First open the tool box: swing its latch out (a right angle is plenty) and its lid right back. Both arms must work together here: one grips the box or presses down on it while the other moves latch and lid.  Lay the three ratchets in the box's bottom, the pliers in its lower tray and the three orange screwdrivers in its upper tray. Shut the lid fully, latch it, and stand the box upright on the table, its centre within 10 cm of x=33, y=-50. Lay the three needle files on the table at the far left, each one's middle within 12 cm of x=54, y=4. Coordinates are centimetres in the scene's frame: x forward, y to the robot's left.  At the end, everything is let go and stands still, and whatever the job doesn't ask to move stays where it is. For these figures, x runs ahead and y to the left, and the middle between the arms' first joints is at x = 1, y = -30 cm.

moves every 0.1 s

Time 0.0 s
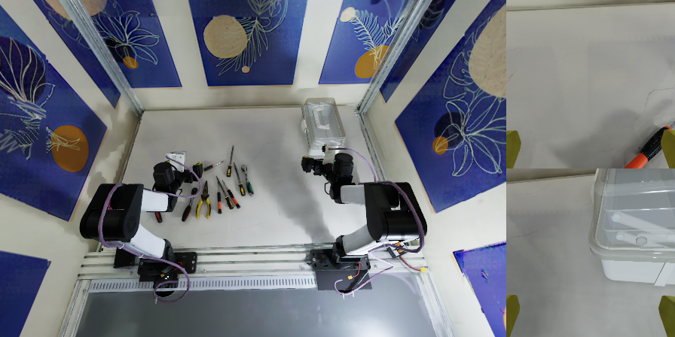C560 R564696377477543587597516517094 L431699374516541590599497484093

R499492498
R498483496499499499500
R496463492498498498500
R494442491498497497500
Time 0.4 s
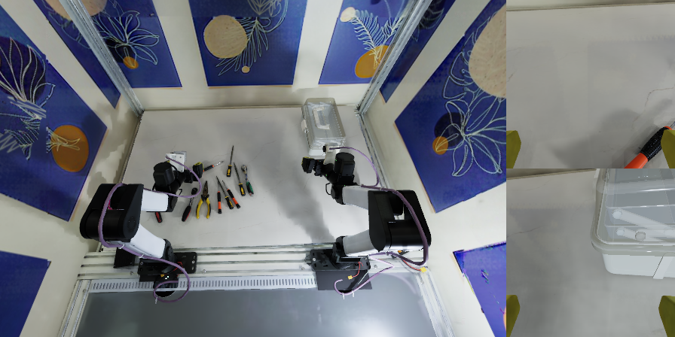C560 R564692375477546586597516517094 L431699374516541590599497484093

R495428495497497496500
R496430496493497495500
R507451508485499493500
R516468519480501492500
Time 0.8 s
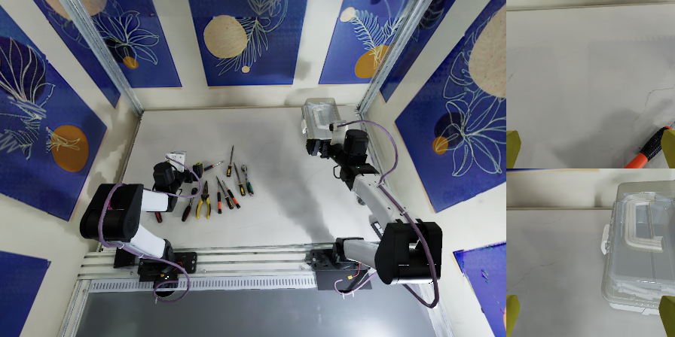C560 R564665379477546586597513519094 L431699374516541590599497484093

R522488526479502492500
R526506527480504493500
R526514525482504494500
R525509527484504494500
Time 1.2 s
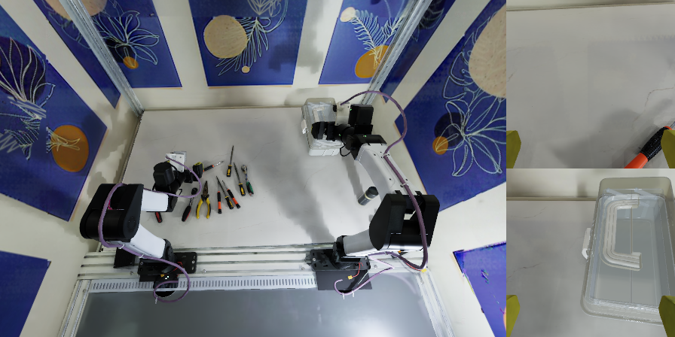C560 R570663389481559578598512515094 L431699374516541590599497484093

R527500532488505493500
R528496533490505493500
R528497532490505493500
R529500532489505493500
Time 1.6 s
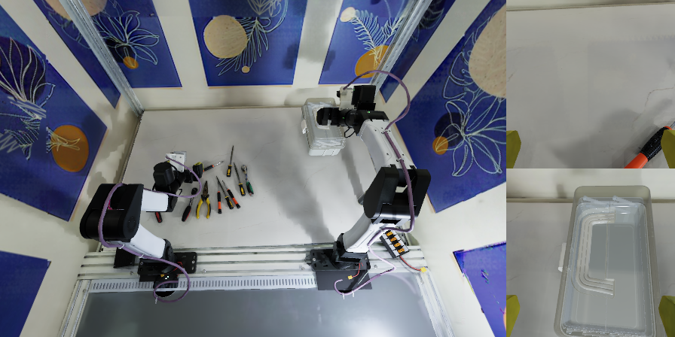C560 R578662404488568573599508509094 L431699374516541590599497484093

R528502531488505493500
R527510529488505494500
R524517523489505495500
R521522517489504495500
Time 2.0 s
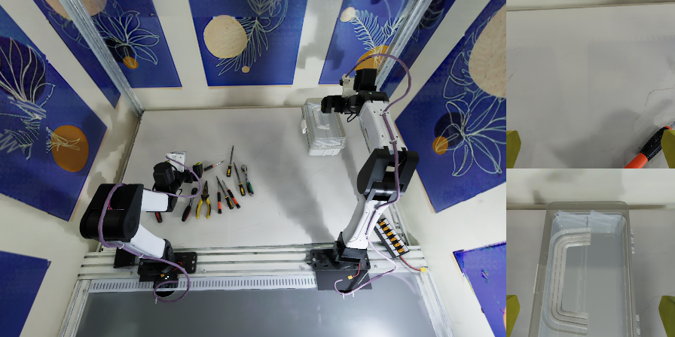C560 R584663415494573568600505504094 L431699374516541590599497484093

R516519510491503496500
R512517506494502496500
R509515503496502497500
R509515504497501497500
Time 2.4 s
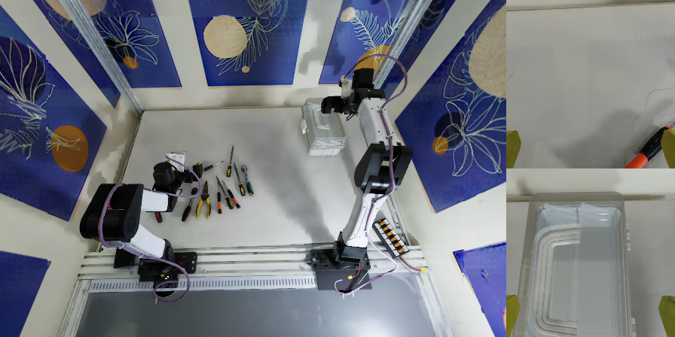C560 R586668417496577564600503503094 L431699374516541590599497484093

R508516505497501497500
R508517506498501498500
R508513506
R508511506
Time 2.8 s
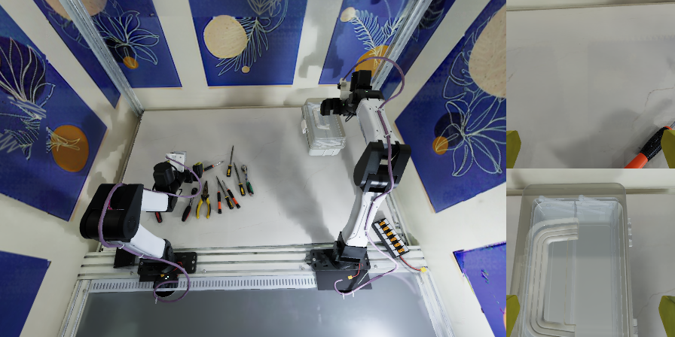C560 R586671418496578562600503503094 L431699374516541590599497484093

R507512506
R507515507
R507516506
R507513505
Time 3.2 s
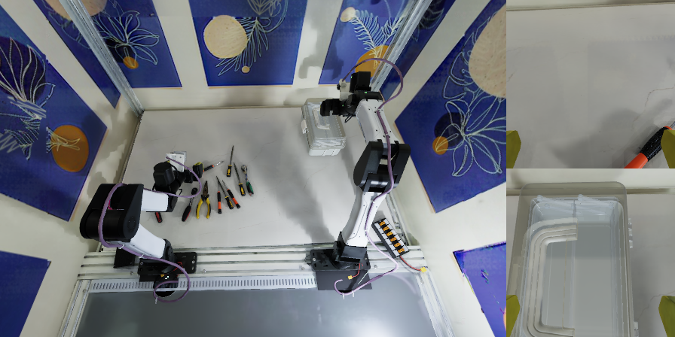C560 R586672418496578562600503503094 L431699374516541590599497484093

R507510505
R507509504
R507508504
R507508504
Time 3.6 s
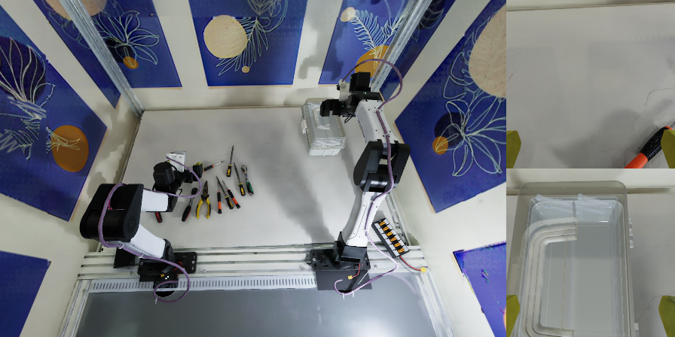C560 R587673419496578562600503503094 L431699374516541590599497484093

R507508504
R507508504
R507508504
R507508504
R506507503
R505505502
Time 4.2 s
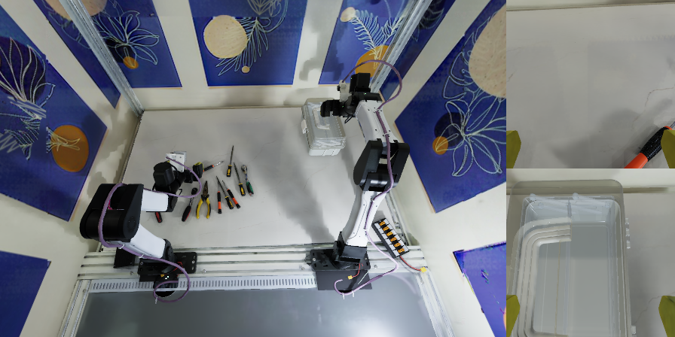C560 R588674419497578562600502502094 L431699374516541590599497484093

R503502501
hold
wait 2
R500507502497500499500
R499512504493500499500
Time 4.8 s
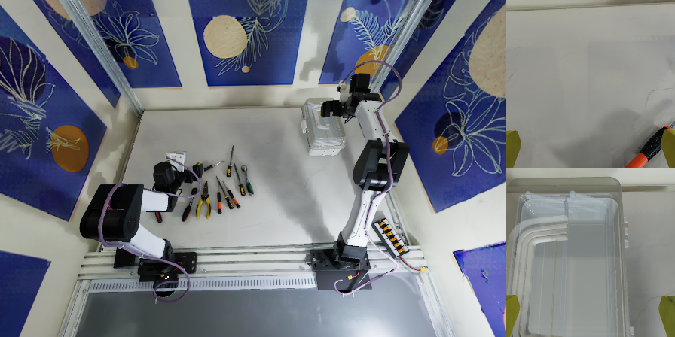C560 R588676420498579561600502502094 L431699374516541590599497484093

R497517506491500499500
R496515503490499499500
R494511497490499500500
R494508495492499500500
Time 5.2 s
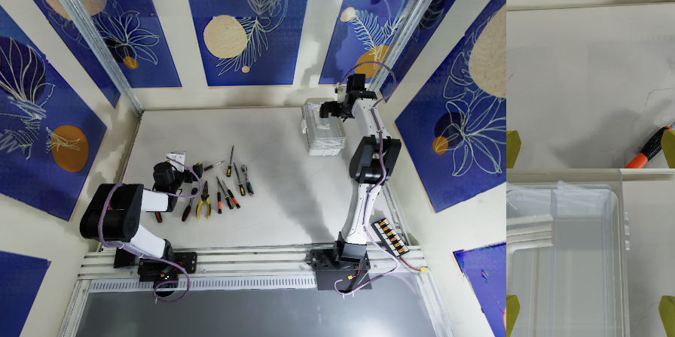C560 R590682423499583556600501501094 L431699374516541590599497484093

R493507495494499500500
R493507495496499500500
R493506497497499500500
R494504497497499500500
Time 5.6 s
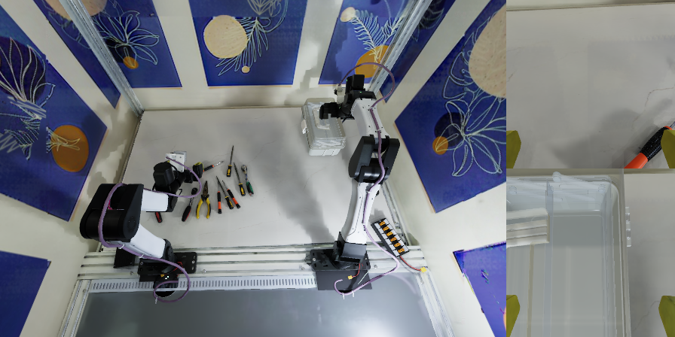C560 R590684423499584554600501501094 L431699374516541590599497484093

R494507498497499500500
R493509499
R493507499
R493504499
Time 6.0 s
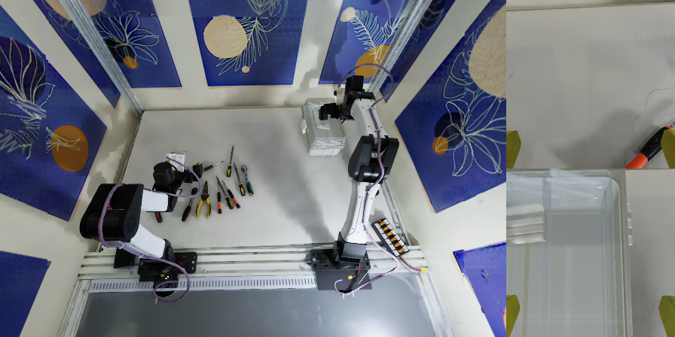C560 R590686423499585553600501501094 L431699374516541590599497484093

R493504499
R493504499
R493504499
R493504499
R493504499
R494504499
R494504499
R496504498
R496504498
R496504498
R496504498
R496504498
R496504498
R496504498
R496503498
R496504498
R496504498
R497504498
R497504498
R497504498
R497504498
R496504498
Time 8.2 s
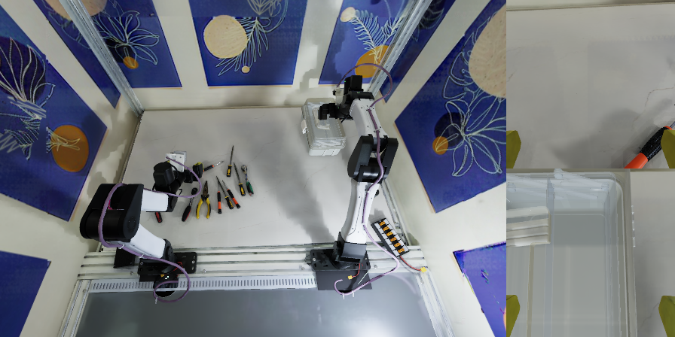C560 R589686424499584554600501501094 L431699374516541590599497484093

R497504497
R498504497
R498504497
R498504497
R498504497
R498504496
R498504496
R499504496
R499504496
R499503496
R499504496
R499503496
R499504496
R499504496
R498504496
R499503496
R499504496
R499504496498500501460
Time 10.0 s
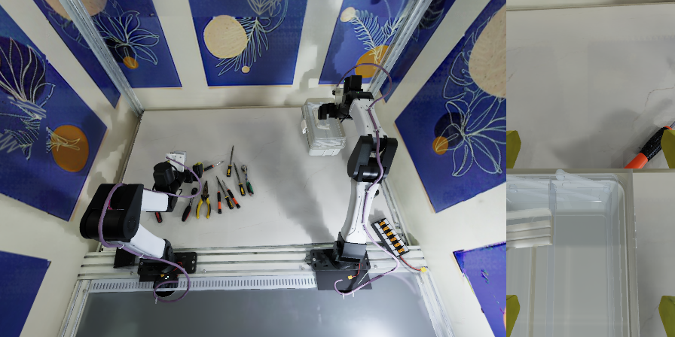C560 R588686424499584554600501502084 L431699374516541590599497484093

R499504496498500501460
R501503496498500501460
R501504496498500501460
R501504496498500501460
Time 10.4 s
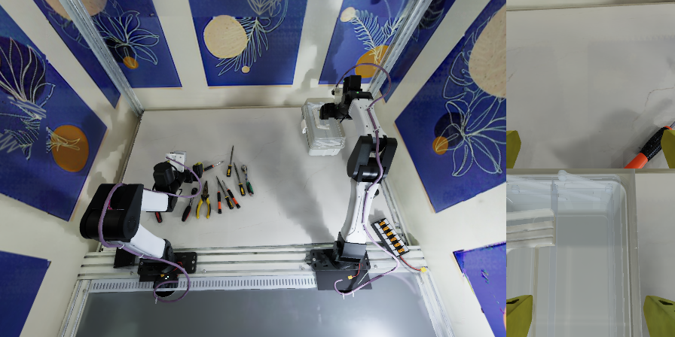C560 R588686424499584554600501502073 L431699374516541590599497484093

R501504496498500501460
R498498489
R495492482498498501490
R489484470498495501490
R484476458497491501490
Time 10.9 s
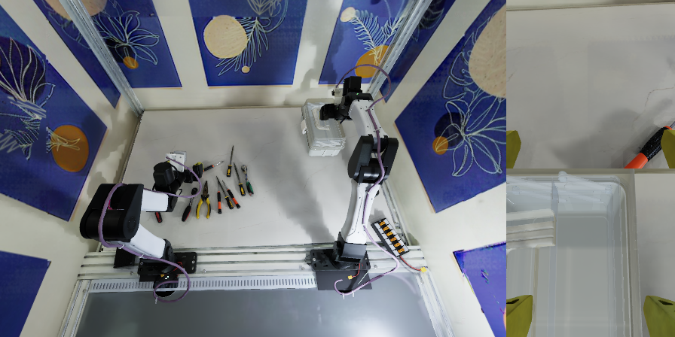C560 R588686423499584555600501502073 L431699374516541590599497484093

R480475453497484500490
R477475454499476500490
R475475458501471501490
R475476462502468501490
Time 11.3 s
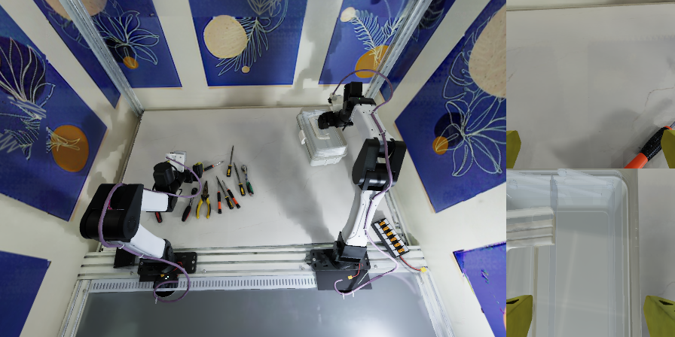C560 R583686412492586550599500516073 L431699374516541590599497484093

R476476464503467502490
R477476464503467502490
R476476463503466503490
R476477462503466503490
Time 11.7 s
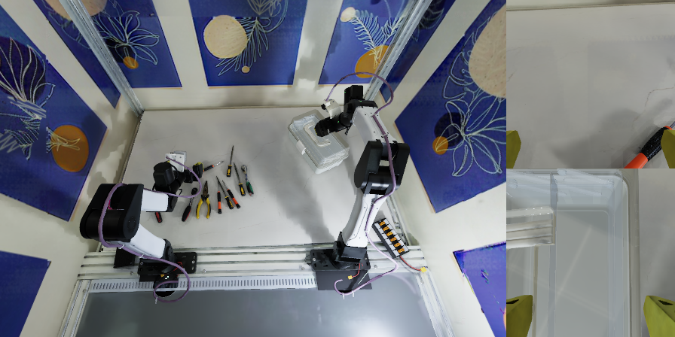C560 R576686405477587544588500547073 L431699374516541590599497484093

R477477460503467504490
R477477459503467504490
R477478458502467504490
R476478457502467505490
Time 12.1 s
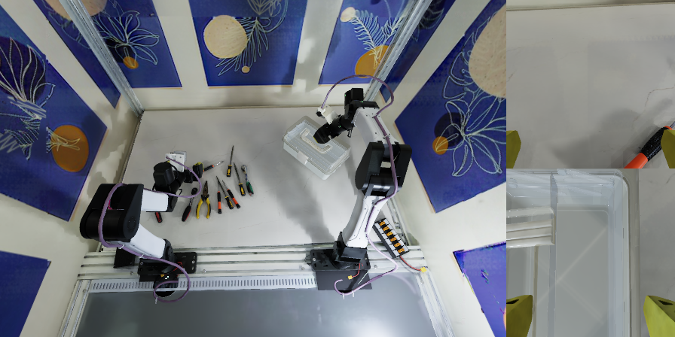C560 R571686399466587536573500568073 L431699374516541590599497484093

R475478456502467505490
R474479455501468505490
R473479454501468505490
R473479454501468505490
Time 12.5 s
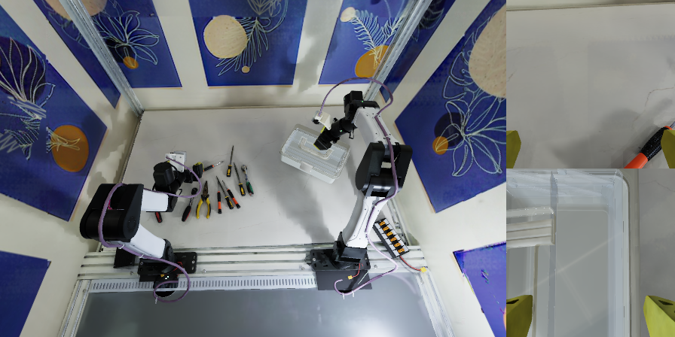C560 R566686390457587524549500587073 L431699374516541590599497484093

R472480453500467506490
R470480452500467506490
R470480452499467506490
R470480452499468506490
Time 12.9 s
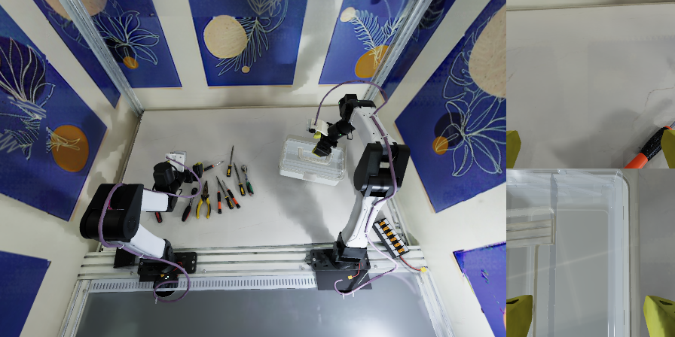C560 R561686383452587512524500597073 L431699374516541590599497484093

R471480451498468506490
R472481451498469506490
R472481449497470506490
R472482447497471506490
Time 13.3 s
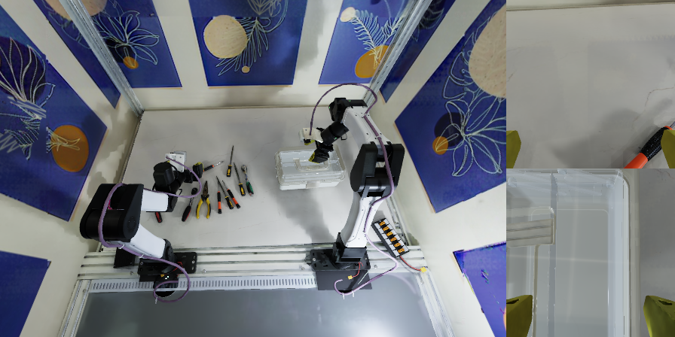C560 R552686372451587495489500599073 L431699374516541590599497484093

R480482456497480506490
R483482455496487506490
R485482454496492506490
R485483454496494505490
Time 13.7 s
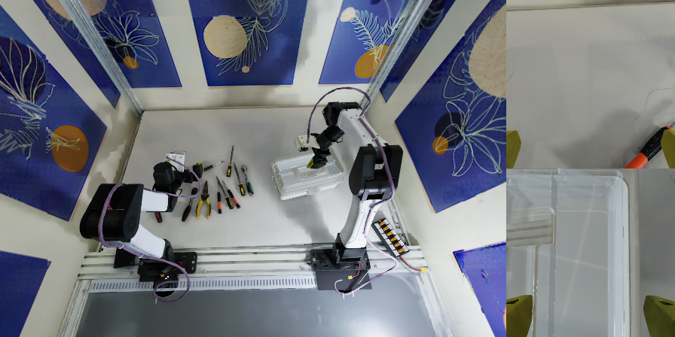C560 R548686365451587488475500597073 L431699374516541590599497484093

R486483460496497505490
R490487471496499504490
R494491478496501504490
R496494481497501504490
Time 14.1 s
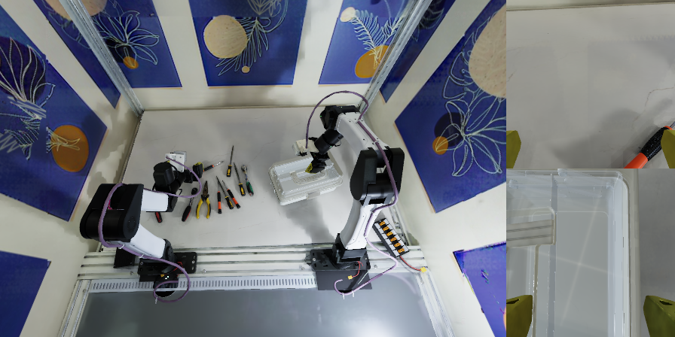C560 R546686361451586486472500596073 L431699374516541590599497484093

R496495482496501504490
R496498485496501504490
R497500487496501503490
R497503488496501503490
R498504489496501503490
R498504489496501503490
R497504488496501503490
R498504489496501503490
R498504489496501503490
R498504489496501503490
R498504489496501503490
R497504489496501503490
R497504489496501503490
R498504489496501503490
R498504489496501503490
R497504489496501503490
R497504488496501503490
R498504489496501503490
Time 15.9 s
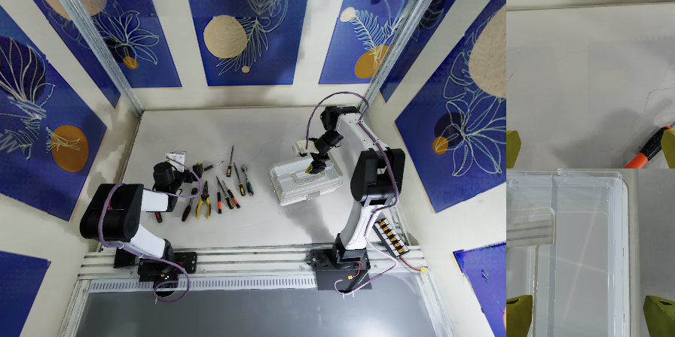C560 R546686360451586486472500596072 L431699374516541590599497484093

R498504489496501503522
R497504488496501503522
R498504488496501503519
R500505487496501502500
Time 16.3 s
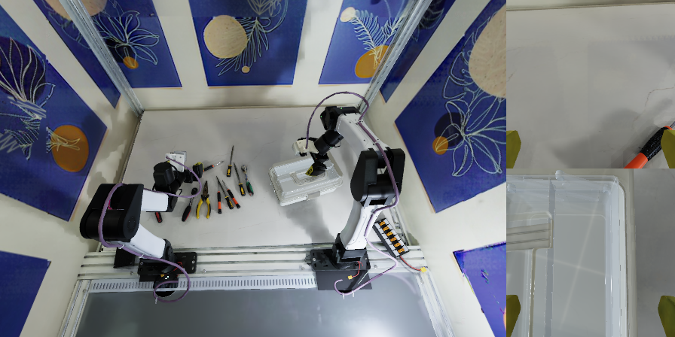C560 R545685360449585487472499596092 L431699374516541590599497484093

R500505487496501502500
R500505488496501501500
R501505488496501501500
R501504489497500500500
R501504489497500500500 L502490499500501500500
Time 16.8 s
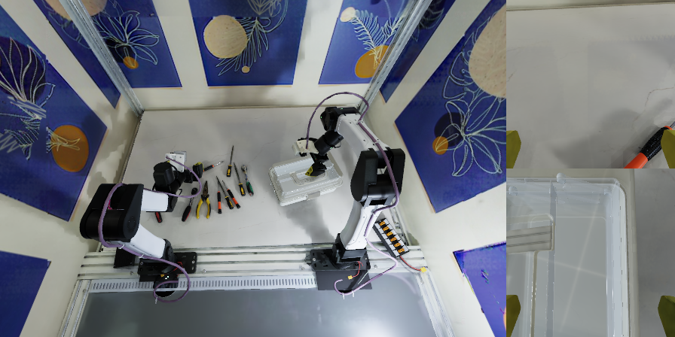C560 R545686360449585486473499596093 L431699374516541590599497484093

R501504489497500500500 L505481498499502500500
R501498489498501501500 L509467497499504500500
R501492489500502501500 L512454499500506500500
R501486489502503502500 L517450500500507500500
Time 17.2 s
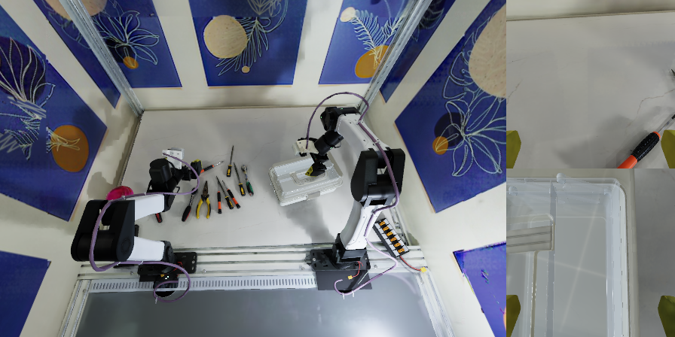C560 R545685360449585487473499596093 L431689373517540590599497483093

R501486489502503502500 L516468498498507500500
R502469488507507503500 L529471493495511500500
R502451488512511504500 L540467489493515501500
R503449486511516504500 L550463490496518501500
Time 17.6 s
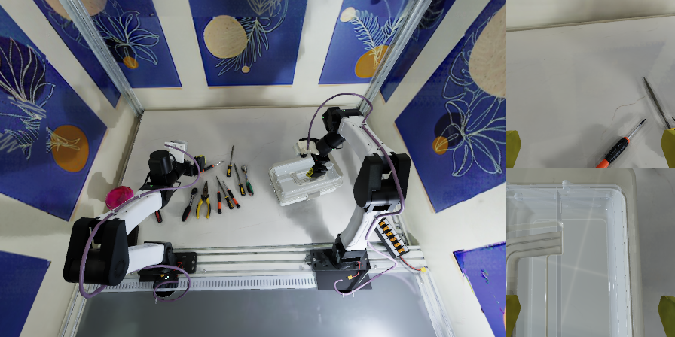C560 R545681358448585493476494597093 L440679372525543587597496474093

R503454485510518503500 L551465491498518501500
R504468483505520503500 L548480489497517501500
R504480487501516503500 L534491490496513501500
R505484489501517502495 L535490492498513501500
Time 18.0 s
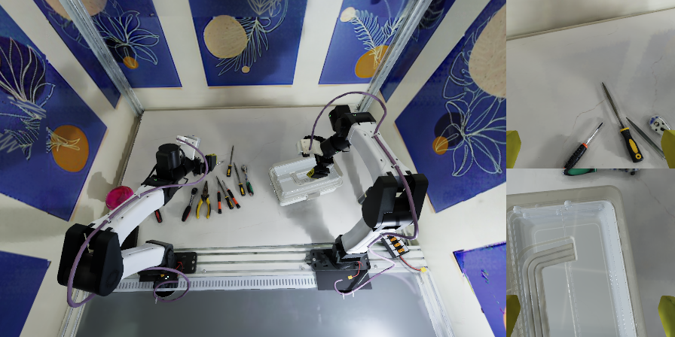C560 R545674355448585504490489599092 L453674369537546581592495461093

R506485488501518502495 L539487494499513501500
R507485484501520502500 L549485494500516501500
R506482488503516502500 L539488497500513501500
R506483489503517502500 L537490497500513501500
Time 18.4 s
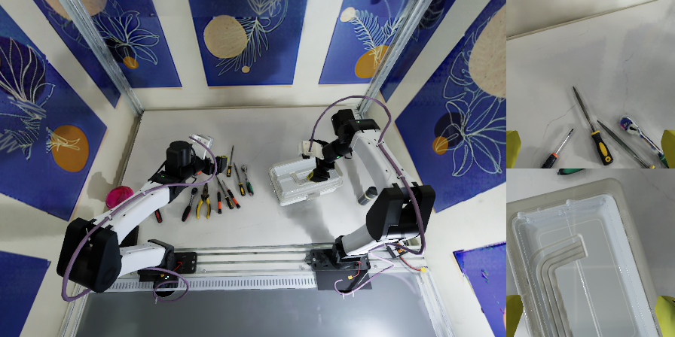C560 R547674351449586509503492600089 L464673367546547575586495450093

R506487489502518501500 L540490496499514500500
R507489486501520501500 L548488494499516500500
R506487489502516502500 L540488495500514500500
R506487490502516502495 L539488495500514500500
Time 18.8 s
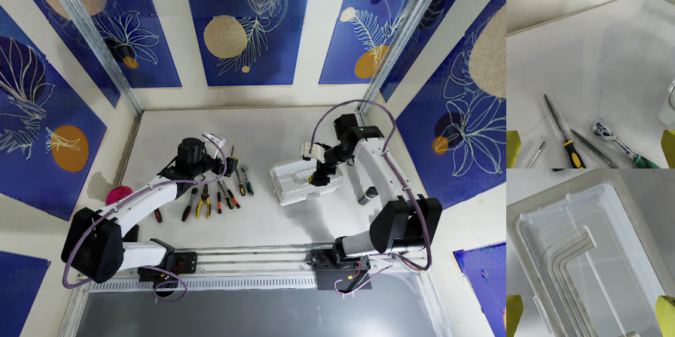C560 R548674348452587513516494599089 L475672365555548569580494440093

R505488489502517502495 L541490494500514500500
R505490486502519501500 L549489493500517500500
R505488489503516501500 L540489494500514500500
R504487490503516502500 L539489494500514500500
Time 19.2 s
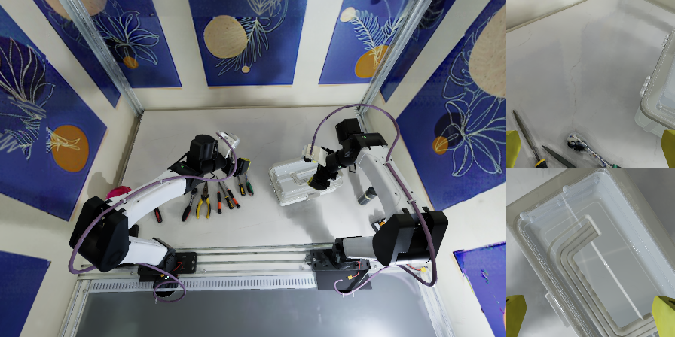C560 R550674345456588517530496595084 L487671364562549561572493431093

R504489489502517502500 L541489493500515500500
R504491486502518501500 L549489491500517500500
R503490489503515501500 L540490492500514500500
R504489490503516502494 L539491492499514500500
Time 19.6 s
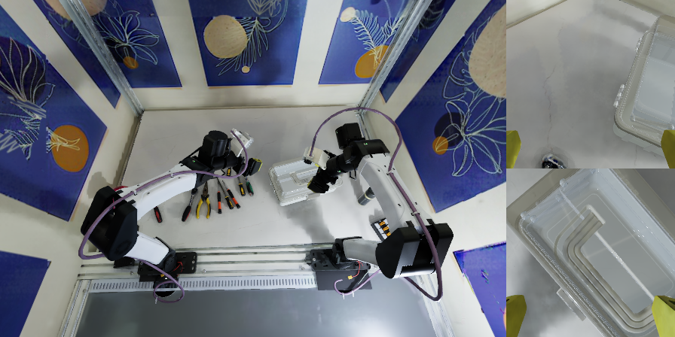C560 R551674341460589521543498590083 L500670362570550551563493422093

R505491490503517502494 L542491492499515500500
R505492487502519501500 L549490491499517500500
R504490490503515502500 L540492490499515500500
R504490491503516502500 L539493488499515500500
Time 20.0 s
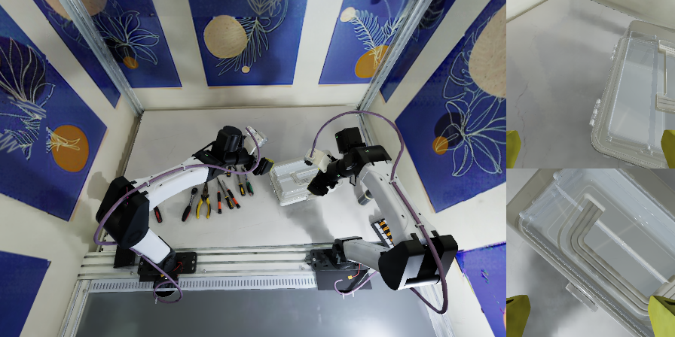C560 R552675339464590524555500583079 L512668361575551542553491416093

R506492490503517502500 L541493489499516500500
R506493486502519501500 L548492488499517500500
R505491489503516501500 L539494488499515500500
R505492489503517501495 L537501488499514501500
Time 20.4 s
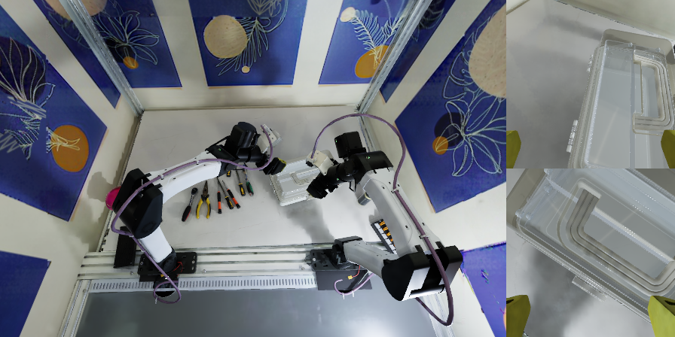C560 R554675336469591527566500575078 L523667360580551532542491410093

R507495487502519501495 L538508490498514501500
R507497485502520501500 L543512492498514501500
R509498483502523501500 L539520492498512500500
R510502482501527501500 L534524493499510500500
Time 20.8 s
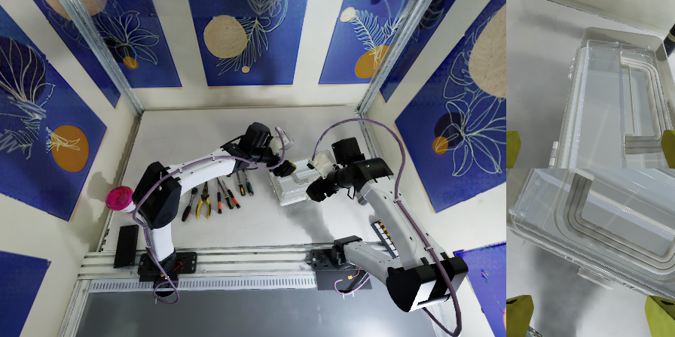C560 R554676332474592529575500566074 L533672359581553524535489407093

R511509482501530502495 L525520495500508499500
R511514484502531502495 L522510498503507497500
R510510491503525502500 L517496499504506495500
R507507500506520503500 L515488499505505495500
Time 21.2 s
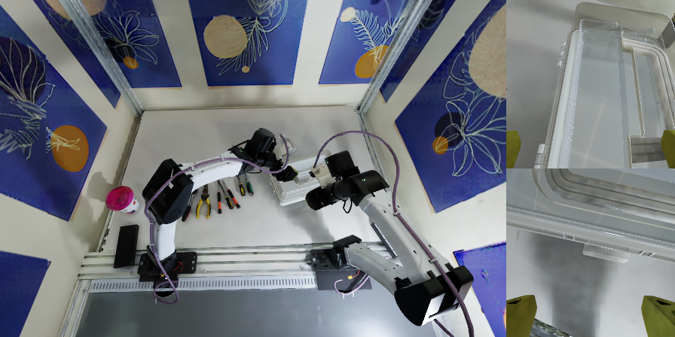C560 R556682325483594529588501548070 L536681358580556520533487406093

R504505506508517504500 L514488498504505495500
R503506506509514504500 L513489498503505496500
R502503506510511504500 L512490497503505496500
R501500507510510504500 L512490497503504496500
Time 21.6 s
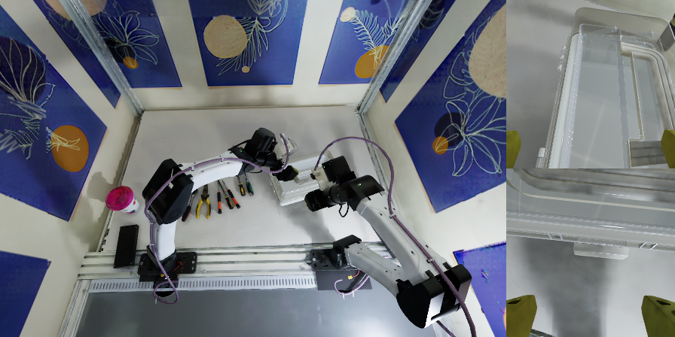C560 R557687325487594530593501536070 L537680358581555520532488406093

R500498507510508504500 L512491497503504497500
R500498508509507504500 L512491497503504497500
R501498508509507504500 L511492497503504497500
R501499507509507504500 L511491498503504497500
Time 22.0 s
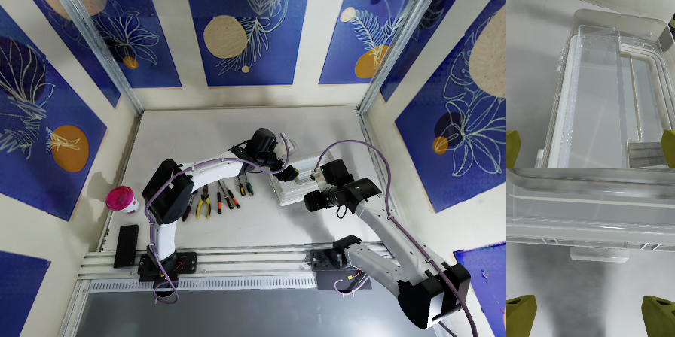C560 R557690325488594532595501533070 L537680358581555520532488406093

R501498506509506503500 L510492498503504497500
R500495506509505503500 L510492498503504497500
R500491507509504504500 L510492498503504497500
R501491507508504504500 L510492498503504497500
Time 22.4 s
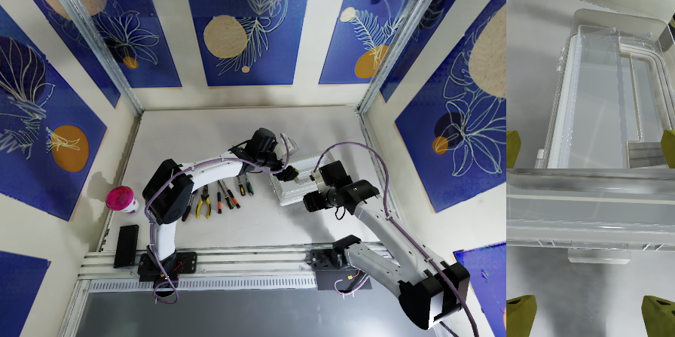C560 R557691326489594533595500531070 L537680358581555520532488406093

R501491506508504503500 L510492498503504497500
R501491505508503503500 L510492498502504497500
R501491505508503503500 L508494498501503498500
R501491505508504503500 L504497499
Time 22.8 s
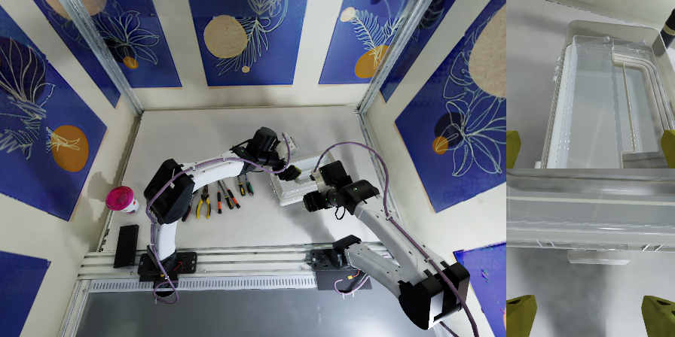C560 R557691326489594533595500531070 L539678358583553519529489405093

R501491505508504503500 L502499500
R501491505508503504500
R501491505508503504500
R501491505507503504500
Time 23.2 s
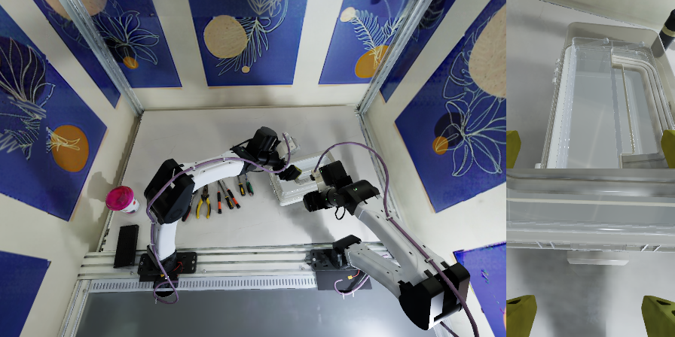C560 R557691326489593534595500531070 L540678358583552519528489405093

R500492504507502503500
R500492504507502503500
R500492504507502503500
R501492504507503503500
R501492504507503503500
R501492504507503503500
R501498510510503504500 L507504501
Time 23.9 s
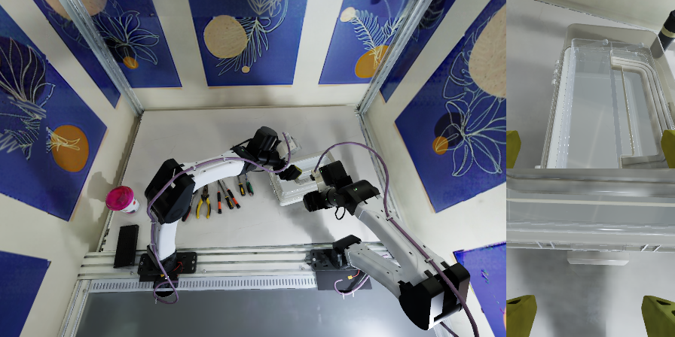C560 R557691326489593534595500530070 L540678358584552519528489405093

R501503514512503505500 L514507503
R500503514511503504500 L514507503
R499501516511502504500 L512509502500500501500
R498499517512502504500 L510508503
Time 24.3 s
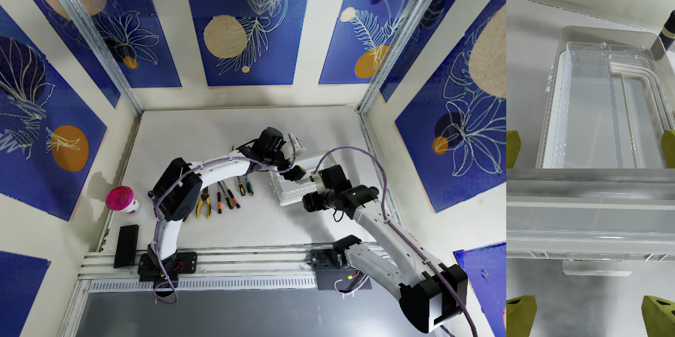C560 R557695328488591539595500530070 L545680358584552517526489404093

R499500516511502504500 L509507504
R500499515510502504500 L508507504
R500496514510502504500 L506506503
R499496513510501504494 L505505504
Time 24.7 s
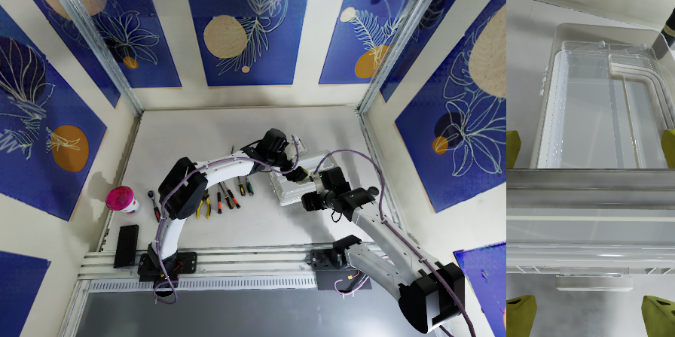C560 R557697330487590542596501529068 L547683358584552516525489404093

R499498511509501503494 L505505505
R499498511509501503500 L505506506
R499496511509501503500 L505505506
R499494510508501503500 L503503506
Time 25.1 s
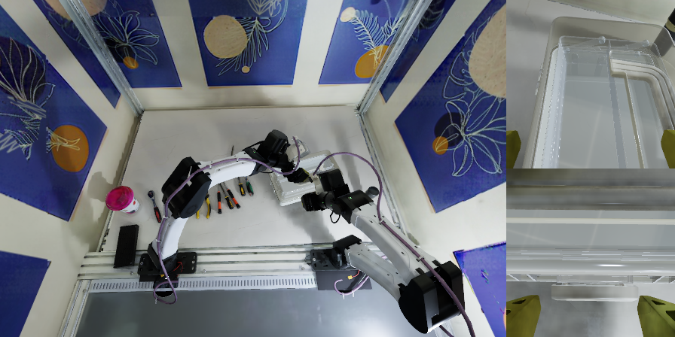C560 R556699331486589544596501529064 L549685358583553515525488404093

R499492509508501503500 L502499505501497499500
R500492508507501502500 L501498505501497499500
R500493507506501502500 L501498505501497499500
R501493506506501502500 L501499505
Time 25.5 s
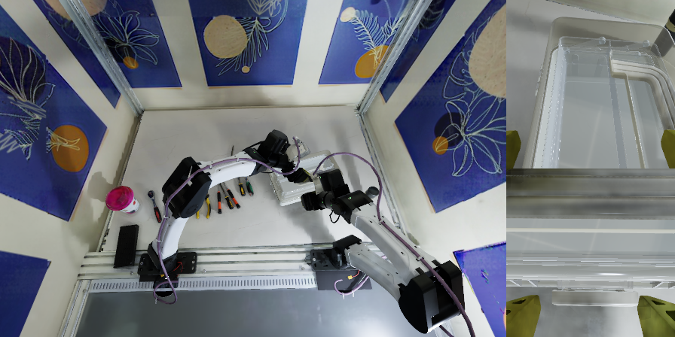C560 R556699332486588546596501529064 L549685359584553515525488404093

R501493506506501502500 L501499505
R501493506506501502500 L501499505
R501493506506501502500 L501499505
R501493506506501502500 L501499505
R501493506506501502500 L501499505
R501493505506501502500 L501499505
R501493505506501502500 L501498505
R501492505506501502500 L500499504
R501492506506501502500 L500499503
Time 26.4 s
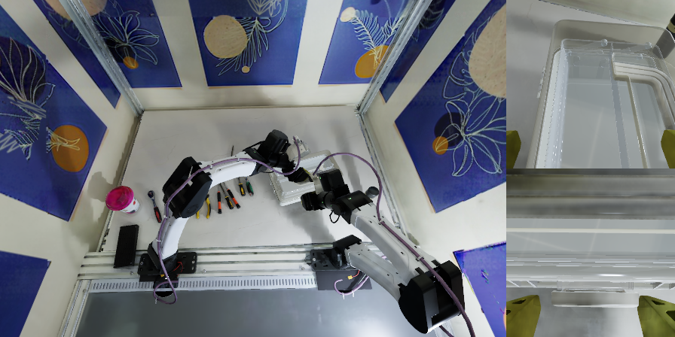C560 R556699331486588546596501529064 L549685359584552516525489404093

R501492506506501502500 L500499503
R501492506506501502500 L500500502
R501492506506501502500 L500500502
R501492506506501502500 L500500502
R501493505505500502500 L500500502
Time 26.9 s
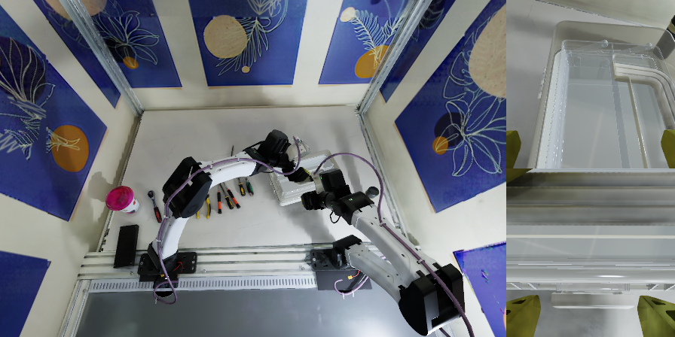C560 R556698332485587548596501528064 L549685359584552516525489404093

R500496503503500501500 L500500502
R499498501
R499500500
hold
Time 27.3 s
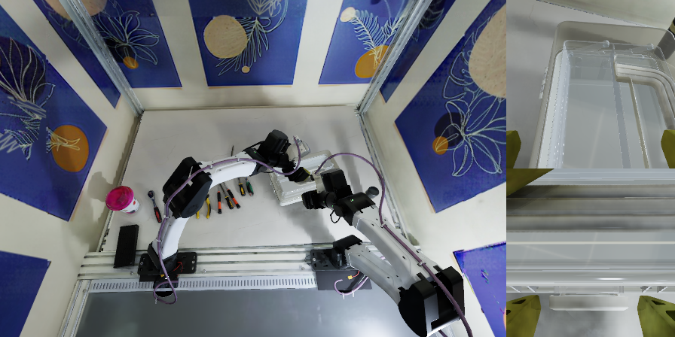C560 R557697333485585550596501527064 L549685360584552517526490404093

hold
hold
hold
hold
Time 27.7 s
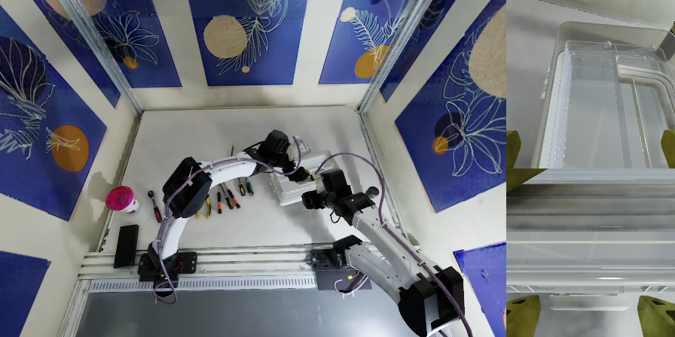C560 R557697333485585550596501528064 L549685360584552518527489404093

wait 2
R499499500500499500495
R499499500500500500495
R499499500500500501495
R499499501500500501495
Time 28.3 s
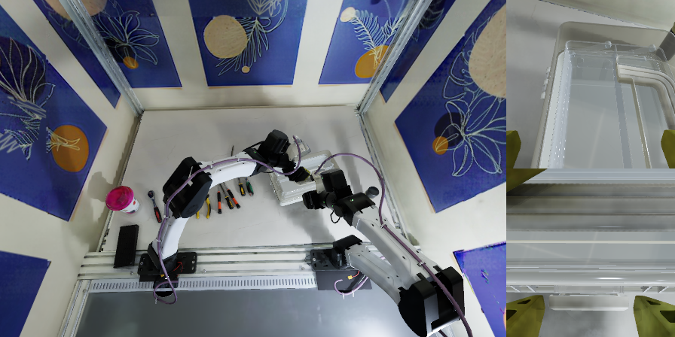C560 R557697333485585550596501528058 L549685360584552518527489404093

R499499500500500501495
R499499500500500500495
R499499500500500500495
R499499500500500501495
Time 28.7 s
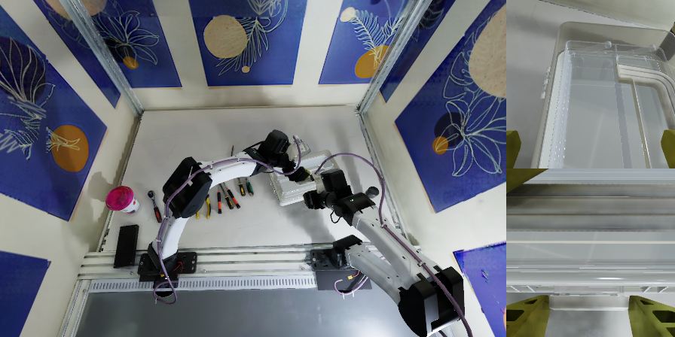C560 R557697333485585550596501528050 L549685360584552518527489404093

R499499500500500501495
R499499500500500500495
R499499500500500500495
R499499500500500501495
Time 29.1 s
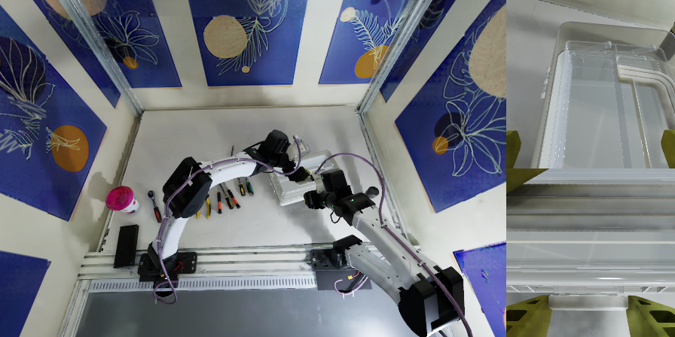C560 R557697333485585550596501528049 L549685360584552518527489404093

R499499500500500501495
R499499500500500500509
hold
hold
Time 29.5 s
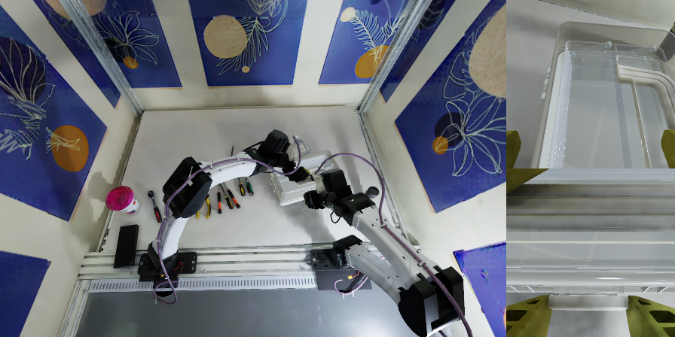C560 R557697333485585550596501528049 L549685360584552518527489404093

hold
L499500500500500500492
L499500500500500500492
L499501500500500500484
L500500500500500500484
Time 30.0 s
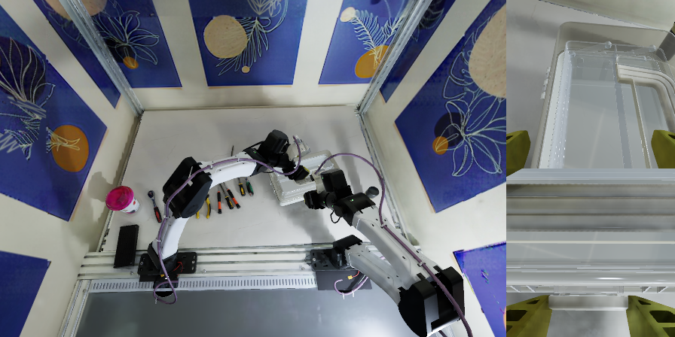C560 R557697333485585550596501528049 L549685360584552518527489404077

L499500500500500500484
L499500499500501500484
L500500499500501500492
L499500499500501500492
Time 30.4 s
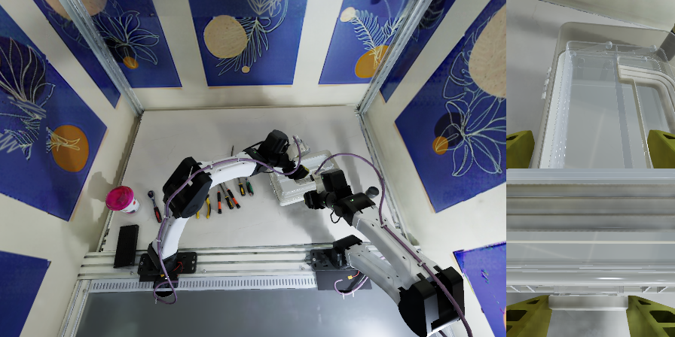C560 R557697333485585550596501528049 L549685360584552518527489404074

L498504501500501500492
L496508503
L495512505
L493516507
R501502496 L494516506
R502504491 L494516505
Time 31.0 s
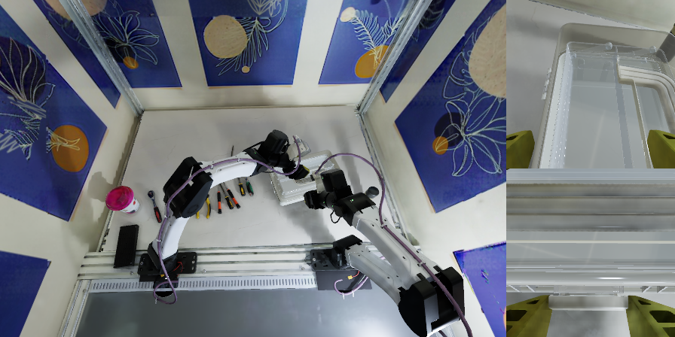C560 R557697333486585551596500527049 L550685360584551518526489404074

R503507486 L493516504
R504510482 L492516504
R505514478 L491516505
R506518476496498499500 L490517506500499503490
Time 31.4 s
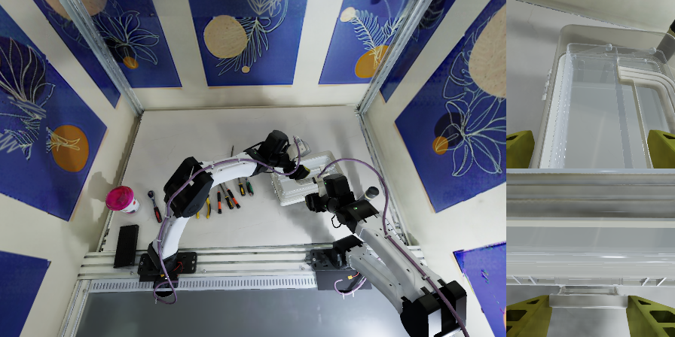C560 R558697331484582555597501526049 L550685360585550516525489404074

R507521473494498498500 L490516506500499503490
R508524471493498498500 L490516506500499503490
R508528471492498497500 L492512504499499503490
R508531471491499497500 L493508502499499503490
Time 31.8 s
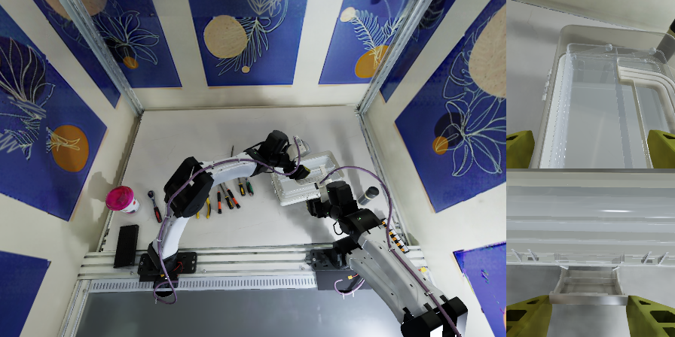C560 R559698327483579558596501527049 L551685360585550516525489404074

R506534476490499497500 L495505500499499503490
R506536479489499497500 L496501498499498503490
R505532482490499497500 L495501500499498503490
R503529487491500498500 L494501500499498503490
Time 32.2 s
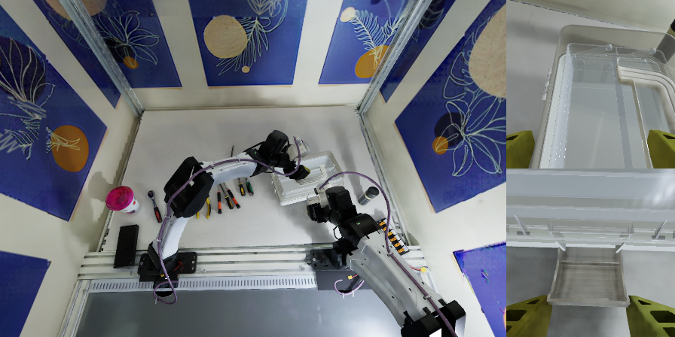C560 R559703325483581556596500528049 L551685360585550517525490404074

R501525492493500498500 L494501500499498503490
R500523496493500499500 L494501500499498503490
R500521498494500499500 L495501499498499503490
R499515501496500500500 L495501499498499503490
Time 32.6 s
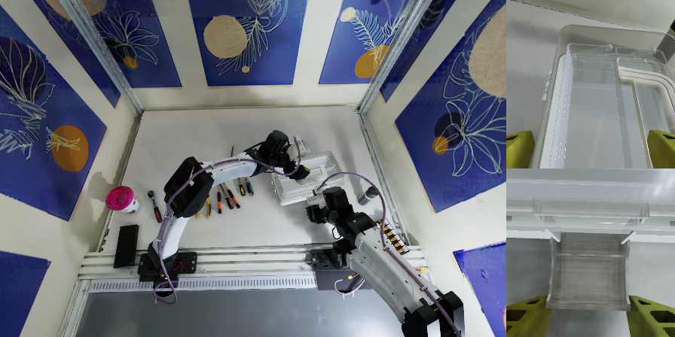C560 R559707324485584553596500528049 L551685360585550517525490404074

R497510503 L494501500499499503490
R497507505 L494501500499498503490
R497505504 L494501500499498503490
R497503504 L494501500499498503490
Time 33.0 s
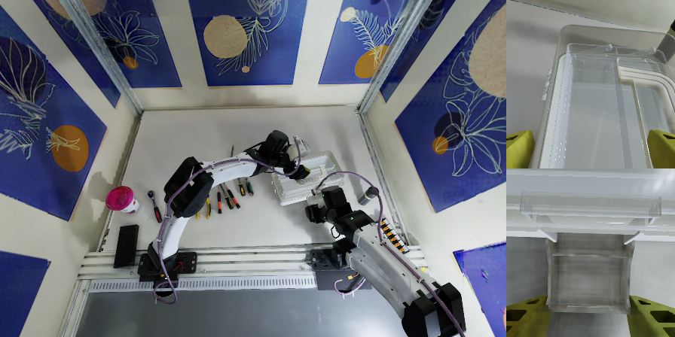C560 R559709325486585550596499528049 L551685360585550517525490404074

R497502503 L494501499499499503490
R497502503 L494501499498499503490
R497502503 L495501499498499503490
R497502503 L495501499499499503490
R497502503 L495501499499499503490
R497501503 L495501499498499503490
R498501503 L495501499498499503490
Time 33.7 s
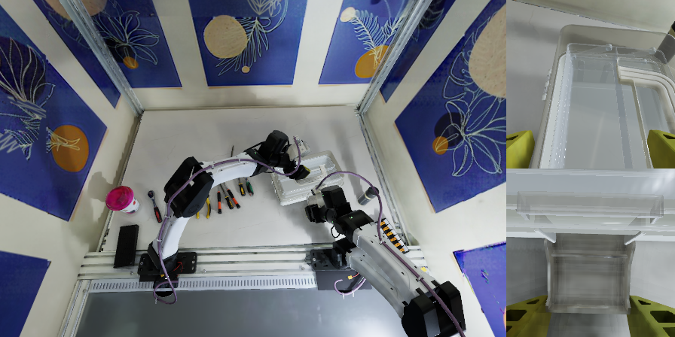C560 R560710325486585550596499528049 L551685360585550517525490404074

R498500502 L495501499498499503490
R498500502 L495501499499499503490
R497500501 L495501499499499503490
R497500501 L495501498499499503490
R498500501 L495501499498499503490
R498500501 L495501499498499502490
R497499501 L495501498
R497499501 L495501498
R498499501 L495501498
R499500501500500501490 L495496502493500501490
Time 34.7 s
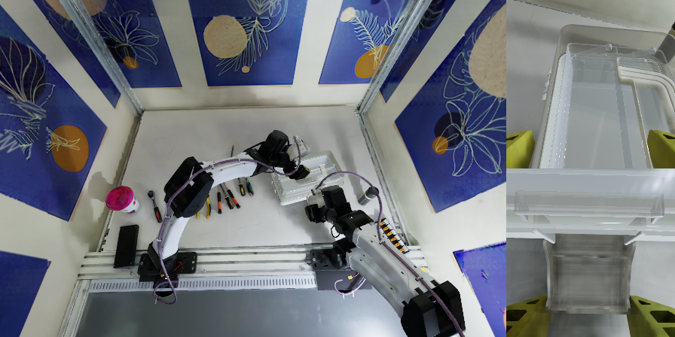C560 R560710325486585551596500528049 L551685360585550517525490404074

R500500500500500500490 L495491505487500499490
L494486509480500497490
L496482510475501494490
R501501499 L497481512472501491490
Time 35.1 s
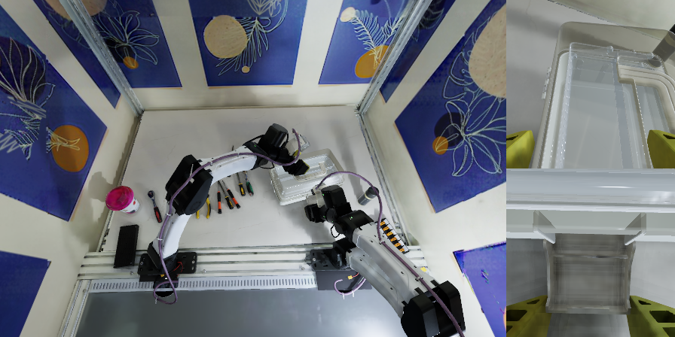C560 R559709325484585551596501528048 L549683362585552510525476406074

R501501498 L496481513471500490490
R502501498 L496482514470500490490
R502501498 L496483515470500490490
R502501498 L496485515469499489490
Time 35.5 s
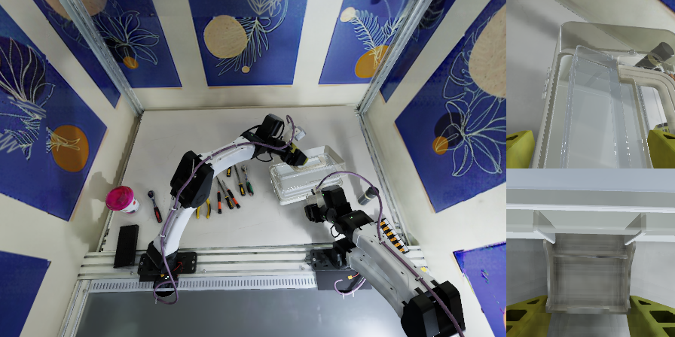C560 R559709325484585551596501528048 L548680367588547497523451416074

R502502498 L495486515469499489490
R502501498 L495488516469499490490
R501501498 L496488517469499490490
R501501498 L496490516469499490490
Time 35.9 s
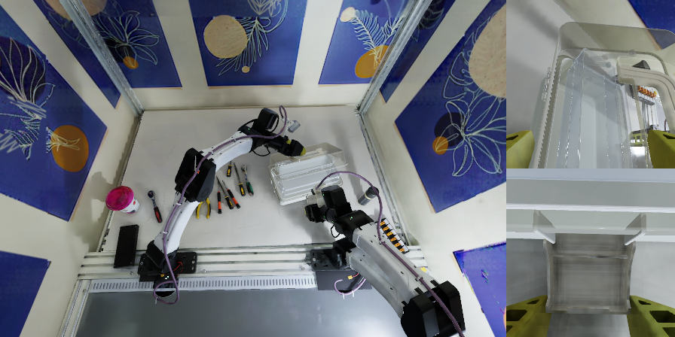C560 R559709325485585551596501528048 L547679372592538486519429432074

R501501498 L496492516469499491490
R501501498 L496494516469499491490
R501501498 L496497517468499491490
R501501498 L496500517469499491490
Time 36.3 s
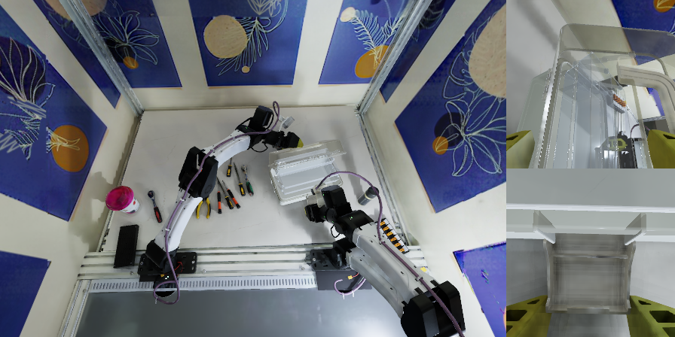C560 R559710325485585551596501528048 L546679377594526480513413453074

R501501498 L496502516470499492490
R501501498 L497501512477500494490
R501501498 L497502510480500495490
R502501498 L498503509482500496490
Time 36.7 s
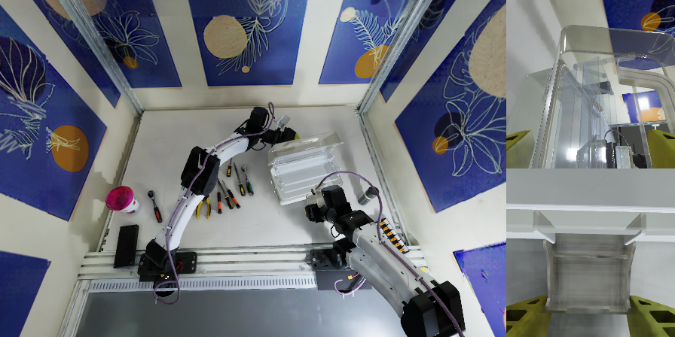C560 R559710325485585551596501528048 L545680381596515477509404472074

R502502498 L498503508483500496490
R502502498 L497504507483500496490
R502502498 L497505507484501496490
R502502498 L497506507484501496490
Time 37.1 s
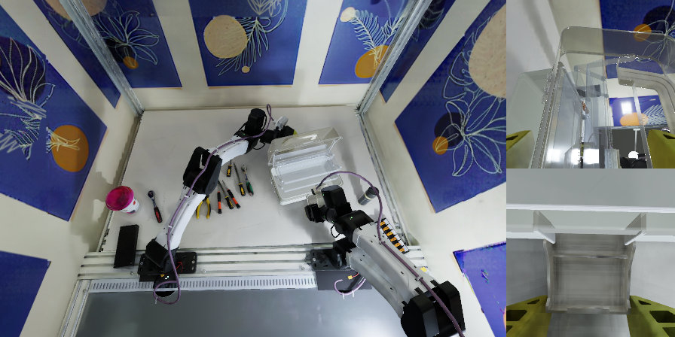C560 R559710325485585551596501528048 L544682384597508476505401485074

R501502498 L497504504488501497490
R501502498 L498503502492501498490
R501502498 L498502501495501499490
R501501498 L499501500496501499490
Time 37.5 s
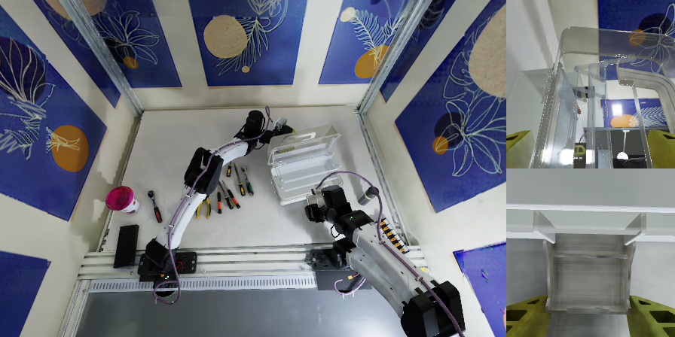C560 R559710325485585551596501528048 L544682385597505476503400492074

R501501498 L499501500497501499490
R501501498 L499501499497501499490
R501502498 L499501499497501500490
R501502498
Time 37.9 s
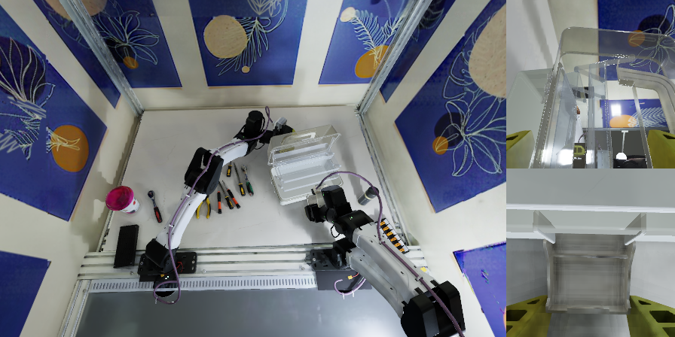C560 R559710325485585551596501528048 L544682385597505476503400493074

R502502498
R502501499
R501501499
R500502498
R500501498
R501501499
R501501499
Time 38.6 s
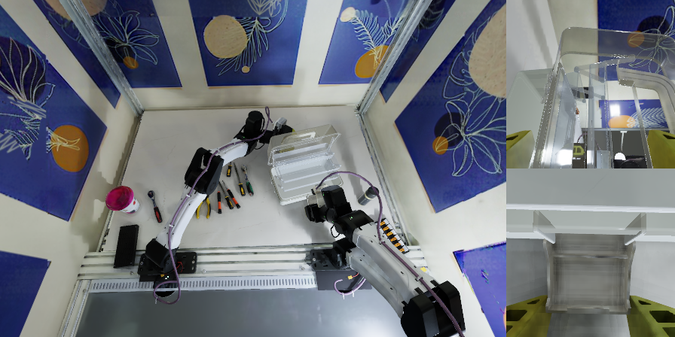C560 R559710325485585551596501528048 L544682385597504476503400494074

R501501499
R501501499
R501501499499500499519 L499500498499502500520
R501501499499500499519 L499500499499502500520
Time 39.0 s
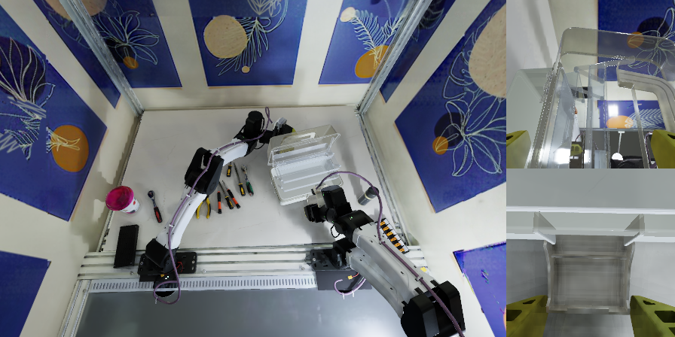C560 R559710325485585551596501528060 L544682385597504475504400497086

R501501499499500499513 L499500499501502499514
R501501499 L500500501504500499500
R501501499 L500502502506499499500
L500502502507499498500
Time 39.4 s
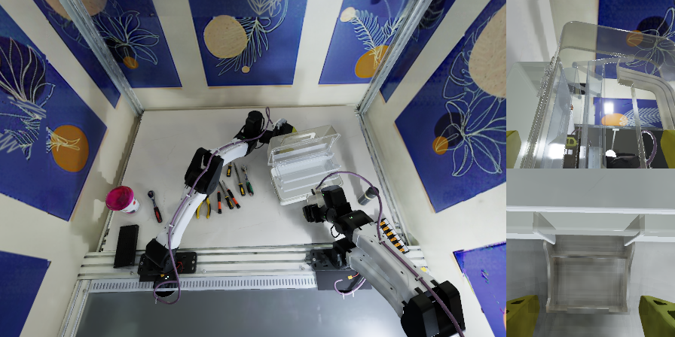C560 R559710325485585551596501527066 L544682384596504474504400501092

R502491497 L497500509507499498500
R502481496 L494498516507499498500
R502466494 L489497519508499499500
R502456493500499499500 L484500519507498500500
R503453489 L479500520508497500500
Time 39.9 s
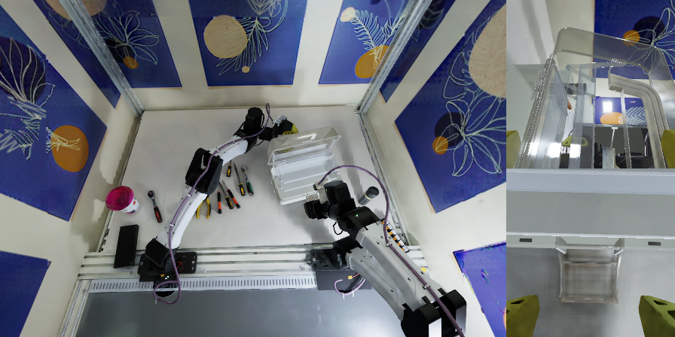C560 R559701326485584552596500528066 L543680386596503473504400500093

R504470486497498497500 L482502517509497500500
R503482485496493493500 L474498509513495500500
R501489485496489490500 L466494500518494501500
R499487489498487489500 L461489495520493501500
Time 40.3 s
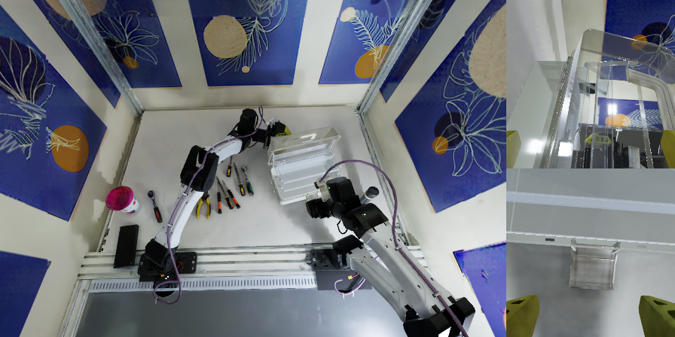C560 R558692324484584552594497533066 L535686387597508476508400501093

R498487493500485489493 L457472497527492499500
R499492495501484488493 L455463500531491498500
R499497495500484487500 L454466499532490499500
R498497496501483487500 L453473498531490501500
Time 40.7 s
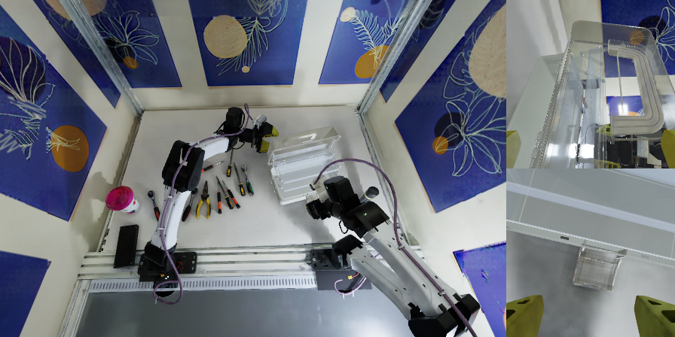C560 R556690324484584552588488546060 L522678385598511484508401485093

R498496498501483487500 L452479497530489502500
R498495499502483488500 L453482496529490503500
R497495500503480486493 L455482493531491504500
R495494500504477485493 L458480490534492505500
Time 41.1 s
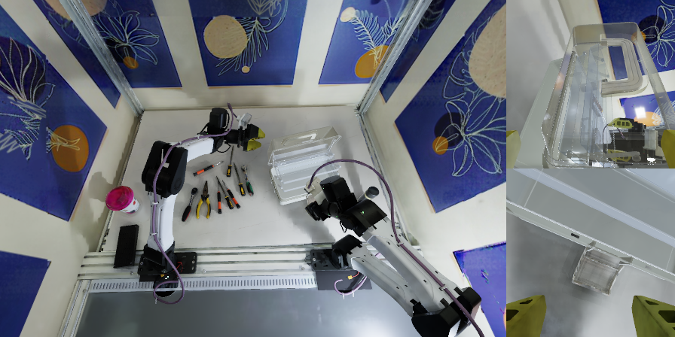C560 R555690324485585551579479558057 L510675382599514493512405471093

R494493501505476484493 L468480485537494507492
R493492503505475484500 L476480483538496508492
R493492504505475484495 L486483482538498509486
R492492504506475484500 L490487481537499510490
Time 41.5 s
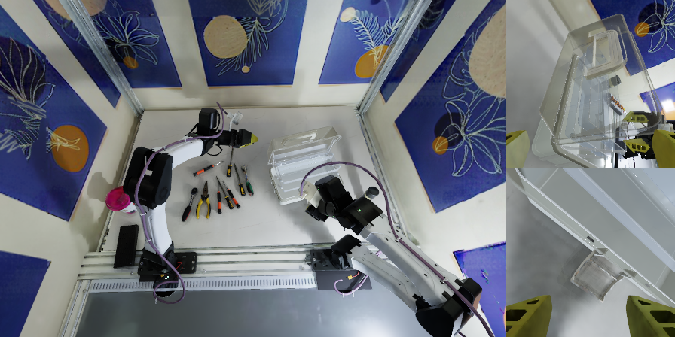C560 R553690324486586549557466575048 L502668376598520502518419445078

R491491505507474484495 L495490480537500510487
R491490506507474485500 L499491478536501511491
R491489507507474485495 L503490476536503511488
R490489507507474485500 L503489476536503511492
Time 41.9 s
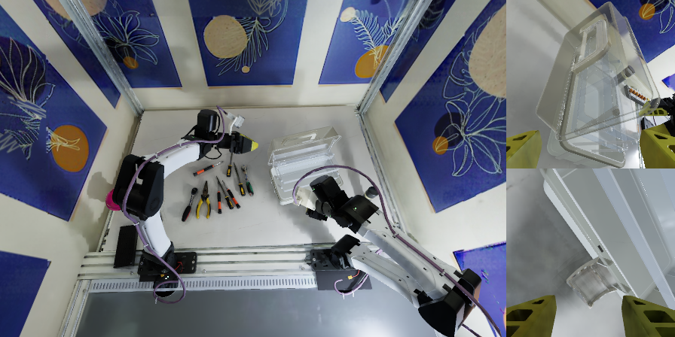C560 R551690324487586549531457585042 L503665370596526506522438425062

R489490507507474485494 L502490477536503511488
R489490507507474486500 L501491477536503512491
R490490507508474486494 L501491478536503512487
R489489507508474486500 L501492478536503512491
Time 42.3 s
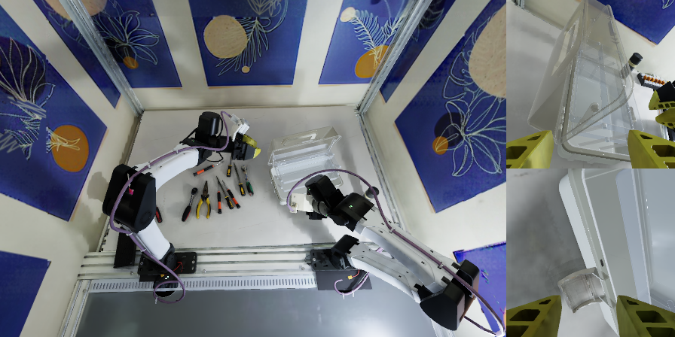C560 R548690325487586549506452587035 L505662364595530510522458412048

R489497509507476487500 L501496479536502512487
R489504510506479489500 L501499482534502512491
R492505509505485492500 L499501489528501510495
R494507506504490495500 L499505495526501509500
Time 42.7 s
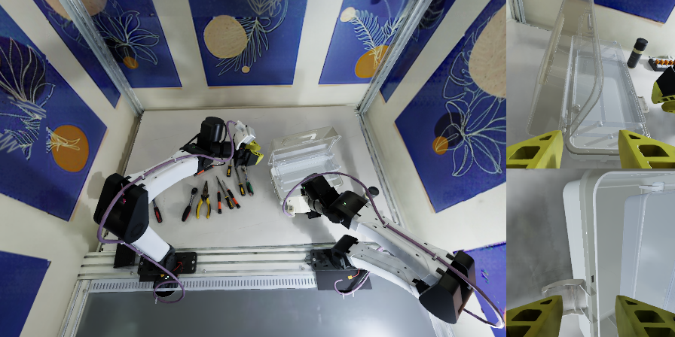C560 R545691328487585550483448584034 L507661357593534515521484404035

R498509503502494496500 L498508498524500509500
R499510502501496497500 L500509498524501508500
R499510502500497498500 L501504498524501507500
R500508501 L500498500522501504500
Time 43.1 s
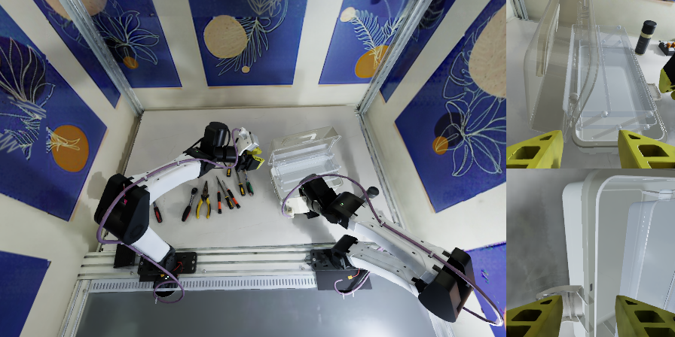C560 R544693329486585551479447582034 L508666356591539517521495402035

R500506500 L499497502520501504500
R500504498 L499497503520501503500
R501505498 L500499503519501503500
R501505497 L500500501518501503500
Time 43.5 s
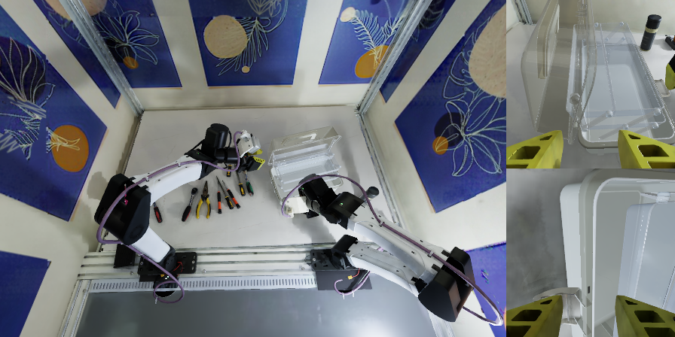C560 R544693329486584552479446582034 L509667356590539520521501402035

R501505497 L499499501516501503500
R501505497 L498498502514501503500
R502505498 L498497502513501502500
R502505497 L498497501512501502500
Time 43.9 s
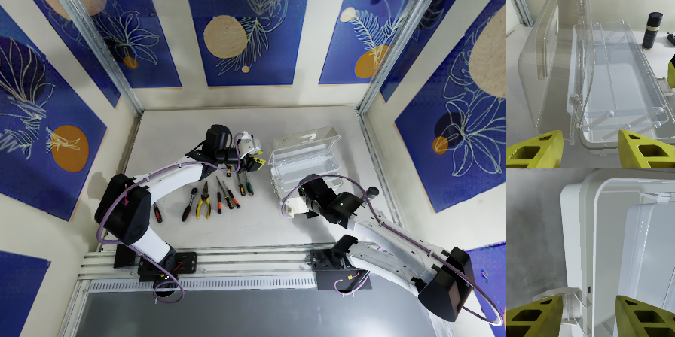C560 R544693329486584552479446582034 L509667356590538521520505402035

R501505497 L498497501512501502500
R501504497 L497498501512501502500
R501504498 L497498501512501503500
R502504498 L497498501511501503500
R501504498 L497498501511501503500
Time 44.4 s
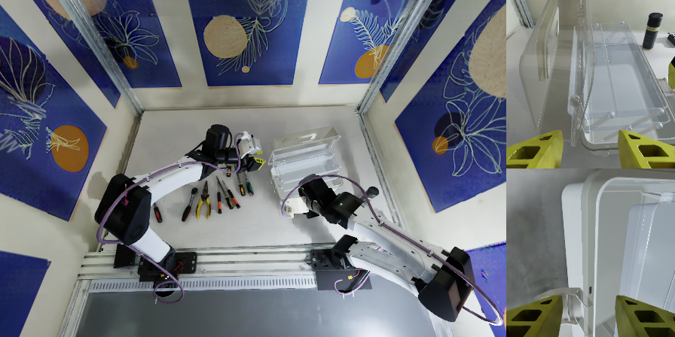C560 R544693329486585552478447582034 L509667357590538521520506402035

R501504498 L497498501511501503500
R501503498 L497498501511501503500
R501503498 L497498501511500502500
R501503498 L497498501511500502500
R501503498 L497499501510500502500
R501503498 L497498500510501503500
R501503498 L497498500510501503500
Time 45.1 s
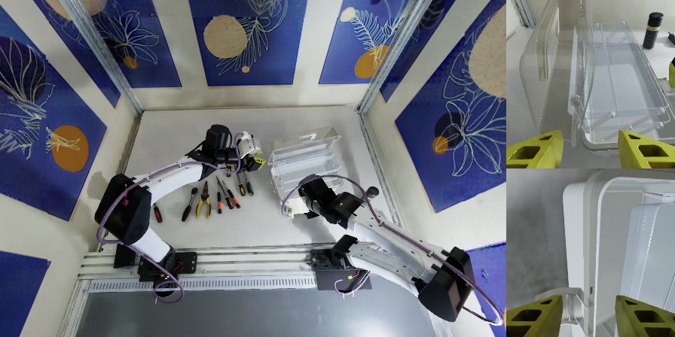C560 R544693329486585551477447582034 L509667357590538521520506402035

R500503498 L497498501510501503500
R500502499 L497498500510501503500
L497498500510501503500
L497498501510501503500
L497498500510501503500
R499505504 L503500502511502503500
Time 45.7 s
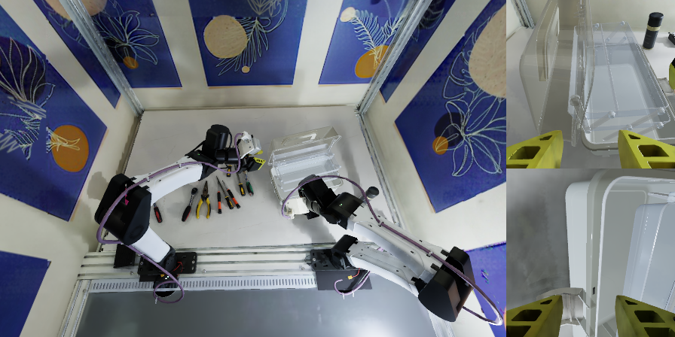C560 R545694329487585551477447582034 L509667357590538521520506402035

R498510509499501500500 L509503503512503503500
R497513512 L514505505513503503500
R496511512 L517505508513503503500
R494507510502500502500 L515501510514502502500
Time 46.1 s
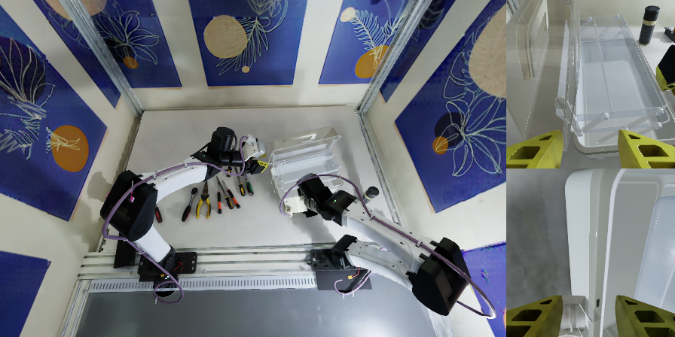C560 R545699331490586550477449583034 L513671355590540518517505402035

R493504509502500503500 L513495512515502501500
R494504507502500503500 L511493511515501501500
R495504506 L511494511514501501500
R496503505 L509494510514501501500
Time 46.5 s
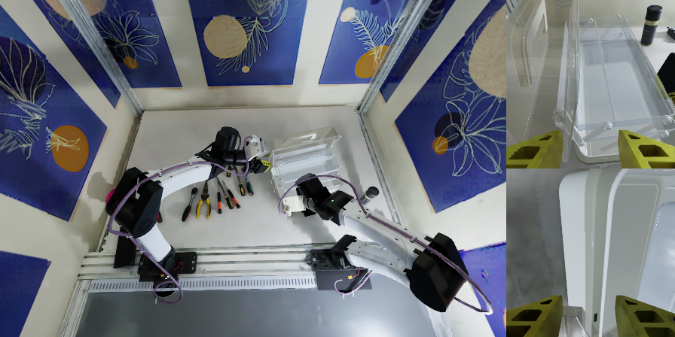C560 R545700333490585551478448583034 L515672356590540518517507402035

R496501504 L510495509513501501500
R496499503 L511496508513501501500
R496498502 L511496507512502501500
R497499502 L509496506512502501500
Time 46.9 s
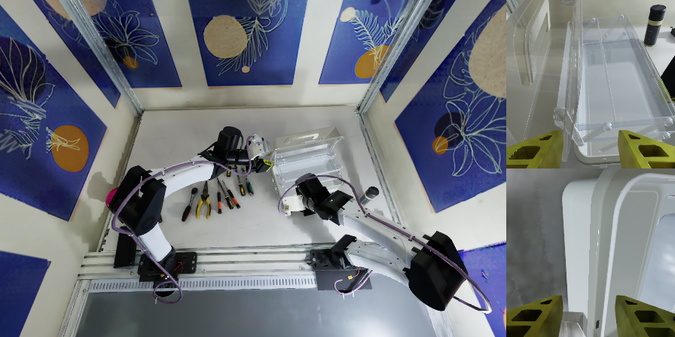C560 R544701334489585551478448582034 L517672358590539519517508402035

R497499502 L506495506512501501500
R497499501 L505495505511501501500
R497499501 L505495505511501501500
R497499501 L504495505511501501500
R497499501 L504495505511502501500
R497499501 L504495505511502501500
R497499501 L504495505511502501500
R497499501 L504495505511502501500
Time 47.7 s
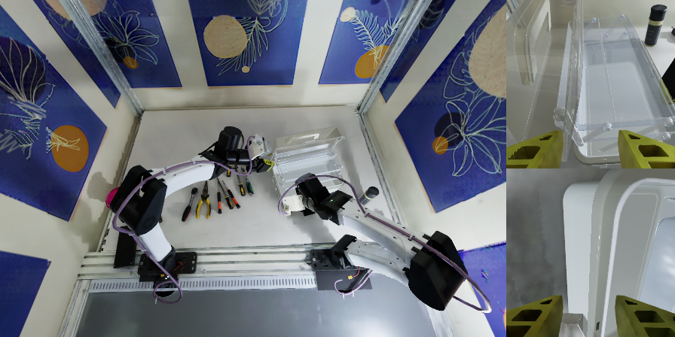C560 R544701334489585551478448582034 L518672358590539519517509402035

R498499501 L504495505511502501500
R498499501 L504495504511501501500
L503495503509501500500
L503495502507501500500
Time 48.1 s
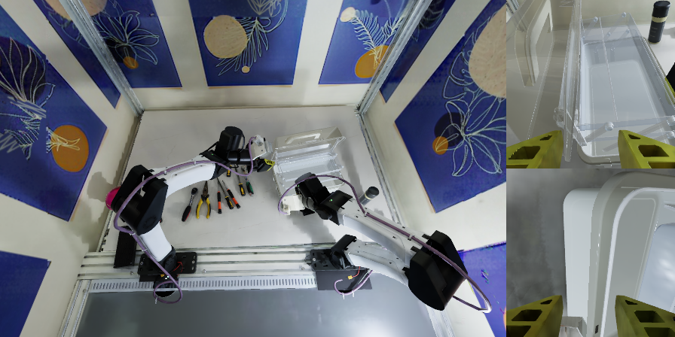C560 R544701334488585552478447582034 L518672359589540521517514402035

L502495501506501500500
L502495501505501500500
L502495501505501499500
L502495501505501499500
L501495501505501499500
L501495501504501499500
L501495501504501499500
L501495501504501499500
L501495501504501499500
R501500499499500500495 L501495501504501499500
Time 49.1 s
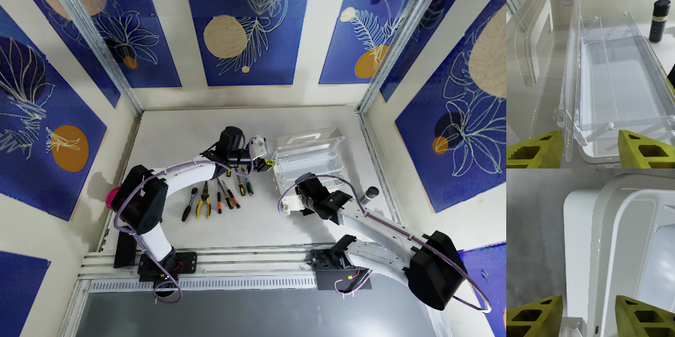C560 R543701334488585552478447582034 L518672359589539521516515402035

R501499499499500500495 L501495501504501499500
R501499499499500500494 L501496501504501499500
R501499500500500499494
R501499500500500499494
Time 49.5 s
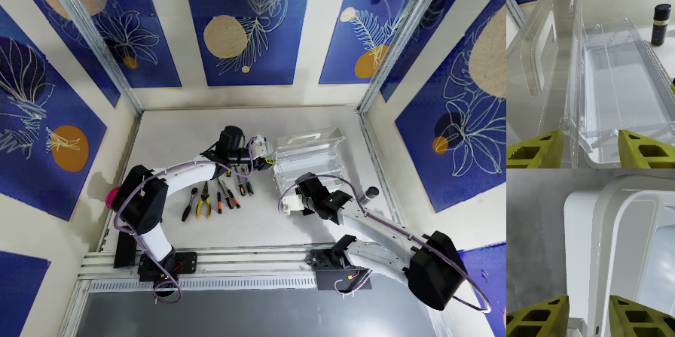C560 R543701334488585551479447582025 L519671359590537522516519403035

R501499500500500499494 L499502499
R501499500500500499494 L498503498
R501500499500500499494 L498503498
R502500498499500499494 L498503498
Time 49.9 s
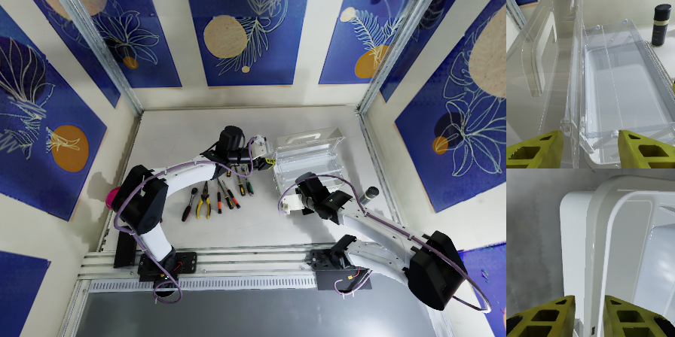C560 R543700335487584552479446582016 L519670360590537522516520403035

R502501498499500499494 L498503498
R502501497498500499495 L498503498
R502502496498499498495 L498503498
R502502496498499498495 L498503498
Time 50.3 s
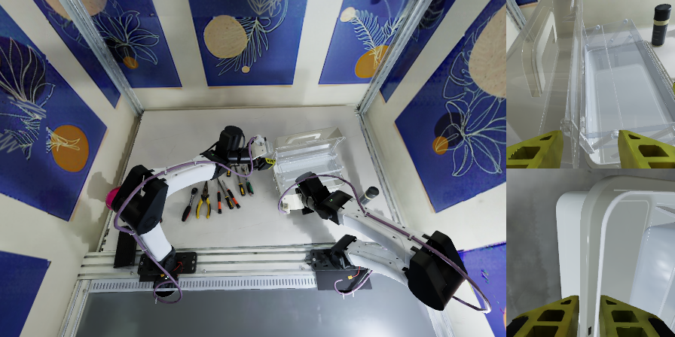C560 R543700335487584553480446581011 L519670360590537522516520403035

R503502496498499498495 L498503499
R503502496498499498507 L498503498
R503502496 L501503500
R502502496498499498500 L503503501
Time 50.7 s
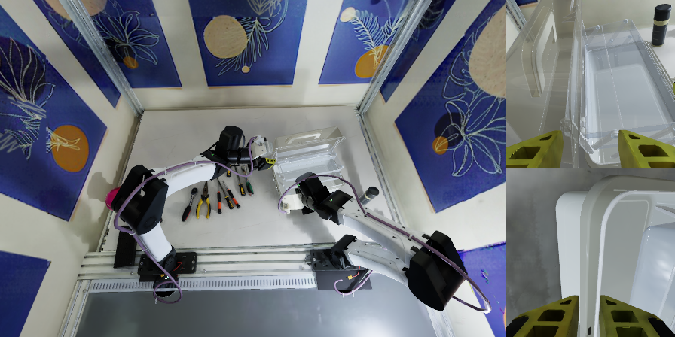C560 R543700335487584553480446581011 L519670359590536522516520403035

R502502496 L505503502498500502495
R502502496 L506503503498500502495
R502502496498499498500 L505504503
R502502495498499498500 L504504502
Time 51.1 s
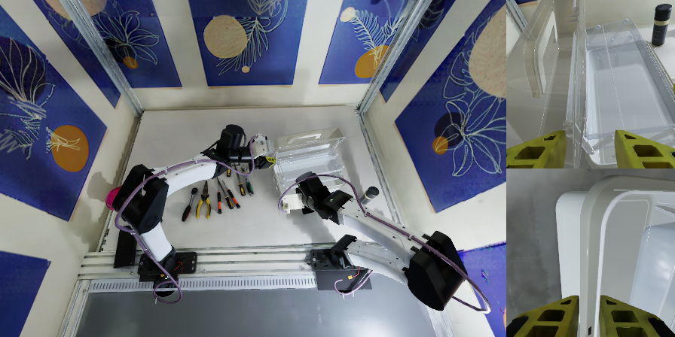C560 R543700335487584553480446582011 L520670360590537522515519403030

R502502496 L504504502
R502502496 L504504501
R502502497 L503504501
R502502496 L503504500
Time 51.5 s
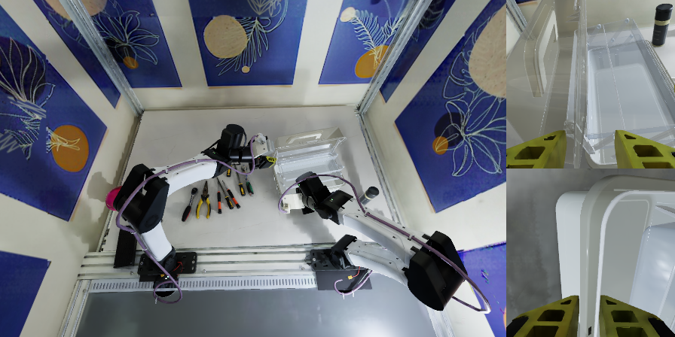C560 R543700335487584553480446582011 L520670360590538522515519403030

R501502496 L503504500
R501502496 L503504500
R502502496 L503504500
R502502496 L503504500
R501502496 L502503500
R501502496 L502503499
R501502496 L502502498
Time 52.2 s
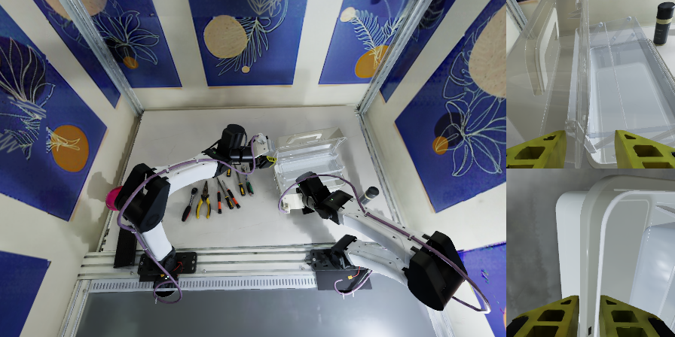C560 R544700335488584553481446582011 L520671361590538522516519403030

R501502496 L501502498
R501502496 L501502498
R501502496 L501502498
R501501497 L501501498
R500501497 L501501498
R500501497 L501502498
R500501497 L501501498
R500501497 L501501498
R500501497 L501502498
R500501497 L501502498
R500501497 L501501498
R500501498 L501501499
R500501498
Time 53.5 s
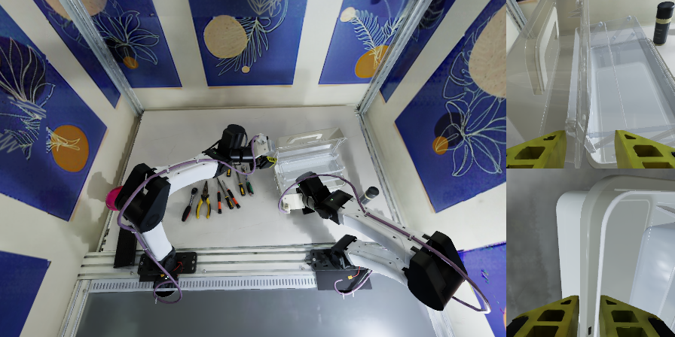C560 R544700335488584553480446582011 L521671361590538522516519403030

R500501498
hold
R500501498 L502501500500500500495
L504500502500500500495
L504500501500500500494
L503500500500500499494
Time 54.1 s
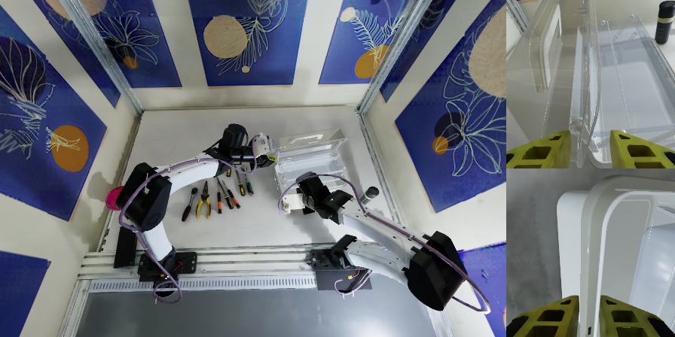C560 R544700335489584552480446582011 L521671361590539522516519403022

R499501499 L502500499500500499494
R498501499 L502500499500501499494
R498501499 L502500499500501499494
R499501499 L502499499500501499494
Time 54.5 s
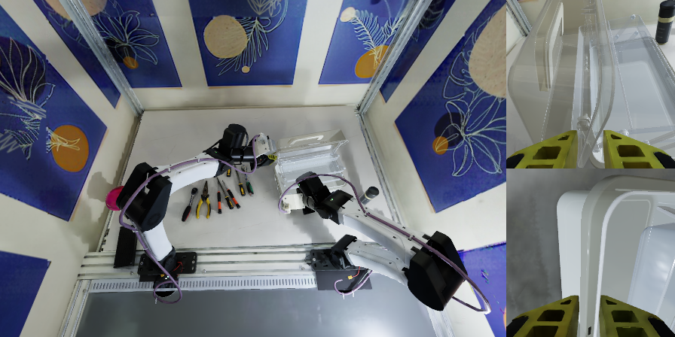C560 R544700335489584552480446582011 L521671361589539522516519403014

R499501499 L502499499500501499495
R498501499 L502499499500501499495
R498501499 L502499499500501499495
R498501499 L502498499500501499495
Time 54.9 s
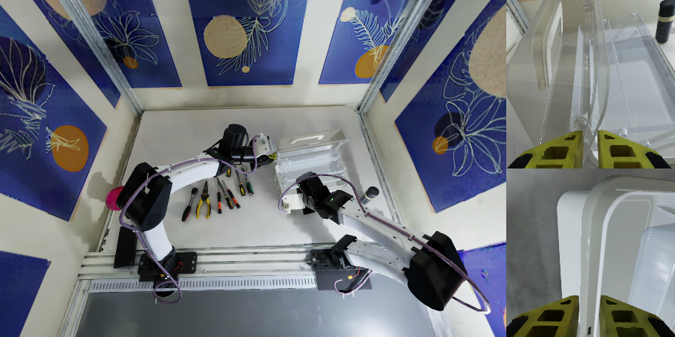C560 R544700335489584552480446582011 L521672361589539522516519403007

R498501499 L502498499500501499495
R498501499 L502498498499501499495
R498501499 L502499497498501498495
R498501499 L502499496498501498507
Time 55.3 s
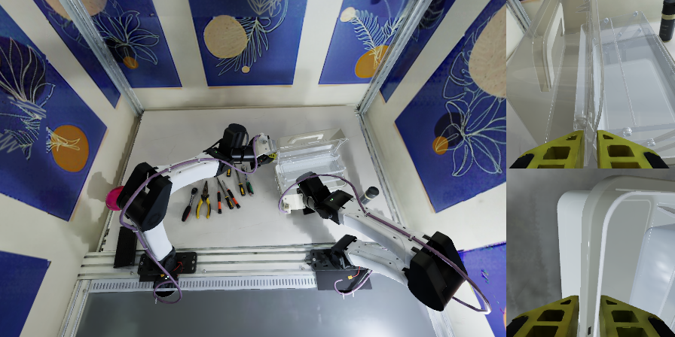C560 R544700335489584552480447582011 L521671362589539524516521404006

R498501499 L501496503491501497500
R498501499 L500494511485501495500
R497501499 L499493519477499493500
R496501500 L497493522473496492500
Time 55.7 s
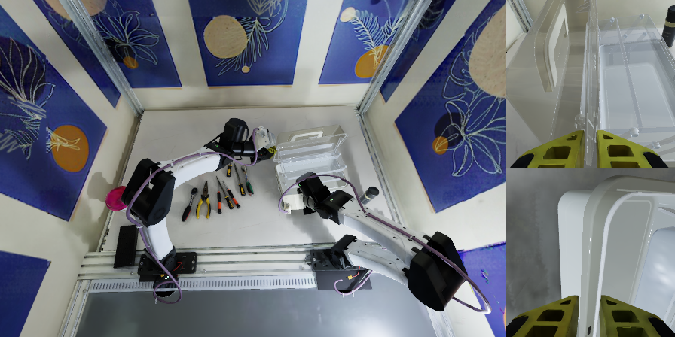C560 R545700335490584553480447582012 L521671366589539521518513402005

R496501499 L496496521471494492500
R496501499 L496498520470493492500
R496501499 L496501520470492492500
R496501499 L496503521469491492500
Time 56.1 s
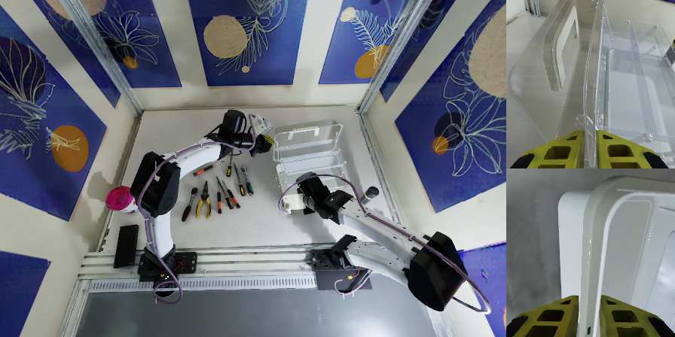C560 R545700335490585553480447582012 L520671376590539518527484405005

R496501499 L496506521470490492500
R496501499 L496509521470490492500
R496501499 L496512521470490492500
R496501499 L496515521470489492500
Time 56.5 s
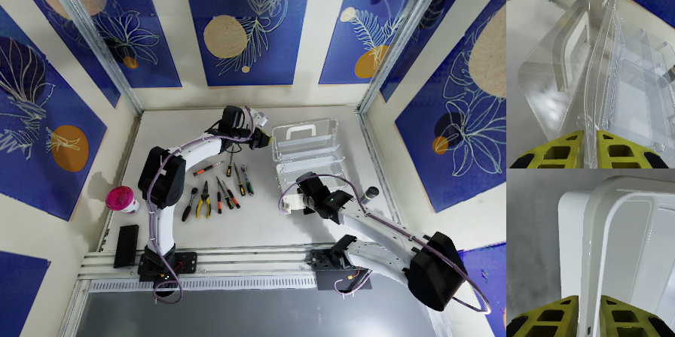C560 R545700335490585553480447582012 L519674383591538517534457416005

R497501498 L497518520470489493500
R497502498 L497521519470489493500
R497501498 L497524517470489493500
R497502498 L497526516470489493500
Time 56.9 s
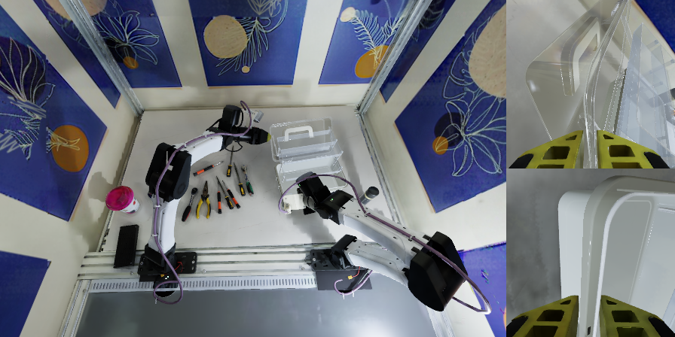C560 R545700335490585553480447582012 L518679389591538518539437433006

R497502498 L498527514471490494500
R497502498 L498529512471490494500
R497502498 L499529510471490494500
R497502498 L499528508471490493500
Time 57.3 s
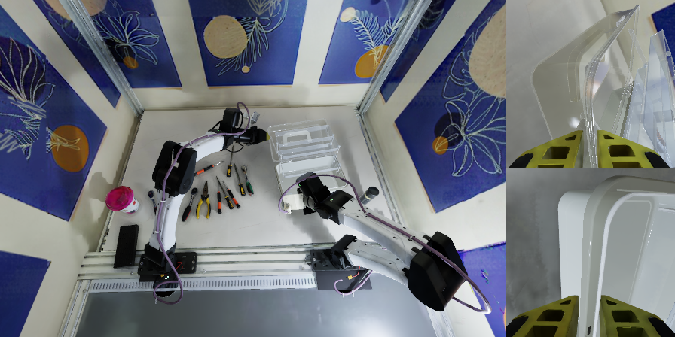C560 R545700335490585553480447582012 L517687395591538518542420457006

R497502498 L499527506472491493500
R497502498 L499524504474492494500
R497502498 L500518502480494495507
R497501498 L500514501483495495500
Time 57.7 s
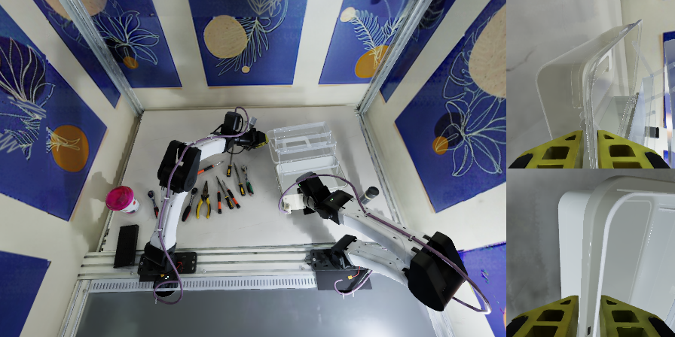C560 R545700335490585553480447582012 L517696397590539518541410486006

R497501498 L500510500485495495500
R497501499 L500509500487496495500
R497501499 L501507500488496495500
R497501498 L501503500492497495500
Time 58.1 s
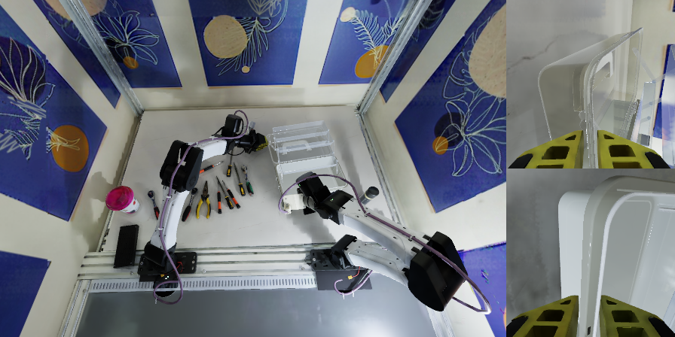C560 R545700335490585553480447582012 L516700397590540517540408502006

R497501498 L501501500492497495500
R497502498 L501501501493497495500
R497501499 L500501501494498495500
R498501499 L500500501496499496500
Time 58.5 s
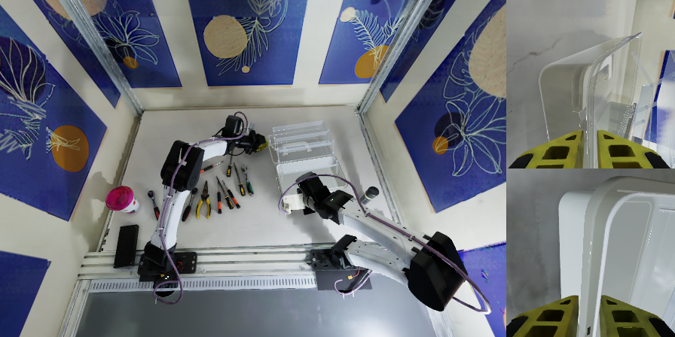C560 R545700335490585552480447582012 L517701397590539517538408509006

R498501499 L500500500497499497500
R498502499 L499500500498499497500
R498501499 L499500500498499497500
R498501499 L499500500498499497500
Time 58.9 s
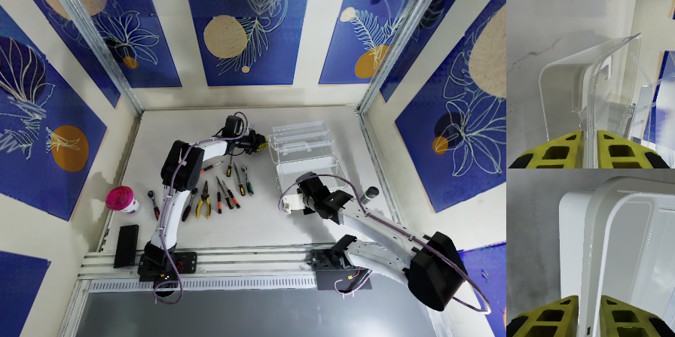C560 R545700335490585552480447582012 L517701398591539517538408509006

R498501499 L499501500498499497500
R498501499 L499500500498499497500
R498501499 L499500500498499498500
R498501499
R498501499
R498501499
R498501499
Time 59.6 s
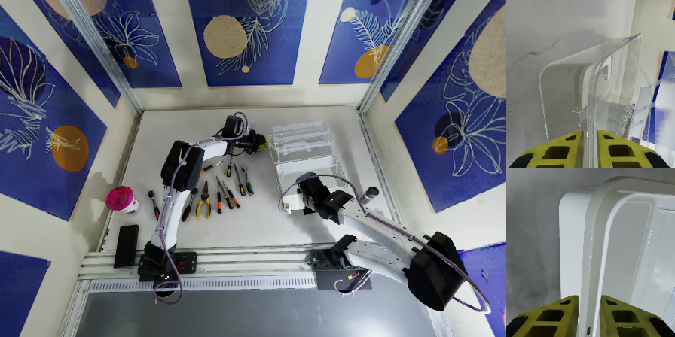C560 R545700335490585552479447582012 L517701398591539517537408510006

R498501499
R498501499499499501525 L499500500499499498516
R498501499499499501525 L499500500499500498516
R504500503501504500514 L498501499500500499510
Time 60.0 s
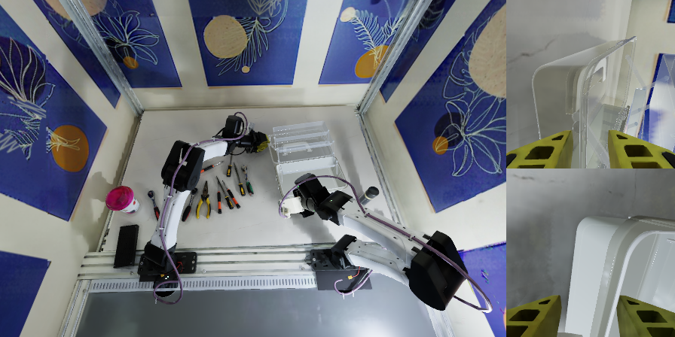C560 R541701332482586547472450582036 L518700398591536518535407511021

R512497511504510498500 L496504498
R514497512504512498500 L495506498
R514497512504512498500 L495506498
R514497512504512499500 L495506498
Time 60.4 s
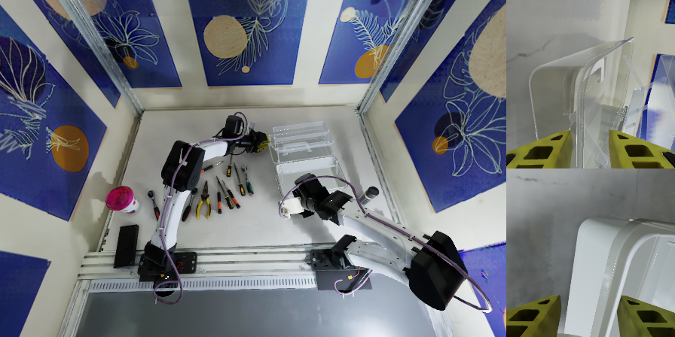C560 R540701331482587547471450581036 L518699398592536518534407512022

R514497512504513499500 L495506498
R514497512504513499500 L495506498
R514497512504513499500 L496506498
R514487509504513499500 L489498497
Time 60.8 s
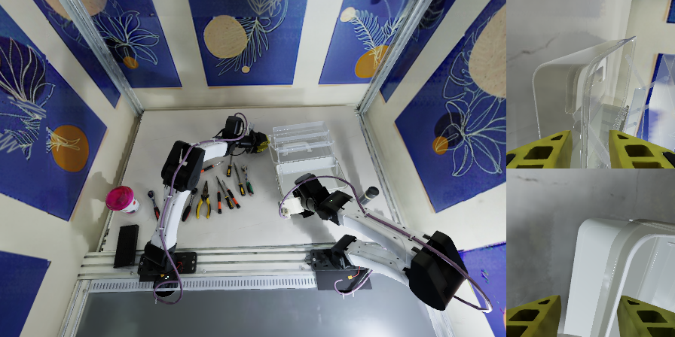C560 R540701331482587547470450581036 L518700398592536517534407513022

R515477506504513499500 L482489497
R517455503504515500500 L471468493502501503500
R518433502505518502500 L463443492504501505500
R521433508505527507500 L458433489505501513500
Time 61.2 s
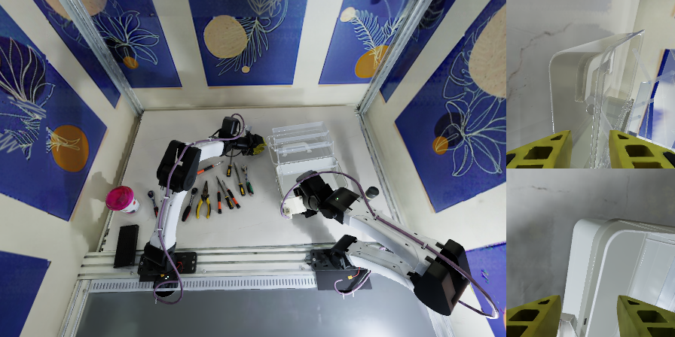C560 R540691329480587545470451582036 L512698394590540515538409514022

R526445512503534510500 L460431485507502518500
R531466512500538511500 L464450479506503524500
R532473514499540512500 L464470477504503528500
R529472517501541514500 L461486474502504531500
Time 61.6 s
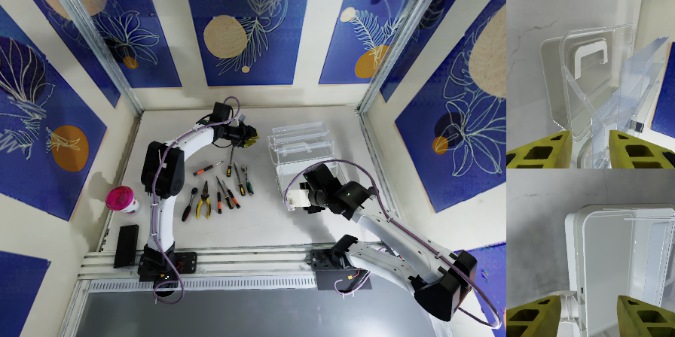C560 R543683327480588543491455589036 L504685391582555515554416508022

R526469519503541516500 L460493473502504533500
R525469520504542517500 L460491472503504534506
R525470520505542517500 L460486471504505533506
R525471520505542517500 L462482471505506533505
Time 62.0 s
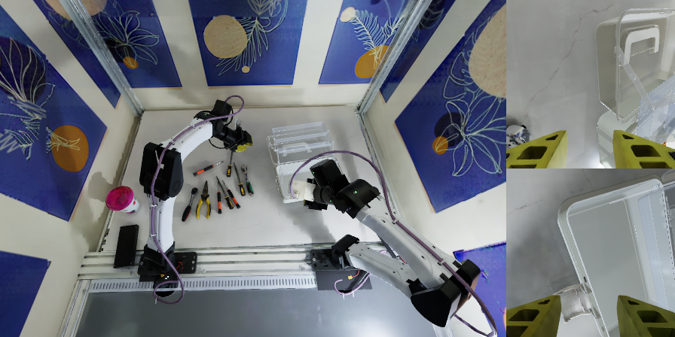C560 R546680328479588543519461590036 L495689385563576511576436506028

R525471520505542517500 L462481471505507532500
R525471520504542517500 L460481471505506533500
R525470521504542517500 L458482471504506533500
R525470520504542517500 L457482471504506533500
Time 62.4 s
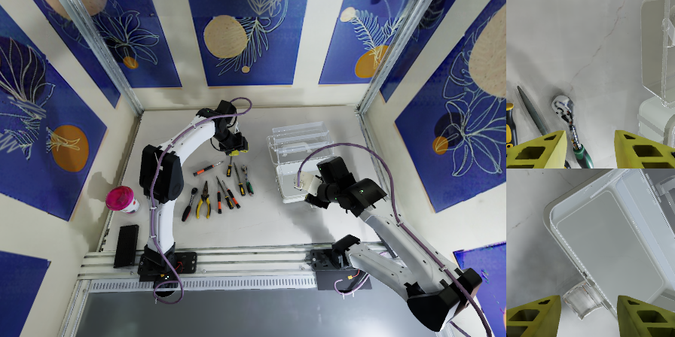C560 R548678329477587544546470584036 L488691378541591509591459499030

R526471520505542516500 L456482471504506533500
R526471519505542516500 L454489471505506533506
R526471519505542516500 L452497470504505533506
R527472520504542516500 L456510473503504528500
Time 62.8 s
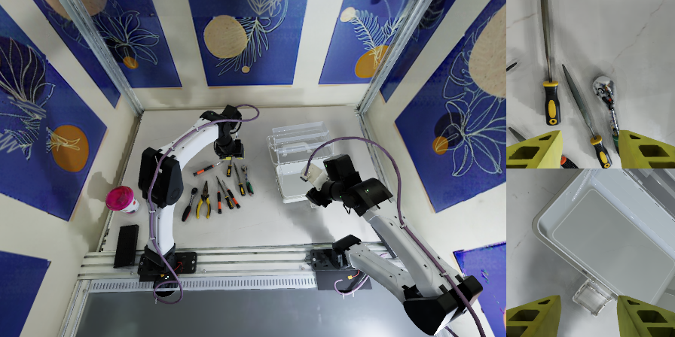C560 R550675330476586545568482571036 L480694372517598510598484493035

R527474520505541516500 L461518479502502522500
R525476519506535512500 L471510488502502515500
R525481519506535512505 L480499497505501509500
R526485521505537512505 L486493502506501506500
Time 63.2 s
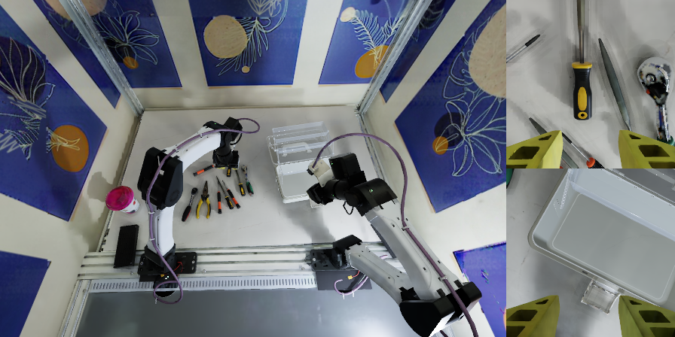C560 R552674330475585547582494556039 L474703367505600507600496492035

R526493522505535510500 L487491500505501505500
R524499523506531508500 L488487499504501505500
R522502523507527505500 L488484499504501504500
R522498525509525504500 L488483498504501505500
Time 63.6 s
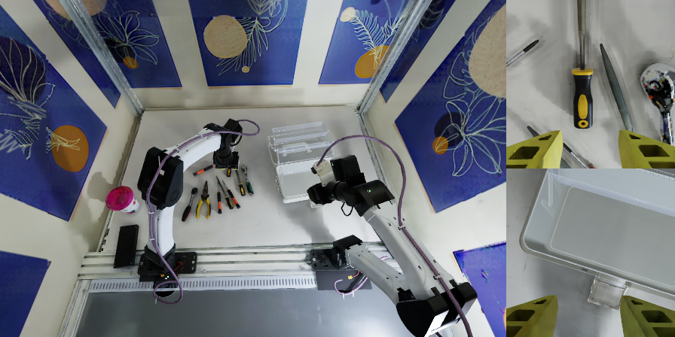C560 R554679330475586545589502545041 L474705368505599509600496492035

R521493526511523503500 L487483497503501505500
R521490526512522502500 L487482497503501505500
R521490525512521501500 L488482496503502505500
R521490525512520500500 L488482496503502505500
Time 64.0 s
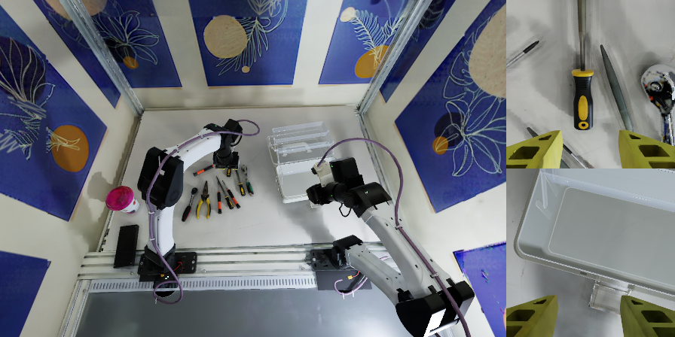C560 R554682331475585546591504542041 L474705368505599509600496492035

R521492525511519500500 L488482496503501505500
R521491524511519500500 L488482496502501505500
R521488524511519499500 L487482496502501505500
R521486523511519499500 L487482496502501505500
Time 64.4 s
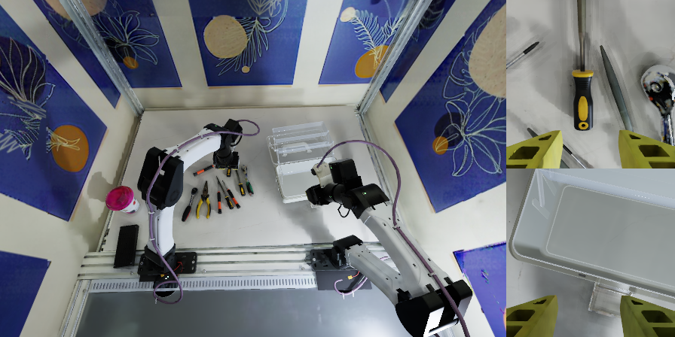C560 R554684331475585546591505541041 L474705368505599509600496492035

R521484523511519499500 L488482496502501505500
R521485522510519499500 L488482496502501505500
R521485522510519499500 L488482496502501505500
R521485522510519499500 L488482496502501505500
R521485522510518499500 L488482496502501505500
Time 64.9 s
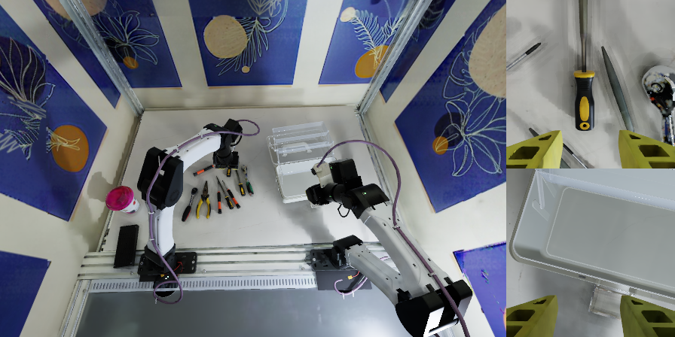C560 R554683332475585547591505541041 L474704368504599510600497492035

R521485522510518499500 L489483497502501504500
R521485522510518499500 L491486496501501503500
R521485522510518498500 L494492496
R522485522510518498500 L495498496
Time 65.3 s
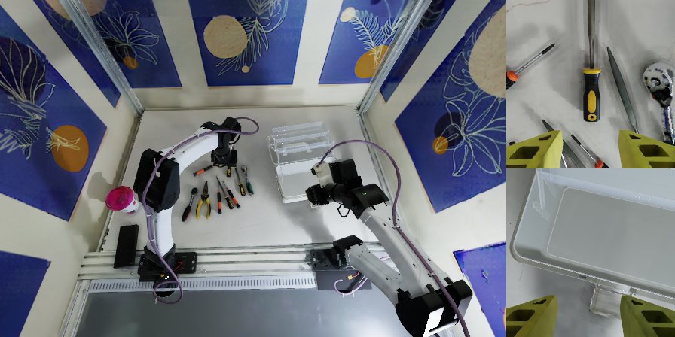C560 R553683332474585547591505541041 L472701368502599513600499491035

R522485522510518498500 L496499496
R522485522510518498500 L496499497
R522485522510518498500 L496499497
R522485522510518498500 L496499497
R520486520510517498500 L496499497
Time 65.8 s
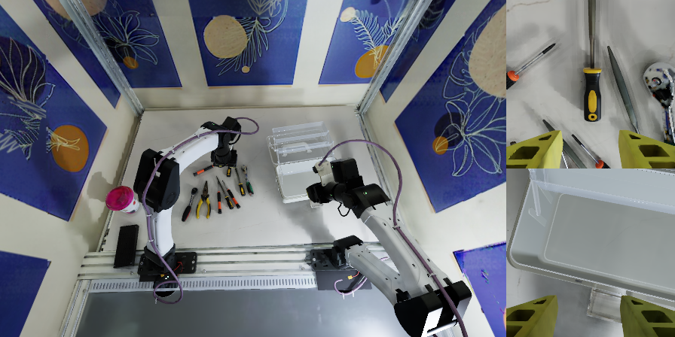C560 R555682333475583550593506537041 L472701368502599513600499491035

R517488516508514497500 L496499497
R515491512506512497500 L497499497
R515494510505510496500 L498499498
R514495509504509496500 L498498500
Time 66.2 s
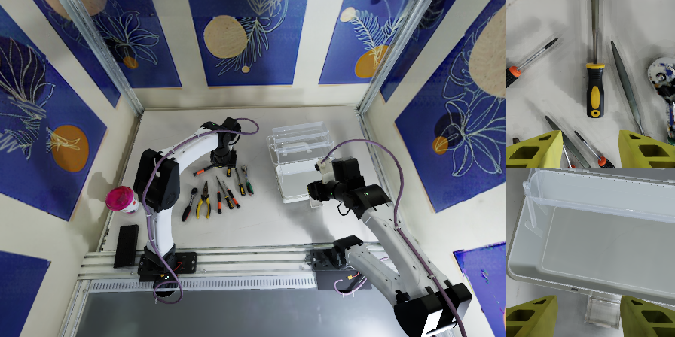C560 R555681335476581553594506534041 L471701367501599512600500491035

R514495508504509495500 L499498500
R514495507504509495500
R514496507504509495500
R514495507504508495500 L500498501
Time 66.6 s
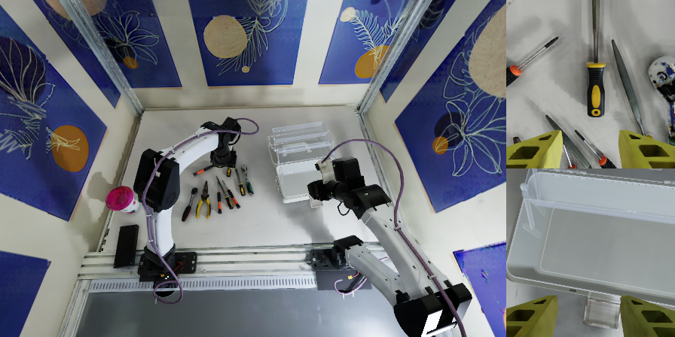C560 R555681335477581554594506533041 L471701367501599511600500491035

R513496507503508496500 L499498501
R513496507503507496500 L500498501
R513496507503507496500 L500498501
R512496507503507496500 L500498501
R512496506503507495500 L500498501
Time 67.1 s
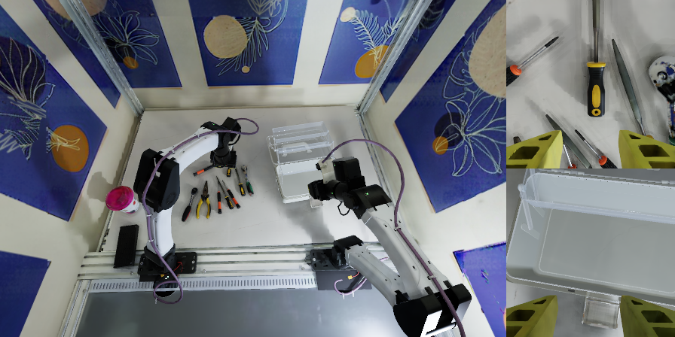C560 R556681335477581554595506532041 L471701367501599511600500491035

R511496506503507495500 L500498501
R511496506503507496500 L500498501
R512496507503507496500 L500498501
R512496507503507496500 L500498501
R511496506503507496500
R511496506503507496500
R511496506503507496500
R511496506503507496500
R511496506503507496500
R511496506503506496500
R509496505503505496500
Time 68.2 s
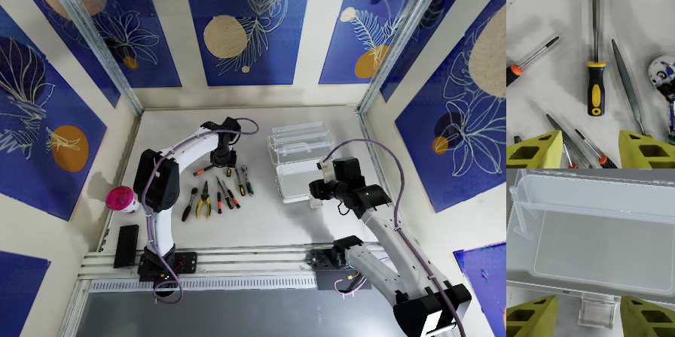C560 R557681336480581555596504529041 L471700367501599511600500491035

R506497504503503497500
R505497503502503498500
R505497503502502498500
R504498502501502498500
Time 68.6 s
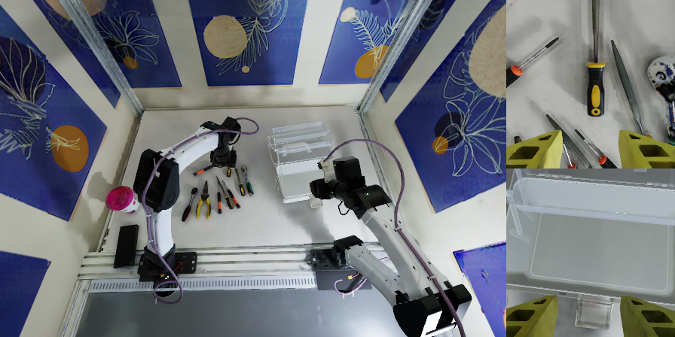C560 R558680336482581556596503528041 L471700367501599512600500491035

R504498502
R504498502 L500508501
R504498502 L501514502
R503498502 L501524503
R503498502 L502531503
R504498502 L501534502
R504498502 L501535501
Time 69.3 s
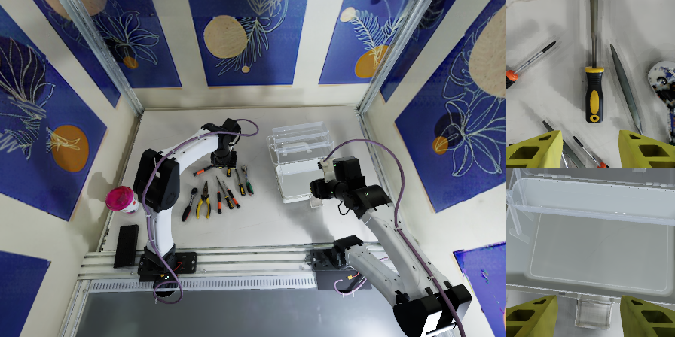C560 R558680337482581556596503527041 L472702368502599513600499491035

R503498502 L501536501
R503498502 L500538500
R504498502 L500539499497499502500
R504498502 L499539498497499502500
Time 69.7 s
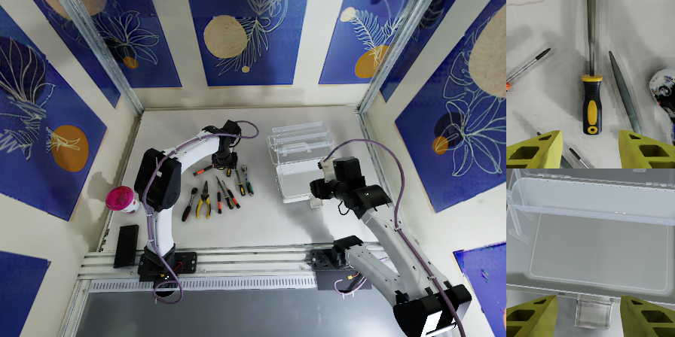C560 R558680337482581556596503527041 L472705369503599515600499491035

R503498502 L499537498497499502500
R503498502 L499537499496499502500
R503498502 L499536499496499502500
R504498502 L499533497496499502500
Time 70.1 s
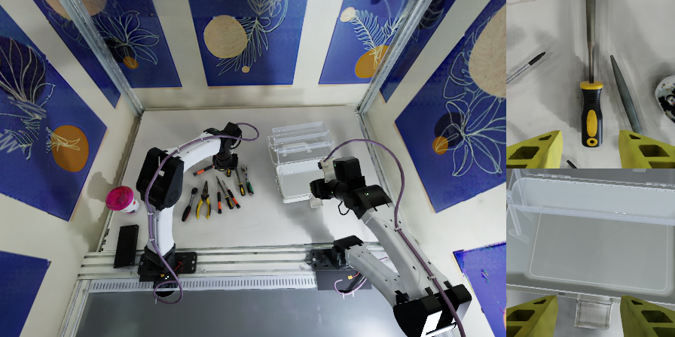C560 R558680337482581556596503527041 L472708369502599515600499491035

R504498502 L498529496496500502500
R504498502 L498528496496500502500
R503498502 L497528495496499502500
R503498502 L498528495496499502500
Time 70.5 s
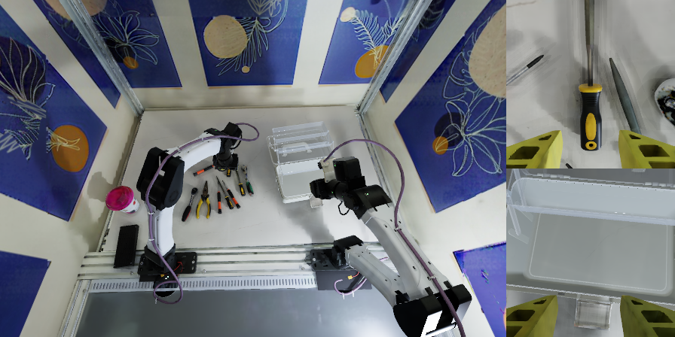C560 R558680337482581556596502527041 L473708370503599515600499491035

R503498502 L498528495496499502500
R503498502 L497528495496499502500
R502498502 L497528494496500502500
R502498502 L497528494496500502500
R502498502 L498527494496500502500
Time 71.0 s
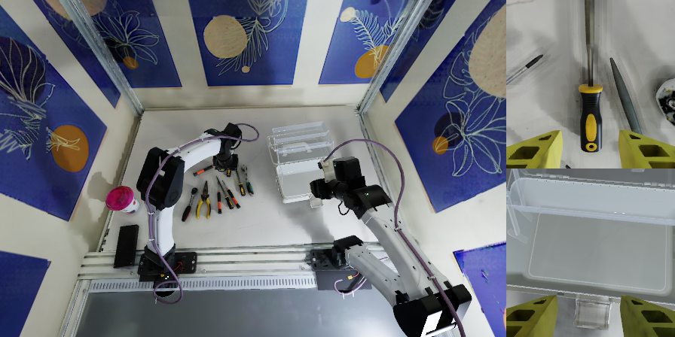C560 R558680337482581556596502527041 L473709369503599515600499491035

R502498502 L498526495496499502500
R502498502 L498526495496499502500
R502498502 L497526495496499502500
R502498502 L497526495496499502500
R502498502 L497526495496499502500
R503498502 L498526495496500502500
R502498502 L498526495496500502500
R502498502 L498526495496499502500
R502498502 L497526495496499502500
R502498502 L497525495496499502500
R502498502 L500500500500500500500
R502498502
R502498502
R502498502
R502498502 L500508500499500500500
R502498502 L499520498497499501500
R502498502 L498526496496499502500
R502498502 L498526496496499502500
R502498502 L498525495496500502500
R501498502 L498526495496500502500
R501498501 L498526495496500502500
R501498501 L497526495496499502500
R501498501 L497526494496499502500
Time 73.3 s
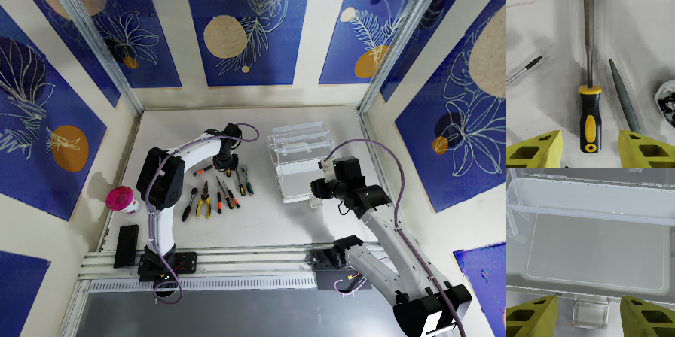C560 R559680337484581557596501526041 L473709370503599516600499491035

R501498501 L497526494495499502500
R501498501 L497526494495500502500
R501498501 L497526494495500502500
R501498501 L498525494495500502500
R501498501 L498526493495500502500
R500498501 L498525493495500502500
R500498501 L498525494495499502500
R500498501 L497525494495499502500
R500498501 L500500500500500500500
R500498501
R500498501
R500498501
R499498501 L500508500499500500500
R499498501 L499520497497499502500
L498526495496499502500
L498526494495500502500
L497525494495500502500
L497526494495500502500
L498526493495500502500
L498525493495500502500
L498525493495500502500
L497525494495499502500
L497525494495499502500
L498525494495500502500
L498525493495500502500
L498525493495500502500
L498525493495500502500
L497525493495500502500
L497525494495500502500
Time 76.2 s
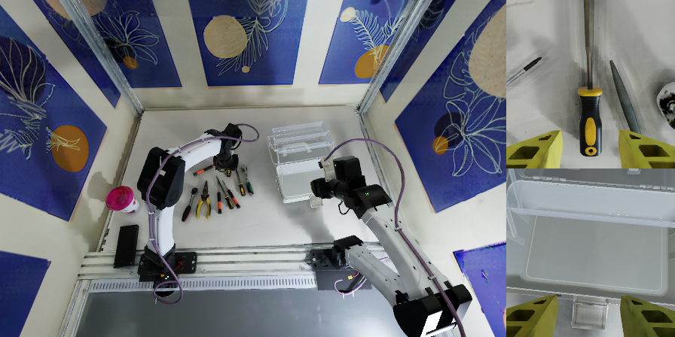C560 R559680337484580557597501526041 L473710370502599515600499491035

L497523494496500502500
L499518494497500502500
L499517495497500501500
L498516495497499502500
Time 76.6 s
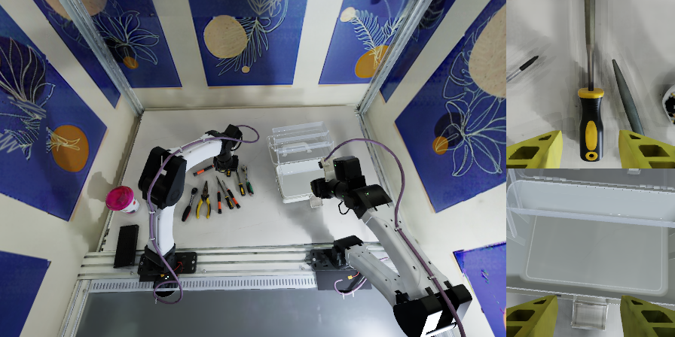C560 R559680337484580557597501526041 L473711370502599515600499491035

L497516495497499502500
L497516495497499502500
L497516495497499502500
L497516495497499502500
L497516495496499502500
L497516495496499501500
L497515495497499501500
L498511496
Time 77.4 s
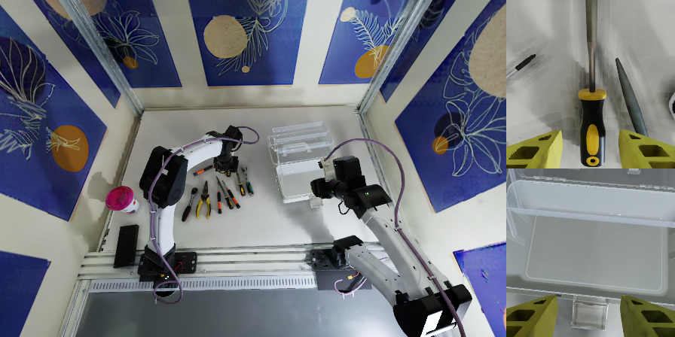C560 R559680337484580557597501526041 L472713369501599513600500491035

L499510496
L499509497
L499509497
L499509497
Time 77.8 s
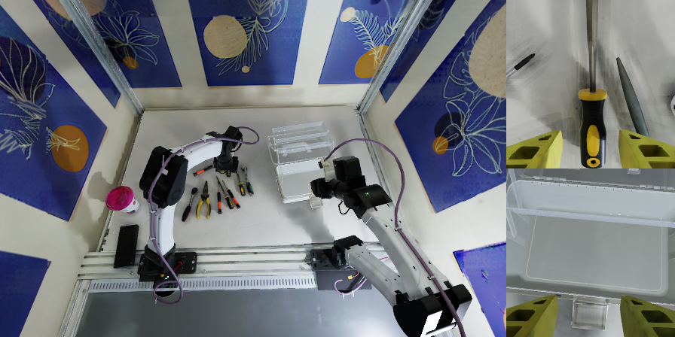C560 R559680337484580557597501526041 L472713369501599513600500491035

L499508497
L499507497
L500504498
hold
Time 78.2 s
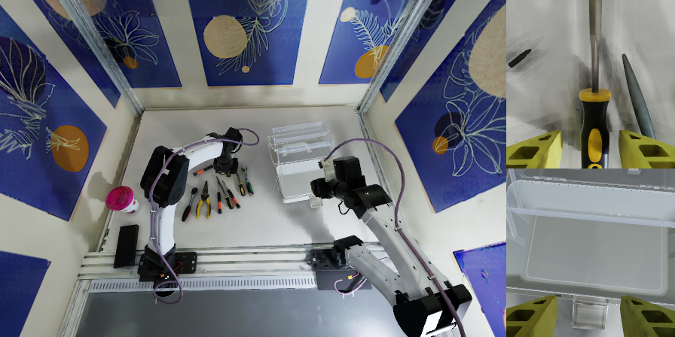C560 R559680337484580557597501526041 L472715368501599512600500491035

hold
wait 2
L500501499499500500465
L500501499499500500465
L499501499499500500484
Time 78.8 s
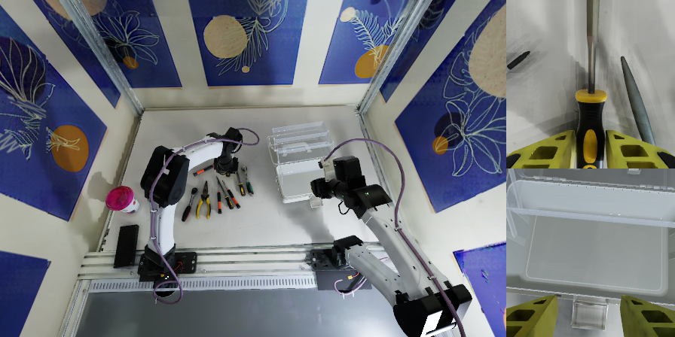C560 R559680337484580557597501526041 L472715369501599512600500491018

L500501499499500500484
L500501498499501500484
R495492501499499500500
R490483503498498500500
R478478506495498500500
R470482505491498499500
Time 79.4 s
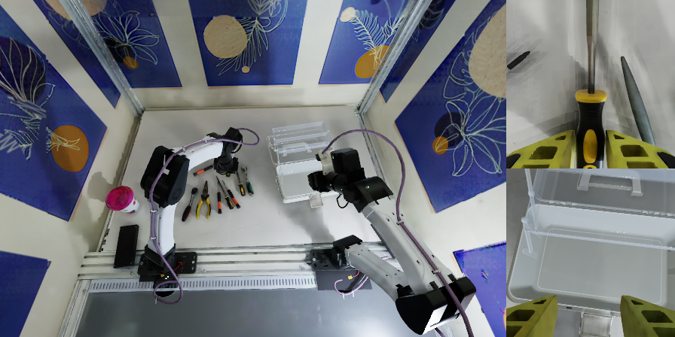C560 R553671341481579559596501530041 L472715369501599512600500491018

R467489502487499498500
R481499497488502498500
R483508496488504497500
R479514497487505496500
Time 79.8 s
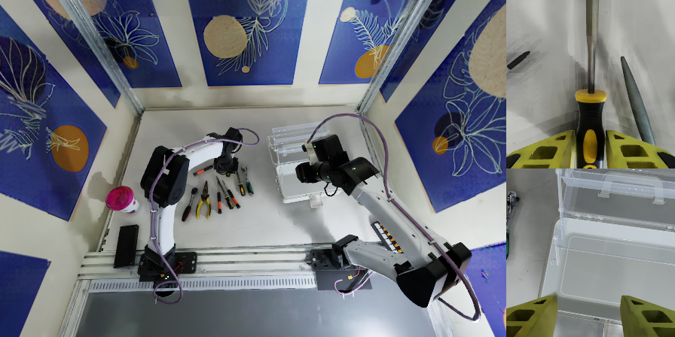C560 R545668344480583553595503531041 L472715369501599512600500491018

R468518502485504495500
R477516500488505495500
R480516500488506495496 L498494500
R479516500488506495500 L496488501
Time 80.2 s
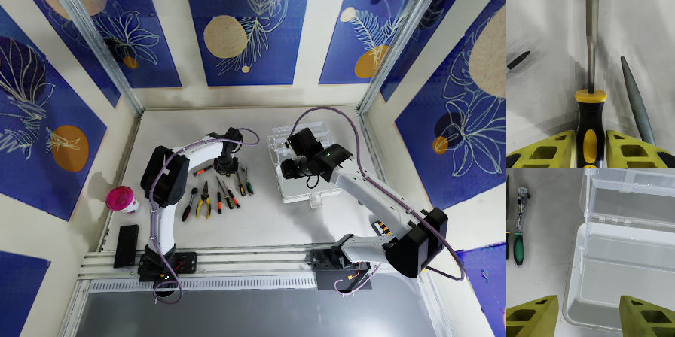C560 R532672348483588544595504530039 L472715369501599512600500491018

R471518503487505494500 L495483501500500500490
R479519499488505494500 L495482501
R481519498488505494500 L490468502
R480519498487505493500 L486455504500499500490
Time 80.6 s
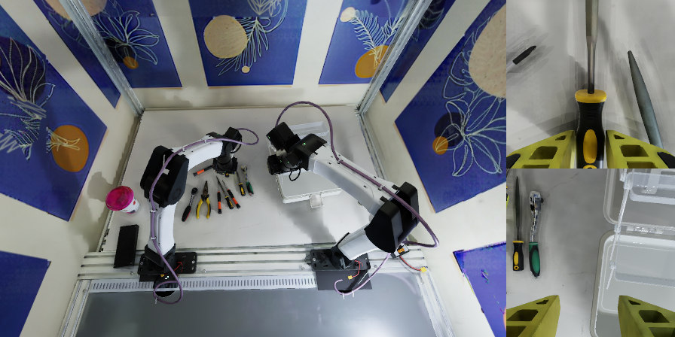C560 R521675352485592537596505527038 L470714368499600510600501491018

R473520501486505493500 L483443507
R480520497487504493500 L488445508504499498490
R483521494486504492500 L482445507504499498490
R481520494485504492500 L475446506504499498490
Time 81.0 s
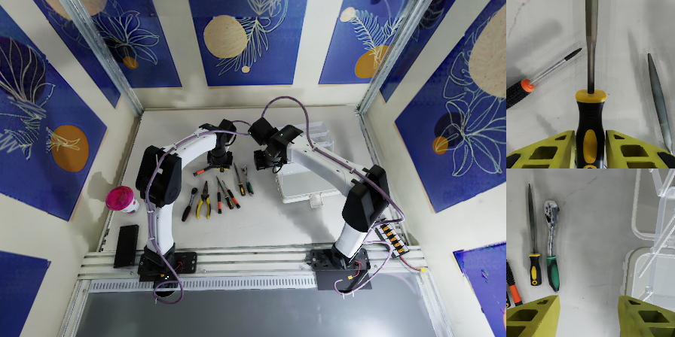C560 R511678357488594531597505524038 L466707369498600509600502493018

R474523496484504491500 L468444509504499498490
R482523492485503492500 L473449509505499498490
R487529488485502492495 L471455509505500498490
R490533486484502492495 L468462508505501498490
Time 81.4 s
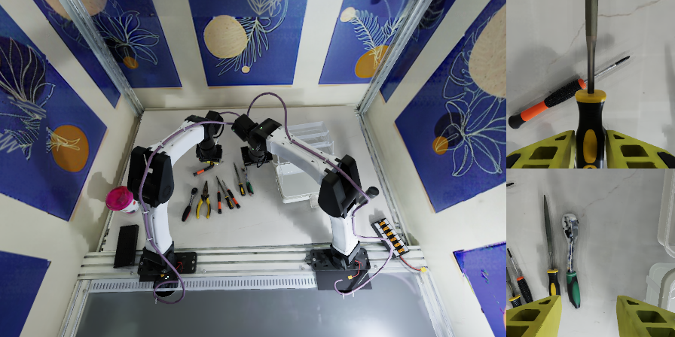C560 R499683362491596526598503521034 L455700373498600508600502497018

R484536489484502493500 L462465509504501498490
R488534487485501493500 L468466509505500498490
R496534483486501493500 L468466510506500498490
R501532481488500494500 L468466510507501497490
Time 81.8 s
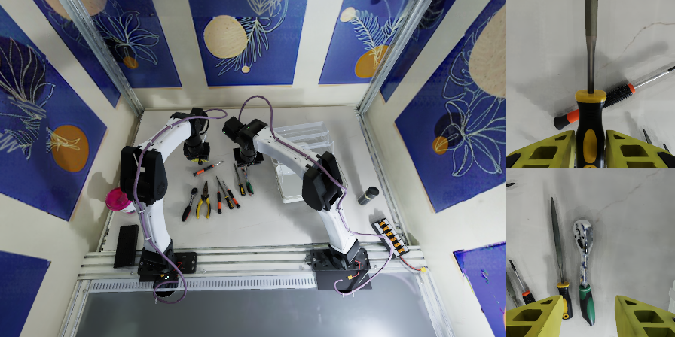C560 R493690364493598521598502520033 L443699375497600506600503500018

R501533483489500495500 L464465512507501497490
R501530484490500496500 L469465512507501498490
R502530484490500495500 L468465512507501498490
R502528484491500496500 L468468512507502498490
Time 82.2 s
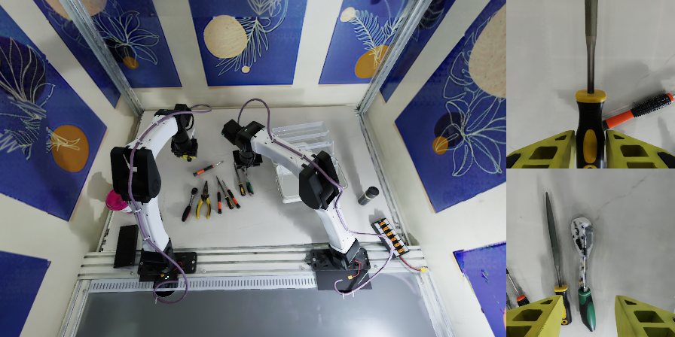C560 R493694364495598519598501519033 L431697378498600507600502502018

R502528484492500496500 L463470512506502498490
R503527484492499496500 L469473510505501499490
R504525483491499496500 L468476510505501499490
R505523483491499496500 L468482510503501499490
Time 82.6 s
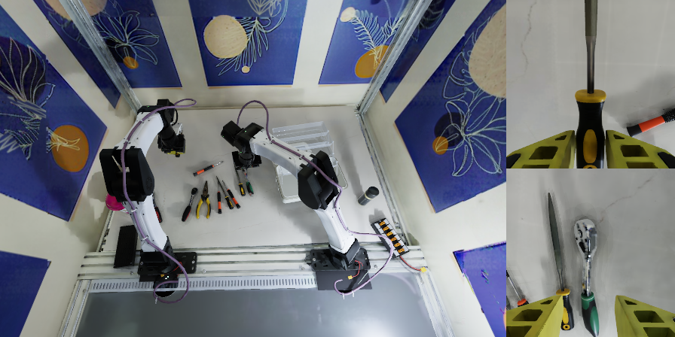C560 R492695364494598519598502519033 L420693381499599510600501504018

R506522483491500496500 L463485511
R507522483491500495500 L469487510
R507522483491499495500 L473500507502501499490
R507522483491499495500 L478510506501501499490
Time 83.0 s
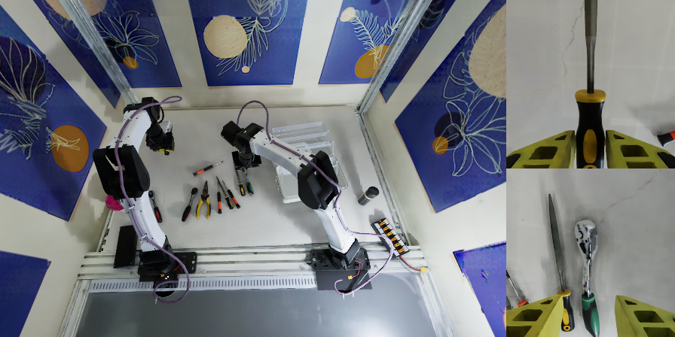C560 R492696364494598519598502519033 L408693383498599510600501506018

R507522483491499495500 L477519509502500499490
R507522482491499495500 L482529510
R506522482491499495500 L487531510
R506519484492500496500 L494525511504501499490
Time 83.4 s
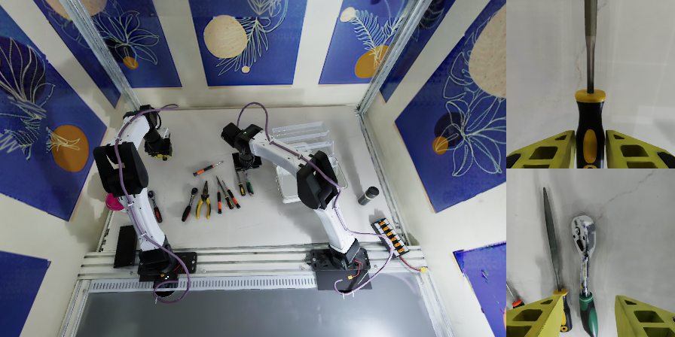C560 R492697363495598518598501519033 L403703382499600507600501507018

R505515486493500497500 L497518514506501500490
R505513487493500497500 L498512515506501500490
R505511488494500497500 L498510513506501500490
R505511489494500497500 L498508512505501500490
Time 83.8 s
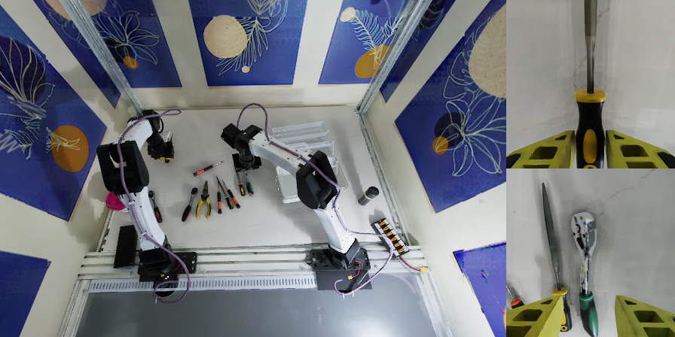C560 R492698363496598517598501520033 L403710384499600508600501507018

R505511489494500497500 L498507510504501499490
R505511489494500497500 L498503509504500499490
R505511489494500497500 L499502508504500499490
R505511489494500497500 L499503507503500499490
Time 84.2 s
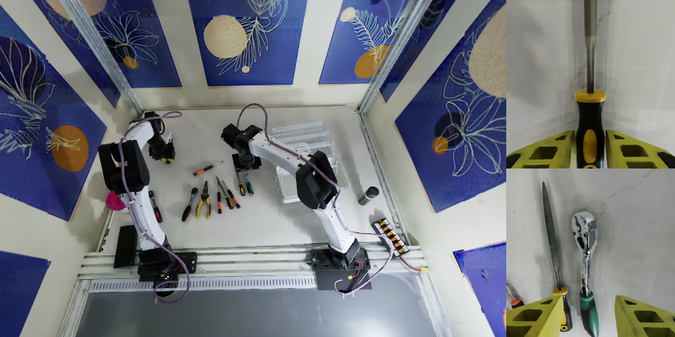C560 R492698363496599516598501520033 L403713385499600509600500506018

R505510490495500497500 L499504508503500499490
R504508491496500498500 L499504508503500499490
R504505493497500498500 L499501507503500499490
R504503494498500498500 L499498506503500499490
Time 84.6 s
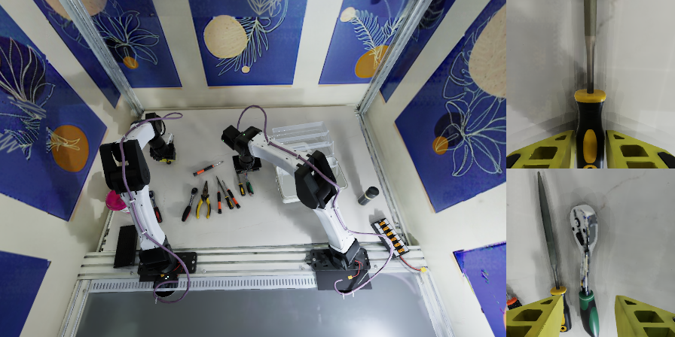C560 R492700362496599514598501520033 L403715385499600509600500506018

R503502495 L499497505
R503502495 L499497505
R503502495 L499497504
R503502495 L499498504
R504502495 L499498504
R504502496 L498498503
R504502496 L498498503
R503501496 L499498503
R503501496 L499497503
R503501496 L499497503
R503501496 L499498503
R503501496 L499498503
R503501496 L499497503
R502508497498498498500 L499498503502500500516
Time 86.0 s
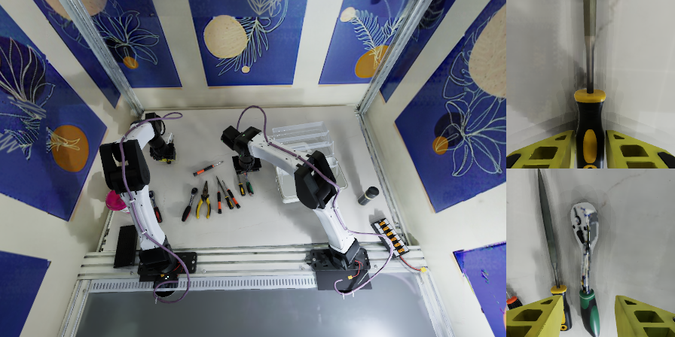C560 R492701361496599514598501520033 L403715386499600510600500507018

R500515498498496499500 L499498503502500500516
R499524500499495499500 L499497503502500500514
R497527502500494500500 L499496503
R493523506501494501500 L499496503
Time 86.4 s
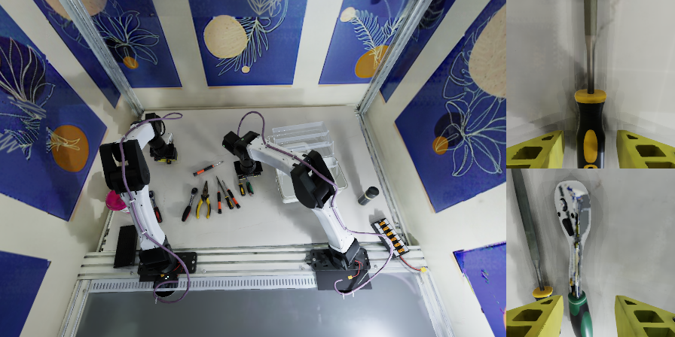C560 R495708359501600509598497521033 L403715386499600510600500507032

R490518509503495503500 L499496503
R490513510503496504500 L499496503
R492511509503496504500 L499496503
R493510508503497503500 L499496503
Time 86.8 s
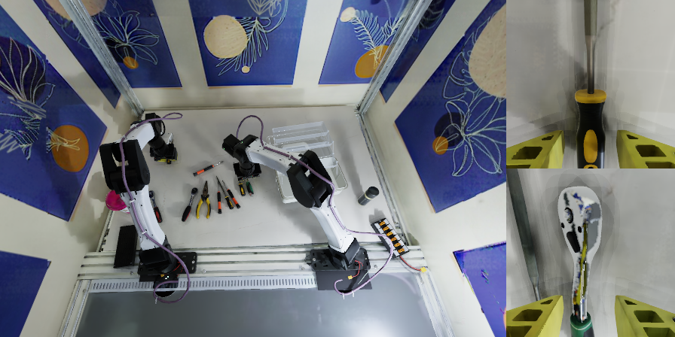C560 R493712360499600510597498523033 L403715386499600510600500507033

R494510508503497503500 L499497503
R495510508502497502500 L500497503
R495510508502497502500 L499496503
R495509508502498502500 L499497503
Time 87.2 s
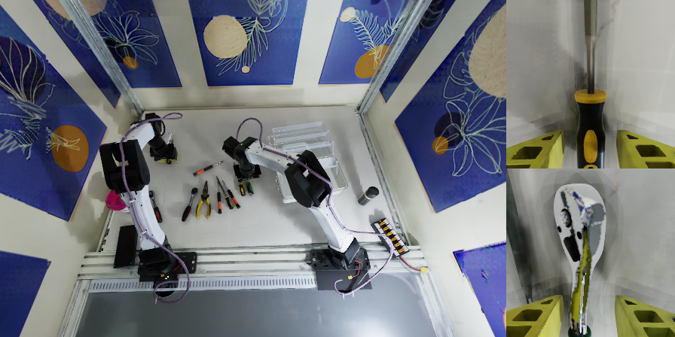C560 R493715360500600509597498524033 L403715386499600510600500507033

R495506508503498503500 L499497503
R496503508503498503500 L499497503
R496503507503498503500 L499497503
R496503507503498503500 L499497503
R496503507503498503500 L499497503
R496503507503498503500 L500497503
R496503507503498503500 L500497503
R496503507503498503500 L500497502
R496503507503498503500 L500497502
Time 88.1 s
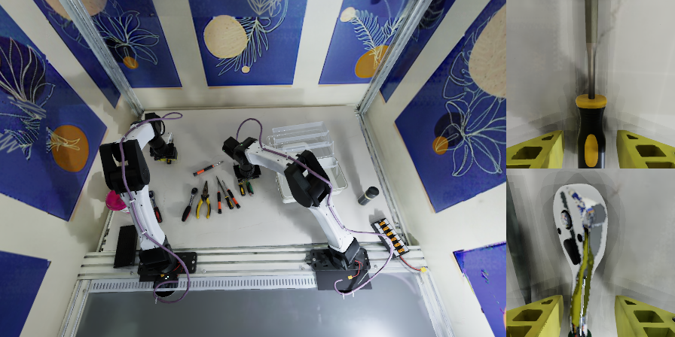C560 R493715360500600509597498524033 L403715387499599511600500507033

R496503507503498503500 L500497500
R496503507503498503500 L500497499
R496503507503498503500 L500497499
R496503507503498503500 L501497498
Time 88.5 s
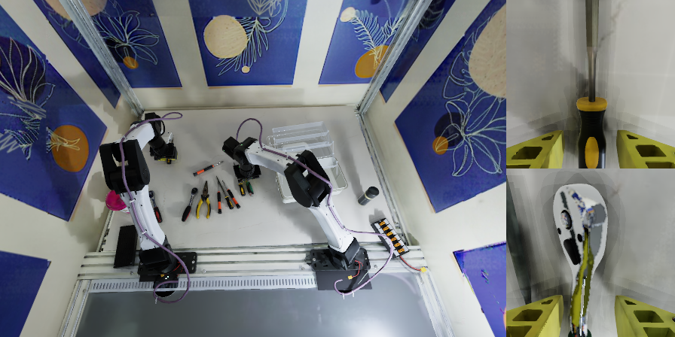C560 R493715360500600509597498524033 L403715387499599512600500507033

R496503507503498503500 L500497498
R496503507503498503500 L501497498
R496503507503498503500 L501497498
R496503507503498503500 L501497498
R496503507503498502500 L501497498
R496503507503498503500 L501497498
R496503507503498503500 L501497498
R496503507502498503500 L501497498
R496503507503498503500 L500497498
R496503507503498503500 L500497499
R496503507503498503500 L500497499
R496503507503498503500 L500497499
R496503507503498503500 L500497499
R496503507503498503500 L500497499
R496503507503498503500 L500497499
R496503507503498503500 L500497499
R496503507503498503500 L500497499
R496503507503498503500 L500498499
R496503507503498503500 L500497499
R496503507503498503500 L500497499
R496503507503498503500 L500497500
R496503507503498503468 L500497500
R496503507503498503468 L500497500
R499503507503498501489 L500497500
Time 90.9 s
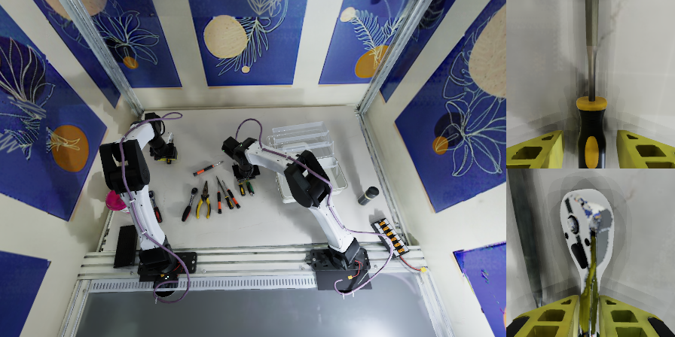C560 R491716360497599510597501524011 L403715387499599512600500507033

R501503505502499500491 L500497500
R501503505502499500491 L500497500
R502503505502499500491 L500497500
R501503505 L500497500
R501503505 L500498500
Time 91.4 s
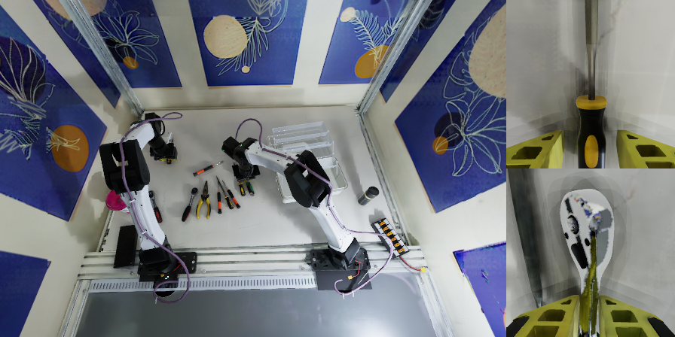C560 R491716360497599510597501525011 L403715387499599512600500507033

R501503505 L500498501
R502503505 L500498501
R501503505 L500488500
R501503504 L500479499
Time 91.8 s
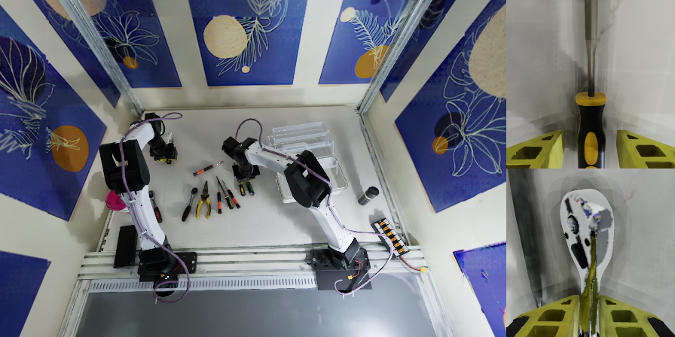C560 R491716360497599510597501525011 L403715386500599511600500507033

R502496503502498500491 L504465497
R504490503502497500491 L507455497
R505484503502496500491 L510451496
R509461502503494501491 L525451489501498500500
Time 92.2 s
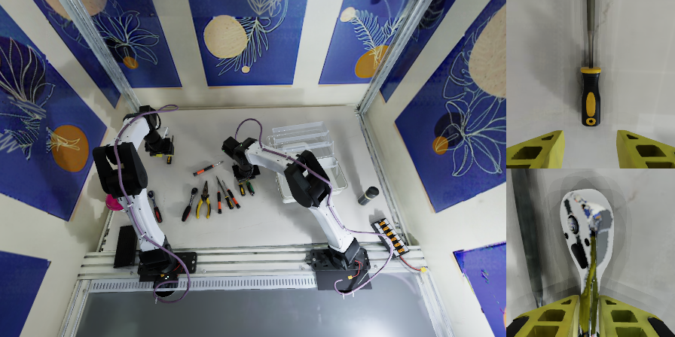C560 R491716360497599510596501526011 L403704385499599512600500507033

R513439502504493502491 L540454483499497500500
R519426501505491502491 L550467479498496500500
R515430503506493504491 L536482485498496500500
R515429504506491505491 L529493485498494501500
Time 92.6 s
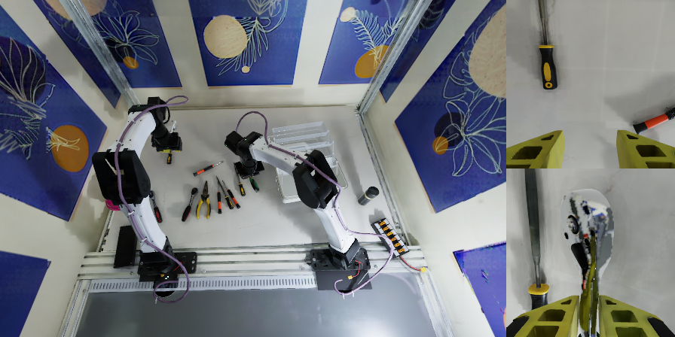C560 R495706359497599510594500534011 L417689381501599515600498505033

R516432502506490504491 L529501481497492501500
R514442501505491503491 L523504483496493501500
R517442501505489504491 L531501484498494502500
R520443501506486504491 L533500484499493502500
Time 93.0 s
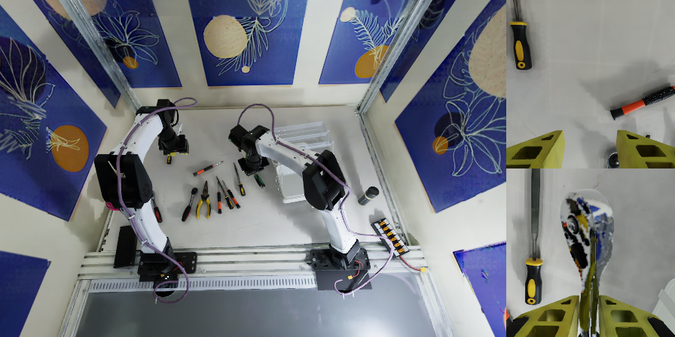C560 R499699359497599510591499541011 L425689376502599512600497508033

R525443499506483504491 L537501480499492503500
R521451498505487504491 L528501486500493503500
R523459495504485503491 L526502487500493503500
R523466493503484502491 L527503486500492503500
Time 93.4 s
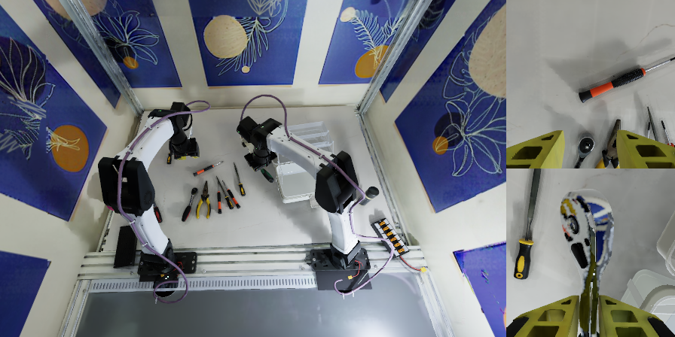C560 R506689359494599513584498554011 L437688370502599511599497511033

R526468492503482502491 L533503482500492504500
R520468495504486503491 L528502486501493504500
R519466495505485504491 L527502486501492504500
R519468494505483504491 L526502486501491504500
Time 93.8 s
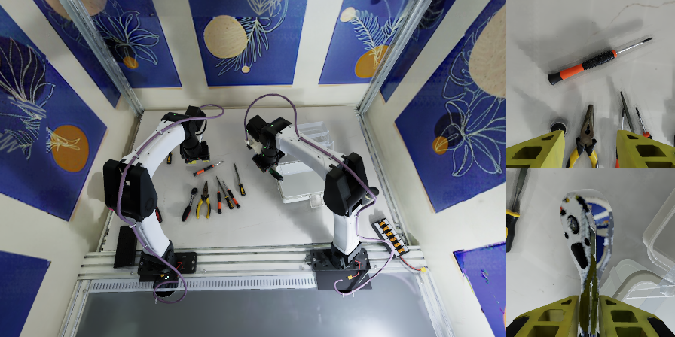C560 R511688358495599512577496564011 L447687366502599511599497513033

R522469494505481504491 L532503483500491504500
R517470497505486504491 L525503486500493504500
R516469498506485505491 L525503485500492504505
R517470497506483504491 L525502484501491504505
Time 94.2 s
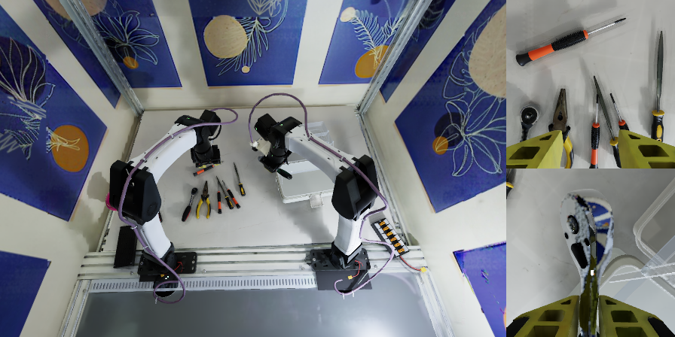C560 R518686357494599511567496574011 L458687361501599511599497516035

R521470495505481504491 L532501481501491504500
R516470497506485505491 L525501485501493504500
R516471496505485505491 L524500486501492504500
R517472494505483504491 L526500488502491504500
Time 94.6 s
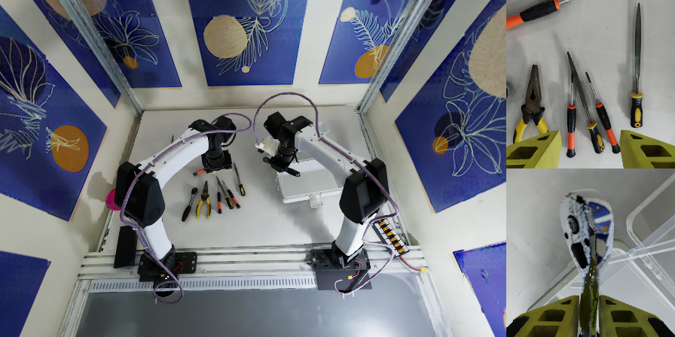C560 R524683356492599511554495584011 L468687354500600510598498520037

R520472493505482504491 L533499486502492504500
R516473494505485504491 L529500491502493504500
R518472492505484504491 L527511493502493504500
R520472491505481503491 L525524493501493505500
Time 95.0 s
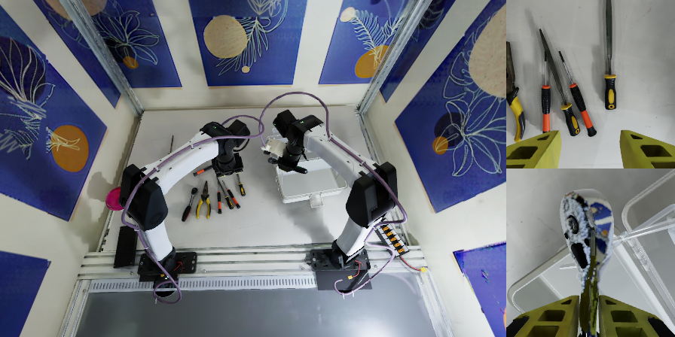C560 R530681356491599511541493591011 L479684349502599512597496522037

R522473490504481503491 L527531492500494506500
R527471489505477503491 L526540494500496505500
R531471488505474502491 L520547499501497505500
R535471486505471502491 L512545504502497504500
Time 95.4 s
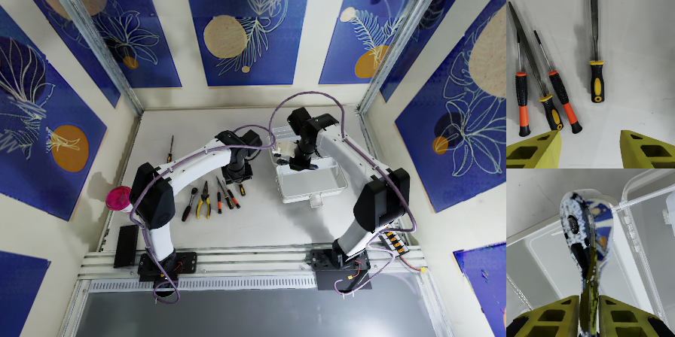C560 R539679355489599511523492597011 L485691345500600510597498523037

R536471485505469502491 L509540505503497504500
R536476483504467502491 L507529507503498504500
R536481481502467501491 L506522507503498504500
R529497481498472501491 L504519506503498504500
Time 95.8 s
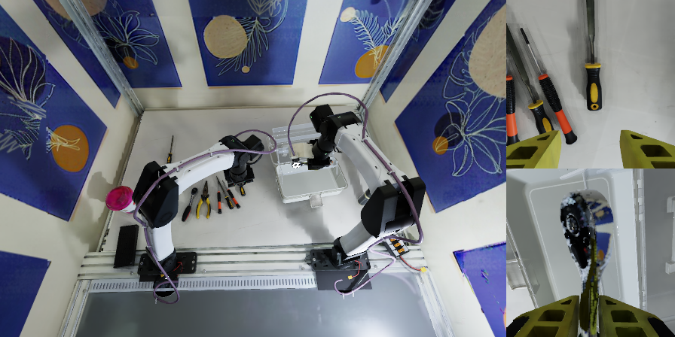C560 R552677353488599509497491600011 L487695345500600510597498523037

R522508482495477501491 L503518505503498504500
R514514483493482502491 L502518504502498504500
R507507487495488502491 L501518503502498505500
R503507491495493503491 L501518503502498505500
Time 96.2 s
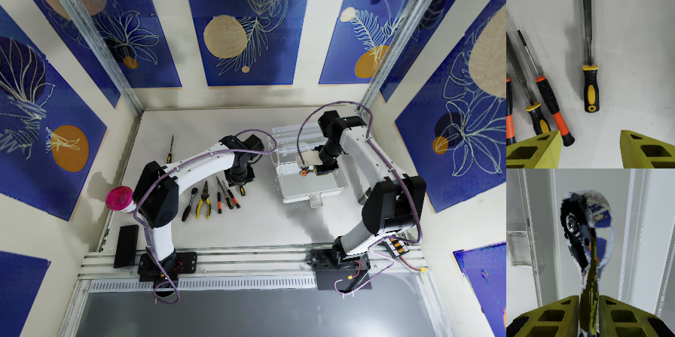C560 R558682350489599501481497598011 L487695346501599511597497524037

R500509493495496503491 L501518503502498505500
R500510495495498502491 L501518502501499505500
R499509497496499502491 L501518502501499505500
R499505500498500503491 L501518502501499505500
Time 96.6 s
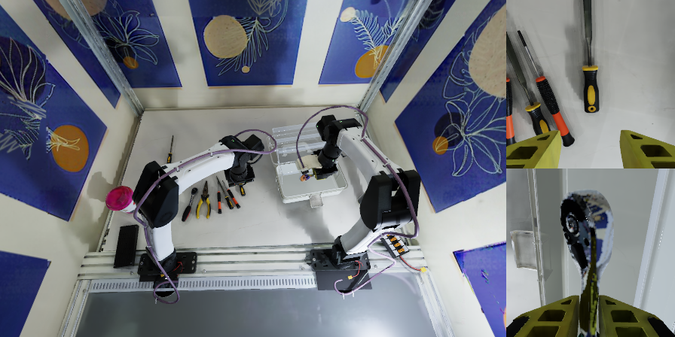C560 R558687348490599494479504598011 L487695346501599511597497524037

R499502500499500503491 L501518502501499505500
R499502500499501503491 L501518502501499505500
R499502500499501503491 L500516502501499504500
R499503500498501502491 L499510502501498503500
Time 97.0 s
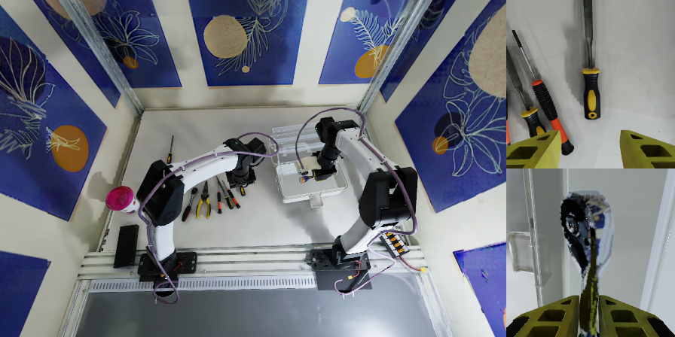C560 R558690347491599491479506598011 L487699346497599511597500524037

R499501500499501503491 L499504502
L500501503
R499496500
R499494500
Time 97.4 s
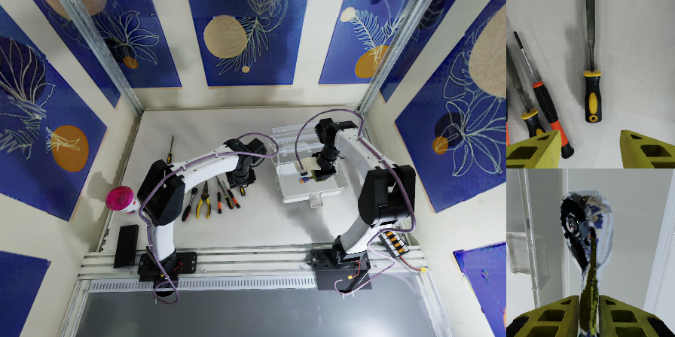C560 R559692348491599491479507598011 L487700346496599511597501525037

R499494500
R499494499
R498494499
R498494499
R498494499
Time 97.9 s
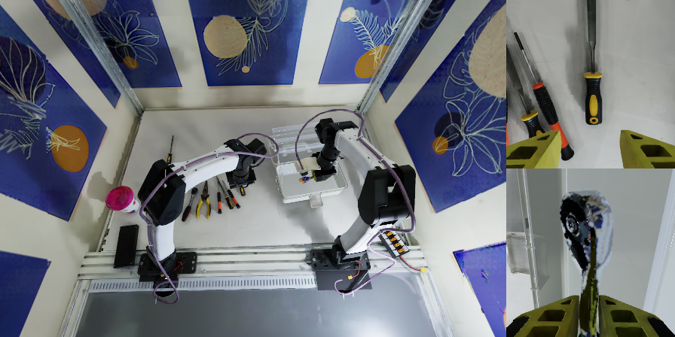C560 R559692348491599491480507598011 L487700346496599512597501525037

R498494499
R498493499
R498494499
R498494499
R499494499
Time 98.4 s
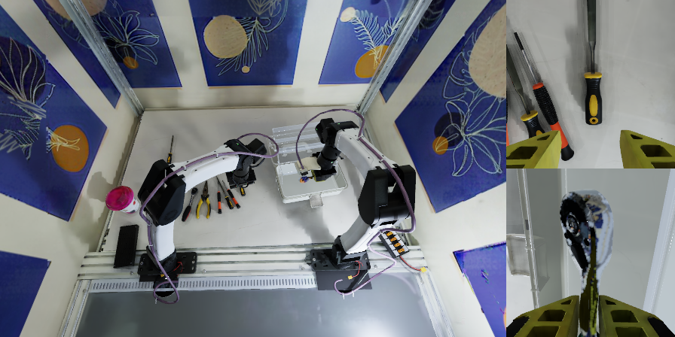C560 R559692348489599491480507598011 L487700346496599512597501525037

R499494499
R499502499
R498509498
R498520498
R497526499
R496528502
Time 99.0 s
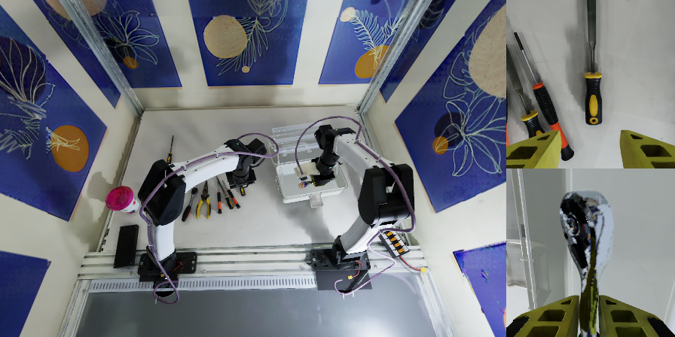C560 R559699345490599488480509598011 L487700346496599512597501525037

R496527505
R495520507503500501491
R495516507503500501491
R495513506503500501491
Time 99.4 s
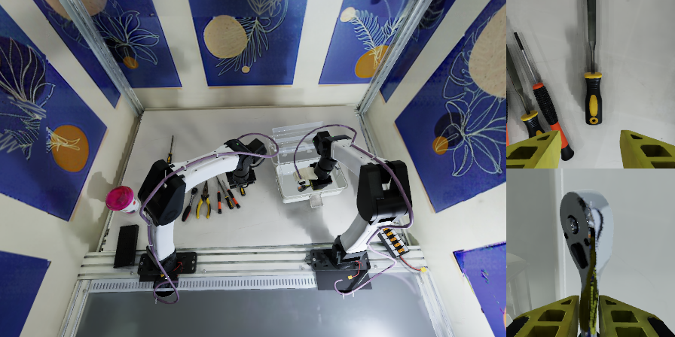C560 R559706345489599489480508598011 L487700346496599512597501525037

R496512504
R496511503
R496509503
R496506503
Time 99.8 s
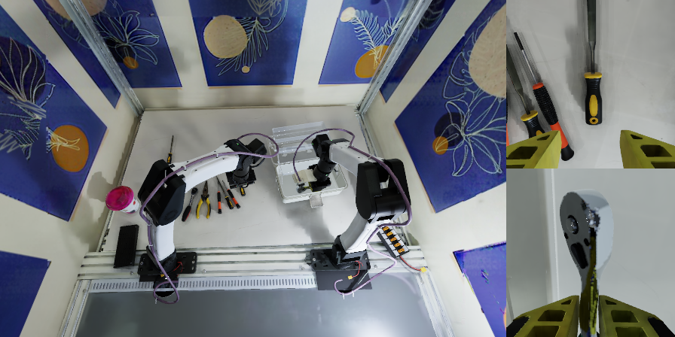C560 R559710346489599490480507598011 L487700346496599512597501525037

R496506502
R496506501
R496507500
R497507499
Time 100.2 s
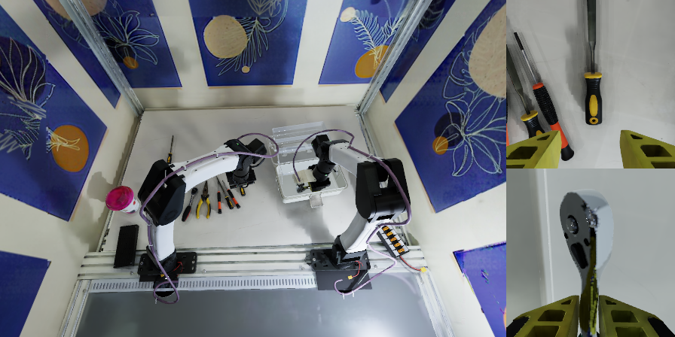C560 R559711346489599491480506598011 L487700347496599512597501525037

R497506498
R497506498
R497506498
R497506498
R497506498
R497506498
R497506498
R497506498
R497506498
R497506498
R496506498
R497506498
R497506498499500501514 L500507500
R497506498499500501509 L500514501
R497506498499500501506 L499523502
R497506497 L497532501
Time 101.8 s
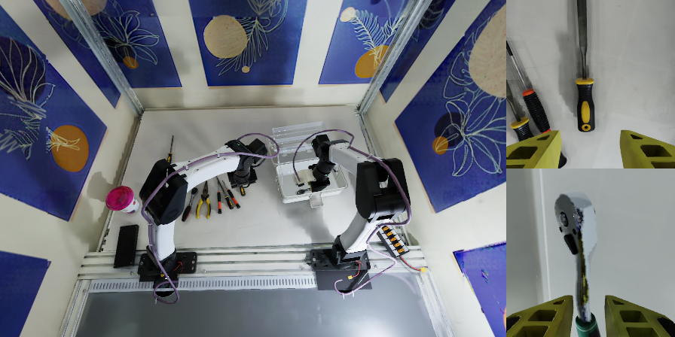C560 R559711347489599492480505598019 L488701348497599513597499525037

R497497497 L495537500
R498488497 L494538501499499501500
R498474498 L495530502
R499463499 L495521502
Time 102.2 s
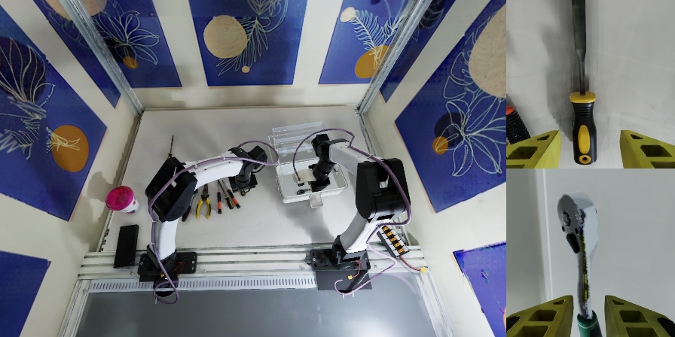C560 R559709347489599492480506598019 L489712348496599512597500525037

R498456500 L495515502
R498463496 L493511500
R498465496 L491511498
R499466497 L490510496498499502500
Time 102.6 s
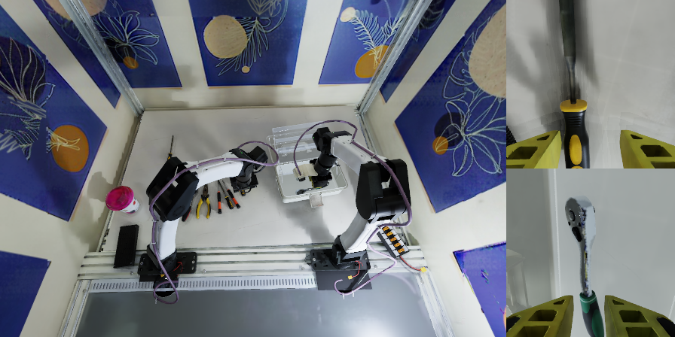C560 R559703348489599489480508598019 L490713349498599514597498525037

R499466498 L490509496498499502500
R499468497 L490509496498499503500
R499471497 L490509496497499503500
R499474496 L490509496497499503500
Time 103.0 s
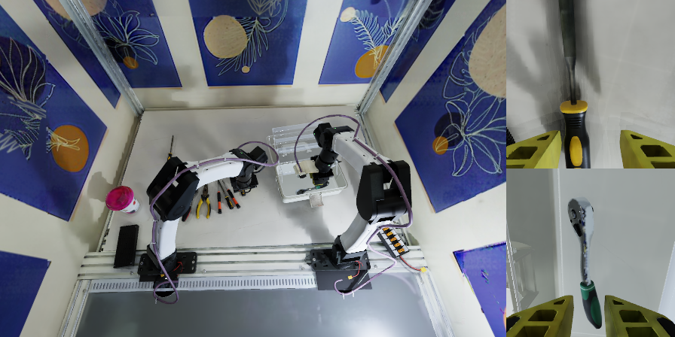C560 R558698348489599490480508598019 L490714349498599514597499525037

R499474496 L490508497498499502500
R499474496 L491506497
R500473497 L491506497
R500475497 L490506497
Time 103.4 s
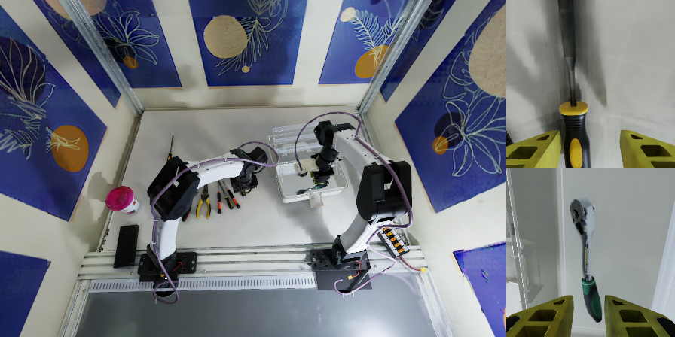C560 R558696348489599489480509598019 L490714349498599514597499525037

R500478496 L490506497
R500480496 L490506497
R500481496 L490506496
R499481497 L490506496
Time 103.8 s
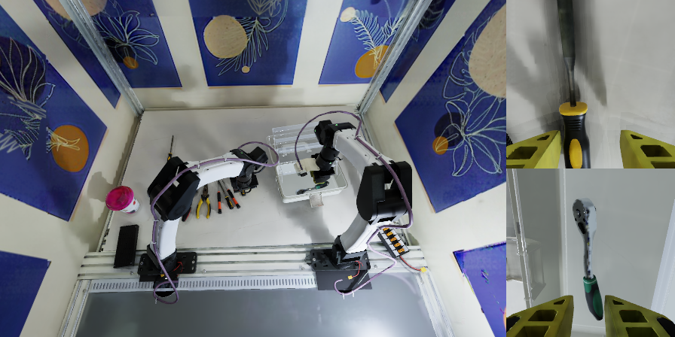C560 R558695348489599488480509598019 L490714349498599514597499525037

R499482498 L490506496
R499482498 L490506496
R499482498 L490506496
R499482498 L492504497
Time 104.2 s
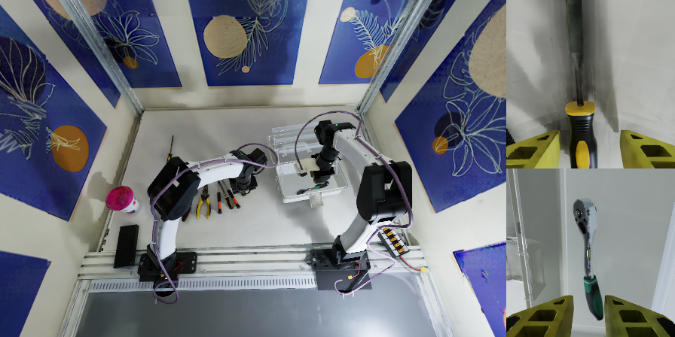C560 R558695348489599488480509598019 L489715348497599513597500525037

R499482498 L495501500
R499484498 L495501500
R500490498 L495501500
R500497497 L495501500
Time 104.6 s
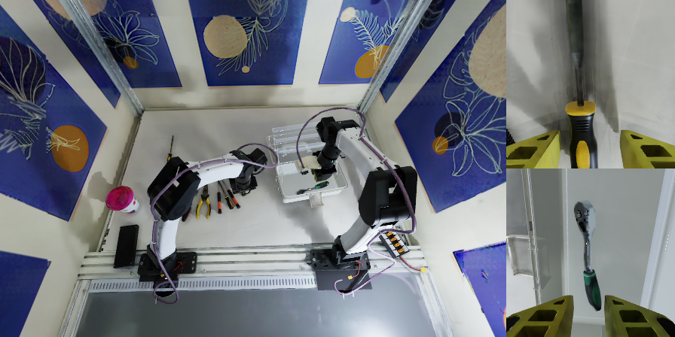C560 R558690348488599491480506598019 L489715348497599513597500525037

L495501500
L495501500
L495501500
L495501500
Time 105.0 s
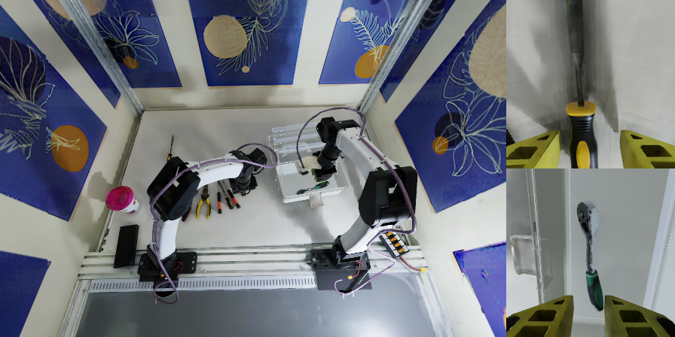C560 R558690347488599491480507598019 L488715348497599513597500526037

L495501500
L496501499
L497501498
L498501498
L498501498
L498501498
L498501498
L497501498
L498501498
L498501498
L498501498
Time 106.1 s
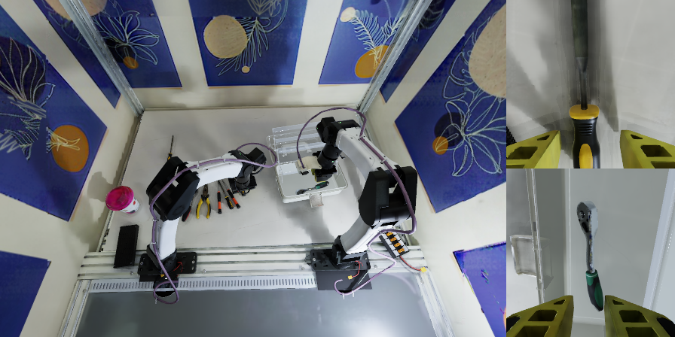C560 R558690347488599491480507598019 L488715348497599513597499526037

L498501498499500501463
L498501498499500501463
L499498498499500501484
L500498498499500501484
L500498498499500501484
L500498498
L500498498
L500498498
L500498498
R494494499501502500500 L500498498
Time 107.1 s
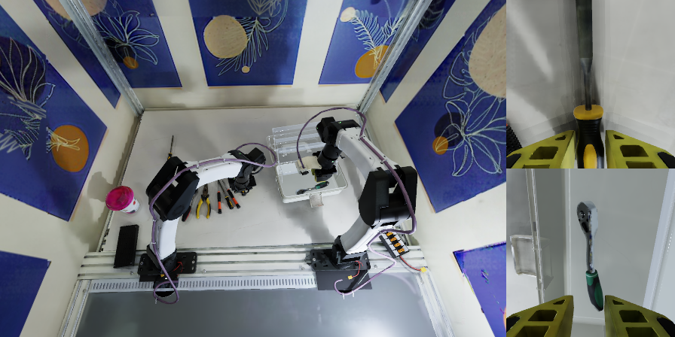C560 R558690347488599491480507598019 L487715348496599513596500526017

R488486498502503499500 L500498498
R477478496504507499500 L499491500
R467470494505511499500 L498485503
R464465492506515499500 L499479506
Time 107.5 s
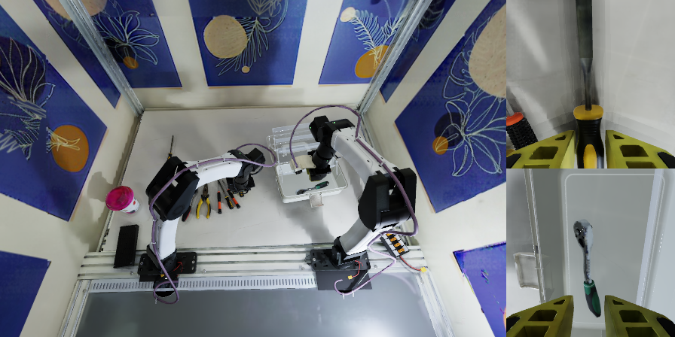C560 R551686347488599494483504598019 L485715347493599509596504527017

R466471490504519500500 L497467511502500497490
R469479490503522499500 L494456514503501496490
R470485490502523499500 L492447515504502496490
R479488494502518499500 L496453512504503495490
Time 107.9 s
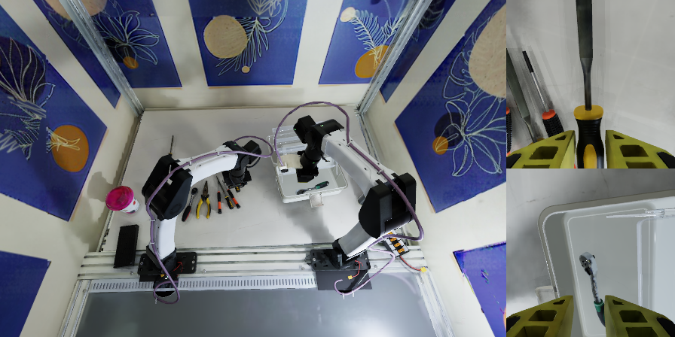C560 R540682343487599497497503600019 L481707350492599508596506529017

R481489497504519499500 L491456513504504495490
R481490500505520499500 L483460514503505496490
R476491500506521500500 L477458518503505496490
R480491503507517500500 L484462516504505495490
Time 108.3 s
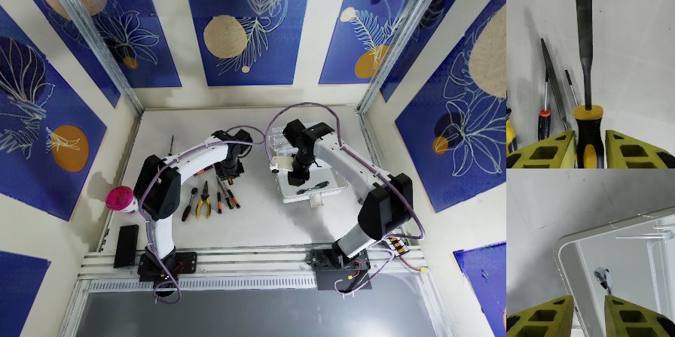C560 R533682340487599496512505599019 L474699354491599508596506529017

R480492506507518500500 L483468518504506495490
R479493507508519500500 L479474518504508495490
R474494505508520500500 L474477522504509495490
R478494507508517500500 L480478520505507494490
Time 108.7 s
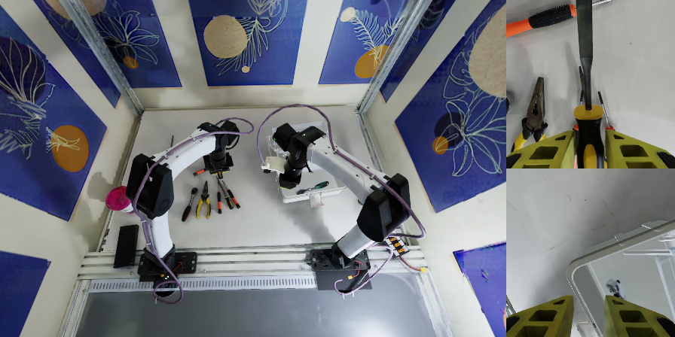C560 R526682338487599499526505597019 L463696359490599506596508526017

R478495509508518500500 L482478521505508493490
R477496510508520501500 L481479523506510493490
R472497509508520501500 L477479526506510493490
R476497510508517501500 L482480524507508493490
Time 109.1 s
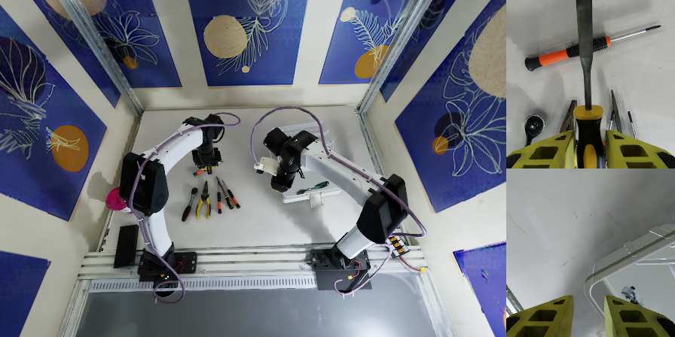C560 R521682335486599502539504592019 L452695364491599506597507523017

R476498511507518500505 L483480525507509493490
R474500512507519500505 L482481526507510493490
R470501511507521500500 L478481529507510494490
R475500511507517500500 L482484525506509494490
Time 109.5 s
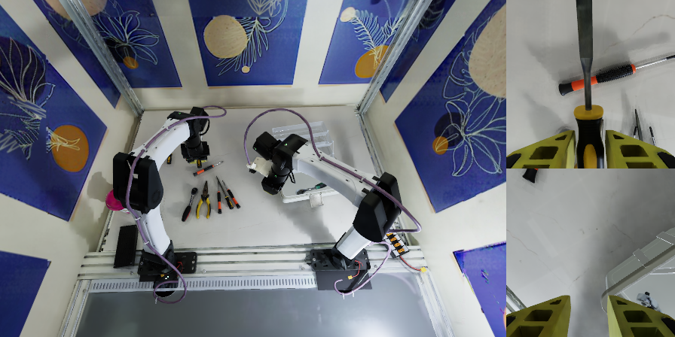C560 R514682334487599504551503586023 L443691370493599508598505520017

R475500511507518501500 L482488525505509495490
R473499511508519501500 L480492525504510495490
R469500510508521501500 L476495529503510495490
R473500510508517501500 L481497525503509496490
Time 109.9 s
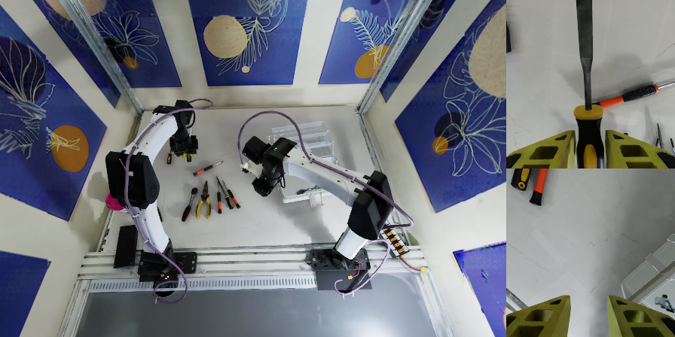C560 R509683333488599506562502579023 L434689375494599509599504516017

R473500511508518501500 L481498525503509496490
R473500511508520501500 L480498525503510496490
R468500510508521501500 L475497530504510495490
R474500509508517501500 L480497526504508495490
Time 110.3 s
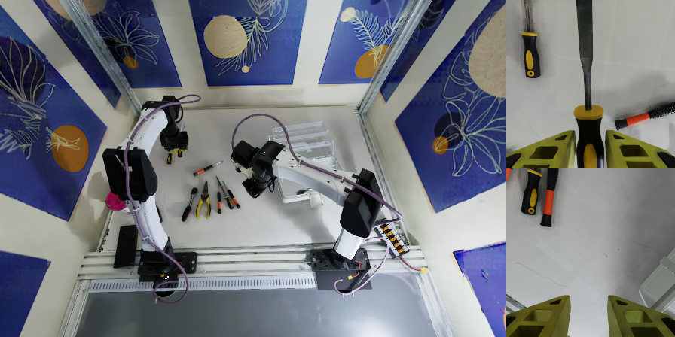C560 R501684332490599509573501568023 L422690381495599509599504512017

R473500509508518501500 L484509523504507496490
R472500508508520501500 L489520522503507496490
R467501507508522501500 L489529525504507496490
R463503504507525501500 L492537527506505495490
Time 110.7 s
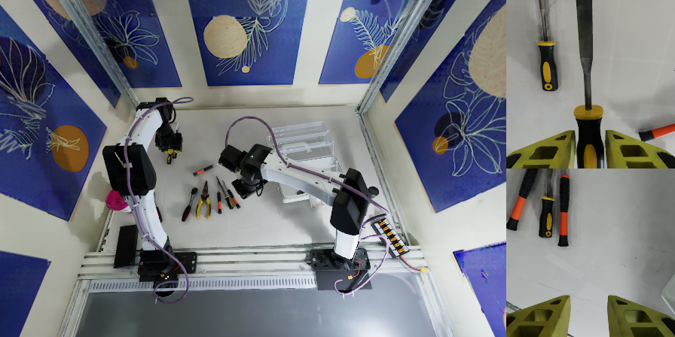C560 R492684331489599513583502556023 L415696383495600504600504509017

R459504503507528501500 L493540528508503496490
R471503504507523500500 L501529524508503496490
R472505501506524499505 L506530524508503496490
R472506500506526498505 L507531524508503496490
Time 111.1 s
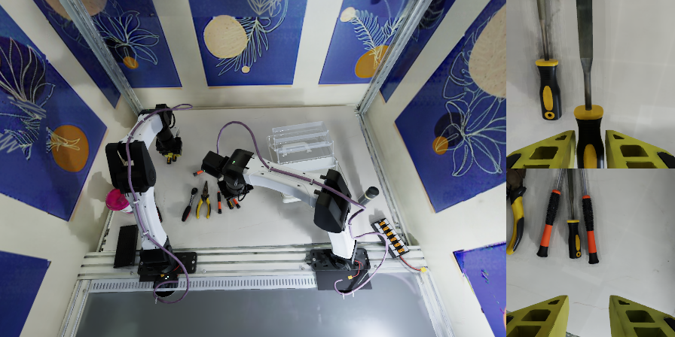C560 R481685330490598516592503538026 L413705385495600505600504509017

R475505502506522498500 L507525521508503496490
R476515500506520497500 L507522519507503496490
R481521500506519496500 L507515519508503496490
R478523503506518496500 L507513519508503496490
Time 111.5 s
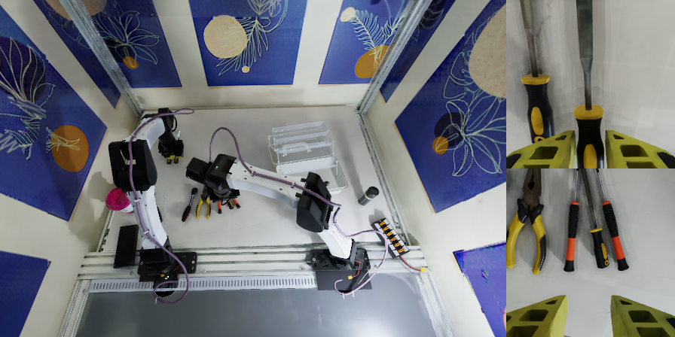C560 R472688328492598518597504524028 L413711386495600506600504509017

R484519503506514497500 L507512517507503496490
R490518504506510497500 L507510515506503496490
R494516505507508497500 L507508514505503496490
R493517506507506497500 L507507513505503496490
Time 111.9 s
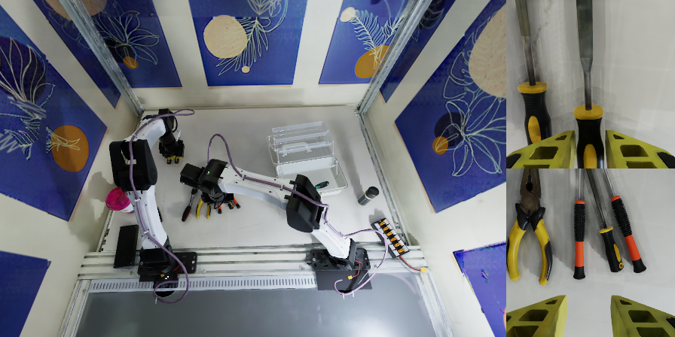C560 R468693327494598518599503515028 L413712387495600507600504509017

R492519506507504497500 L507506513505503496490
R491517506507503498500 L507505514506503496490
R490513507507503500500 L507505513506503496490
R490513508508503500500 L507505513506503496490
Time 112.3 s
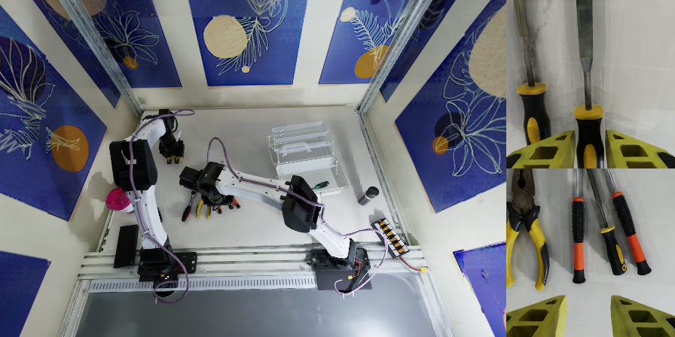C560 R468696327496598518599502513028 L413712387495600507600504508017

R491516507507502499500 L507505513506503496490
R492518507507502499500 L507504513506503496490
R493519506507502498500 L507504513506502496490
R494516505507502498500 L507504513505502496490
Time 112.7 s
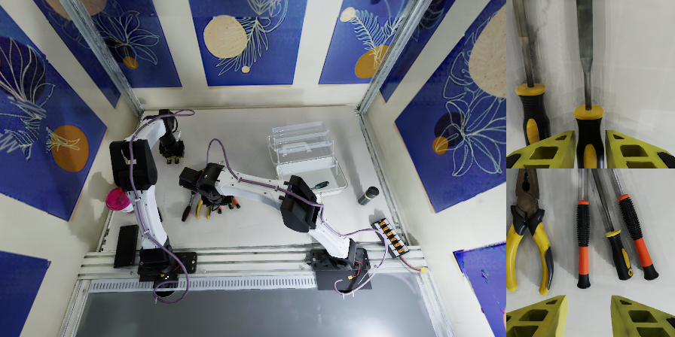C560 R467698328495598518599503513028 L413713387495600507600504508017

R495514505507502498500 L507504513505502496490
R496513505507502497500 L507504513505502496490
R497513506506502497500 L507504514506502496490
R497513506506502497500 L507504515506502496490
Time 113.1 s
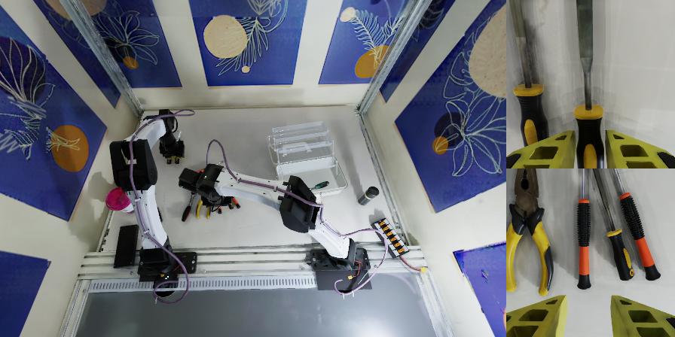C560 R466698327496598518599502513028 L413713387496600507600503508017

R497511506507502498500 L506503513505502497490
R496510506507502498500 L506503511505502497490
R496510506507502498500 L505502511505502497490
R497510506507502498500 L505502511505502497490
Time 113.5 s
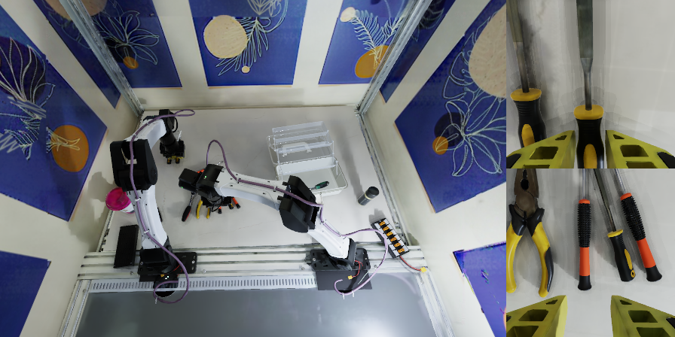C560 R466699327495598519599502513028 L413713388497600508600503508017

R496510506507502498500 L505502510504502497490
R497510506506502498500 L505502510504502497490
R497510506506502498500 L505502510504502498490
R497510506506502498500 L504502510504502498490
R497510506507502498500 L504502510504502498490
R497510506507502498500 L504502510504502498490
R497509505506501498500 L504502510504502498490
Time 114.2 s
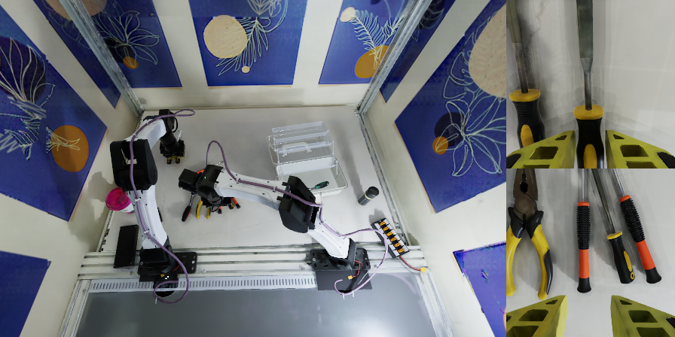C560 R466699328496598520599502512028 L413713388497600508600502508017

R498509504505501498500 L504502510504502498490
R499509504505501498500 L504502509504502498490
R499509504504501498500 L503501507503502498490
R499509503504501497500 L503500504
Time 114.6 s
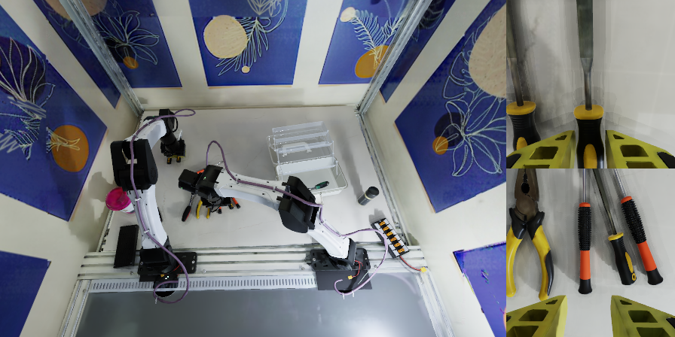C560 R466699328496598520599502512028 L414714389498599510600501507017

R499508504504501498500 L502500502
R498507504505501498500
R498506504505501499500
R498506504505501498500
R498506504505501498500
R498506504505501498500
R498506504504501499500
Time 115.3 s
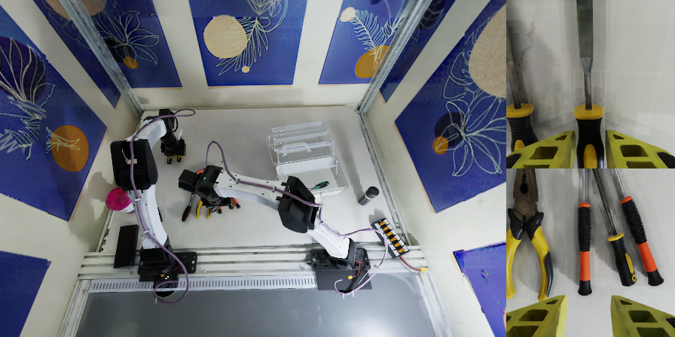C560 R466700328496598521599501512028 L414713390499599511600500506017

R498506504504501499500
R498505503504501499500
R498505503504501499500
R499505502503501499500
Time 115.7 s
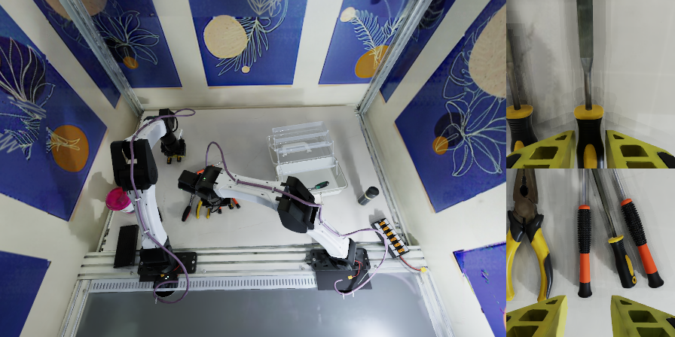C560 R466700328496598522599501512028 L415713390500599511600500506017

R499505502503501499500
R499505502503501499500
R499505502503501499500
R499505502503501498500
R499505502503501498500
R499504502
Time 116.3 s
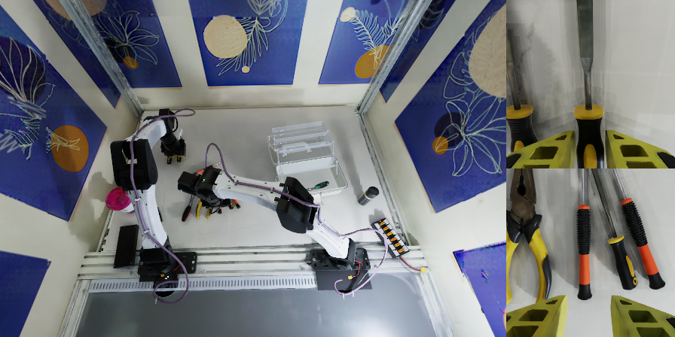C560 R466701328497597522599500512028 L415713390500599511600500506017

R499501503
R499499503
R498499502
R498499502
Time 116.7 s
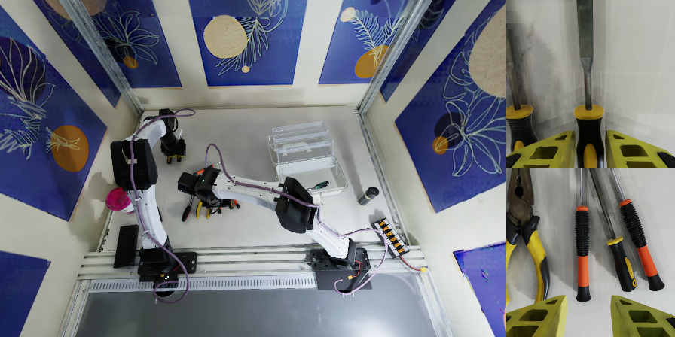C560 R466701329498597523599499512028 L415713390500599511600500506017

R498499502
R496506502 L500500500500500500516
R494512503 L500500500500500500516
R493521505501499501500 L500501500500500500513
R494525506
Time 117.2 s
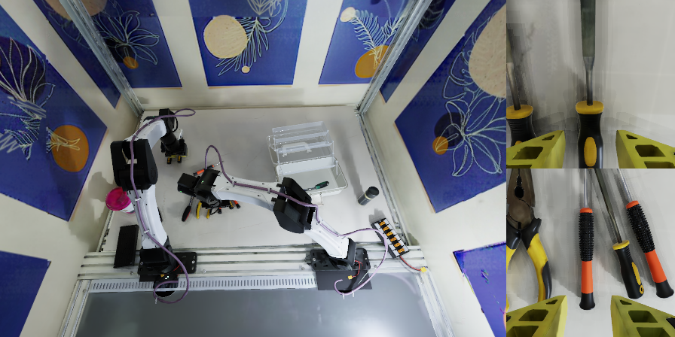C560 R465703329498597523599500512028 L415713390500599511600500506032

R496524505
R497521506
R497518506
R498516507
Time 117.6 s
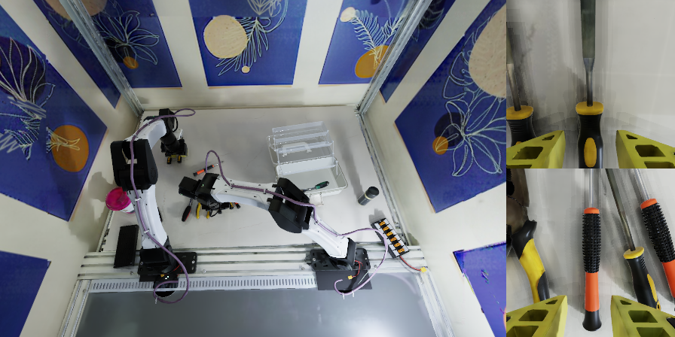C560 R463710329497597524599500512028 L415713390500599512600500506032

R499515506
R500514505
R501513505
R502514506
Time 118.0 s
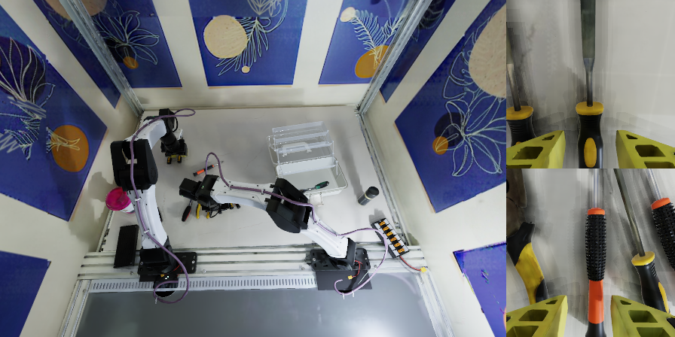C560 R463712330497597524599501512028 L415713390500599512600500506032

R503513506
R503511506
R503508506
R503506506
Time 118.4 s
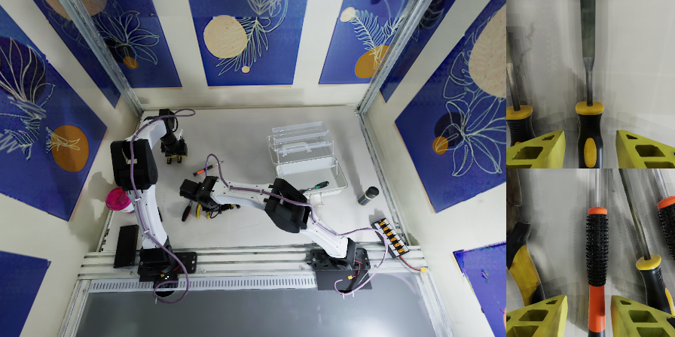C560 R463714330497597524599501512028 L415714390500599511600500506032

R504505505
R504505505
R504505504
R503504503
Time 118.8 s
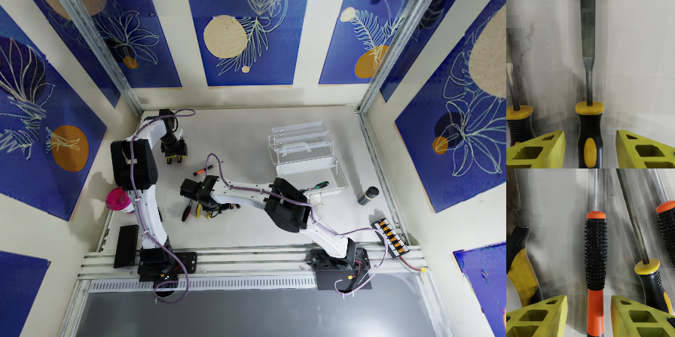C560 R463715330497597524599500512028 L415714390500599511600500506032

R503504503
R503505503
R503504503
R503504503
R503504503
R503504503
R503504503
R503504502
R502503501
hold
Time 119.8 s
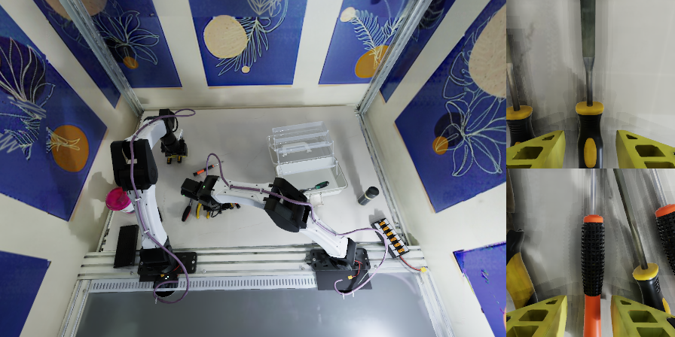C560 R463715331497597524599500513028 L415714390500599511600500506032

R501501501
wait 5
R501501501500500500473
R501501501500500500473
R502501500500500499491
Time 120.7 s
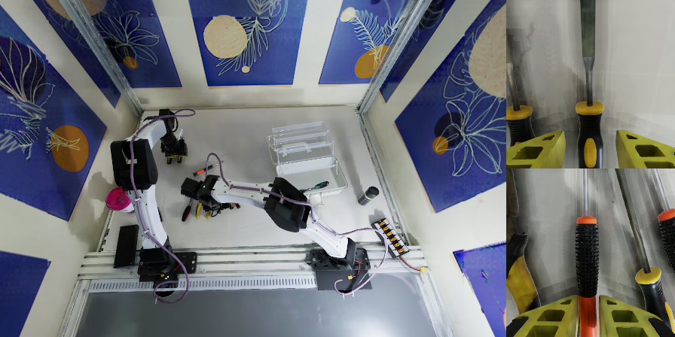C560 R463715331496597524599501513011 L415714390500599511600500506032

R502501499500500499491
R502501499500500499491
hold
R502501499
hold
R502501499
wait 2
R504492501500501499491 L500490498
R506483503500502500491 L500480497
R512462508500505500491 L505458491500498500500
R517441513501508501491 L510437486
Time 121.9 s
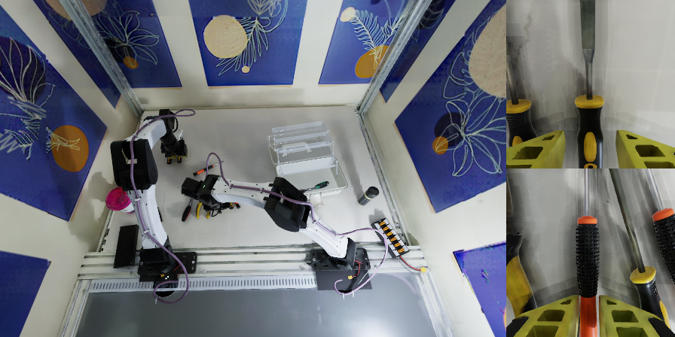C560 R464715331497597524599500513011 L415714389500600510600500506032

R522421519502511503491 L521424476502494500500
R514427515503509506491 L520431482504495501500
R517418513503510507491 L529434473504493501500
R520423513504512508491 L530455467502491501500
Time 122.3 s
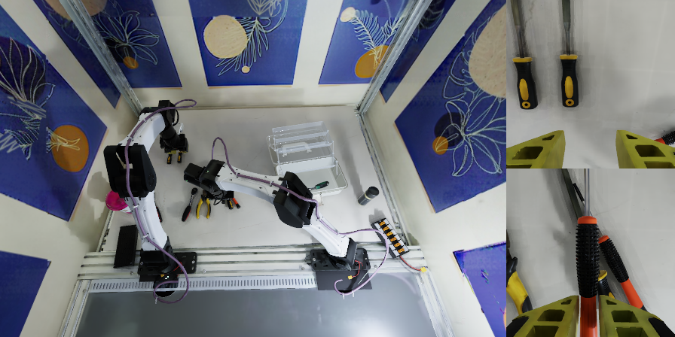C560 R470702338501597524600498504011 L422697384500599512600499508032

R524427517505514509491 L531467460500489501500
R529432520505516510491 L531473458500488501500
R523442515505513509491 L520477470501490502500
R524450514505513509491 L519478472502489503500
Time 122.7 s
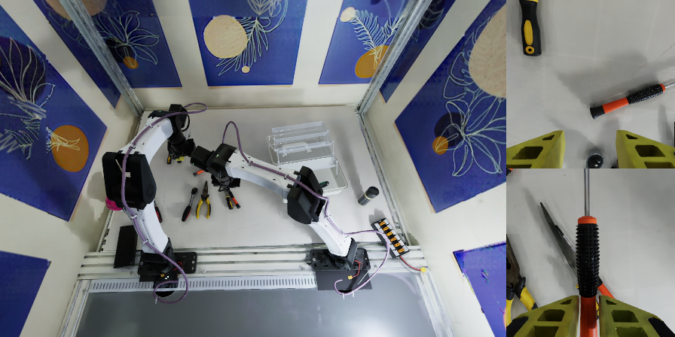C560 R476690345500596528600503491011 L433693373501600509599498514032

R525457513505514508491 L519479471503488503500
R528459516505516509491 L524480465503488503500
R522460515506514509491 L519479473504490503500
R521459516507514510491 L519479475505489503500
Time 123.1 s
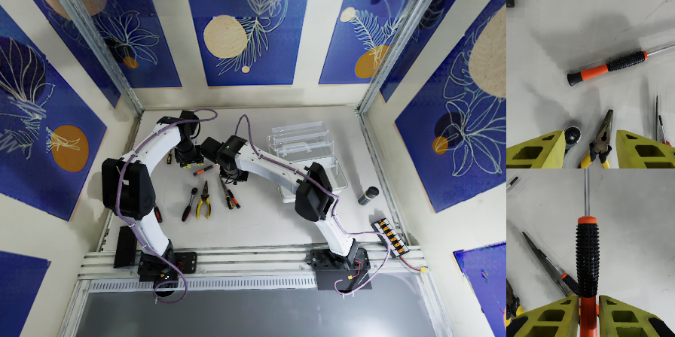C560 R484687349502596529598504479011 L440692364500600507598498519032

R520459516507514511491 L519481474505488503500
R522459518508516512491 L523482468504488503500
R517460517508514512491 L518481475505490503500
R516459518509514512491 L517481475505489502500
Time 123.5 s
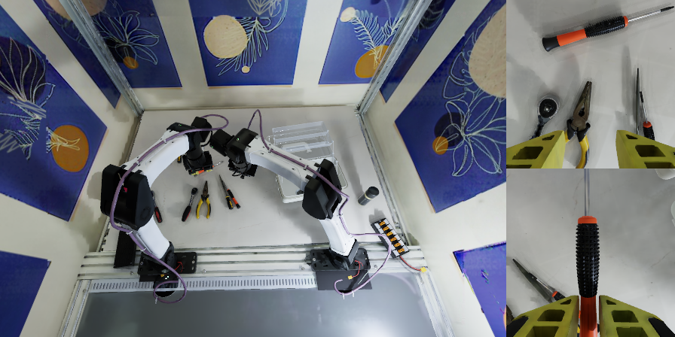C560 R492684354504595530594506467011 L449691356499600508597499525032

R516459519510514513491 L516482472504488503500
R519459521510516513491 L521483467504487503500
R516460518509514512491 L515483473504489503500
R515459518510514513491 L514483471503488503500
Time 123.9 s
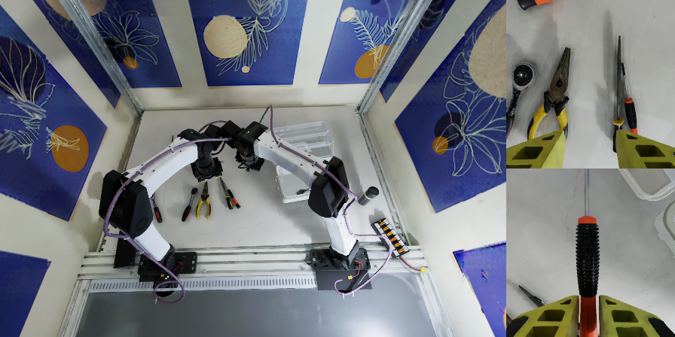C560 R499681360505594533588512454011 L459690348498600509595499531032

R516459518510514513491 L514484470503487503500
R519459520511516513491 L520484464503488503500
R514464520510514512491 L519483468504491503500
R513468520510514511491 L520489468504492502500
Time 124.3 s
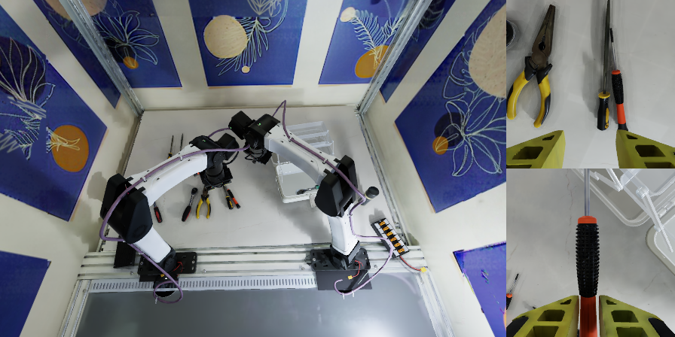C560 R505676365505593537581518444011 L467689340497600508593500536032

R516466520510515512491 L513498471504490503500
R521463522511517512491 L511504472504489503500
R527459527512519513491 L511509479505492502500
R529454528513520514491 L508513489506494500500
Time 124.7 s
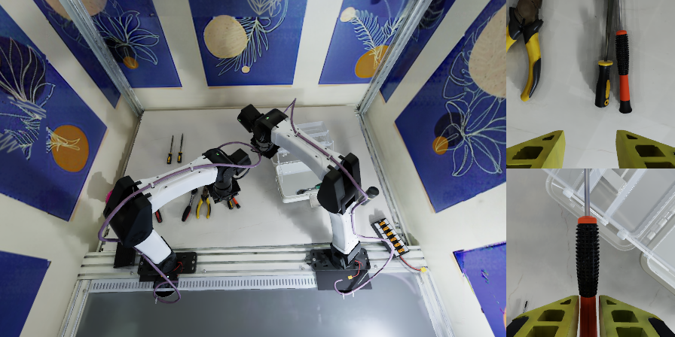C560 R512676371508592538572522434011 L473694330493600505592504540032

R523453523513518513491 L504511498507494499500
R522450524514518513491 L502507503507496499500
R522446526515519514491 L503504505507497499500
R521449524514517513491 L502502505507498500500
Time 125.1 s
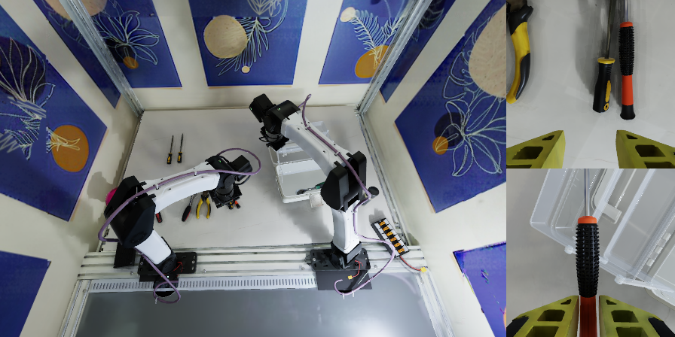C560 R521671380510590542555531423011 L474700328494600507590502543032

R526452525513518512491 L501499504506498501500
R528455525512519511491 L499496504505498501500
R524459522511517510491 L498495504505498501500
R526471523509517509491 L497495503505498502500
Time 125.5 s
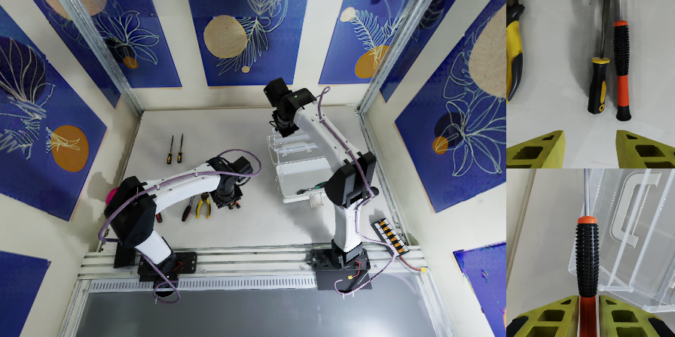C560 R530662389510586550538543418011 L475701328496600508591501543032

R529487523506518507491 L496495503504498502500
R527494523504517507491 L496494503504498502500
R521505520503514505491 L496494503504498502500
R514512516503510504491 L496494503504498502500
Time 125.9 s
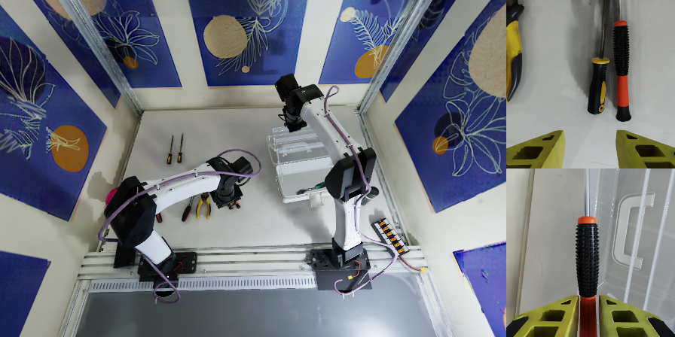C560 R540666395516587547524543413011 L475701328496600508590501543032

R509520514502507503491 L496494503504498502500
R504515512503505503491 L496494503504498502500
R501514516504504504491 L497494502504499502500
R499513517504503504491 L498495501503499501500
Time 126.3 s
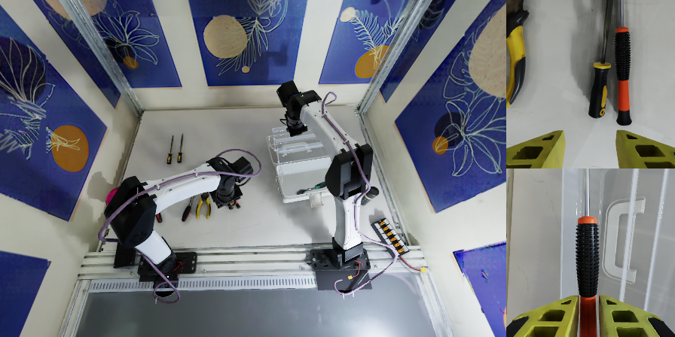C560 R543675396519588543521539410011 L474701329494599510590501544032

R498513516503503504491 L499495500
R497513516502502503491 L498495500
R496509514501502503491 L499495500
R495504513502501504491 L499495500
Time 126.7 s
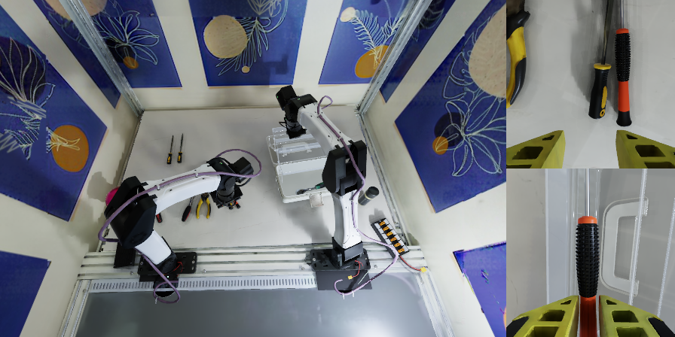C560 R544683399520589540520536409011 L474700329493599510590501544032

R494500512502501504491 L499495500
R495501509501501504491 L499495500
R495501508501501504491 L499495500
R495503506500500503491 L499495499
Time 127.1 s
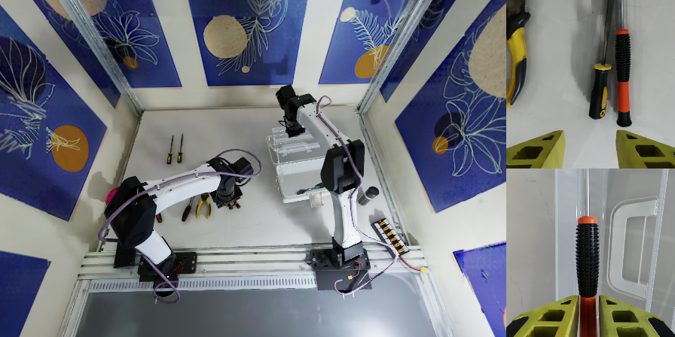C560 R544684401520589541519538409011 L474700329493599511590501544032

R495504506499500503491 L499495499
R495504505499500503491 L499496499
R495499503499500503491 L499498499
R495498502499500504491 L499498499
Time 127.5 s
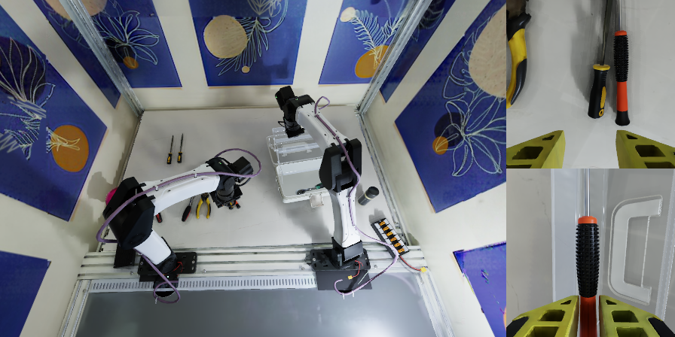C560 R544686402521589540519536409011 L474700329494599511590500544032

R495498502500500504491 L499498499
R495498502500500504491 L499498499
R495498503500500504491 L499498499
R495498502500500504491 L499499499
R495498503500500504491 L499499499
R495498503500500504491 L499499499
R495498502500500504491
R495498502500500504491
R495498503500500504491
R495498503500500504491
R495498503500500504491
R495498502500500504491
R495498502500500504491 L499506501500502501500
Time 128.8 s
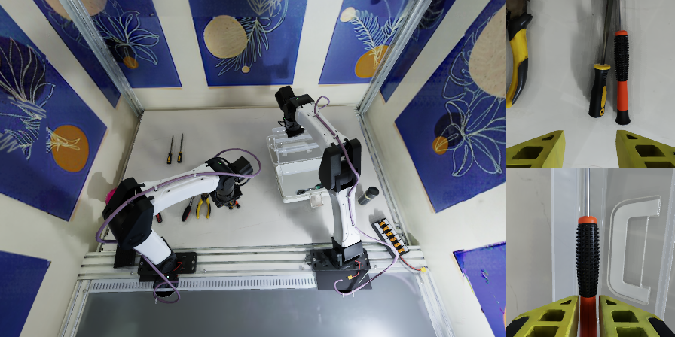C560 R544686402521589540519536409011 L474699329494599512590500544032

R495498502500500504491 L499513503500504501500
R495498503500500504491 L500513503500504500500
R495498503500500504491 L501516505500505500500
R495498502501500504491 L504516508501506499500
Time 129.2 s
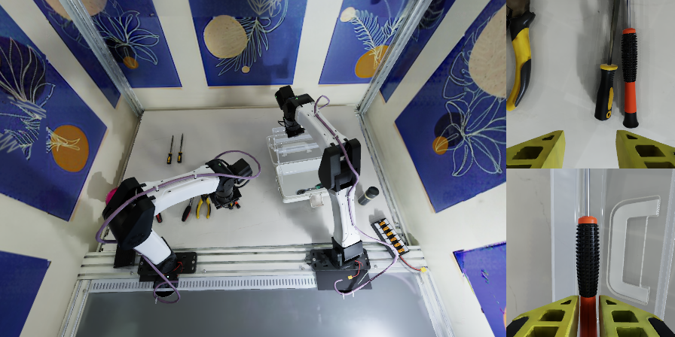C560 R544686402521590539519535408011 L473701328493599511591502542032

R495498502501500504491 L504518509501506499500
R495498502500500504491 L503519509500506499500
R495498501500500504491 L503519509500506500500
R495498501500500504491 L503519509500505500500
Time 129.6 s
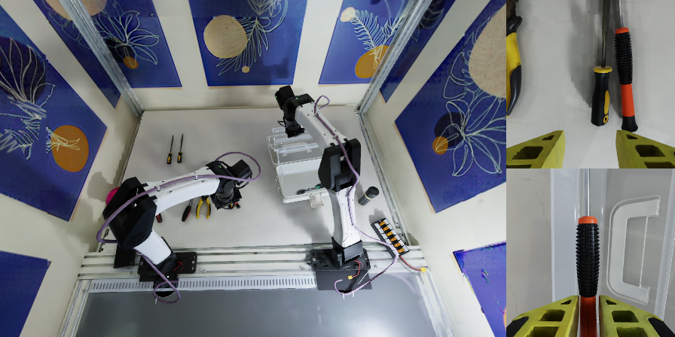C560 R544686402521590539519535408011 L474703329494599512592500538032

R495498502501500504491 L502521509499505500500
R495498502501500504491 L501520508499504500500
R495498502501500504491 L501517507499503500500
R495498501500500504491 L501514506
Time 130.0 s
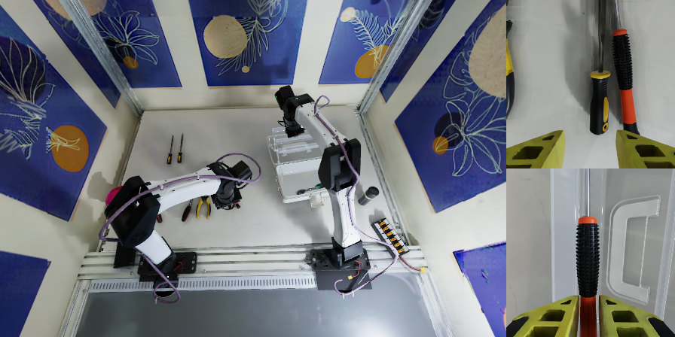C560 R544686402521590539519535408011 L474705330495599513593500536032

R496498501500500504491 L501513506
R495498501500500504491 L501513505
R495498502501500504491 L500513505
R495498502501500504491 L500513505
R495498502500500504491 L500513505
R495498501500500504491 L500513505
R495498501500500504491 L500513505
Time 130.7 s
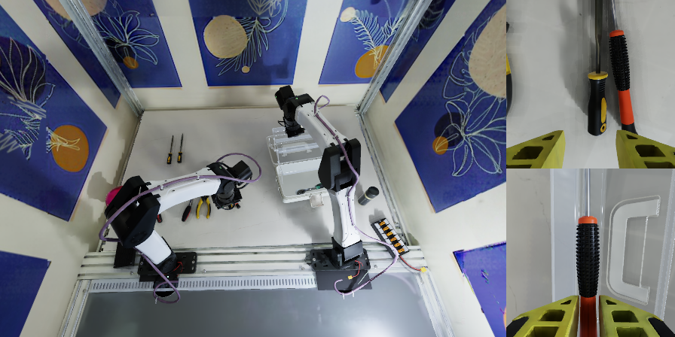C560 R544686402521590539519535408011 L474706330495599513594500535032

R495498502501500504491 L500513505
R495498502501500504491 L500510503
R495498502501500504491 L501506502
R495498501500500504491 L502502501
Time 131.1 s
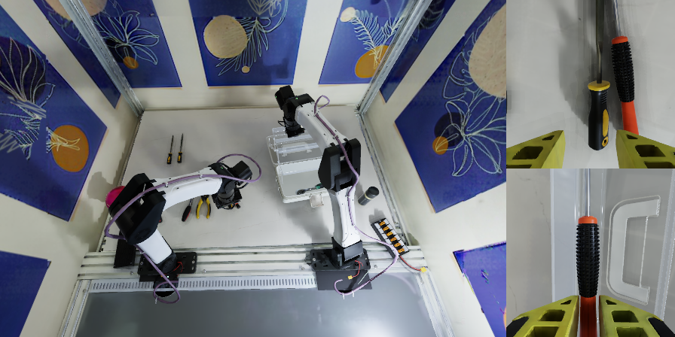C560 R544686402521590539519535408011 L473708331494599512594501535032

R495498501500500504491 L502501500
R495498501500500504491
R495498502501500504491
R495498502501500504491
R495498502501500503514 L500505500
R495498501500500503509 L500509501
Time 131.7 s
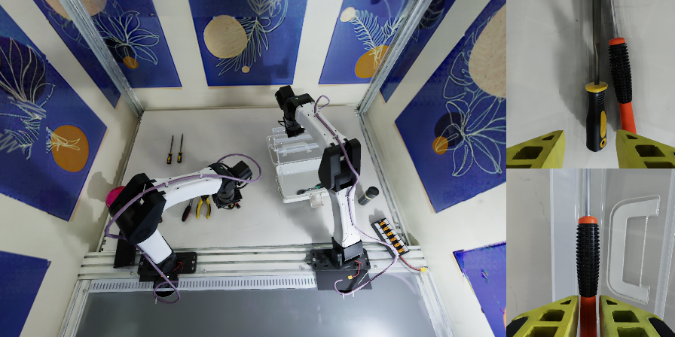C560 R543685403521590539518536409014 L474709331495599513594501534032

R496498501500500503507 L500508500
R496503499 L501508501
R496503499 L502507502
R496503500 L501509502
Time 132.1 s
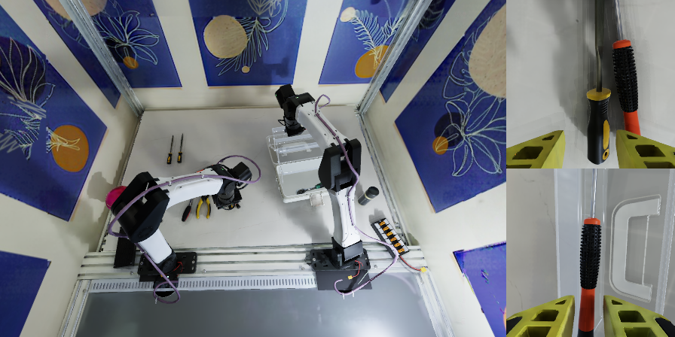C560 R543685403520589540518537409017 L473711331494599512594501534032

R496503500 L501508501
R496503500 L501507501
R496503500 L502507502
R496503500 L502506501
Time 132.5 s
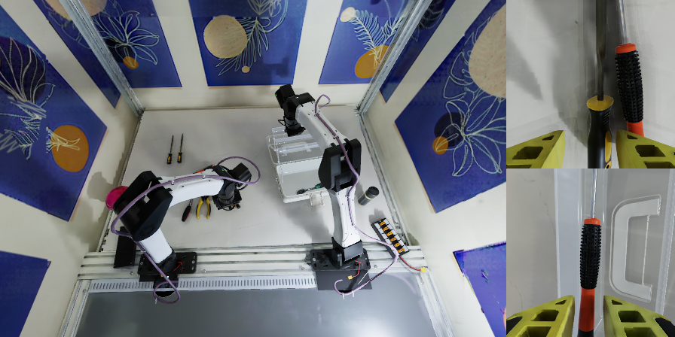C560 R543685403520589540518537409017 L473714332494599512594501534032

R496503500 L501504500
R496503500 L502502500
R496503500
R496503500
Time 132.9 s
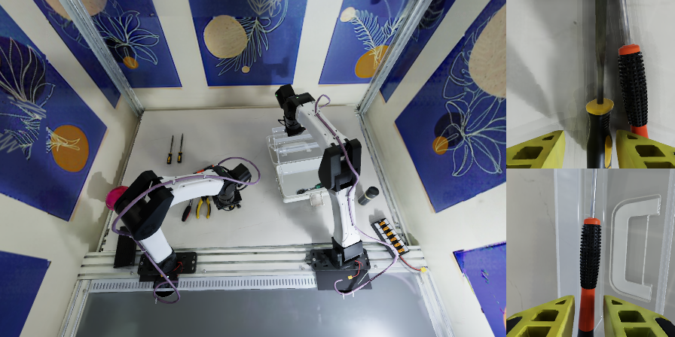C560 R543685403520589540518537409017 L473715332494599512594501534032

R496503500
R497503500
R497503500
R497503499
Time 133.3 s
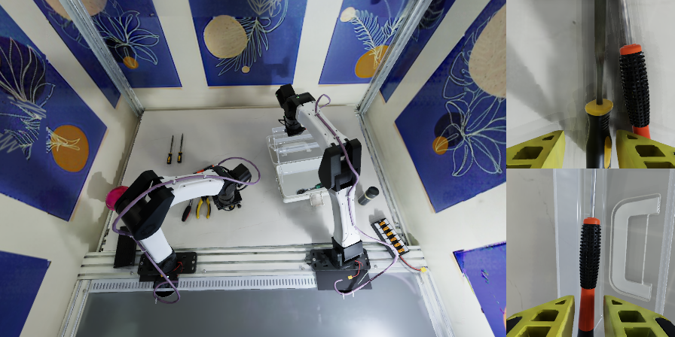C560 R543685403520590540517536409018 L473715332494599512594501534032

R498503499
R497503499
R497503499
R497503499
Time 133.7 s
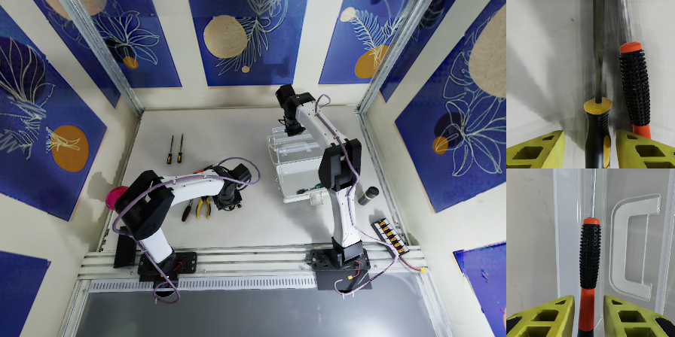C560 R543685403520590540517536409018 L473715332495599512594501534032

R498503499
R498503499
R498493496502499501500 L500499501500500500468
R498484492504499502500 L500499500500500500468
R495471486505497502500 L500499500500500500485
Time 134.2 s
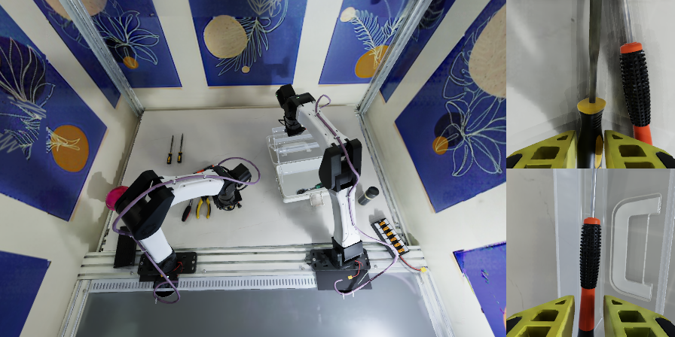C560 R543685403519590540517537409018 L473715332495599512594501534016

R491458480505494501500 L500499500500500500485
R490445476506493501500 L500499500500500500485
R492445477506493500500
R486441470504488498500
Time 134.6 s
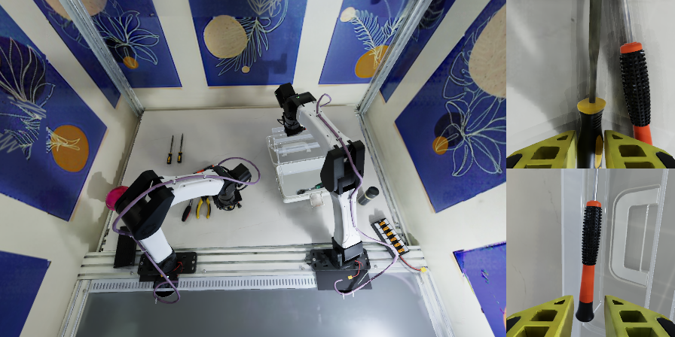C560 R541681401516590542520538410019 L473715332495599512594501534016

R481442467503483496500
R482446471503484497500
R479451469503481497500
R479456466503478496500
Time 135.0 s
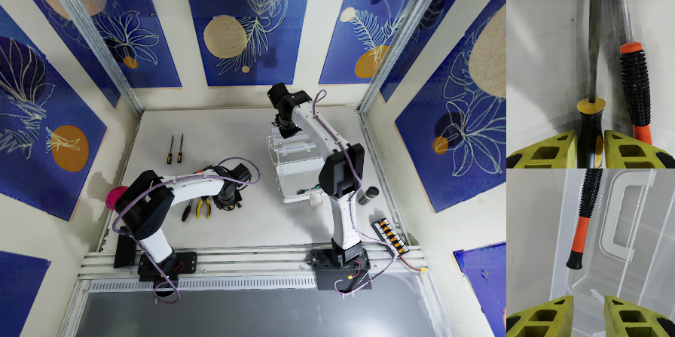C560 R533677394512591540535534413019 L473715332495599512594501534016

R477463463502475495500 L498491502
R475470461501472495500 L497482504
R479476464501474495505 L494468508
R483478469502476496505 L492456511
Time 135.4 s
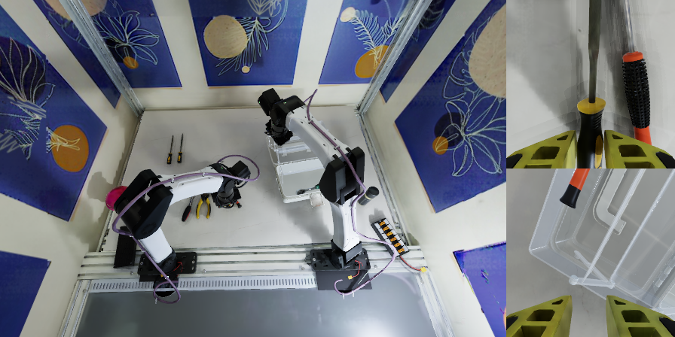C560 R524676384506593536560526424022 L472712334494599510594502535016

R486477475504479497500 L492449511
R486474478505480498500 L486449513
R484473479506481499500 L481453514500503501490
R483472480506481500500 L476457516499504501490
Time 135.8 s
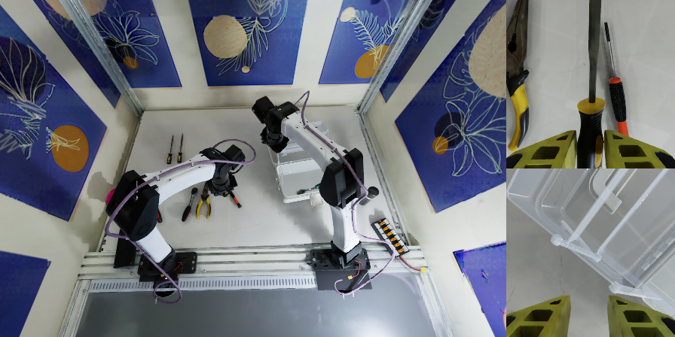C560 R519679377504595531575518436023 L469700341495599512593500536016

R482473481506480500500 L473464519499506501490
R483473482506480500500 L471471522500508501490
R483474482506480500500 L471476525500509500490
R483474481506480500500 L472482527500510500490
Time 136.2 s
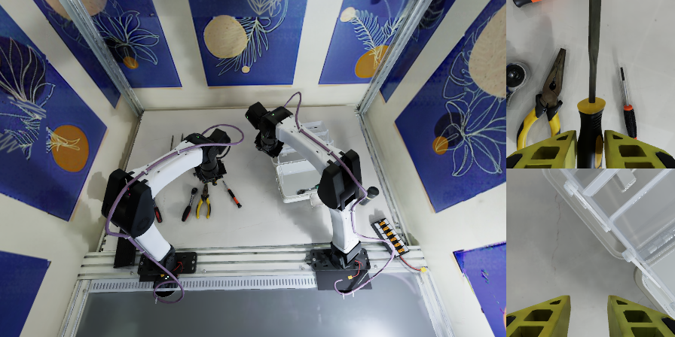C560 R513681372501596528586514451023 L459692350496599512594500533016

R483474481506480501500 L474486530500511500490
R483474481506480501500 L474492530499512501490
R488472487507486502500 L484497519498510501490
R488472487507486502505 L484496519499511500490
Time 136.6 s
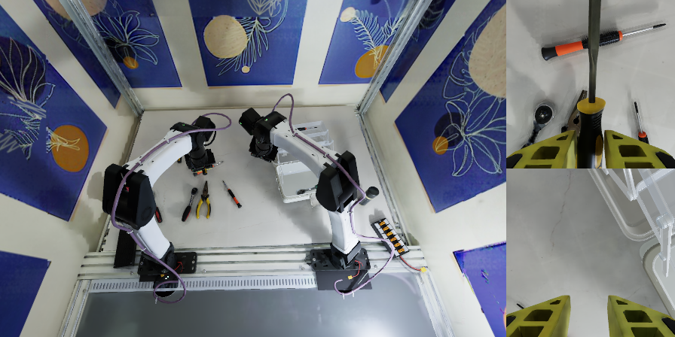C560 R508683367499597525593510466024 L450691359496599512596501527016

R487473486506485502505 L483494523499511500490
R485475483505482501500 L478493531500511500490
R489475486505486502500 L483495524500508500490
R488477485505486501500 L483495522500508500490
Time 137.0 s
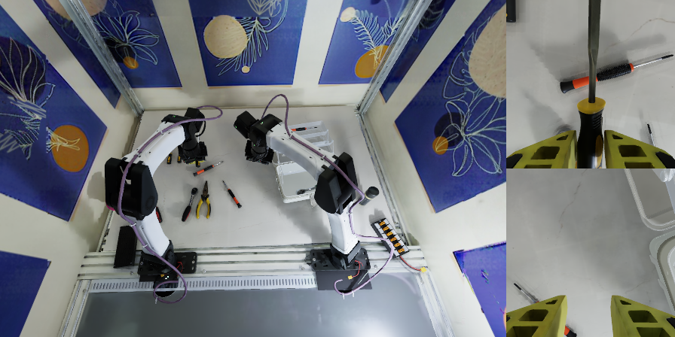C560 R504683363496597523597509479028 L443690368496599513598501521016

R488479485504485500500 L483495523499509500490
R485482482503482500500 L479494531500510499490
R488481486504486501500 L483495523500508499490
R488483486503486500500 L483499521499508500490
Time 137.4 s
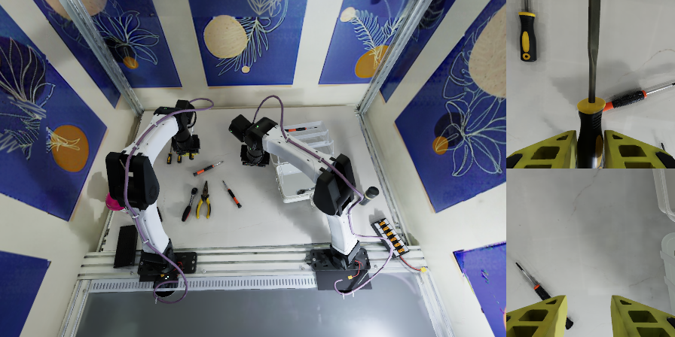C560 R499683359493597522599508493028 L435690377497599513599501515016

R487486485502485499500 L483501522499509500490
R484488481502482498500 L480502530499509499490
R481491479501480497500 L480515527499507499490
R481493477500479497500 L484525521499505499490
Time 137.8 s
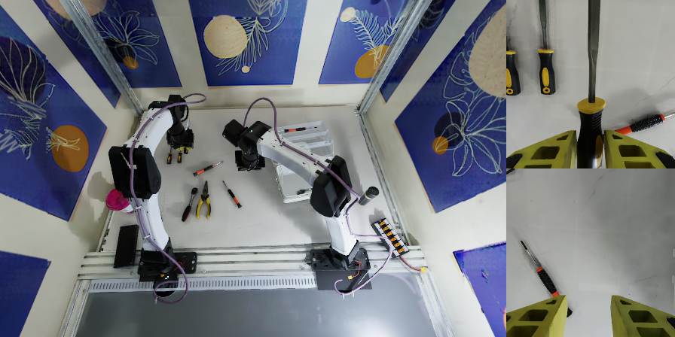C560 R494684355492598519599506509028 L428693385498599512600501510016

R483492480500480497500 L492531515499505499490
R481494476499478496505 L498535515501504499490
R477495473499476496505 L500538515503502499490
R476503471499475496500 L501537512503501499490
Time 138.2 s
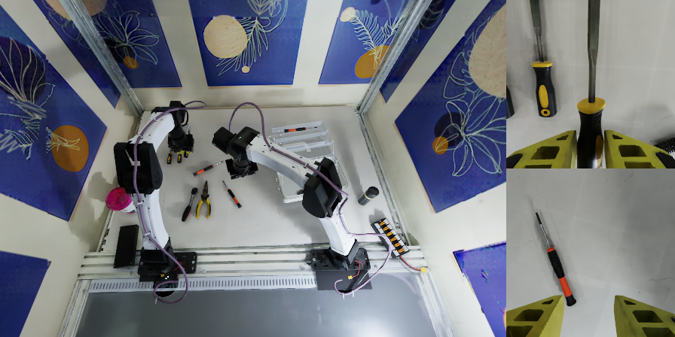C560 R486688348493599514595503530032 L426703387498600509600502507016

R478509472499477496500 L501533512503501499490
R482510476499481497500 L502527513503501499490
R489502486501487499500 L502517511503500499490
R492501492502491500500 L502513508503500499490
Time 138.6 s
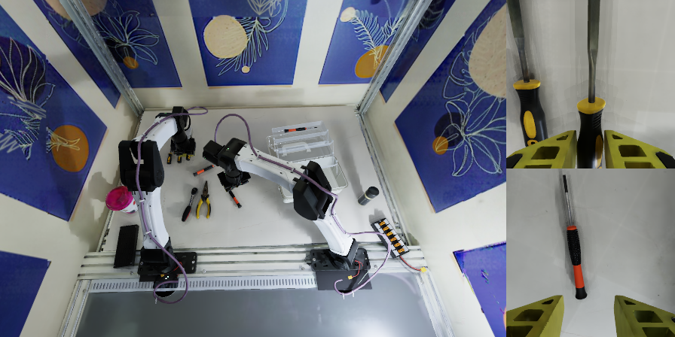C560 R481694342496600508589500545032 L426710388498600510600502506016

R493501495503494502500 L502511505
R493504495503495502500 L502511504
R493507494503496501500 L502510505
R491504495503496502500 L502510504
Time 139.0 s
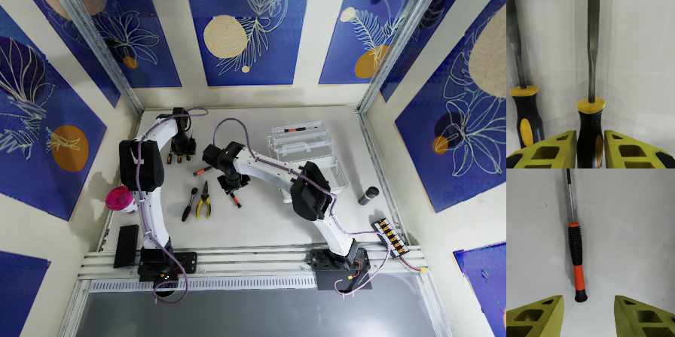C560 R481697340497600507587499549032 L426711389498599511600501506016

R491501497503496502500 L502510503
R493500497503497502500 L502510502
R495500498504497502500 L502508502
R495501497503498502500 L502508502
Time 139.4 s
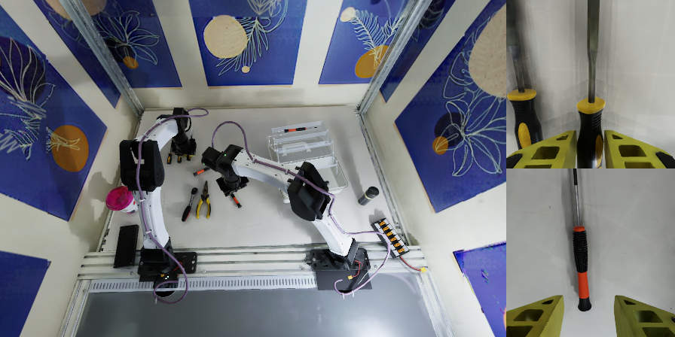C560 R480701340496600507587500550032 L426712390498599511600501506016

R495500497503498502500 L502508502
R494496498504498503500 L502508502
R495494498504498502500 L502507502
R496492497503498502500 L502507502
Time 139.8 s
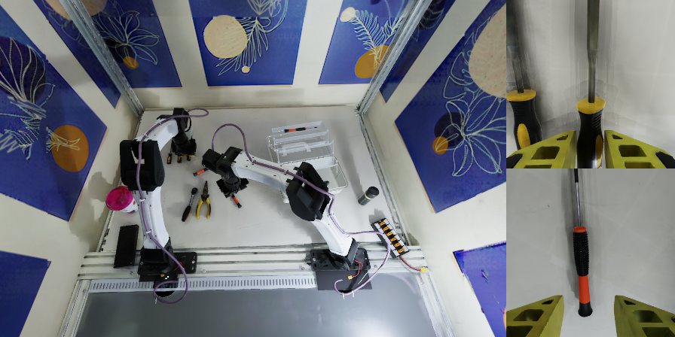C560 R479703340496600507586500550032 L426712389498599511600501506016

R496491498503498502500 L502506502
R496491498503498502500 L502506502
R496491499504498502500 L502506502
R496491499503498502500 L502507502
R496491498503498502500 L502507502
R496491498503498502500 L501506501
R496491499503498502500 L501505500
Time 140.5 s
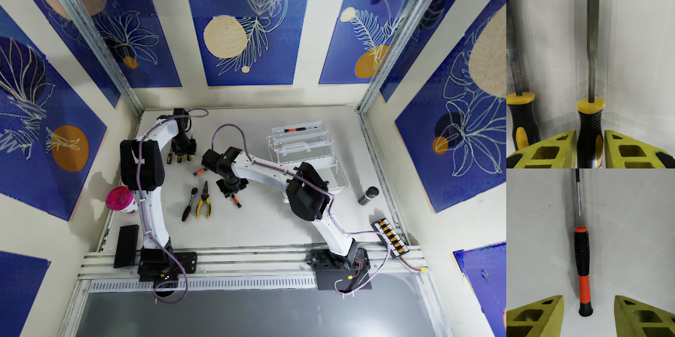C560 R479703339496600507586500551032 L426713390498599512600501506016

R496491499503498502500 L501505500
R496491499504498502500 L501505500
R496490499504499502500 L501504501
R496490499504499502500 L501504501
R497490498503499502500 L502504501
R497490498503499502500 L502504501
R497490499503499502500 L502504501
R496490499504499502500 L501504501
R496490499504499502500 L502504501
R496490499504499502500 L501504501
R497490499503499502500 L501503500
R497490499503499502500 L501503500
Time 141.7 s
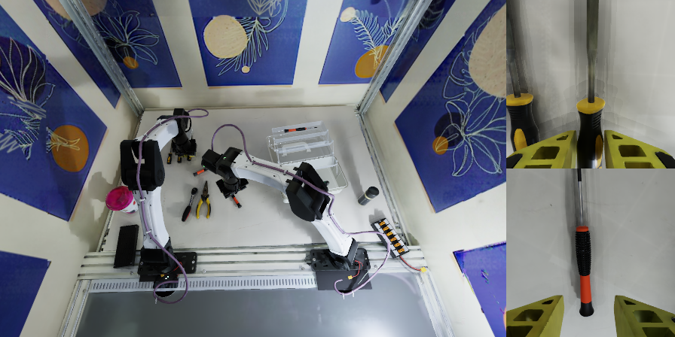C560 R479703339496600507586500551032 L426713390498599512600501506016

R497491499503499502500 L501503500
R498491499503499502500 L501503500
R498491499503499502500 L501503500
R498491499503499502500 L501503500
R498490499503499502500 L501502500
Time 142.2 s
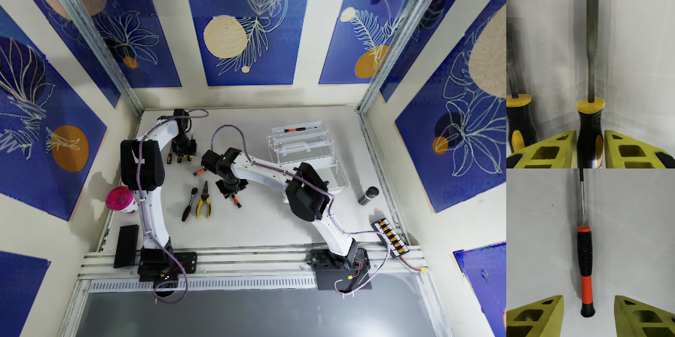C560 R479703339496600507586500551032 L426713390499599512600501506016

R498490499503499502500
R499490499503499502500
R499490499503499502500
R499490499503499502500
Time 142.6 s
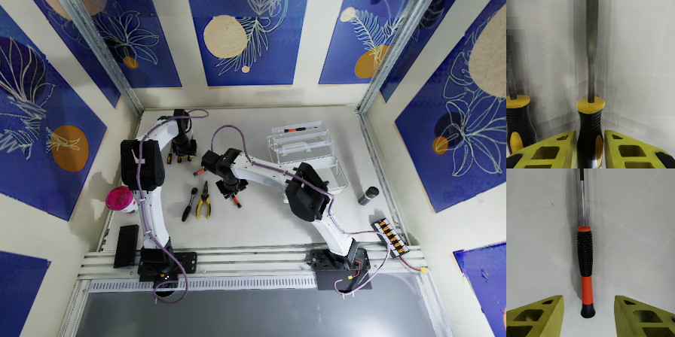C560 R479703339496600507586500551032 L426714390499599512600501506016

R498488500503499502500
R498488500503499502500
R498488500503499502500
R497495501503499502500 L500500500500500500516
R496502502503499503500 L500500500500500500516
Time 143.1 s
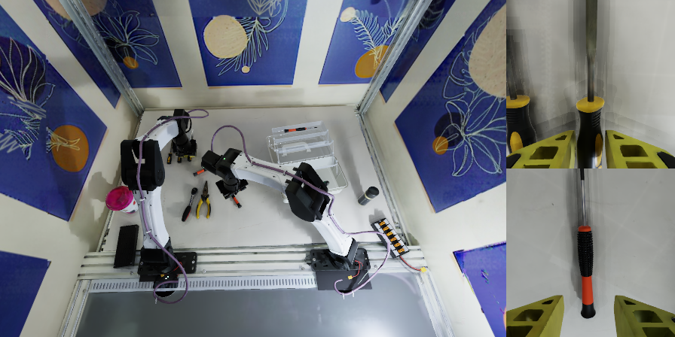C560 R479704339496600507586500551032 L426714390499599512600501506023

R496511502503498502500 L500500500500500500513
R496516503502498502500
R495513503503498502500
R495514504502498502500
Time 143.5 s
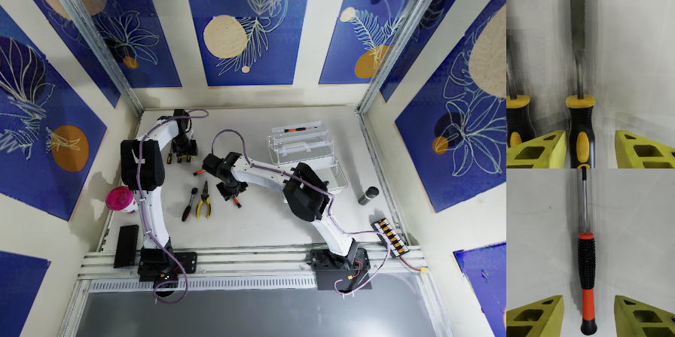C560 R478708339494600508585500552032 L426714390499599512600501506030

R497514503
R497514503
R498512503
R498511503
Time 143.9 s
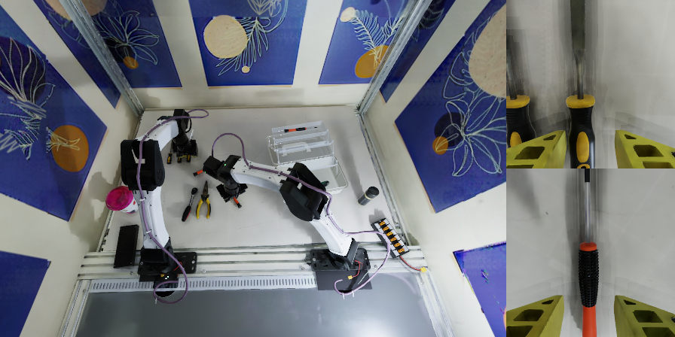C560 R478712340494599508585501553032 L426714390499599512600501506030

R499510503
R500510503
R500509502
R500507502
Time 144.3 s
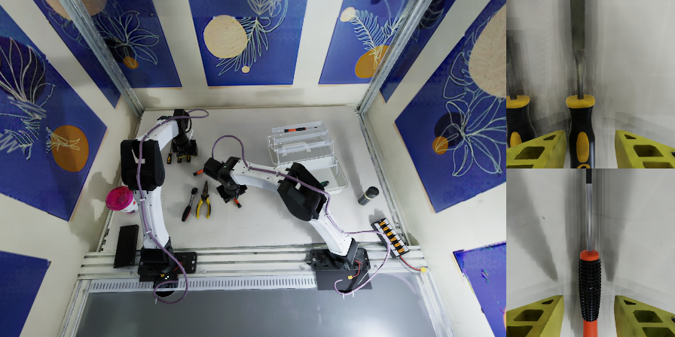C560 R477715340494599509585501553032 L426714390499599512600501506030

R500504502
R501502502
R501501502
R502501501
R502501502
R502502501
R502501501
R502501501
R502501501
R502501501
R502501501
R502501501
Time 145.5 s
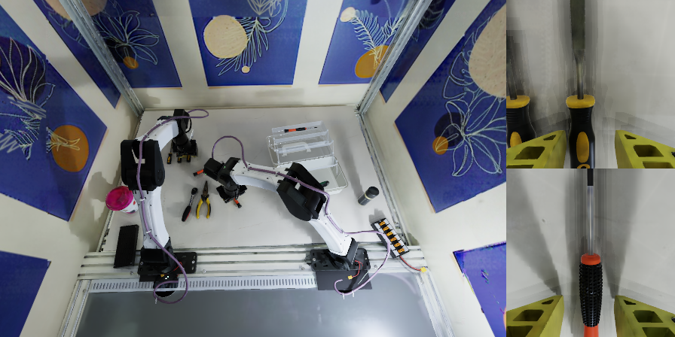C560 R477715340493599509585501553032 L426714390499599512600501506030

R501501501501499499469 L500491499
R501501501501499499469 L500482497
R501501500500500499489 L501467495500502499500
R501501500500500500489 L502453494501503499500
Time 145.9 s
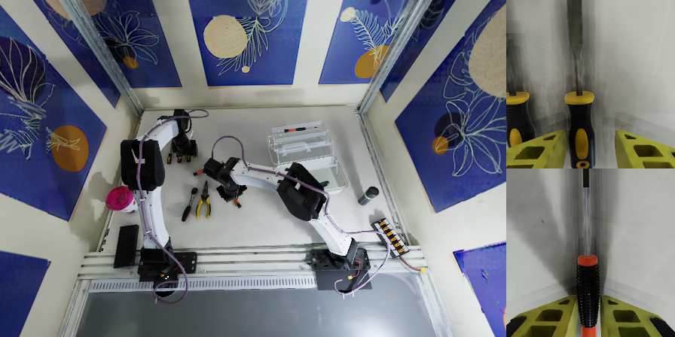C560 R477715340493599509584501554013 L426714389499599511600500506030

R501501500500500500489 L503440494502505498500
L506436492506511497500
L508436487509517496500
L509446483511522495500
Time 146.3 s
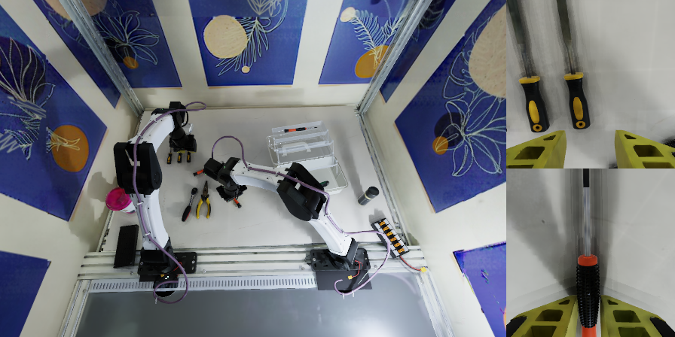C560 R477715340493599509584500554013 L428701388503599514600497496030

L510460480511524495500
R504492501 L510472482511526494500
R507483503500498500490 L510477488513526494500
R512469506501496500490 L509476494515524494500
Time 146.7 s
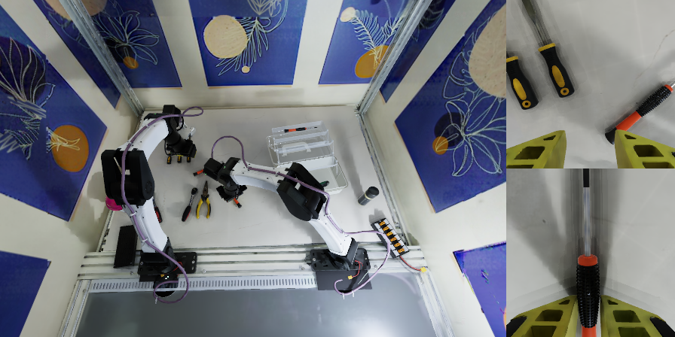C560 R477715340493599509583500555013 L431697379513598515596492473030

R515456508501495500490 L509474497516522495500
R519443511501495501490 L509472500516520495500
R515443510502497502490 L507474503514515496500
R515437512503494504490 L506476502513514496500
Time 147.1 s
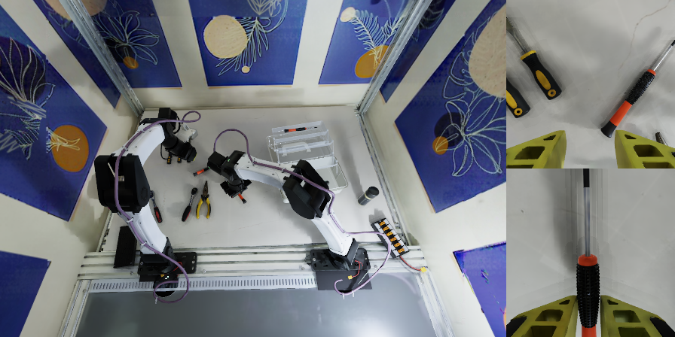C560 R482710343495600509581499559013 L433696377520596520590490457030

R519437513504491503490 L506477499513514496500
R525436515504489502490 L507477496513516496500
R521443513504492503490 L506476499512513496500
R525447514505489502490 L507476500513514496500
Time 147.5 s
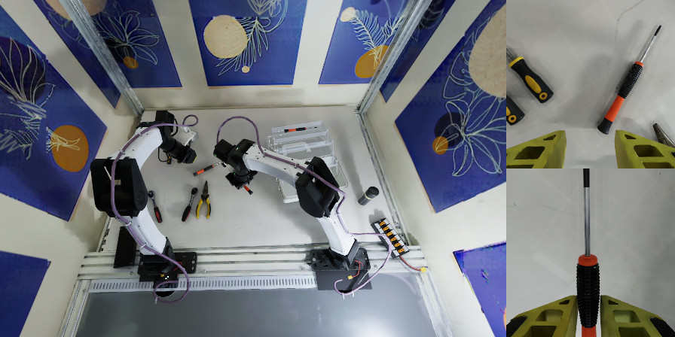C560 R487701347495599510576498565013 L433695375525594522584489447030

R529450515506486502490 L508477498513515496500
R535450518506483501490 L508478495513517495500
R529458513505487501490 L507477498512513496500
R532463511505486500490 L507478498513514496500
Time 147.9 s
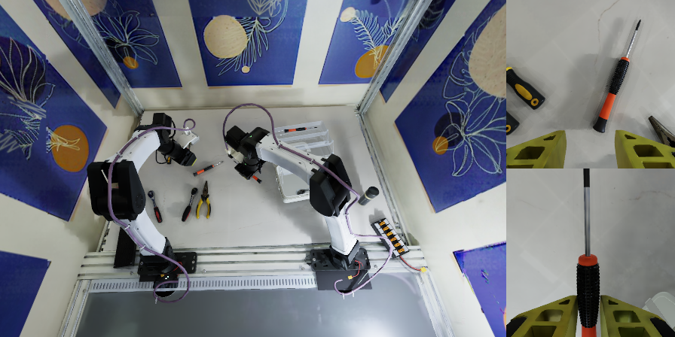C560 R496692354492599514567495574013 L435695373532592523576490436030

R534467510505484499490 L509480497514516495500
R537466512505482498490 L509481495514517495500
R540462517507481499490 L510484495514518495500
R541460517507480500490 L512487496515519494500
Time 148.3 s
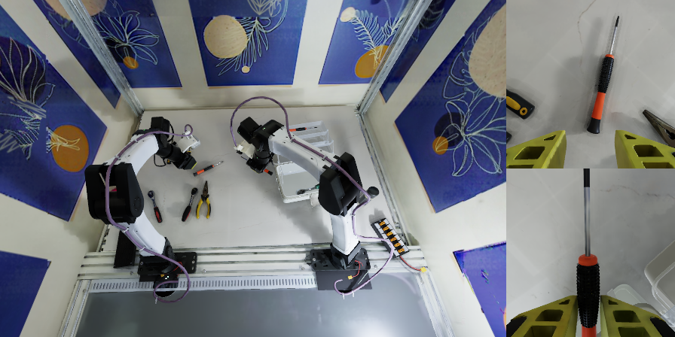C560 R506688360493598516554490583013 L437696370539589523565491425030

R538462513507480500490 L513489496515518494500
R536462513507479500490 L512495498513516495500
R536464513507478500490 L511499501513513496500
R534465511506479500490 L511500503512511496500
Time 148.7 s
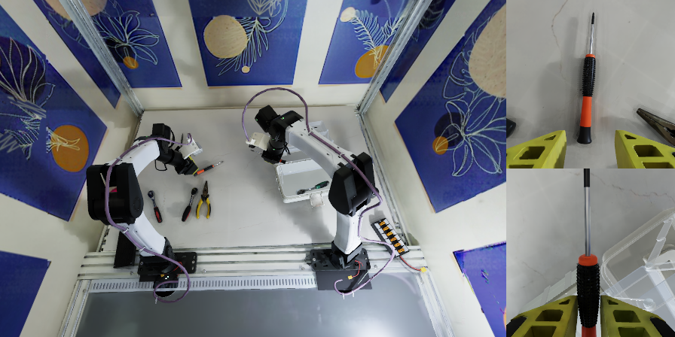C560 R518682367492598520538485591013 L439700367545586522554493416030

R535465511506479500490 L509500504510508497500
R535463511506478500490 L508497506509506497500
R532462511507479501490 L507497507507504497500
R532458513508478502490 L506495505506503497500
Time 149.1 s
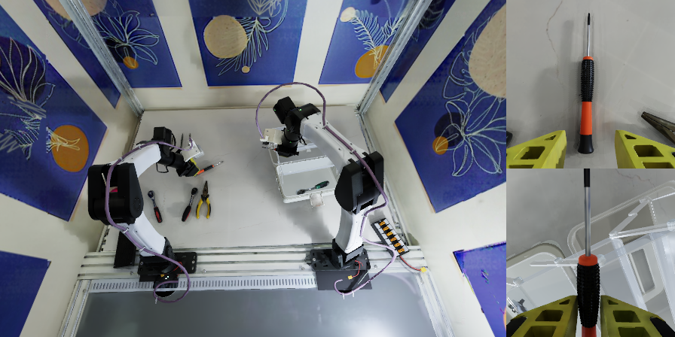C560 R529680372491598520523483596013 L440702367547585524551496414030

R532453514510478502490 L506494503504503498500
R530452514510478502490 L506494502503502498500
R531453513510478502490 L505494502503502498500
R531455513509478502490 L504494502503502498500
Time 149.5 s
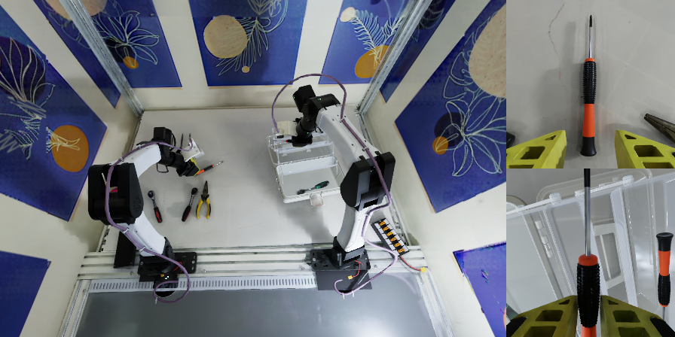C560 R541673380488596525503476597013 L440702368547584526551498414030

R530460512508478502490 L504494501502502498500
R528477512507481501490 L505494501502502498500
R525498512504483501490 L505494501502502498500
R521511512502485501490 L505494501502502498500
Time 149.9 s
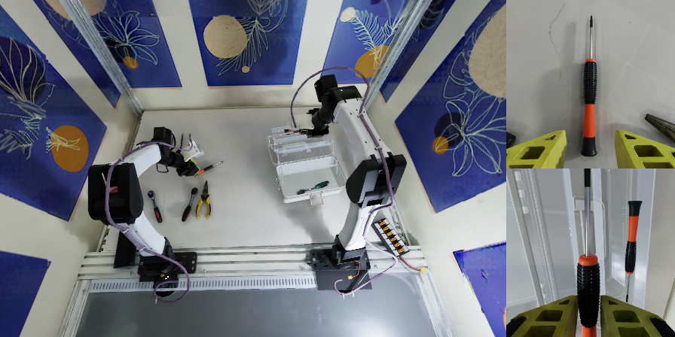C560 R553668385484595529488470595013 L440702368547584526551498414030

R512524511500489501490 L505494501502502498500
R504527511500493502490 L505494501502502498500
R497523511500496502490 L504494501502502498500
R495517512501498503490 L503495501
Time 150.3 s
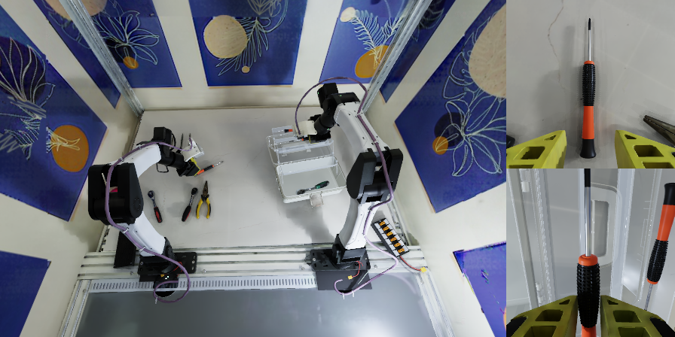C560 R556679387484596523482474595013 L440702368548584526550498413030

R495511512501499503490 L502495501
R495509509500500503490 L502496501
R495507507499500503490 L501496501
R496505506 L501496501
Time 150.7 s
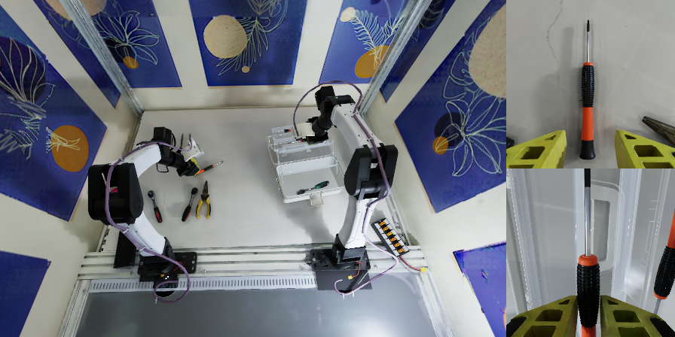C560 R556684388484596522481476595013 L441702368549583526549498413030

R496501505 L501496501
R495500505500500503490 L501496501
R495501504 L501496501
R495504504499500502490 L501496501
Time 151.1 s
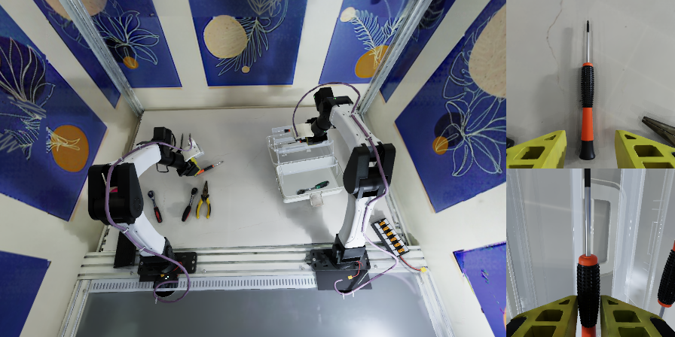C560 R556686389484597521481476595013 L441702368549583526549498413030

R495503504 L501496501
R495500503 L500497501
R496500503 L500497501
R496500503 L500497501
R496500503 L500497501
R496500503 L500497501
R497500503 L500497501
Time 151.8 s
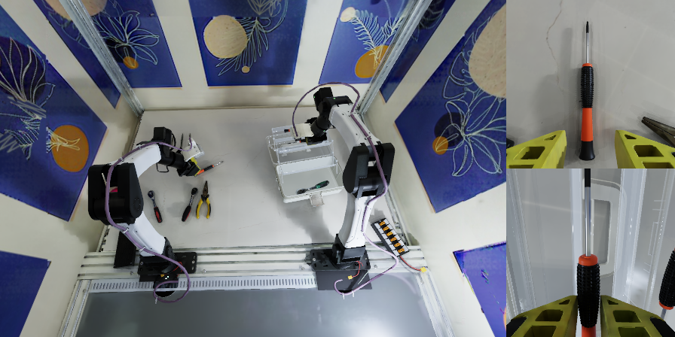C560 R555686390484596521481476595013 L441702368549583525549498413030

R498500502 L500497501
R498500501 L500497501
R498500501 L500497501
R498500500 L500497501
R498500501 L500497501
R498500500 L500497501
L500498501
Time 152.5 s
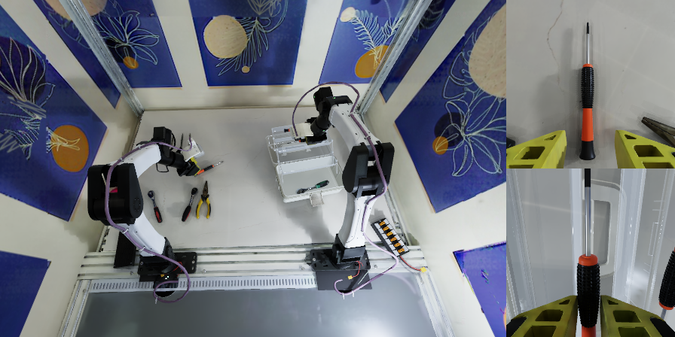C560 R555686390484596521481476595013 L441701368549583526549498413030

hold
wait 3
R498500501499500502514 L504505503
R498500501499500501509 L507511505
R498500500499500501507 L512519508
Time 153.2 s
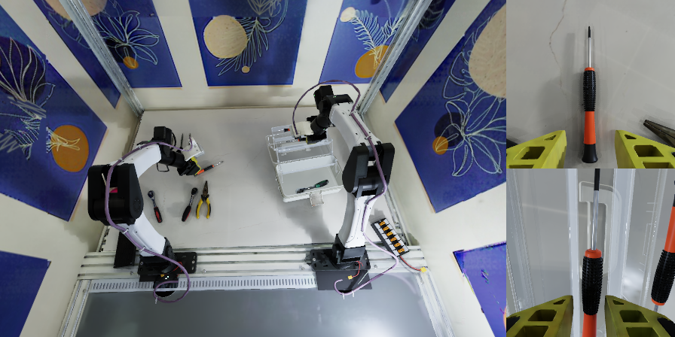C560 R555685391483596522481475595019 L442701369549582527548500412030

R500506497 L514526508
R501506497 L511529506497499500500
R501506497 L508533503495498500500
R501506497 L506533501494497500500
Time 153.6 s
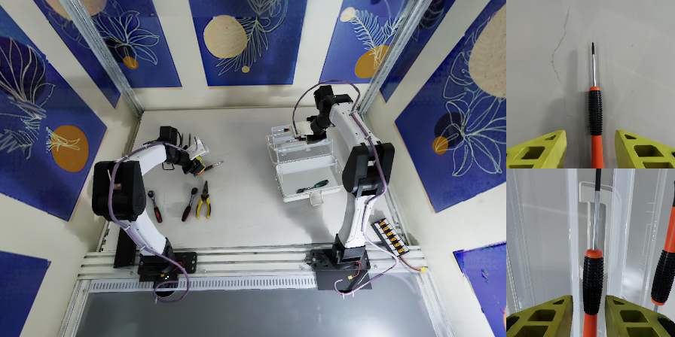C560 R555685391482596522481475595020 L445703372550581529546503411030

R500506497 L506532499494497500500
R500506497 L506531497493497501500
R500506497 L505530497493497501500
R501506497 L504530497494497501500
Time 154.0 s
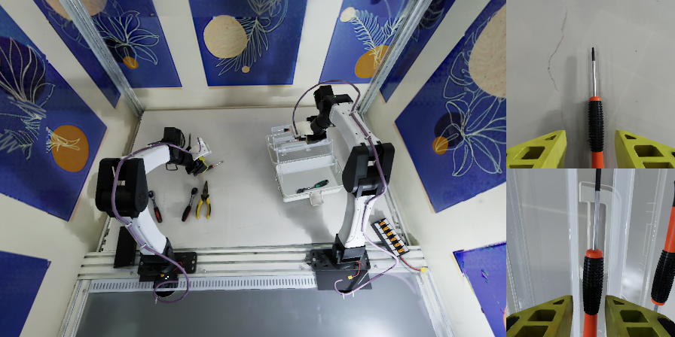C560 R555685391482596522481475595020 L448706374551581529546503411030

R501506497 L503530497494497501500
R500506497 L502529497494497502500
R500506497 L501527495493497502500
R500506497 L500526494493497502500
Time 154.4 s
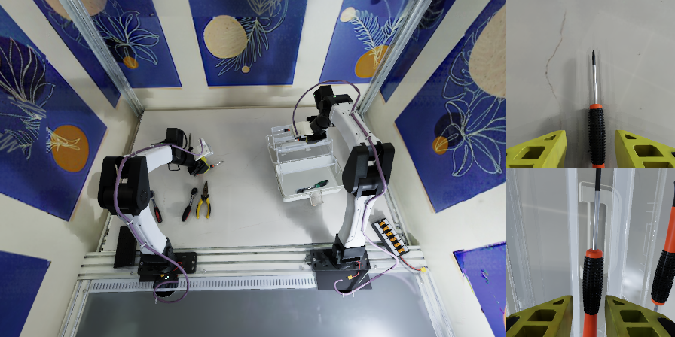C560 R555685391482596522481475595020 L449708375552580529546503411030

R501506497 L499524494493497502500
R500506497 L498523494493497502500
R500506497 L498523494493497502500
R500506497 L498523494494497502500
R501506497 L498523494494497502500
R501506497 L498523493494497502500
R500506497 L498523493493497502500
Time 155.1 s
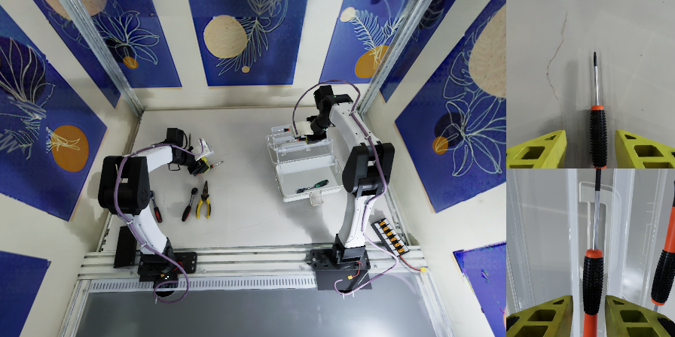C560 R555685391482596522481475595020 L449708375552580530546503411030

R500506497 L498523492493497502500
R500506497 L498523492493497502500
R501506497 L498523492493497502500
R501506497 L498523492493497502500
R500500500500500500500 L500500500500500500500
L500500500
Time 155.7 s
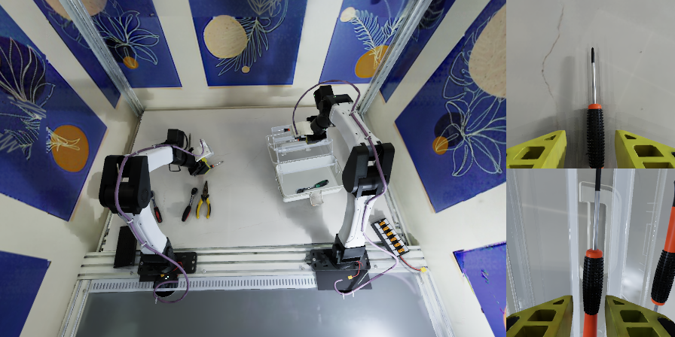C560 R555685391482596522481475595020 L449710374552581529546502411030

L500497502
L500497502
L499503500499499501500
L498514496496498501500
L498520494495497502500
L498520494495497502500
L498516495496498502500
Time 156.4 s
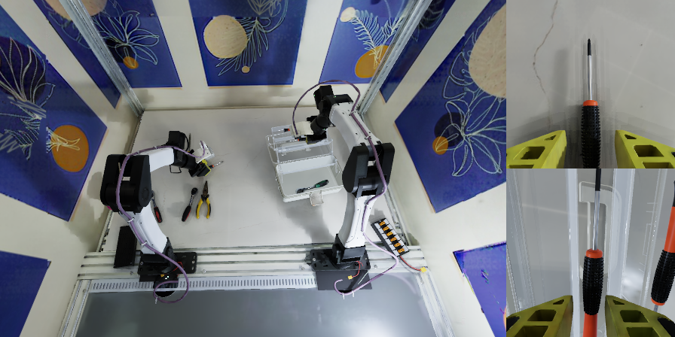C560 R555685391482596522481475595020 L449712373551582527547500412030

L498509498497499502500
L498507500
L498506500
L498506500
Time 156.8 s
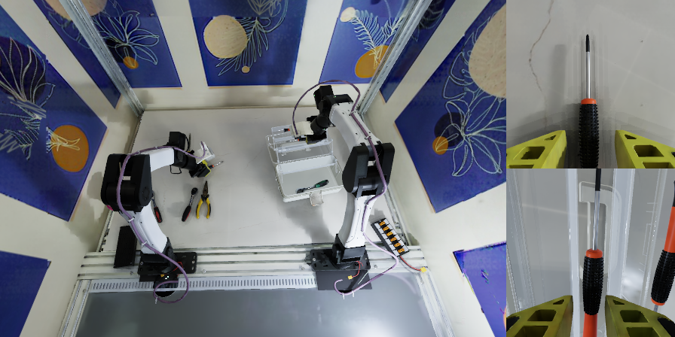C560 R555685391482596522481475595020 L449713373551582527548499412030

L498505500
L498505500
L498505500
L498505500
L499504500
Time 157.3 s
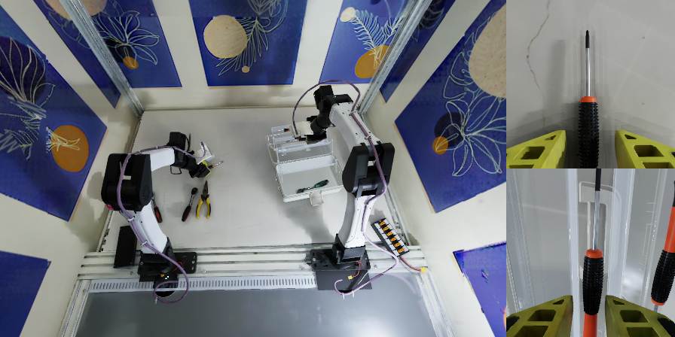C560 R555685391482596522481475595020 L449714373550583526548499412030

hold
hold
hold
R502491497502500500500 L500500501500499500470
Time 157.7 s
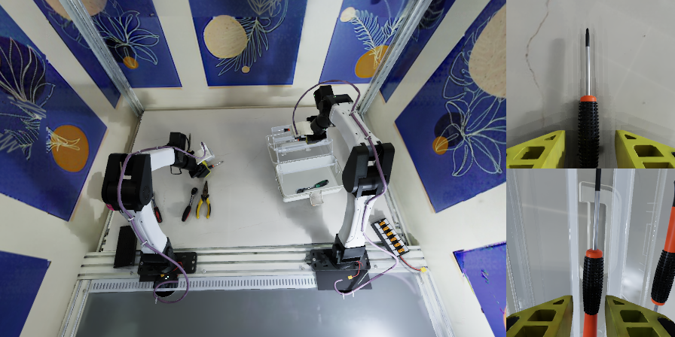C560 R555685391482596522481475595020 L449714373550583526548499412030

R503481493504501501500 L500500501500499500470
R506468488505503502500 L500500500500500500489
R508455482506506503500 L500500500500500500489
R511442478507509503500 L500500500500500500489
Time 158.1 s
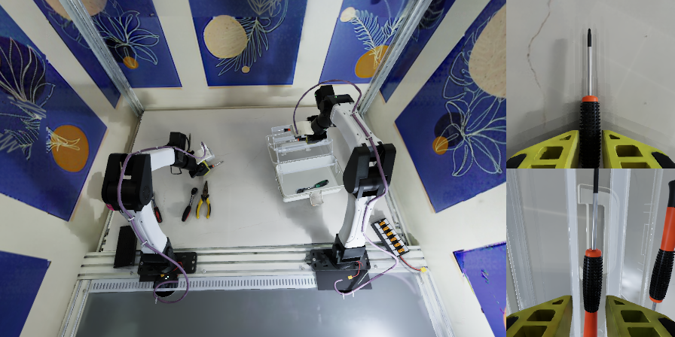C560 R554684391481596523482474595020 L449714373549583526548499412013

R512443479507508502500
R517443473506514503500
R521446469505520505500
R524452464505525507500
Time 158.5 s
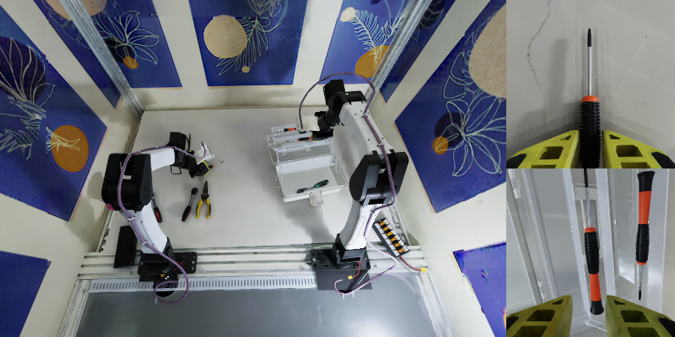C560 R558672386481594529497469595020 L449714373549583526548499412013

R524458461505528508500
R523465463506528508505 L504491500
R521469468507529509505 L507481500501501500490
R519472475508526508500 L512468501501502500490
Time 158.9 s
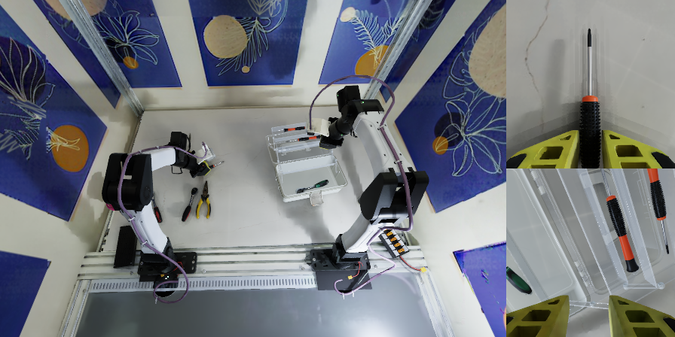C560 R564668376482593532521472594025 L449714373549583526548499412013

R517472482509524507500 L515454502503503499490
R514472486510521506500 L516443503504503499490
R511474490510516504500 L511450501504502499490
R512475489510516503500 L514452500504502499490
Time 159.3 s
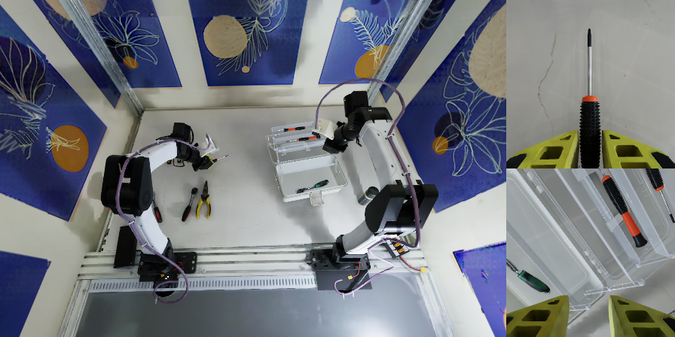C560 R567667370483592535541474587025 L455704375550583525544500410013

R513475488511517503500 L518456497503502499490
R515475486511518504500 L523452497504503498490
R515474489511515502500 L519455498505502498490
R515473490511516502505 L522456500506502498490
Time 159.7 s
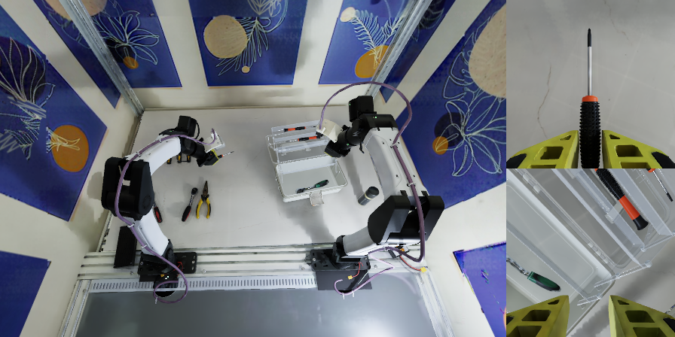C560 R569666367483591539554475581025 L461696375552582524541501409013

R515475489511517502505 L527459500507502497490
R516477486510519503500 L534458501508503497490
R515476489510516501500 L527462501507502497490
R516476490510516501500 L528462503508501496490
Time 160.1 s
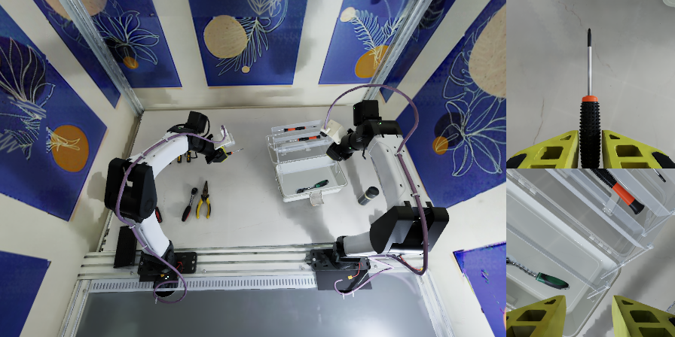C560 R571665363484589542565478572029 L472690374554581524536504407013

R517477489510517501500 L529463505509501496490
R519478486510520501500 L536462505510502496490
R517477488511517500500 L531464506511502495490
R518477489511517499500 L531464509511502495490
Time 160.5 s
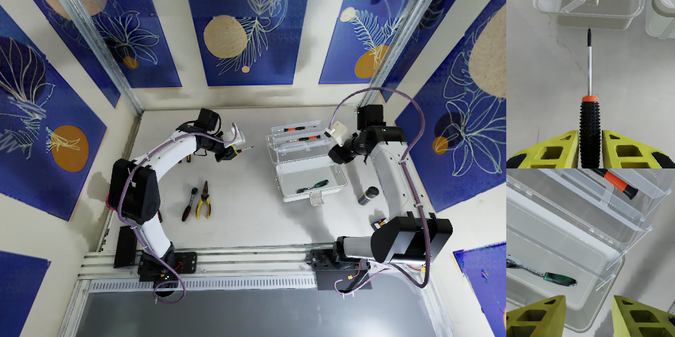C560 R573665360486588545576481562029 L483684373556579525532507406013

R520478489511518499500 L532466511512501495490
R522479487510520500500 L539463513513502494490
R520479489510518499500 L533469512511502495490
R520478489510518499500 L533473513510502495490
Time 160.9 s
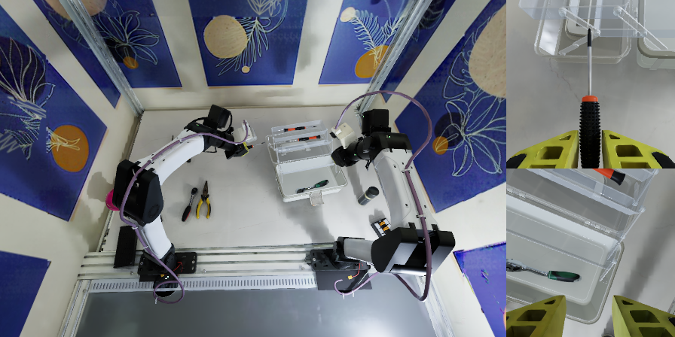C560 R575664357488587548585484550029 L494677374560575528528513405013

R520479488510519499500 L534476514510501495490
R521480486510520499500 L540474514511502495490
R519479488510517498500 L534475512510501495490
R520479488510518498506 L534473513511502494490
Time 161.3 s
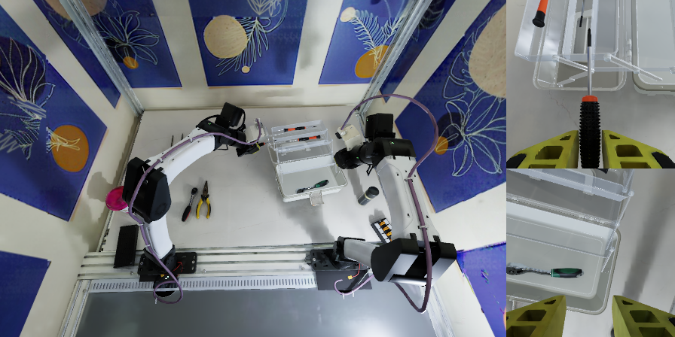C560 R577663353491586550592487538031 L505674374562572530525518405013

R521480487509519499506 L535472514511501494490
R522481484509521499500 L541470515511502494490
R520482486509518498500 L535473513510502494490
R519482484509518498500 L534473511510502494490
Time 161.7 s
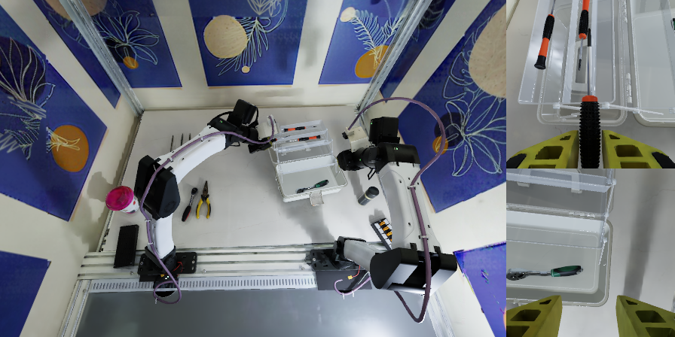C560 R580662351495585553596491525035 L517669375566569531521523405013

R521483483508519499500 L534473512510501494490
R522483481508521499500 L541470513511502494490
R520484482507518498500 L534474511510502494490
R519486480507518498500 L534479510509502494490
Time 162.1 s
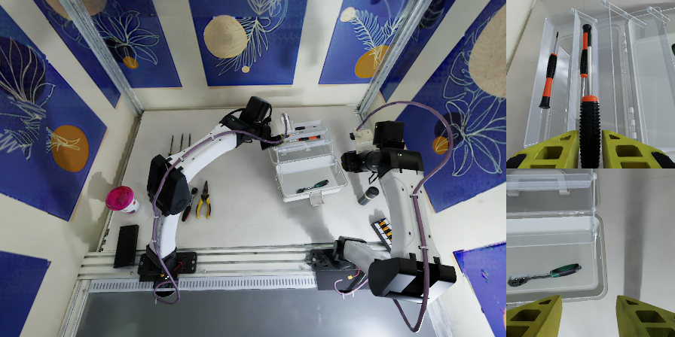C560 R583661348499583555599494511035 L528664377569564533518529406013

R521488478506519499500 L535484511509502495490
R523489475506521500500 L543484513510502494490
R520488479505518498500 L534485509508502495490
R519493478505518498506 L527498509507501496490
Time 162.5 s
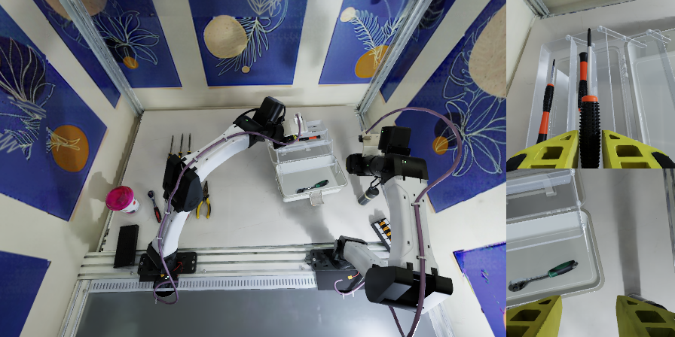C560 R586660344503583556600499496036 L540665377572562533515532407013

R520497477505519499506 L520509511506500496490
R522499475505520499500 L519516514506499496490
R520495480506518497500 L517513513506499496490
R518498484506514496500 L514512512505499497490
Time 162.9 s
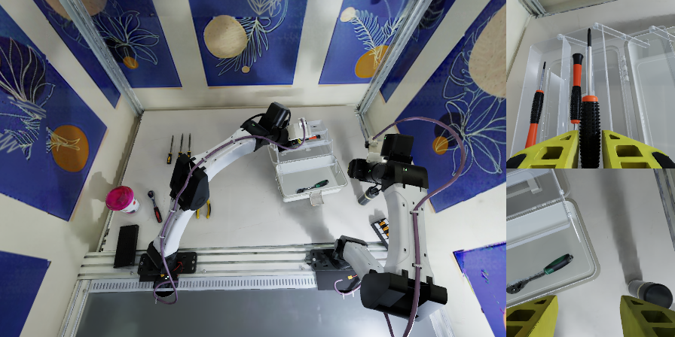C560 R589663340506583555599503484040 L544671379572561533514533407013

R517502486506512495500 L510510512504499498490
R518503489506512495500 L508509512504499499490
R516498493508510494500 L507506512504498499490
R516493497509509493500 L507499512505498498490
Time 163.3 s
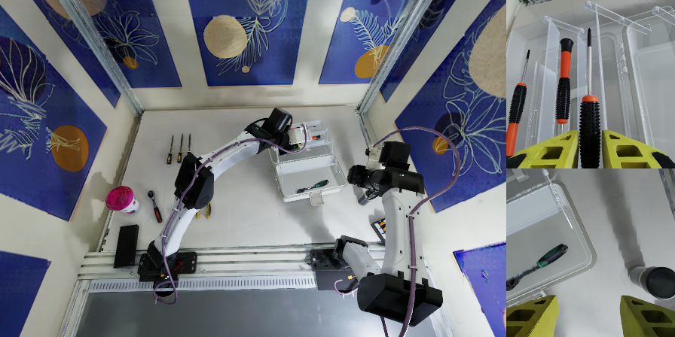C560 R590670337507586551597506477040 L545679380570564532514532406013

R516490498509508492500 L507491512506499496490
R516490499509507492500 L507490511506499497490
R516490499509507491500 L506493512506499497490
R515492498509506491500 L506496512505499498490
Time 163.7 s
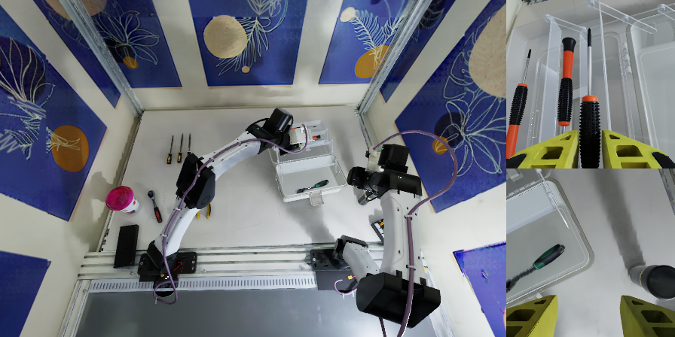C560 R591673336508586551596506474040 L546680381569564533514533407013

R515490499509506491500 L505498511505499499490
R514487499509506491500 L504498510505499499490
R514484500509506491500 L503498508504499499490
R514483499509505491500 L502498508504499499490
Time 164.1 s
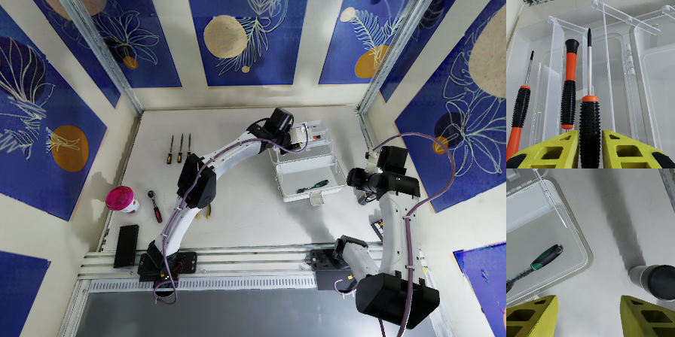C560 R591674336509585552596506473040 L546680382569564534515534407013

R514484499509505491500 L502498507504499499490
R513484498508505491500 L503498507504499499490
R513484498508505491500 L503498507504499499490
R513484498508505491500 L503497507504500499490
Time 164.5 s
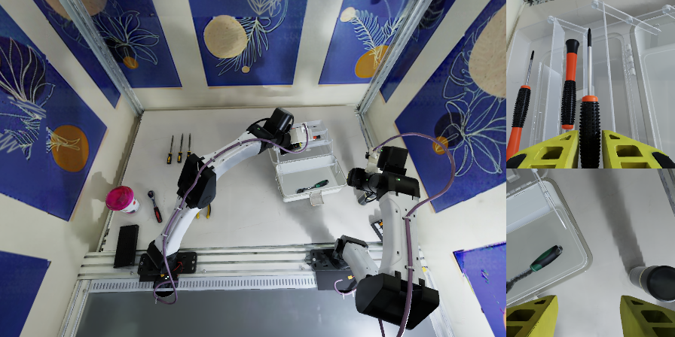C560 R591674336509585552596506473040 L546680382569564534515534407013

R513484498508505492500 L502498507504500499490
R513484498508505492500 L502498507504500499490
R513484498508505492500 L502498507504499499490
R512484498508504492500 L502498507504499499490
R512484498508504492500 L502498507504499499490
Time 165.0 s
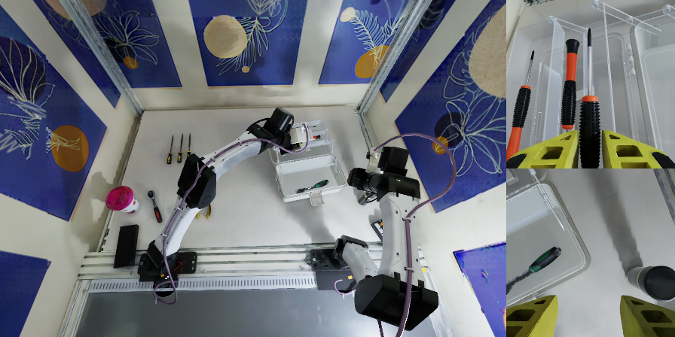C560 R592673336510584553596506472040 L546680382569564534515534407013

R511486499507504492500 L502498507504500499490
R510489499505503493500 L502498507504500499490
R509490499505503493500 L503498506503500499490
R508490499505503493500 L503498506503500499490
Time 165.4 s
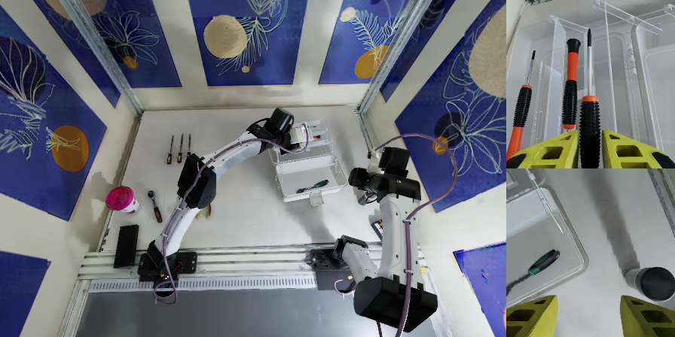C560 R592672336511583554596505472040 L546680382569564535515534407013

R508490499505503494500 L502498506503500499490
R508490499505503494500 L502498506503500499490
R508489499505503494500 L502498506503500499490
R507489499505503494500 L502498506503500499490
R507489499505502494500 L502498506503500499490
R508489499505503494500 L502498506503500499490
R508489499505503494500 L502498505
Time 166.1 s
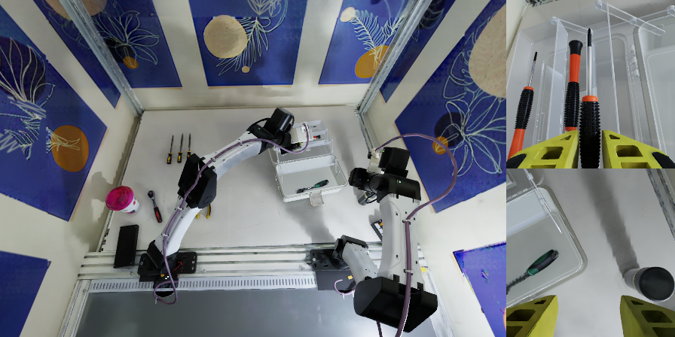C560 R593672336512583554596505471040 L546679383569563535515535408013

R507489499505502494500 L501498504
R507489499505502494500 L500498503
R507489499505502494500 L500498502
R507489499505502494500 L499498501
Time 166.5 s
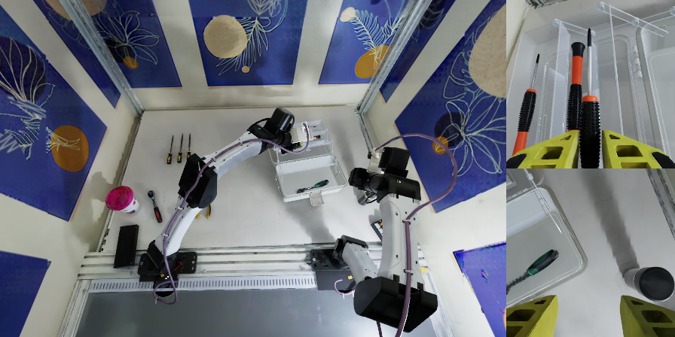C560 R593672336512583554596505471040 L547679383569562536515536408013

R507489499505502494500 L499498501
R506491499504502495500
R505494500503502496500
R503498500
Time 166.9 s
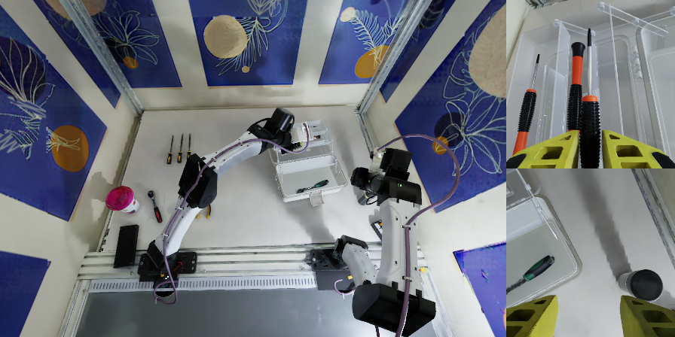C560 R594670336516581557595502470040 L547679383569562536515536408013

R502500500
hold
hold
hold
hold
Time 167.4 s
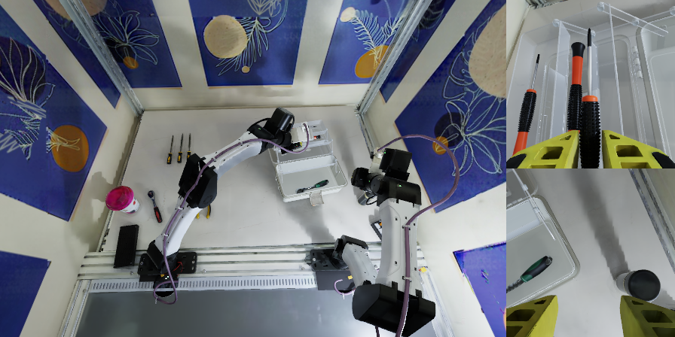C560 R594670336517580557595501469040 L547679383569562536515536408013

L498501503497496501490
L497503504493493501490
L497505505491492502490
L495509502488490503490
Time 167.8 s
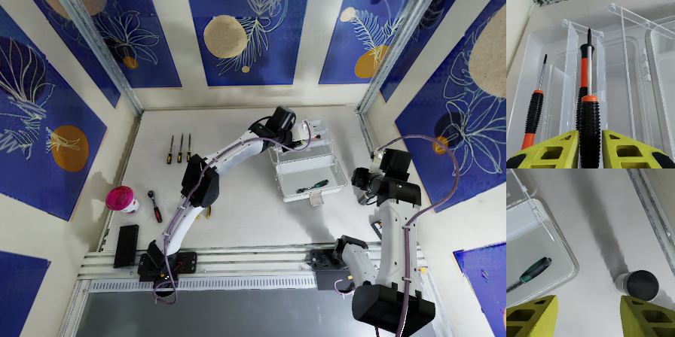C560 R595670336518580557595501469040 L548679385568563538518536408013

L493512501486489504490
L492512498487491503490
L492510496489494503490
L493509494491496503490
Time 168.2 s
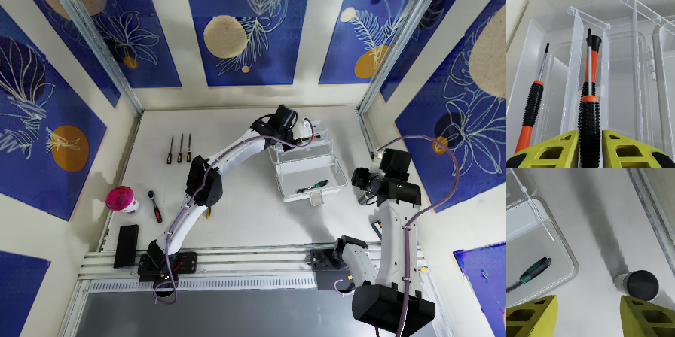C560 R595670336518580557595501469040 L547680387564567538524530408013

L494507495493497502490
L495507496494497501490
L495506496495498501490
L495506496495498501490
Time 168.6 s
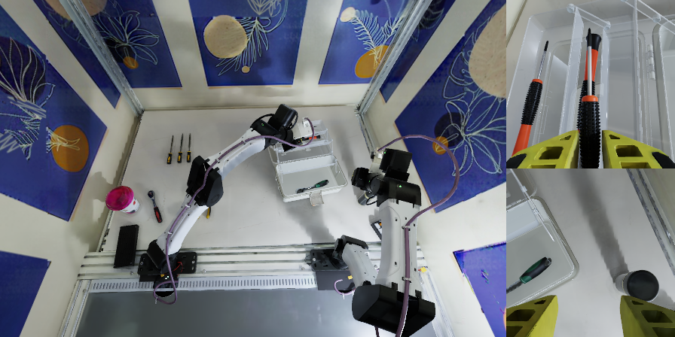C560 R595670336518580557595501469040 L547680387564567538524529407013

L496506496495498501490
L496506495495498501490
L496506495495498501490
L495506496495498501490
L495506496495498501490
L495506496495498501490
L496506494495498501490
L496506493495498501490
L496506492495498501514
L496506493496499502509
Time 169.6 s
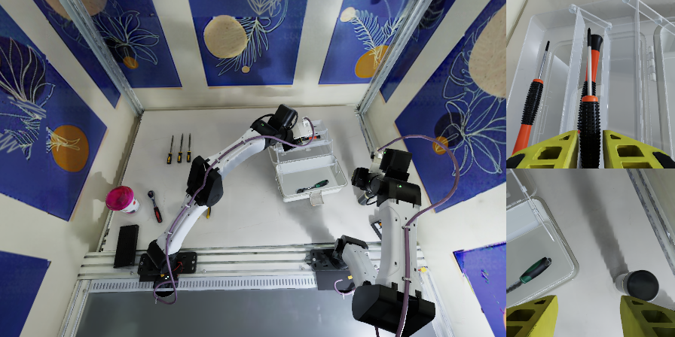C560 R595670336518580557595501469040 L547680387564566538526529408018

L495507493496499502506
L495508490495500503500
L495508490495500503500
L495508491495500503500
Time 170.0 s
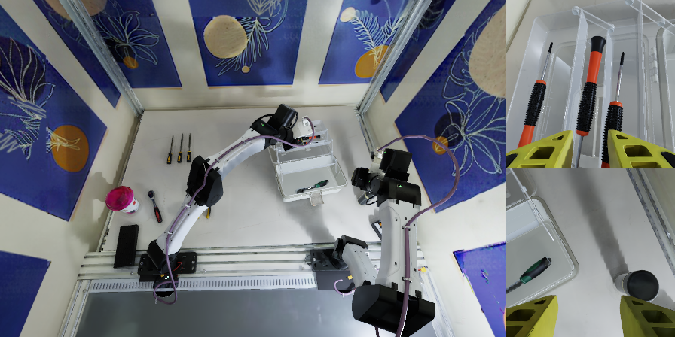C560 R595670336518580557595501469040 L547680387564566539526529408021

L495508490495500503500
L495508490495500503500
L495508490495500503500
L493499489496500501500
L492490489498501499500
L484471485499501497500
L479451482501502494500
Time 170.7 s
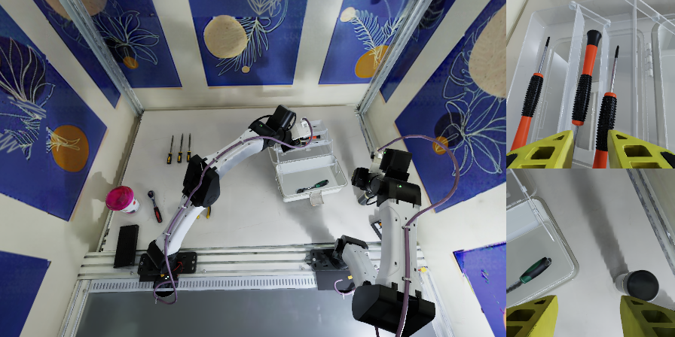C560 R595670336518580557595501469040 L546680386564567539526528408021

L467439477500499494500
L459428475499496493500
L468436483500496493500
L467454484499493494500
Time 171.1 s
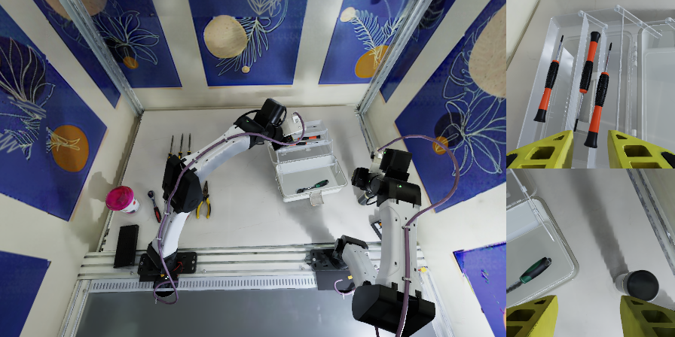C560 R595670336518580557595501469040 L535665379564566540530527408021

L465478481496492497500
L459495477493489499500
L470487488497491497500
L469479492500489495500
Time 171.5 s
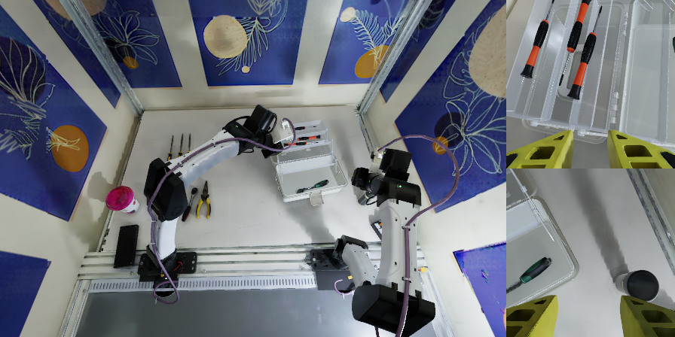C560 R595670336518580557595501469040 L524669371558572538535519408021

L467478491501488494500
L460484486500486495500
L471480492501489495500
L472480494502488494500
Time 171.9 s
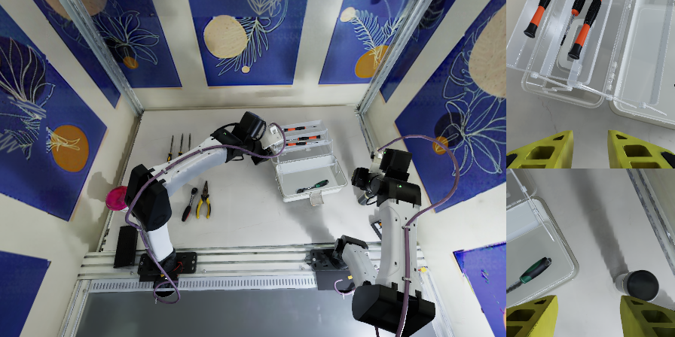C560 R595670336518580557595501469040 L514670366554574540544516412021

L469484493501487495500
L460492486499485496500
L471486493501488495500
L471485493501487495505
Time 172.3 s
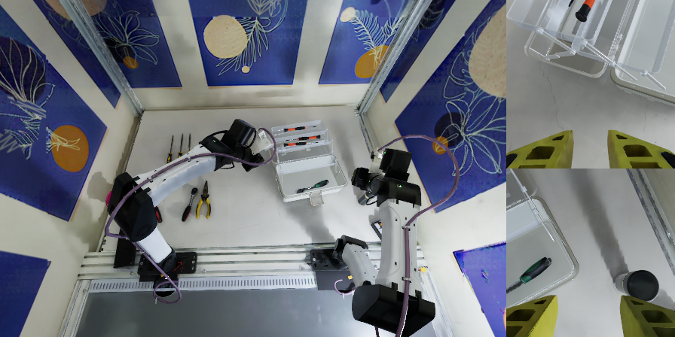C560 R595670336518580557595501469040 L505672361549576542552513416021

L469487492501487495505
L461493487499485496500
L470490492500488496500
L470490492500487496500
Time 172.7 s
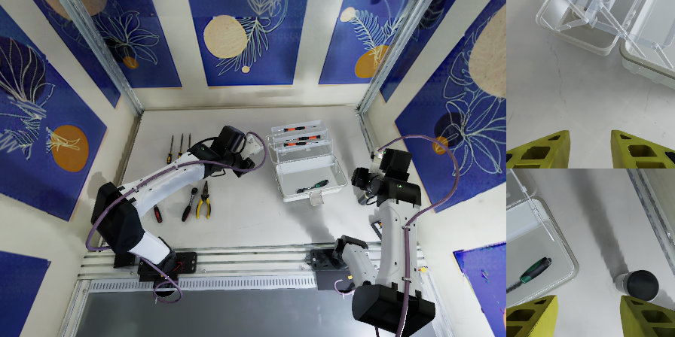C560 R595670336518580557595501469040 L495674357544577545562510422025

L467494488499487497500
L459500483497485498500
L468495489499488498500
L467496488498488499500
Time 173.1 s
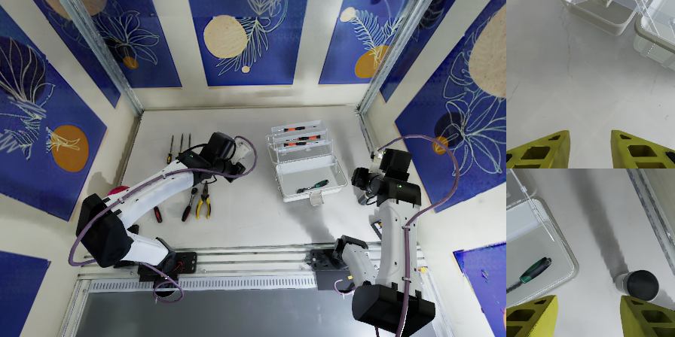C560 R595670336518580557595501469040 L486675352540579548570508429025

L464501485497487499500
L456506479495485500500
L465502484496488500500
L466501484496488500500
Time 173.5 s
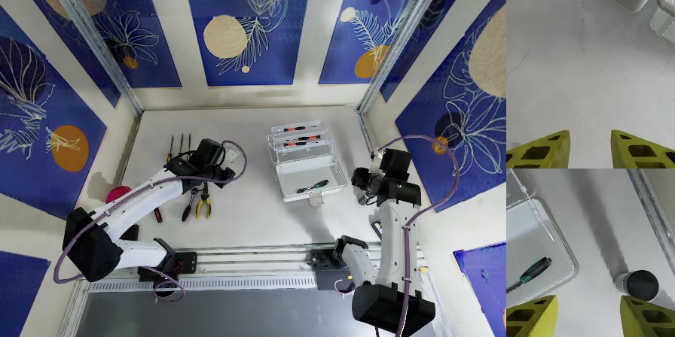C560 R595670336518580557595501469040 L476677348534581548577506437025

L464504483496487500500
L456509477495486501500
L466505482496489501500
L466505483496489500500
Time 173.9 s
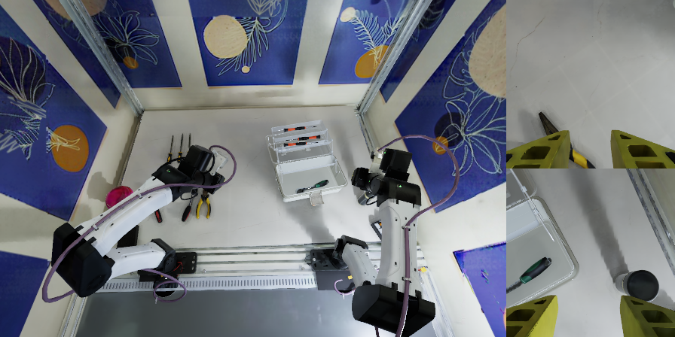C560 R595670336518580557595501469040 L467680343528583548583504444025

L464507482495488500500
L456511476494486501500
L468506480495489500500
L469507480495490500505
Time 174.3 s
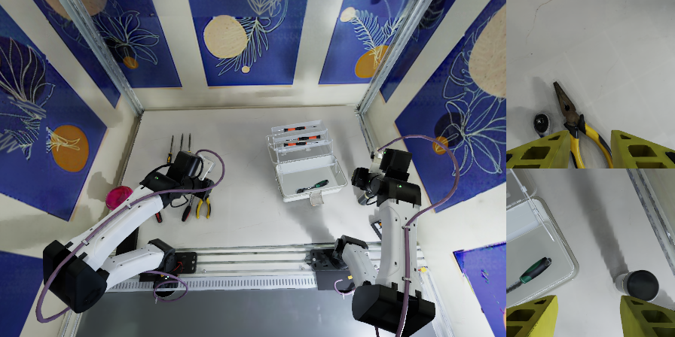C560 R595670336518580557595501469040 L456682339522585547589502454026

L466510479495489501505
L459514475494487501500
L470510479495490500500
L474515481495491500500
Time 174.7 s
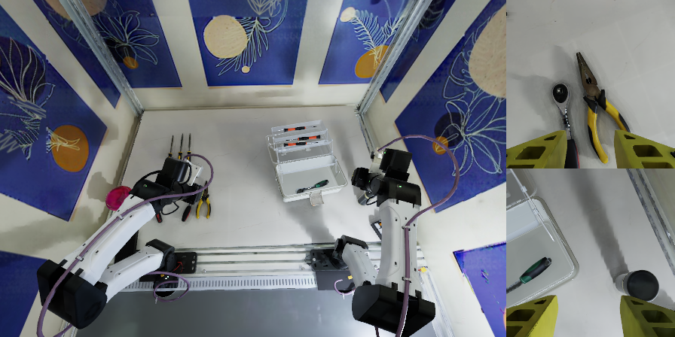C560 R595670336518580557595501469040 L445686334516587546594502465029

L477521483496492500500
L475524483496492500500
L482516487498494499500
L489512493500496498500
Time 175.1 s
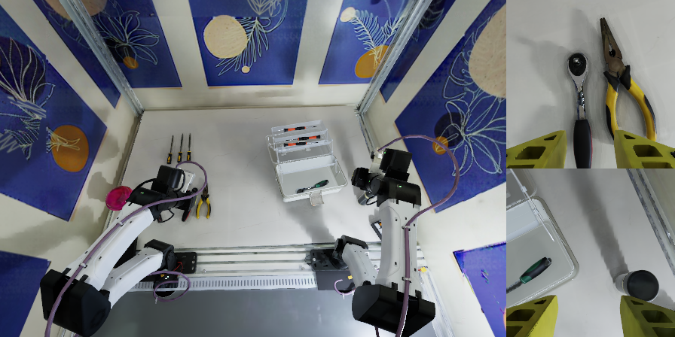C560 R595670336518580557595501469040 L438694330510590543597502474029

L494511496501498498500
L496511498502498498500
L498508501503499497500
L499504503504499497500
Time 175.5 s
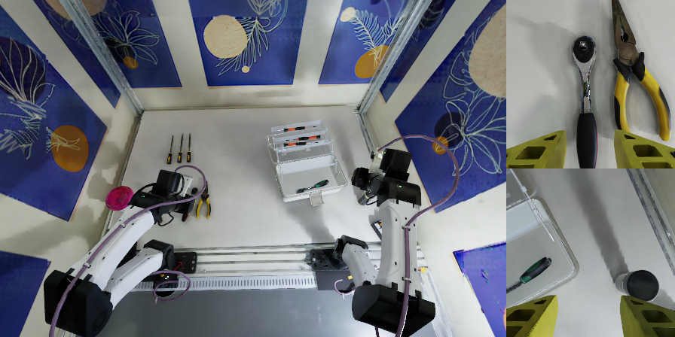C560 R595670336518580557595501469040 L436698328508591541597502477029

L500502503504500497500
L501502503504500497500
L501502503504500497500
L500503502504500498500
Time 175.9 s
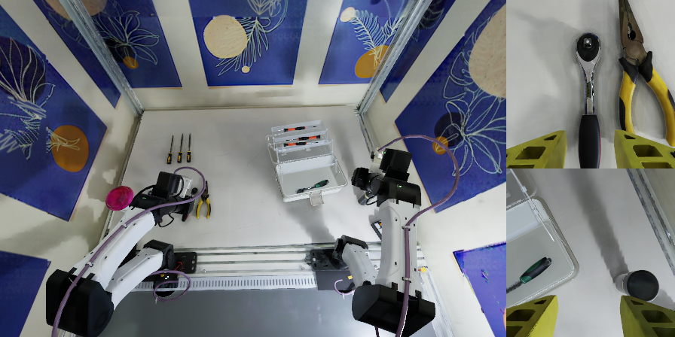C560 R595670336518580557595501469040 L435701328507591541598502479029

L501502502504500498500
L501499503503501498500
L502497503503501498500
L502496503503501498500
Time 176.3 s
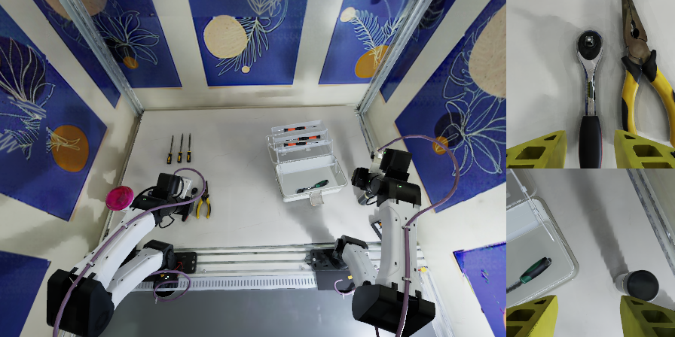C560 R595670336518580557595501469040 L434702328507591542598502479029

L502496503503501498500
L502496502503501498500
L502496502503501498500
L502496502503501498500
L502496502503501498500
L502496502503501498500
L502497501502501498500
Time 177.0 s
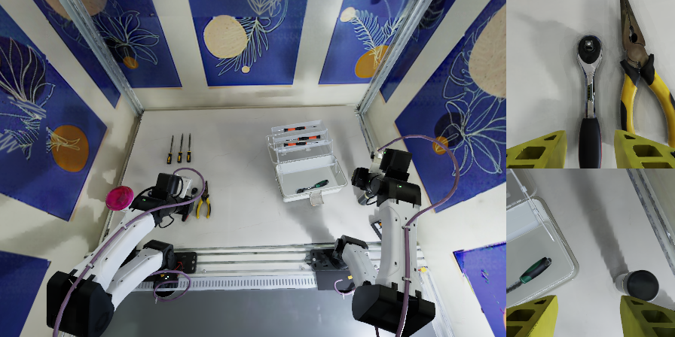C560 R595670336518580557595501469040 L435701329508590543598501479029

L502499501
L501500500
hold
hold
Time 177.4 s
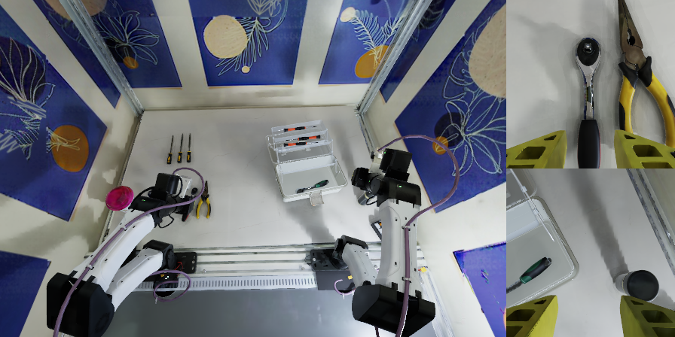C560 R595670336518580557595501469040 L435701329509589544598500479029

hold
hold
L501507503
L501513507
L502520511500501500500
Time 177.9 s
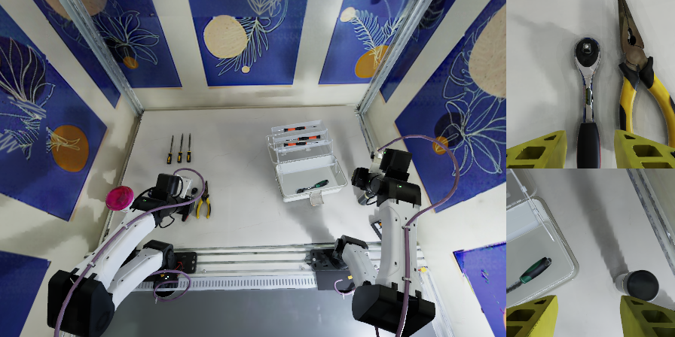C560 R595670336518580557595501469040 L435704329509590543598500478029

L502522514
L503516514
L503512515503502499500
L503509514503501499500
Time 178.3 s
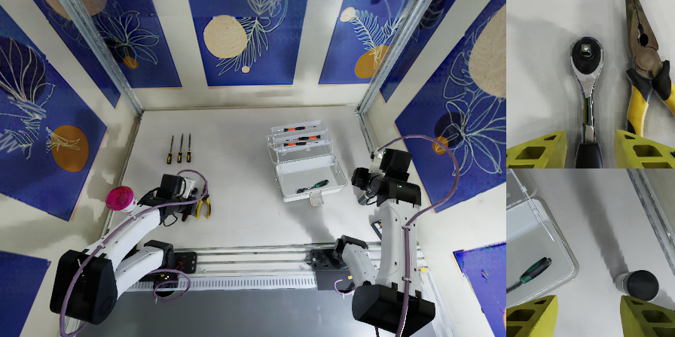C560 R595670336518580557595501469040 L435709332510590542597500478029

L502510512
L502509509
L502508508
L502508507501501500500
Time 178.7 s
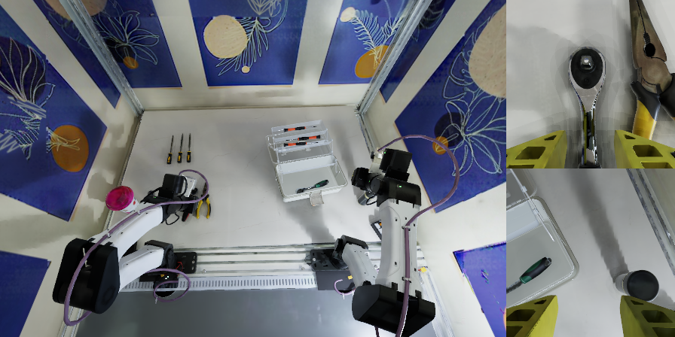C560 R595670336518580557595501469040 L436712334510589544597500477029

L502509507
L501509506
L501506504
L501504503
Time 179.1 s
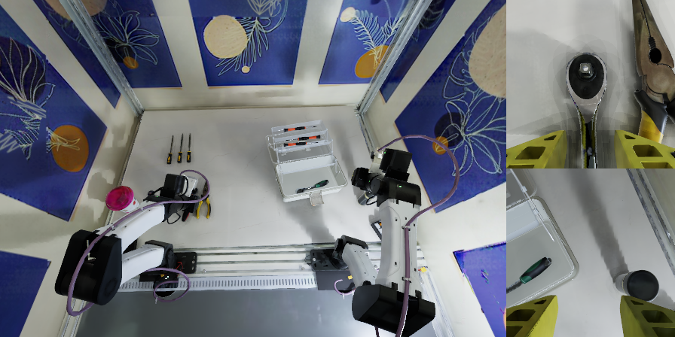C560 R595670336518580557595501469040 L436714336510589544597500477029

L501502502
L500503500
L500503499
L500503499
L500503499
L500503499
L500503499
L500503499
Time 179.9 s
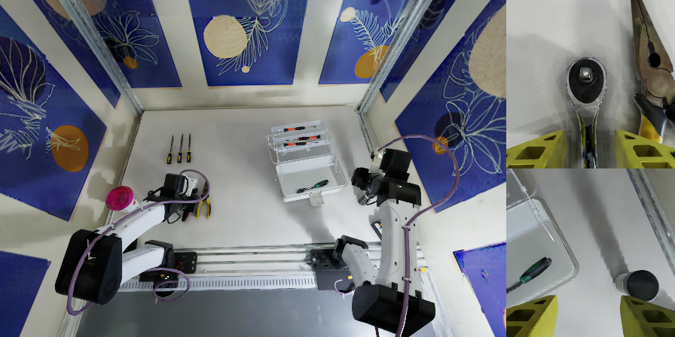C560 R595670336518580557595501469040 L436714336511589545597500477029

L500503499
L500502499
hold
L500502499499500500471
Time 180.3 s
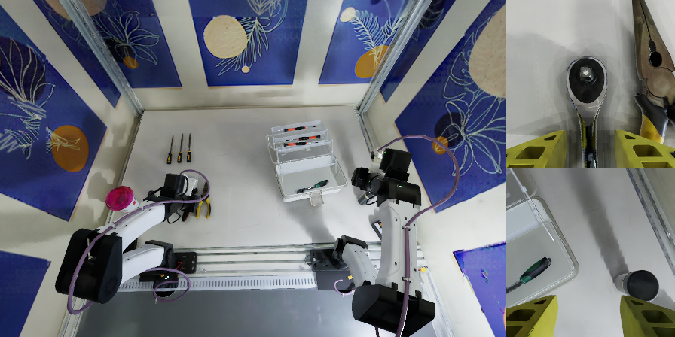C560 R595670336518580557595501469040 L436714336510589544597500477020

L500502499499500500471
L500501500499500500490
L500501499499500500491
L500501499499500500491
L500501499499500500491
L505493500499502500491
L509484500500504500491
L520465501500509500491
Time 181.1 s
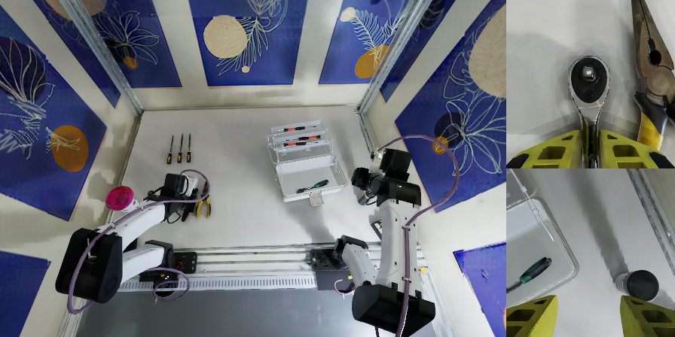C560 R595670336518580557595501469040 L437714336511590543597500476010

L529445503501513500491
L542434508503517499491
L548435506503518498491
L547455499501517499491
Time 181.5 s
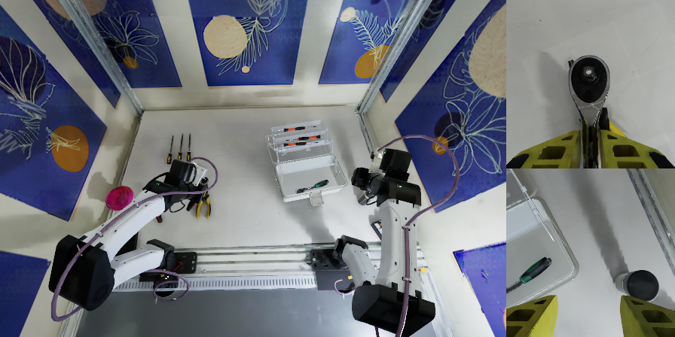C560 R595670336518580557595501469040 L450695340520587545591500459010

L544471495499515499491
L541481495498512500491
L530485497499508500491
L533482502501507498491
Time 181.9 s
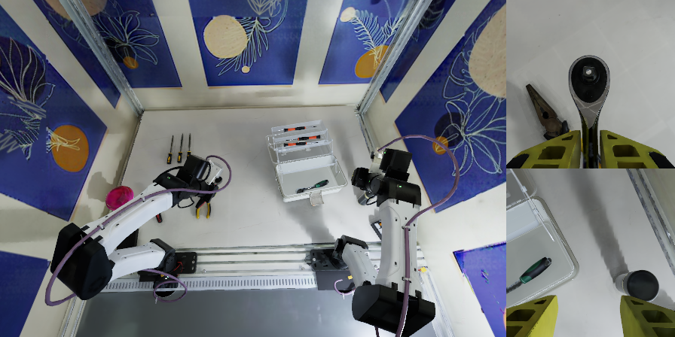C560 R595670336518580557595501469040 L462692338526588540584500445010

L537482505502507497491
L545481507503509496491
L537482507503506496491
L538479508504506495491
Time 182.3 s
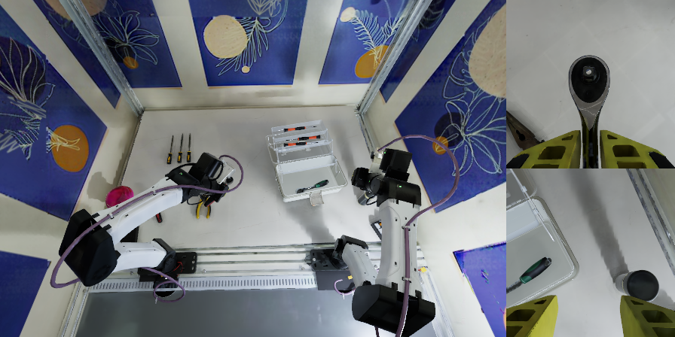C560 R595670336518580557595501469040 L472691338530588536577499437010

L544477510505507494491
L552476511506510493491
L543478510506507493491
L543477510506508493491
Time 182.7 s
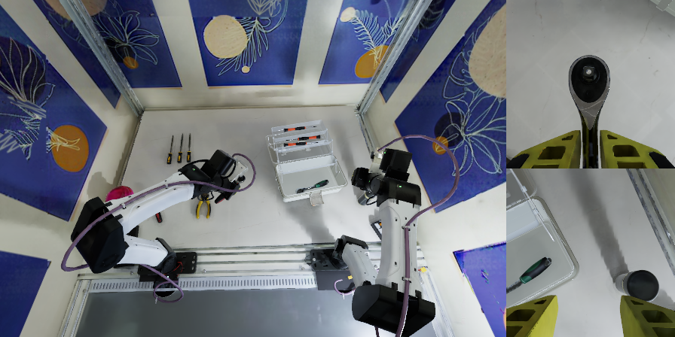C560 R595670336518580557595501469040 L483689339535588534571499430010

L547476510506509493491
L555475511506511493491
L546476508506510493491
L545476508506510493491
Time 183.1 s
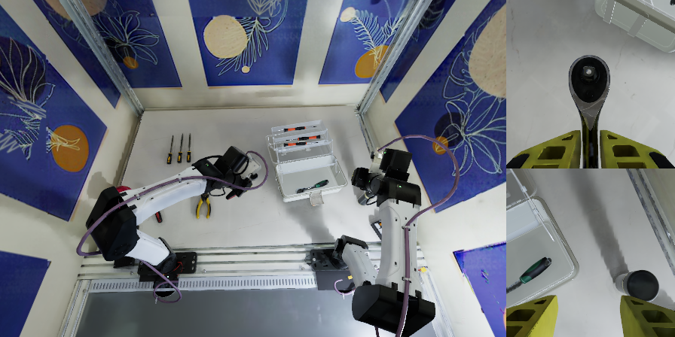C560 R595670336518580557595501469040 L493688341539586532566498424010

L547476507506511493491
L555476508506513493491
L546478505505511493491
L546478505505511493491
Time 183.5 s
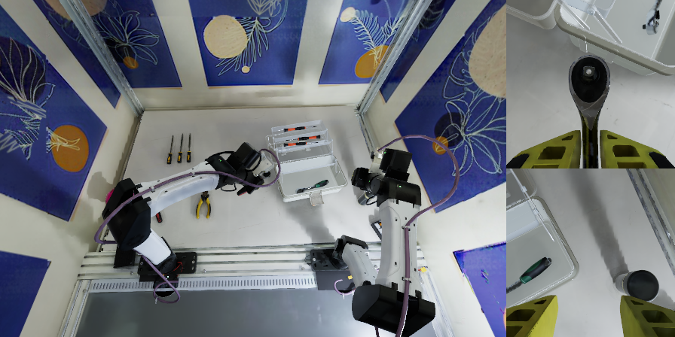C560 R595670336518580557595501469040 L506685342545585529557498418010

L548477505505512493491
L556476505506514493491
L545478502505512494491
L544479500504512495491
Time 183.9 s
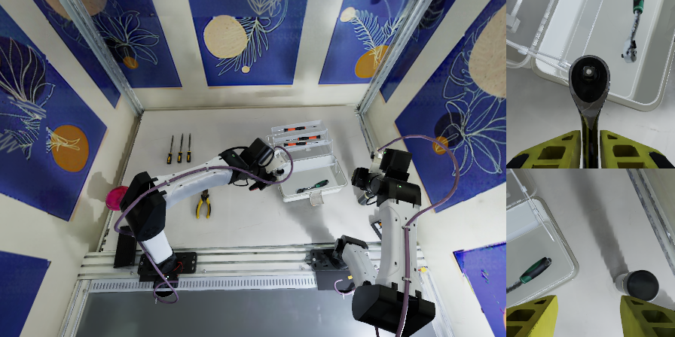C560 R595670336518580557595501469040 L518683344551582526548498412010

L546479501504512495491
L553479502504514495491
L542483497503512496491
L540485495502512497491
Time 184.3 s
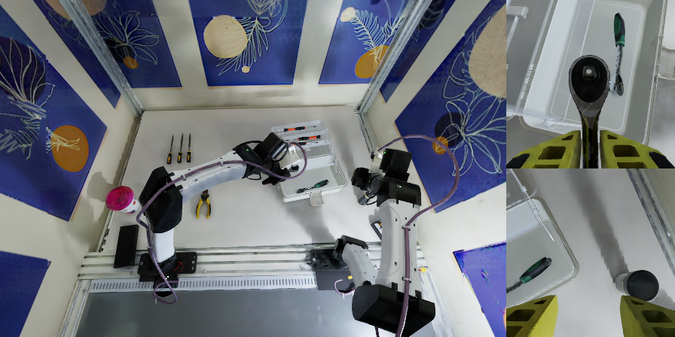C560 R595670336518580557595501469040 L530680347556579524539500408010

L541485494502512497491
L550484497502514496491
L540486494502512497491
L538495493501511498491
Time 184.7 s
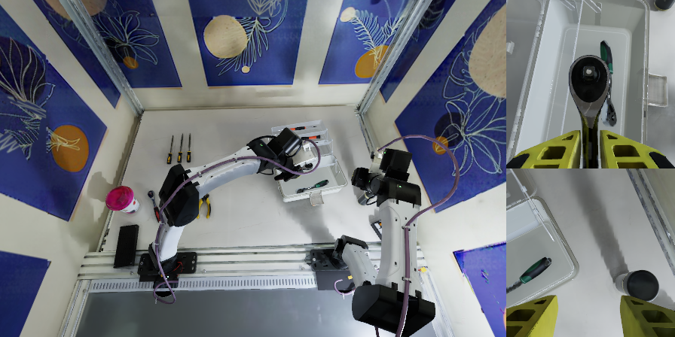C560 R595670336518580557595501469040 L543678348560578519529501404010

L535502492501510499491
L539505494501510498491
L532504492501508498491
L525504491500507498491
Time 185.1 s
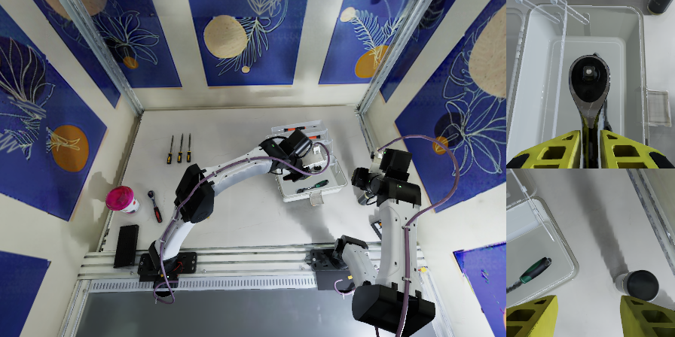C560 R595670336518580557595501469040 L551683349561578516523501403010

L520502492500505498491
L519501494501504497491
L519501493501504497491
L519499493501504497491
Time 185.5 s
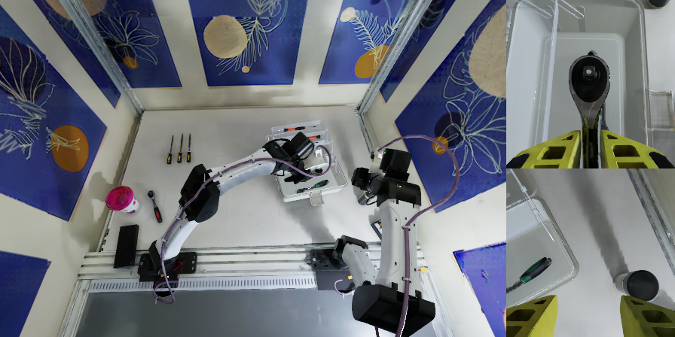C560 R595670336518580557595501469040 L553687348560579513521500402010

L519496494502504496491
L519494495502503495491
L519493495502503495491
L520494495502503495491
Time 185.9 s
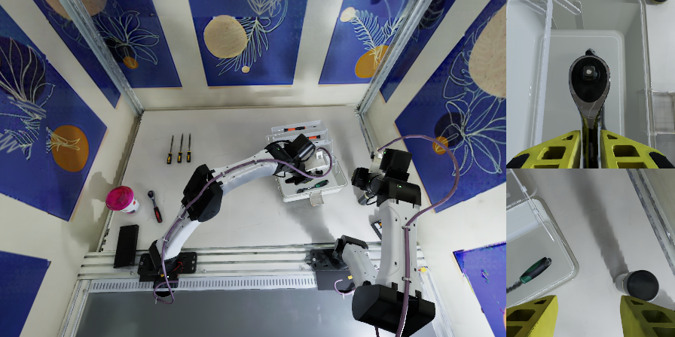C560 R595670336518580557595501469040 L554690348559580512520500402010

L520494495502503495491
L519491495502503494491
L518487496503503494491
L517484496503503494491
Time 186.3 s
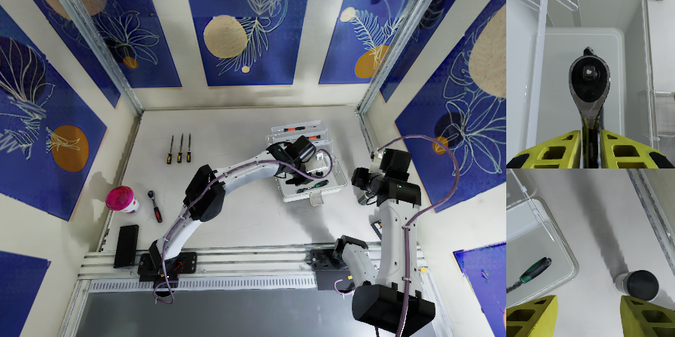C560 R595670336518580557595501469040 L554692348559580512520500402010

L517485496503503494491
L517485496503503494491
L516486496503502494491
L516486496503502494491
L516486495502502494491
L515487495502502495491
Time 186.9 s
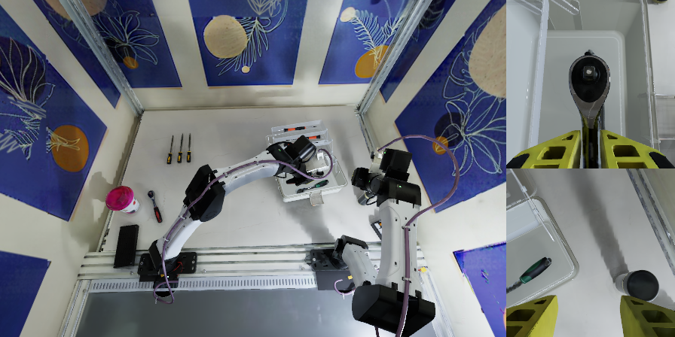C560 R595670336518580557595501469040 L555691348560579512520500402010

L515487494502502495491
L515487495502502495491
L515487495502502495491
L515487495502502495491
L515487495502502495491
L515487495502502495491
L513488496502502495491
L509492497501501496491
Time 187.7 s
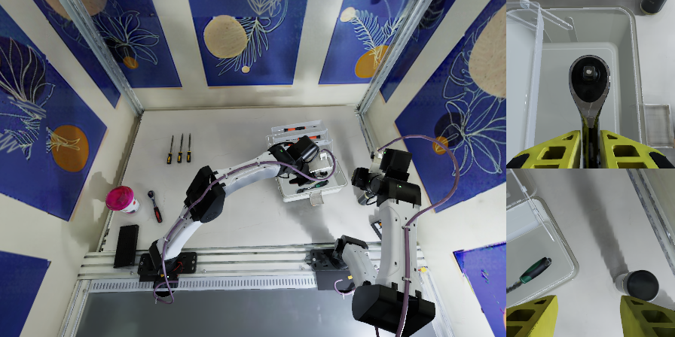C560 R595670336518580557595501469040 L558689347562577512518501402010

L504497500
L502498502
L501499501
hold
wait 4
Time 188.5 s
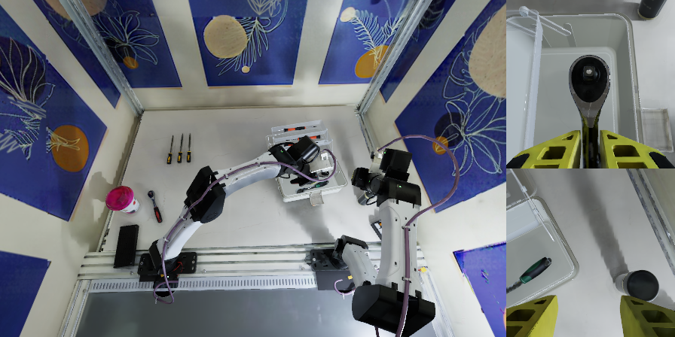C560 R595670336518580557595501469040 L559688347563576513517502402010

hold
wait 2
L498505502501497504491
L497509503503494508491
L496514505504489513491
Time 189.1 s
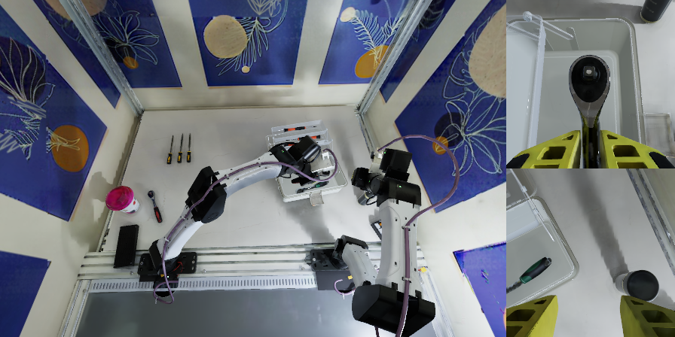C560 R595670336518580557595501469040 L560688348563576515519504402010

L491520505505486518491
L487528505505484521491
L481534506505483523491
L478538507503485521491
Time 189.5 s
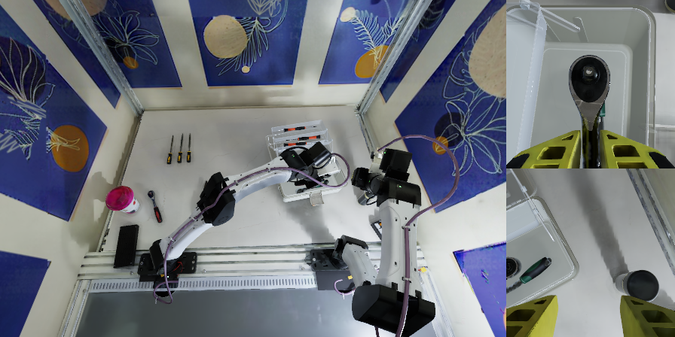C560 R595670336518580557595501469040 L563694348552582525528511405010

L477537508502488518491
L478528507501491514491
L482521506502493510491
L485515506502494508491
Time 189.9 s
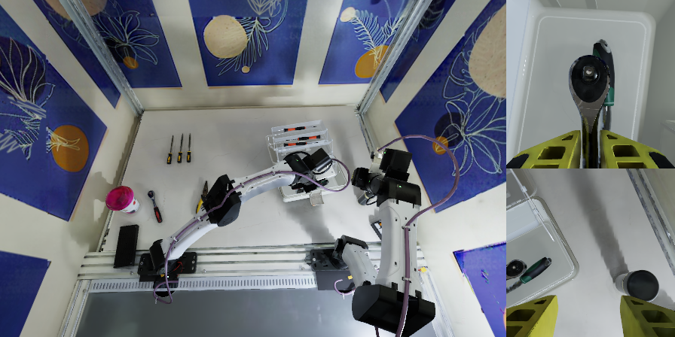C560 R595670336518580557595501469040 L560701349543586527533514406010

L487515505502495507491
L487517504501495507491
L487519504501495507491
L488522504501496507491
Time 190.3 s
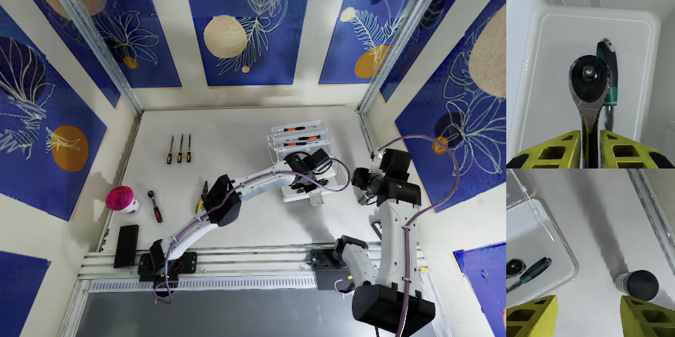C560 R595670336518580557595501469040 L560702349542586528534514407010

L488524504501496507491
L488525504501496507491
L487522504501496507491
L488518504502496507491
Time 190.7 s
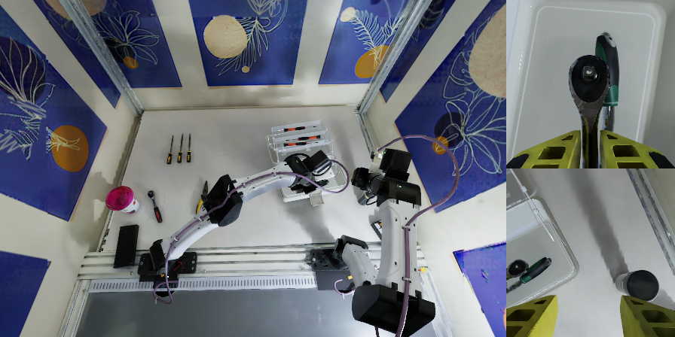C560 R595670336518580557595501469040 L559705349541587528534514407010

L488515504502496506491
L488514504502496506491
L488514504501497506491
L488512504501497506491
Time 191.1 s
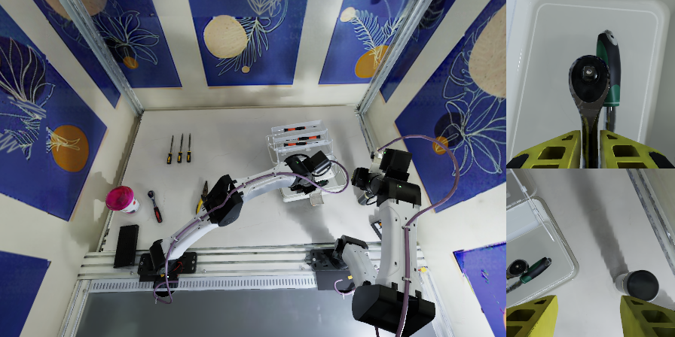C560 R595670336518580557595501469040 L559705350541587528535514407010

L489511503501497506491
L489511503501497506491
L489511503502497506491
L489511504502497506491
L489510504502497506491
L489510504502497506491
L489510504502497506491
L489510504502497506491
L489510504502497506491
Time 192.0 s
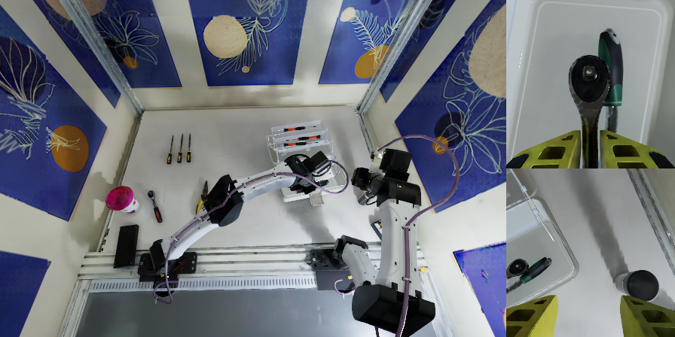C560 R595670336518580557595501469040 L559706350540587529535515408010

L489510502501497505491
L491509501500498505491
L492508499499499504491
L494504499
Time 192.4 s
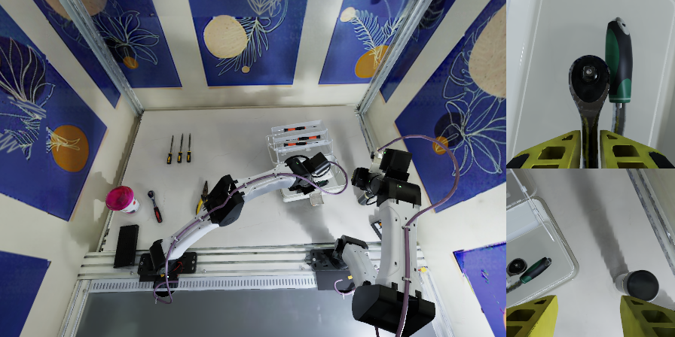C560 R595670336518580557595501469040 L558708351537588531536517408010

L495502499
L495502499
L495502499
L495502499
L495502499
L495502499
L496501499
L497501499
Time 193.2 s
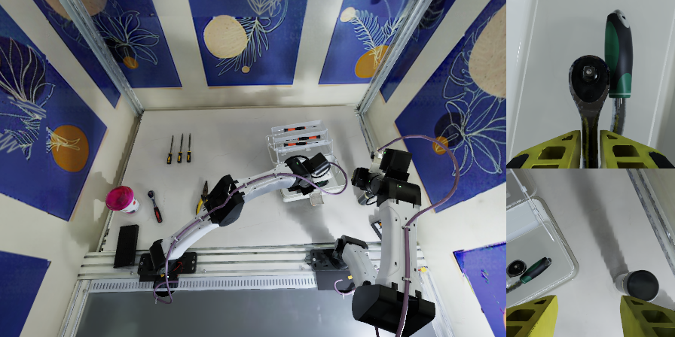C560 R595670336518580557595501469040 L557709350535588530536517408010

hold
L499498501
L499498500
L499498500
L499498500
L499498500
L499498500
L499498500
L499498500
hold
L499498500500500500514
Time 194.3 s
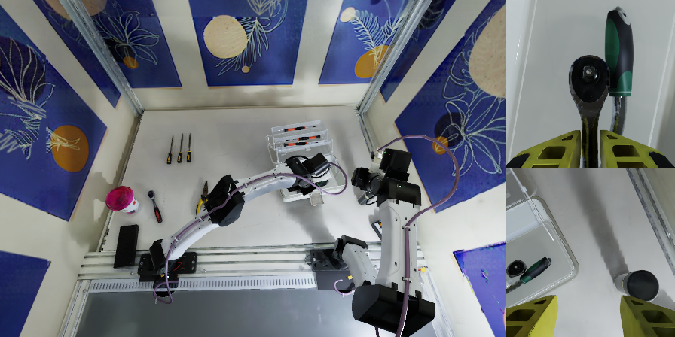C560 R595670336518580557595501469040 L557709350535589530536517408011

L500498500500500500509
L500498500500500500506
hold
hold
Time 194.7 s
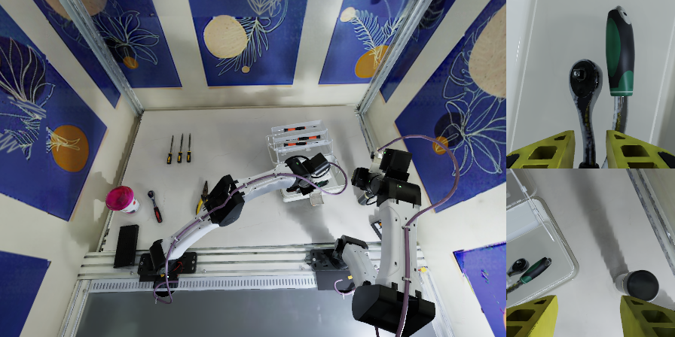C560 R595670336518580557595501469040 L556709350535589530536517408018

hold
L500498500
L501498500
L501498501
L501488499500501498500
L501479498500501497500
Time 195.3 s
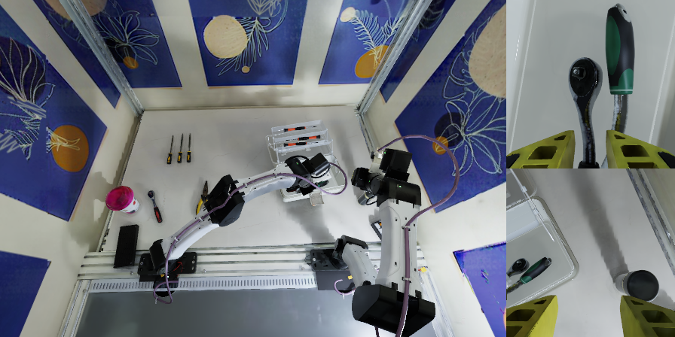C560 R595670336518580557595501469040 L556709350534589530536517408018

L500457495500502495500
L500435493500504492500
L492415491500502490500
L494423493501502490500
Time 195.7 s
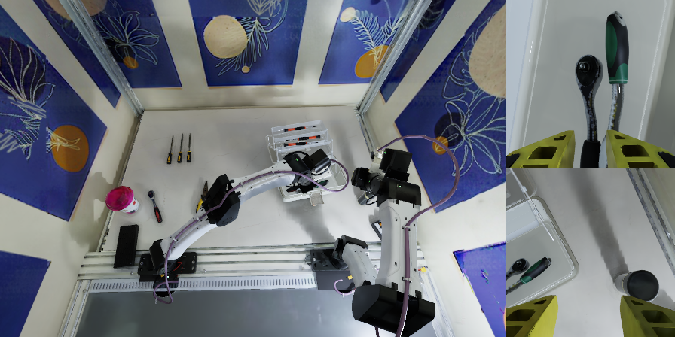C560 R595670336518580557595501469040 L555699349536588530536517408018

L485421492500501490500
L475442491499497493500
L463460488497494496500
L456470489497491497500
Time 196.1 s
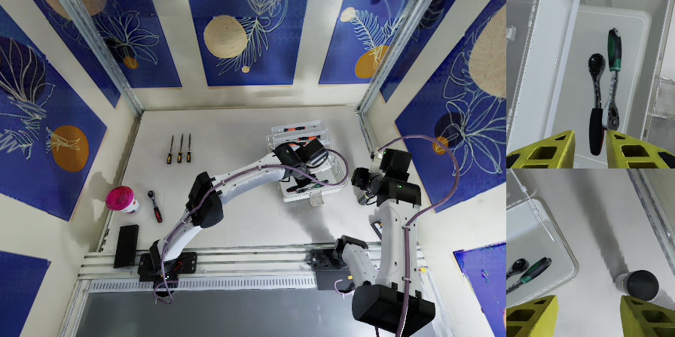C560 R595670336518580557595501469040 L547683345538587531539515409018

L470476496498493496500
L472480500500490493506
L468486501502488492506
L458491498501485494500
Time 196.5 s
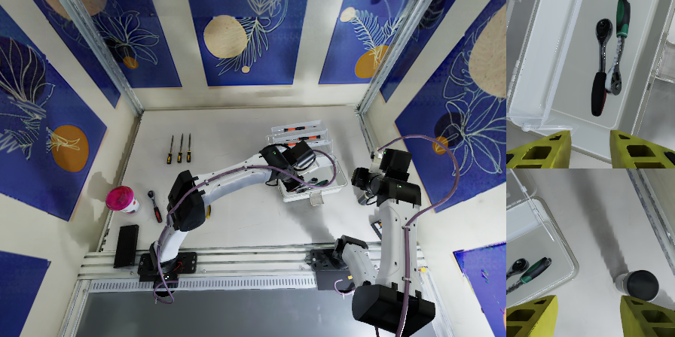C560 R595670336518580557595501469040 L537682342535588531546512412024

L472484504503488492500
L475481507505487490505
L471486505505485490505
L460492501504483492500
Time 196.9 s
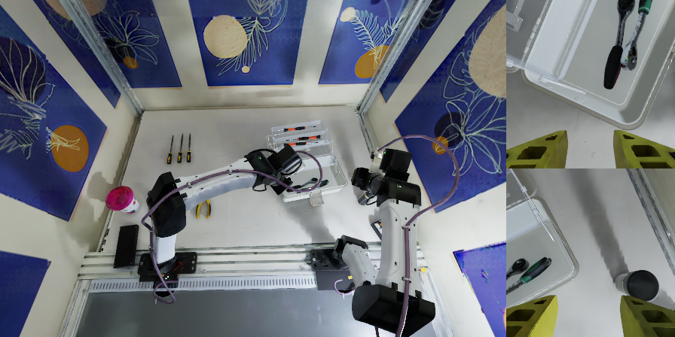C560 R595670336518580557595501469040 L524683340532588535558512419028

L471489504504487492500
L472487505505486491505
L469489505505485491505
L459494501504483492500
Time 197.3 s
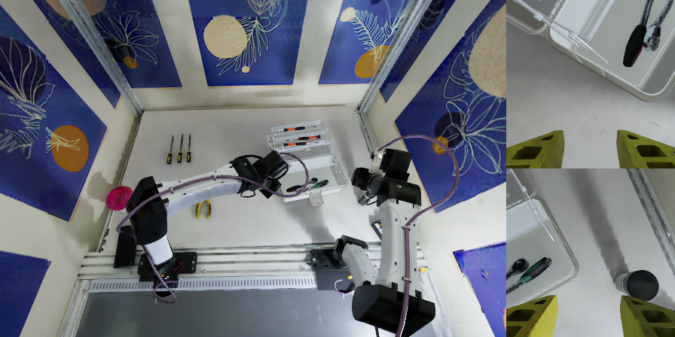C560 R595670336518580557595501469040 L513683339529587540568511428033

L469492503504486493500
L469492504504486493505
L467494503504485493505
L457499500503483494500
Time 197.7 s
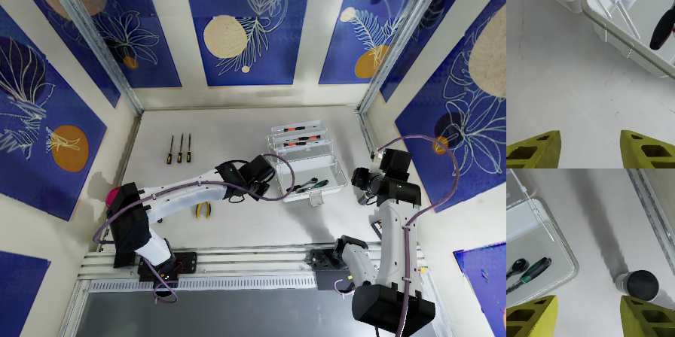C560 R595670336518580557595501469040 L502684338525586544577510438037

L467496501503486494500
L468495502504486493505
L465497501504485494505
L456501498503483495500
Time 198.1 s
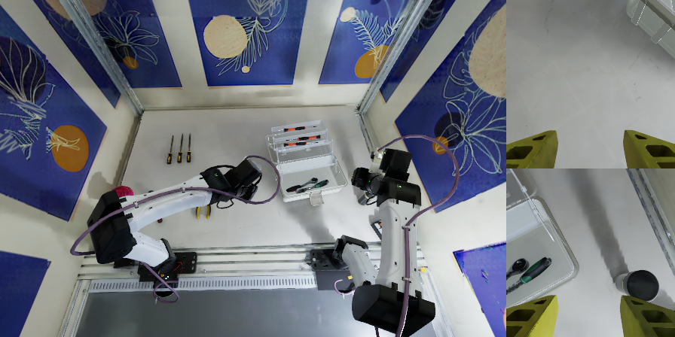C560 R595670336518580557595501469040 L491685336521585548585508449042

L466499500503486495500
L466500500503486495505
L461502498503485496505
L453505496502483496500
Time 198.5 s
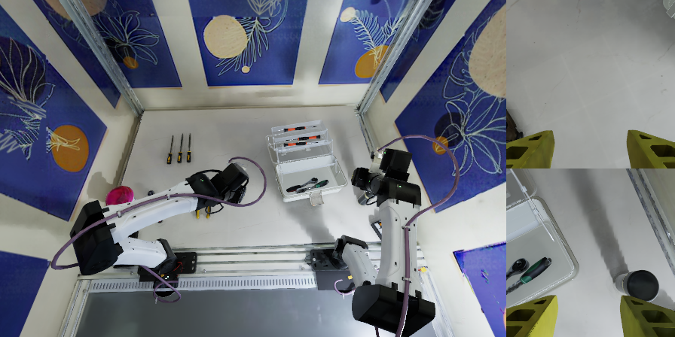C560 R595670336518580557595501469040 L480685335516585551592506461047

L464501498503487497500
L464503498502487497506
L460507495501486498506
L450510493500484499500
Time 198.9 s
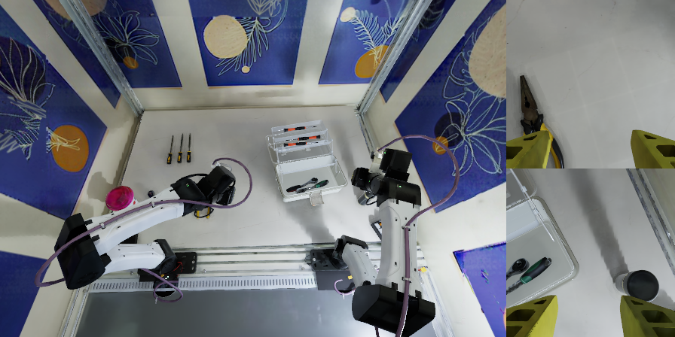C560 R595670336518580557595501469040 L469686334512583554596503474052

L461507494501487499500
L463514495501488500500
L465521495500489500500
L463525496500488500500
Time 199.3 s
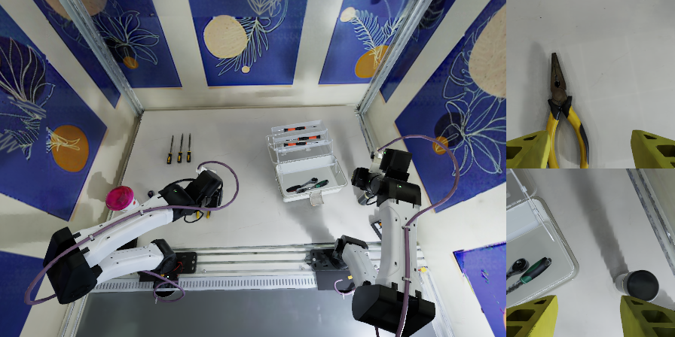C560 R595670336518580557595501469040 L458691332505584553599503486052

L474516500502490499500
L485513503504493497500
L490513505504495497500
L490514505504495498500
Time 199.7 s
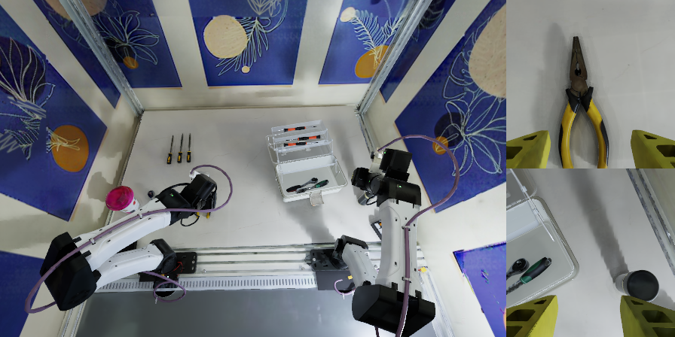C560 R595670336518580557595501469040 L452695332501585553600503492052

L492511505504496498500
L495509506504497497500
L495508505504497498500
L495508505504497498500
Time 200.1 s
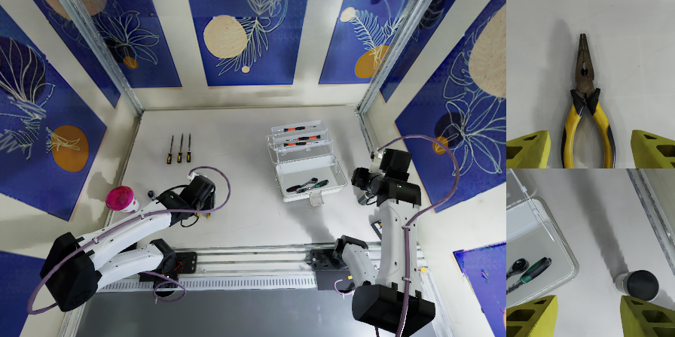C560 R595670336518580557595501469040 L451699332500585553600502496052

L496509504503498498500
L495510504503497499500
L495509503503498499500
L496508503
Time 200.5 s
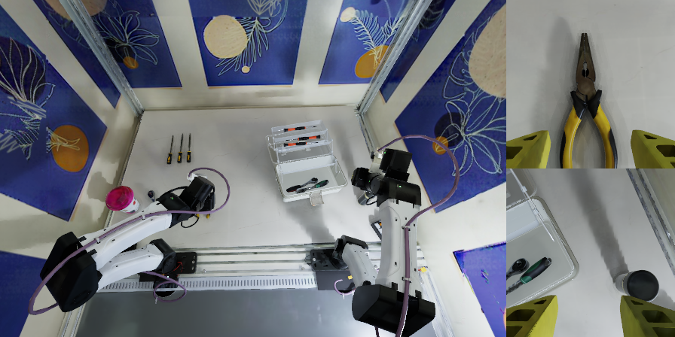C560 R595670336518580557595501469040 L450700333500584554600502497052

L496506502
L497504502
L497504502
L497504501
L496504501
L496504501
L496505501
L496505501
L496504501
L496505501
L496505501
L496505501
L496510505
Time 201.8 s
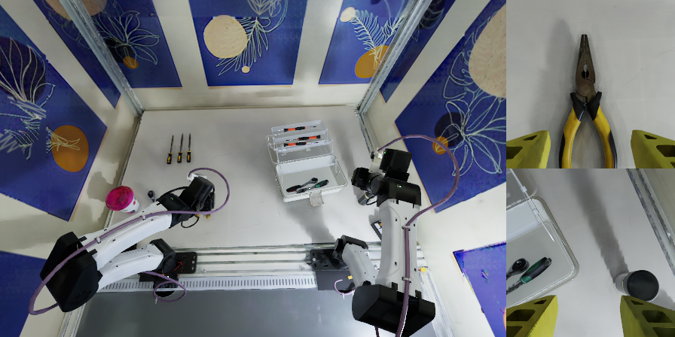C560 R595670336518580557595501469040 L450701333501583555600501497052

L496516509
L497522513
L500521515501500500500
L502516514
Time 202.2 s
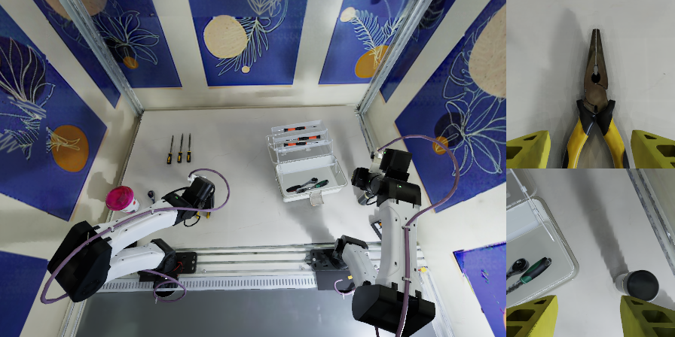C560 R595670336518580557595501469040 L448708336497584554600503501052

L504512513503502498500
L504511512503503498500
L504511510502503498500
L504511508501503499500
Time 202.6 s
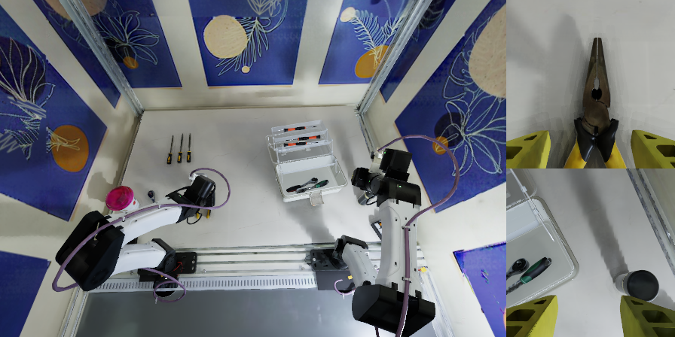C560 R595670336518580557595501469040 L448711340496583555600503503052

L504509506501504498500
L503509505501504499500
L502509505501503499500
L503509504500503499500
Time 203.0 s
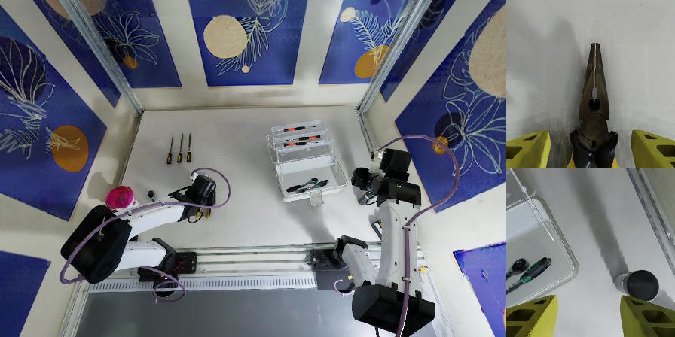C560 R595670336518580557595501469040 L448713341497583556600502503052

L502507502500503499500
L502505501500504499500
L502504500500504499500
L502504499500504499500
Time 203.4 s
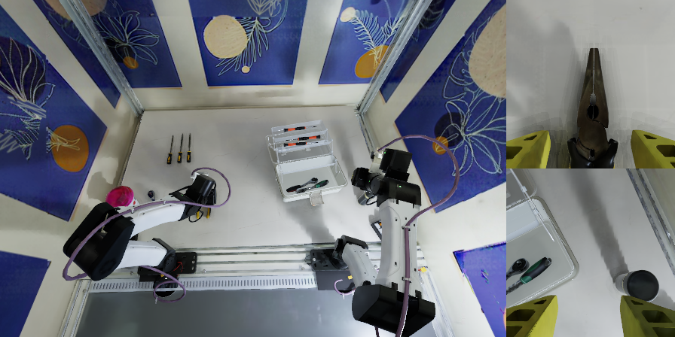C560 R595670336518580557595501469040 L449713342497583556600502502052

L502505498499503499500
L501505497499503499500
L501505497499503500500
L501505497499503500500
L501504497499503500500
L501504497499503500500
L501504497499503500500
L501504498499503500500
L501504497499503500500
L501504498
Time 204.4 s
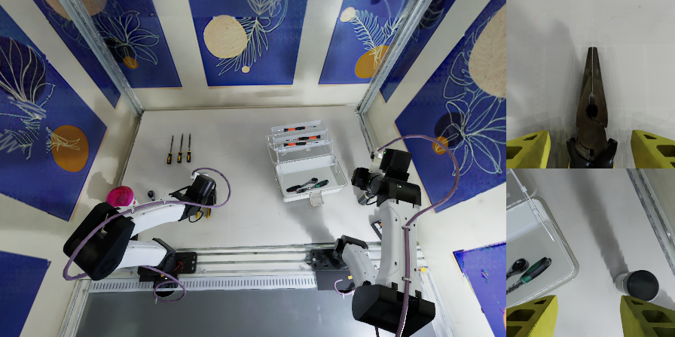C560 R595670336518580557595501469040 L449714342498583556600502502052

L501504498
L501504498
L501503498
L501503498
L501503498
L501503498
L501503498
L501503499
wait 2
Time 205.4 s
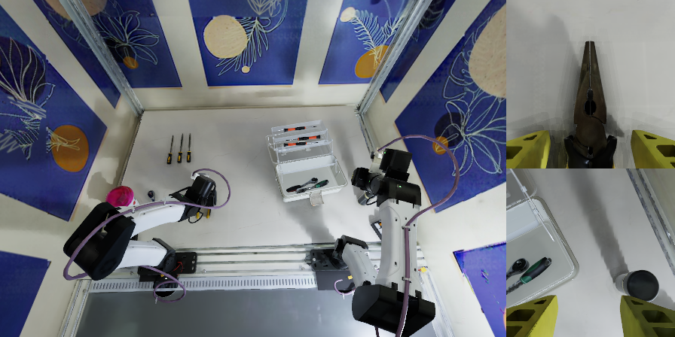C560 R595670336518580557595501469040 L449714342499583556600502500052

hold
hold
hold
L500500500500500500460
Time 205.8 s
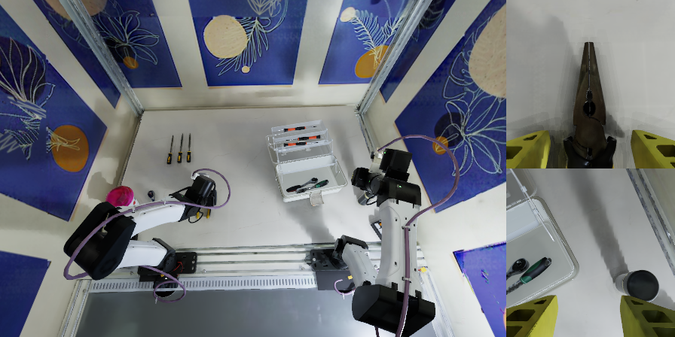C560 R595670336518580557595501469040 L449714342499583556600501499043

L500500500500500500460
L500500500500500500467
L500500500500500500467
L500500500500500500467
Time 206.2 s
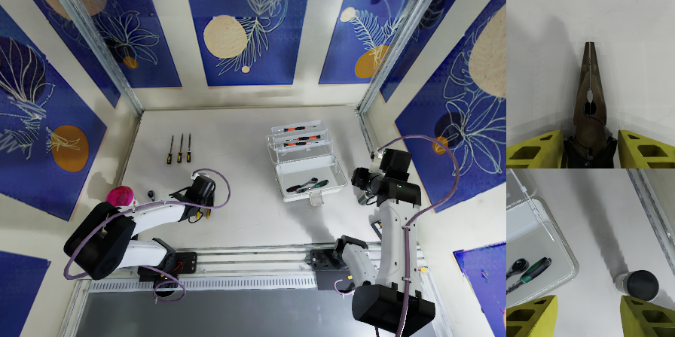C560 R595670336518580557595501469040 L449715342499583556600502499034

L504491501500502500490
L508482502500504500490
L518463504501508499490
L527443507502512499490
L541430513505517498490
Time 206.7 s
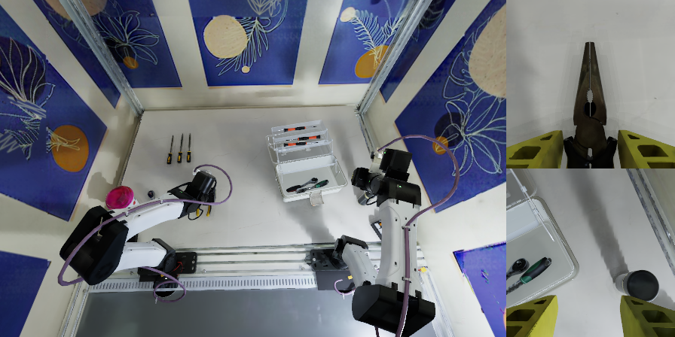C560 R595670336518580557595501469040 L451710342501584554600502495034

L550430513506521498490
L548448508504521500490
L544463505503520501490
L543473505503519501490
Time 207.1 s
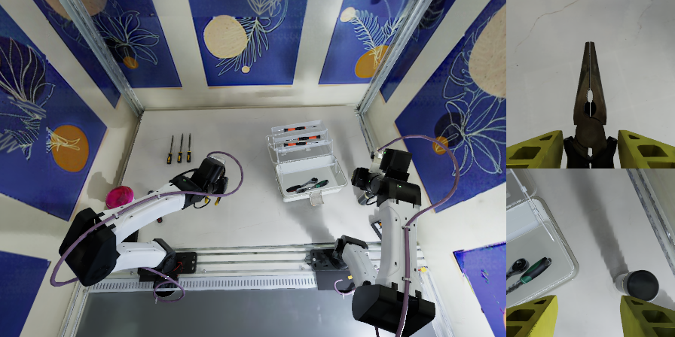C560 R595670336518580557595501469040 L466692347515580558597500475034

L545477507504519501490
L549475509506519499490
L550472511507519497490
L552470513509519496490
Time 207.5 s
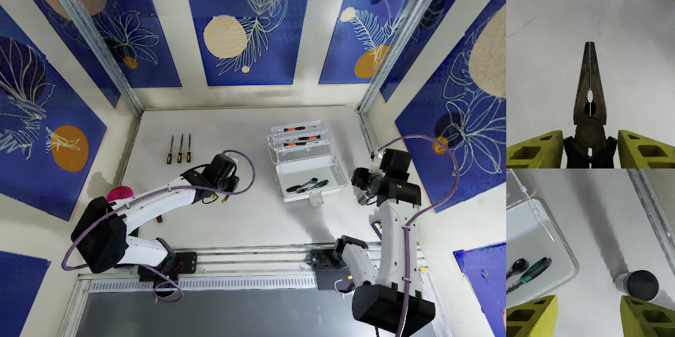C560 R595670336518580557595501469040 L478691348523581554590503457034

L555467515510519495490
L556466516511519494490
L558465516511520493490
L558465516511520492490
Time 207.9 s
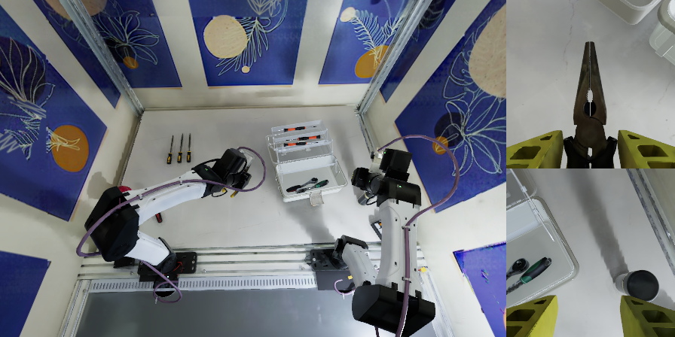C560 R595670336518580557595501469040 L489688351531579553582505444034

L556465515511519492490
L558464514511520492490
L560463513512521492490
L558463513511520492490
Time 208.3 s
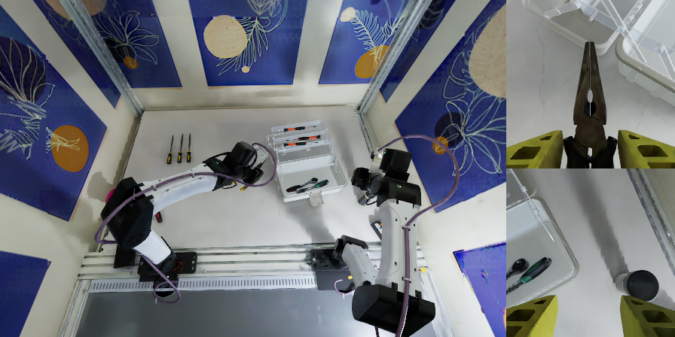C560 R595670336518580557595501469040 L504685355543575550570507429034

L559462512511520492490
L560462511511521492490
L558463510511521492490
L558464508510521492490
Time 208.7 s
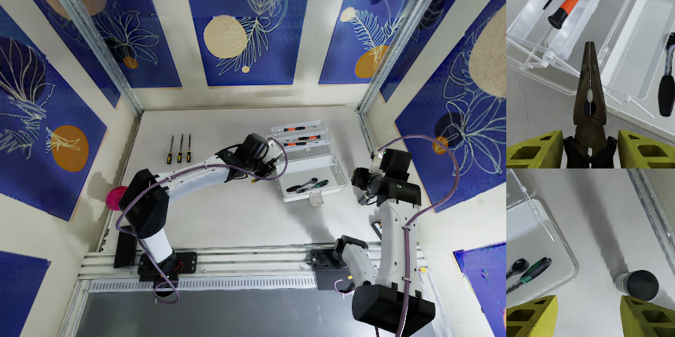C560 R595670336518580557595501469040 L517681360553572545557510418034

L559464507510521492490
L558464507510521492490
L557465504509521493490
L556468503509522494490
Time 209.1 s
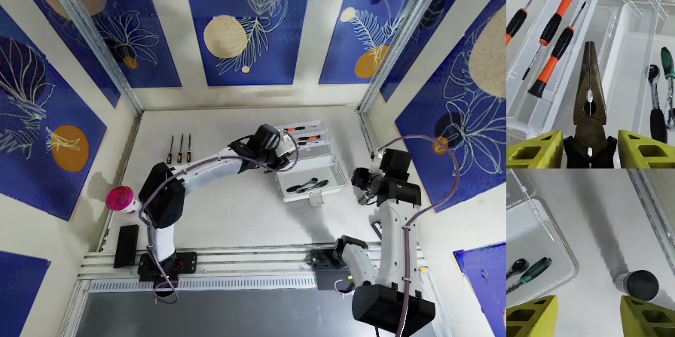C560 R595670336518580557595501469040 L531676364563566540543514411034

L555470501508522495490
L554480499507520496490
L551488497505519496490
L546494495504517497490
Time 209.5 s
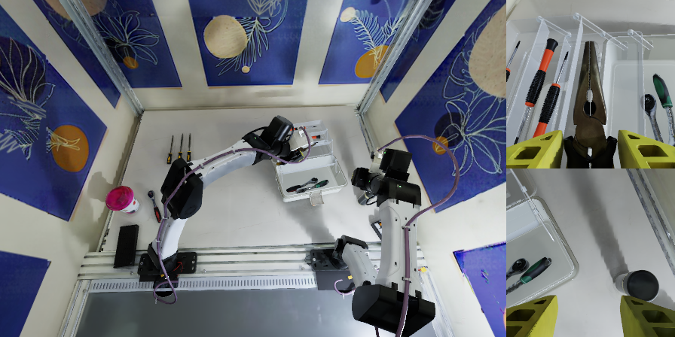C560 R595670336518580557595501469040 L545675368570563533528519406034

L536494493503513497490
L529495492502510497490
L525493492502508496490
L524492493502507495490
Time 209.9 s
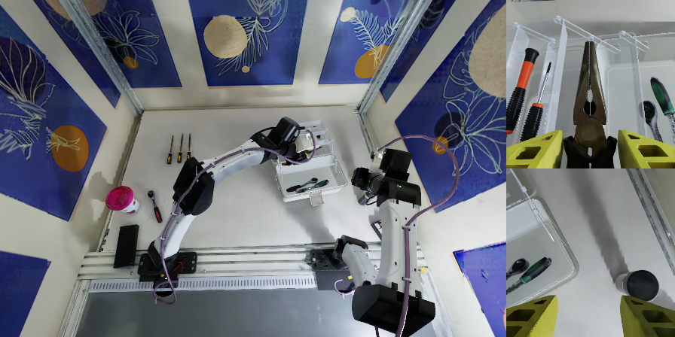C560 R595670336518580557595501469040 L550679369571564529522519404034

L522492493502506495490
L522490494503505495490
L522485494503505494490
L522483495504505493490
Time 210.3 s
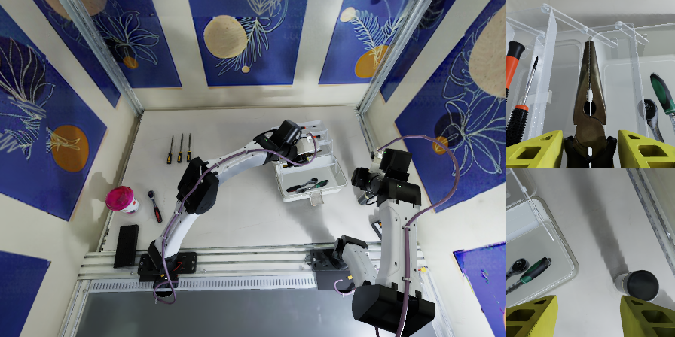C560 R595670336518580557595501469040 L552684369571565527520518404034

L522483495504504493490
L522484496503504493490
L522485496503504493490
L520484496503504493490
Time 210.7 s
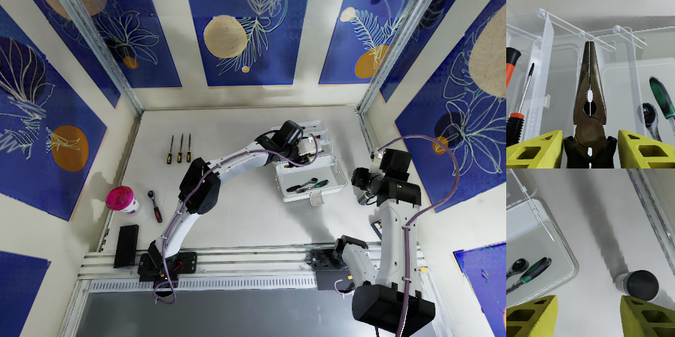C560 R595670336518580557595501469040 L554684369571565527519519404034

L517484496503503494490
L516484496503503494490
L516484496503503494490
L516484496503503494490
L516484496503503494490
L516484496503503494490
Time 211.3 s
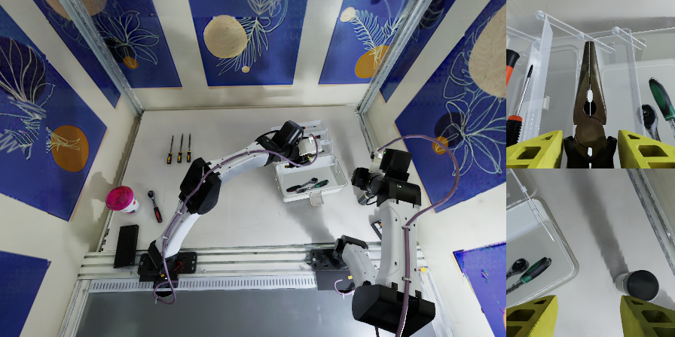C560 R595670336518580557595501469040 L555684368572564526519519404034

L515484497503503494490
L512484497502502495490
L507487499502501496490
L504491501
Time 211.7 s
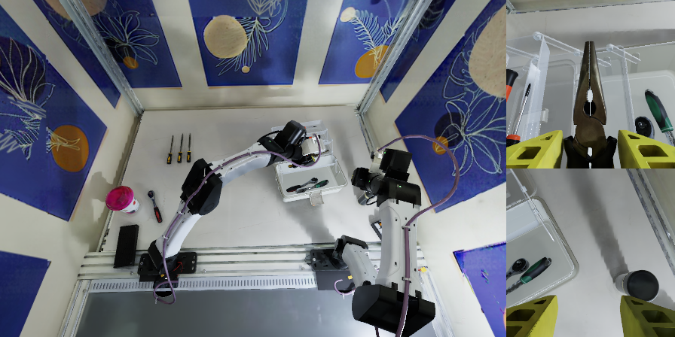C560 R595670336518580557595501469040 L557682367574561526517520404034

L502494501
L502494500
L502494500
L502495500
L502495500
L501495500
L501495500
L501495500
L501495500
L501495500
L501495500
L499502501498498502490
L498508501496496506490
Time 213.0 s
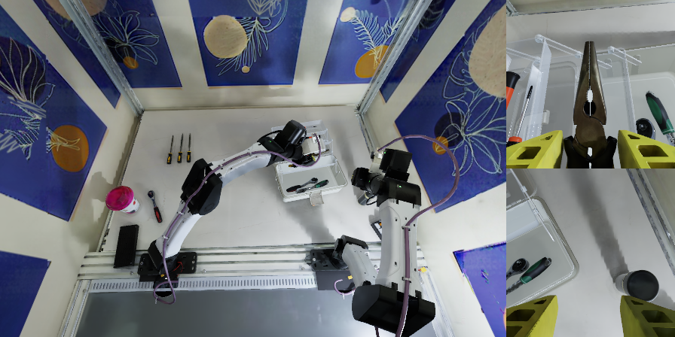C560 R595670336518580557595501469040 L558681368575561526517521404034

L497508501496496506490
L493515500495495509490
L490520499493494511490
L489521500493493512490
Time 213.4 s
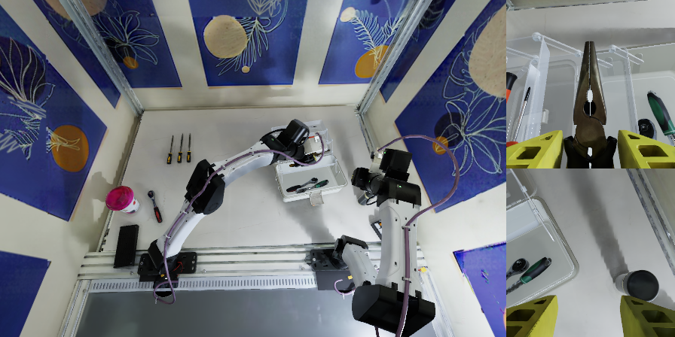C560 R595670336518580557595501469040 L559683369572564526518519403034

L488521500493492511490
L488518499494493510490
L488517499494493510490
L489516500495493510490
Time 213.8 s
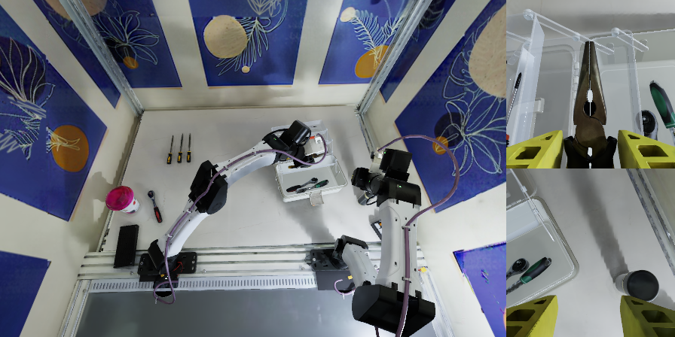C560 R595670336518580557595501469040 L558686369567569526519518403034

L489515499495493510490
L489514498495494509490
L489512498496495507490
L490510498496495506490
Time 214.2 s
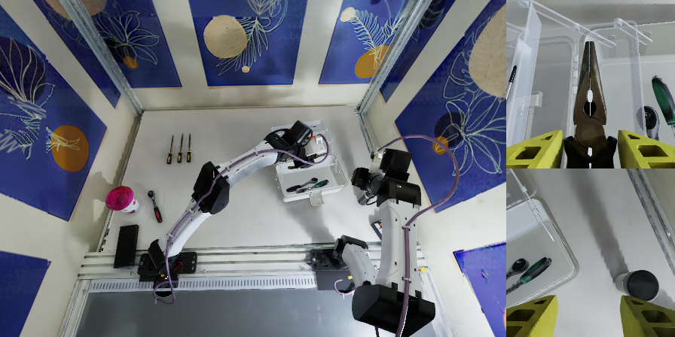C560 R595670336518580557595501469041 L558688369564572526521517404034

L490509499497495505490
L491508499497496505490
L491508499497496505490
L491508499497496505490
L492507499497496505490
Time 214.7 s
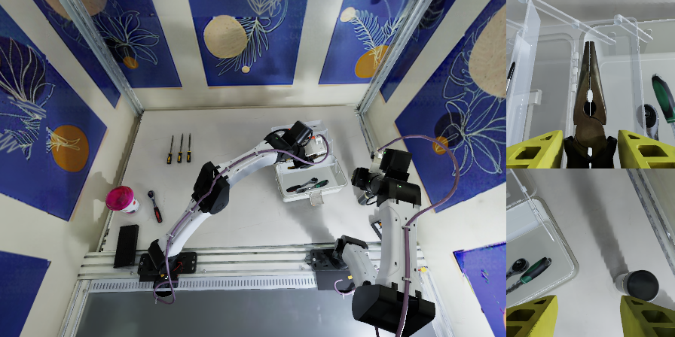C560 R595670336518580557595501469041 L557688369564573526521516404034

L492507499497496504490
L492507499498496504490
L492507499498496504490
L492507499498496504490
L492507499498496504490
L492507499498496504490
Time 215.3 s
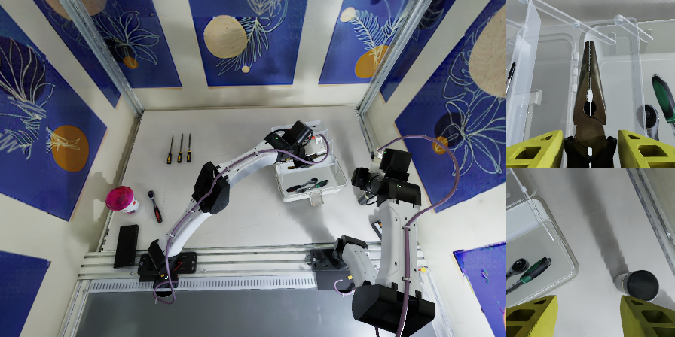C560 R595670336518580557595501469041 L557688369563573526521516404034

L492507499497496504490
L492507498497497504490
L493507498498498504490
L494505498498498503490
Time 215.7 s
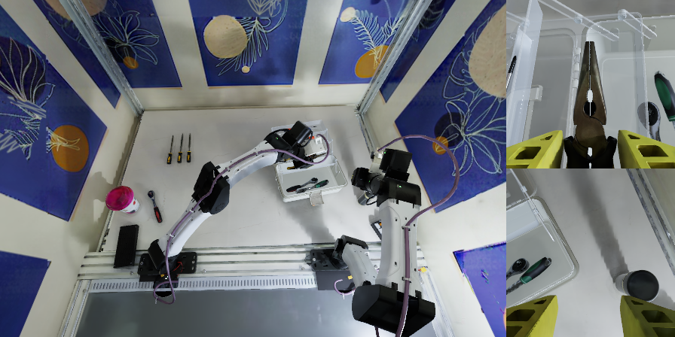C560 R595670336518580557595501469041 L556689369562574527523516404034

L495505498498498503490
L495505498498499503490
L495505498498499503490
L495504498498499502490
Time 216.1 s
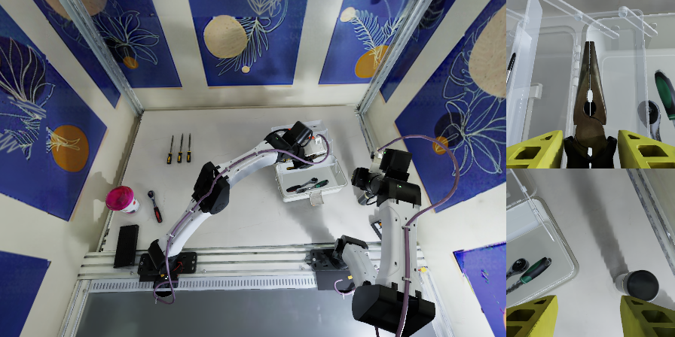C560 R595670336518580557595501469041 L556689369561574527523516404034

L496504498
L496503498
L496503498
L496503498
L496504498
L496503498
L496503498
L496503498
L496503498
L496503498
L496503498499499502514
L496504498499499502509
L496504498499499502507
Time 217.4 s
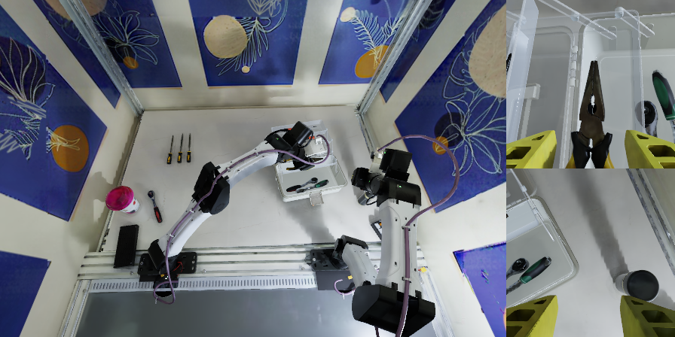C560 R595670336518580557595501469041 L556689368561574527523516404043

L495503500
L495503501
L495503501
L495503501
L495503501
L495503500
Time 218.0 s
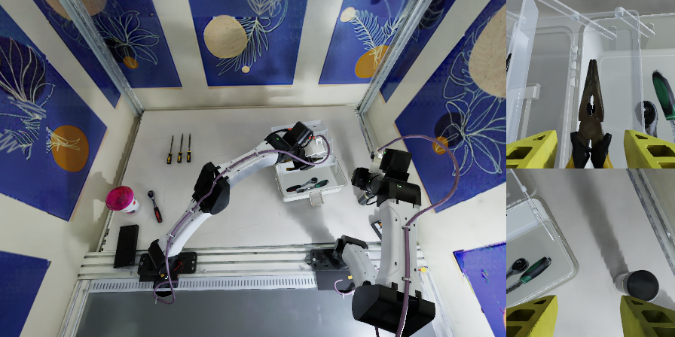C560 R595670336518580557595501469041 L556689368561574527523516404043

L494493498500499499500
L494483497502500496500
L484463492504500493500
L476444488505499491500
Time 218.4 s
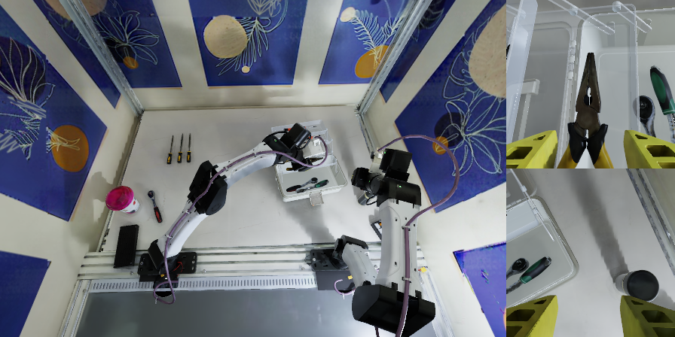C560 R595670336518580557595501469041 L555689367562574527524516404042

L461433487505496492500
L453426490505492492500
L451441492504489494500
L449461497503486496500
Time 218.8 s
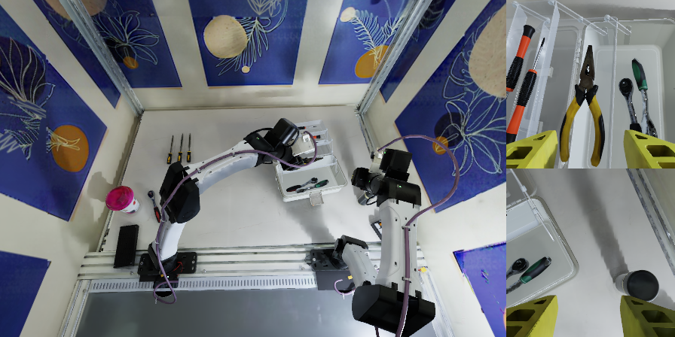C560 R595670336518580557595501469041 L542673360563571531527516405042

L450482499501484498500
L462493501500487500500
L463494501501486499500
L461491500502484498500
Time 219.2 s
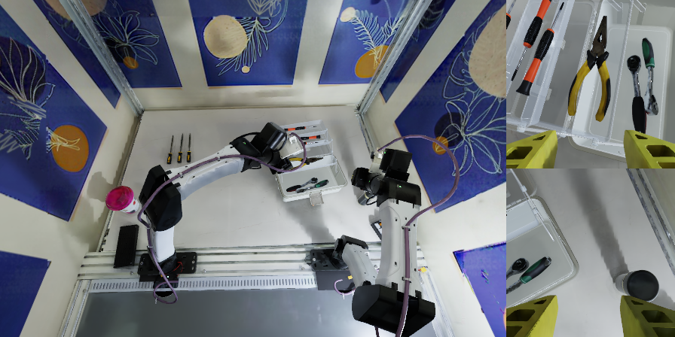C560 R595670336518580557595501469041 L529673356557573537540516409042

L452491497501482498500
L462485501503485497500
L463485503503484496500
L460490501503483497500
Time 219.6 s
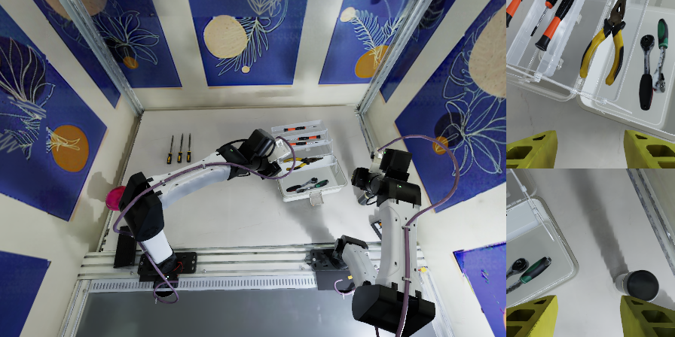C560 R595670336518580557595501469041 L519673354551574543550516415042

L452496497501481498500
L462494500502484498500
L462492501502483498500
L459494500502482498500
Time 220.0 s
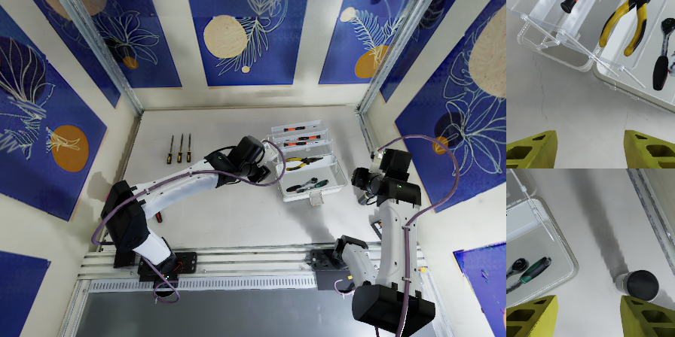C560 R595670336518580557595501469041 L508674351544575550561515422042

L451499496501480499500
L461496499501484499500
L461496499501484500495
L456500496500483501495
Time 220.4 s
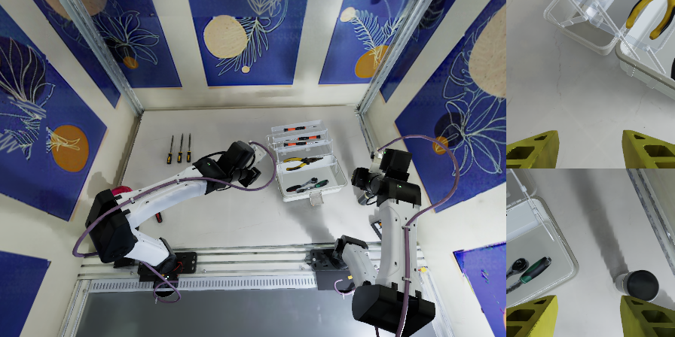C560 R595670336518580557595501469041 L498674350538574556572515432040

L446507491499480502500
L442507490498479503500
L442506490498478503500
L443507489498478503500
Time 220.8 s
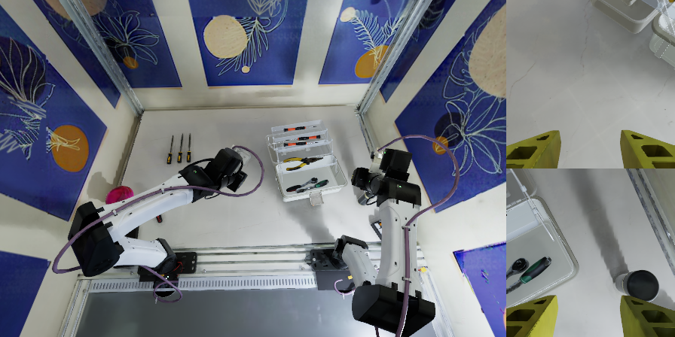C560 R595670336518580557595501469041 L485675347527575560582514445038

L441509488497478504500
L441510487497478504500
L440511487497478504500
L440512485497478505500
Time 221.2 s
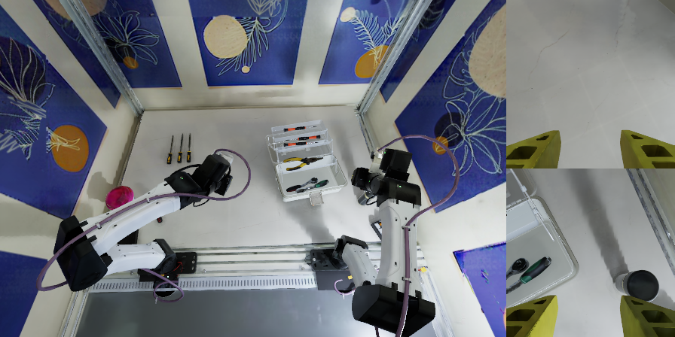C560 R595670336518580557595501469041 L471677344515576563591514461038

L440512484497478505500
L441511484497478505500
L455509488497484505500
L455509487497484505500
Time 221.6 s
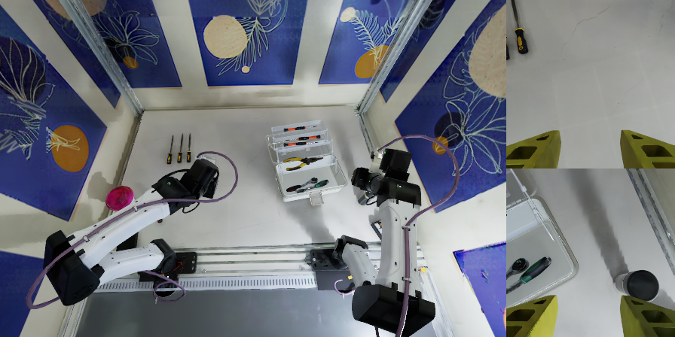C560 R595670336518580557595501469041 L456679341502578563597514480038

L452510485496484505500
L443512482496481505500
L454509484497485505500
L455510484496486506495
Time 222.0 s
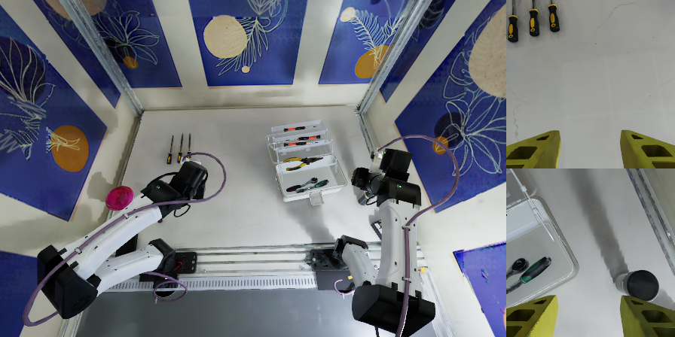C560 R595670336518580557595501469041 L445681338492579561599514494037

L453512483496485506495
L445513481495482506500
L456511482496486505500
L457511481496487505500
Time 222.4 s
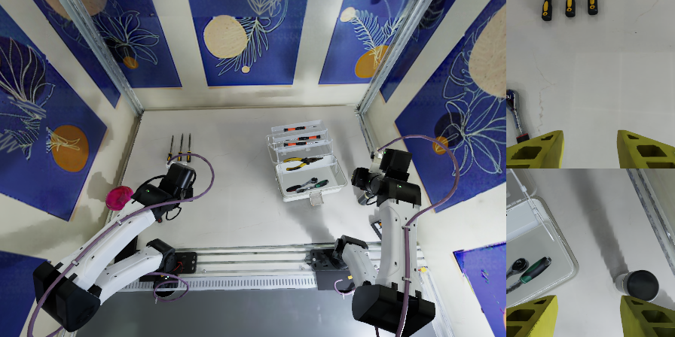C560 R595670336518580557595501469041 L433683336483580558599515508033

L455513480495486505500
L448514478494484506500
L460512481494489505500
L465518482494491505500
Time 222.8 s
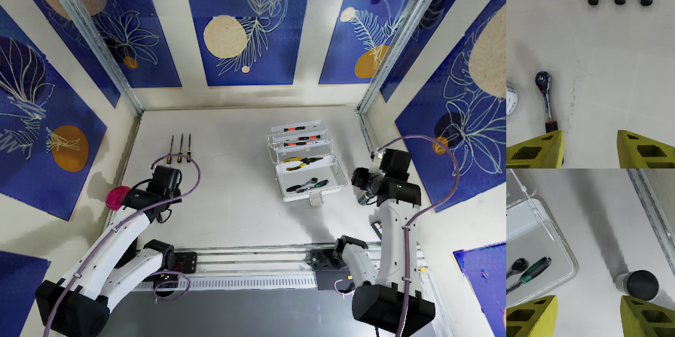C560 R595670336518580557595501469041 L420685333472580554595517525033

L467524483494492504500
L466527484495491503500
L475519491497494502500
L484515497499497501500
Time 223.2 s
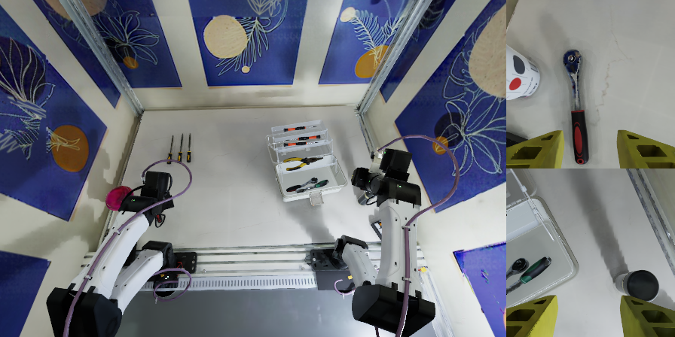C560 R595670336518580557595501469041 L410693328463582545591521536033

L489514500500498501500
L490517499500498501500
L491516498
L492514499499499501500
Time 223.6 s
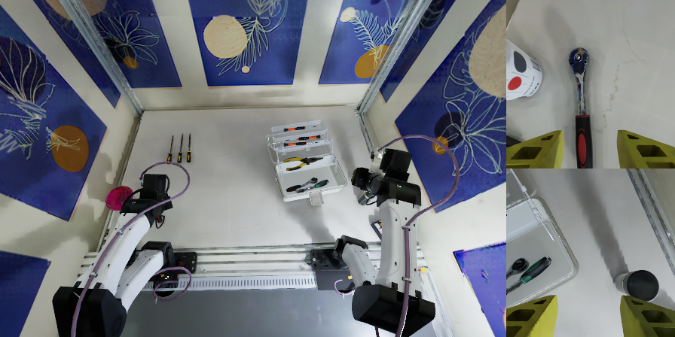C560 R595670336518580557595501469041 L406697328461581544589521540033

L494511499
L495511499499499501500
L494511498
L493512497498499500500
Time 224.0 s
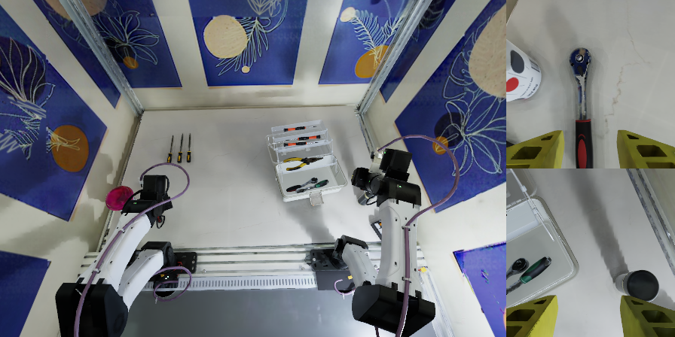C560 R595670336518580557595501469041 L405699329460581544588521542033

L493511497
L496509497
L499507497
L499506497
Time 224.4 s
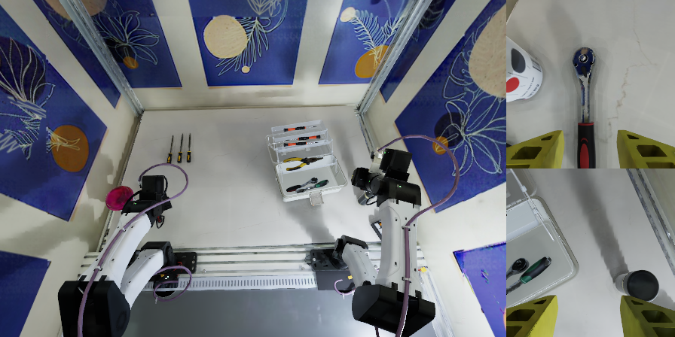C560 R595670336518580557595501469041 L404700329460581543588520543033

L499506496
L499506496
L499506495
L499506495
L499506495
L499506495
L499506495
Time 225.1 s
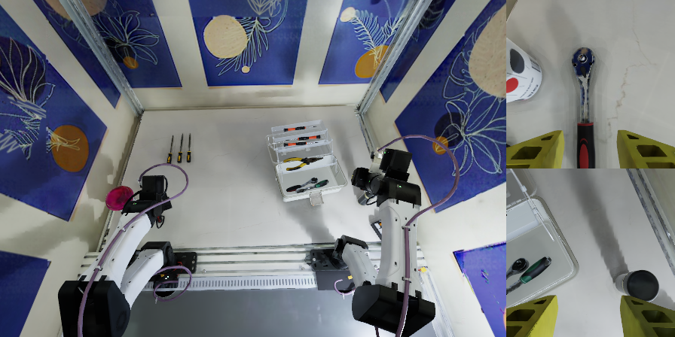C560 R595670336518580557595501469041 L404700329460581543588520543033

L499505496
L499503498
hold
hold
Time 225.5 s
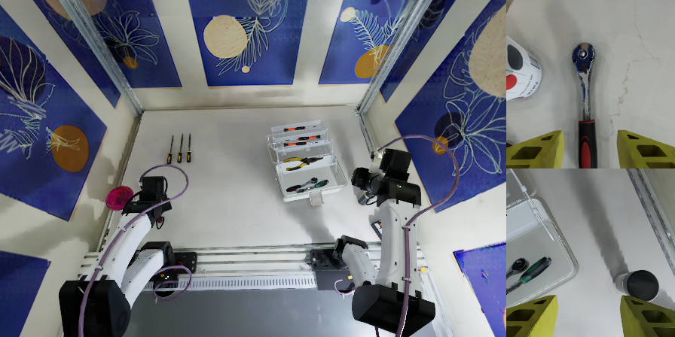C560 R595670336518580557595501469041 L404701328460581543588521542033

L495506502500499500500
L491511506
L487517510500498500500
L487517515
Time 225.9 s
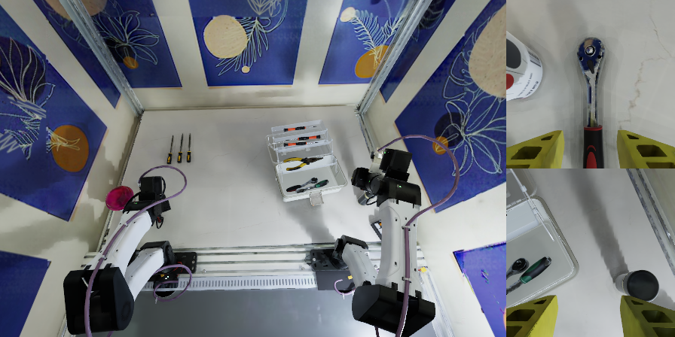C560 R595670336518580557595501469041 L401705328459582539587522544033

L489513516
L492509517504502501500
L494506516505502501500
L495506514504502501500
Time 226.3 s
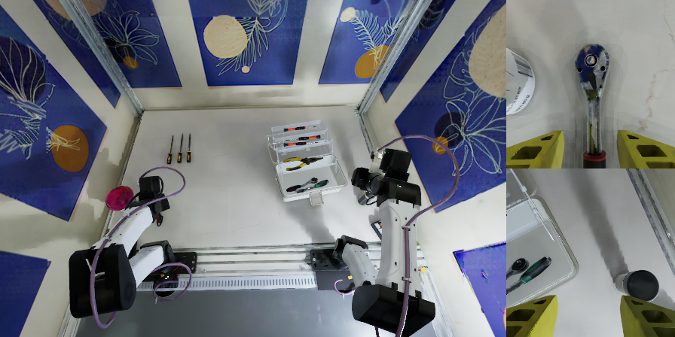C560 R595670336518580557595501469041 L398710331459583539587522544033

L495505512503501500500
L496504510
L496504509
L497505508
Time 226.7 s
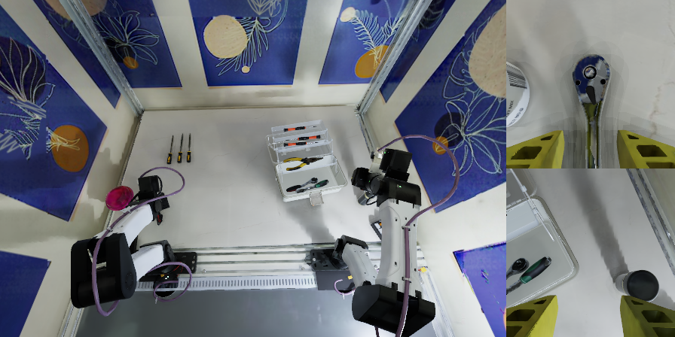C560 R595670336518580557595501469041 L397712333459582540587522544033

L497505507
L498503506
L499500505
L500500503
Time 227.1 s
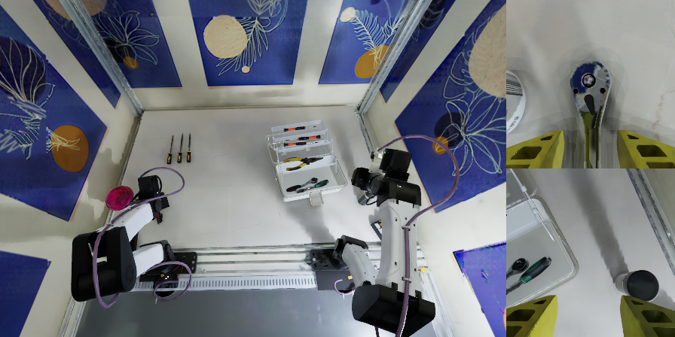C560 R595670336518580557595501469041 L396714335459582541587521544033

hold
hold
hold
hold
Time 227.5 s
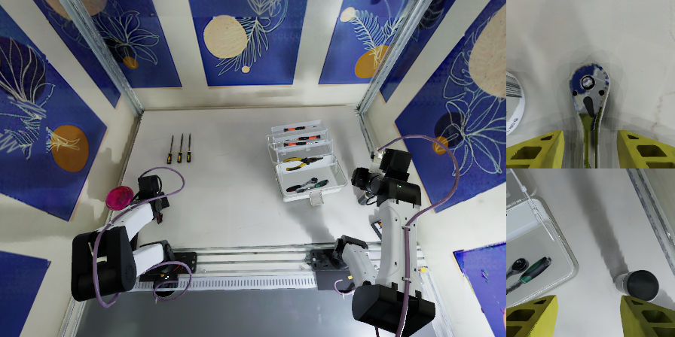C560 R595670336518580557595501469041 L396714335460582541587521544033

hold
hold
L500500500500500500467
L500500500500500500467
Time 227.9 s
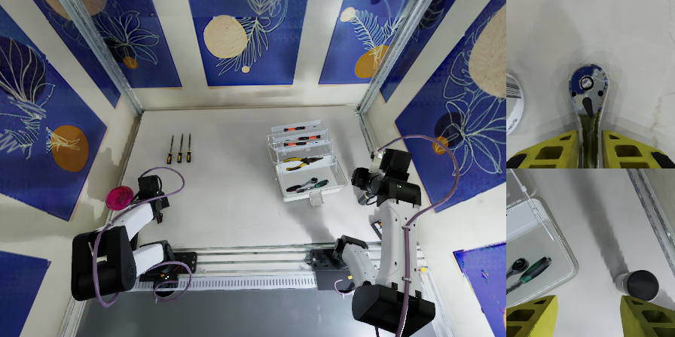C560 R595670336518580557595501469041 L396714335460582542588521544012

L500500500500500500488
L500500500500500500489
L500500499500500500489
L506492500500503500490
L512484501500506500490
L526466502500512500490
L537449505501518499490
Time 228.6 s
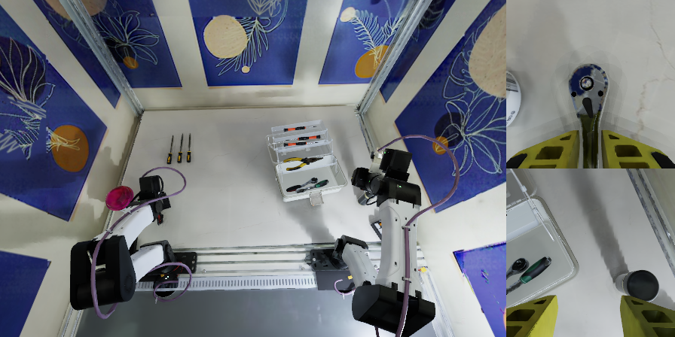C560 R595670336518580557595501469041 L400710335463582544590521537012

L548439509502522499490
L554440506501523498490
L553459499497520498490
L548474494496516498490
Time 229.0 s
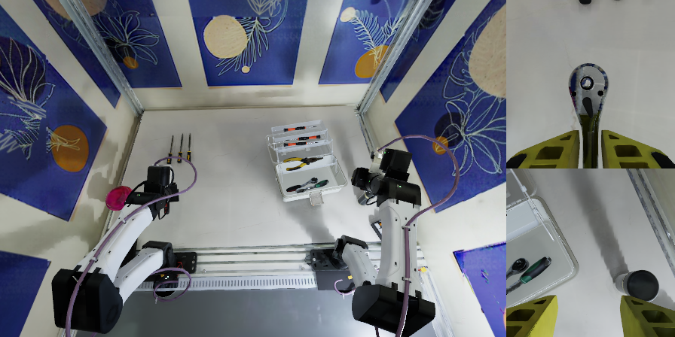C560 R595670336518580557595501469041 L418694339478581555597519512012

L542481494497512498490
L529483496499507498490
L529481501501506498490
L533482504501506497490
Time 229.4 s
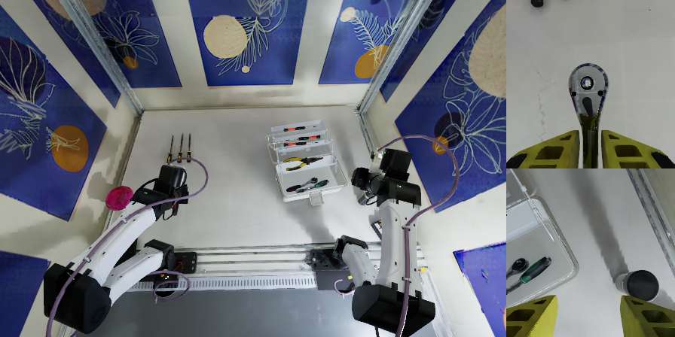C560 R595670336518580557595501469041 L428693337486583554598517499012

L541482506502509497490
L532482506503506497490
L532481506503506497490
L535480508504507497490
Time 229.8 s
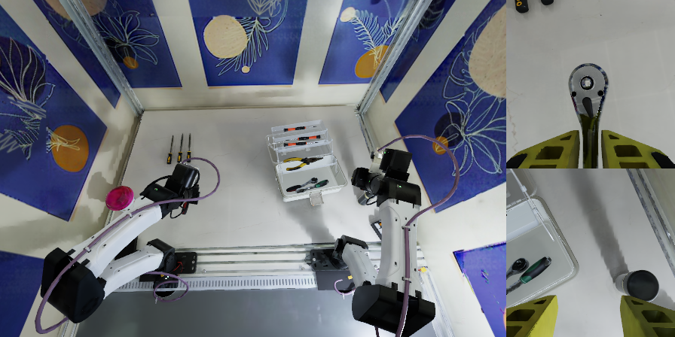C560 R595670336518580557595501469041 L441691338496584554598515484012

L543479509504509496490
L534481508504507496490
L536479509504507495490
L541478510505508494490
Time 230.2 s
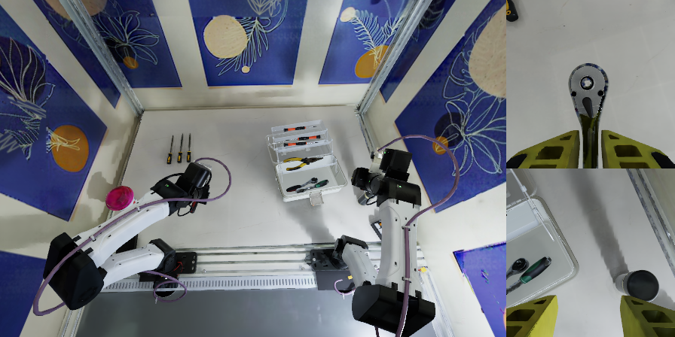C560 R595670336518580557595501469041 L451691338502585553595515473012

L551477511505511493490
L542478511505509493490
L543478511505509492490
L546477511505511492490
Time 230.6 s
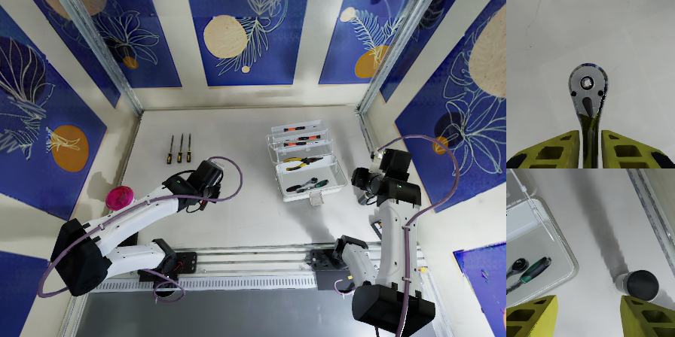C560 R595670336518580557595501469041 L463689339510585552592512463012

L554476511504514492490
L546477510505512493490
L547476510505513493490
L549477508505514493490
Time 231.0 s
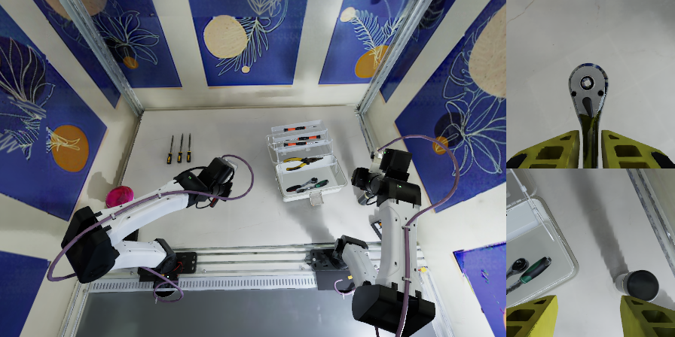C560 R595670336518580557595501469041 L474688340518585550587509452012

L556476509504516493490
L548477508504514493490
L548476508504514492490
L550477507504515492490
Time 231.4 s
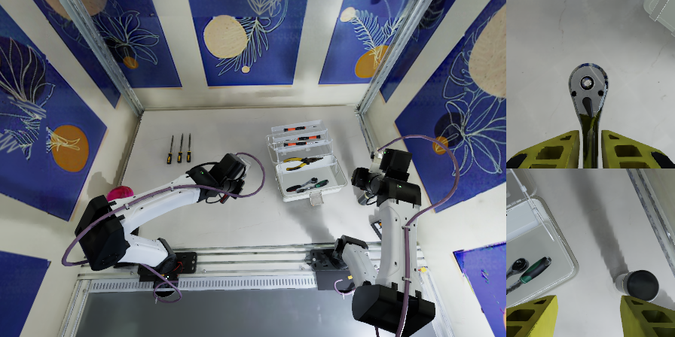C560 R595670336518580557595501469041 L486687342527584546580507441012

L557476507504517492490
L550477505504514492490
L550476505504515492490
L552476504504516492490
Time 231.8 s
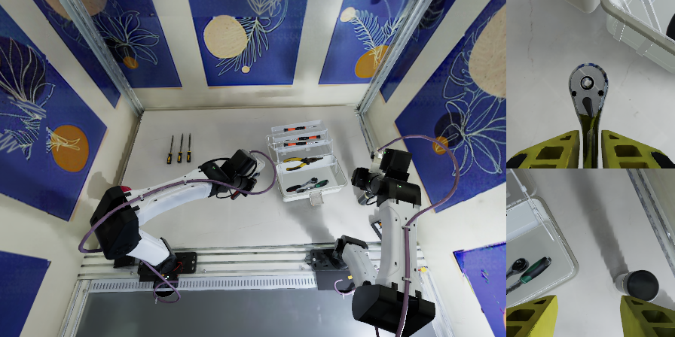C560 R595670336518580557595501469041 L498685343535584542572504431012

L558475505504517492490
L550477503504515492490
L550476502504515492490
L552476502503516492490
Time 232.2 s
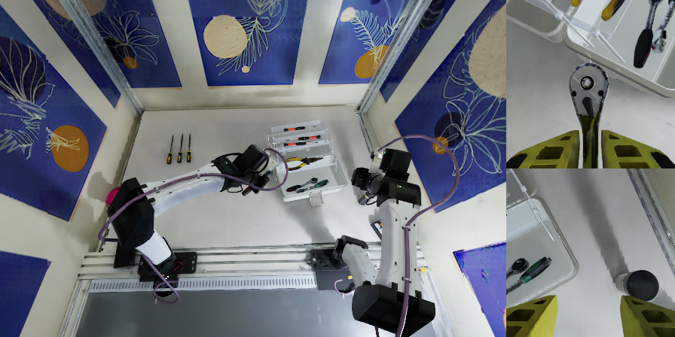C560 R595670336518580557595501469041 L510684344543582537562503422012

L558475503503517492490
L549478500502515493490
L547480498502515494490
L548481497501516494490
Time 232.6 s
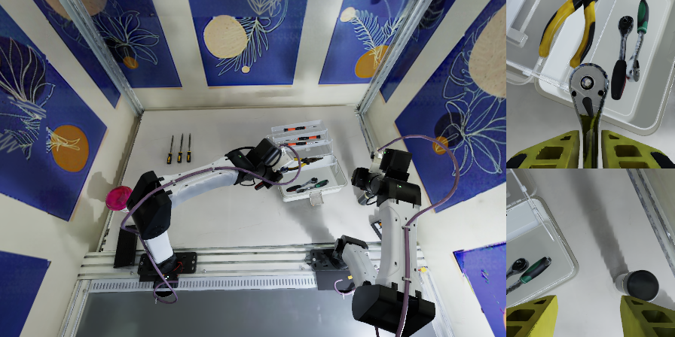C560 R595670336518580557595501469041 L522681346550580532553501415012

L554481497501517494490
L544483494501515495490
L543484492500515496490
L544485492500516497490
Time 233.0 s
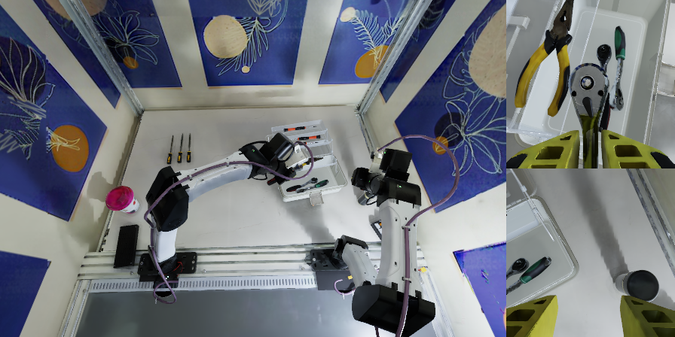C560 R595670336518580557595501469041 L536679348557578526541500409012

L552484494500517496490
L541487491499515496490
L539495489499514497490
L538502488498513498490
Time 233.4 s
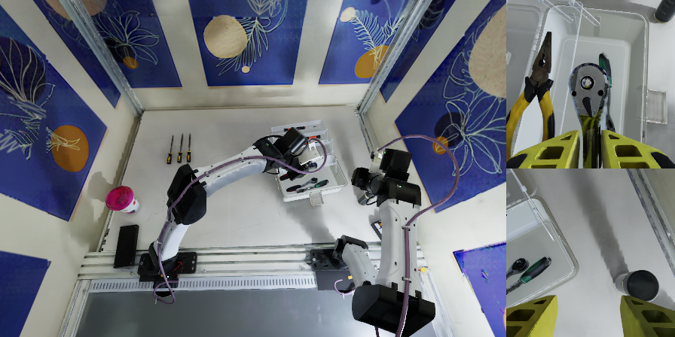C560 R595670336518580557595501469041 L547678350562576520531500405012

L541505490499512498490
L534504488499511498490
L526505487499509499490
L521502488499507498490
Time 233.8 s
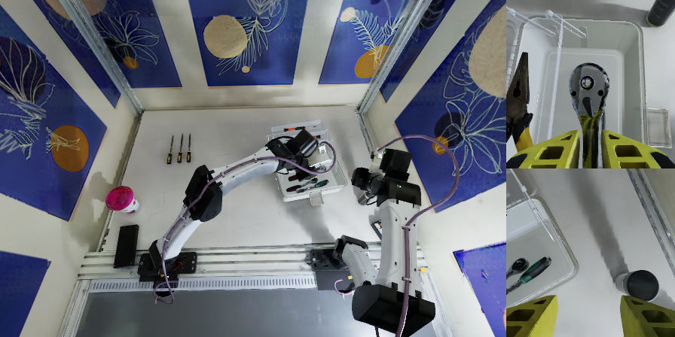C560 R595670336518580557595501469041 L557684350563577514523499403012

L520501490499505497490
L518501490499505497490
L518499490500504497490
L518495491500504496490
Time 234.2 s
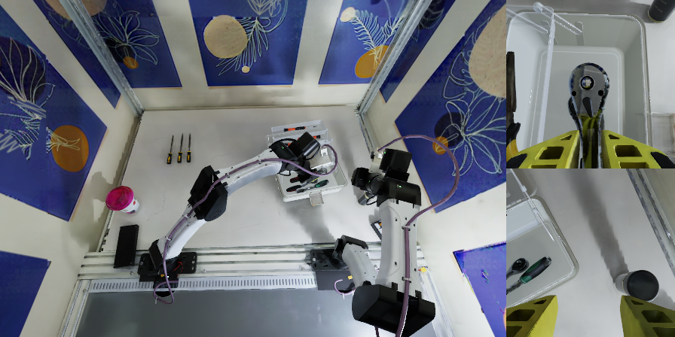C560 R595670336518580557595501469041 L559688350562578513522498402012

L518493491500504496490
L518492492501504495490
L518494492501504496490
L517495491500504496490
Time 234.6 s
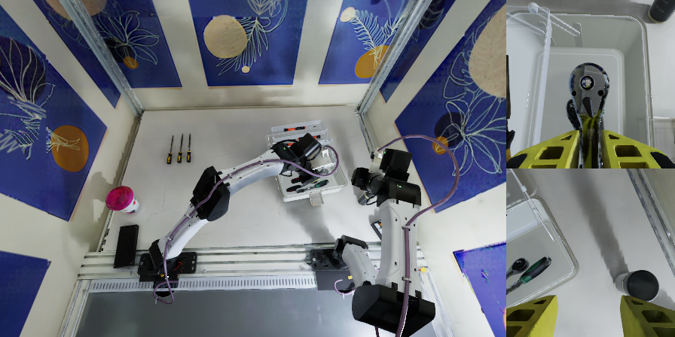C560 R595670336518580557595501469041 L561690350562578512521498402012

L517493491500504496490
L514491491500504496490
L513488491501504495490
L512487491501504496490
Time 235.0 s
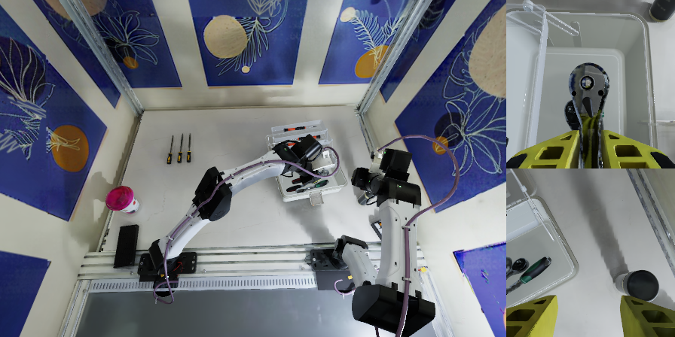C560 R595670336518580557595501469041 L561691350562578512521498402012

L512487491501503496490
L512487491501503496490
L512487491500503496490
L512487491500503496490
L512487491501503495490
L512487491500503496490
L512487491500503496490
L512487491500503496490
L512488491500503496490
L512488491500503496490
L510490491500503496490
L508493492500502497490
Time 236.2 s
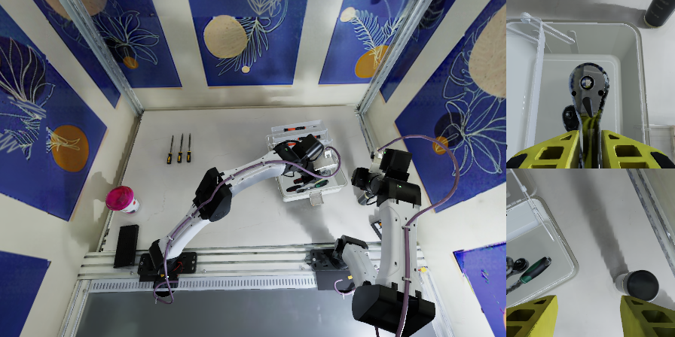C560 R595670336518580557595501469041 L563690349563577512520498402012

L507493494500502497490
L507493494500502497490
L507493494500502497490
L507493494500502497490
L507493494500502497490
L507493495
L506494497
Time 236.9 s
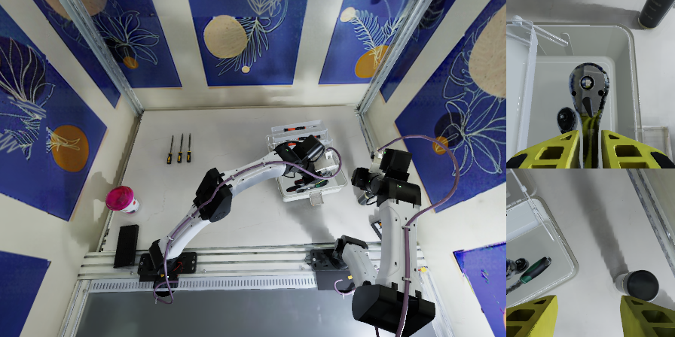C560 R595670336518580557595501469041 L564690347564576510518497402012

L504494499
L503494501
L502495502
L502495502
L502495502
L502495502
L502495502
L502495502
L502495502
L502495502
L502495502
L503503502500500500490
L503512502
L505523502499500502490
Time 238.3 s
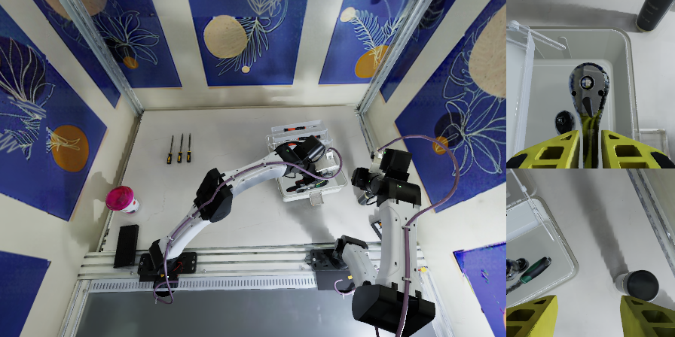C560 R595670336518580557595501469041 L565690347565576510518498402012

L504531501499500503490
L503531500498500504490
L503527500499500503490
L503521500
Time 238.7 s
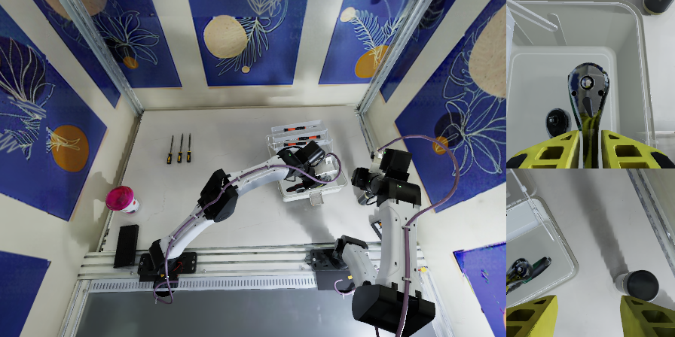C560 R595670336518580557595501469041 L565698347562578508518496402012

L504516501500499501490
L503517501
L501521500
L500518500499499503490
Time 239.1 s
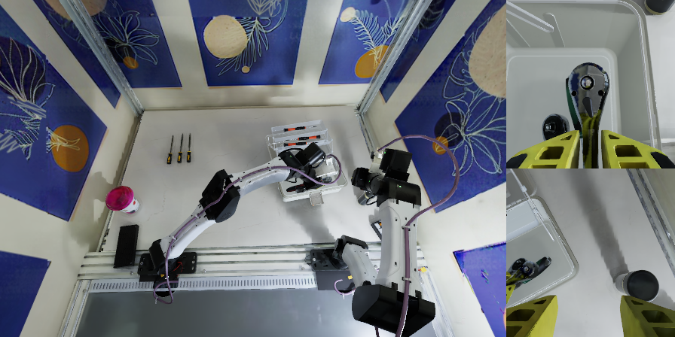C560 R595670336518580557595501469041 L566700347563577508517496402012

L499517501499499503490
L499518501499499503490
L499517501499499503490
L500513501
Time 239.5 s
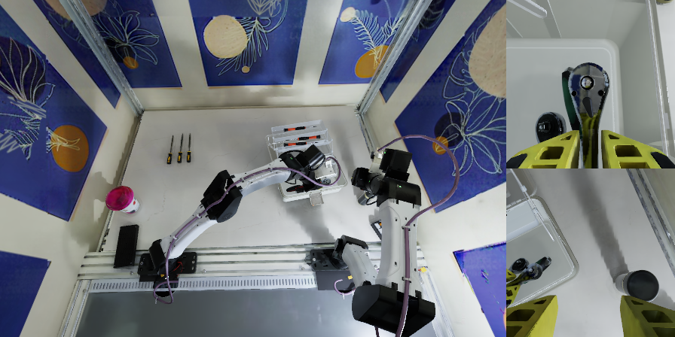C560 R595670336518580557595501469041 L566704347561579507517496402012

L500509501
L500506502
L500505502
L500505502
L500505502
L500505502
L500505501
L500505502
L500505502
L500505501
L500505502
L500505502
L500505502
L500508501
L499510501
L499510501500499501514
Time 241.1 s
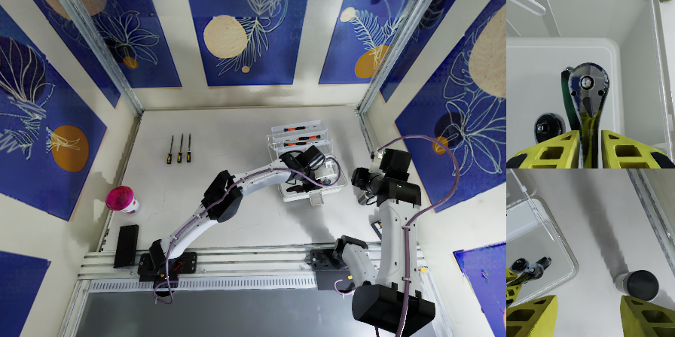C560 R595670336518580557595501469041 L566705347561579507517496402012

L499510501500499501509
L497511501500499502506
L496513498499499503500
L495514497498499503500
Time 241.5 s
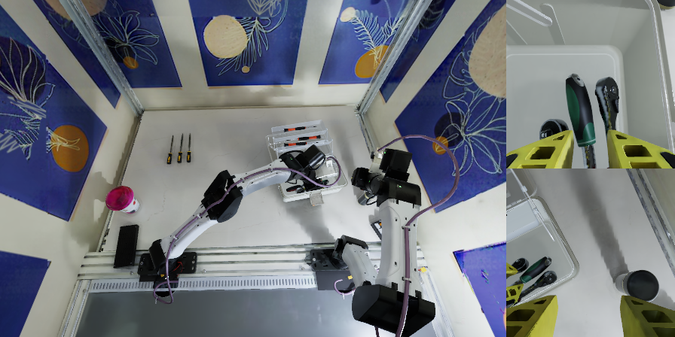C560 R595670336518580557595501469041 L567704348563577509517497402020

L494514497498499504500
L494515497498499504500
L493515497498499504500
L493515497498499504500
L492505497498499503500
L491496497498499503500
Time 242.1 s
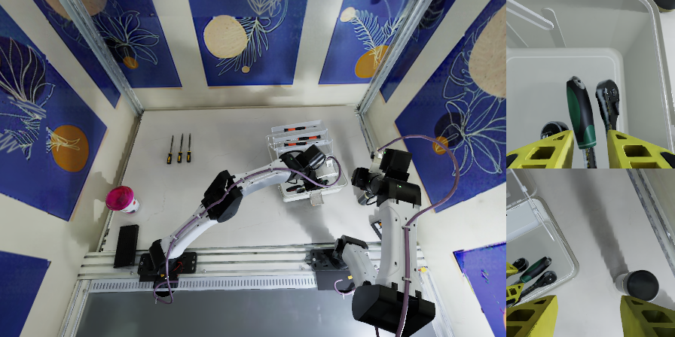C560 R595670336518580557595501469041 L568704348563577509517498402020

L489473497499499500500
L487450497500499498500
L483428500501498494500
L484432501501498494500
L482422504501496491500
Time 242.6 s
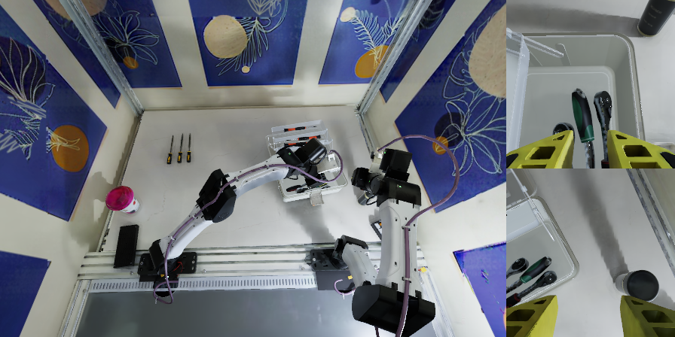C560 R595670336518580557595501469041 L568689348568573511517499401020

L478425507498495489500
L472426512496493488500
L463432521490489487500
L458438527486486485500
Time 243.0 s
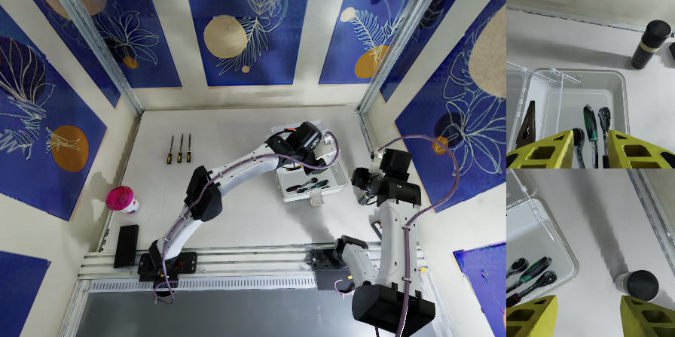C560 R595670336518580557595501469041 L564672350575565513520496402020

L456456528481485486500
L457470527478485487500
L461482524476486488500
L463488521475487488500
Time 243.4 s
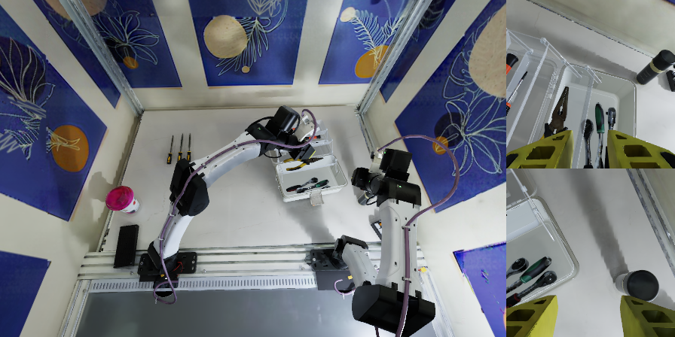C560 R595670336518580557595501469041 L551664362580558514535473411020

L463489519475487488504
L463486519476487488500
L463483519476487487500
L464481519477487487500
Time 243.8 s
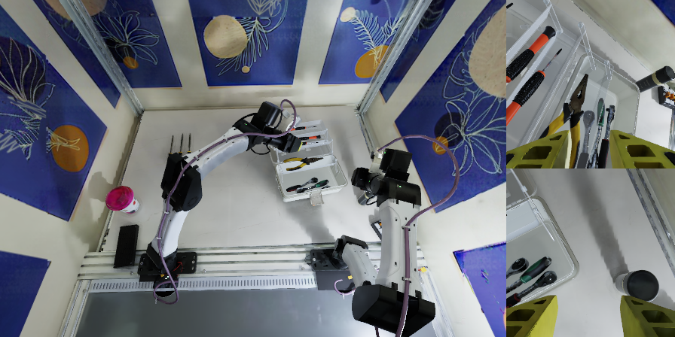C560 R595670336518580557595501469041 L541667370583555512544449426024

L464483518476487488500
L464484518476487488500
L463485518476487488500
L463487517476487488500
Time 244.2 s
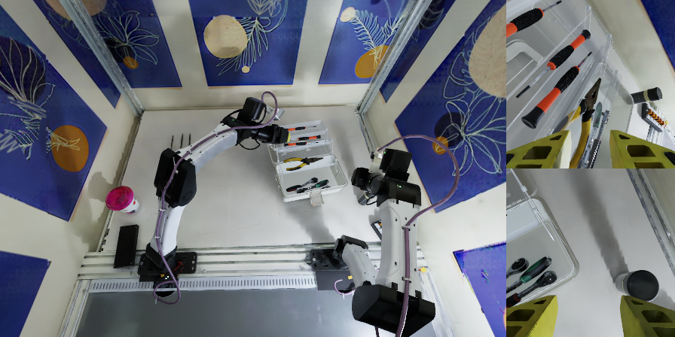C560 R595670336518580557595501469041 L532668379586550511548430447024

L463486518476487489505
L463485517476487489505
L463486518476487489500
L462491518475487489500
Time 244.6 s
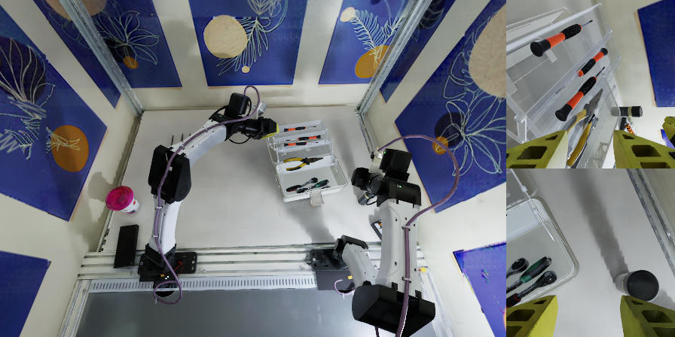C560 R595670336518580557595501469041 L522667387589544514546416471028

L462497518474488489500
L462502519474488489500
L467516517476490491500
L473531515478491493500
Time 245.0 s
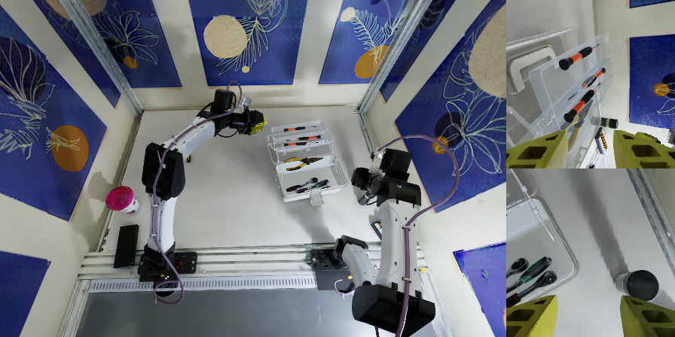C560 R595670336518580557595501469041 L511666395591538517539408494028

L478542512480493495500
L486553508484496497500
L491555505488497498500
L493551503492498499500
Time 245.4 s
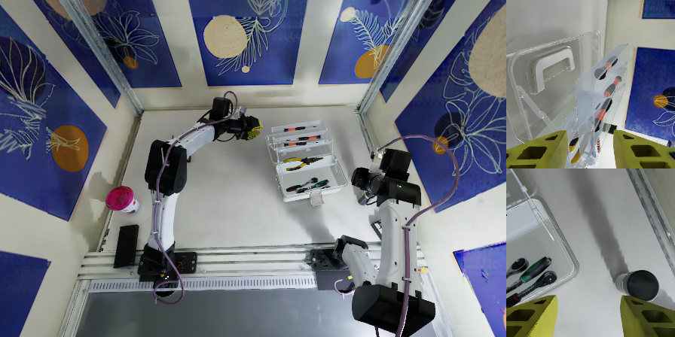C560 R595670336518580557595501469041 L509679398591537517537407507028

L494539502495499499500
L493532502496499499500
L493528501497499499500
L492528500496499500500
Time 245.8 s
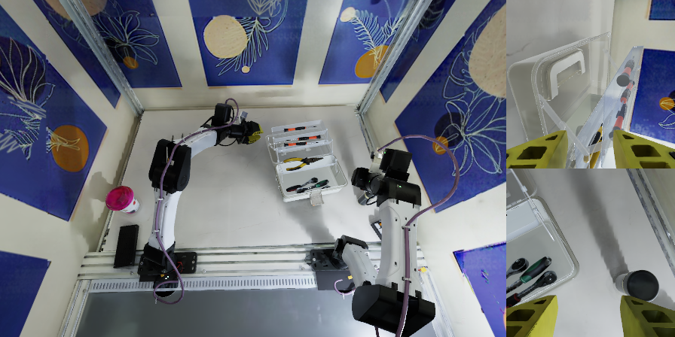C560 R595670336518580557595501469041 L509685399592536517536407506028

L492529499495499500500
L492528499495499500500
L491525498495499500500
L491524498495499501500
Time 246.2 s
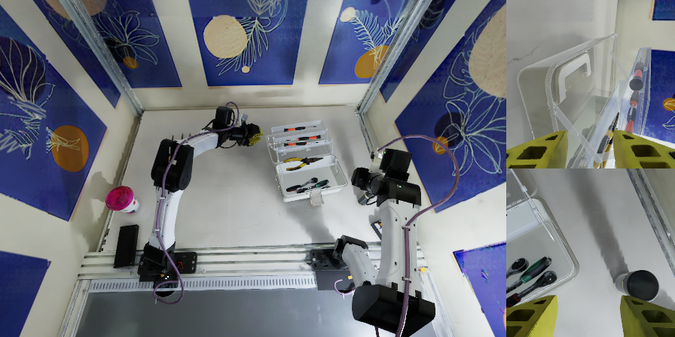C560 R595670336518580557595501469041 L510689400592536517535407506028

L491524497494498501500
L491525497494498501500
L491525497494498501500
L491523498494499501500
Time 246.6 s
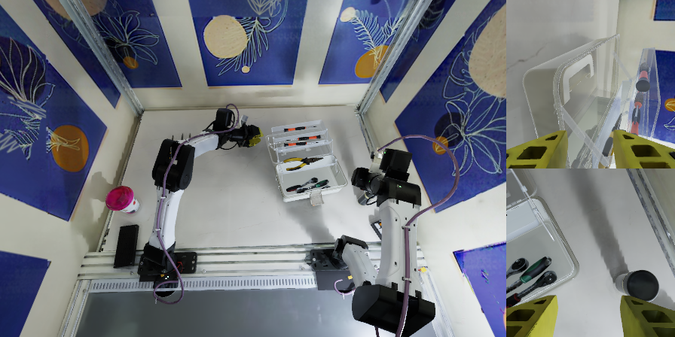C560 R595670336518580557595501469041 L510692400592535517535406506028

L491520497494499501500
L491517497494499501500
L491515497495499501500
L491514497495499501500
L491514497495499501500
L491514497495499501500
L491514497495499501500
L491514497495499501500
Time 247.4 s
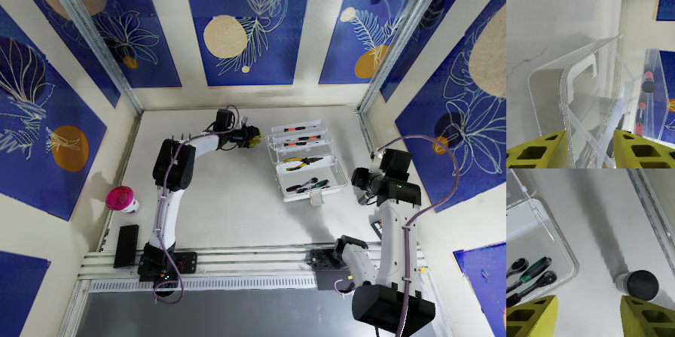C560 R595670336518580557595501469041 L509693400592536517535407506028

L491514497495499501500
L493511498496499501500
L496507498497499500500
L499504498
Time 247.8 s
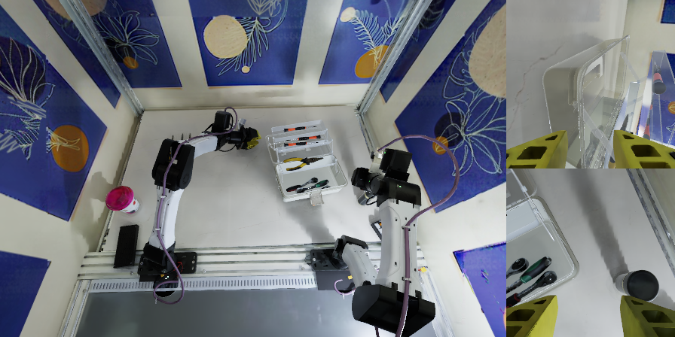C560 R595670336518580557595501469041 L507695400592537517536407509028

L500503498
hold
hold
L507504500
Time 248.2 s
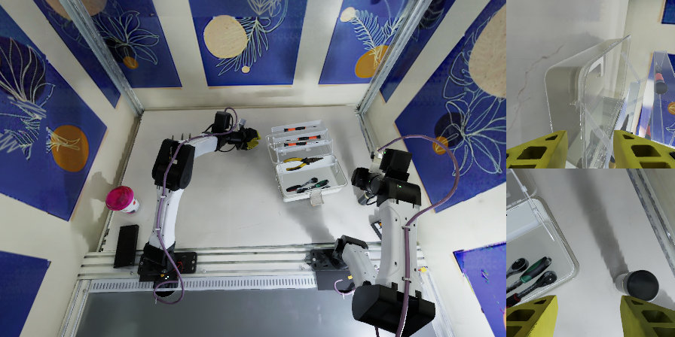C560 R595670336518580557595501469041 L507696399592537517535407510028

L513506501
L514506502
L517504503
L520497504
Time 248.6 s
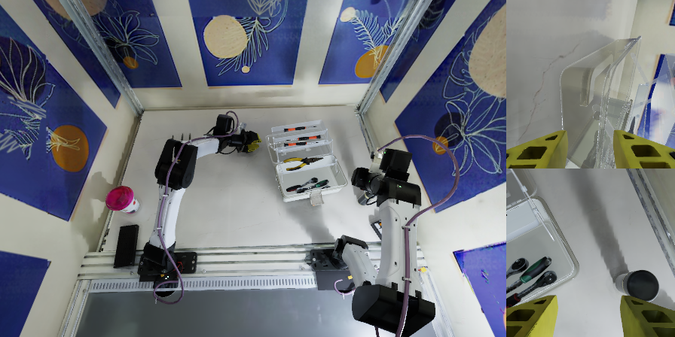C560 R595670336518580557595501469041 L509701399591538515536408514028

L520491506504499500500
L518491508504499500500
L516492509504498500500
L515495509504498501500
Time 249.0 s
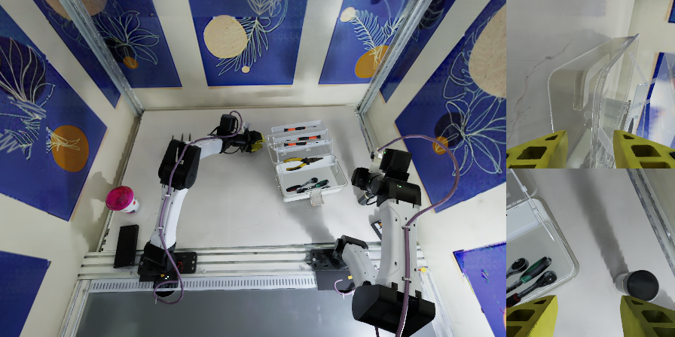C560 R595670336518580557595501469041 L512701399592537515535407514028

L515497508503498501500
L514495507504498501500
L511493507504498501500
L509492506504498501500
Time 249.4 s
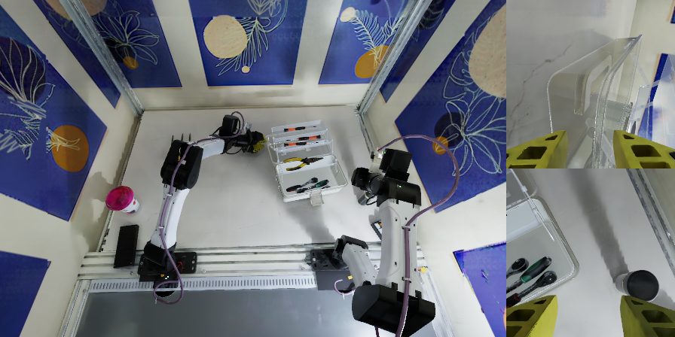C560 R595670336518580557595501469041 L514702400592537515535407514028

L508492507504498501500
L508492507504498500500
L508492506504498500500
L508492506504499500500
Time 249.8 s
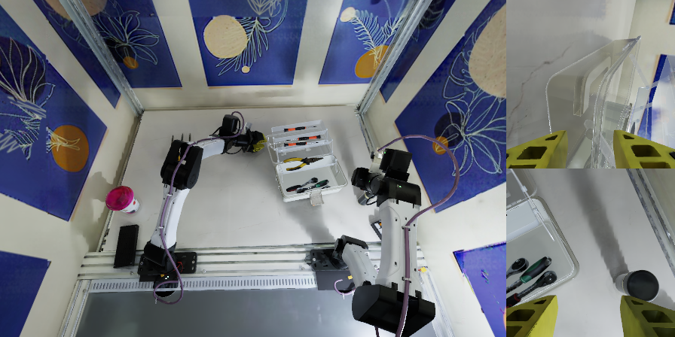C560 R595670336518580557595501469041 L514702400592537516535407513028

L508493505503499501500
L507493505503499501500
L507493505503499501500
L507493504503499501500
L507493505503499501500
L507494505503499501500
L507494504503499501500
L507494504503499501500
L507494504503499501500
L507494504503499501500
L507494504503499501500
L506495504
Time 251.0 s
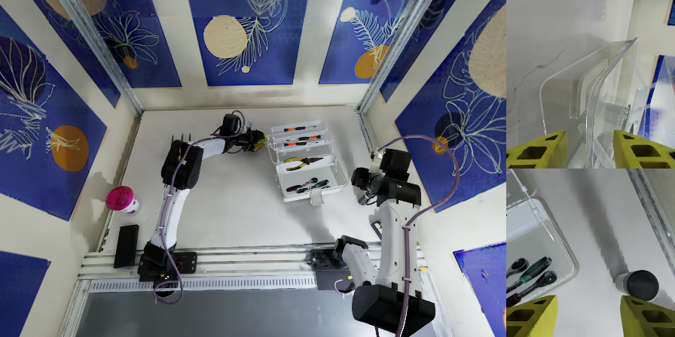C560 R595670336518580557595501469041 L515700401592536517535407512028

L505496502
L502500501
hold
hold
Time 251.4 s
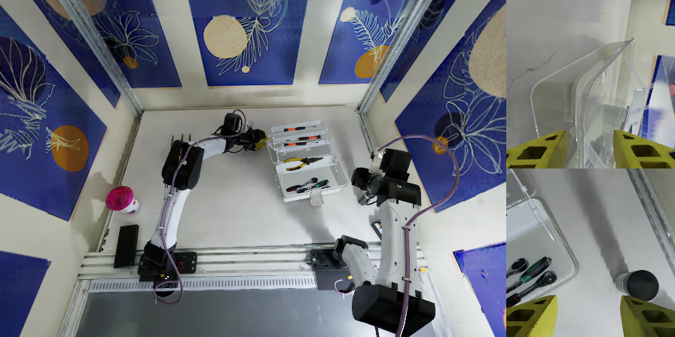C560 R595670336518580557595501469041 L516700401592536517535407511028

hold
L499501501500500501495
L500501501500500501495
L500501500500500501494
L499502499499500501494
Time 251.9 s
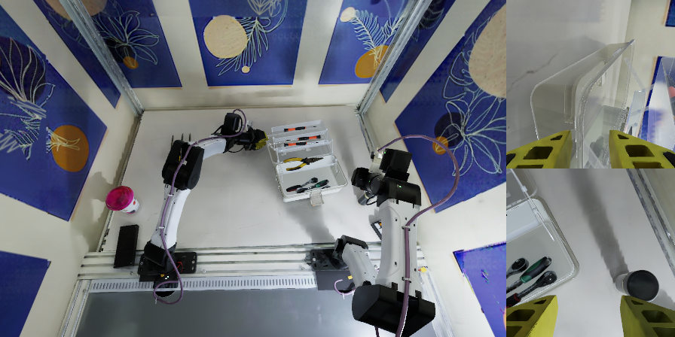C560 R595670336518580557595501469041 L516700401591537518535407511022

L499501499499500500494
L500500499500500500494
L500499499500500500494
L500498499500500500495
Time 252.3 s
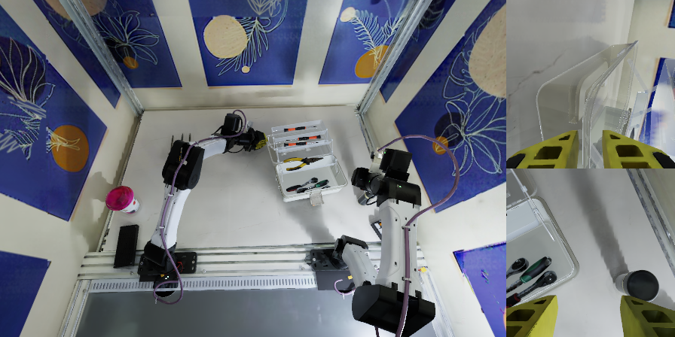C560 R595670336518580557595501469041 L516701401591537518536407512013

L500497499500501500495
L500497499501501499495
L501495499501501499495
L501495499501501499495
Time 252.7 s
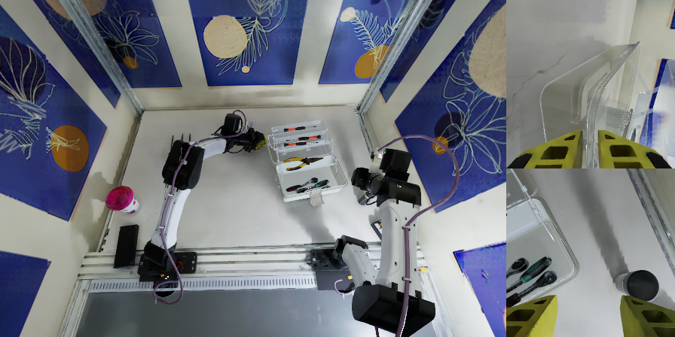C560 R595670336518580557595501469041 L516701401591538518536408513007

L501495499501501499495
L501495499501501499495
L501486499505503500507
L501476499509504500500
L501462498515507502500
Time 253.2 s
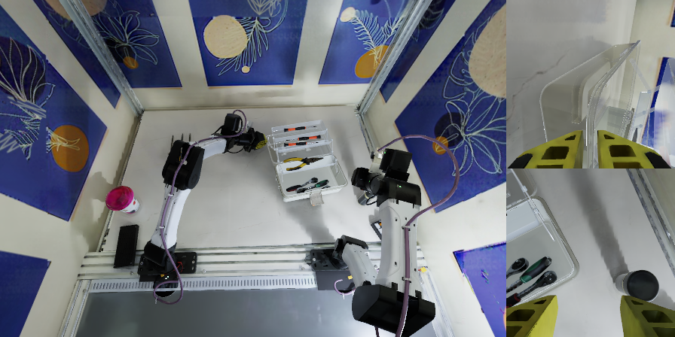C560 R595670336518580557595501469041 L516701401591539518537408511007

L502449497521509503500
L502439495526511503500
L503430493531512503500
L504425490535514503500
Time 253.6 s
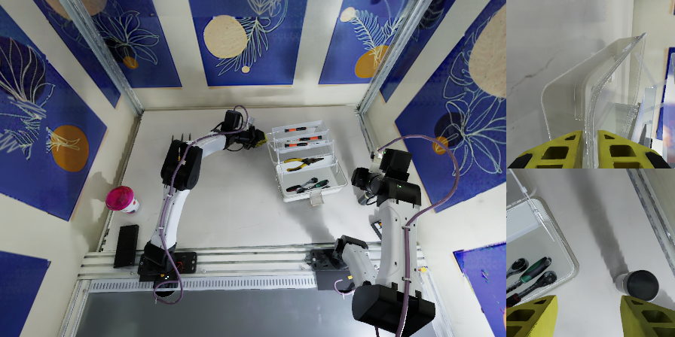C560 R595670336518580557595501469041 L515697401589542518543410495007

L505424487537516502500
L506427483537517502500
L507429481537517501500
L507432478537517502500
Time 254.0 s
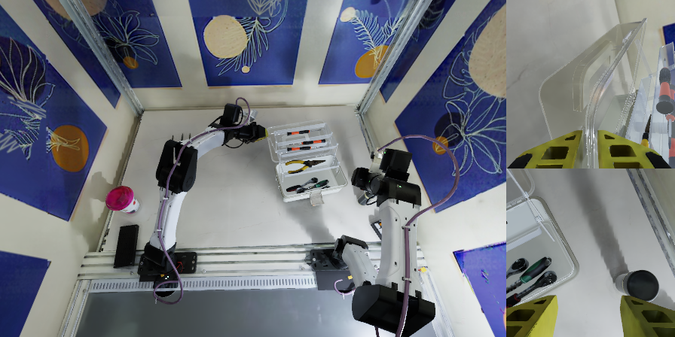C560 R595670336518580557595501469041 L516688399589542518546416472007

L508435475537517502500
L508439472537517502500
L507443469536516502500
L507448466534516502500
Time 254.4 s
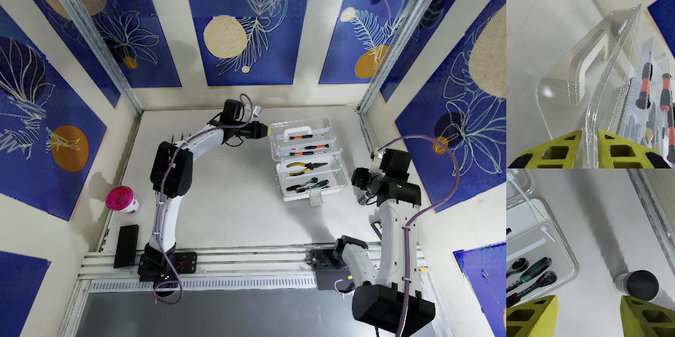C560 R595670336518580557595501469041 L517679395589542519545431444007

L507451465533516502500
L508455464533517502500
L509457462533517502500
L509460460533517502500
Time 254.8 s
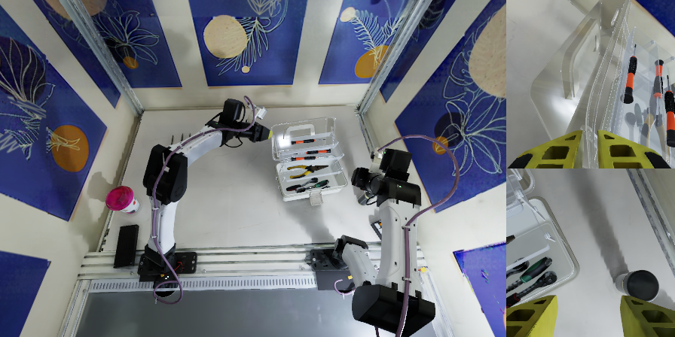C560 R595670336518580557595501469041 L518672388589542519540450423007

L509464459533516502500
L510468459533516502500
L511471459532516502500
L511475458532516502500
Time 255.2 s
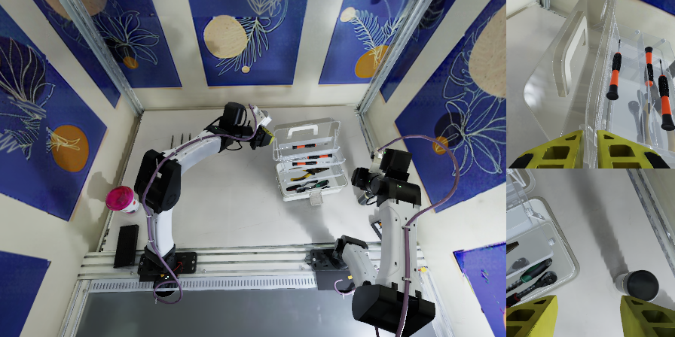C560 R595670336518580557595501469041 L520668379589542520531478407006

L511478458532516502500
L511482457531516503500
L511485458530516503500
L510488459530516503500
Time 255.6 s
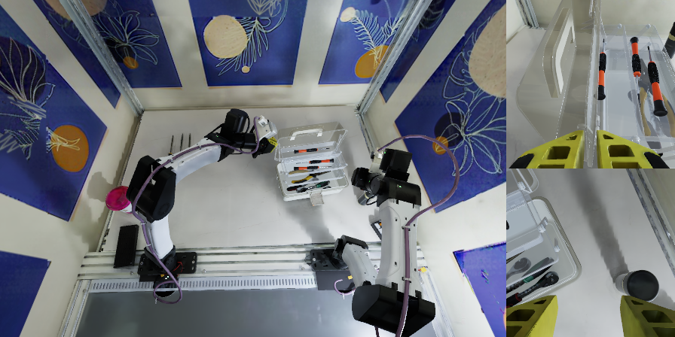C560 R595670336518580557595501469041 L522667370589541520519506402006

L509491459530515503500
L508495460530515503500
L508498461529514503500
L507503463529514503500
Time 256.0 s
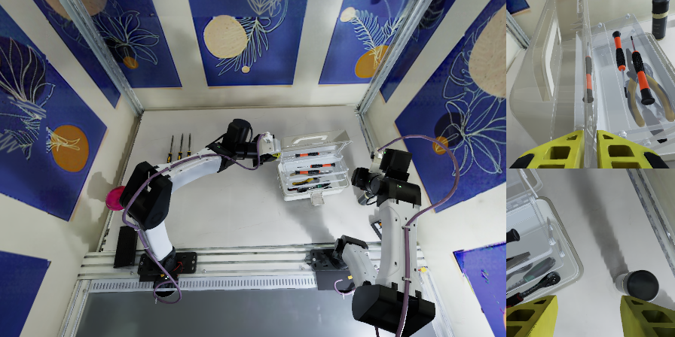C560 R595670336518580557595501469041 L524669361589540519506532405006

L507506464529514503500
L506512466528514503500
L505516468528513504500
L503521469527512504500
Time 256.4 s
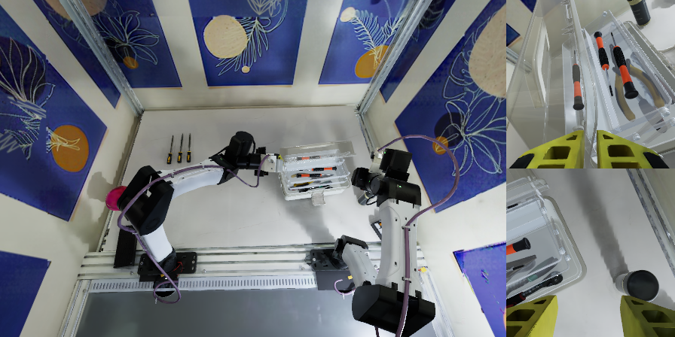C560 R595670336518580557595501469041 L527673352591538518493557418006

L502525471527511505500
L500528473526511506500
L500529476526510506500
L499530478525510506500
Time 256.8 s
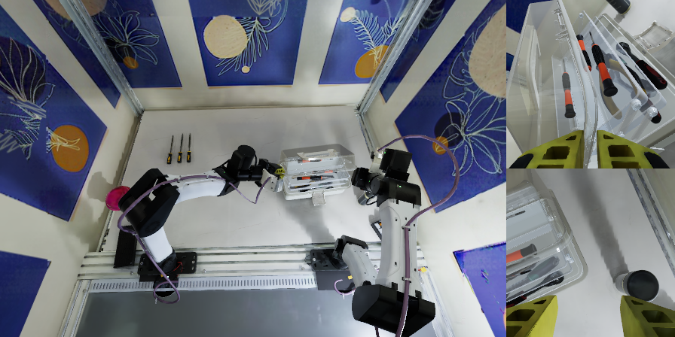C560 R595670336518580557595501469041 L528680346591538519483574435006

L499529481523510506500
L499524485517509505500
L498521487515507504500
L498520489513506503500
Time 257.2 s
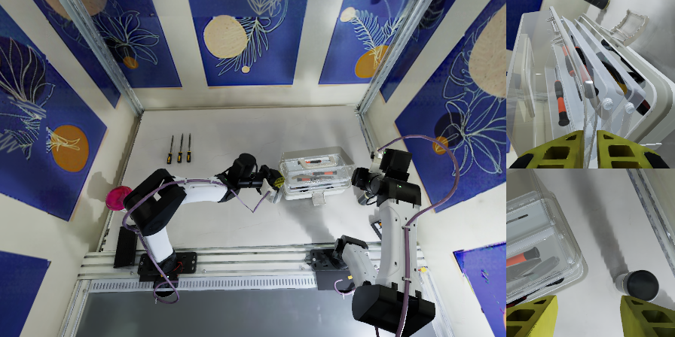C560 R595670336518580557595501469041 L528687343591538519474585455006

L498519490512506503500
L498517491510505503500
L498514492508504502500
L497513492508503502500
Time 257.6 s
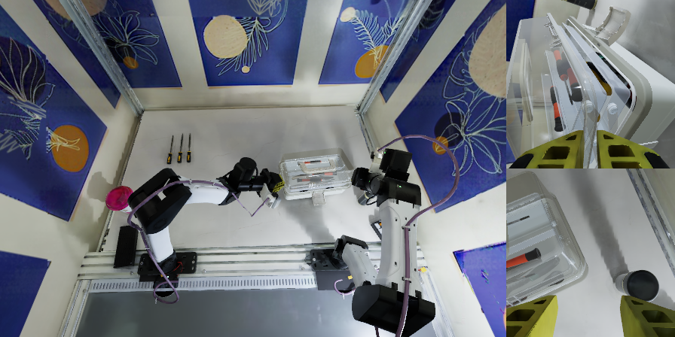C560 R595670336518580557595501469041 L529690342591538518470589465006

L498513492508503502500
L498513492508503502500
L497510493506503502500
L497507494503502501500
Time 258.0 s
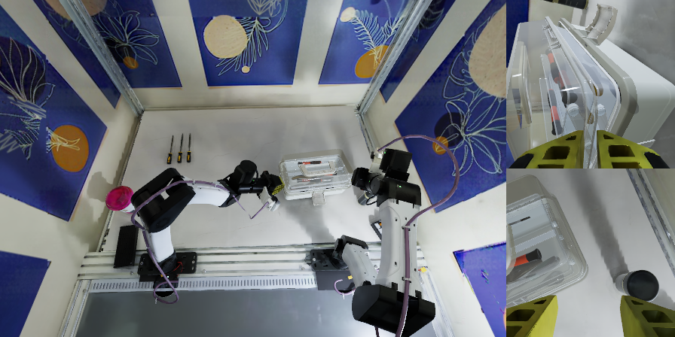C560 R595670336518580557595501469041 L529693341590538519467590473006

L497505494
L497504494
L497504494
L497504494
L497504494
L497504494
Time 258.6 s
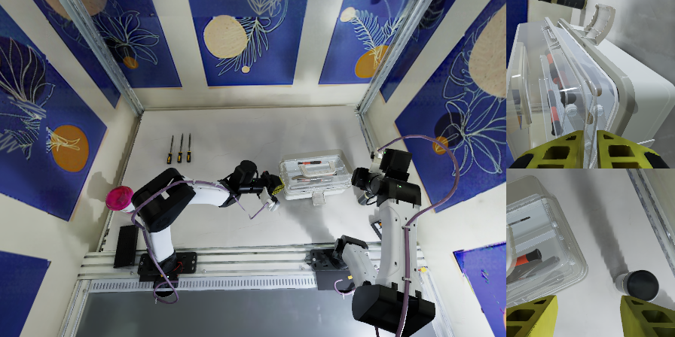C560 R595670336518580557595501469041 L529693341590538519467591474006

L497504494
L497503494
L498503495
L498503496
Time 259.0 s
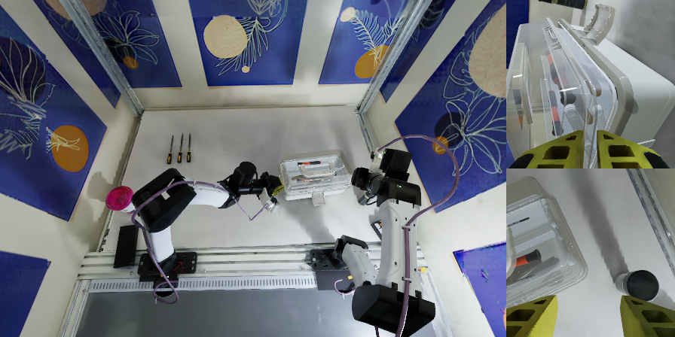C560 R595670336518580557595501469041 L528693340591538519468591475006

L498502496
L498503496
L498503496
L498502496
L498502496
L498503496
L498503496
L498502496
L498503496
R493502497499497500500 L498503496499501501514
R486503493499494500500 L498503496499501501506
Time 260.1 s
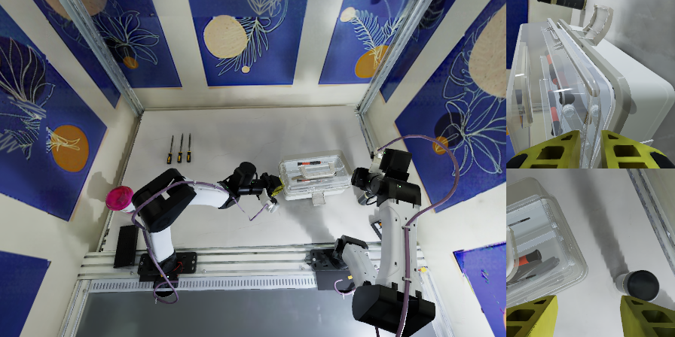C560 R595670336518580557595501469041 L528694340591538519467591475011

R474507486499489500488 L492500496
R465512479498486500488 L485498497
R465516476496486501493 L482496497
R465519475495486501490 L481484500497499499500
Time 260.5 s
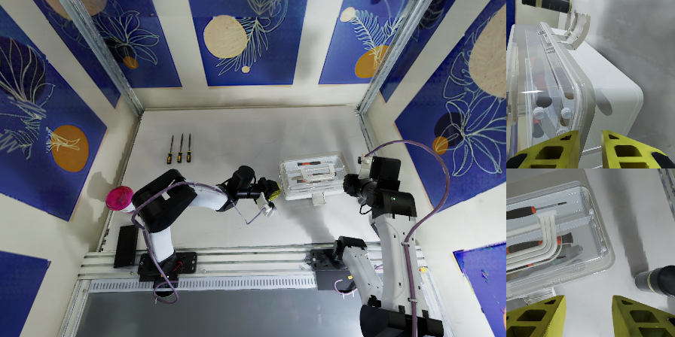C560 R583670332508578562599501486027 L525699337589542517464589472012

R466520474494487500490 L480471504494496498500
R467521474494488500495 L479467505492495498500
R473527475495491500493 L483472503487494499500
R480535477495494499493 L488481501482493501500
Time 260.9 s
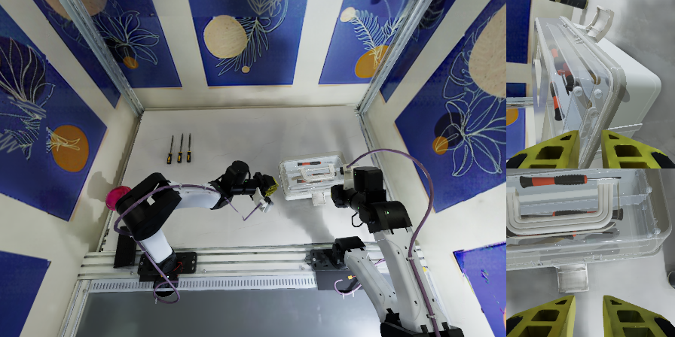C560 R570676326495580560600502505015 L522690338589540519467588467012

R483538479495495498500 L491485501480492503500
R490540486496498498500 L494479504480491502500
R496542492498501498500 L497470507482490501500
R500542497500503499500 L497468508483489500500
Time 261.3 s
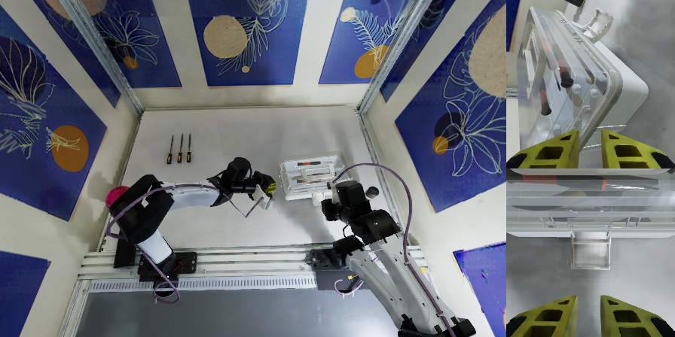C560 R565690320492583554599501513013 L521688338587547517467580450012

R500539501503503500500 L496469508482488501500
R498537505505501500500 L494471508480487502500
R498530506505502500500 L494473507482488502500
R498526507505501500500 L495471507481487502500
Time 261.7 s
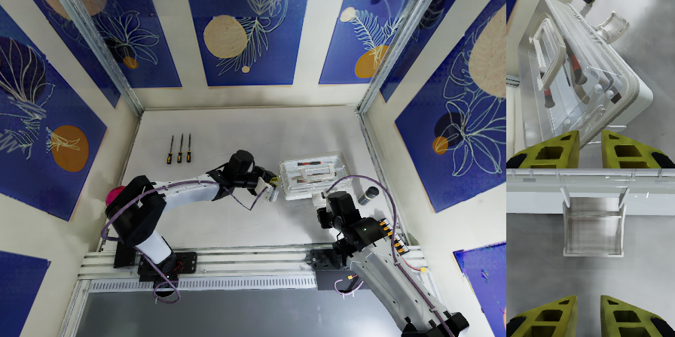C560 R564703318492584553599501514013 L521684339585551517470571436012

R497523508506501501500 L495470506479486502500
R498520508505502501500 L497468507477485503500
R499515507505502500500 L498468506476484503500
R499505508505502500500 L500472505474484504500
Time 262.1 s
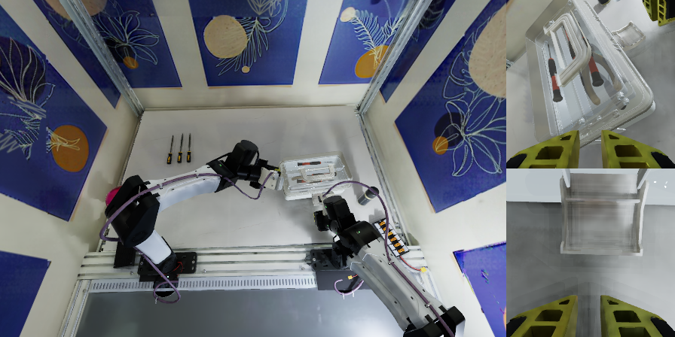C560 R563710318490584554599501515013 L523677341582555516477557421012

R501502507504502500500 L501480504473484505500
R502500505503503500500 L504489503472484506500
R503501504503503500500 L505498503471483508500
R503502503502502499500 L507503504471482508500
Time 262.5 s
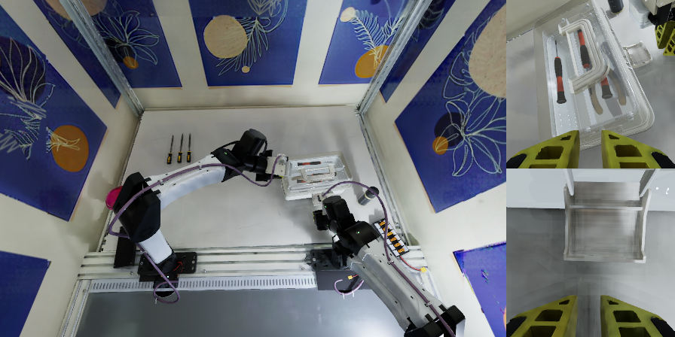C560 R563710319490583555599502516013 L527670343579560514487538408012

R503502503502502499500 L509502505472482508500
R503502503 L511503506473482508500
R503502502 L513505506474482508500
R503502502 L506505503480486507500
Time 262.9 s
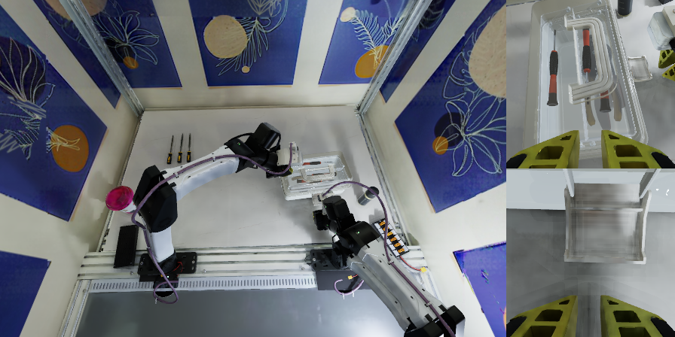C560 R563710319490582556599502516013 L534671346573567510501513401012

R503502502 L501510501485489506500
R503502502501502499500 L498511500489492505500
R503502502502502499500 L501509502492493504500
R503502502501502499500 L503507503493494503500
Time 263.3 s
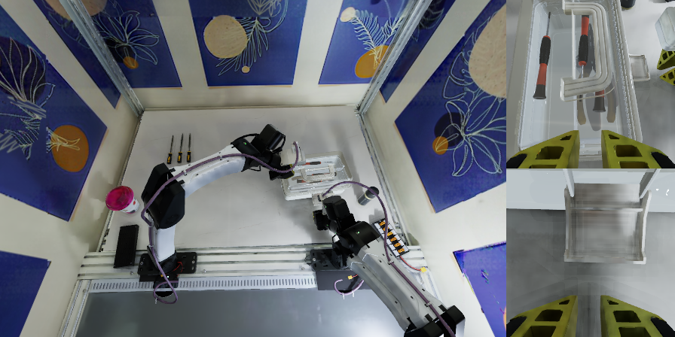C560 R563710319490582556599502516013 L535675346570571508507504400012

R504502502501502499500 L503504503495495502500
R503502502501502499500 L501500503496496502500
R503502502 L501499503497497501500
R503502502 L501499503498497501500
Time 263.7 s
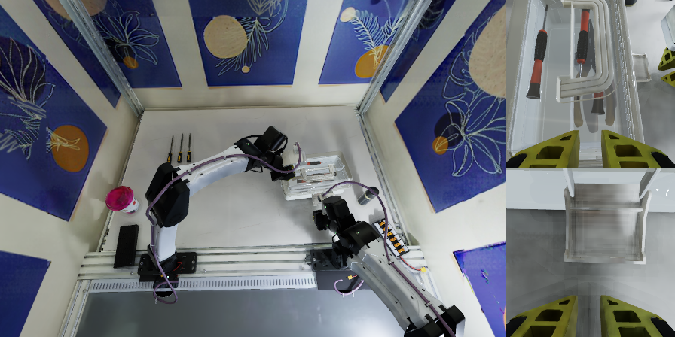C560 R563710319490582556599502516013 L536678346569572507509500400012

R503502502 L501502503
R502502502 L501501503
R502502502 L501499503
R503502502 L500497504
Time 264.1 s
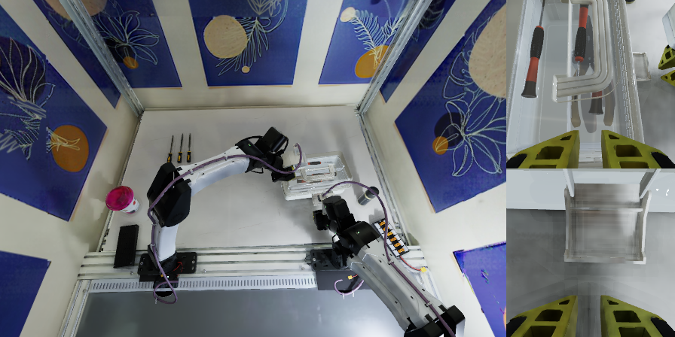C560 R563710319490582556599502516013 L537679345569573506509499400012

R503502502 L500496504
R502502502 L500496504
R502502502 L500496504
R503502502 L500496504
R503502502 L500496504
R502502502 L500496503
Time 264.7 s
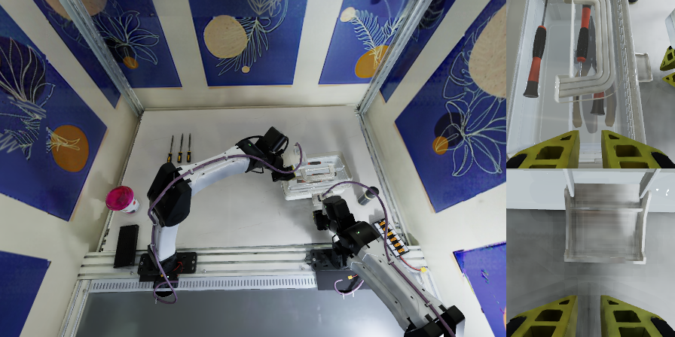C560 R563710319490582556599502516013 L537679346569572507511499401012

R503502502 L500496502
R503502502
R502502502
R502502502
R503502502
R503502502 L498501500
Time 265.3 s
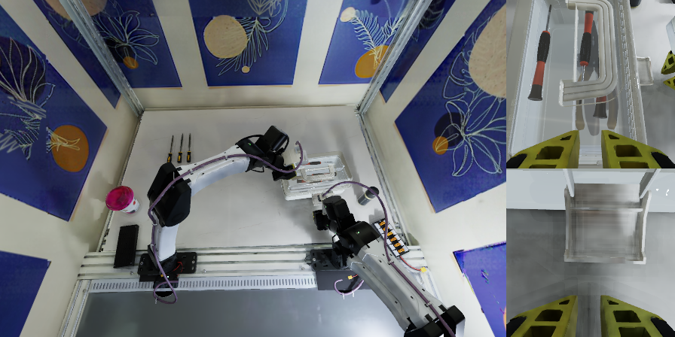C560 R563710319490582556599502516013 L537678347569572508511500401012

R502502502 L498502500
R503502502 L498502499
R503502502 L498502500
R503502502 L498502500
R502502502 L498502500
R503504508 L499506500
R503506513 L500511500
R503508518501502499500 L501517500
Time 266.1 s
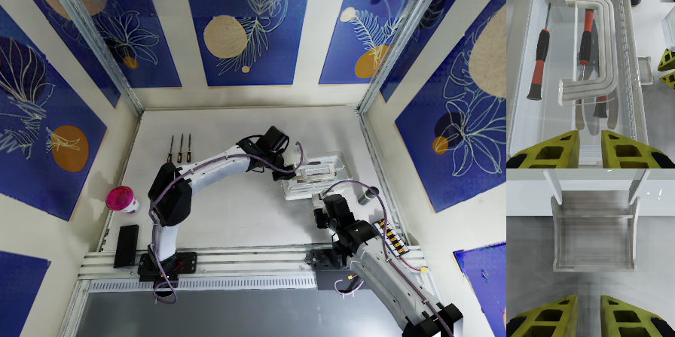C560 R564711321493583556599501512013 L538679347569572507511499401012

R499508521 L502521500
R497503523503498501500 L503521499
R496498523503498502500 L502520499
R494489517504497502500 L502515498
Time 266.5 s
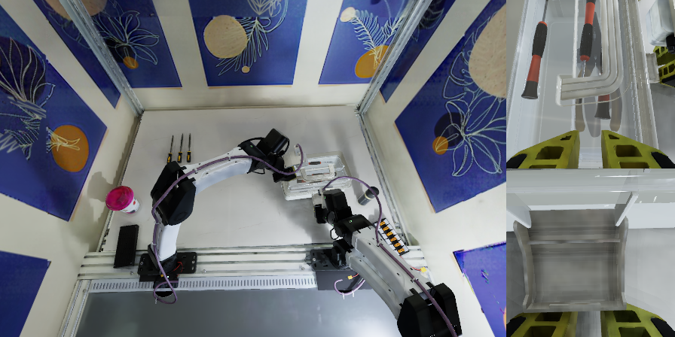C560 R566714326496584554600499510013 L538682347568573508512499401012

R493480512504497502500 L501511498
R493471511505497502500 L500512497
R493465510505497503500 L500512497
R493462510506498503500 L500512497
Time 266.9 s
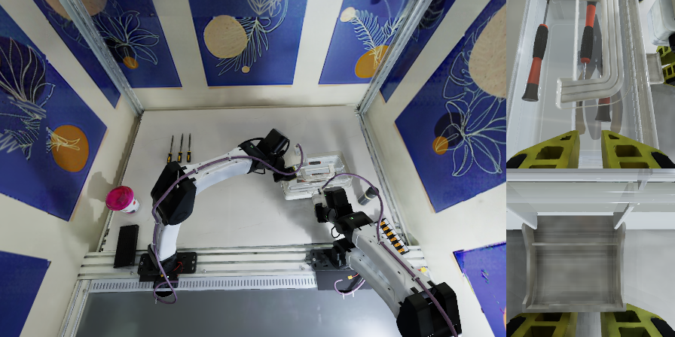C560 R566711325495585552599498511013 L539682348569572508512500401012

R493461510506498503500 L499512496
R494463513506499503500 L499512496
R494466513505499503500 L499512496
R495477509503498502500 L499512496
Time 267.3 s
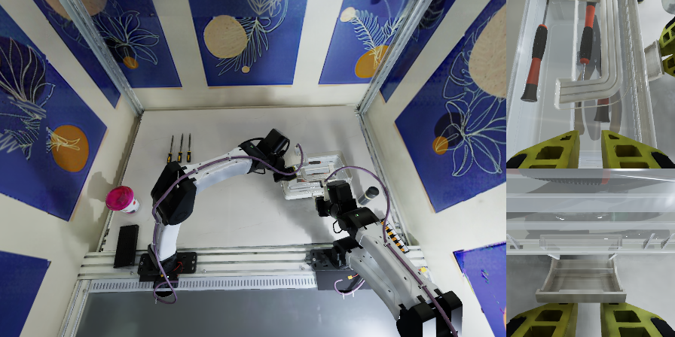C560 R564701329494582557599500511013 L539682348569572508512500401012

R497488507 L499512496
R497494508 L499512496
R496495510 L498511496
R495493512 L496511495498501502500
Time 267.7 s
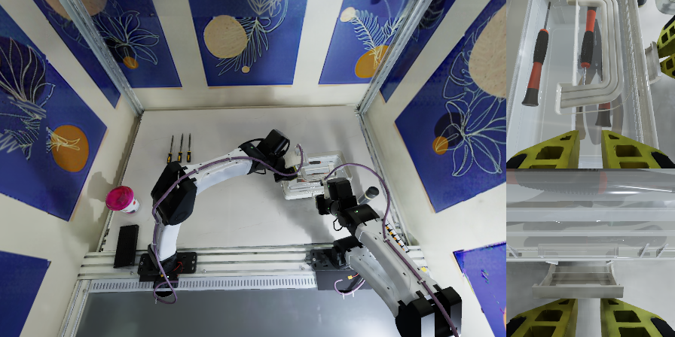C560 R565701330495583555599499511013 L540682348570570509512501401012

R494491514502498502500 L496512495498501503500
R494491516504498502500 L495512495498501503500
R493491518505498502500 L495511495498501503500
R493490518505498503500 L495511495498501503500
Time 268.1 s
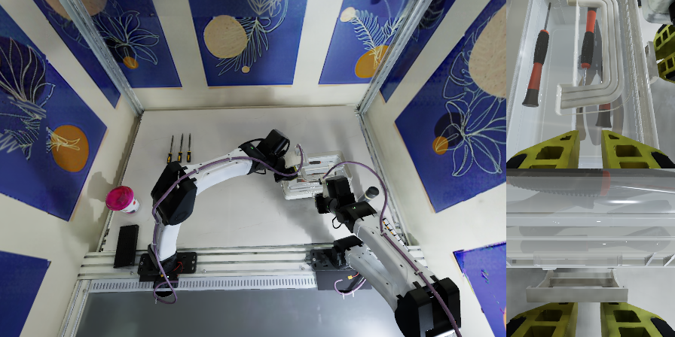C560 R565702331495584553599499511013 L540682348571570509512501401012

R494489516505499503500 L495512495498501503500
R494488514506499503500 L495512495498501503500
R494486513506498503500 L495511495498501503500
R494486513506498503500 L495512494498501503500
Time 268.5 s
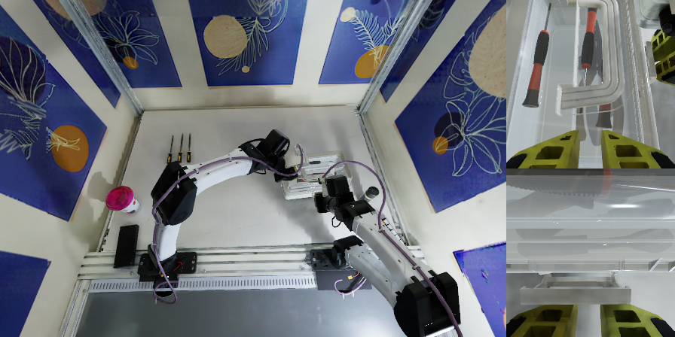C560 R565704332495585552599499511013 L540682348571570509512501401012

R494486513506498503500 L495511494498501503500
R494486513506499502500 L495512494497501504500
R494486513506499502500 L494512494497501504500
R494486513506499502500 L494511494497501504500
R494486513506499503500 L494511494497501504500
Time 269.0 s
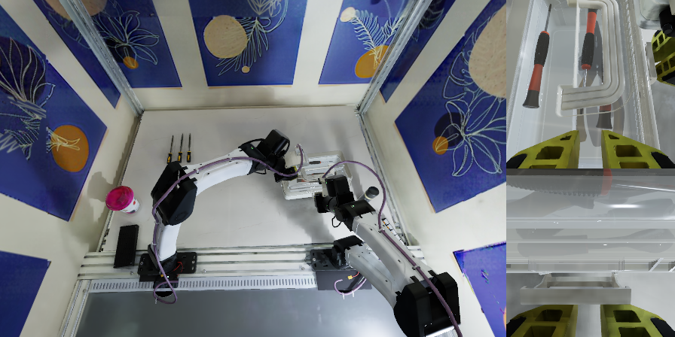C560 R565704332495585552599499511013 L540682348571570509512501401012

R494486513506499503500 L494512494497501504500
R495487512506499503500 L494511494497501504500
R495488511506499502500 L494512494497501504500
R495488511505499502500 L494512494497501504500
R495488511505499502500 L494511494497501504500
R495488511505499502500 L494512494497501504500
R495488511505499502500 L494511494497501504500
R495488511505499502500 L494511494497501504500
R495488511505499502500 L494512494497501504500
R495488511505499502500 L494511494497501504500
R495488511505499502500 L494512494497501504500
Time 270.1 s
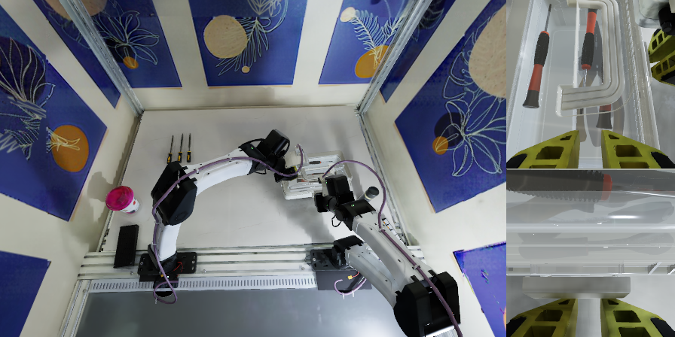C560 R565703332495585552599499511013 L540682348571570509512501401012

R495488511506499502500 L494512494497501504500
R495488510506499502500 L494512494497501504500
R496489510505499502500 L494512494497501504500
R497490509505499502500 L494512494497501504500
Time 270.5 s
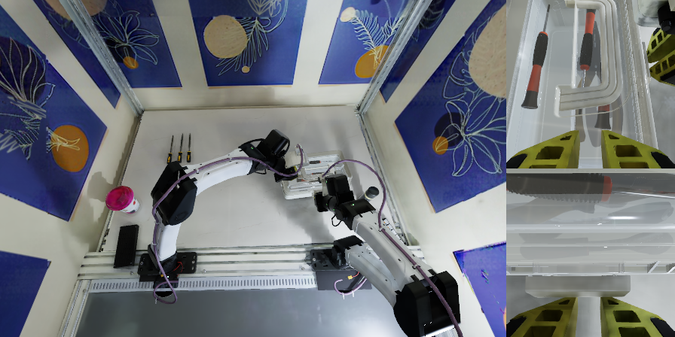C560 R564703332495585552599499512013 L540682348571570509512502401012

R496490509505499502500 L494511494497501504500
R496491509505499502500 L494511494497501504500
R496491508505499502500 L494511494497500504500
R496491508505499502500 L494511494497500504500
R496491508505499502500 L494511494497500504500
R496491508505499502500 L494511494497501504500
R496491508505499502500 L494511494497501504500
R496491508505499502500 L494511494497501504500
R496492508505499502500 L494511494497500504500
R496492508505500502500 L494511494497500504500
R497492508504500502500 L494511495497500504500
R497492508504500502500 L494511494497500504500
R498492508504500502500 L494511494497501504500
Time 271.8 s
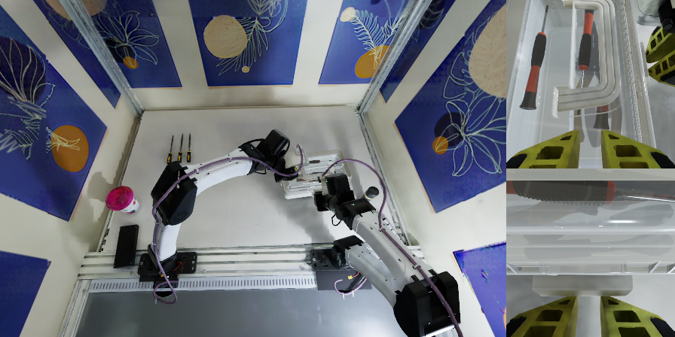C560 R564702333494585553599499513013 L540682348571570509512502401012

R497494507504500502500 L494511494497501504500
R498495506504500501500 L494511494497500504500
R499495505503500501500 L495510495497500503500
R499496505503501501500 L495510495497500503500
R500490498503500501500 L493503494497501504500
R501484491503500501500 L493495494497501504500
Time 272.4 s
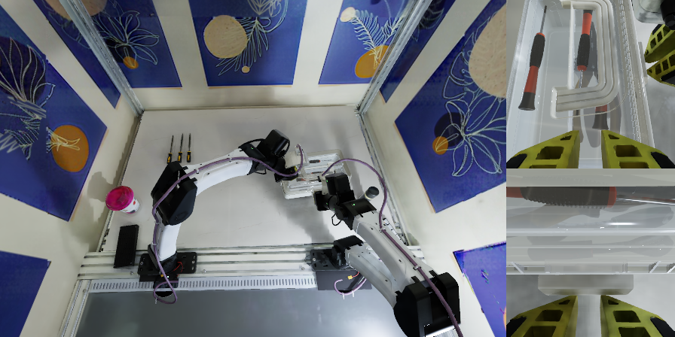C560 R563700334492583555599500513013 L540682348571570509512502401012

R503470479503501501507 L491475494497500503500
R506464467499501500507 L490456494498500503500
R510479457490502497523 L482440494499500501504
R514499453481503494520 L477425496502500498500
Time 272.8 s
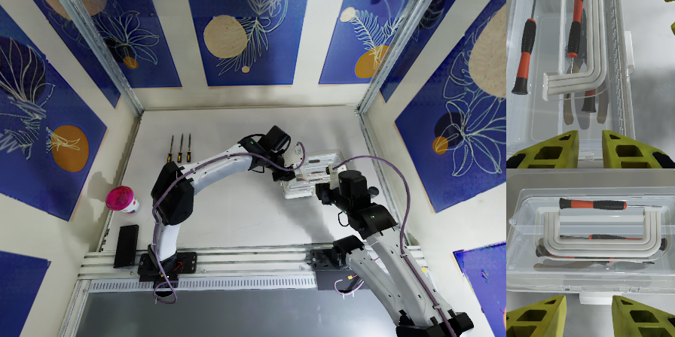C560 R561678335485568572599504516029 L537680346565575505512496401013

R516517458477504492517 L469434495504500495519
R517527463477504491507 L465441494506501493517
R517531467479504491500 L465451497507501492509
R516533470480504491500 L474462499506502493500
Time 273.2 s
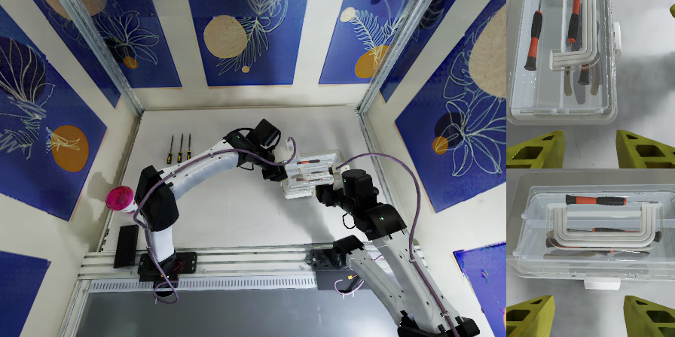C560 R561673330484571569598505517045 L526671343563577505513496401032

R515532473481504492500 L481470499505502493510
R515531476483504492500 L485472498505502492509
R514532477483505492500 L486470498506502491505
R514532477483505492500 L489464501507502490500
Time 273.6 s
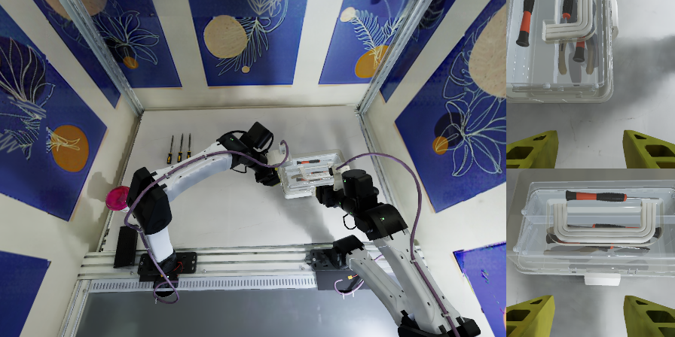C560 R561673330485572568598505517045 L521674341561579503513493401041

R515532478483505492500 L492461503508502489500
R516532478483505492500 L495462505508502489500
R516531478484505492500 L495464504508502490500
R515531478484504492500 L495465504508502490500
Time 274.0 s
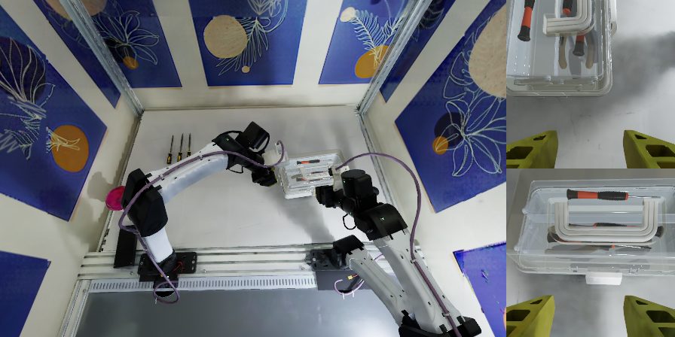C560 R561673329484572568598505517045 L518673340561579503513494401042

R515531478484504492500 L494465503508502490500
R515531478484504492500 L496464504508502489500
R515531478484504492500 L499463506508502489500
R515531478484504492500 L501463506508502489500
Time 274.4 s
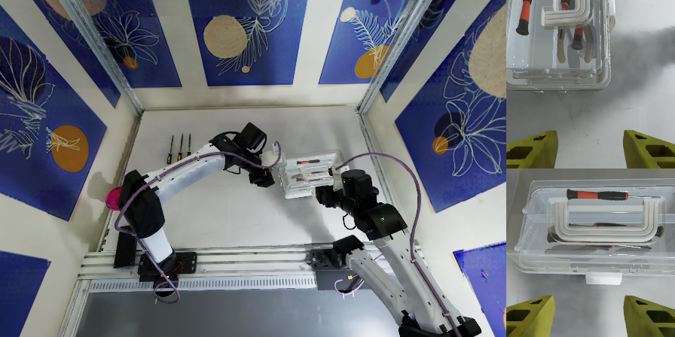C560 R561673329484572568598505517045 L516673339561579502512493401042

R515531478484504492500 L502464506508501489500
R515531478484504492500 L502464506508501489500
R515531478484504492500 L502463506508501489500
R514529479485504493500 L503462507508501489500
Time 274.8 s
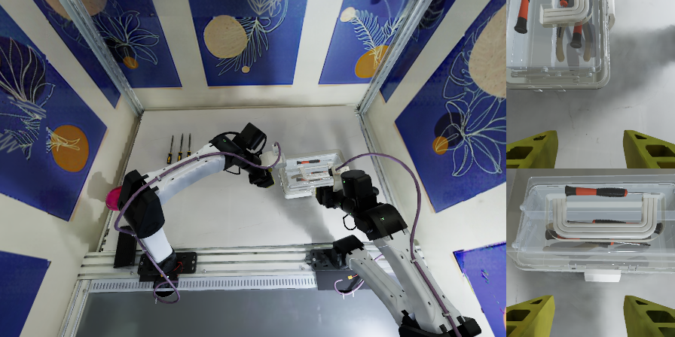C560 R561674329485573567598505517045 L516674339561579502512493401042

R513529480485504493500 L503462507508501489500
R513528481485504493500 L503462507508501489500
R513528481486504493500 L503462507508501489500
R513527481486503493500 L503462507508501489500
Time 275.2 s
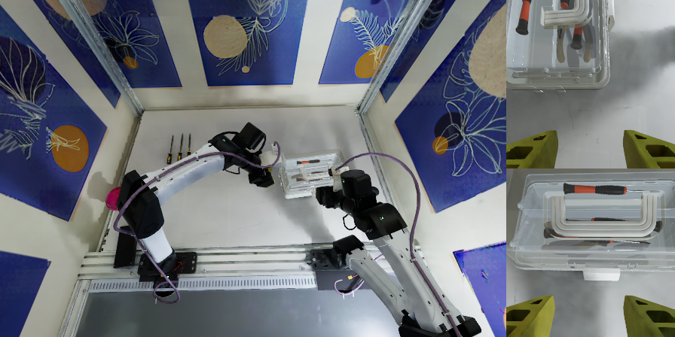C560 R561674329486574566599505516045 L516672339562578503512494401042

R512527481486503493500 L504465507508501490500
R512527481486503493500 L504473506507501492500
R512527480486503494500 L505485505504501495500
R513527481486504494500 L504491504503501497500
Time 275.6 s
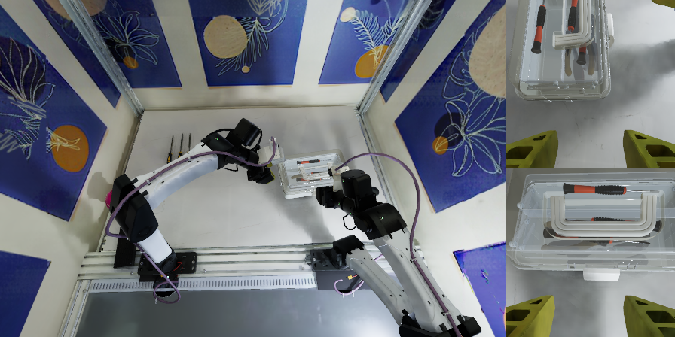C560 R561674329486574566599505516045 L516666340567574506511497401042

R513526481486503494500 L504493504502501498500
R512526480486503494500 L503493504502500498500
R512526480486503494500 L503493505502500498500
R511526480486502494500 L503493505502500498500
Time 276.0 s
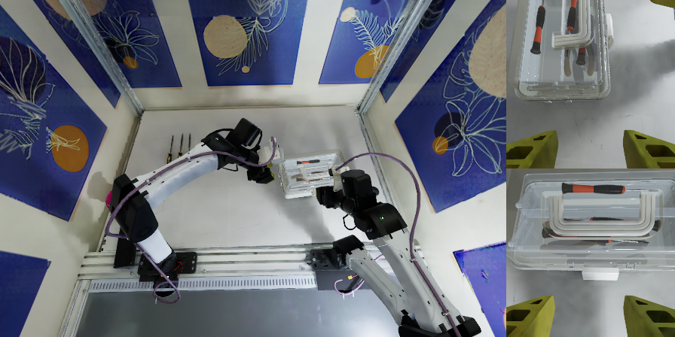C560 R562674329486574566599505516045 L516666340567574505511497401042

R511526481486502494500 L503493505502500498500
R511526481487502494500 L503493505502500498500
R511526481487502494500 L504493504502500498500
R511526481487503494500 L504494504502500498500
R511526481487503494500 L503495503
R511526481487502494500 L502497502
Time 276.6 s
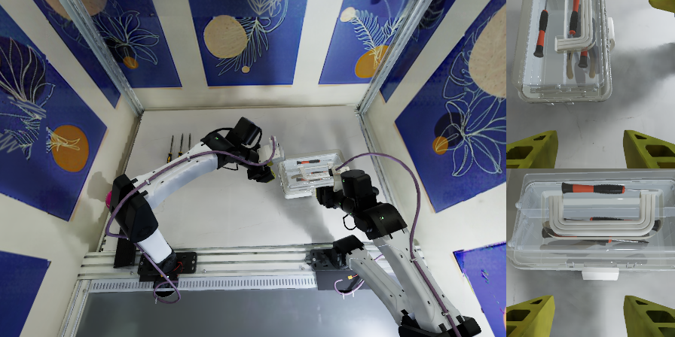C560 R562674329486574566599505516045 L516665341568573506511498401042

R512526481487503494500 L502497502
R511526481487503494500 L502497502
R511526481487502494500 L502497502
R511526481487503494500 L502497502
R512526481487503494500 L502497502
R511526481487503494500 L502498502
R512526481487503494500 L502498502
R511526481487503494500 L502498502
R512526481487503494500 L502498502
R511526481487503494500 L502498502
R512526481487503494500 L501498502
R511526481487503494500
R500500500500500500500 L500500500
hold
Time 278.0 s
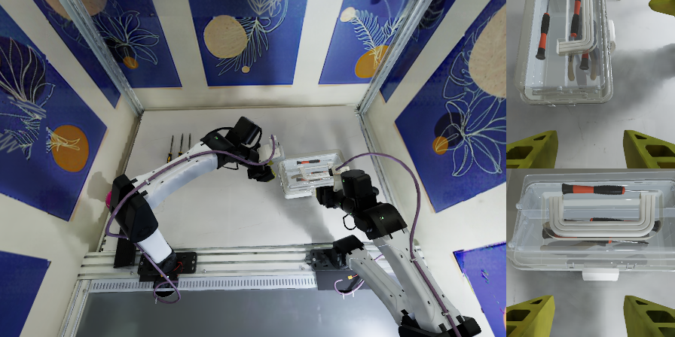C560 R561673329486573567599505516045 L517664341569572507511498401042

hold
R502508495496500499500
R504513492494501498500
R504514491494500498500
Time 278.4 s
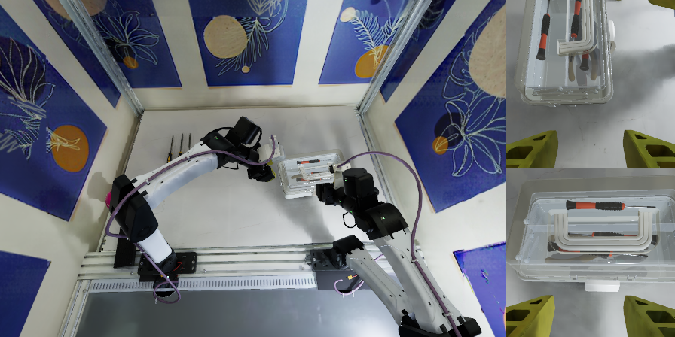C560 R561671331485570570599506516045 L517664341569572507511499401042

R503514491494500498500
R503514491494500498500
R504514491494500497500
R504514491494500497500
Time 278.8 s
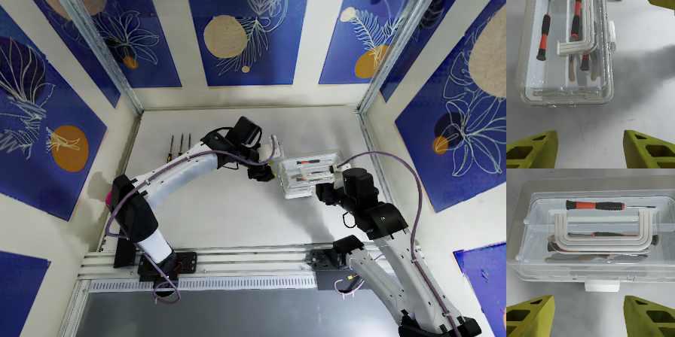C560 R561671331485570570599506516045 L517664341569572507511499401042

R503514491494500498500
R503514491493500498500
R503514491493500498500
R503514491494500498500
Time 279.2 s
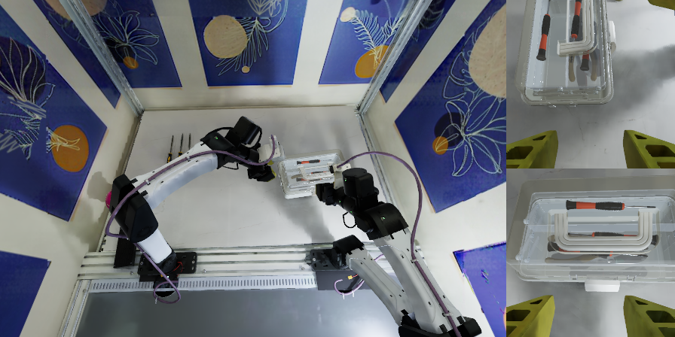C560 R561671331485570570599506516045 L517664341569572507511499401042

R504514491494500497500
R504514491494500497500
R504514491494500498500
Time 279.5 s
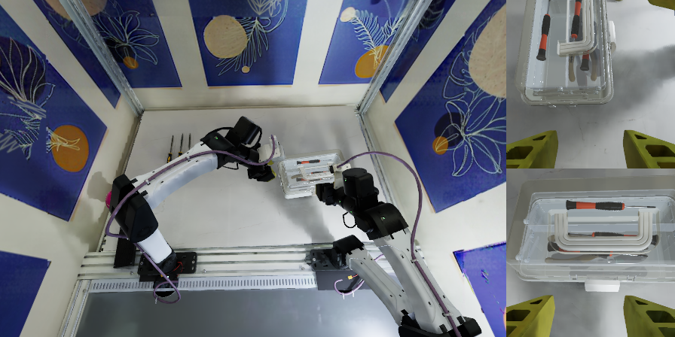C560 R561671331485570570599506516045 L517664341569572507511499401042

done
